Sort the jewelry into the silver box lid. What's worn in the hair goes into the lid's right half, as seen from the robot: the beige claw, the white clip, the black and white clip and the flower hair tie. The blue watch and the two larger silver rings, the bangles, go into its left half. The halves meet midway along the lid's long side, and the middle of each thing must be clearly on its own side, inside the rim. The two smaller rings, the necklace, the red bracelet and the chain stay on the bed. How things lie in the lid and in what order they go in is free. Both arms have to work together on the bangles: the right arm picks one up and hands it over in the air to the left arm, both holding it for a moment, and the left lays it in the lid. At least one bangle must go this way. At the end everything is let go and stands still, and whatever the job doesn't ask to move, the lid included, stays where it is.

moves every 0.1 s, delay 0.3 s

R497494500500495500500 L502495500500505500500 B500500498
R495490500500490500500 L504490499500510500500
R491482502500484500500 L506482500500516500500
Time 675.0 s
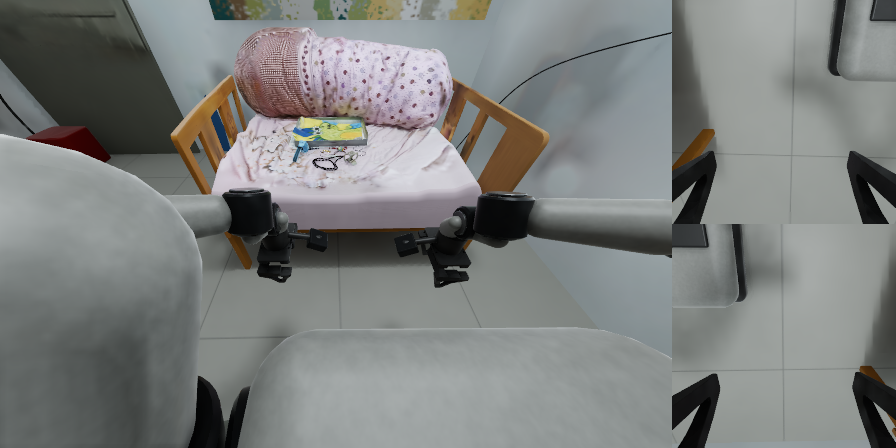C546 R558614322500600501498499600089e614526269 L467612325499600504502504400089e414525267

R490479500500482499500 L506478500499518500500
R489476501501480499500e494474495 L507476500499520501500e505474491
R489476500500480500500e493473494 L507476500500520501500e506474491
R492474506501481499500 L506474504501519501500
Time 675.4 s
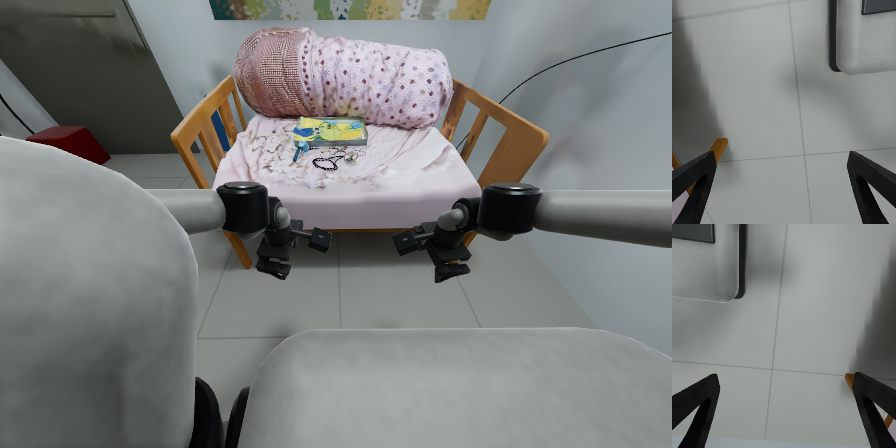C546 R555608323499600500482500598089e614523268 L470608325500600503485503401089e414522266

R491476505501481499500 L508474503501520500500
R490477503500481500500 L505476501500519500500
R491477504501481499500 L504477501500519501500
R492477505501481499500e494484498 L505477502500520501500e505485495
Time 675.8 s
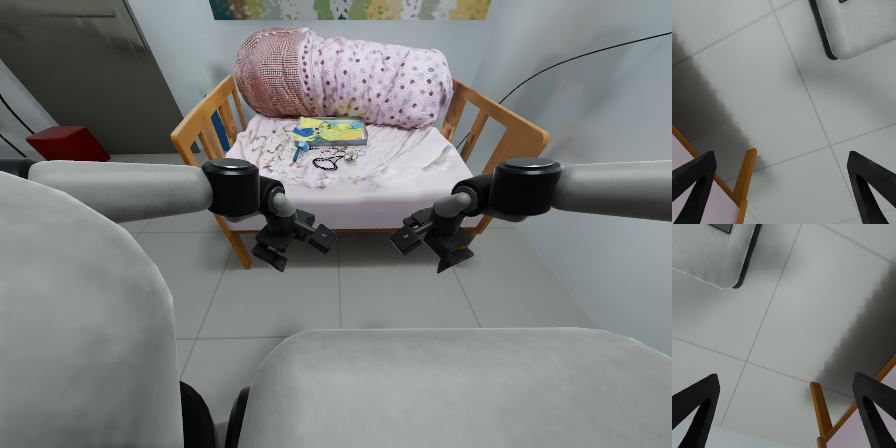C546 R550599323499600500454500589089e612514266 L474599324501600502457502410089e416514262

R493478504501481499500e493484499 L506477502500520501500e506485497
R491476504501481500500 L507475502500519500500
R488477501499480500500 L511476499499520500500
R490478503499481499500 L509476500499520500500
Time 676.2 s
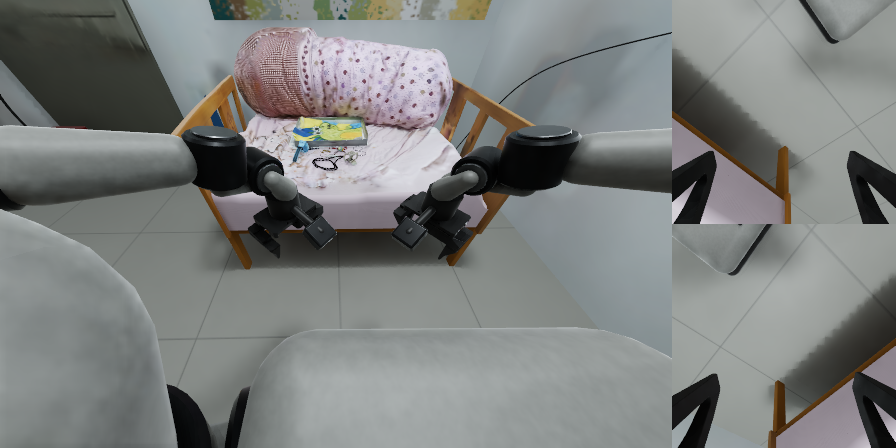C546 R545589324500600501431499572089e611510266 L476589325500600503433502426089e417509260

R489477504500481500500 L510477499499520500500
R488478503500481500500 L509478500499520500500
R490478503499482500500e491491508 L510478500498520500500
R492484502499486500500e491491507 L508482500499515499500
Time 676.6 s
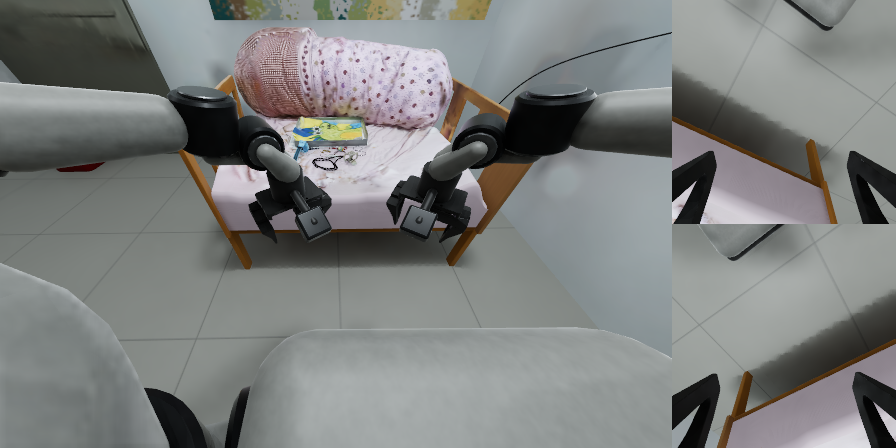C546 R540579324500600501413500549089e609507267 L479580324499600502414500448089e418506260

R494487503500490500500 L507487499499511499500e506494504
R497496500499495500500 L503494499499506499500e505494502
L503497500
R502501501 L503500498
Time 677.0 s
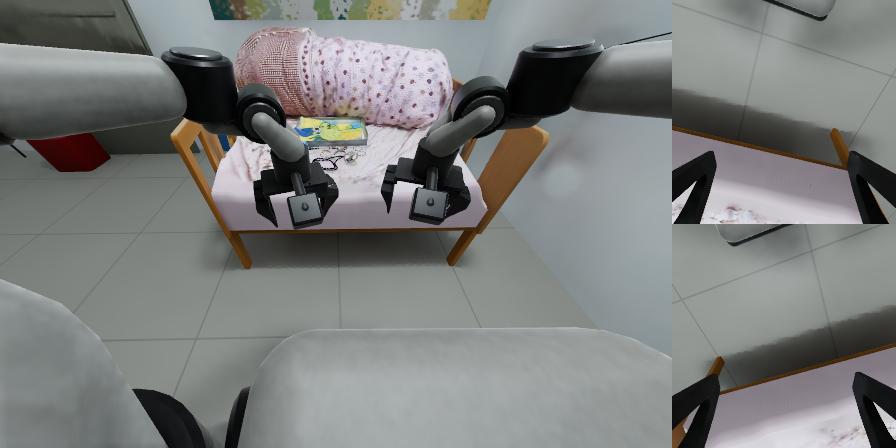C546 R536570325500600502404500528089e606504269 L482572325499600501405500470089e419505263

R502501501 L502500498
R502502501 L502500498
L502500498
hold
hold
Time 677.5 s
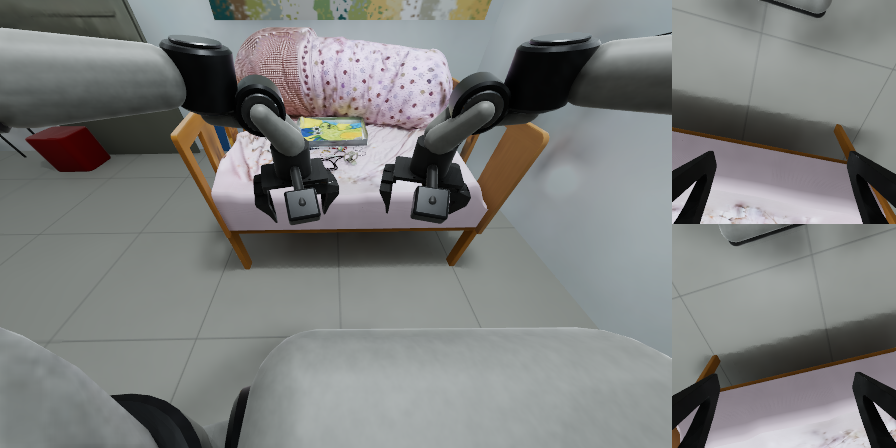C546 R536570325500600501403500525089e606504270 L482571325499600501404499473089e420504263

B505500500
B510501500
B515502500
B518502500
B519503500
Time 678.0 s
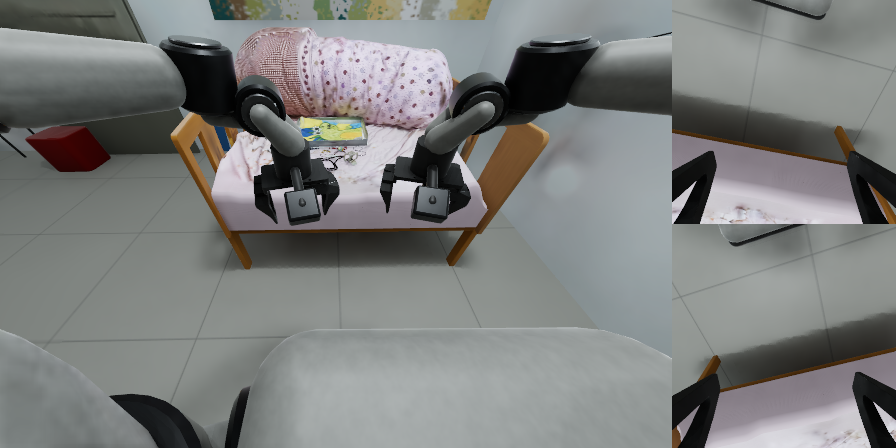C546 R536570326500600501403500525089e606504271 L482571325499600501404499474089e420504264

B519503500
B519503500
B519503500
B519503499
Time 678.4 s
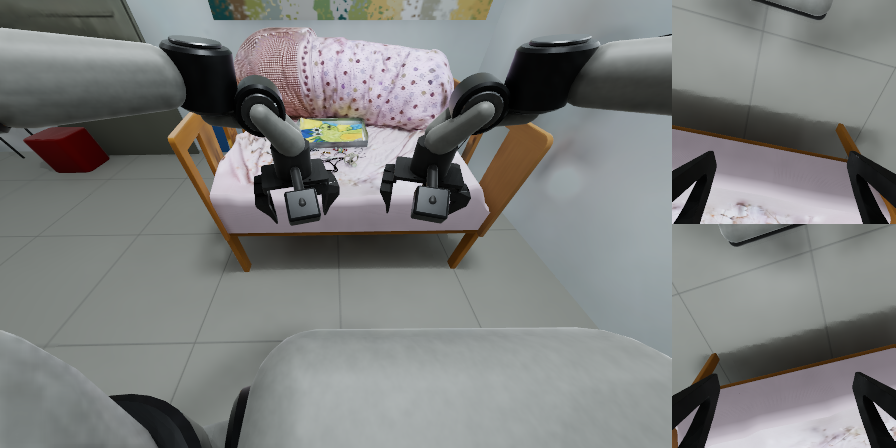C546 R536569324500600501403500526089e605503268 L482570323499600501403499474089e420503262

B519503499
B519503500
B520503500
B520503500
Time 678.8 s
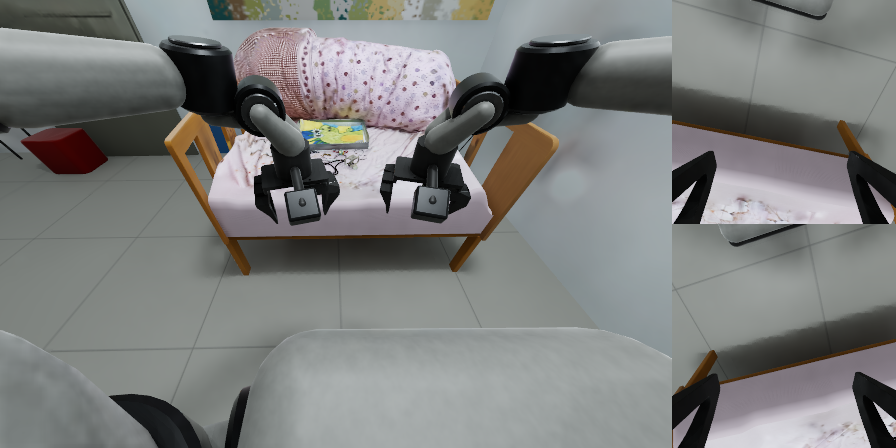C546 R536573327500600501404500526089e606507271 L483573326499600501403500474089e420507266

B520504500
B519504500
B519504500
B519503500
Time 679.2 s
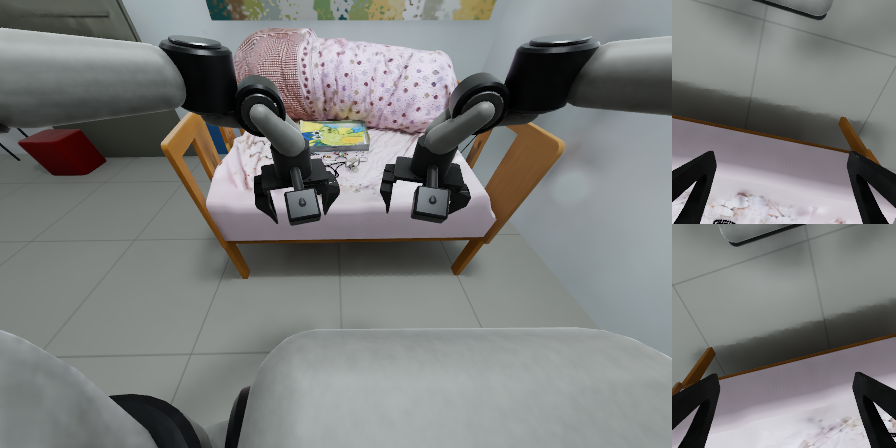C546 R534569326500600501403500525089e604504271 L481570325499600501404500473089e419503263

B519503500
B520503500
B520503500
B520503500
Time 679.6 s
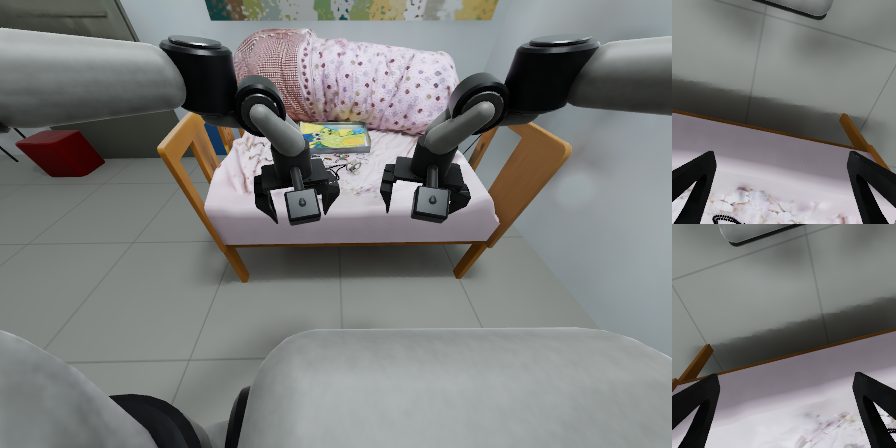C546 R538572325500600501403500525089e608506270 L484573324499600501404500473089e422506262

B519503500
B519504500
B519504500
B519504500
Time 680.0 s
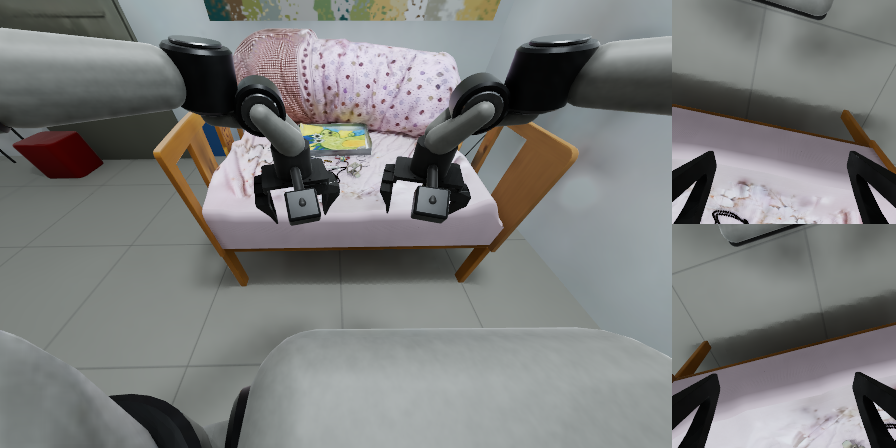C546 R541575323500600501403500524089e611509269 L487576322499600501404500472089e426509259

B519503500
B519503500
B519503500
B520503500
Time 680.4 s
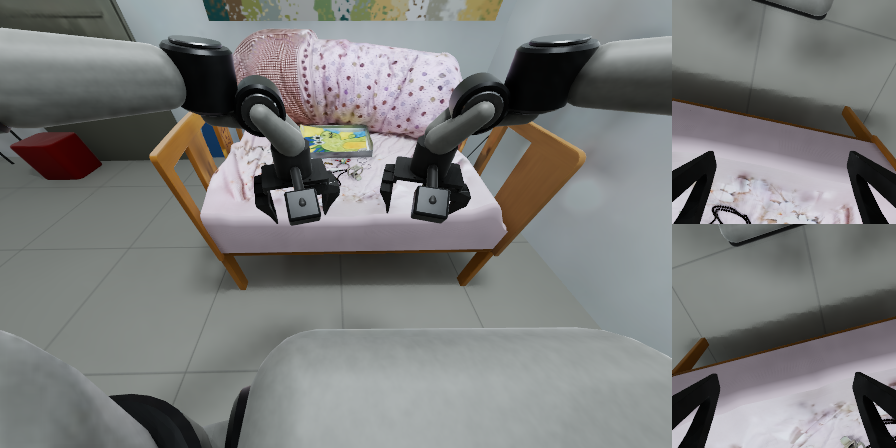C545 R537571326500600501403500526089e607505270 L484572325499600501403500474089e421505264

B520503500
B520503500
B519503500
B519504500
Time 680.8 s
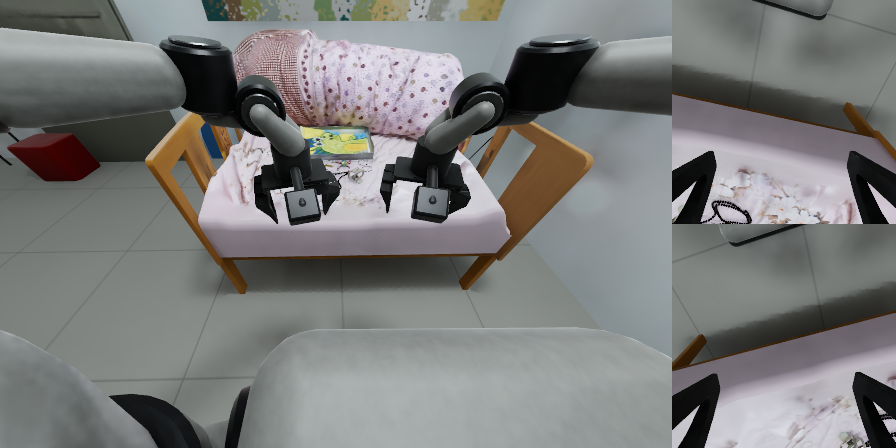C546 R534573326500600501403500526089e604507271 L481573326499600501403500474089e418507265

B519504500
B519504500
B519503500
B519503500
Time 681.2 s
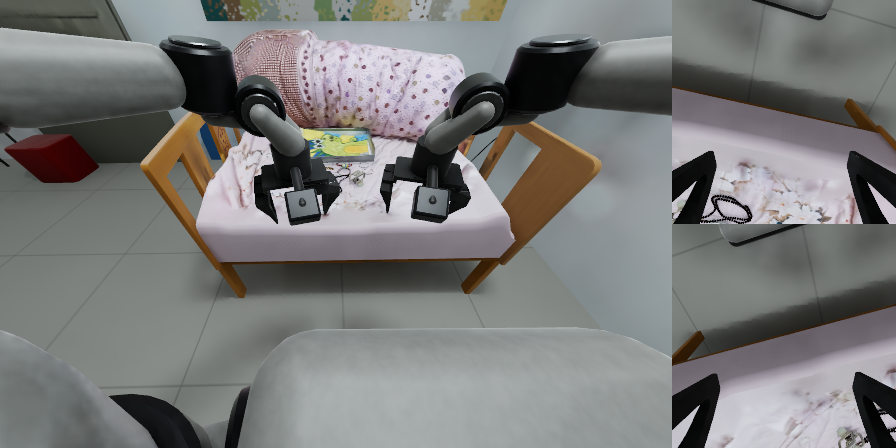C546 R538571325500600501403500526089e607506269 L484572324499600501403500474089e422505263

B519503500
B520503500
B520503500
B520503500
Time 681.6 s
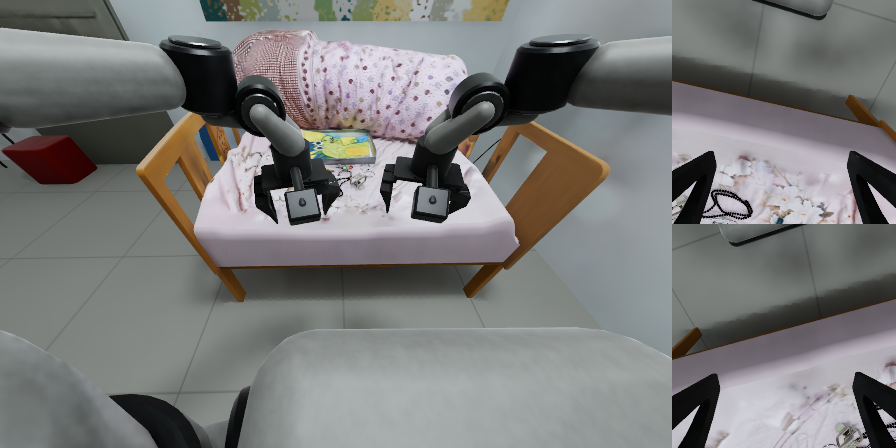C546 R532574326500600501404500527089e601509270 L479575326499600501403500475089e416508265

B520504500
B519504500
B519504500
B519503500
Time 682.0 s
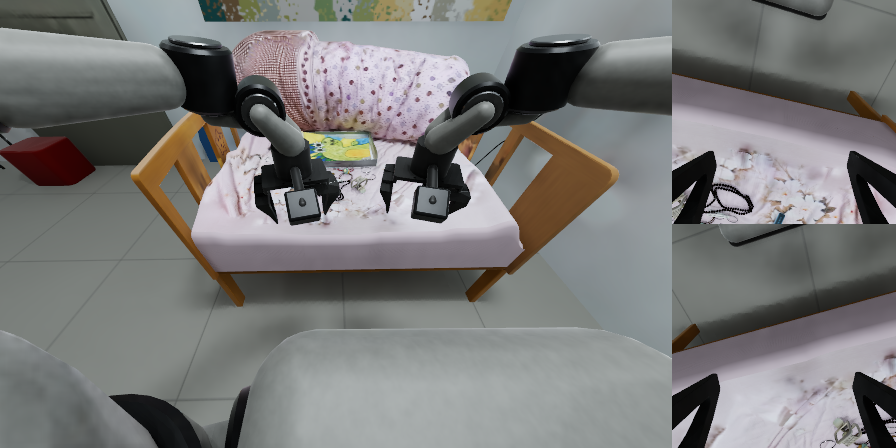C546 R536569327500600501403500526089e606503272 L483569326499600501403500474089e420503265

B519503500
B519503500
B519503500
B519503500
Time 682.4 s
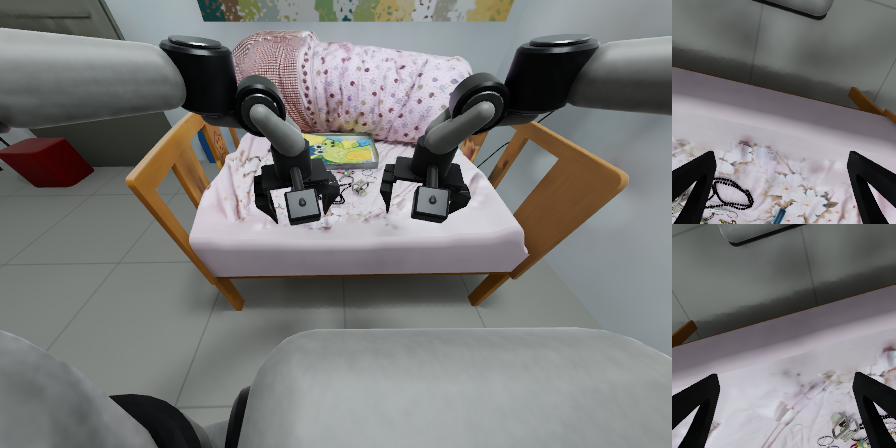C546 R540568325500600501403500525089e610502270 L487568324499600501404500473089e424502263

B520503500
B520504500
B520504500
B519504500
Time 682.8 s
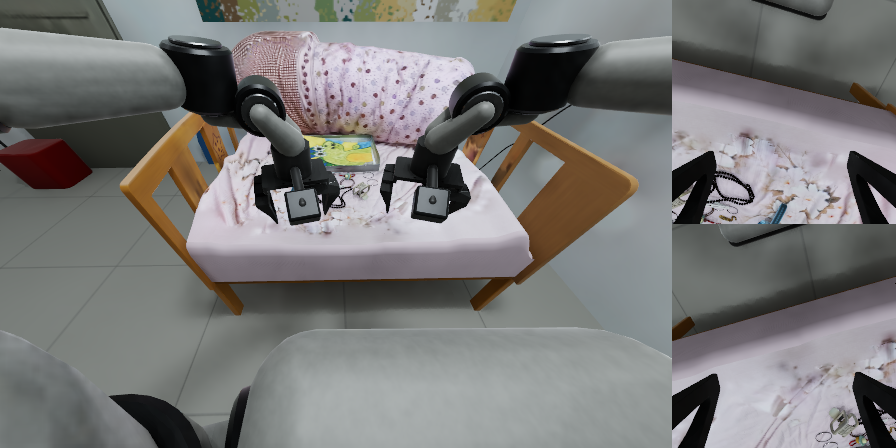C546 R536570325500600501403500526089e606504269 L483571324499600501403500474089e421504263

B519503500
B519503500
B519503500
B519503500
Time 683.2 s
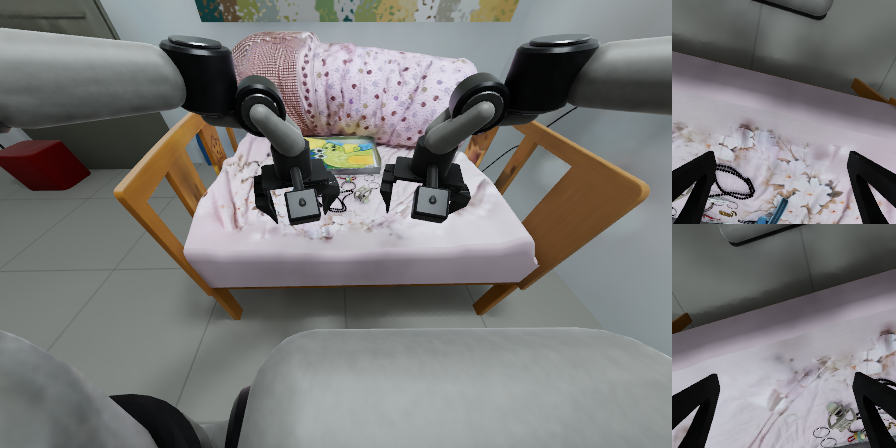C546 R536573324500600501404500526089e605508269 L482574324499600501403500475089e420507263

B520503500
B520503500
B520503500
B519504500
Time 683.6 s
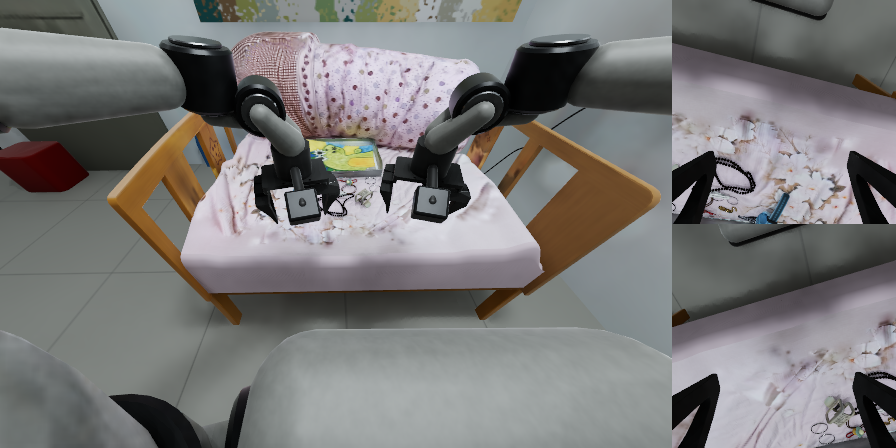C546 R536573325500600501403500525089e606508270 L483574324499600501404500474089e421507263

B519504500
B519504500
B519503500
B519503500
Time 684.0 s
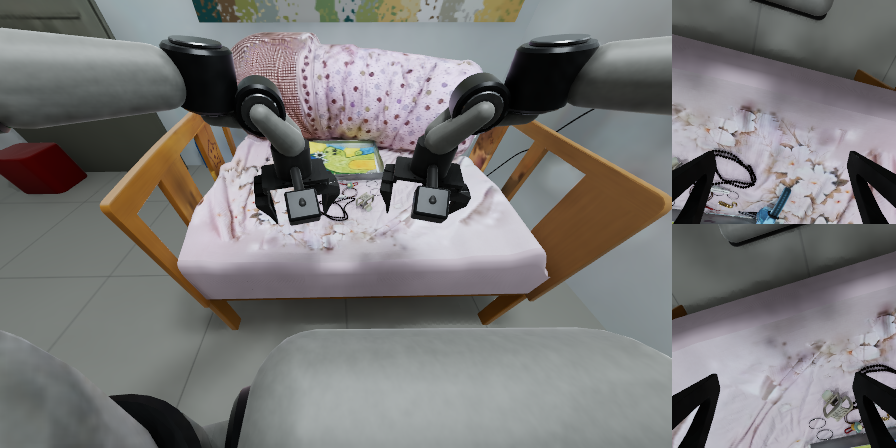C546 R537573325500600501404500527089e606507269 L483574325499600501403500475089e420507265

B519503500
B519503500
B519503500
B520503500
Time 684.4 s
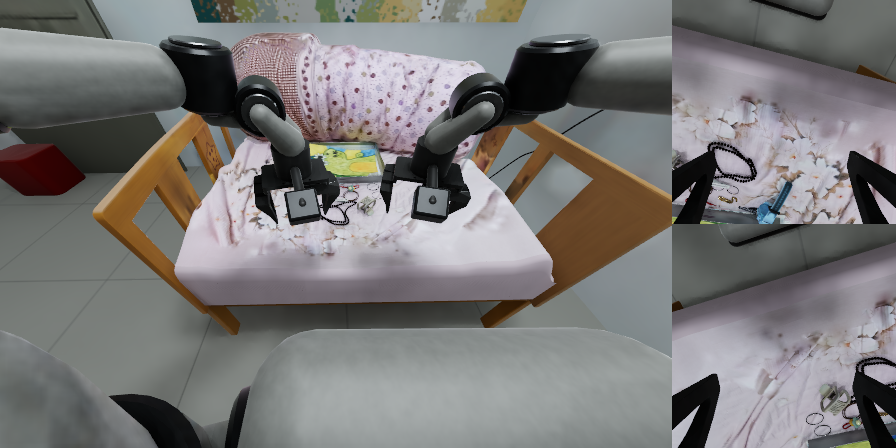C546 R534571327500600501403500525089e604505272 L481571326499600501404500473089e419505264

B520503500
B520504500
B519504500
B519504500
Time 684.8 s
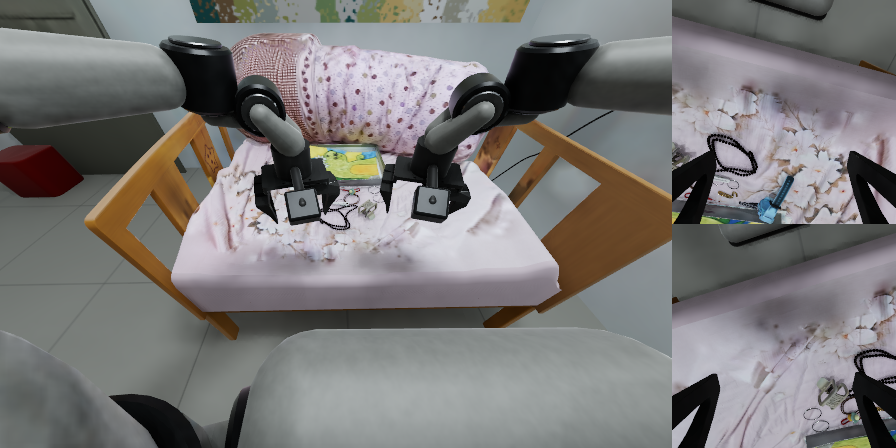C545 R537569326500600501403500526089e606503270 L484569325499600501403500474089e421502264

B519503500
B519503500
B519503500
B519503500
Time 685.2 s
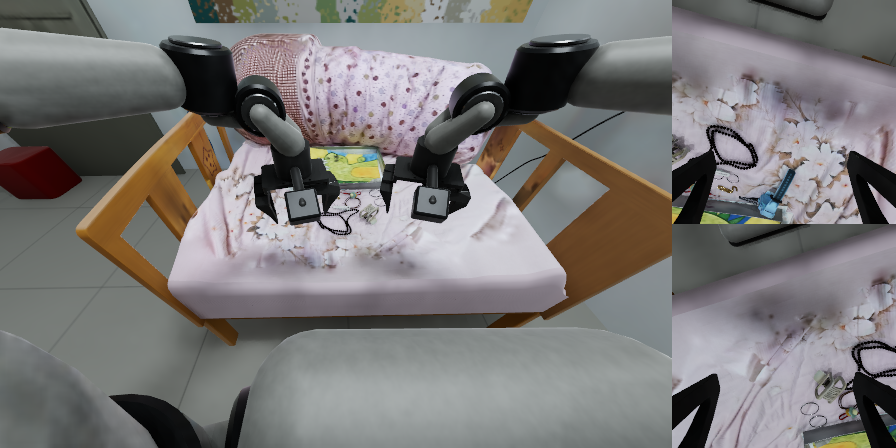C546 R539569325500600501403500526089e608503269 L485569324499600501403500474089e423503264

B520503500
B520503500
B520503500
B520504500
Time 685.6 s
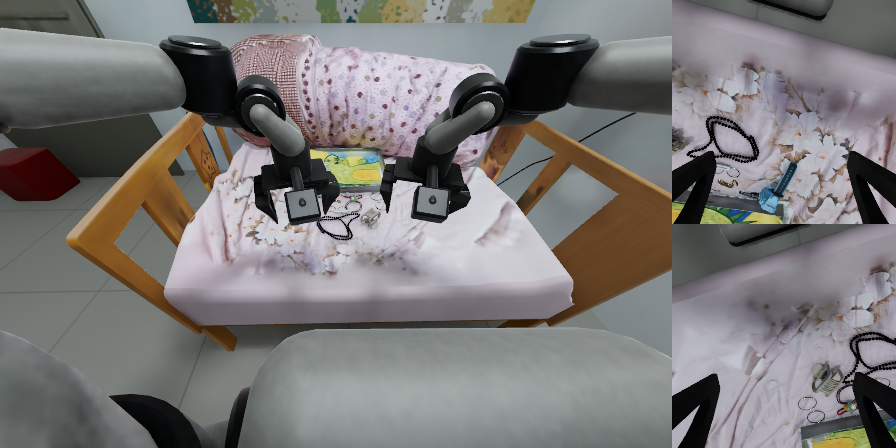C546 R539571325500600501404500527089e608505269 L485571325499600501403500475089e422505265

B519504500
B519504500
B519503500
B519503500
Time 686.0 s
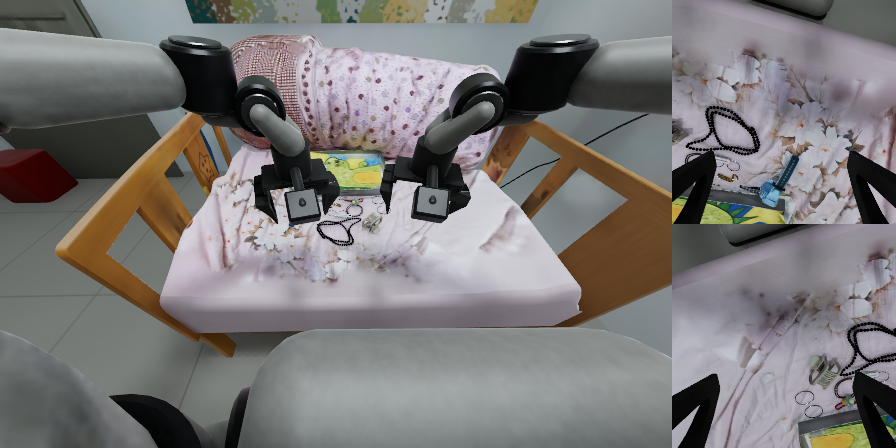C545 R533570329500600501404500527089e602504273 L480570329499600501403500475089e416504269

B519503500
B519503500
B519503500
B519503500
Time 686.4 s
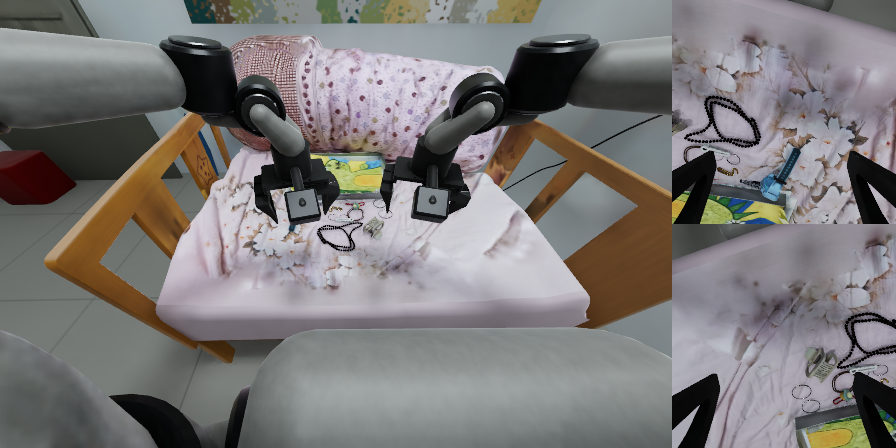C546 R535573322500600501403500526089e604507267 L481573322499600501403500474089e419507261

B520503500
B520504500
B520504500
B519504500
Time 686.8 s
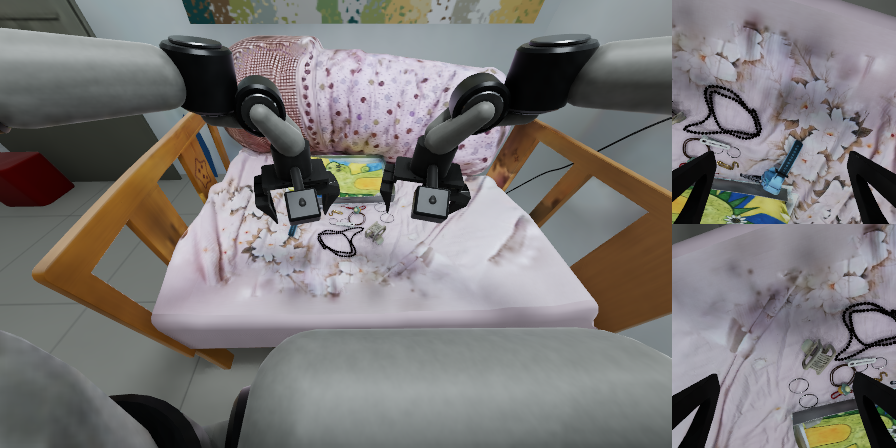C546 R537574325500600501404500526089e607509269 L484575325499600501403500474089e421508264

B519503500
B519503500
B519503500
B519503500
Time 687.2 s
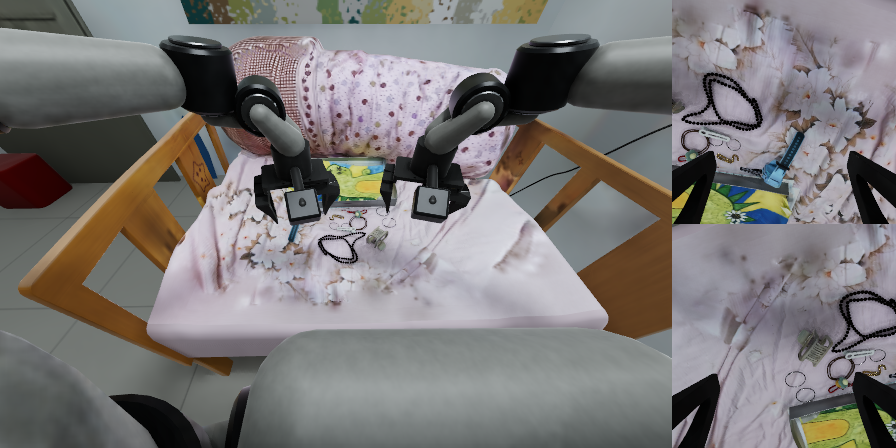C546 R535572327500600501403500524089e605506273 L481572326499600501404500473089e420506264

B519503500
B519503500
B520504500
B520504500
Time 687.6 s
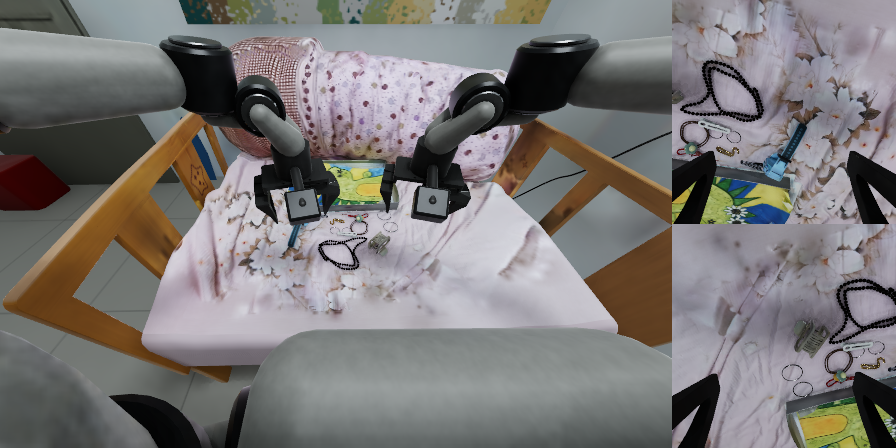C546 R537570326500600501404500527089e606504270 L483571326499600501403500475089e420504265

B520504500
B519503500
B519503500
B519503500
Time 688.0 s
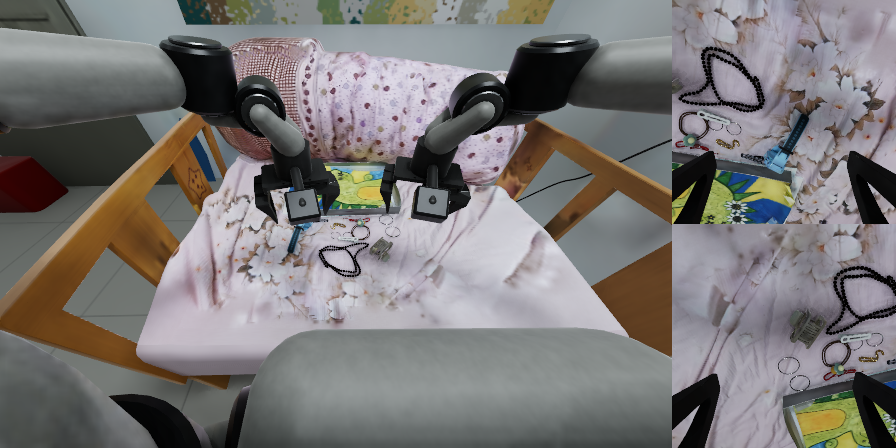C546 R536570324500600501403500525089e606505270 L482571324499600501404500473089e420504262

B519503500
B520503500
B519503500
B519503500
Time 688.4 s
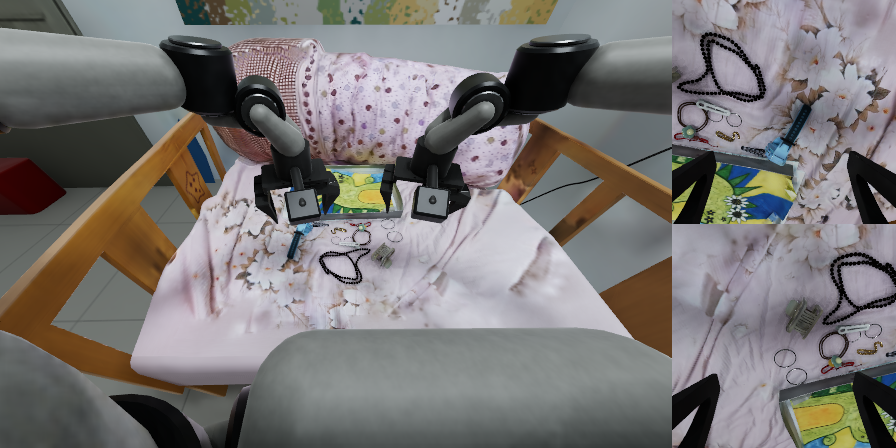C547 R541570324500600501404500527089e610504268 L488571324499600501403500475089e425504264

B519504500
B519504500
B520504500
B520503500
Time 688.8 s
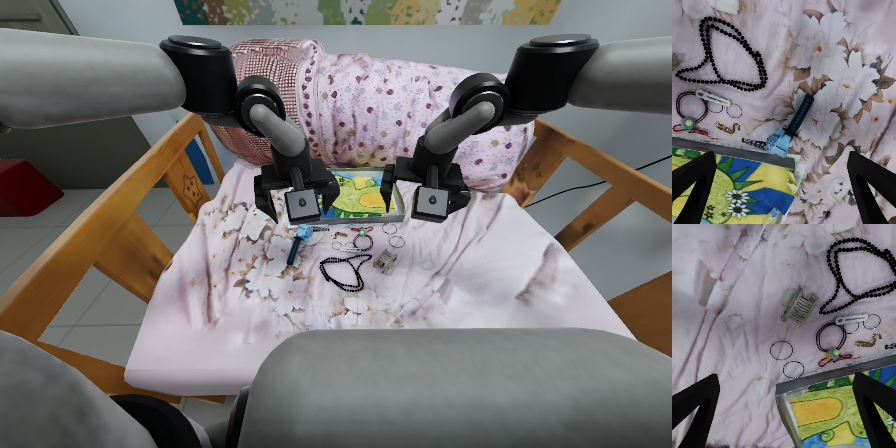C545 R538568326500600501404500528089e606502269 L485569326499600501403500476089e421502267

B520503500
B520503500
B519503500
B519503500
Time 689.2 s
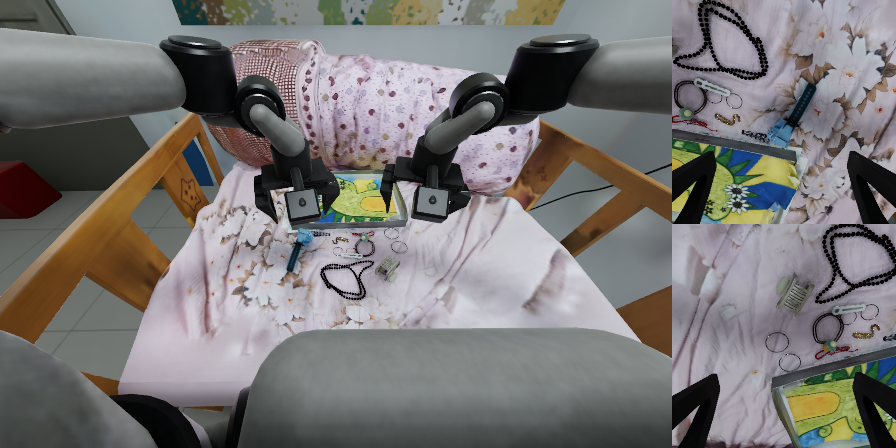C546 R537572325500600501404500527089e605506269 L483573325499600501403500475089e420506265

B519503500
B519504500
B519504500
B514503500
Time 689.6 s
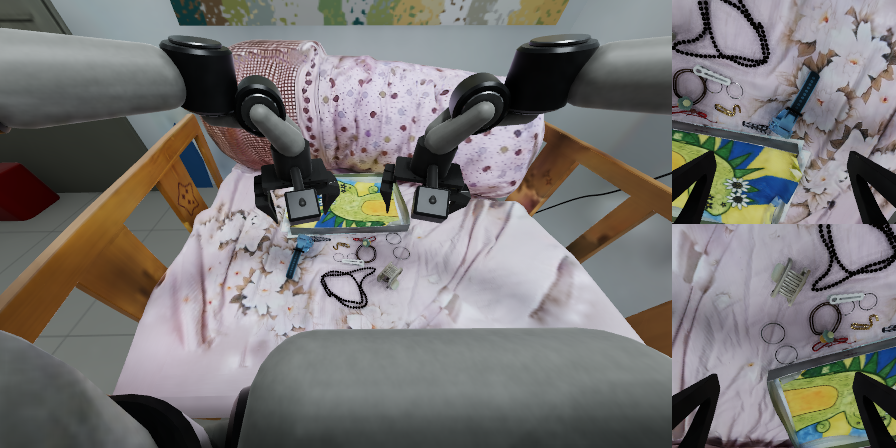C545 R534570326500600501404500526089e603505271 L481571326499600501403500475089e418504265

B510502500
B505502500
hold
hold
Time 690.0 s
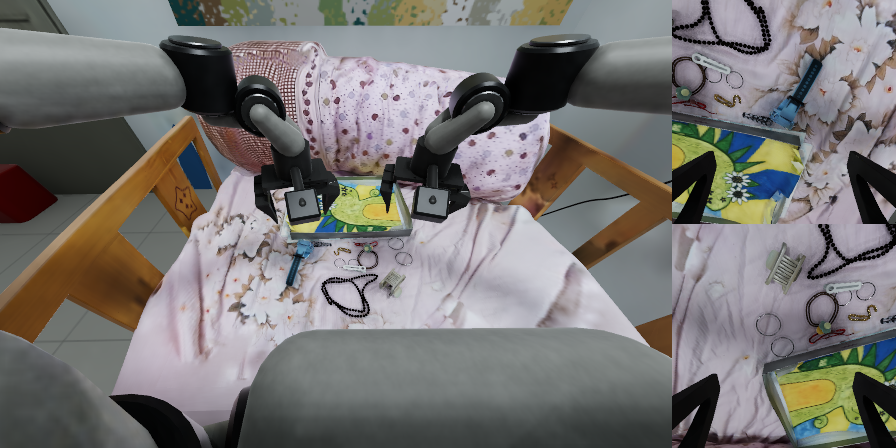C546 R533569328500600501403500525089e603503273 L480569327499600501404500473089e418503265

hold
R499509495500505500500 L498511506500506501500
R497519490500509500500 L497522511500512501500
R495527483500512500466 L497531515500515500477
R494529484501514500466 L497534515499517499477
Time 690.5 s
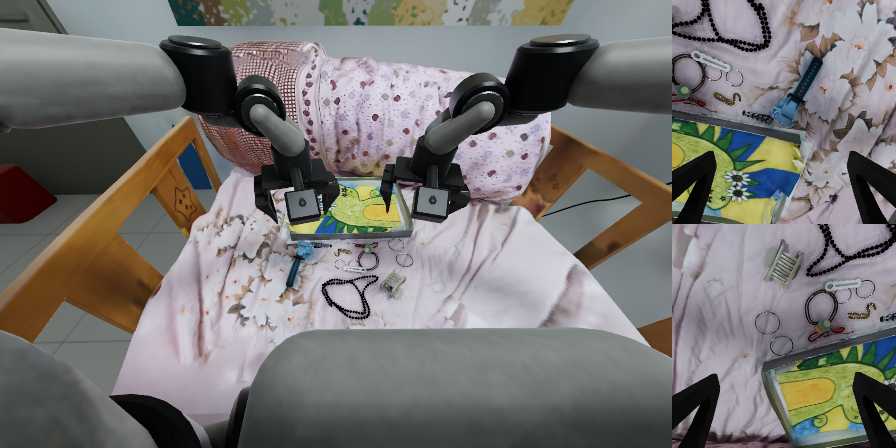C546 R533569328500600501404500527089e603503273 L480569327499600501403499475089e418503266

R496520488500510500480 L499523511499512499487
R496520488500509500500e496497500 L499524510499511500500
R495525488501512500500e495497501 L499529513500516500500
R494520489501508500500 L498524512500511500500
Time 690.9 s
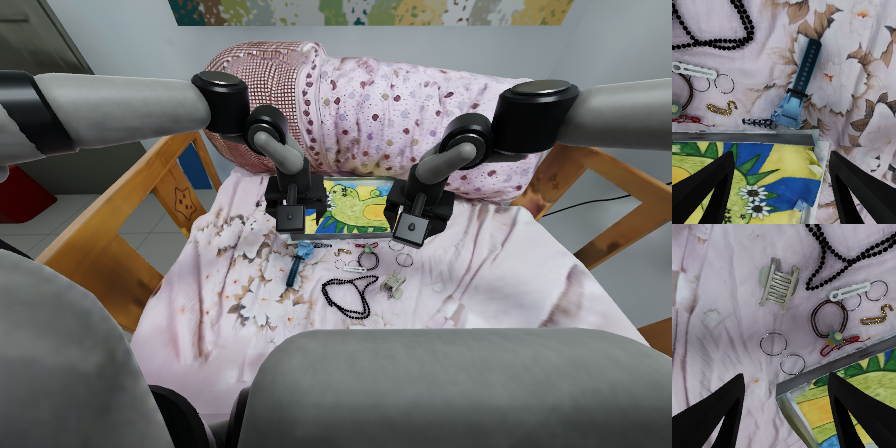C546 R532579322500600500410500543054e603504272 L478581332499600500400499495064e418510274

R493515491501507500500 L500524507499510500500
R495518491501508500500 L500520508500512499500
R494519489500507500500 L499520509500510499500
R494514491500505501500e493497506 L499519505499508500500
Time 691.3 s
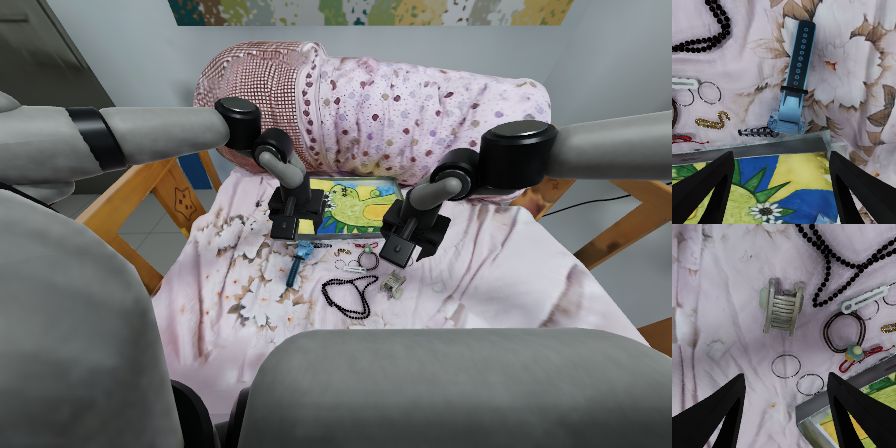C546 R532588319501600500418501557055e602504272 L477590336498600499401498512065e419517281

R495510494500503501500e492494505 L500514504500506500500
R497507499501503500500 L501511504501504500500
R500506503502503500500 L500510502500503500500
R500506498500502500500 L500508502500503499500
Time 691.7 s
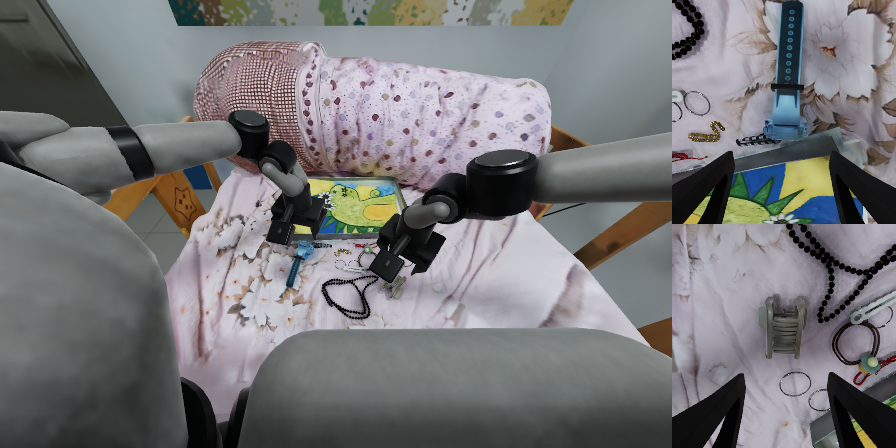C546 R530595315500600500423501564055e601505274 L476597339499600500403499525065e421523285

R499506498 L500506503
R498506498500502500500e493495504 L500506502500502500500
R499506498e492494504 L500507502
R500503501501502499500 L500506503500502500500
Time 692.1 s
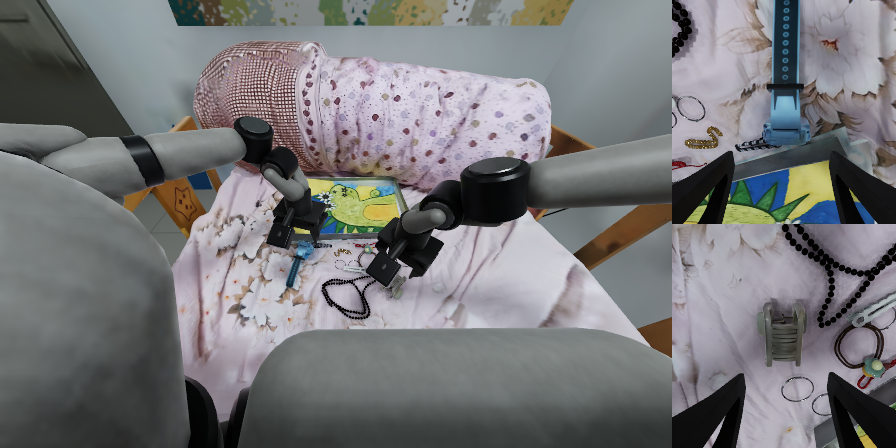C546 R530597316500600501426500567055e600505275 L476600340499600500404499529065e421526287

R499502502 L499505502
L500503501
hold
hold
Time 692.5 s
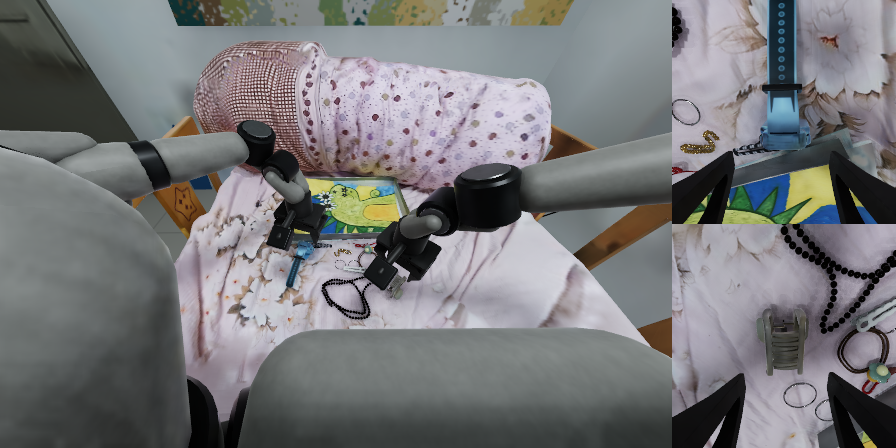C546 R530599315501600501427500568055e598504277 L476602340499600500405499531065e421528288

hold
hold
hold
hold
hold
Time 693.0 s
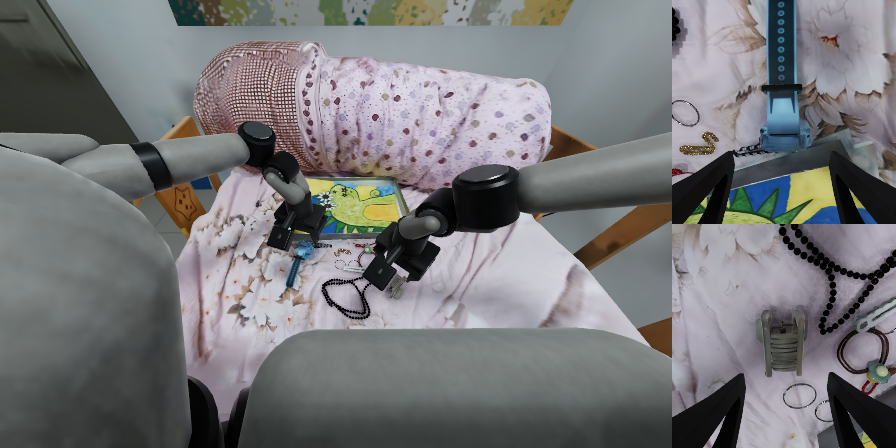C546 R529599315501600501427500568055e598504278 L476603341499600500405499531065e421528288

hold
R501512500 L500512501
R502525500 L500524502
R501529499 L500529499
R499525499 L501526498
R498518501 L501518500
R499514500 L502513501
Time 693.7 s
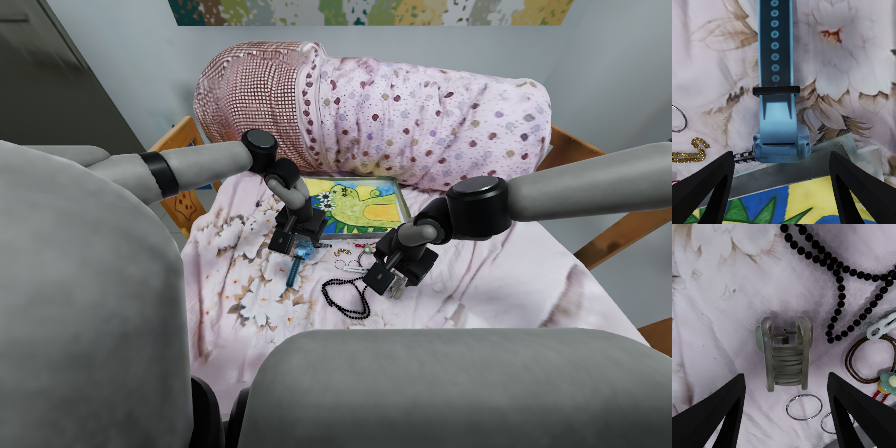C546 R530605315501600500428500570055e597506280 L476608341498600501405498532065e422532289

R500506501500499500467 L501507500500500500470
R500502501500499500467 L501502501500500500470
R500500502501500500480 L501499501500500500482
R500500502501500500488 L501499501501500500493
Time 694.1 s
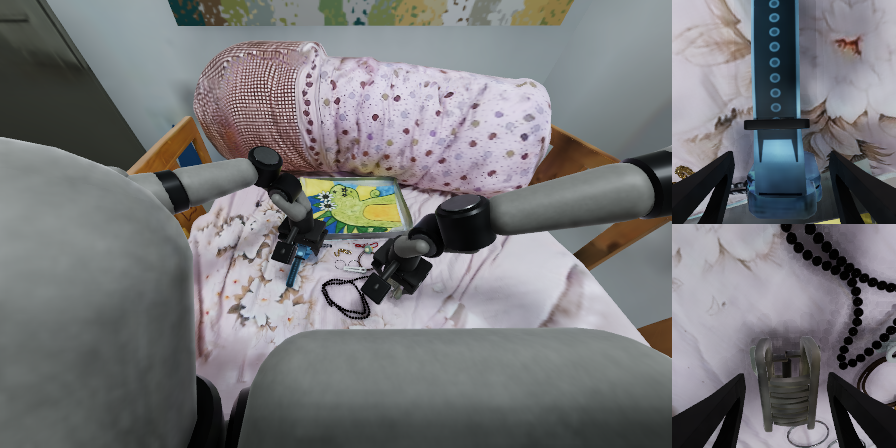C546 R530612314501600500428501569048e596510284 L476615341499600500405499532059e422537289

R499500501500499501488 L501499500500500500493
R499500501500499500488 L500499500500500500493
R500487501e499489494 L500487500
R501475501 L500475500
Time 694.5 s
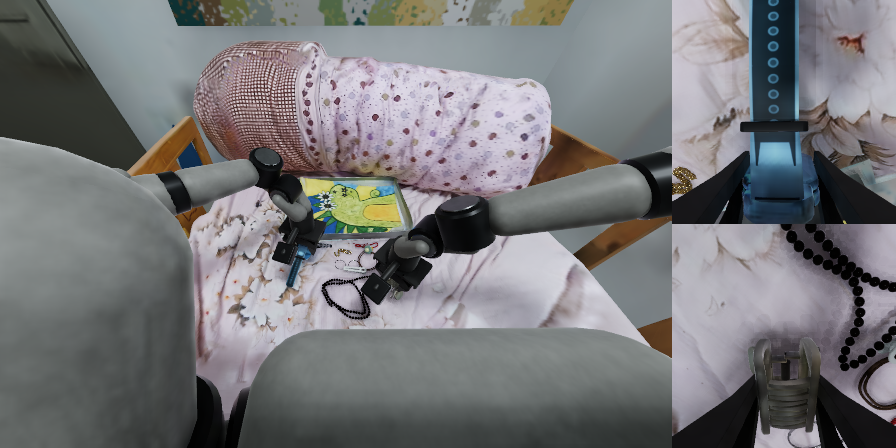C546 R530612314501600500428501570035e596510284 L476616341498600500405499533043e422537289

R499466501 L499467502
R498467498 L496467503
R497480497 L497481500
R498491498 L496494500
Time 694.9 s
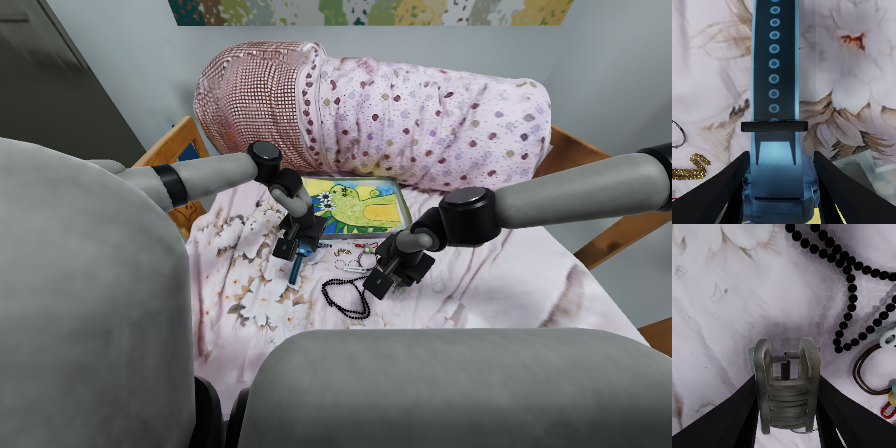C546 R531608316502600501428500569035e596507282 L477610341500600499405500532043e422535289

R498498496 L496500499
R498498495 L497501498
R497498496 L497501498
R497498496 L497501498
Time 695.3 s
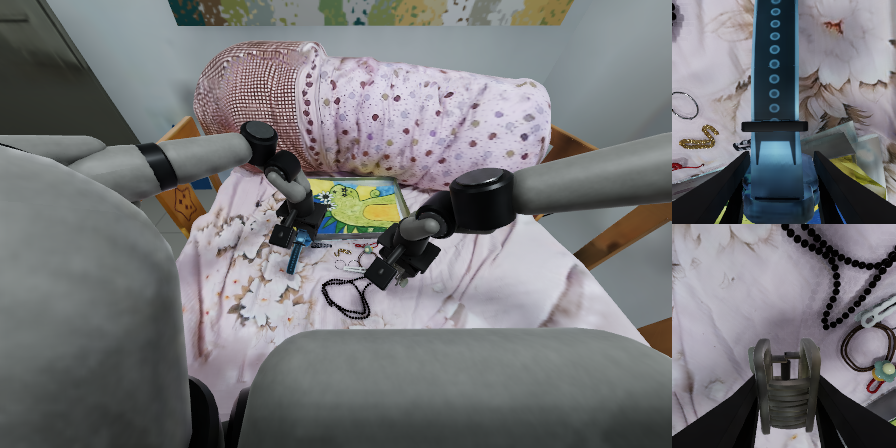C546 R531601316502600502428500569035e597503278 L477603343500600501405500532043e422529289

R497498497 L498500499
R498498498
hold
hold
hold
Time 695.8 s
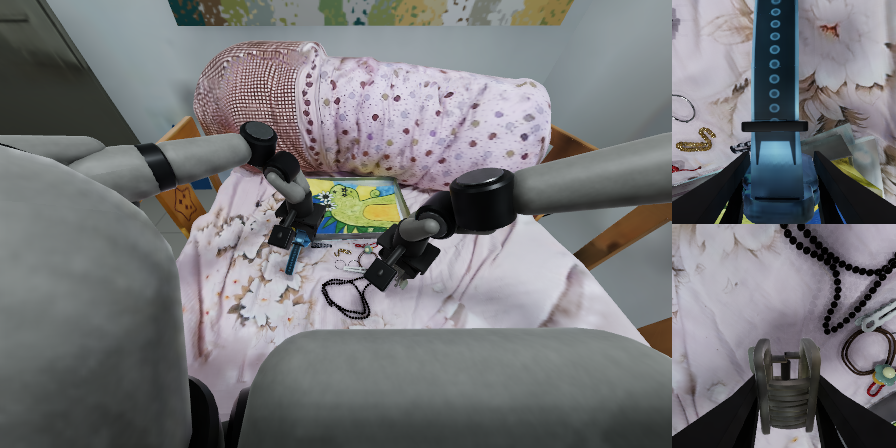C546 R530601315501600501428500569035e597503278 L476603342499600501405499532043e422529289

hold
R501499508500499500490 L501497503500494500490
R502499516500498500490 L501493506500488500490
R505500524501498500490 L501493514501483500490
R507502525500498500490 L499494520502480500490
R505502527500496500490 L500497520501479500490
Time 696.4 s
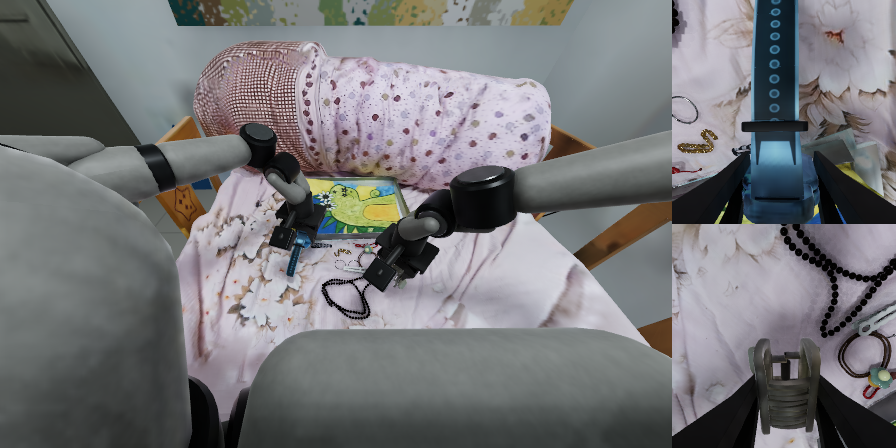C546 R529600316500600501426500567035e597503278 L477604341499600499404500528042e422529289

R506502530501496499490 L502499518500480500490
R506502531501497499490 L502500519501480501490
R506502531501496499490 L504500519501481500490
R507503532501496499490 L504501518501481500490
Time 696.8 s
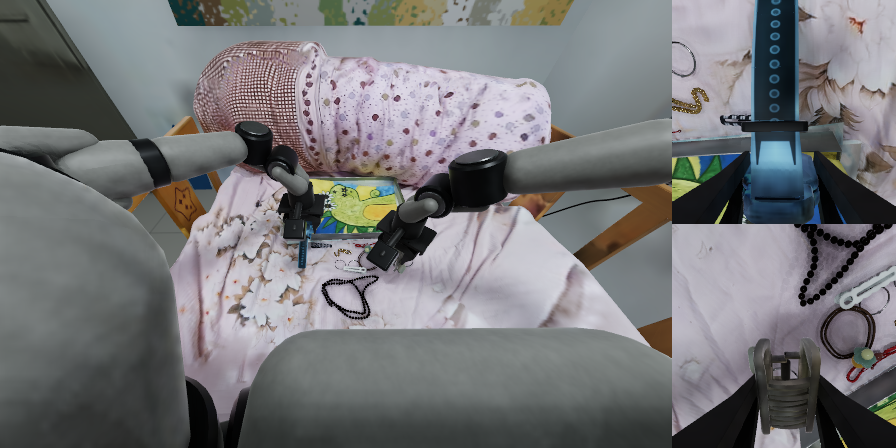C546 R531600325499600500424499564035e596505280 L477602348500600500400500501042e422527288

R507504531500496499490 L503501519501480500490
R506504531500496499490 L505502517500480500490
R506503532501496499490 L504503517500480500490
R506504530501496499490 L504504517500481500490
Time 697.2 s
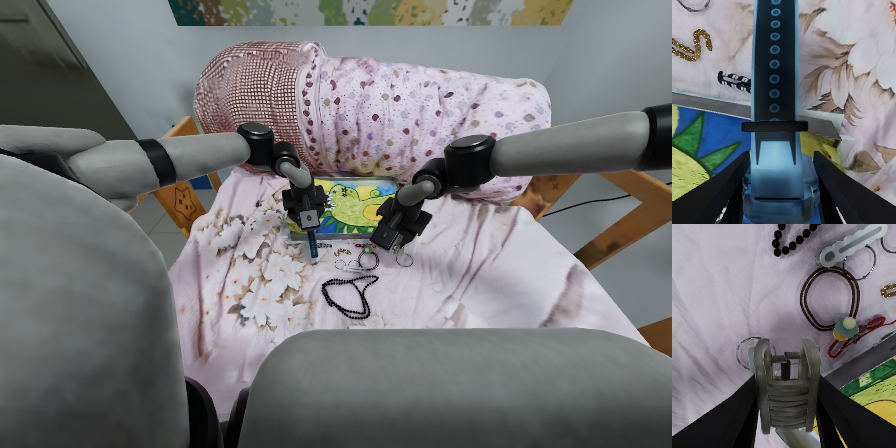C546 R532599335499600500420499560035e595507284 L477602354499600501403499476042e423527289

R506504530500496499490 L504504517500481500490
R506505530500496499490 L505504517500481499490
R505506531500496499490 L505505517500480499490
R505507530500496499490 L504506516500480500490
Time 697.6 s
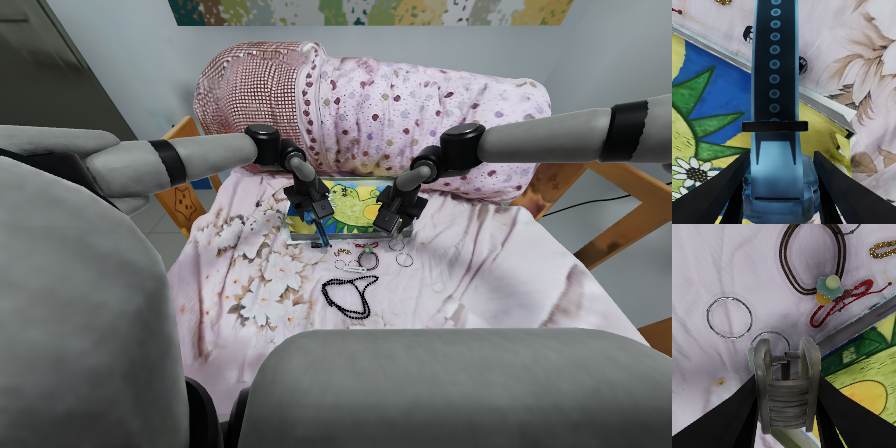C546 R534600349499600500416499555035e592511290 L477603362498600501415499447042e425528292

R505507530500496499490 L505505516500481500490
R505508529500496499490 L506505516500481499490
R505509529501496499490 L506506517500480499490
R504511526500496499490 L505506517500481500490e515503511
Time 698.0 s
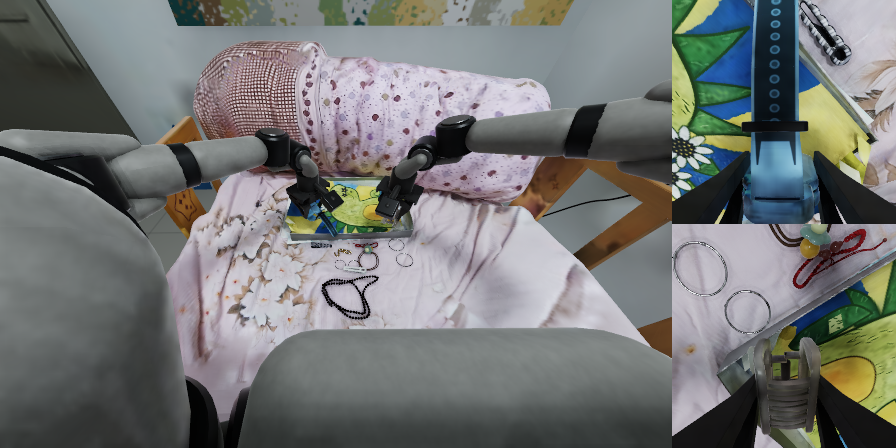C546 R535600361499600500413499550035e588516296 L478605368498600500434499425042e428531295

R504511523500496499490 L506505514500484500490e514502510
R503509517 L506502511501488500490
R502510512 L506502512502488499490
R502510511500499499490 L504503513502487499490
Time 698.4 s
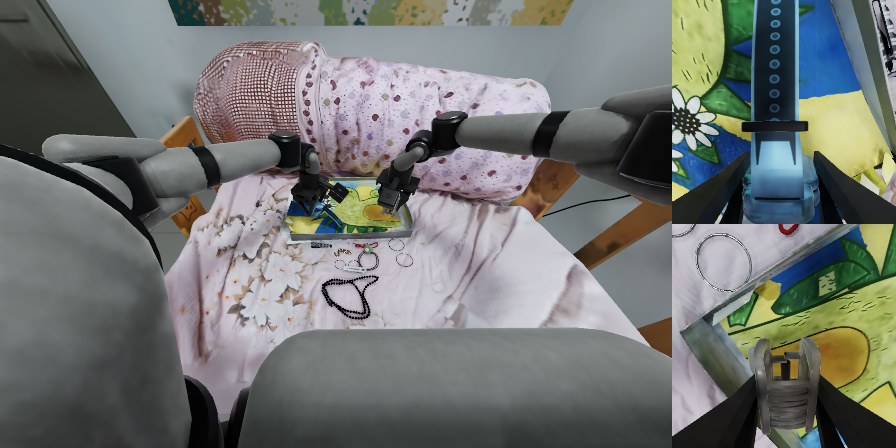C546 R536602370499600501411499545035e584521301 L478608373499600499454499411042e432533298

R503511510 L504504512502488499490
R503508506 L505502509501493499490
R502507504500499499490 L504503506501496499490
R502506505 L503503506501496499490
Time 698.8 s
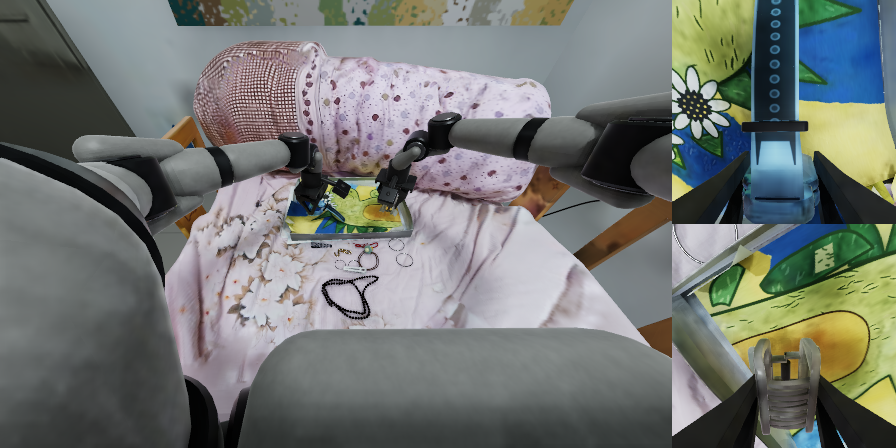C546 R537605377499600501409499542035e580525305 L479609377498600499473499404042e436534301

R502507506 L502504507501495500490
R502507505 L503505507501495500490
R502507505 L504504507502496499490
R503507505 L503504507502496499490
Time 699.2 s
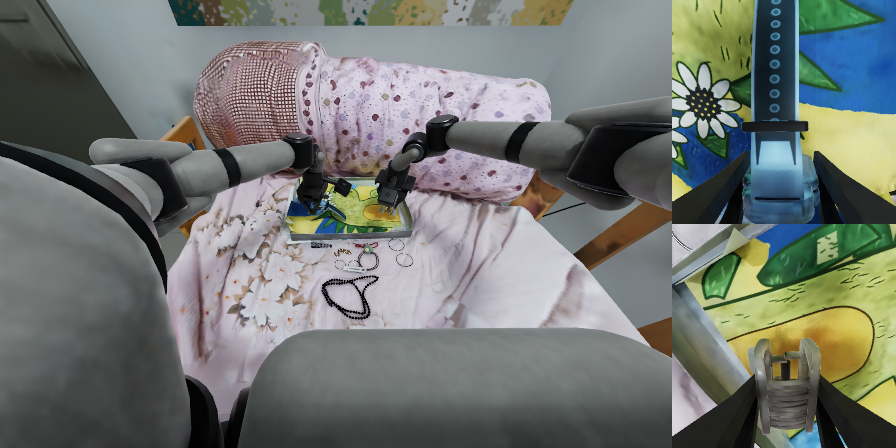C546 R537607378500600501409499541035e578527306 L479611378498600499479498402042e438536302

R502505503500500499516 L501502506502497500522
R502504502500500499516 L501500505501499500522e505497502
R502502502500500500512 L502499504501500500517
R502502502 L502498505
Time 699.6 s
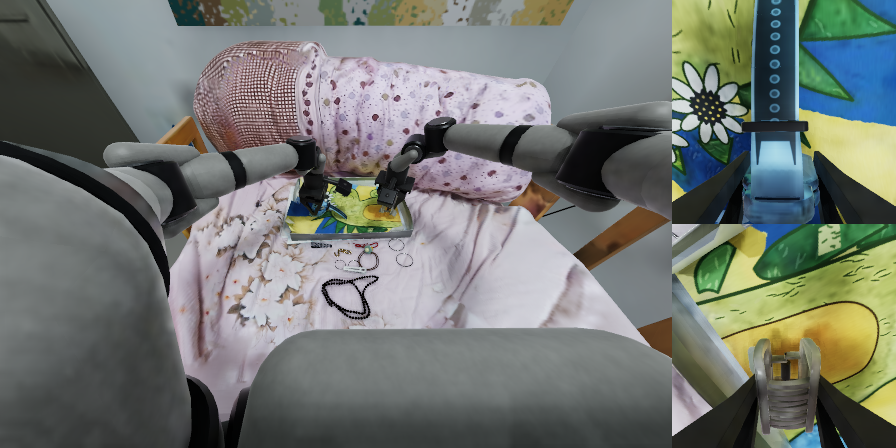C546 R538608379500600501409500541036e576528307 L480613379499600498484498401045e440537303

R503503501 L503498504
R503503501 L503498504
R502503501 L501499503
R501502501 L501499502
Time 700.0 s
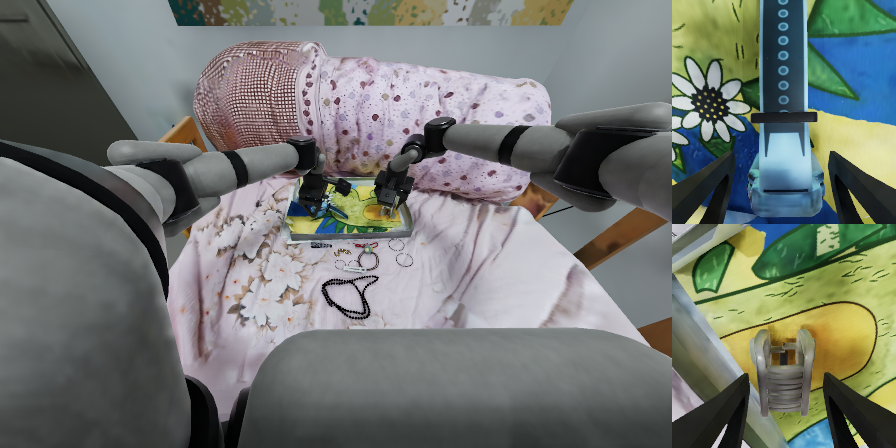C546 R537608380499600500408499540049e576529307 L480613380499600498485498401063e440537304

hold
hold
hold
hold
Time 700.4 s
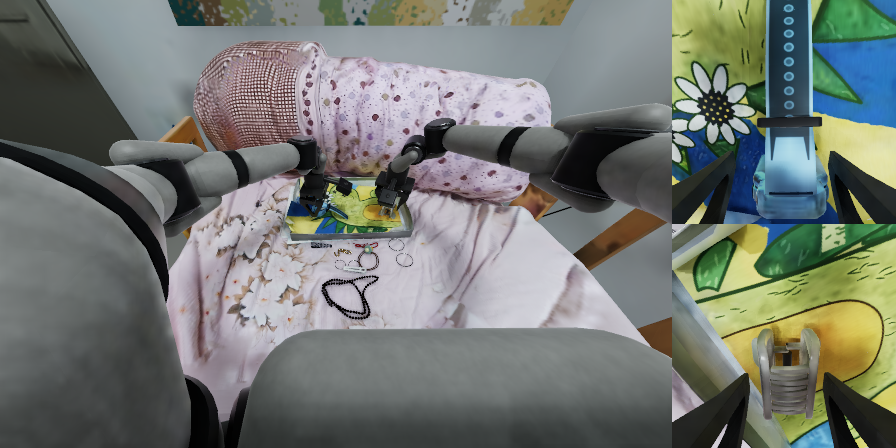C546 R538609380500600500409500541049e576529307 L480613381499600499485499401063e441536304

L500485500
L500470500
L500474500
R498485495500503500500 L495468498
R495471491500506500500 L493458494499501500500
R490470481500508499491 L485460488500503500500
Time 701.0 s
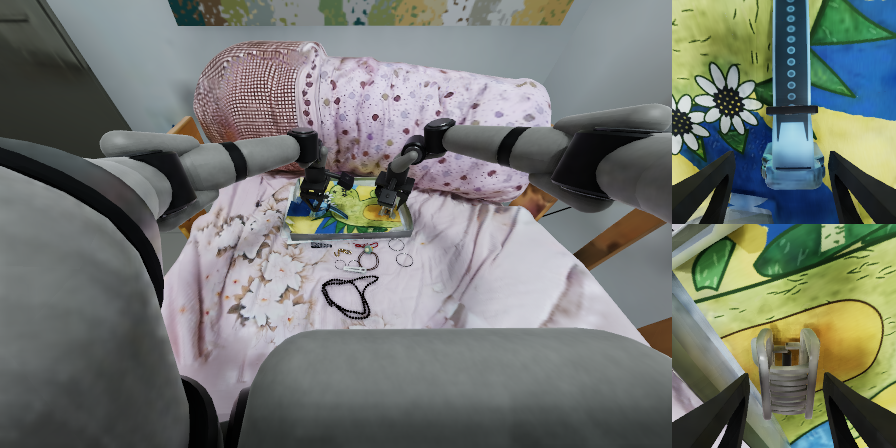C546 R538609380500600500409500541049e576528307 L481606382499600501483501401063e440533303

R487478474501510499491 L478468484500504500500
R486488466500509499495 L472479479498504501500e479475478
R486494465499510500500 L469487477498504501500e479476476
R485495467500511501500 L470488476500505500500
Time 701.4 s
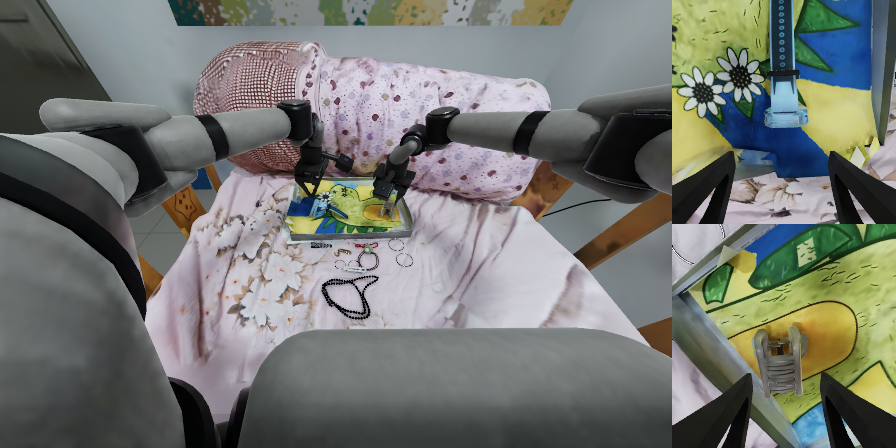C546 R534601376500600502413499549042e580522304 L479591379499600502480502402063e436525300

R483496466500510501500 L470488477500505500500
R483500465499510500500 L469491477500504500500
R483502465499510500500 L469495475499504500500
R483504464499510500500 L469496474499504500500
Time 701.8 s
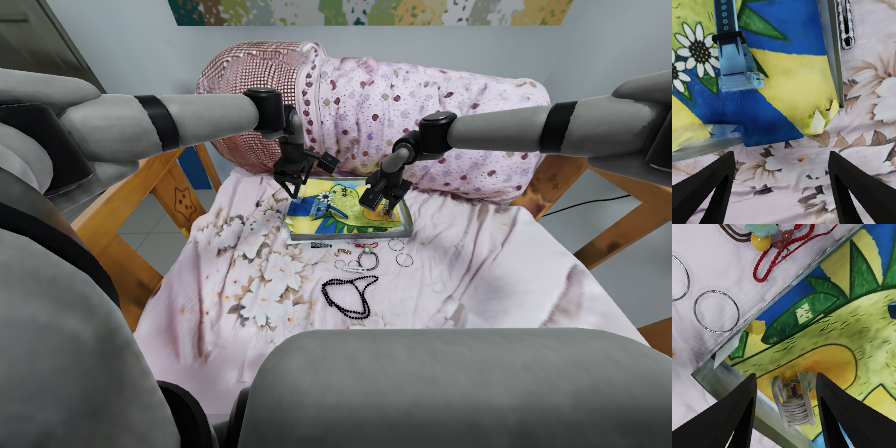C546 R528599362500600502421499562040e584515299 L469586370499600500473500404063e428517291

R486507470499508500500 L469495475500504501500
R491509478499505500500 L472497477500504500500
R493509484499504500500 L477498480500503500500
R492508484 L481499484500502500500
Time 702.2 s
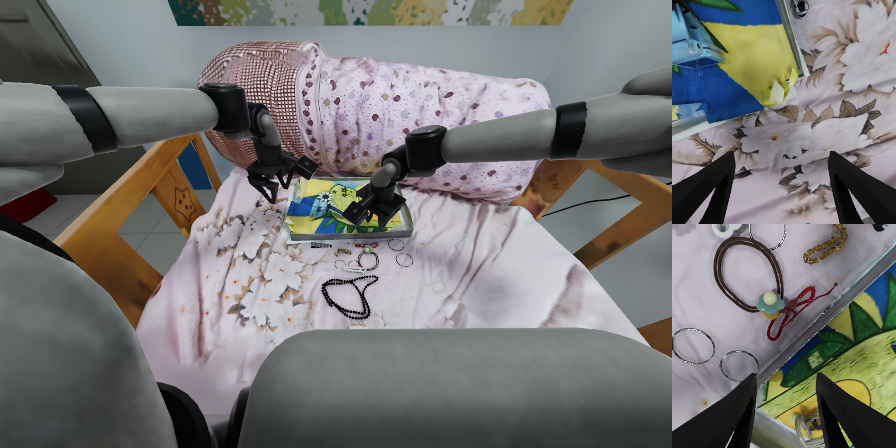C546 R522600350501600502431499572040e585512296 L458584361499600500466500406063e421512280

R493505487e502505501 L489499489
R496504490e503505500 L490499491499501500500
R498503492 L491500490
R500499497 L491501490
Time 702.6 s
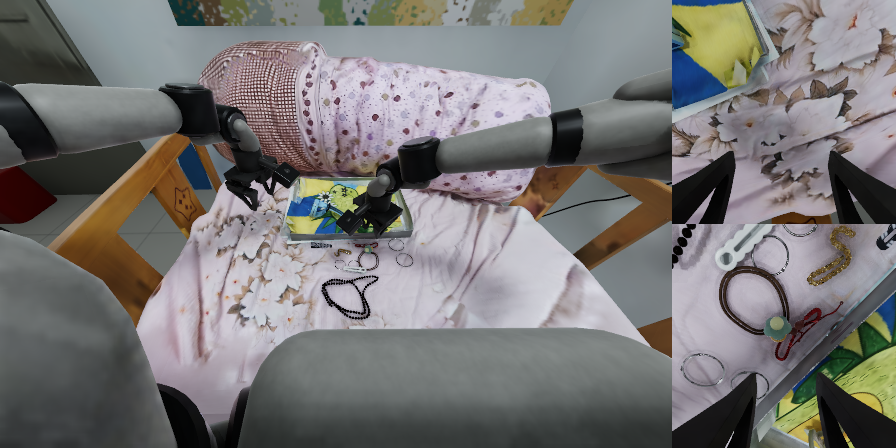C546 R520603346501600503435499576040e585512297 L451583354499600500461500408063e417509272

R500498497 L493501492500501500500
R500498497 L495500493
R500499496 L495500493
R500499498 L494500494
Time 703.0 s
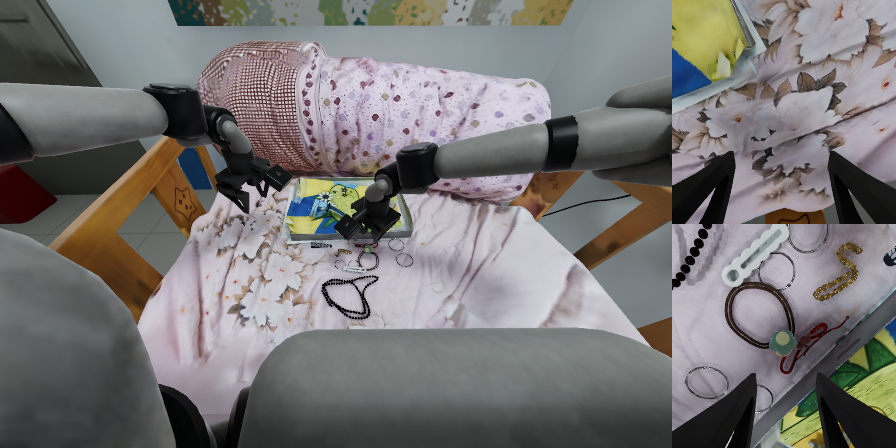C546 R519605344500600501435500576040e585514297 L447583352498600500461499408063e416508269

L494500494
L495500494
L497500496
L498501497
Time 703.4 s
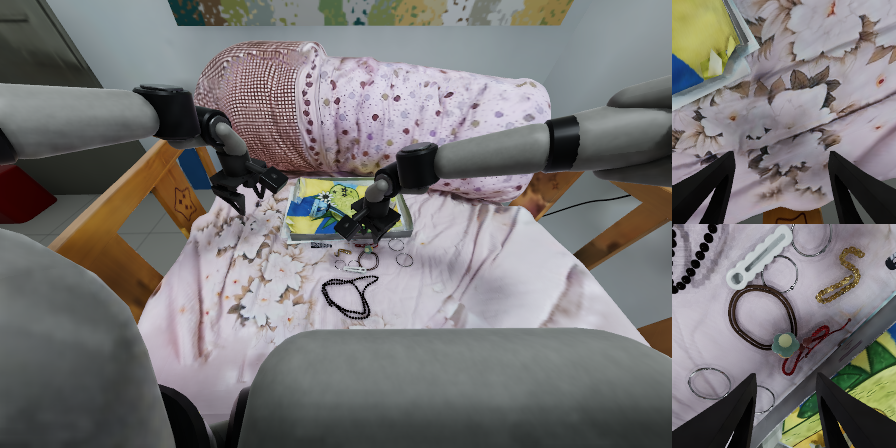C546 R519604343500600500435500576040e585514297 L445582350499600501460500409063e415508266

L499501498
L499501498
L499501498
L499501498
L499501498
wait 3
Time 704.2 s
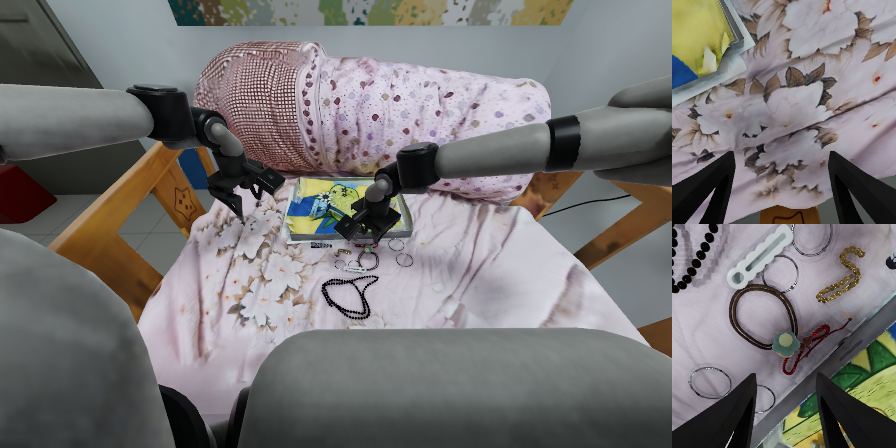C546 R519604343500600500435500576040e585514297 L444582349498600501460500408063e415507265

hold
R501514500500502500500
R502527500500504500500
R500533499
R502534498
R501525501
R501519501
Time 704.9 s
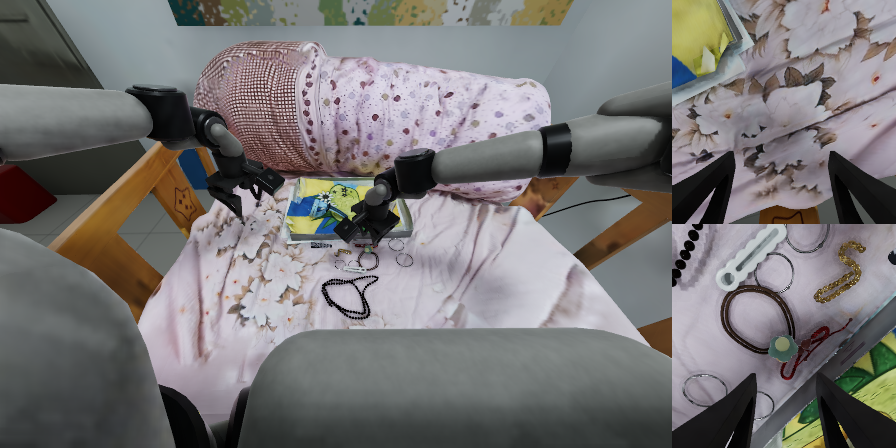C546 R519609344500600501437500578040e585516298 L444582348498600501460500409063e415507265

R501512500500500500472
R502507500500500500472
R502504501500500500485
R502504501500500500488
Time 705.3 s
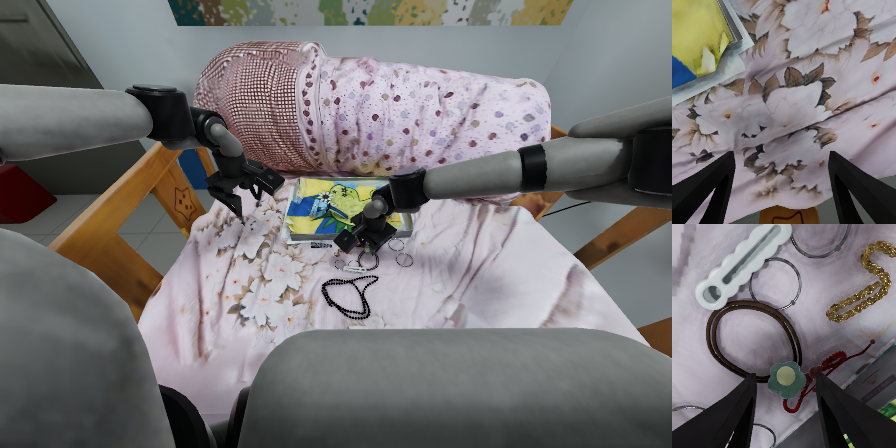C546 R519616343500600500437500578033e584521300 L444582348498600501460500409063e415507265

R502504501500501500489
R503504501500501500489
R502491500
R502478500
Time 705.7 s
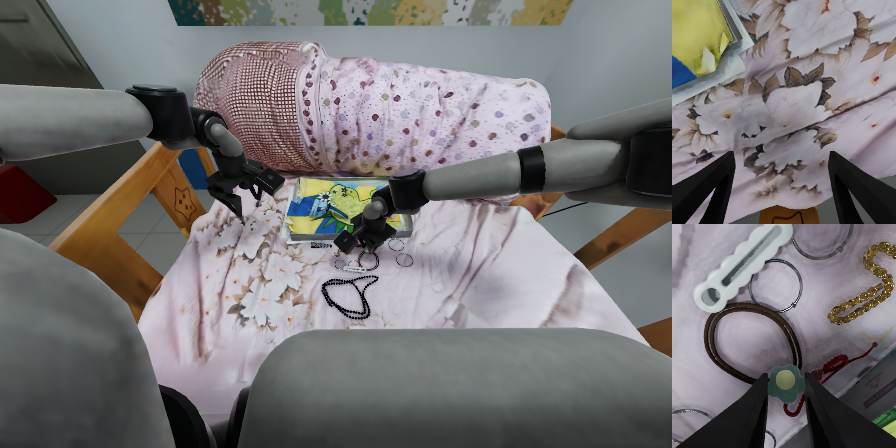C546 R519617343500600500437500578024e584522300 L444582348498600501460500409063e415507265

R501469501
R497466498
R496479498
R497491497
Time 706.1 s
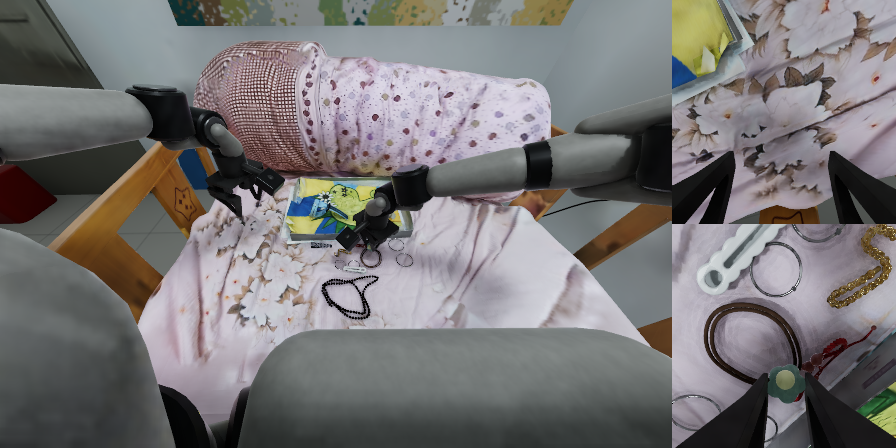C546 R521613344501600501438500578020e585519299 L444582348498600500460500409063e415507265

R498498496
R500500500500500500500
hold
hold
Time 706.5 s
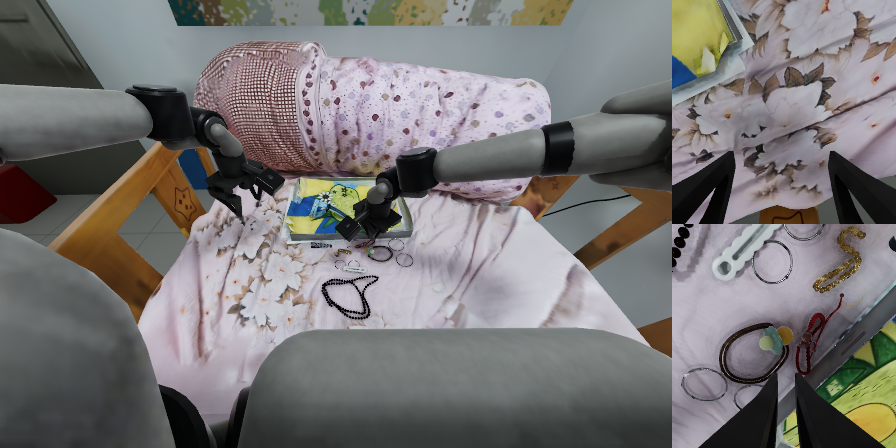C546 R520606345501600502438499578011e586515297 L444582348498600500460500409063e415507265

R499499499
R508495491499503501512
R516492486499506501512
R519490485499507500507
R514492490500505500500
R510497490500504501500
R508502490499504501500
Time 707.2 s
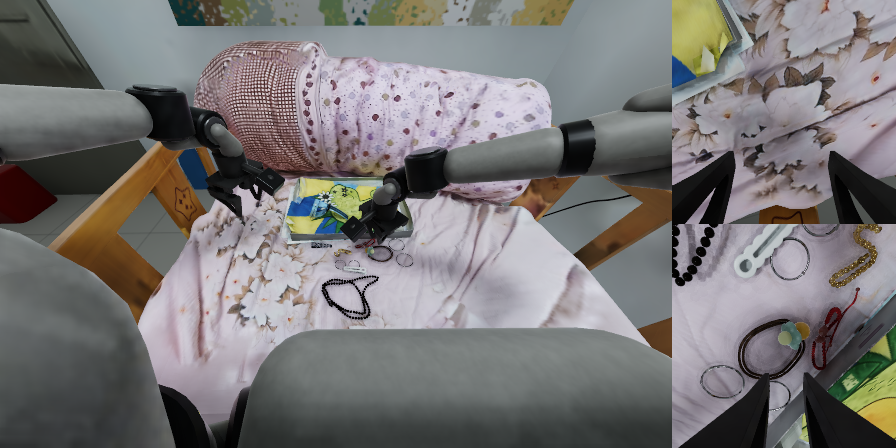C546 R524605342500600501441499581023e588514294 L444582348498600500460500409063e415507265

R508503491499503500500
R506502493499502500500
R504502493499502501500
R504501495
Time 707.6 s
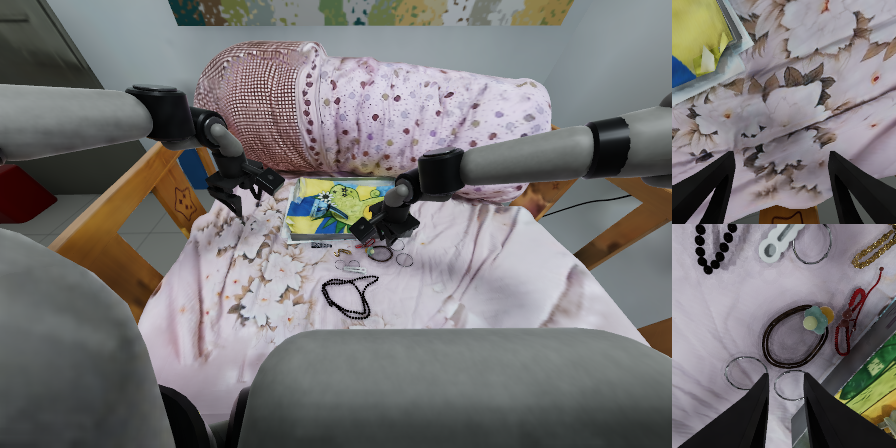C546 R529604339500600501446499584023e592512291 L444582348498600500460500409063e415507265

R504502494500502500500
R503502493
R502501493499501501500
R501500496
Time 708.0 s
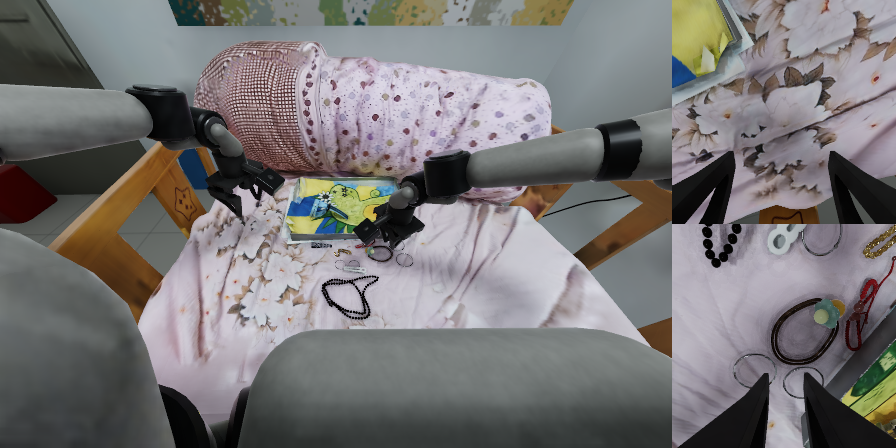C546 R531605338500600501448499586023e593511289 L444582348498600500460500409063e415507265

R500500497
R498500497
R498500497
R498500497
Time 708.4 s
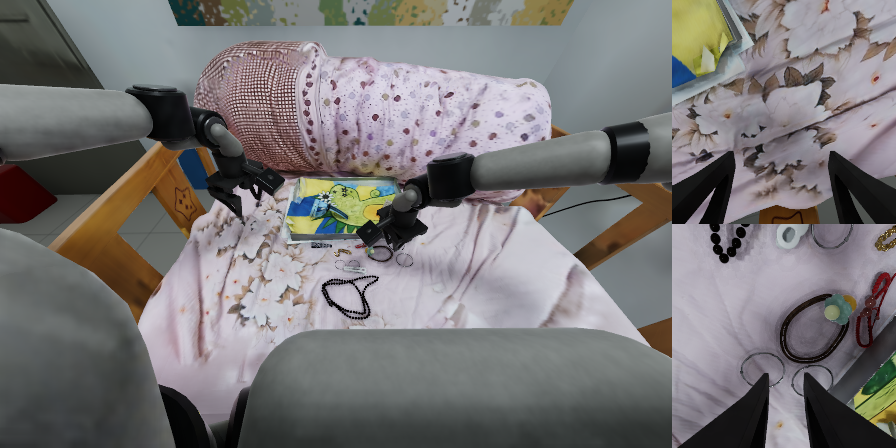C546 R533605337500600501450500587023e594511288 L444582348498600500460500409063e415507265

R499500498
hold
hold
R499513498500502500500
R499526498500503500500
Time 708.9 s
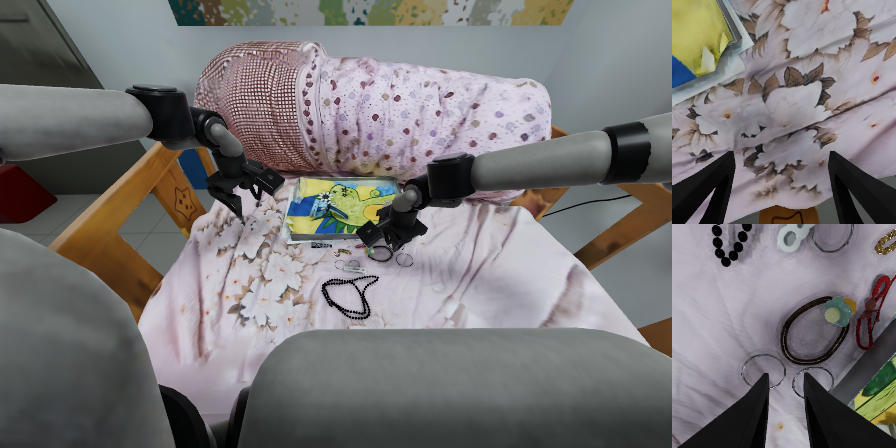C546 R532605337500600500450500587023e594512289 L444582348498600500460500409063e415507265

R499533496
R500529500
R502520505
R502515506
R502508505501501499477
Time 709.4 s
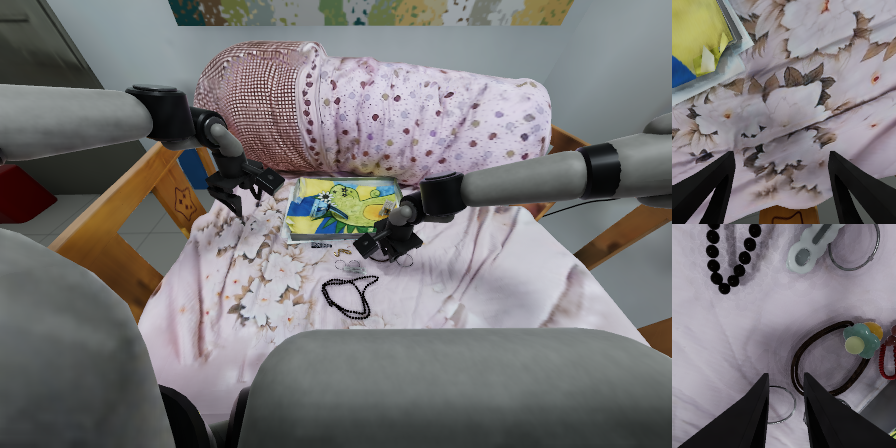C546 R531615334498600498452501588023e593516291 L444582348498600500460500409063e415507265

R502504504501501499477
R502501505501500499490
R502500504501500499494
R502501504501500499494
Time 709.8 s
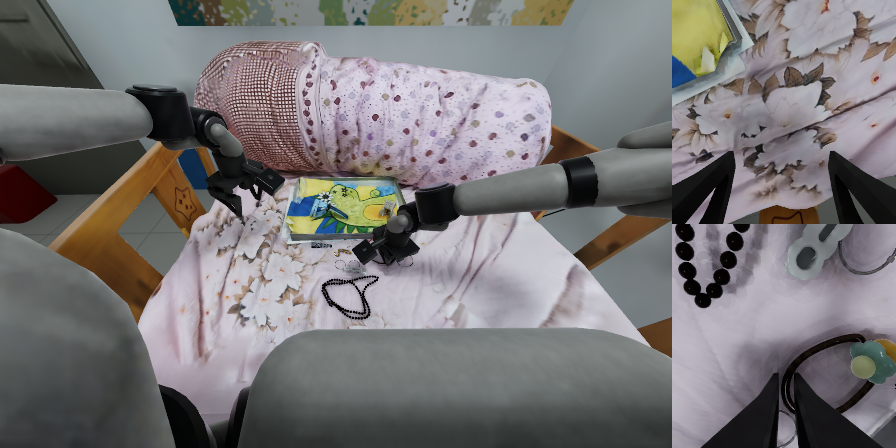C546 R531619334498600498453501588008e592520293 L444582348498600500460500409063e415507265

R502501504501500499494
R502488504
R502475503
R501467502
R498466500
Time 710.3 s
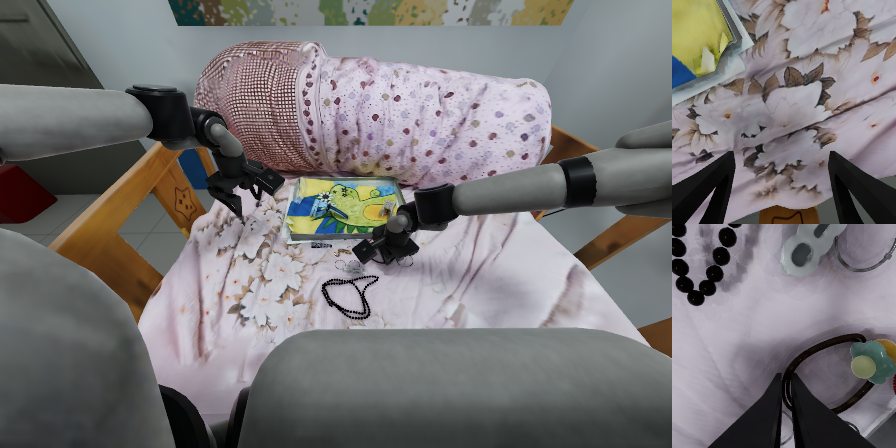C546 R531619335499600499452500588006e592519293 L444582348498600500460500409063e415507265

R498479499
R498491499
R498498497
R498499496
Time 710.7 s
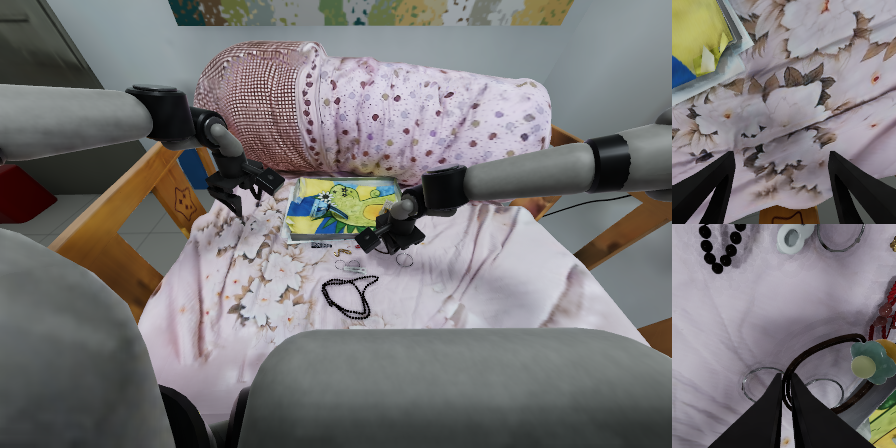C546 R533609336501600501453500588006e593514290 L444582348498600500460500409063e415507265

R498499496
R498499497
R498499497
R498499499
R498499499
hold
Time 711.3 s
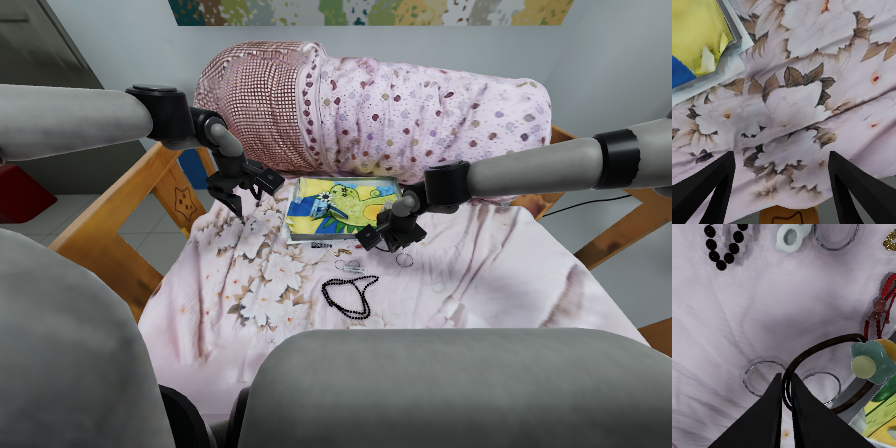C546 R533608336500600501453500588006e593513289 L444582348498600500460500409063e415507265

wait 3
R498495514500502500495
R496489528500504500495
R497491529501504499495
R497493527501503499495
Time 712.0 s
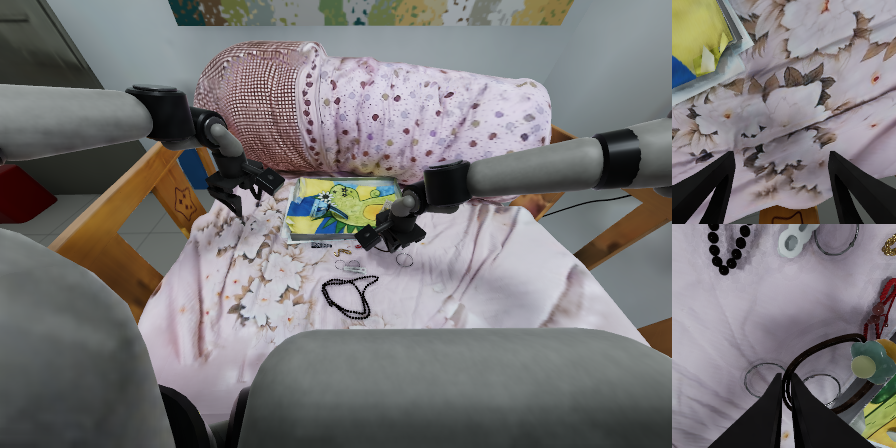C546 R532608336500600500453500588006e593513289 L444582348498600500460500409063e415507265

R495494530500504500495
R496491539501505500495
R497495525500503500494
R495499523499503500495
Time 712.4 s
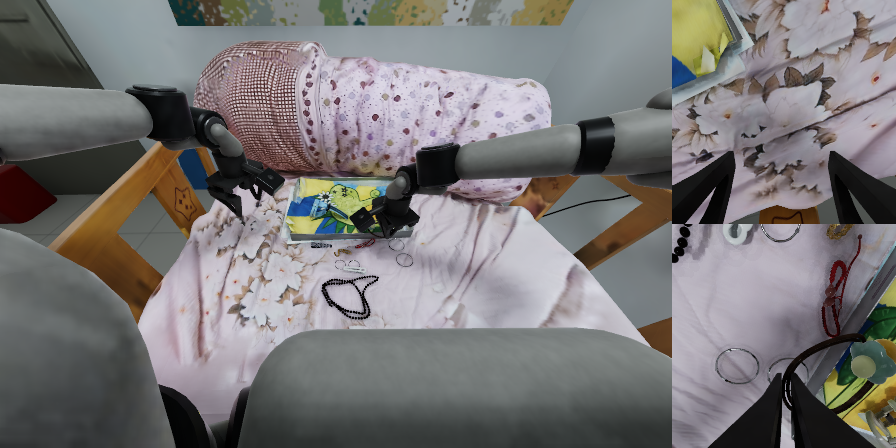C546 R530604344500600500456500590006e591513293 L444582348498600500460500409063e415507265

R495500530499504499495
R495497540501505499495
R495498525
R497512518501502500495
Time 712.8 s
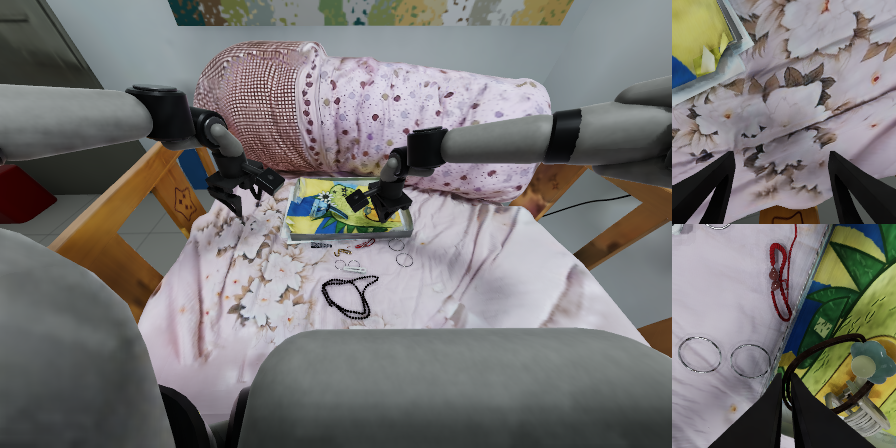C546 R528601358499600499463500593006e586516298 L444582348498600500460500409063e415507265

R499523517
R499525519500503499495
R498518515
R497514510
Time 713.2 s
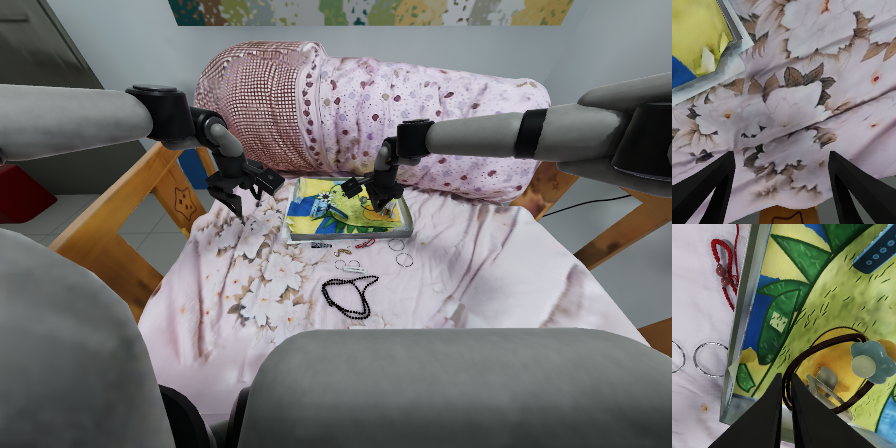C546 R526601366499600499466500594006e581519302 L444582348498600500460500409063e415507265

R500513506
R502513504
R503511504
R503509504
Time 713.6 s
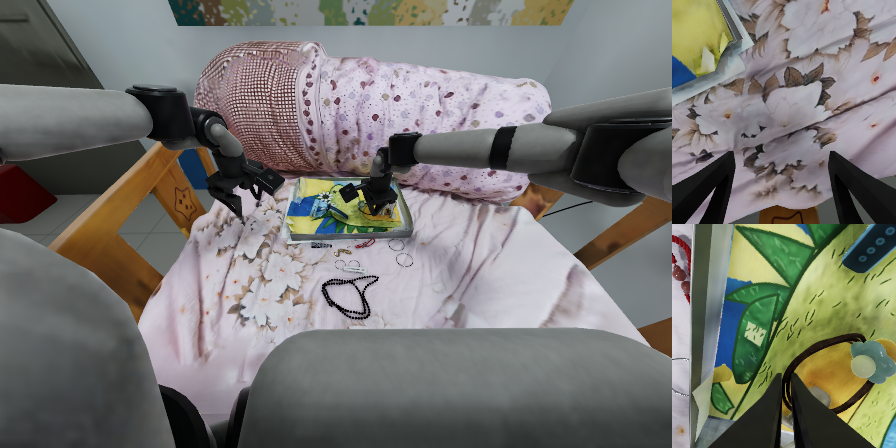C546 R525609371499600498469502595006e577525306 L444582348498600500460500409063e415507265

R503508504
R503507504
R503507504
R502507504
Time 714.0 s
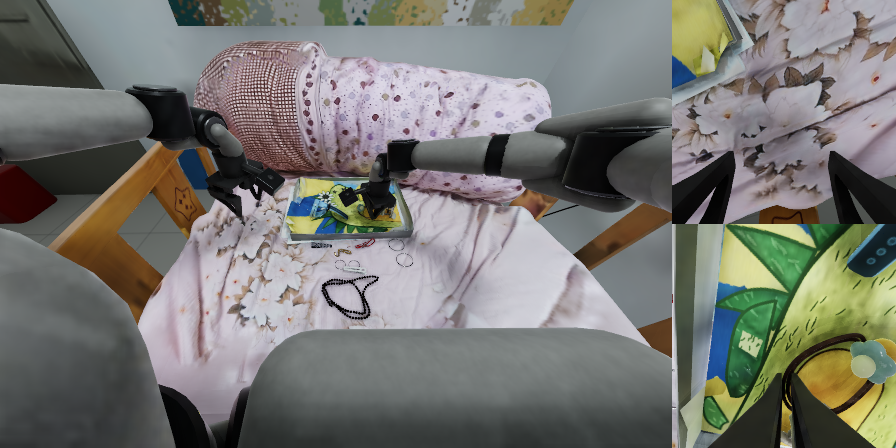C546 R524613371498600498469501595006e576527306 L444582348498600500460500409063e415507265

R503506504
R503504504502500499514
R503503504502500499514
R504502503501500499512
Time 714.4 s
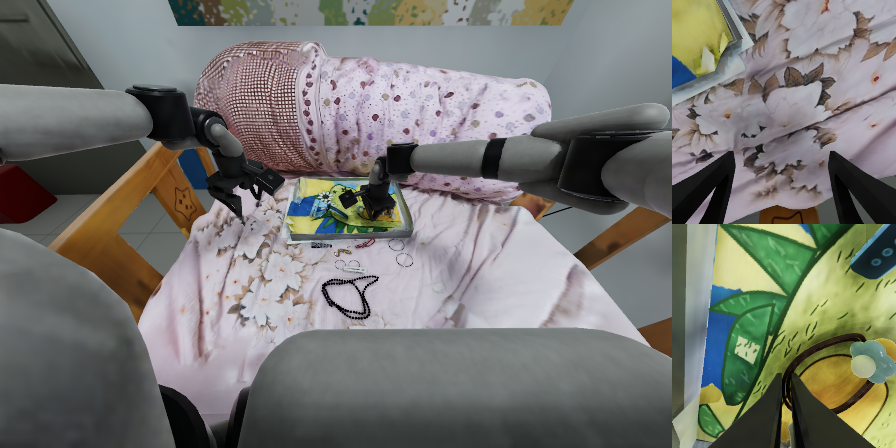C546 R524615371498600498469501595006e576528306 L444582348498600500460500409063e415507265

R504502503
R504502503
R503502502
hold
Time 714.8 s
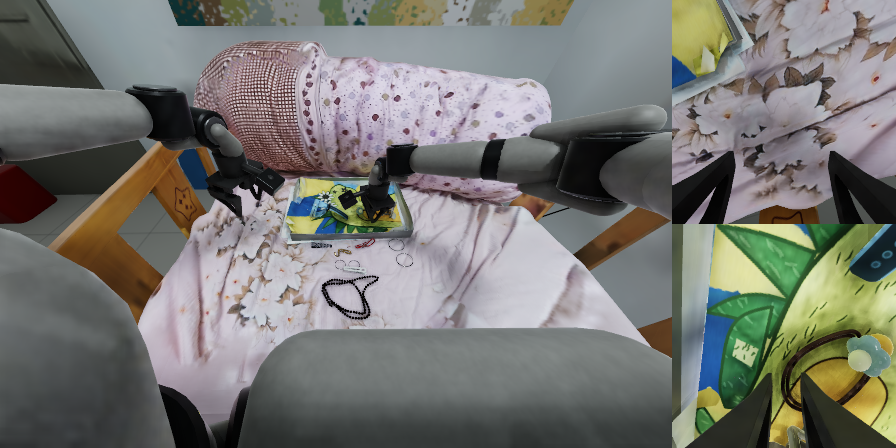C546 R524615371498600499469501595019e576529306 L444582348498600500460500409063e415507265

hold
hold
hold
hold
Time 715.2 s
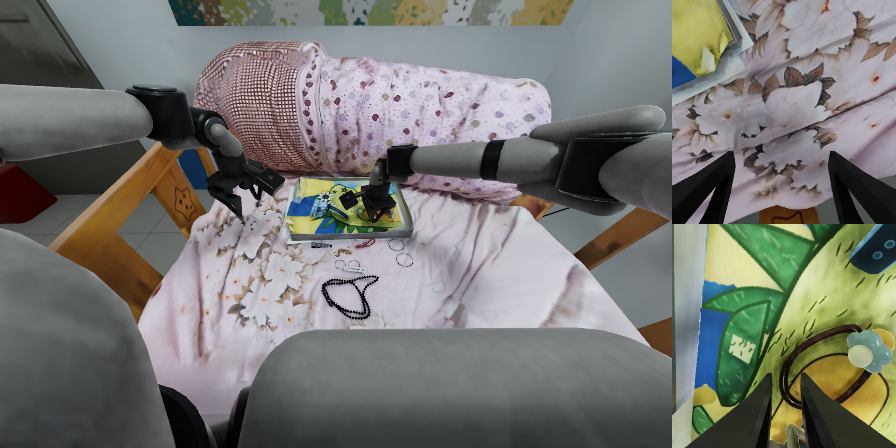C546 R525616372499600499469500595019e576528306 L444582348498600500460500409063e415507265

R501487497500499500500
R503474494500497500500
R508470484501495500500
R513474475500494500500
R515483472499494500500
R516488472499494500500
R516488469500494501500
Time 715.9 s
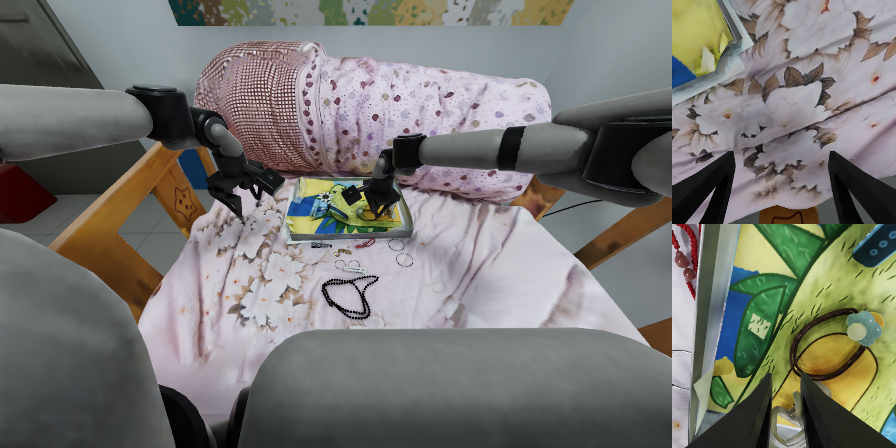C546 R527608368500600501463499593019e580523303 L444582348498600500460500409063e415507265

R514489470500495501500
R515492471500495501500
R515493469500494501500
R514494470500494500500
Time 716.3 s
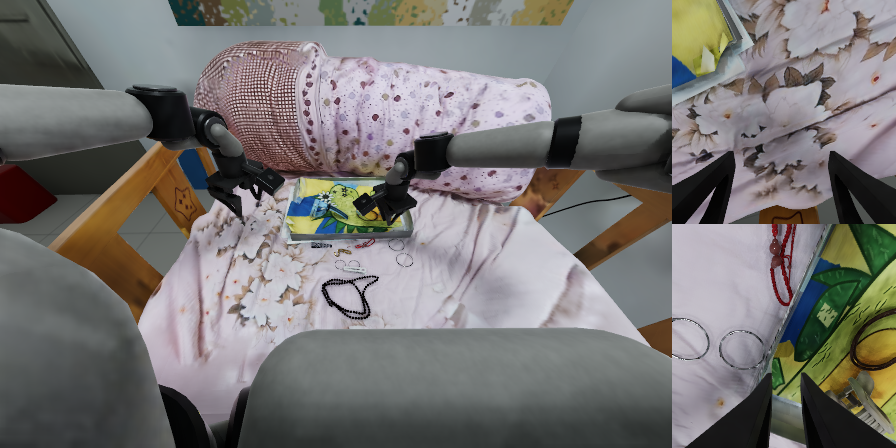C546 R533604357500600500455500589019e588516296 L444582348498600500460500409063e415507265

R514496473500495500500
R512497476501495500500
R511498477500496500500
R508497482500496501500
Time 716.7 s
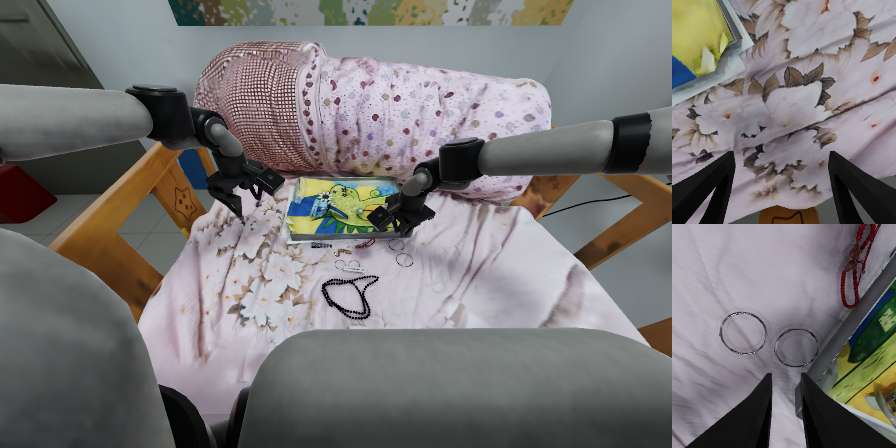C546 R539603345500600499448501585019e595511287 L444582348498600500460500409063e415507265

R504496489501497501500
R504499491
R502502491
R502502491500498500500
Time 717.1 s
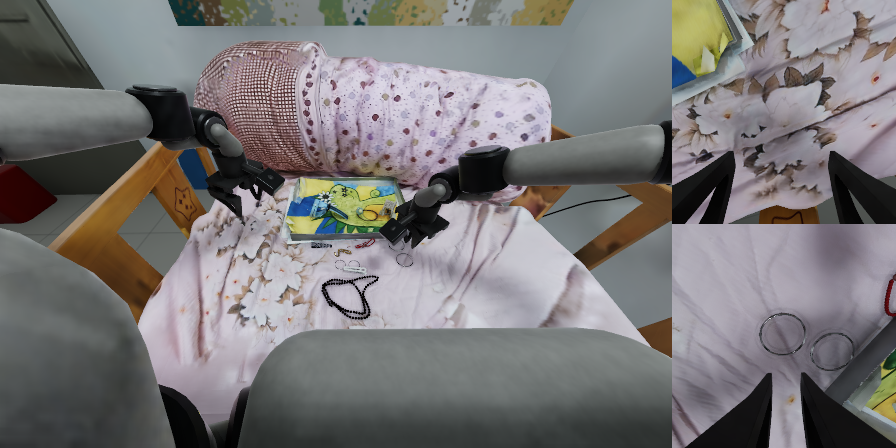C546 R544603337500600499443501582019e598508281 L444582348498600500460500409063e415507265

R501501492
R500500493
R500500493
R500500494
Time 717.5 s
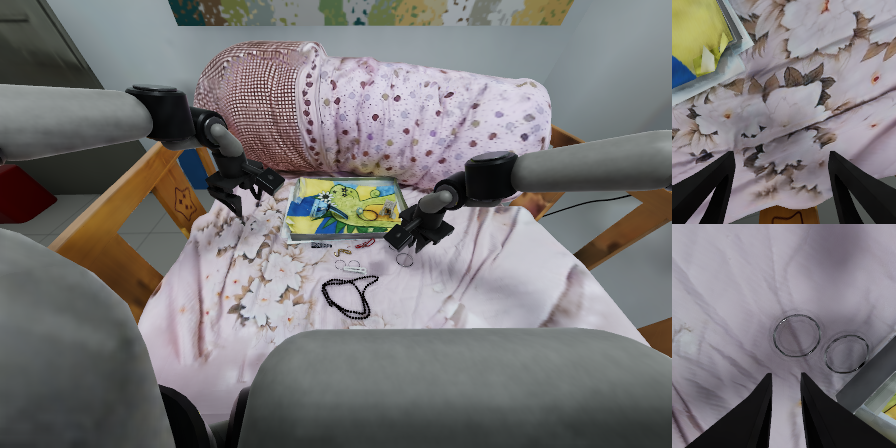C546 R545605334500600499442501581019e600508279 L444582348498600500460500409063e415507265

R501501494501499501500
R500500496
R499499496
R497497498
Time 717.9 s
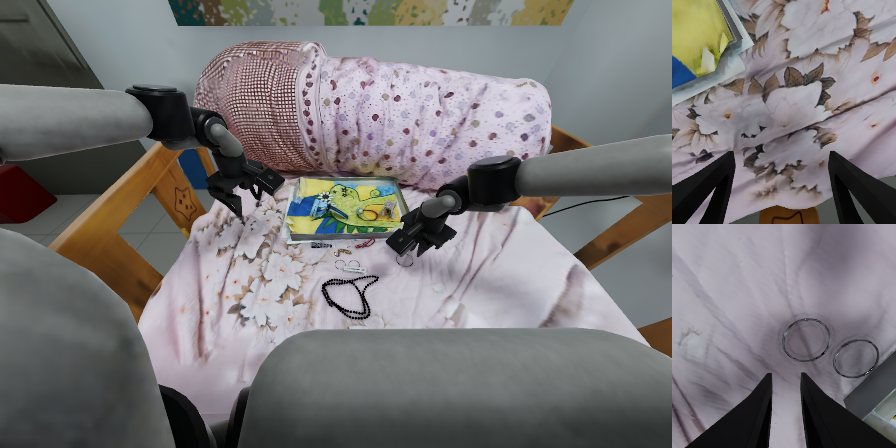C546 R546606333500600499441501581019e600508278 L444582348498600500460500409063e415507265

R497497498
R498498498
R498498498
R499498499
R499498500
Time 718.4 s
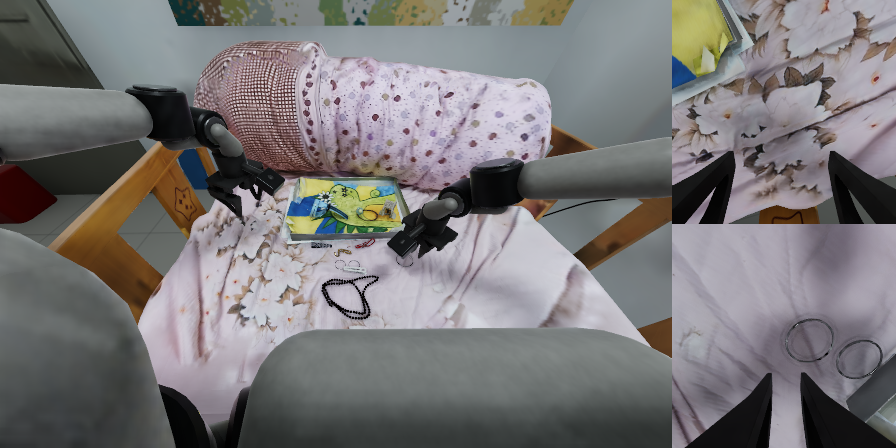C546 R547606332500600500441500581019e601508277 L444582348498600500460500409063e415507265

hold
hold
hold
R501506501499494500500
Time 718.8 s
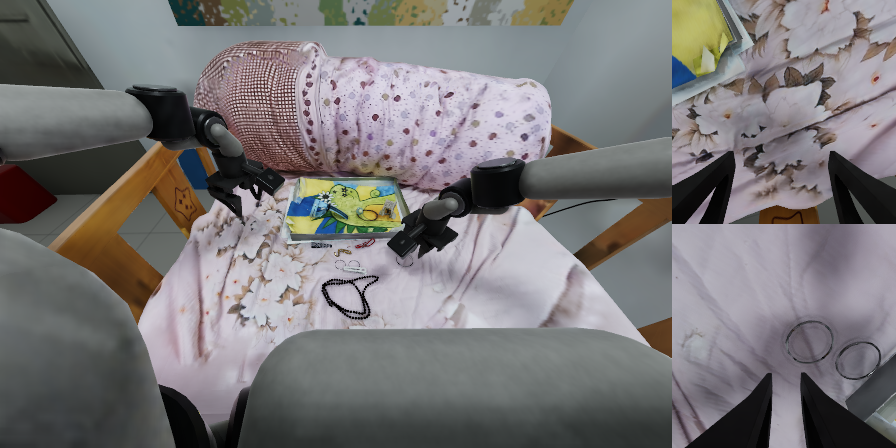C546 R546606332499600500441500581019e601508277 L444582348498600500460500409063e415507265

R502512502499489500500
R506519505500487499500
R506521505500487499500
R503515501499492499500
R503513501
R502512502
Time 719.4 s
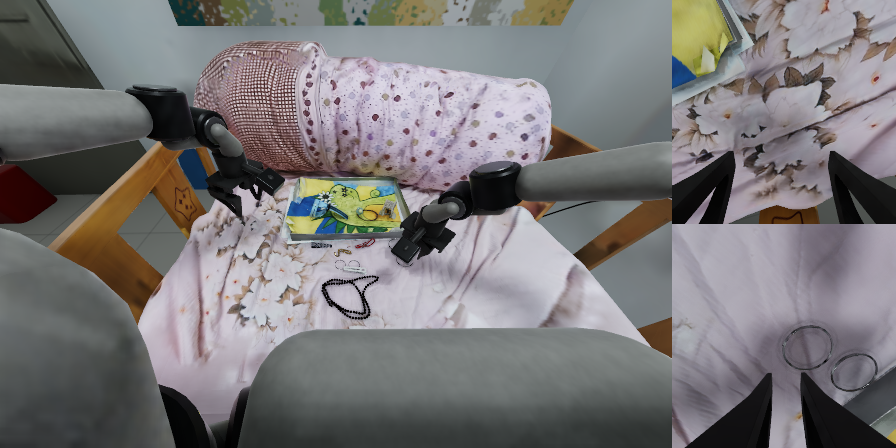C546 R546609333499600500428499570019e601509279 L444582348498600500460500409063e415507265

R503513502
R503512500
R503510501500500500500
R503509502
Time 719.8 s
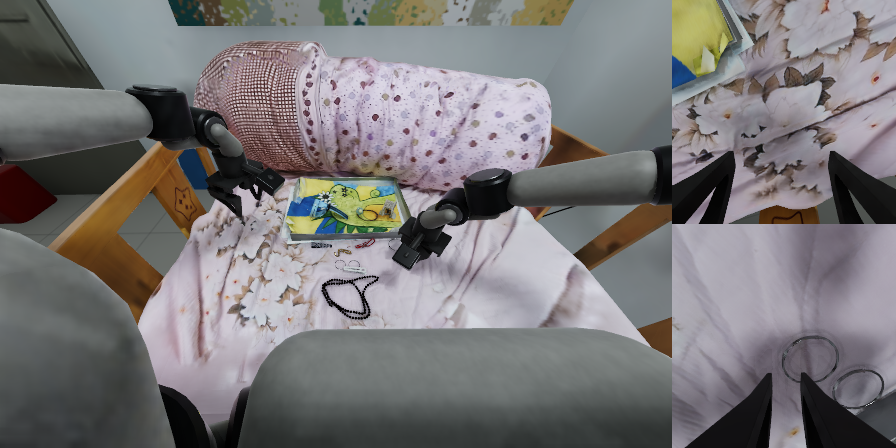C546 R546613333499600500425500566019e600511281 L444582348498600500460500409063e415507265

R503509501
R502510500
R502510500
R503507502
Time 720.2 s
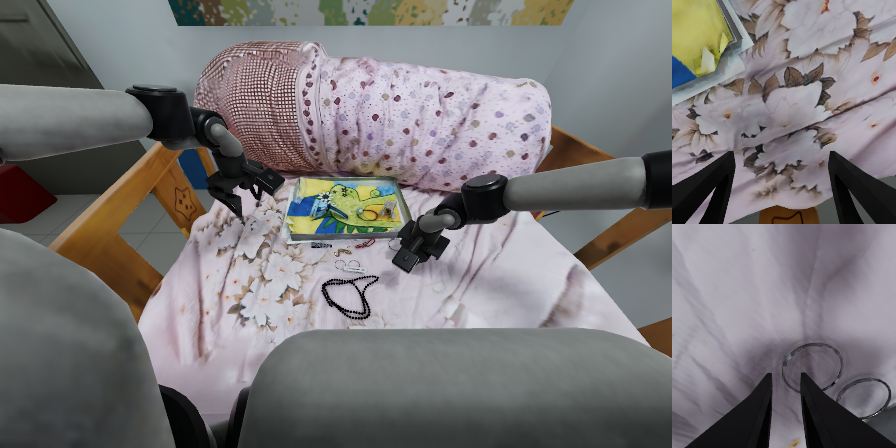C546 R547616333499600500425499566019e600513282 L444582348498600500460500409063e415507265

R504504502
R504503502
R503503502
R504503502
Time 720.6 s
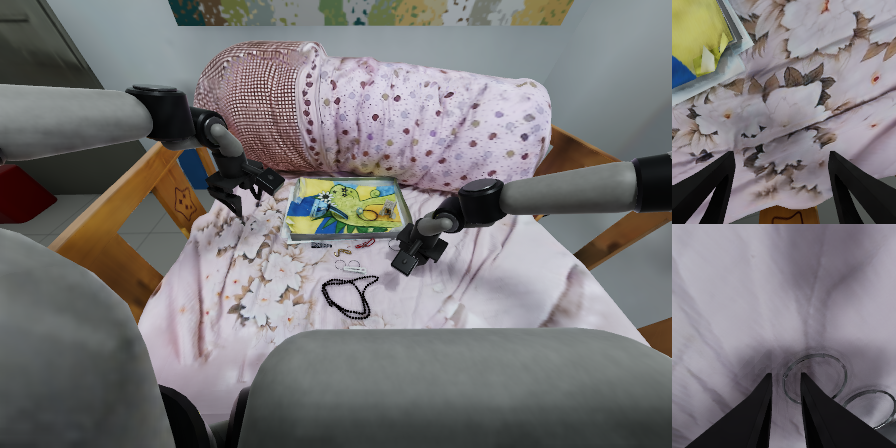C546 R546618332499600500424499565019e600514283 L444582348498600500460500409063e415507265

R503503502
R502502501
hold
hold
hold
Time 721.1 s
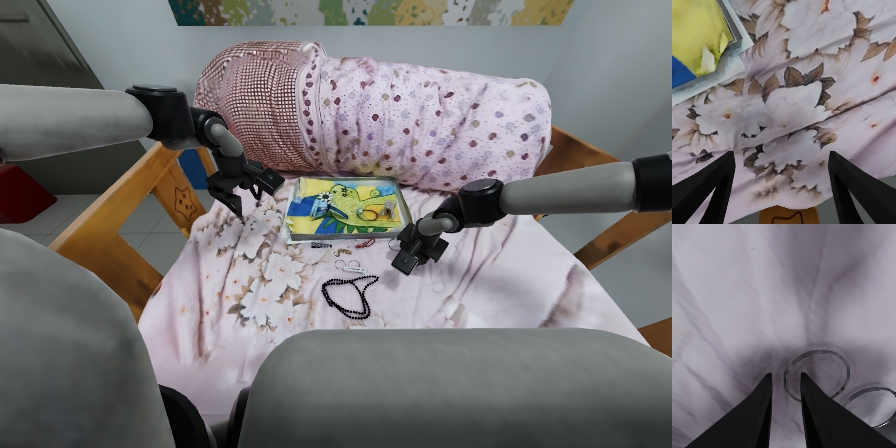C546 R547618333499600500425500566019e600514283 L444582348498600500460500409063e415507265

R500501500
R500502500
hold
hold
R501501500500500500481
R500501500500500500481
R500501500500500500493
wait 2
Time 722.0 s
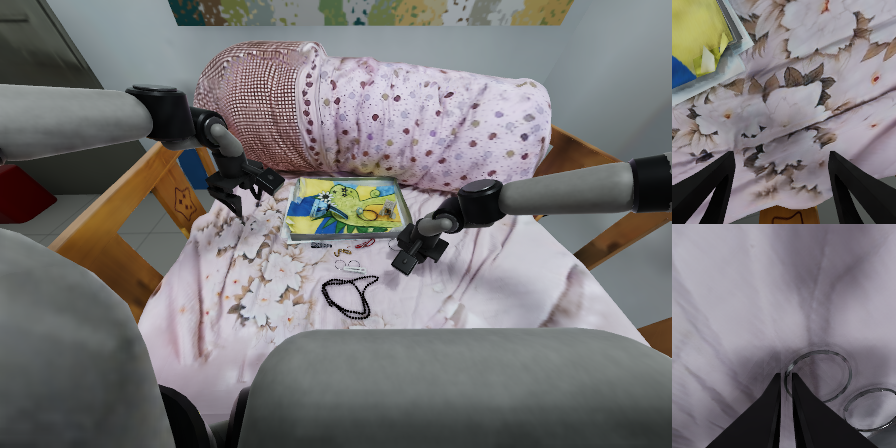C546 R547619333499600500425500566005e600514283 L444582348498600500460500409063e415507265

hold
R500488499
R500475499
R500466501
R498465500
R497476501
R496488500
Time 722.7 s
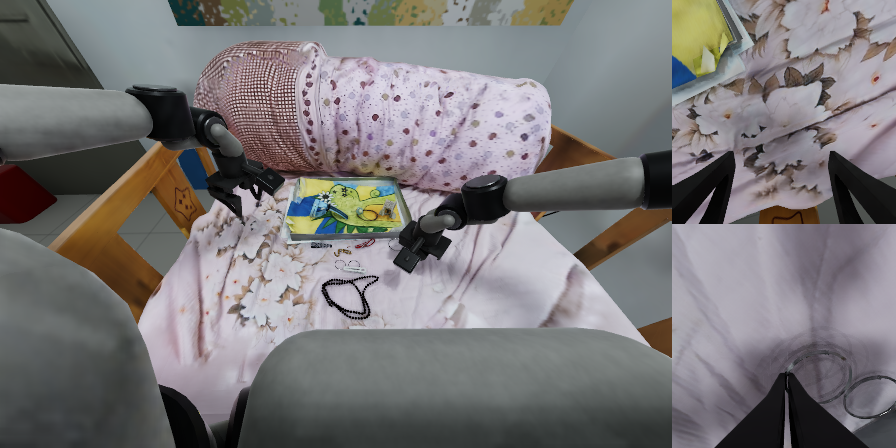C546 R548615333501600500425501566002e600512281 L444582348498600500460500409063e415507265

R496495499
R496496498
R496496498
R496496498
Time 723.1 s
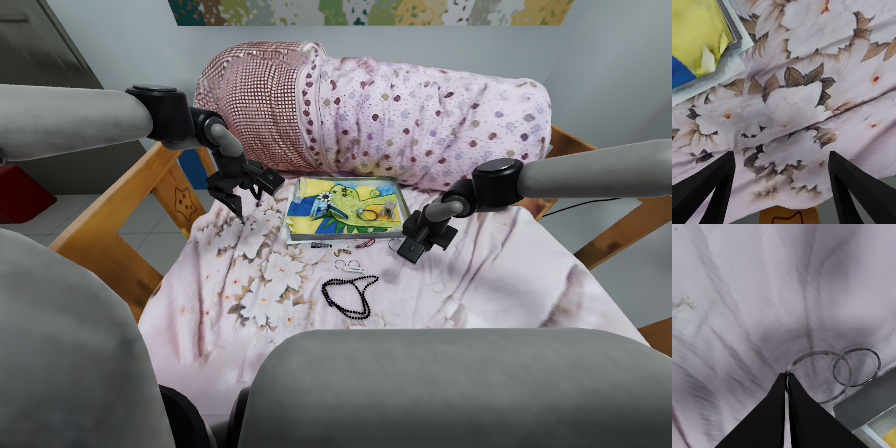C546 R549608334501600501425500566002e600508278 L444582348498600500460500409063e415507265

R496496499
R498497500
hold
hold
hold
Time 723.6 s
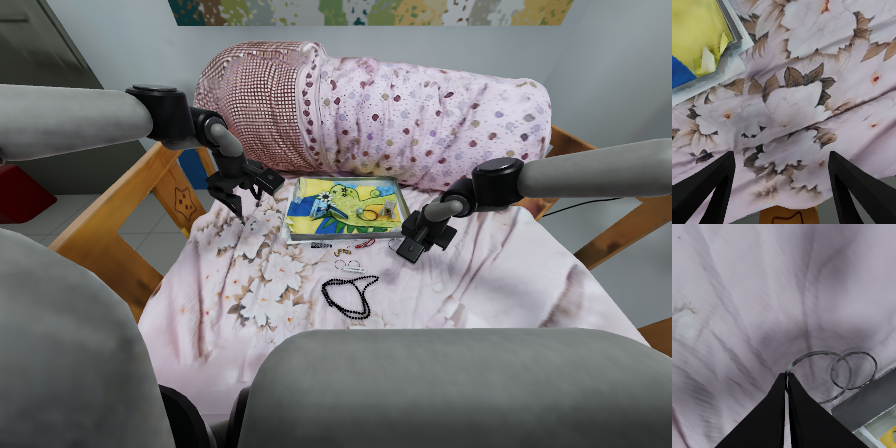C546 R548608333500600500425500566002e600508278 L444582348498600500460500409063e415507265

hold
R487494506500499500498
R475489512500497500498
R477492512
R479498512
R478501517500500499498
R468500520500498500498
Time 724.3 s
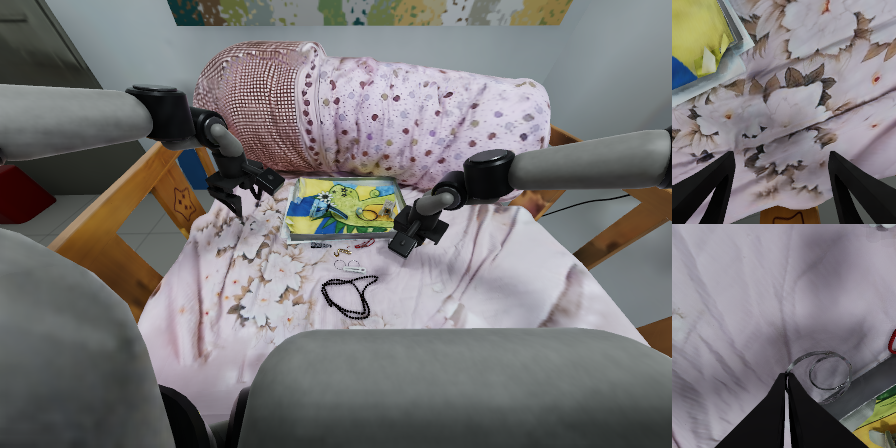C546 R541604335499600500423499563002e598508281 L444582348498600500460500409063e415507265

R478502511
R480504510500499499498
R477505515500499499498
R467503519500498500498
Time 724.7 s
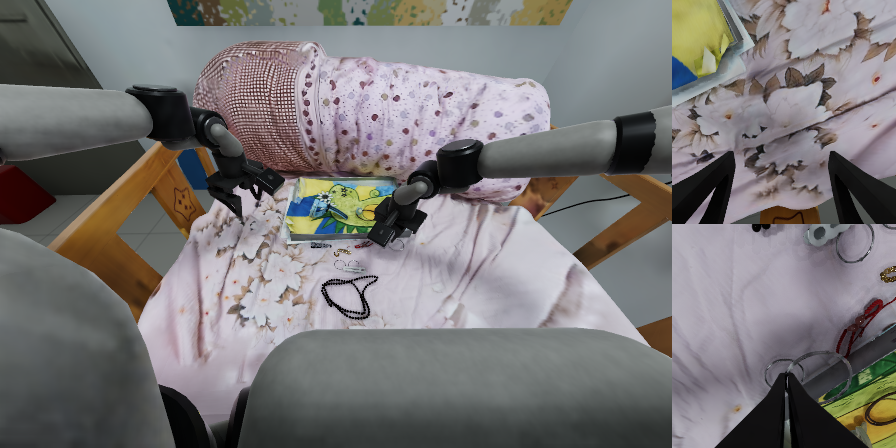C546 R531603340499600500421499561002e593511289 L444582348498600500460500409063e415507265

R478503510
R479505510500499500498
R476507515500499499498
R467506519500498500498
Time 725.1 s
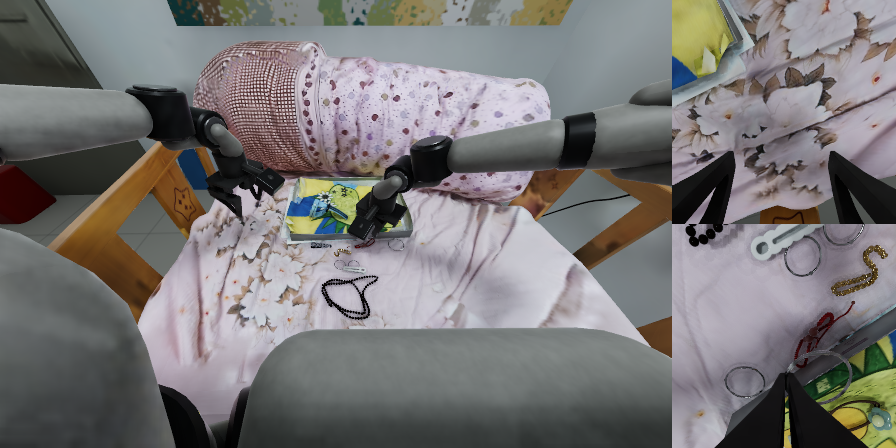C546 R521603345499600500419499559002e587514296 L444582348498600500460500409063e415507265

R477505510
R480506511500498499498
R477508516
R467509519501497500498
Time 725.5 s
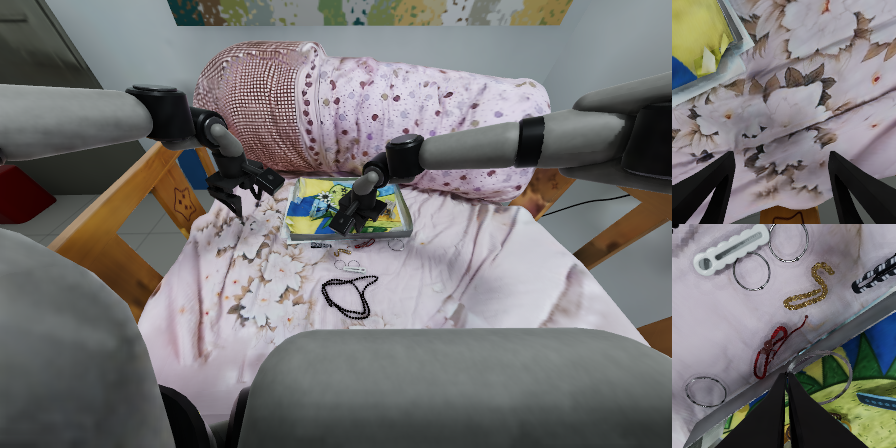C546 R510604349499600499418499558002e580518302 L444582348498600500460500409063e415507265

R476507509e483516511
R480510509
R480512513500499499498
R476512513
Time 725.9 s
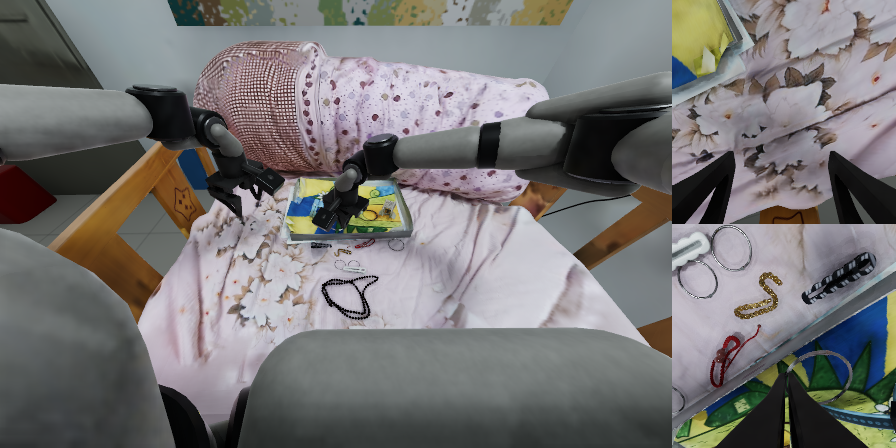C546 R502606354499600499417500556002e573522306 L444582348498600500460500409063e415507265

R477509509500497500498
R487507507
R493509506
R495510505
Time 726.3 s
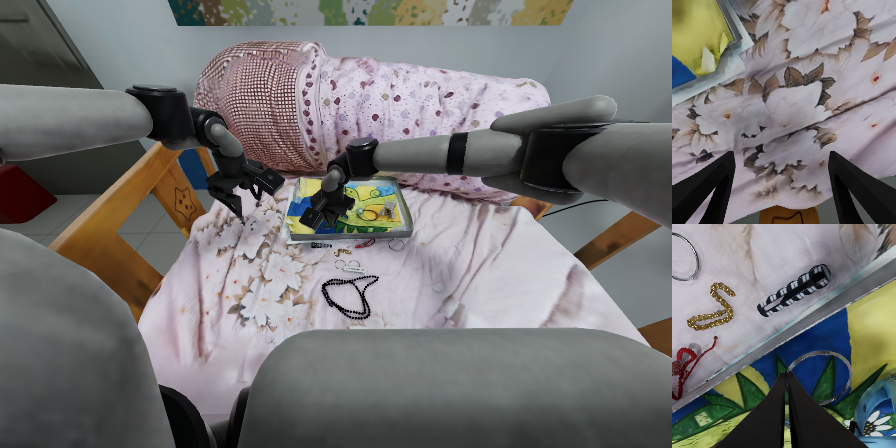C546 R493609358499600499416500554002e565528310 L444582348498600500460500409063e415507265

R494510505
R494508505
R496507505
R497507504
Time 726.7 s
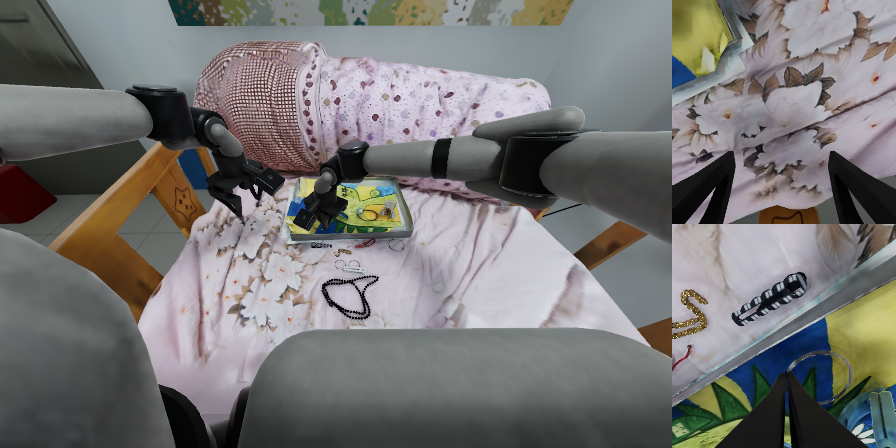C546 R489611360499600499415500553002e561531311 L444582348498600500460500409063e415507265

R498507504
R497507504501499499498
R497507505
R498504504501500500514
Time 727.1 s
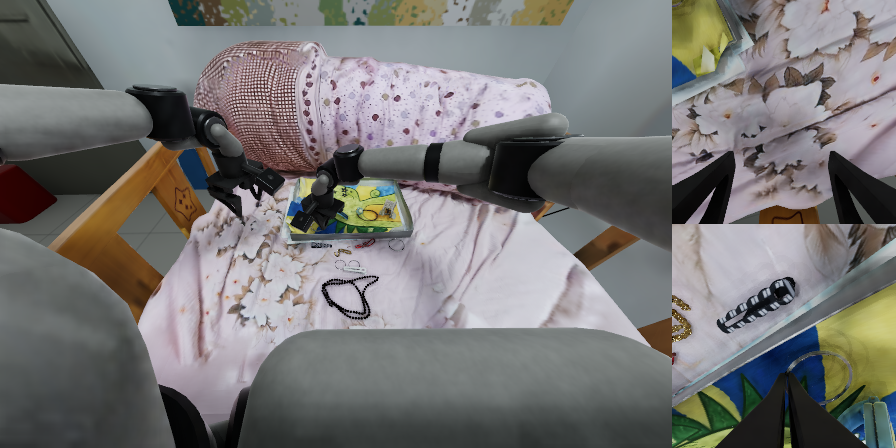C546 R487614361499600499415500553002e558533312 L444582348498600500460500409063e415507265

R499503503501501500514
R501502503501501500511
R501502502
R501502502
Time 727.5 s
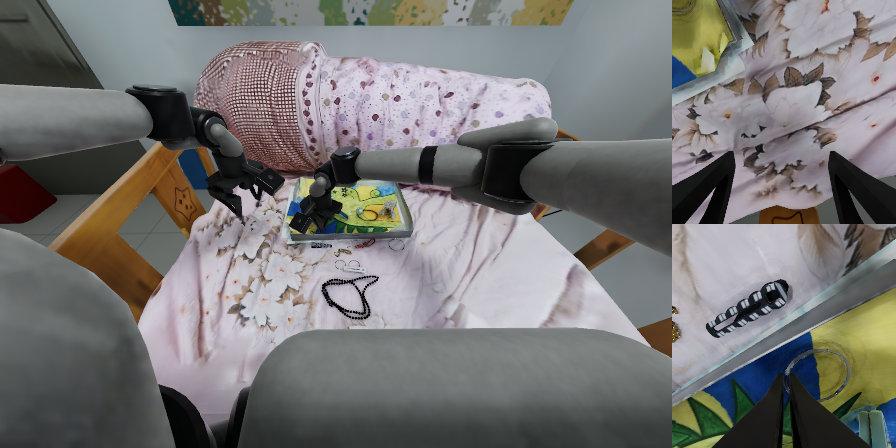C546 R486615361499600499414500552009e556534312 L444582348498600500460500409063e415507265

R501502502
R501502502
R501501502
hold
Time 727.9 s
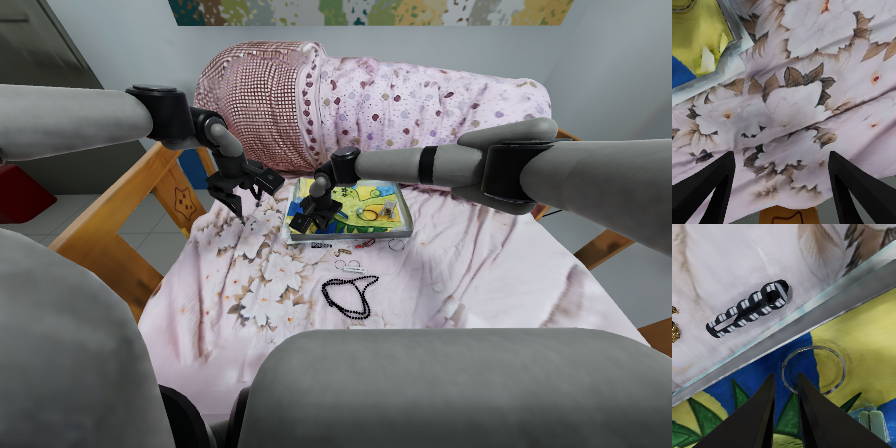C546 R486615361499600499414500552015e556534312 L444582348498600500460500409063e415507265

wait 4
R504487498
R509474497
R521472495
R531478493500499500500
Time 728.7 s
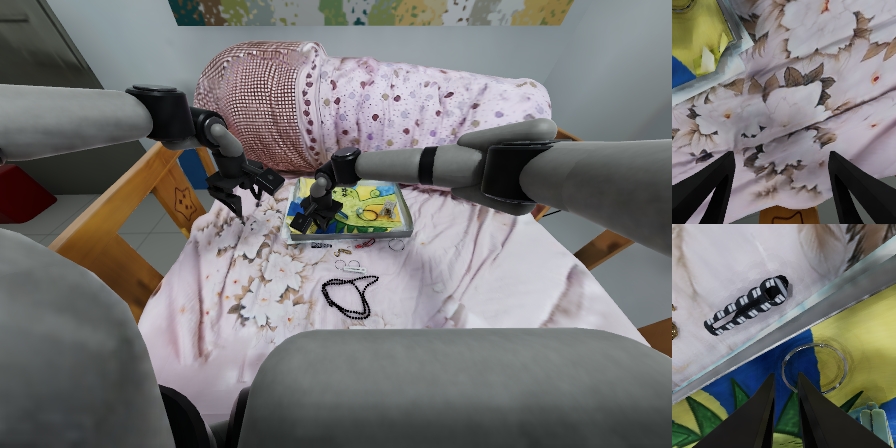C546 R486615362500600500415500552015e557533312 L444582348498600500460500409063e415507265

R536486491
R538491489
R535493487
R534493488
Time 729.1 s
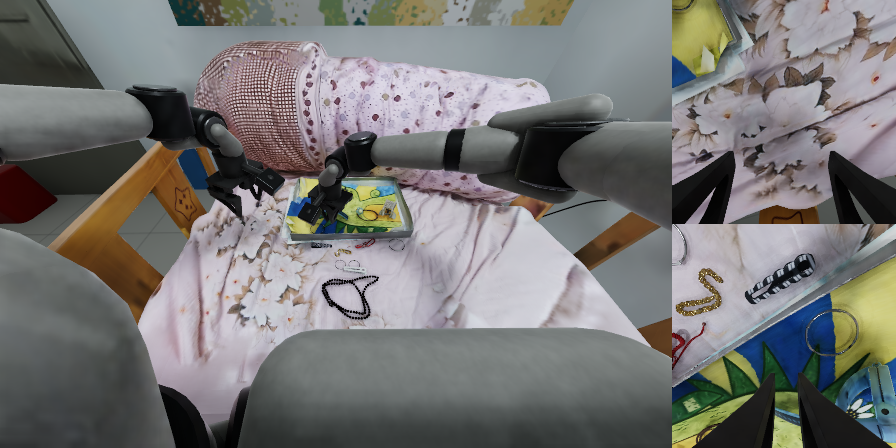C546 R494606361499600501414499552015e565527310 L444582348498600500460500409063e415507265

R536494488499499500500
R536495487
R535496487
R534497487499499500500
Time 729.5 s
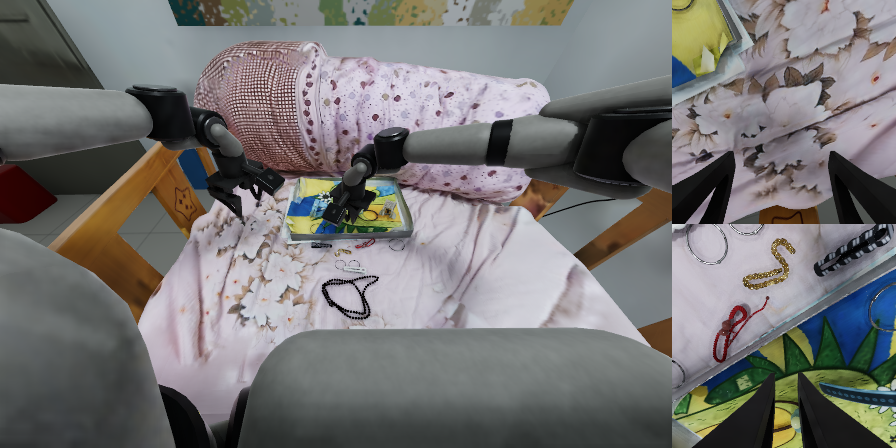C546 R508604358500600501414499552015e576521305 L444582348498600500460500409063e415507265

R535497486
R534498487
R534499488499499500500
R530501488
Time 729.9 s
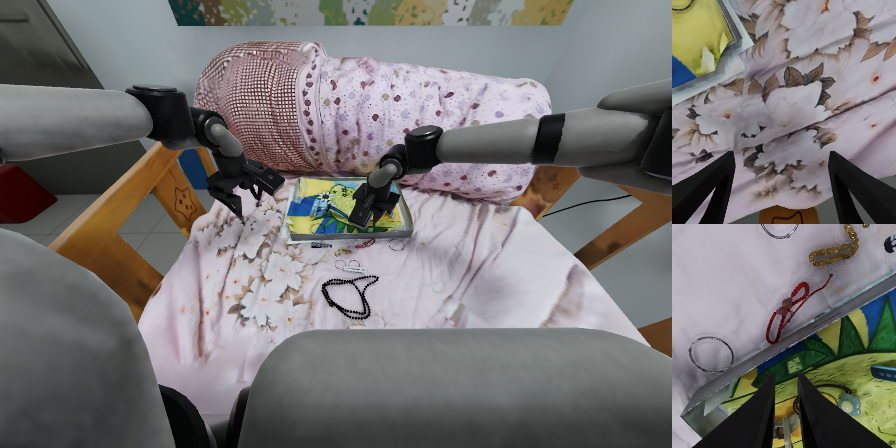C546 R522603354500600501414500551015e586517298 L444582348498600500460500409063e415507265

R525501489
R520500491
R512499493e510500491
R509502493e508502493
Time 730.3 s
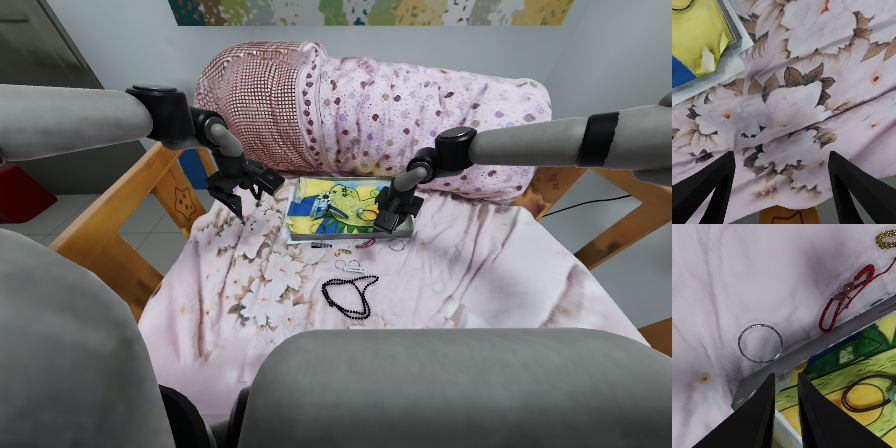C546 R535603351500600500414500551015e592514292 L444582348498600500460500409063e415507265

R507504492
R508504493
R506503494
R504504493
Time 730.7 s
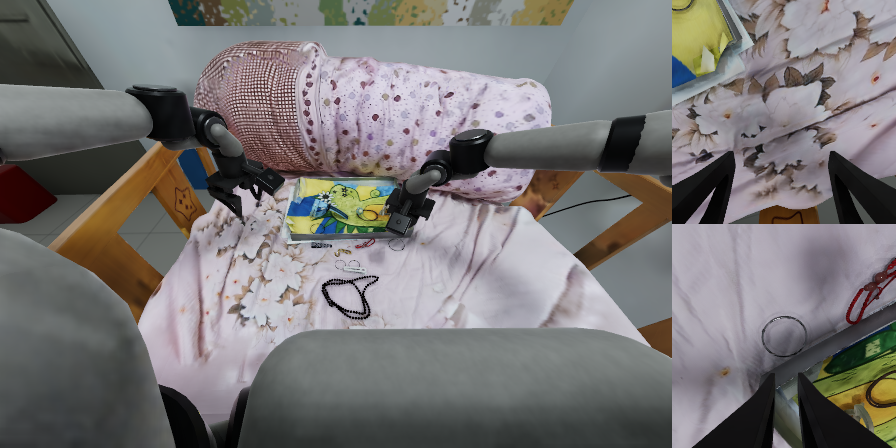C546 R541603350500600500414500551015e595514289 L444582348498600500460500409063e415507265

R504504493
R504503493
R504503493499498500500
R503503493
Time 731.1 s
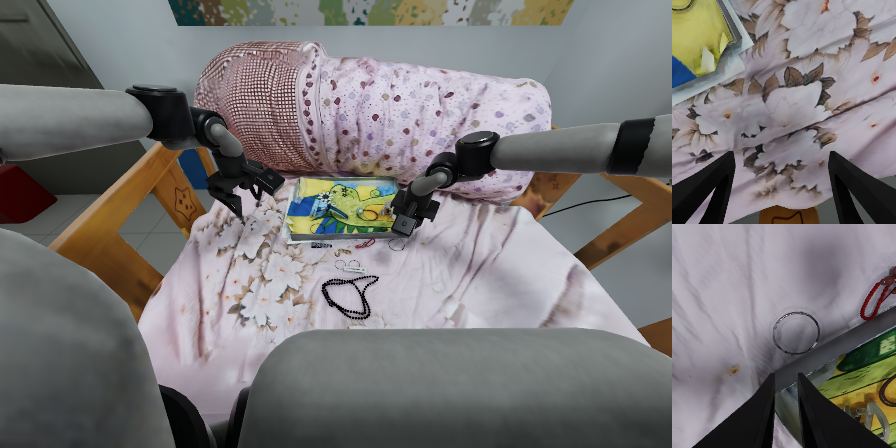C546 R543604349500600501414500551015e597514288 L444582348498600500460500409063e415507265

R501503494
R500502495
R499501495
R500501495
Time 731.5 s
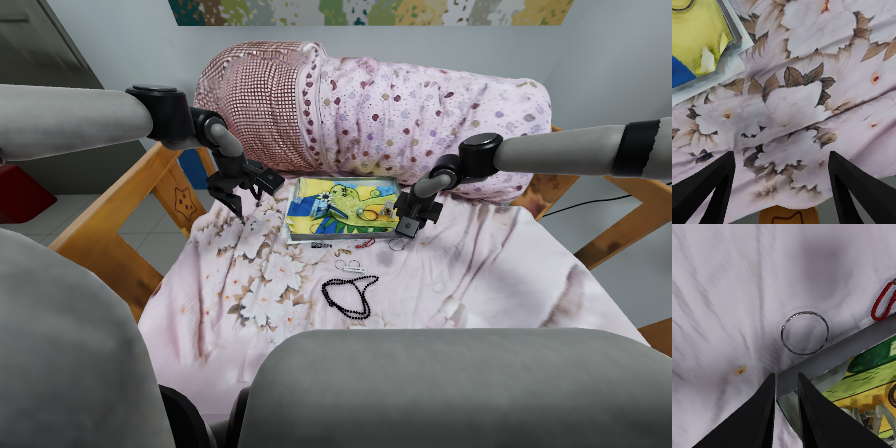C546 R545605349500600501414500550015e597514287 L444582348498600500460500409063e415507265

R500501495
R499500496
R498500498
hold
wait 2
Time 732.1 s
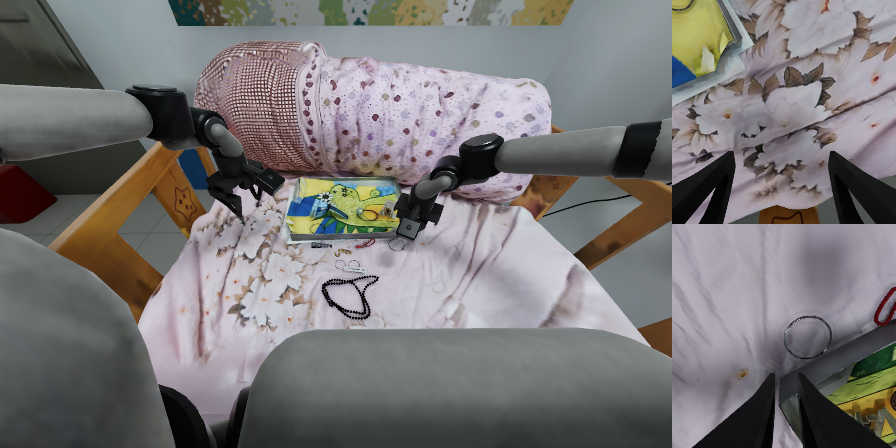C546 R545605348500600500413500550015e597514287 L444582348498600500460500409063e415507265

R500511500
R500520500
R501524499
R501520501
R503514504
R502512504
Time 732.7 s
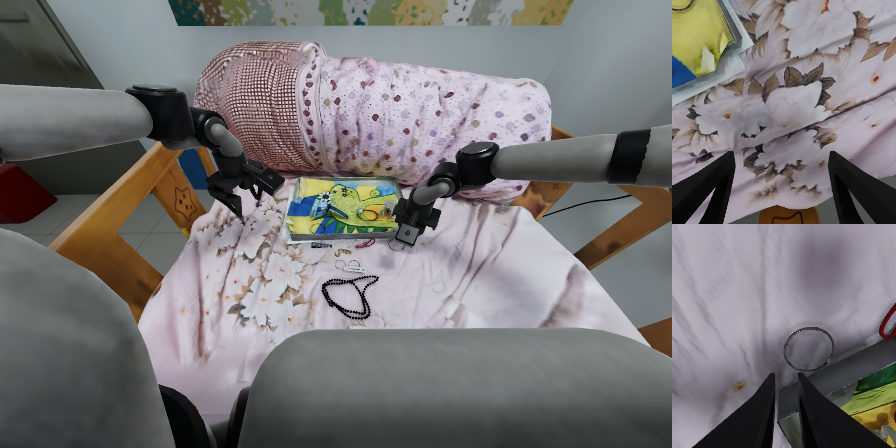C546 R544608347499600500412500548015e597516288 L444582348498600500460500409063e415507265

R502511503
R502509503
R502506504
R503505504
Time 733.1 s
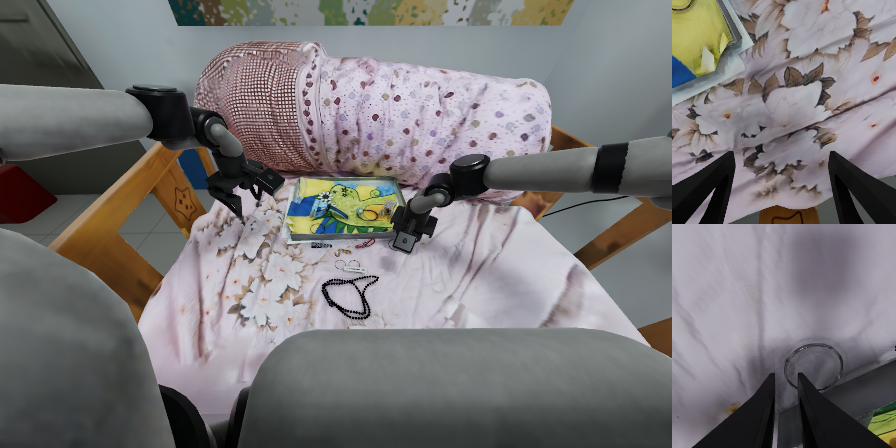C546 R544615346499600499412500548015e597519289 L444582348498600500460500409063e415507265

R503506504
R503508503
R503508503
R502506503
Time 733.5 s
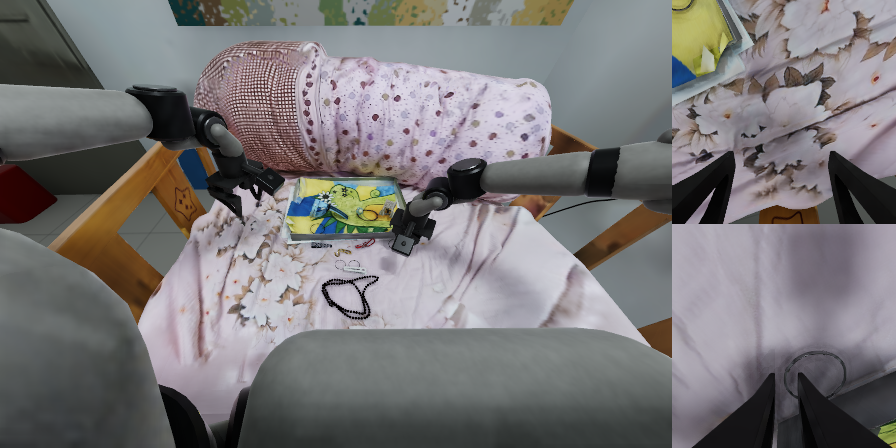C546 R544617346499600499412500548015e597520290 L444582348498600500460500409063e415507265

R502503504
R502502504
R503501504
R503501504
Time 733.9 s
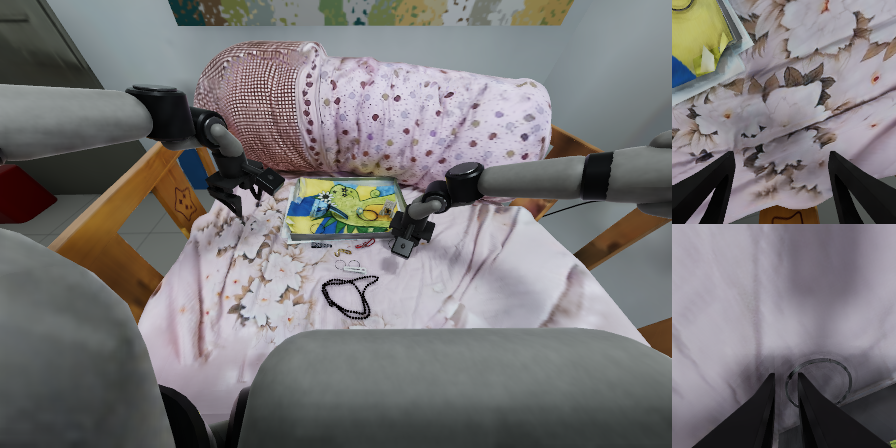C546 R544619346499600499412500548015e597521291 L444582348498600500460500409063e415507265

R503501503
R502501503
R502501502
R502501502
R502501502
R502501502
R502501502
R503501501
R503501501
R503501502
R503501502
R502501501501501500484
R503501501501501500484
R501500500
hold
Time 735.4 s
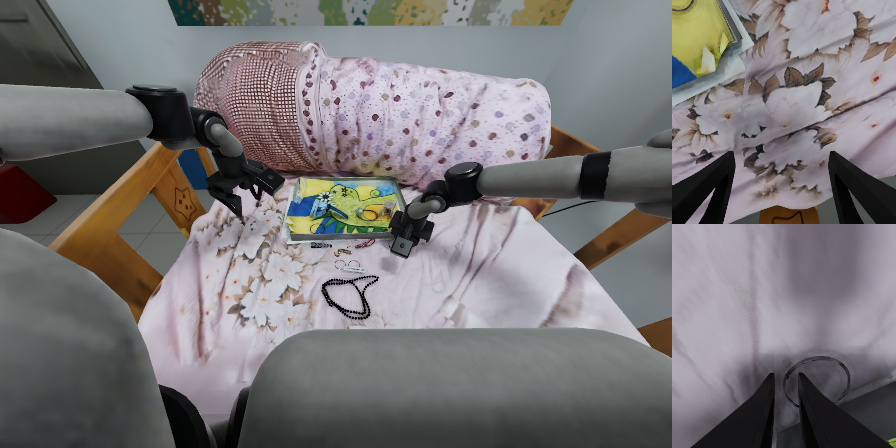C546 R544619347500600499412500548010e596521291 L444582348498600500460500409063e415507265

R500500497
R500500497
R500488495
R500475492
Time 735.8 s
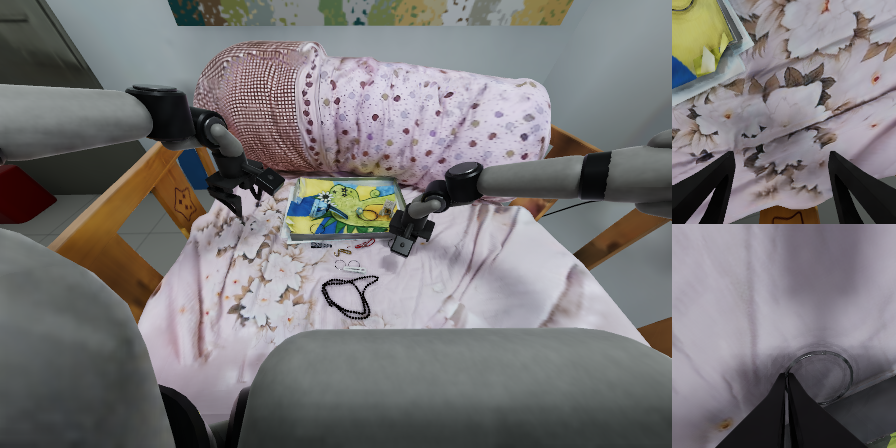C546 R544619348499600500413499549002e596521291 L444582348498600500460500409063e415507265

R499467495
R497465500
R498479500
R496489500
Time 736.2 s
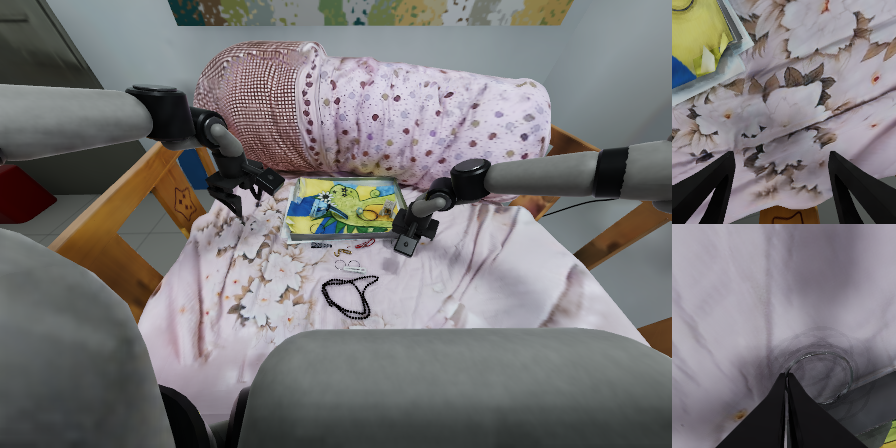C546 R546615346500600500413500549002e598519288 L444582348498600500460500409063e415507265

R495495499
R495496498
R495496498
R495497498
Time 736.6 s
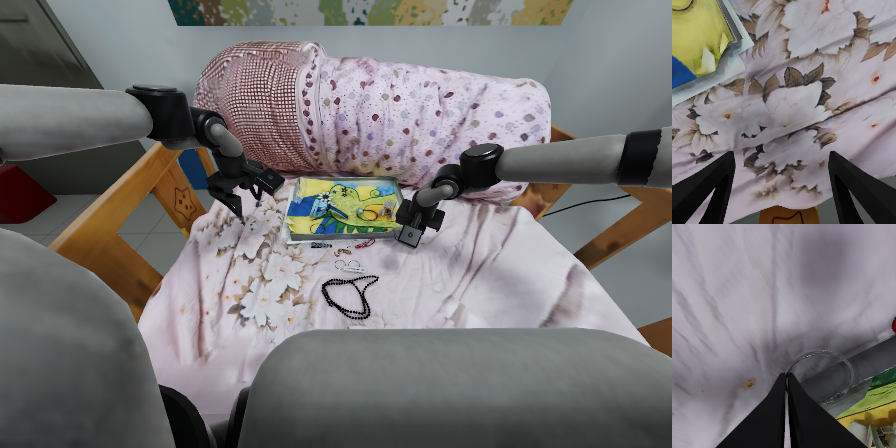C546 R547609346501600501413500550002e598515286 L444582348498600500460500409063e415507265

R496497500
R498498500
R498499500
hold
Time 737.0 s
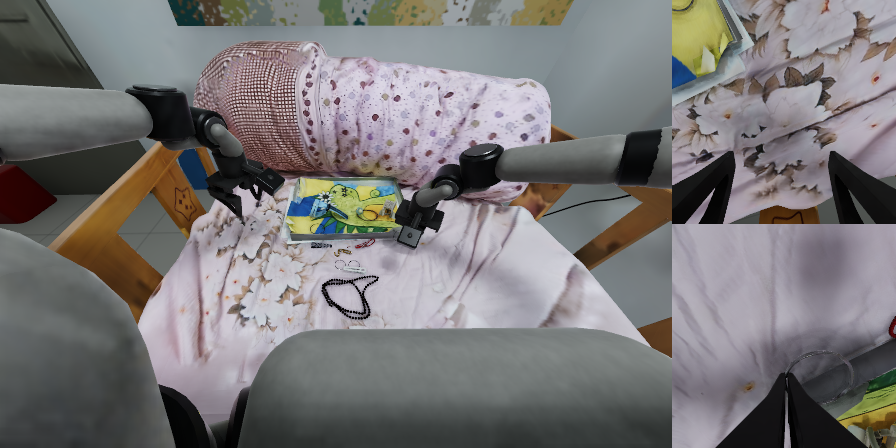C546 R546608345500600501413500549002e598515286 L444582348498600500460500409063e415507265

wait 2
R499491500501499503499 L508499500498499494500
R499482500501498507499 L515499500497498488500
R499479503504497512499 L521499501496497483500
R499482505506497516499 L524499501496496481500
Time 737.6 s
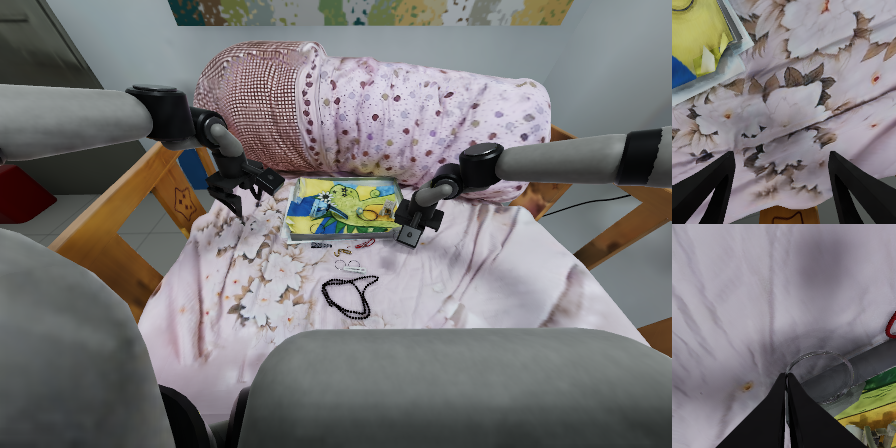C546 R545608345499600500413499549002e599514285 L445582348500600500460500408063e415507265

R497488502505496517499 L525500501496496481500
R495490502504496518499 L526500501496496481500
R494492502504497517499 L526500501496496481500
R497493504505498517499 L526500501496496480500
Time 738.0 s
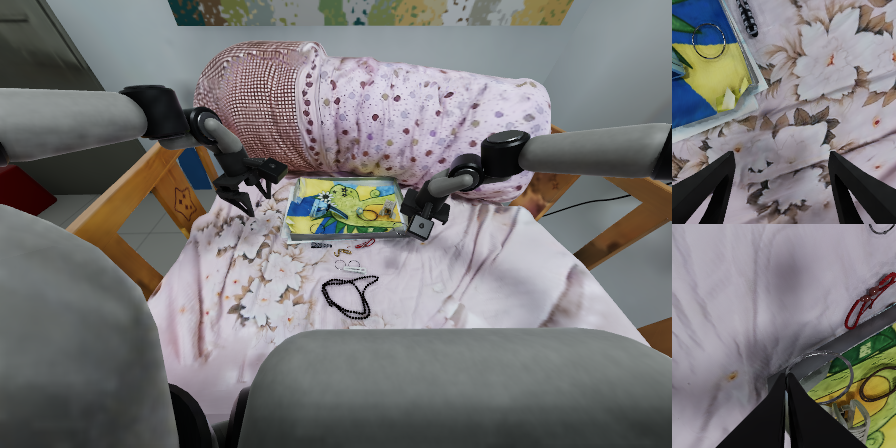C546 R543600346481598504412481543002e602512281 L453581348523597495464503407063e414509266

R497494505505497517499 L526499501496496480500
R497495505505497516499 L526500501495496481500
R495496505505497516499 L527499501496496480500
R495496504505497517499 L527499501496496480500
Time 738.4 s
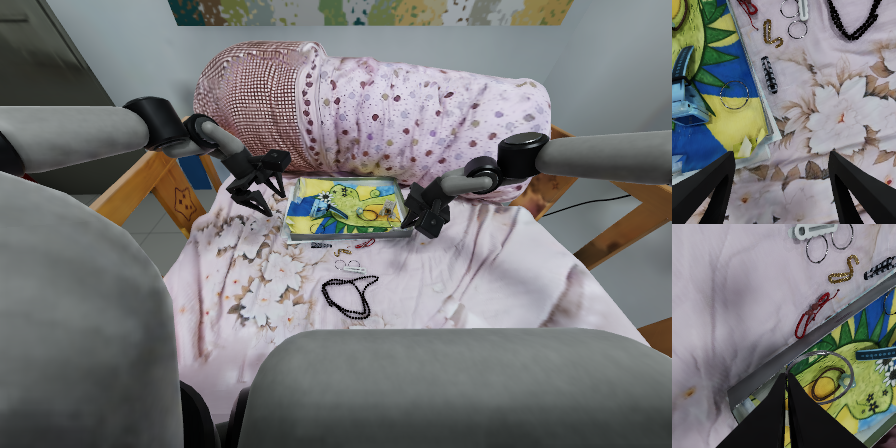C546 R537594345455589507418455535002e604514278 L463581348549587492472507404063e414512268

R495497504504497517499 L526500501495496481500
R495498504504497517499 L526500502496495481500
R493498504504497517499 L527499502496495480500
R491498503504496517499 L526499500496496480500
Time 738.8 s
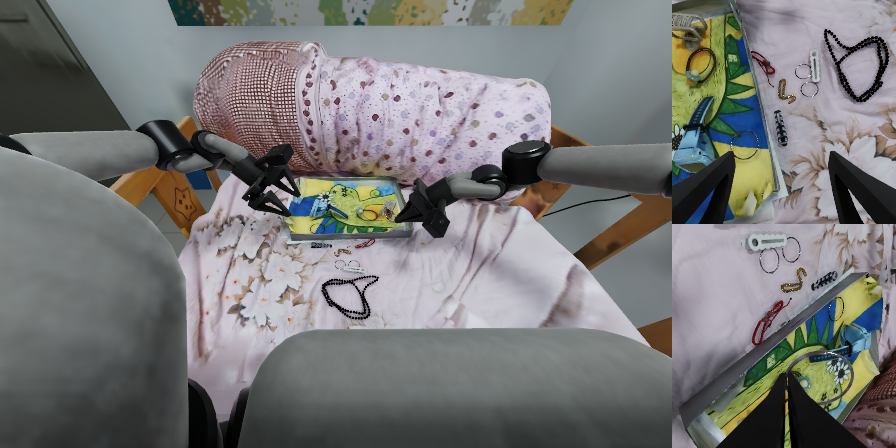C546 R533590346433574509430434526002e606518279 L473580348571570490479508403063e413517270

R489499503504496517499 L527499500496496480500
R489500504504496517499 L527499501495496480500
R489500502504496517499 L527499501495496480500
R488500502504496517499 L527499501496496480500
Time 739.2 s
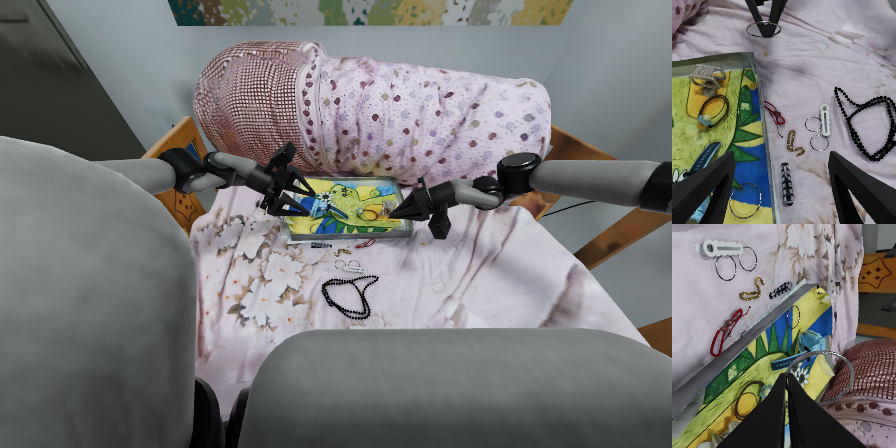C546 R529588347418557509445418519002e607524281 L482579348586550492486507401063e412522272

R488500502504496517499e500542505 L527500501496495480500
R489500503504496516499e499546503 L526499501495496481500
R492505497501497511499 L517500501497497488500
R490507494500497509499 L514499501498498493500
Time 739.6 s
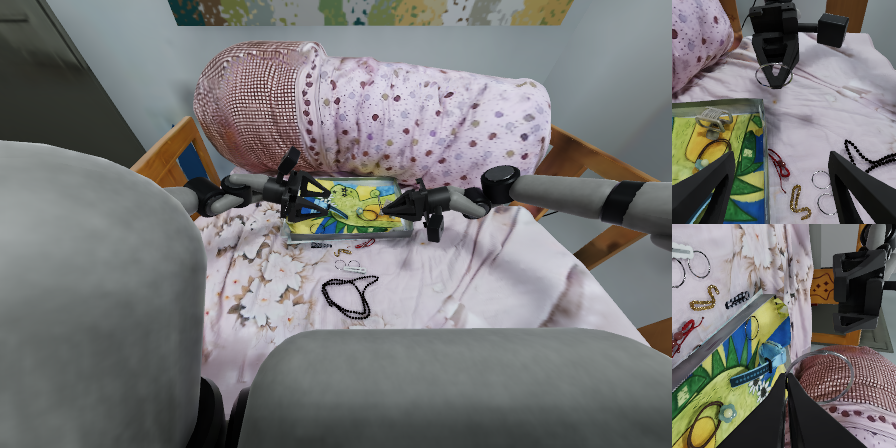C546 R524584349405531506469405508002e606535285 L494578348598521495494504400063e413531275

R491501499502497509499 L514497501499498494500
R493498502502498510499e494536499 L516496500499499494500
R493503500501498508499 L514498500499500494500
R494508495499498504499 L507499501499499496500
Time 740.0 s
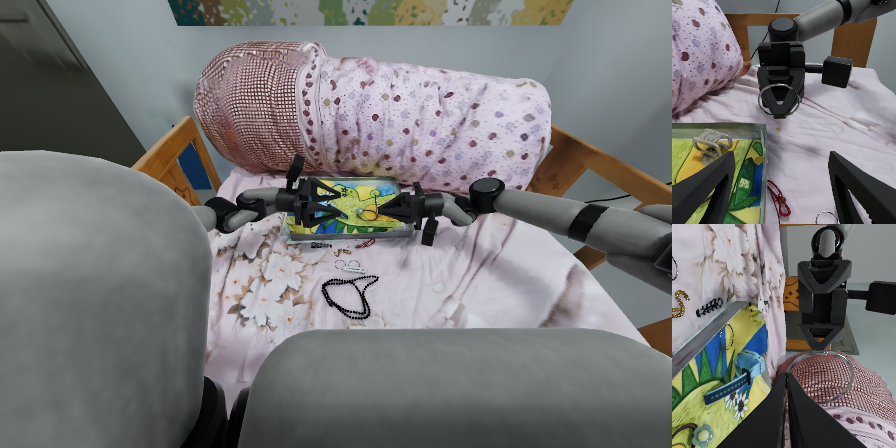C546 R520584349401516503485401504002e605547285 L500578349600507499499500400063e414538277

R494504498500499503499 L504499500
R496499502501500503499e495522496
R495499501501499504499e493526496
R492504496499498504499
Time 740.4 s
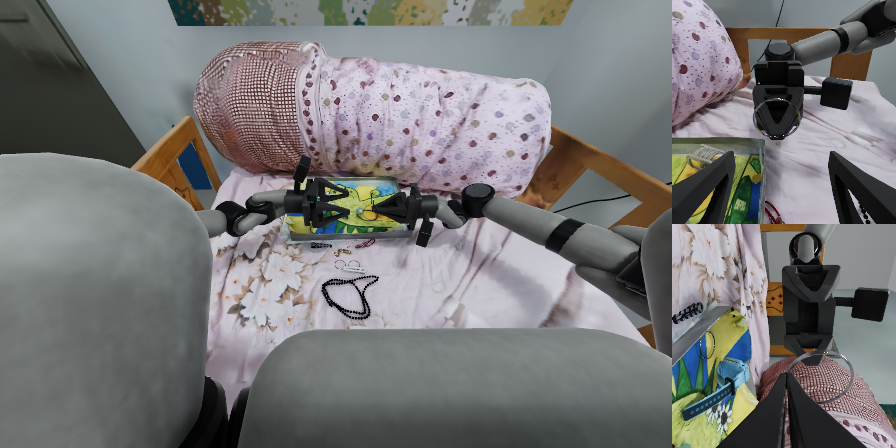C546 R518583349400506501494400502002e603557285 L504578348600501499499500400063e415541279

R492504497499498504499
R495501501501500503499e491520498
R498501503e494517497
R498506498
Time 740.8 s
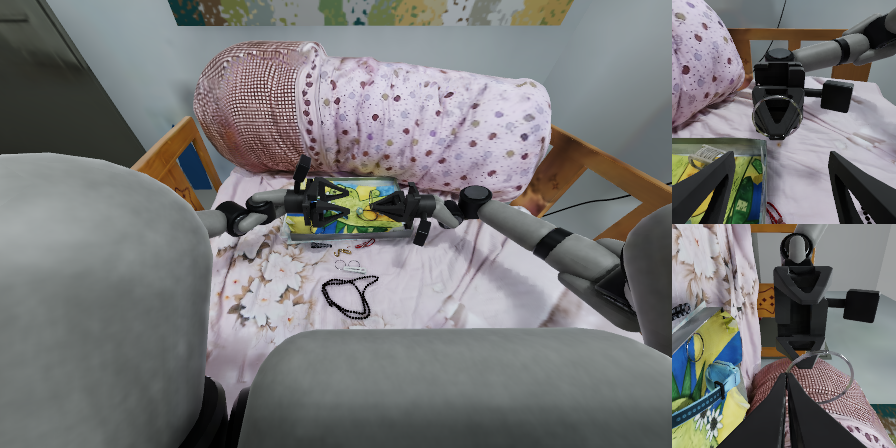C546 R516582349400501499499400501002e601564285 L504577349600501500500500400063e415541279

R497505496
R498503498
R498503498
R498503498
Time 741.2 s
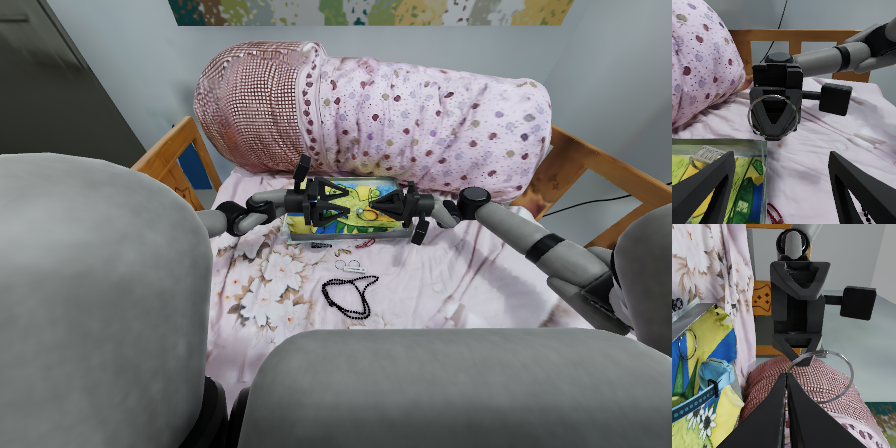C546 R516582351400500500500400499001e600568284 L504577349600500500500500400063e415541279

R498502499
hold
hold
hold
hold
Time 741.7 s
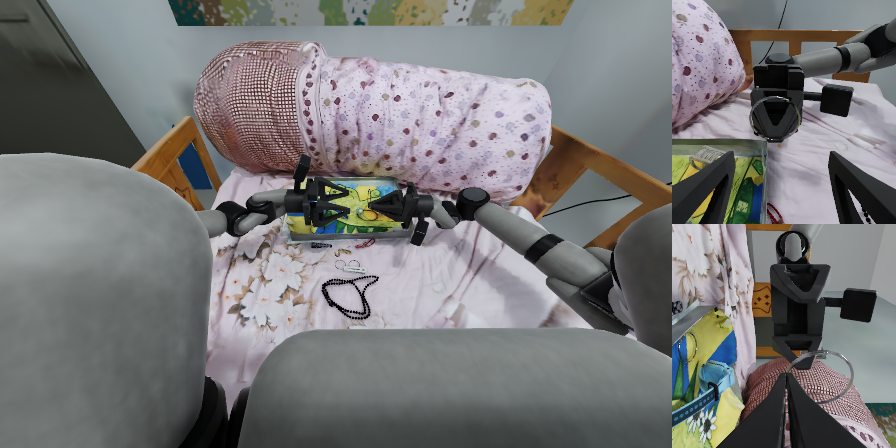C546 R515582350400499500501400499001e599568284 L504577349600500500500500400063e415541279

L509500501
L518499503
L522498502
L520498500
L516499500
L511499500
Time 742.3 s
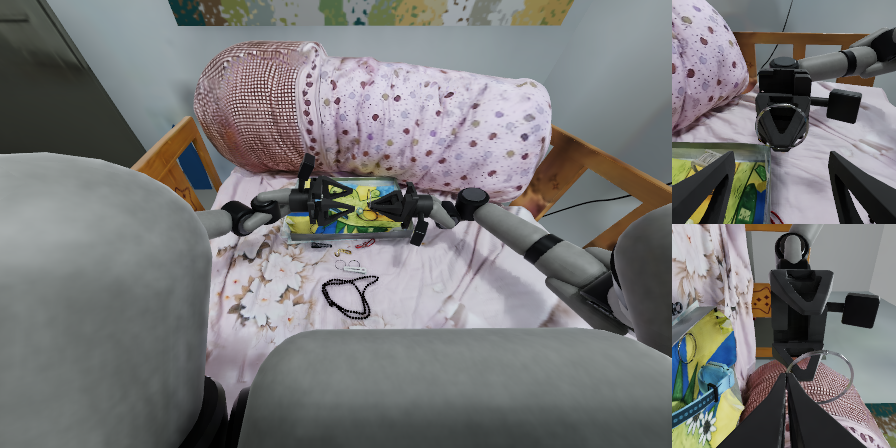C546 R515582350400499500501400499001e599569284 L507577350600499502502499400063e415542280

L509500500
L508500500
L509500500
L508501500
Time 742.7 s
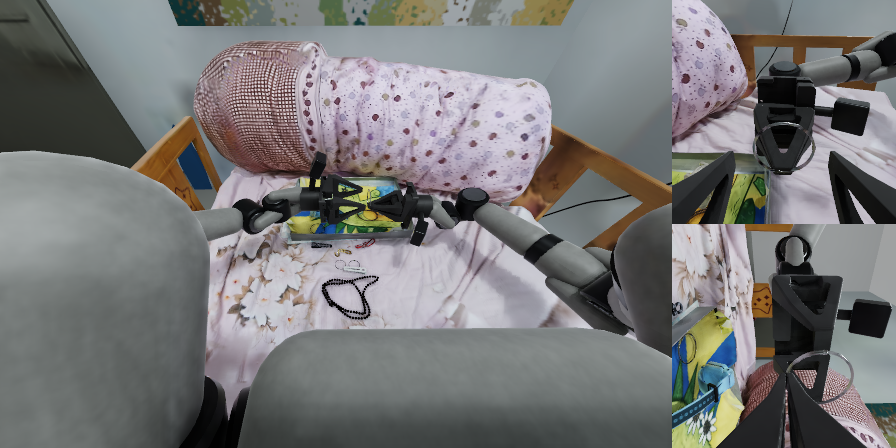C546 R515582350400499500501400499001e599569284 L513576351600498501501499400063e417544282

L508501500
L507501500
L506500500
L503501500501501502460
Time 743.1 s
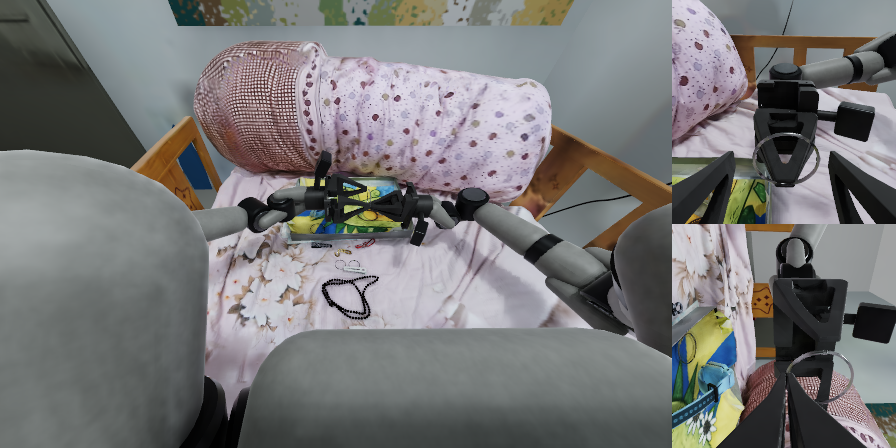C546 R515582350400499500501400499001e599569284 L516576351600498501501499400063e418544283

L502502499501501502460
L501501499500501502460
L501501500500501501460
L501501500500501501460
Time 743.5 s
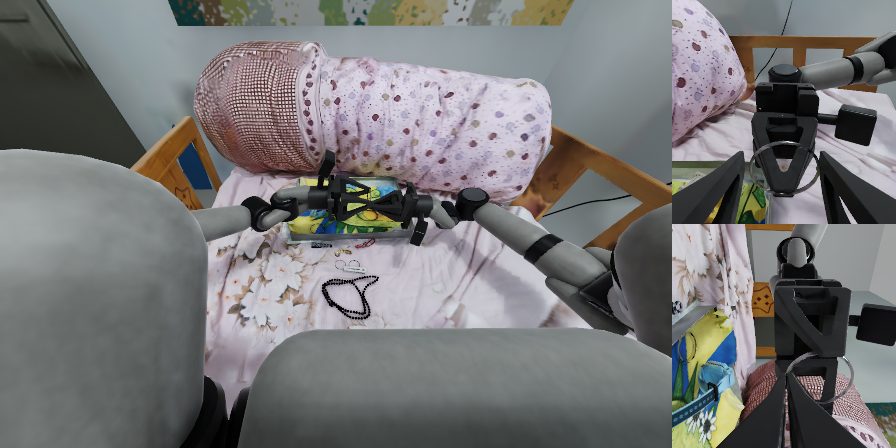C546 R515582351400499500501400499001e599569284 L517575351600498501501499400048e419545284

L501501500501501501460
hold
hold
hold
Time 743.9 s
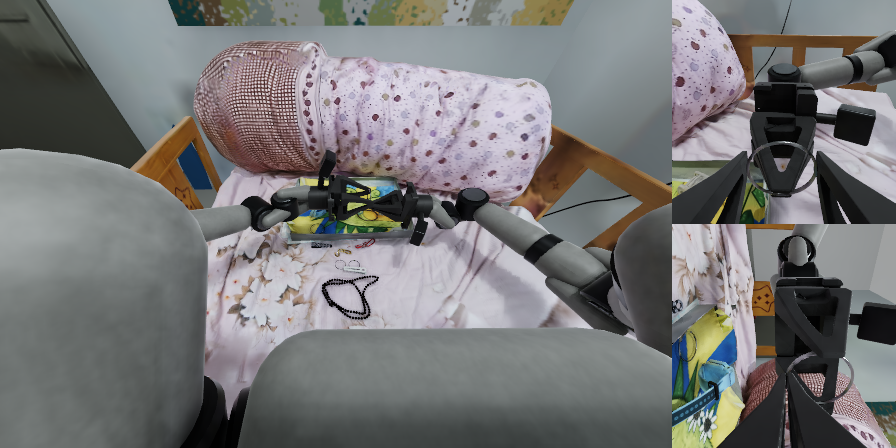C546 R515582351400499500501400499001e599569284 L518576351600499500500499400046e419545284

hold
R500499499500499500519
R500499499500499500519
R500500500500500500514
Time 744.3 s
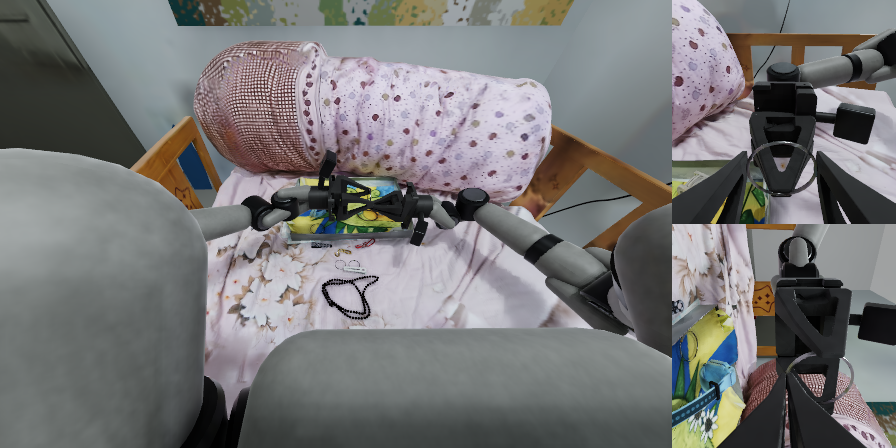C546 R515582351400499500501400499001e599569284 L518576351600499500500500400046e419545284

R501500503
R501500502
hold
hold
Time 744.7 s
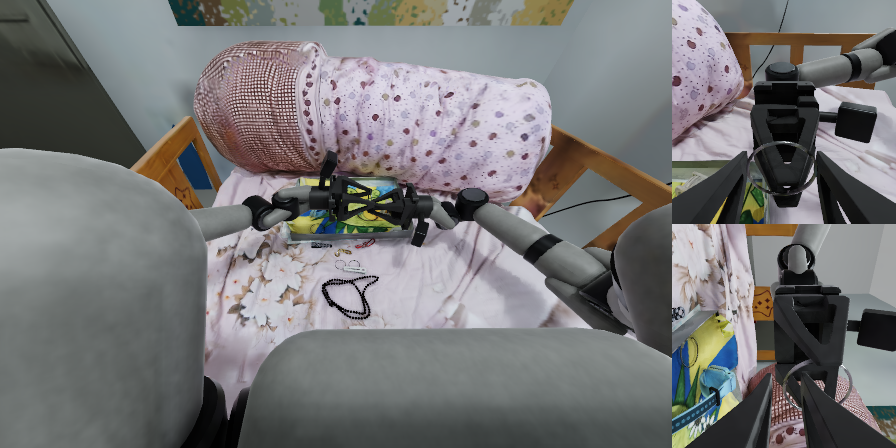C546 R515582349400499498501400500019e599569284 L518576351600500499499500400046e419545284

R508500501
R516500500
R521501501 L497504502503503504490
R522502502e499512492 L495508503506506509490
R522504499498502494500e506504490 L493512504508509512490
R520506495496503489500 L493510505510510513490
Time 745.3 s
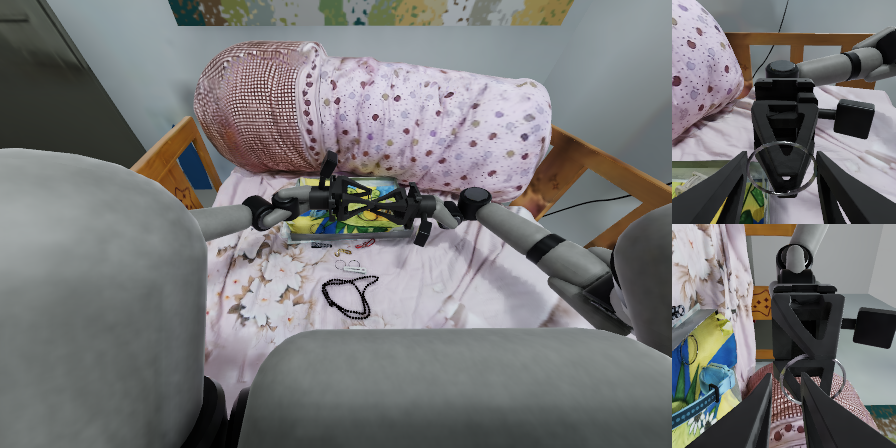C546 R518581349400499498501400499019e600568283 L518576351600500499499500400046e419544285

R523503491497502483500 L493511506510511514490
R528499493498502480500 L493512505510511514490
R530497493498502480500e523456488 L494511505510511514490
R529499493498503480500e518457487 L493512504510511514490
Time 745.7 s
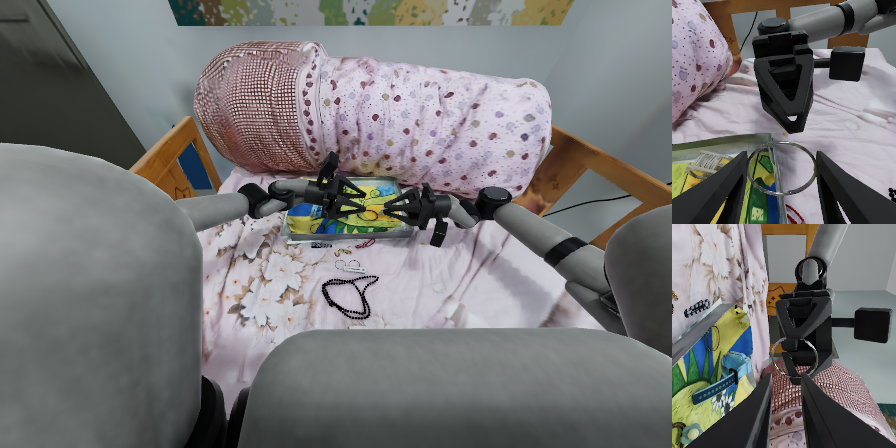C546 R526583348400510500490400502019e604565280 L514582353598518490488510401046e421542287

R529500492498503480500 L493512505510511514490
R529499491498503479500 L493512505510511514490
R529497493498503479500 L494511505510511513490
R528497493498503480500 L494510505510511513490
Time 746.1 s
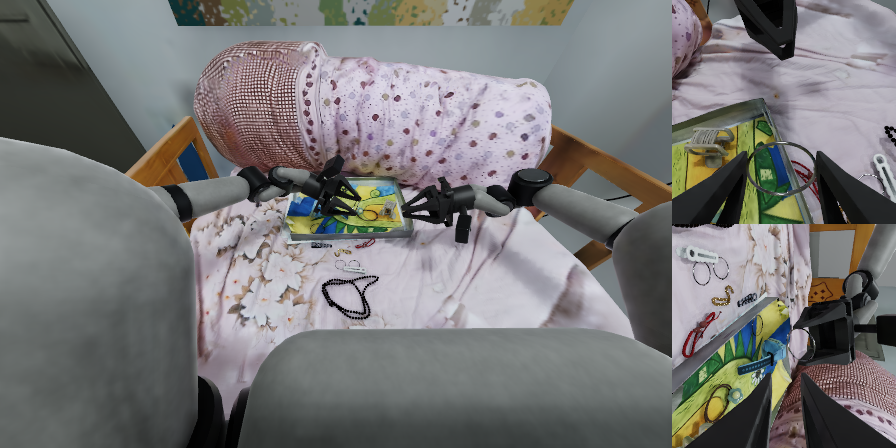C546 R535583346406533502467406505019e612551276 L511587355591538481473518406046e423541290

R528498493498503480500 L494512505510511514490
R528498492498502480500 L494512505510511514490
R528497492498502480500 L494511505510512514490
R527497492498503481500 L493511505510512514490
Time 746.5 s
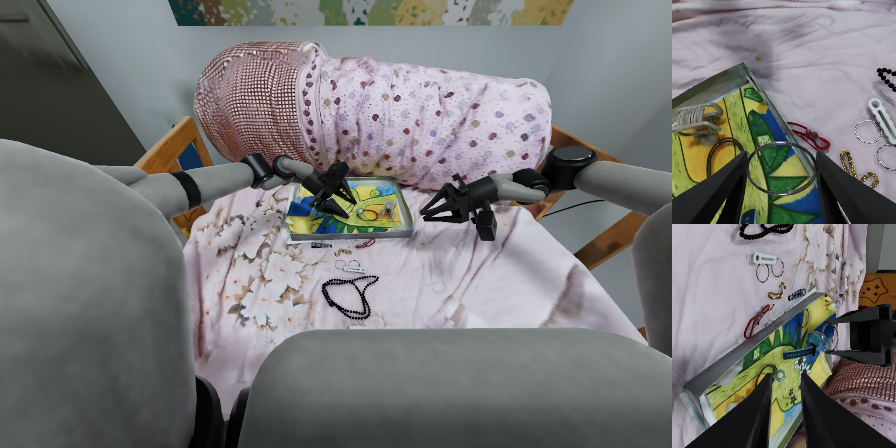C546 R548583342421562504439421510019e616533271 L507593358576560476454524415046e427539295

R526497492498503481500 L494512505510511514490
R527497492498503480500 L494513504510511514490
R527497492498503480500 L494513504510511514490
R527497492498503481500 L493514503509511515490
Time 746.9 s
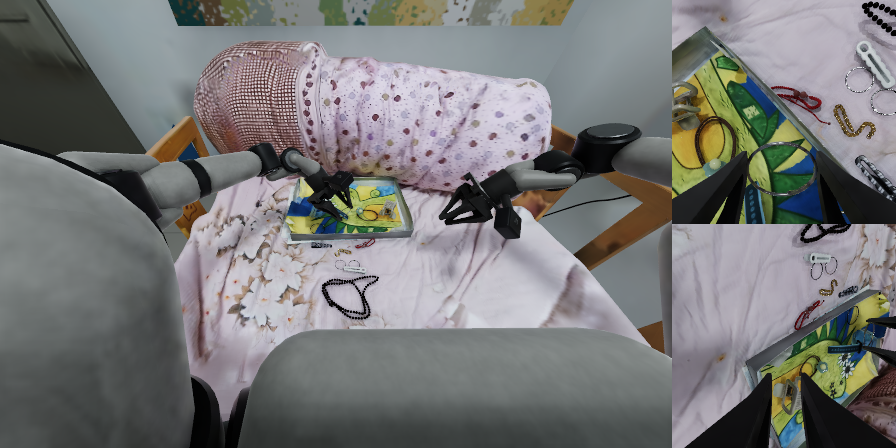C546 R558583339442581504420442515019e616522266 L503599360558577475437524427046e431537298

R526498492498502481500 L493515503509511515490
R526498492498502481500 L493514503510511514490
R525497492498503481500 L494514504510511514490
R525498492498503482500 L495514503509510513490
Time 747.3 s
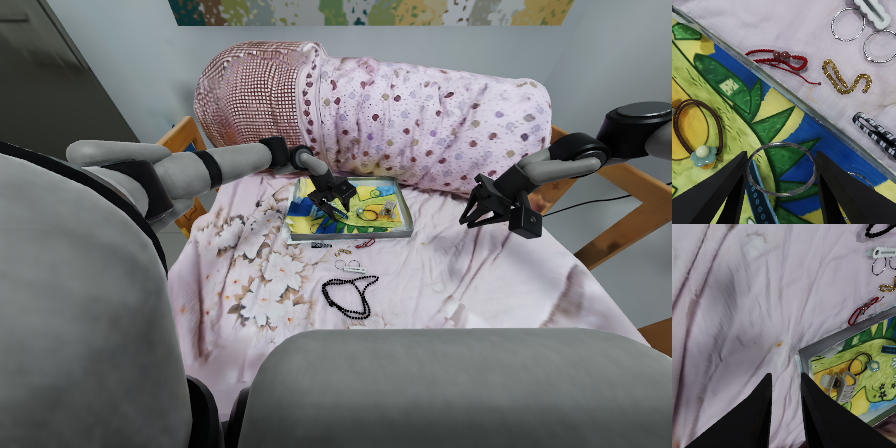C546 R569583335467594503408467519019e615515262 L500604363538590481423520440046e435535300

R515498494498502489500 L501507502505507508490
R512499495499501494500 L500506501505506507490
R513499495499501495500 L498507502506507508490
R515499495499501494500 L498508501505506507490
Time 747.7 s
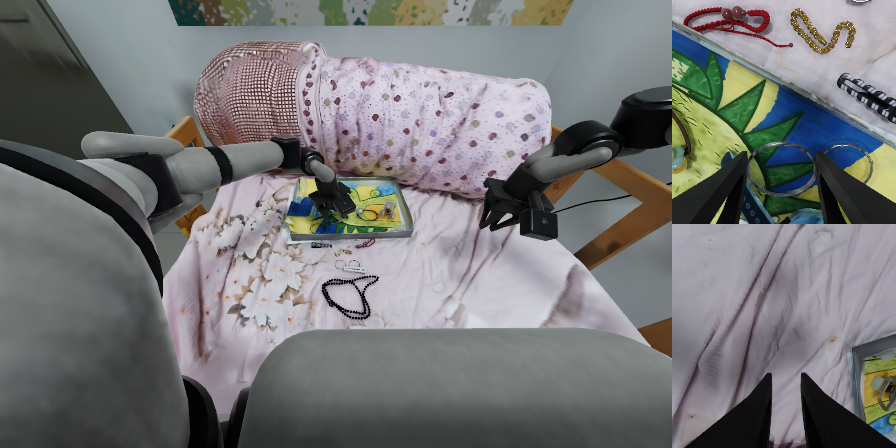C546 R579583333492600502403491523019e614511259 L496610365518598489413510452046e438534302

R512499496499500495500 L501506501504505505490
R506500497 L501505500503504504490
R502500498 L501506500502503503490
L501506500502502503490
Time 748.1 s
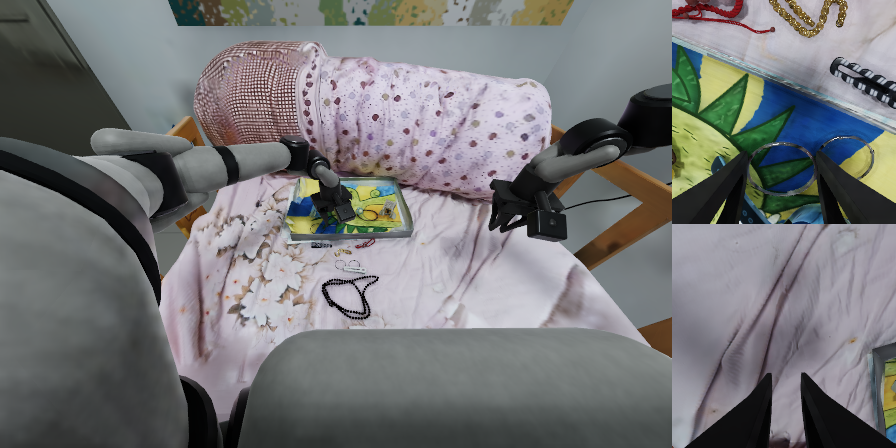C546 R583583331498600500403498525019e614510258 L495613365507600495409504460046e439533302

L501506501502502502490
R502500499 L500507500502502502490
L501506500501502502490
L501506499
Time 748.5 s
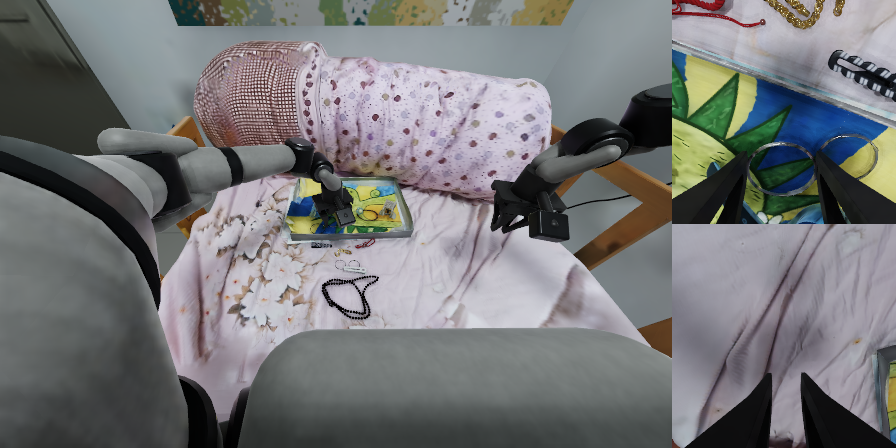C546 R584583331499600500403499525019e614509258 L494614366503600497407502463046e440533303

L502503499500501501516
L500502499500500501516
L500502499500500501515
L500502499
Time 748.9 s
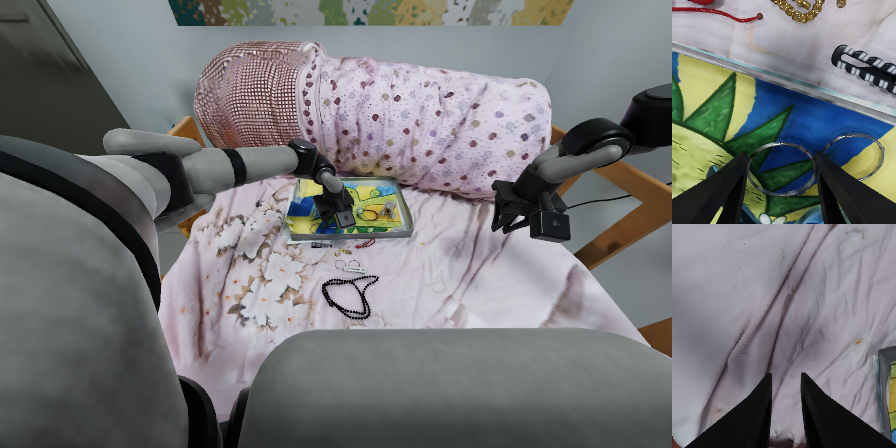C546 R584583331499600500403499525019e614509258 L495616367501600500406500465046e441534303

L499502498
L500501499
hold
hold
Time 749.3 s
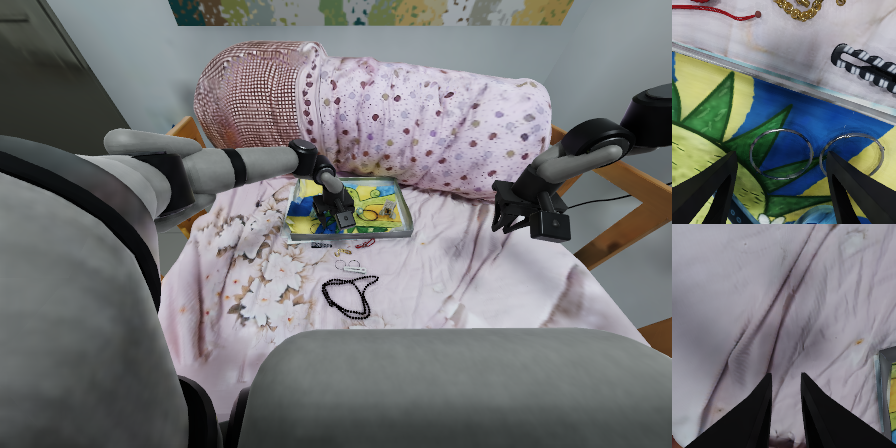C546 R584583331499600500403499525019e614509258 L494616367500600500406500465060e441534303

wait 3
L500491499501497499500
L500482499501494499500
L496481497502488498500
L491482497503482499500
L489486492502481498465
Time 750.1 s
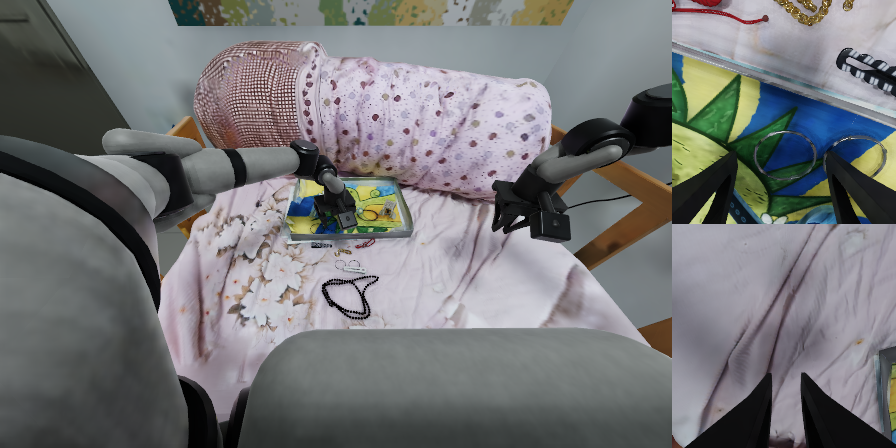C546 R584583331499600500403499525019e614509258 L496615366501600501407501463060e440533303

L489487491503481498465
L489488491503481497478
L489490489503482497500
L488492489503481497500
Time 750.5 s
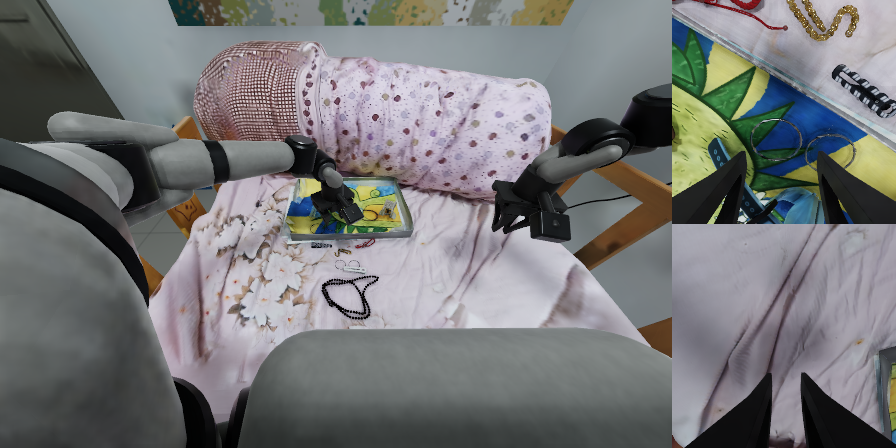C546 R584583331499600500403499525019e614509258 L494608364502600505418504442038e435528298

L488493488503481498500
L488494488503481498500
L488494487503482497500
L488496487503482497500
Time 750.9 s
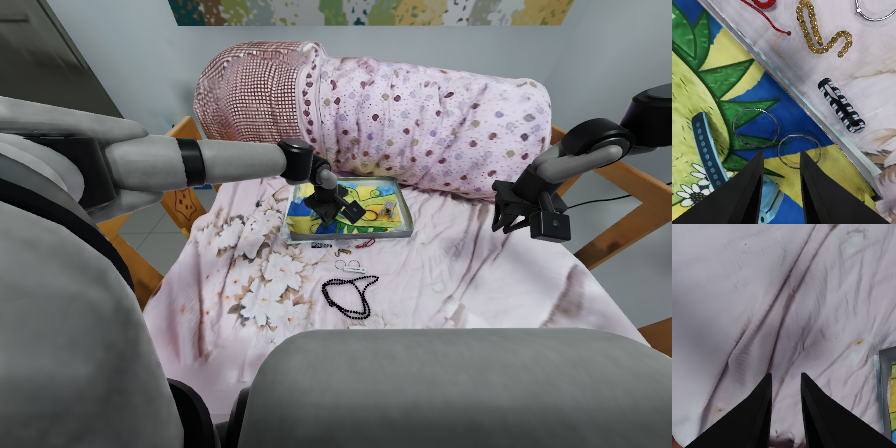C546 R584583331499600500403499525019e614509257 L491605359503599510436510423024e429523293

L487497487503481498500
L488499486503481498500
L489500486503482497500
L492501491502489498500
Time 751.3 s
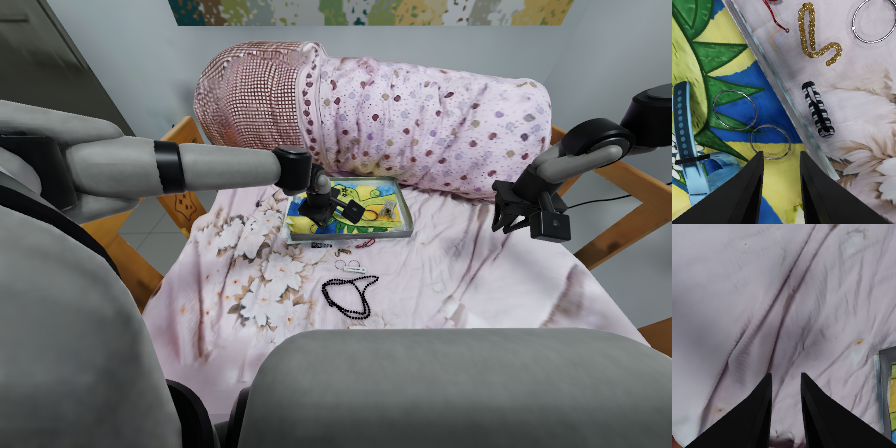C546 R584583331499600500403499525019e614509257 L487603354503599516459516410024e425521288

L493504492501490499500
L493504492501488498500
L494505489500489498500
L494504493500493499500
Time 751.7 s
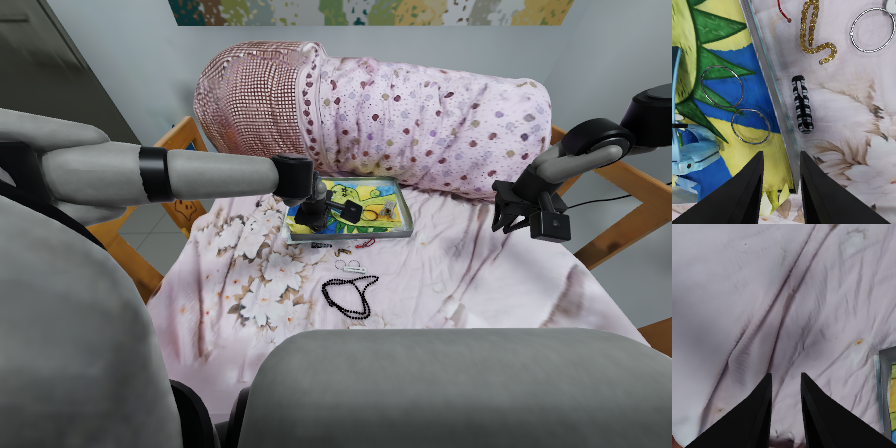C546 R584583331499600500403499525019e614509257 L484602351502598522478522405024e423521286

L497503497501495499500
L497504497501495499500
L497506495500495499500
L497506496500496499500
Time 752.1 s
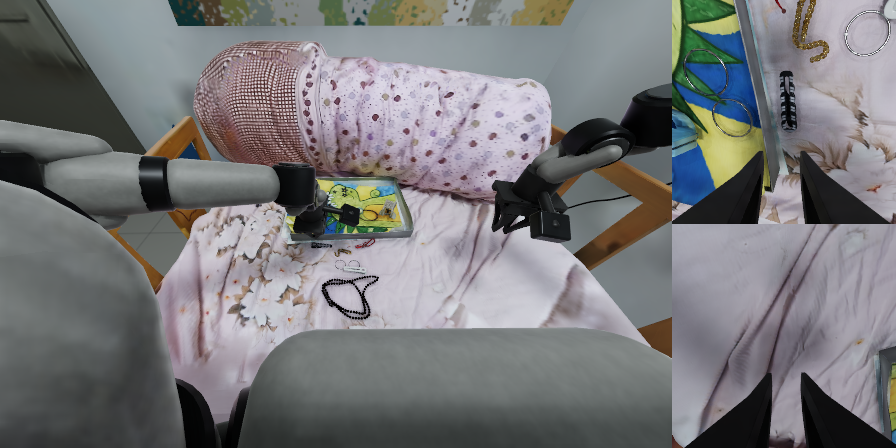C546 R584583331499600500403499525019e614509257 L482604347501597522489522403024e422523286

L496505497500496499500
L497504497499497499500
L498502498
L498501500
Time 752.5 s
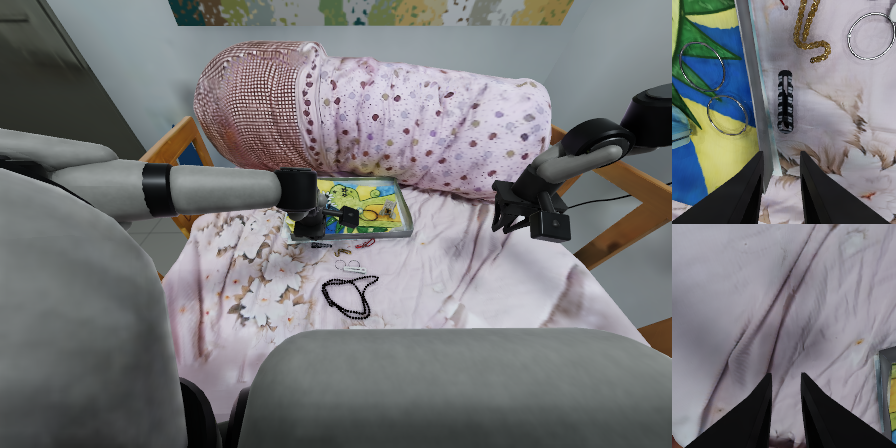C546 R584583331499600500403499525019e614509257 L482605346500597524495524403024e422525286

L498501499
L498501499
hold
hold
hold
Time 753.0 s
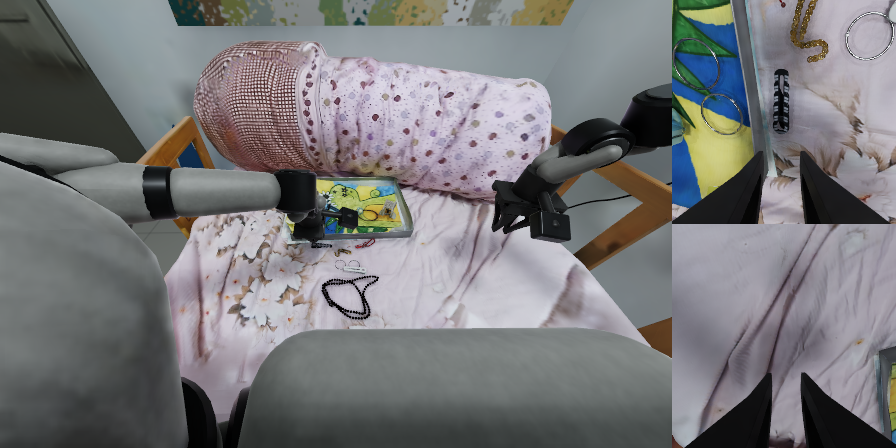C546 R584583331499600500403499525019e614509257 L481606346500597524497524403024e421526286

hold
L499510503
L499519505500499500500
L498522505
L502518503
L502513504
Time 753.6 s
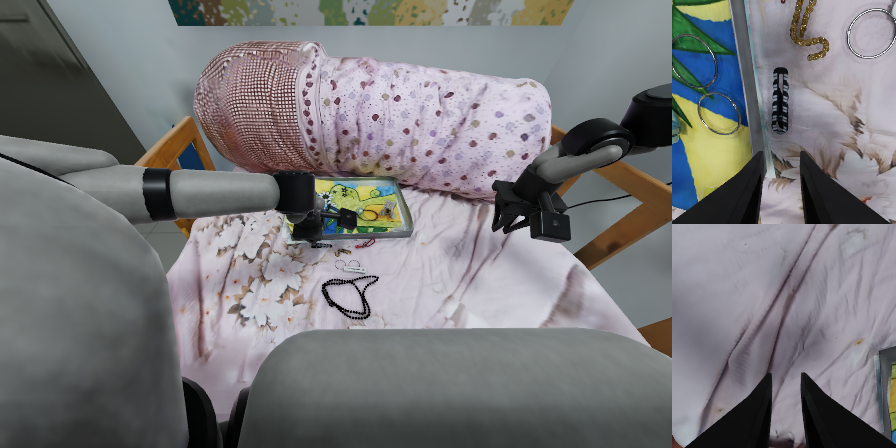C546 R584583331499600500403499525019e614509257 L481607346501597524498524403024e421526285

L502511504
L502509504
L502508503
L502505502
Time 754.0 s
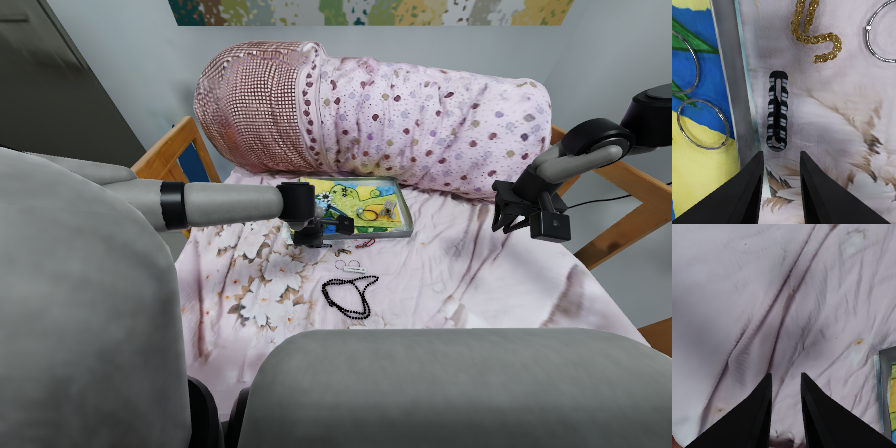C546 R584583331499600500403499525019e614509257 L480615347500597523500523403024e422531287

L502504502
L502504503
L502506503
L503507503
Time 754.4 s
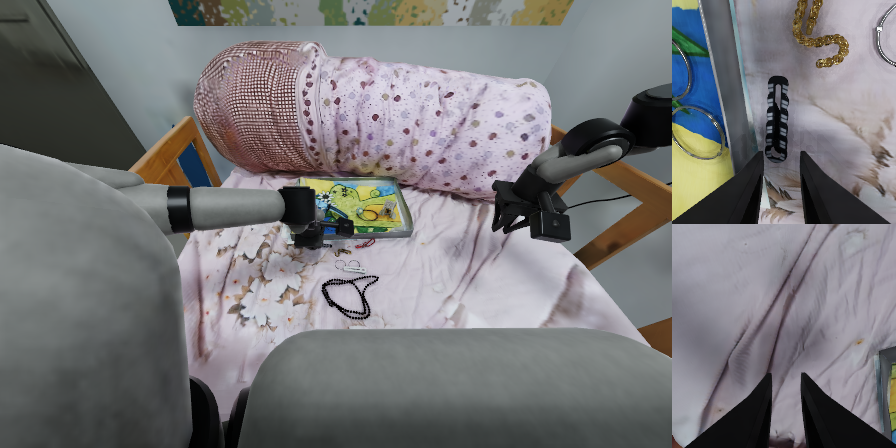C546 R584583331499600500403499525019e614509257 L480617348500597523500523403024e422533288

L502505503
L502502502
L502500502
L502500501
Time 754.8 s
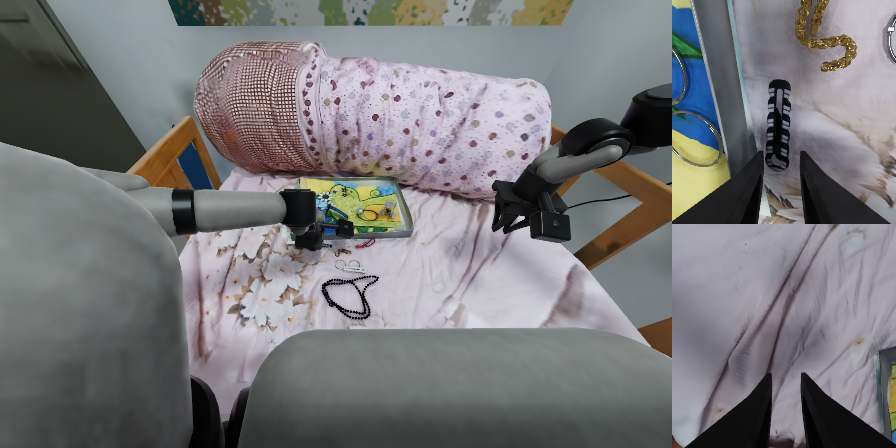C546 R584583331499600500403499525019e614509257 L480619348500597523500523403024e423534288

L502500502
L502500502
hold
hold
hold
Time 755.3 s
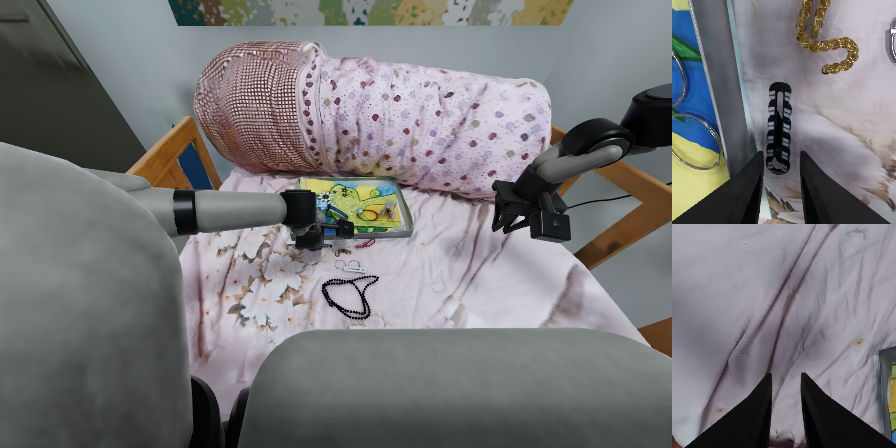C546 R584583331499600500403499525019e614509257 L480619349500597523499523403024e423534288

L500500500500500500483
L500500500500500500483
L500500500500499500492
L500500500500500500494
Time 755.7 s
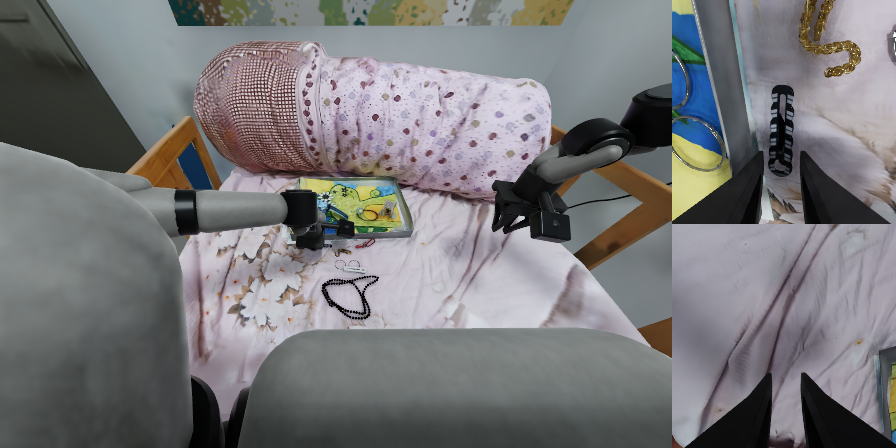C546 R584583331499600500403499525019e614509257 L481619349500597523499523403020e423534289

L500500499500500500494
L499500500500499500494
L499487497
L499476493
L499469492
L496470493
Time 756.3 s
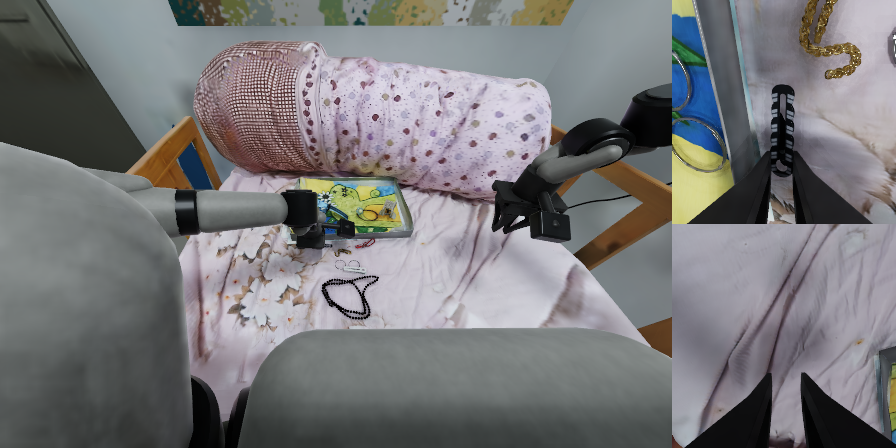C546 R584583331499600500403499525019e614509257 L481619349500597524499524403014e423534288

L496482496
L497492499
L498499498
L498500497
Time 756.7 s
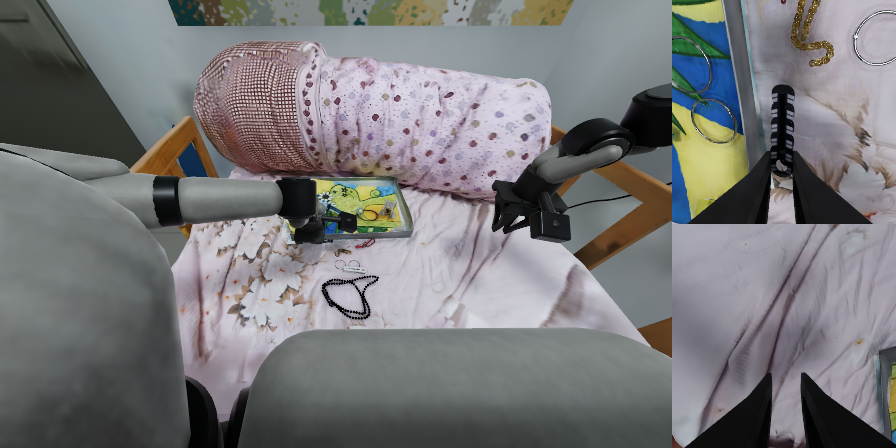C546 R584583331499600500403499525019e614509257 L481609346501597525499525403014e422528286

L498500498
L498500498
L498500499
hold
hold
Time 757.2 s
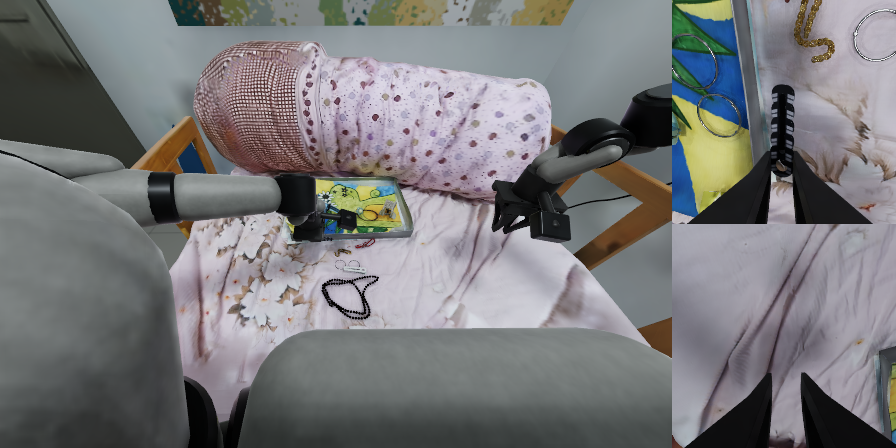C546 R584583331499600500403499525019e614509257 L481608346500597524499524403014e421527286

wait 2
L511494505
L523489511
L535492516
L539498516
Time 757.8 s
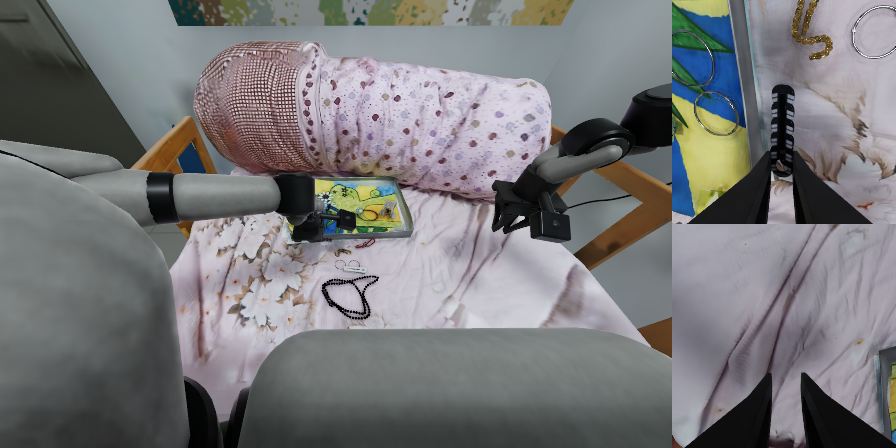C546 R584583331499600500403499525019e614509257 L480608346500597523500523403014e422528287

L535503513
L536504514
L536506514
L535505514
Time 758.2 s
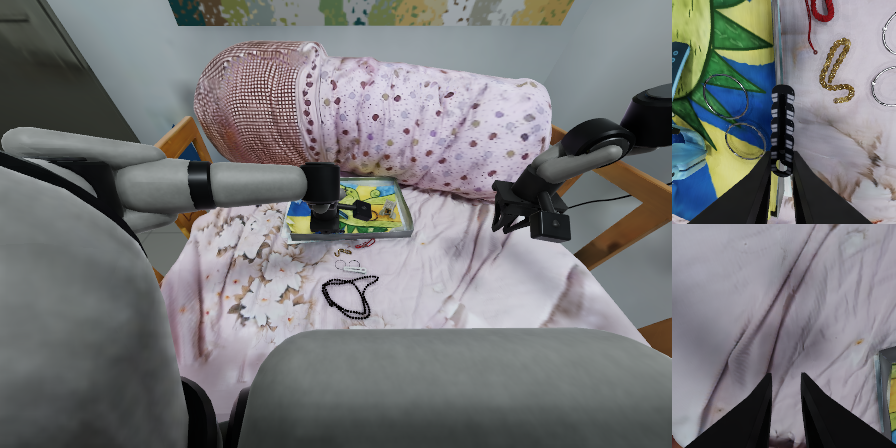C546 R584583331499600500403499525019e614509257 L490606351499597524500524403014e428529293

L534507512
L530509511
L527508509
L522506507
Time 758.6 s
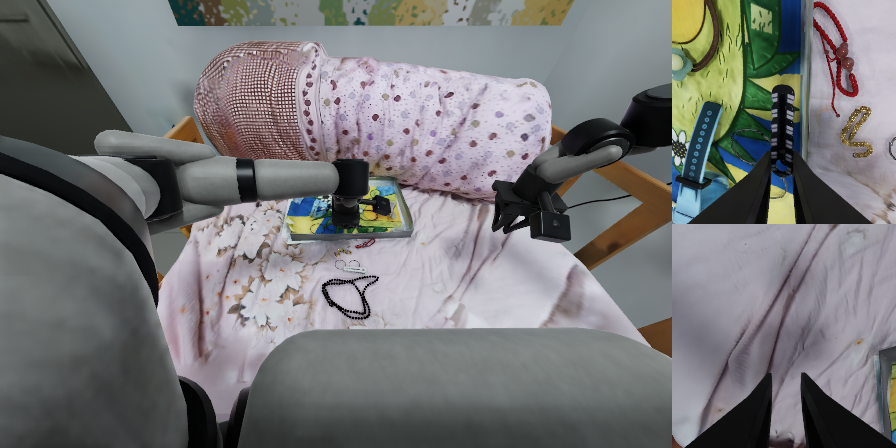C546 R584583331499600500403499525019e614509258 L503607358500597524500524403014e440534302

L515504505
L512506504
L510507504
L510508503
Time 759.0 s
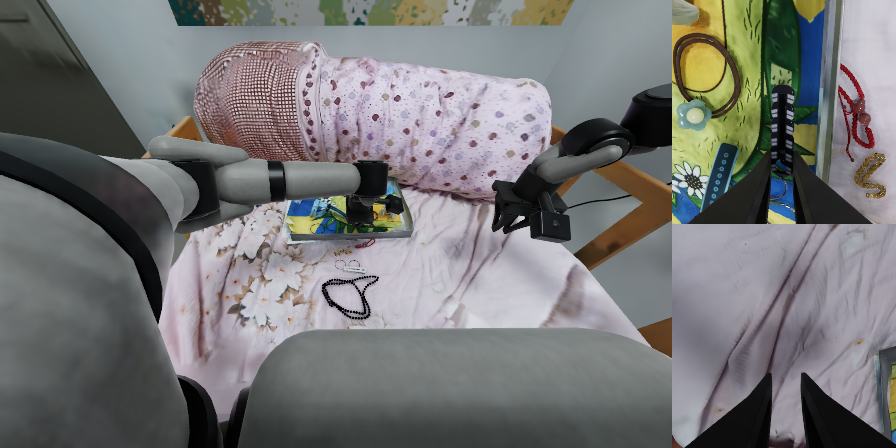C546 R584583331499600500403500525019e614509258 L512610362500597524500524403014e448537306

L509506502
L509505502
L508505502
L508505502
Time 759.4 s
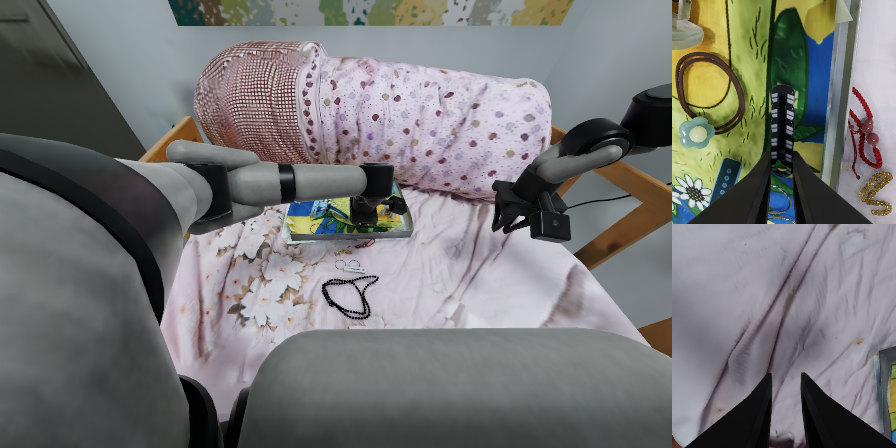C546 R584583331499600500403500525019e614509258 L514612363499597523500523403014e450538307

L508505502e507499502
L507504502e506498502
L506501502501502500514
L504499501502502500514
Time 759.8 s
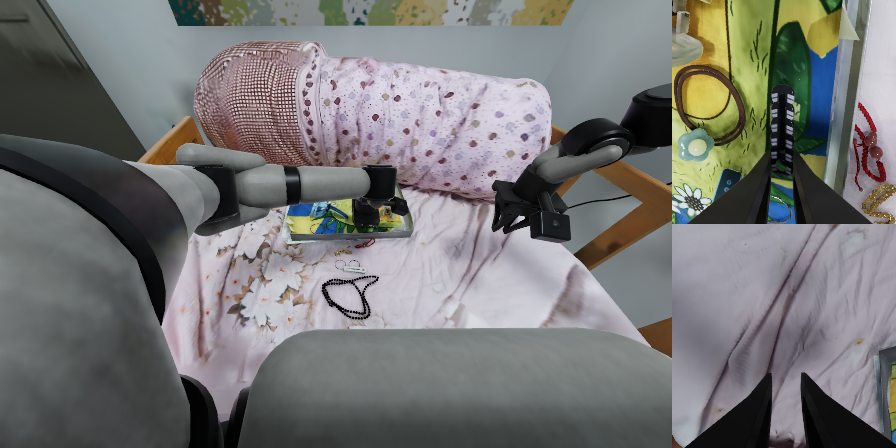C546 R584583331499600500403500525019e614509258 L516614364500597523501523403014e452540308

L503500500501501500510
L503500500
L503501500
L502501500
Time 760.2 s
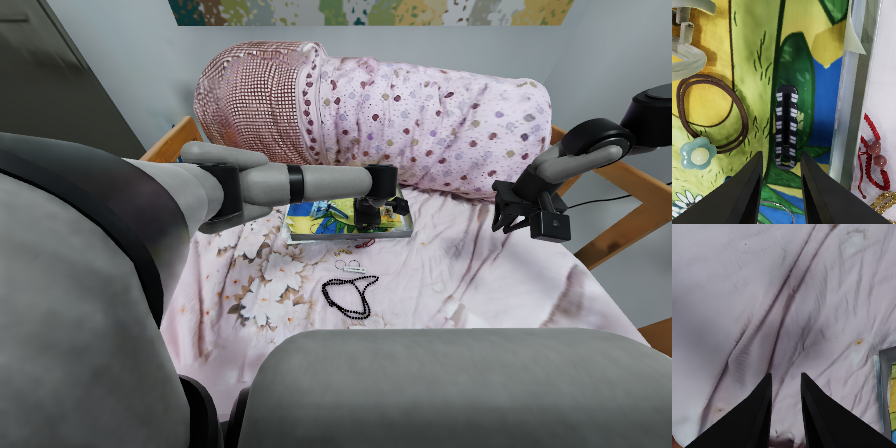C546 R584583331499600500403500525019e614509258 L517614364500597523500523403026e454539308

hold
hold
hold
hold
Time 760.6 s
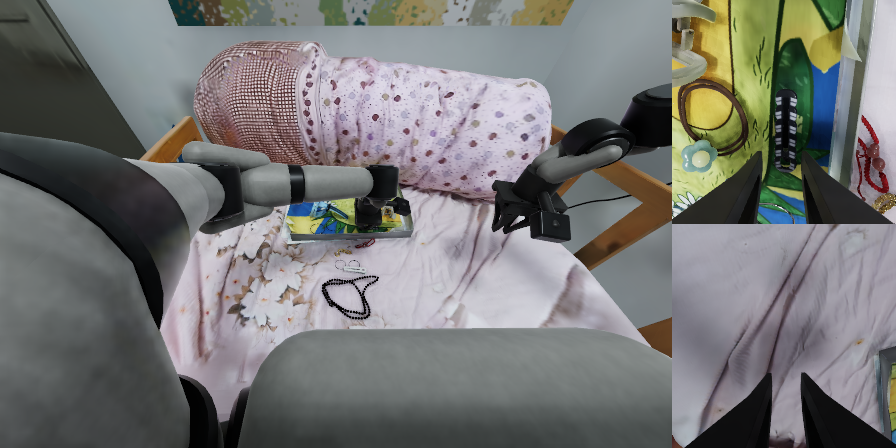C546 R584583331499600500403500525019e614509258 L517614364500597524500524403026e454539308

L500486497499502500500
L499472493497503500500
L496469482495504500500
L490477474495504501500
L489484472494504501500
L487489470494503502500
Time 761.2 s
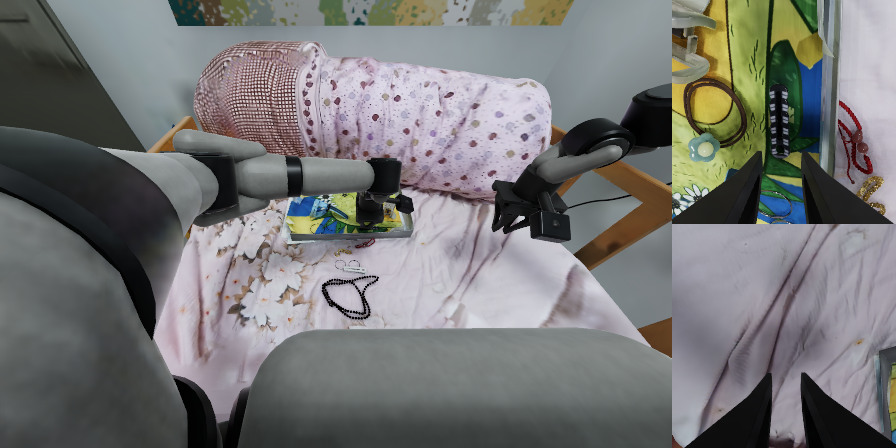C546 R584583331499600500403500525019e614509258 L518610362500598522497522402026e453536308

L486492467493504502500
L488495466493504501500
L488497470494503501500
L489499471494503501500
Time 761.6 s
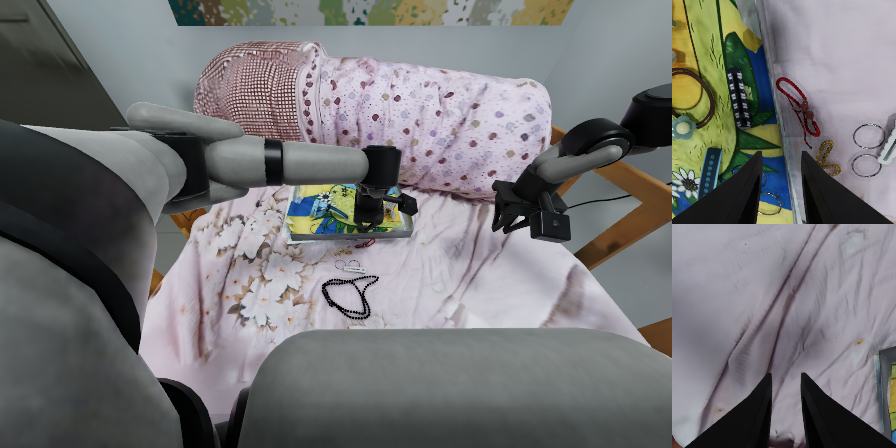C546 R584583331499600500403500525019e614509258 L516602350502599514489514402026e447528305

L490500474495503501500
L491500480496502501500
L494500486497501501500
L496502489
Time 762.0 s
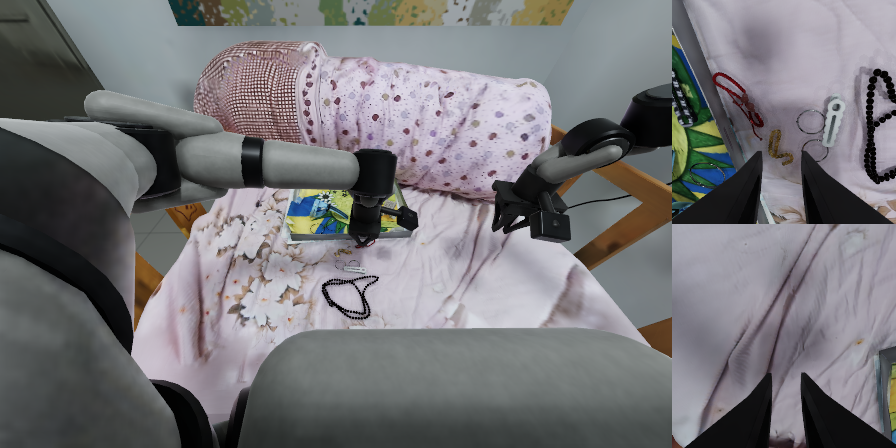C546 R584583331499600500403500525019e614509258 L513602338501600507483507402026e442525302

L496503490498501501500
L495505490e498496497
L495504492498500500500
L497501496
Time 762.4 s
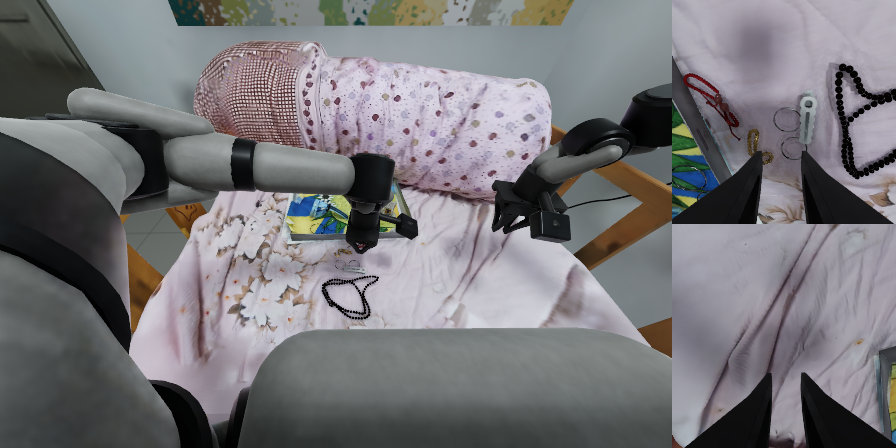C546 R584583331499600500403500525019e614509258 L511602333501600504481504402026e440524301

L497501497499500500500
L498502495
L497503493
L498502495
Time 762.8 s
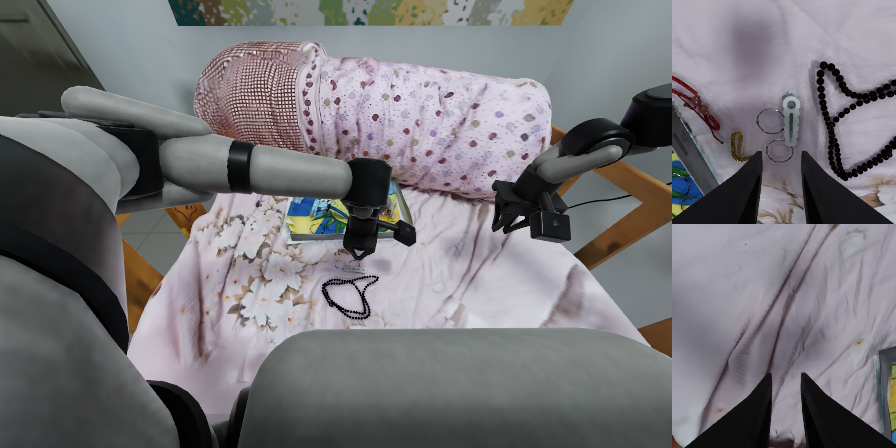C546 R584583331499600500403500525019e614509258 L510604330500600501480501402026e440523300

L498501497
L497501498
L497500499
L498501499
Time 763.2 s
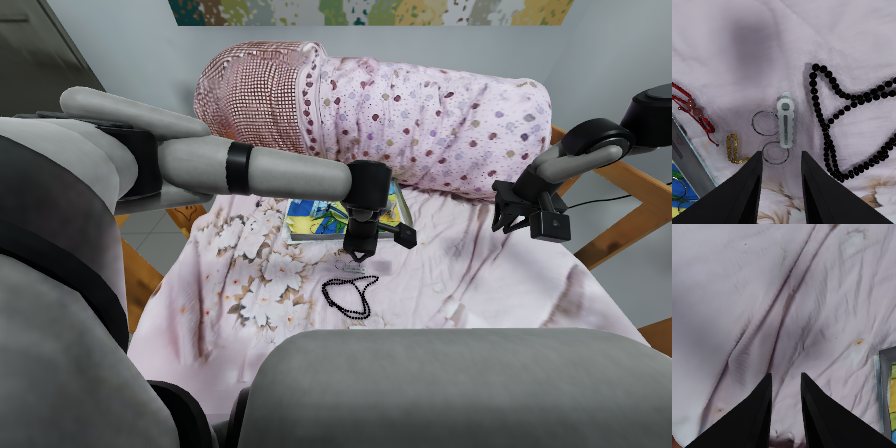C546 R584583331499600500403500525019e614509258 L510604328500600501479501402026e439523300

L498501499
L498500499
hold
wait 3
L501514498
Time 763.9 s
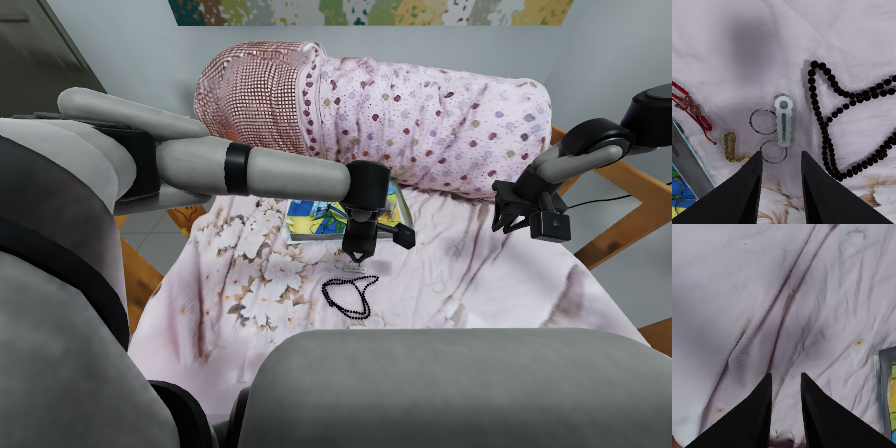C546 R584583331499600500403500525019e614509258 L510604328500600501480501402026e439523300

L501527498
L501534497
L503529500
L504520502
L504515501
L504508501
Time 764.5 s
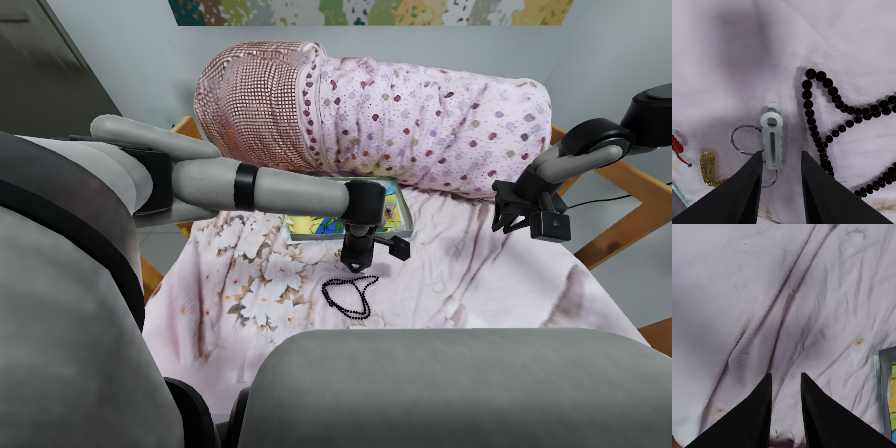C546 R584583331499600500403500525019e614509258 L509613326500600499481499402026e439529301

L503505500
L503500503501502499481
L503500503501502499481
L502500503501501500491
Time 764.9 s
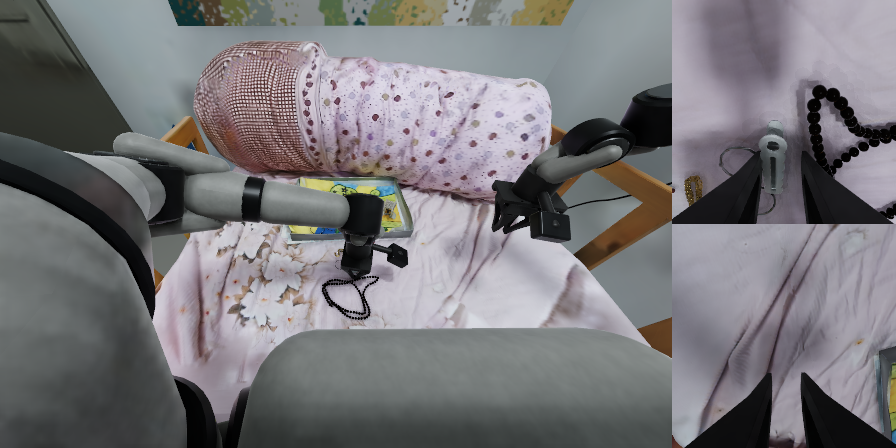C546 R584583331499600500403500525019e614509258 L509619326500600498481498402026e440534301

L501500503501501500494
L501500502501501500494
L501500501500500500494
L500487500
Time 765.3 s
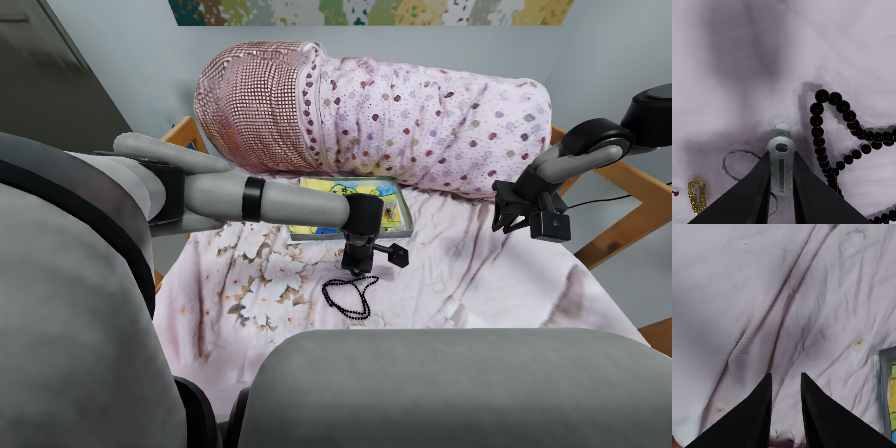C546 R584583331499600500403500525019e614509258 L510619326500600499480499402014e440534302

L500474500
L500468500
L499468502
L497481500
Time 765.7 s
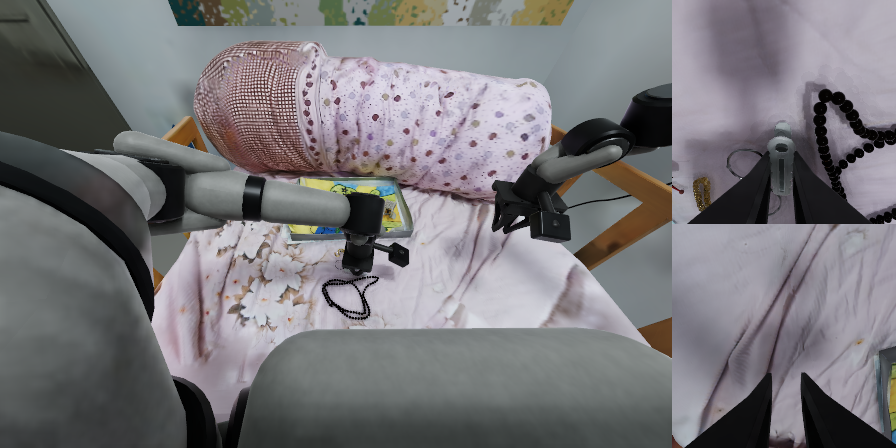C546 R584583331499600500403500525019e614509258 L510617326500600500479500402014e440532301

L498492500
L498499499
L499499498
L499499498
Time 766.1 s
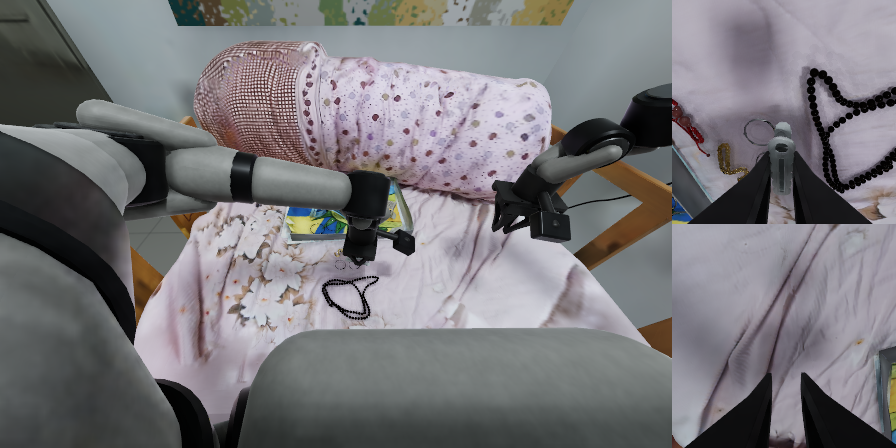C546 R584583331499600500403500525019e614509258 L510608327500600501479501402014e440526301

L499499498
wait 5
L510498511500499500490
L520497523500497500490
L521497522
L523498518500499500490
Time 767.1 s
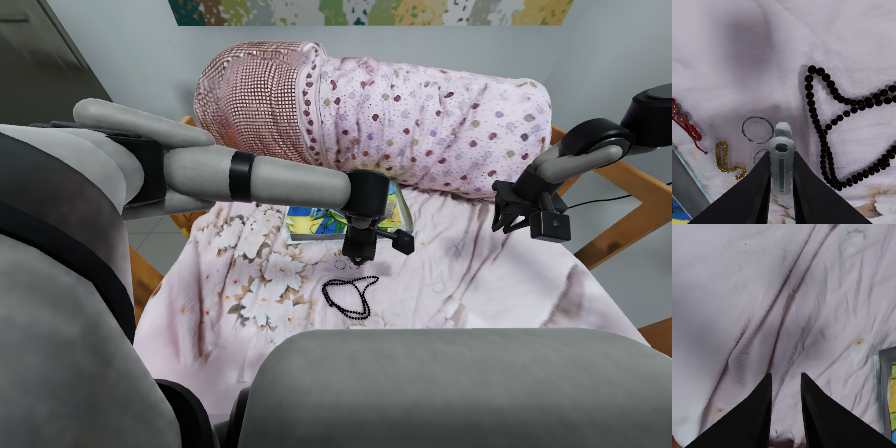C546 R584583331499600500403500525019e614509258 L510608327500600500480500402014e440526301

L525498523500498500490
L528497528501497500490
L522498517
L521499518501499500490
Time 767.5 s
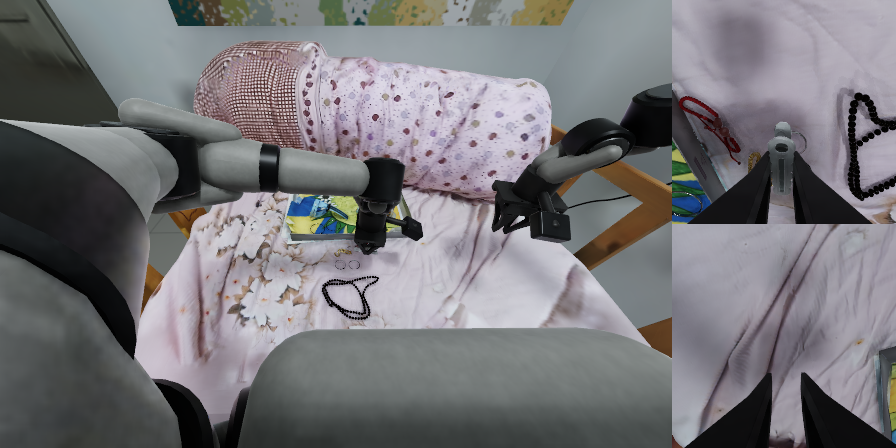C546 R584583331499600500403500525019e614509258 L517607336500600499485499401014e448527305

L524500524501497500490
L529499530502497499490
L524500516
L522503516501500500490
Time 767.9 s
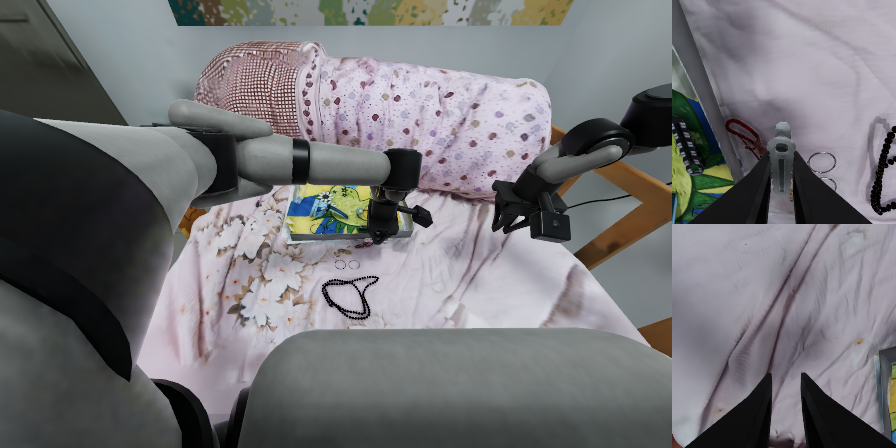C546 R584583331499600500403500525019e614509258 L524607345499600498490498401014e457528308

L522507520500498500490
L524507521
L522505515500500499490
L516503509
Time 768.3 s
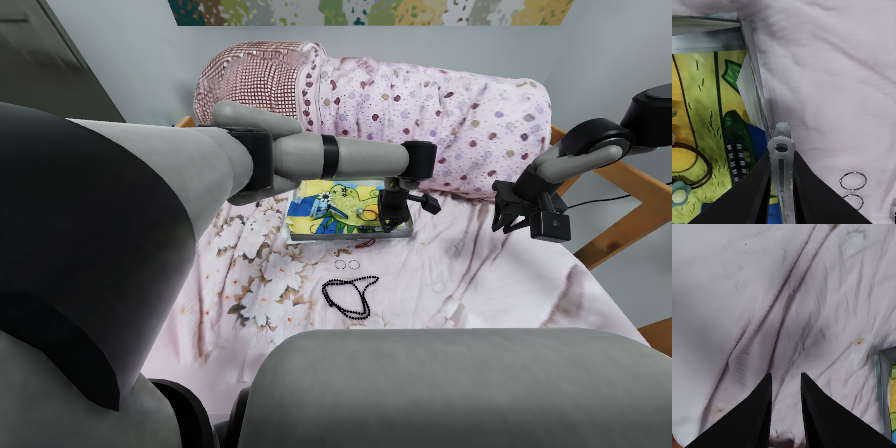C546 R584583331499600500403500525019e614509258 L532607354499600499494499400014e467529311

L510507505501500500490
L507511503
L506512503
L505510503
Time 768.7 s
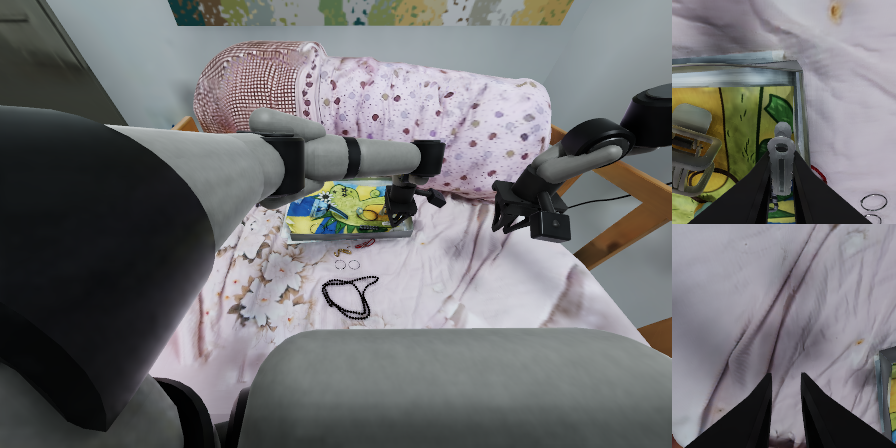C546 R584583331499600500403500525019e614509258 L538609360500600499496499400014e476531311

L505508503
L504507503
L504506504
L504506504
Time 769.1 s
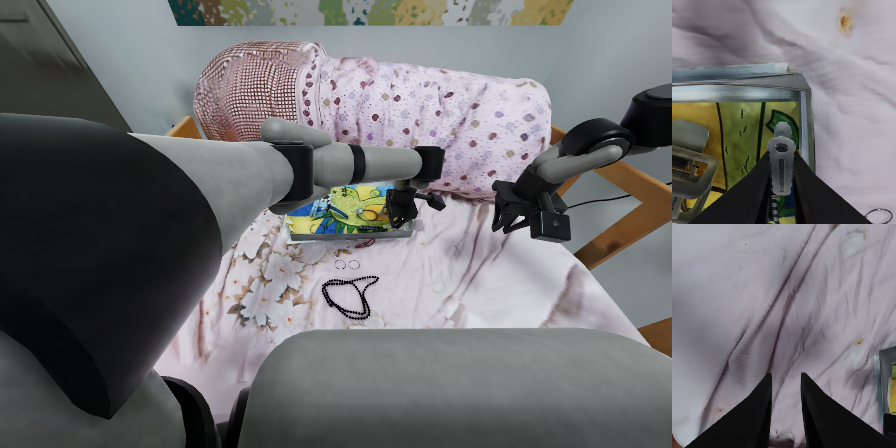C546 R584583331499600500403500525019e614509258 L539612361500600498497498400014e478534311

L504506503
L504504503
L503502503502500500514
L503501503502500500514
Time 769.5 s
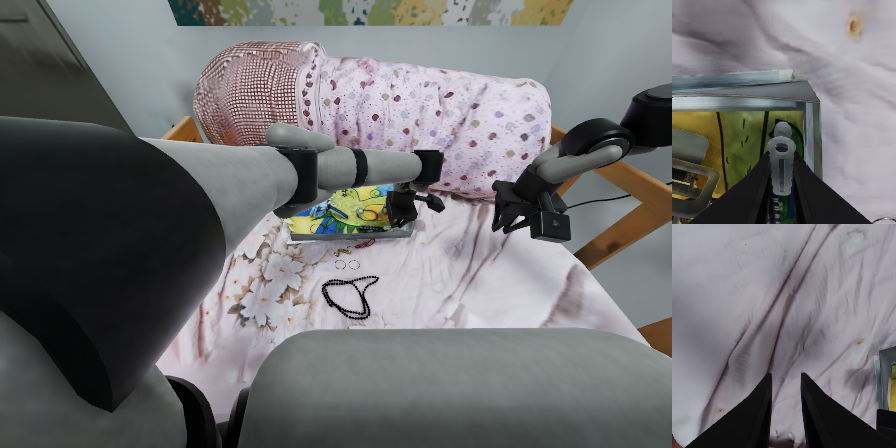C546 R584583331499600500403500525019e614509258 L540614361500600498497498400014e480535311

L502501502502501500512
L501501502
L501501502
hold
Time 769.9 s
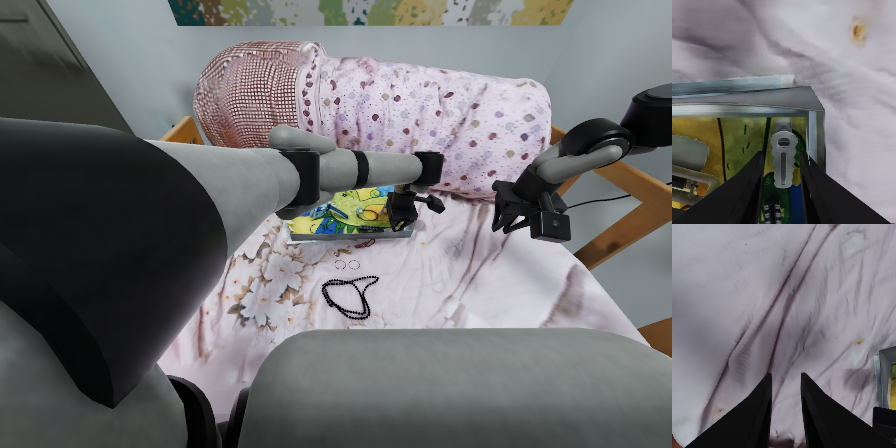C546 R584583331499600500403500525019e614509258 L540615361500600498497498400025e480536311

hold
hold
hold
hold
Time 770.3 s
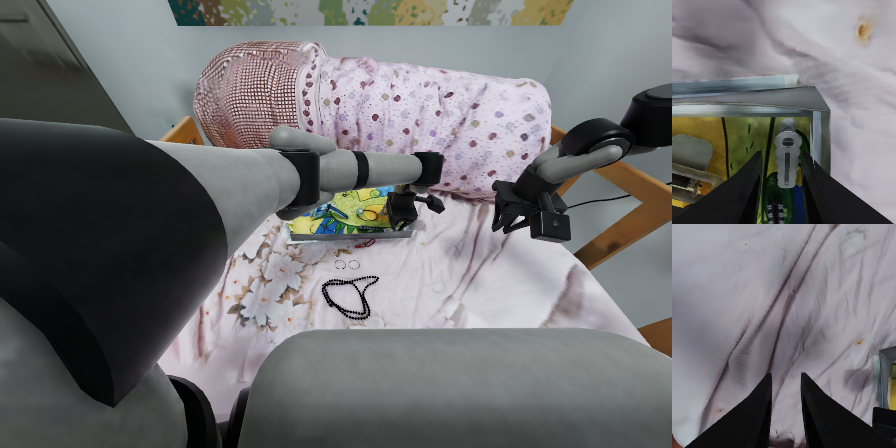C546 R584583331499600500403500525019e614509258 L540615362500600499497499400026e480536311

hold
L499485499
L497471499
L485458496500499501540
L473454494499498501540
L464457491499498501540
L460460490500498501521
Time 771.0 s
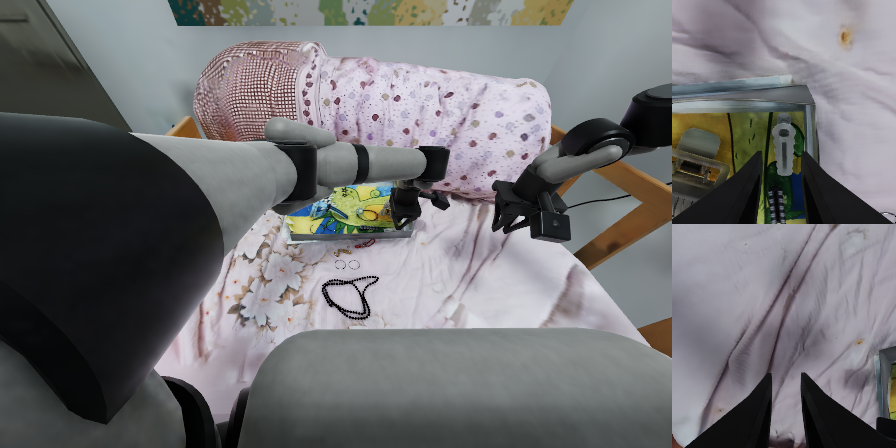C546 R584583331499600500403500525019e614509258 L541609361500600501495501400033e478532311

L463469490499498500509
L467475491
L479486495
L491494498
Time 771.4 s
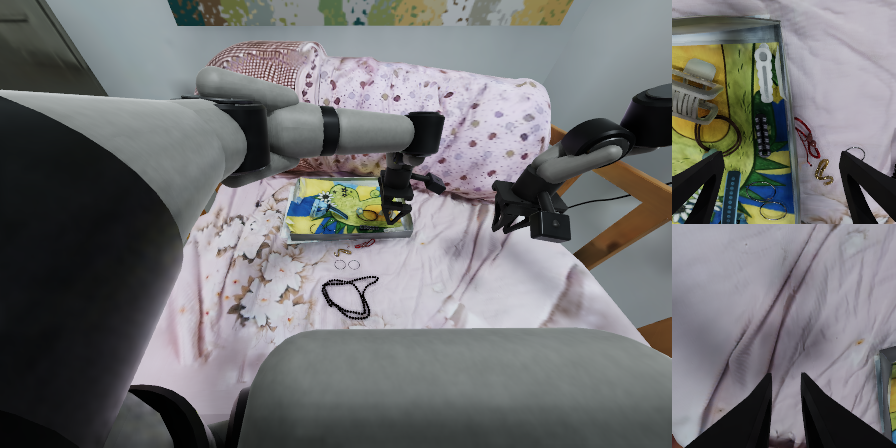C546 R584583331499600500403500525019e614509258 L531595357500600501495501400078e467522310

L498498498
L498499498
L498499498
L498499498
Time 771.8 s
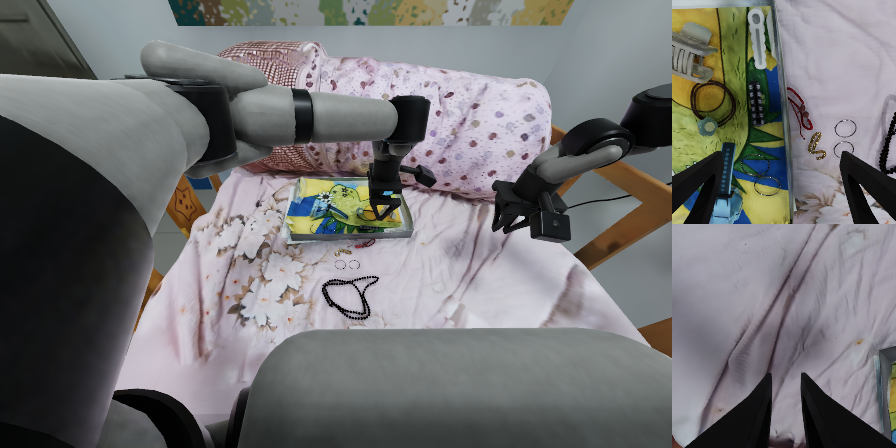C546 R584583331499600500403500525019e614509258 L523589355500600501496501400079e459517307

L499499498
hold
hold
hold
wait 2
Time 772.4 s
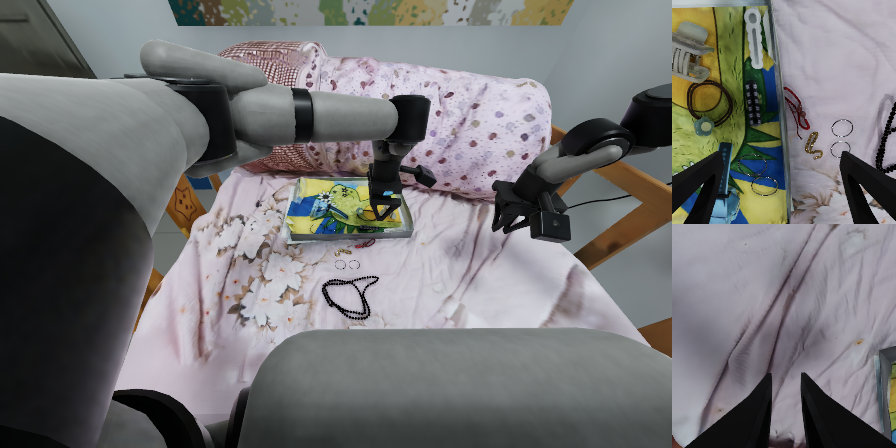C546 R584583331499600500403500525019e614509258 L523589354500600500496500400079e459517307

hold
hold
hold
hold
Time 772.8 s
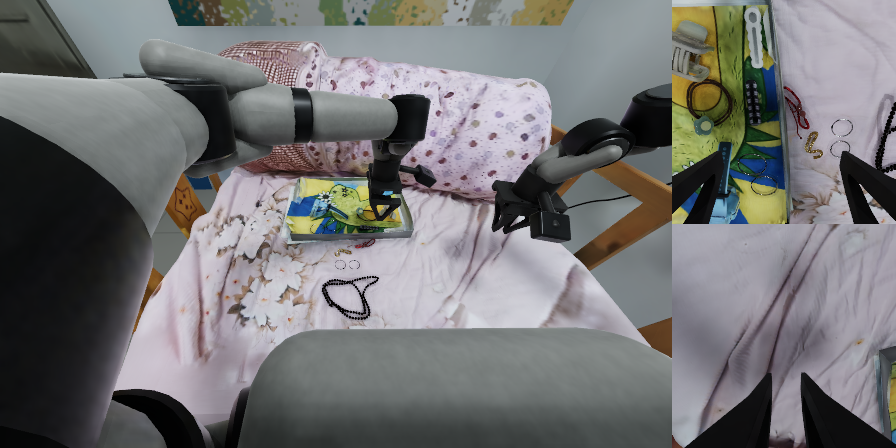C546 R584583331499600500403500525019e614509258 L523588354500600500496500400079e459517307

hold
hold
hold
hold
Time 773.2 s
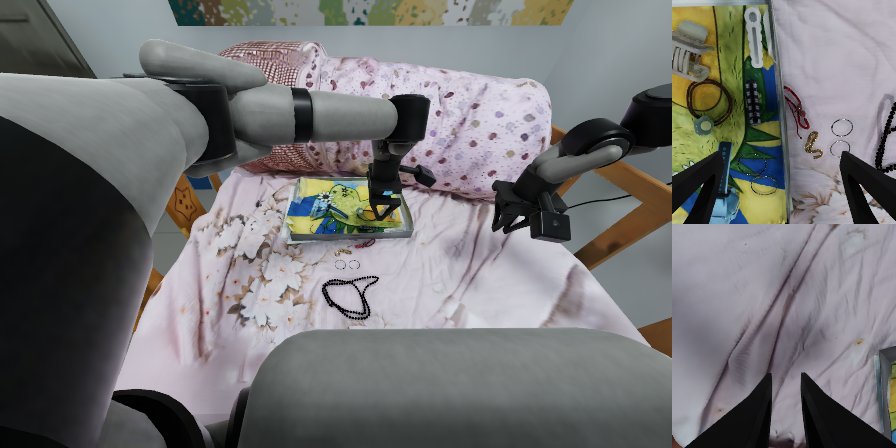C546 R584583331499600500403500525019e614509258 L523588354500600500496500400079e459517307

hold
hold
hold
hold
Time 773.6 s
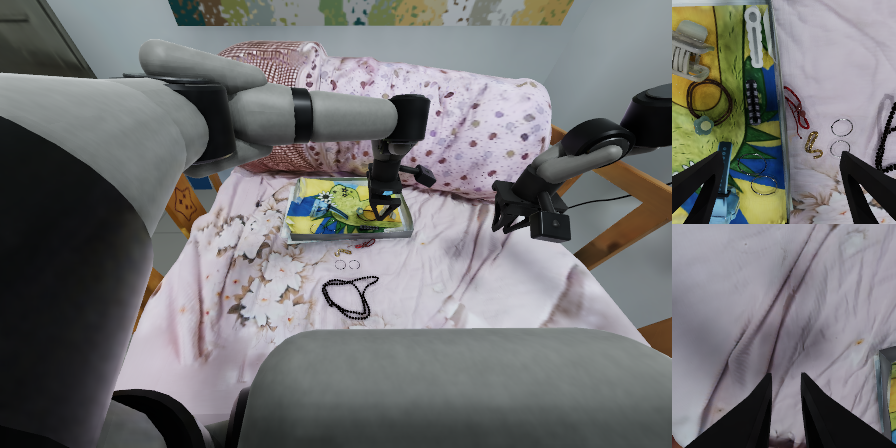C546 R584583331499600500403500525019e614509258 L523588354500600500496500400079e459517307

done
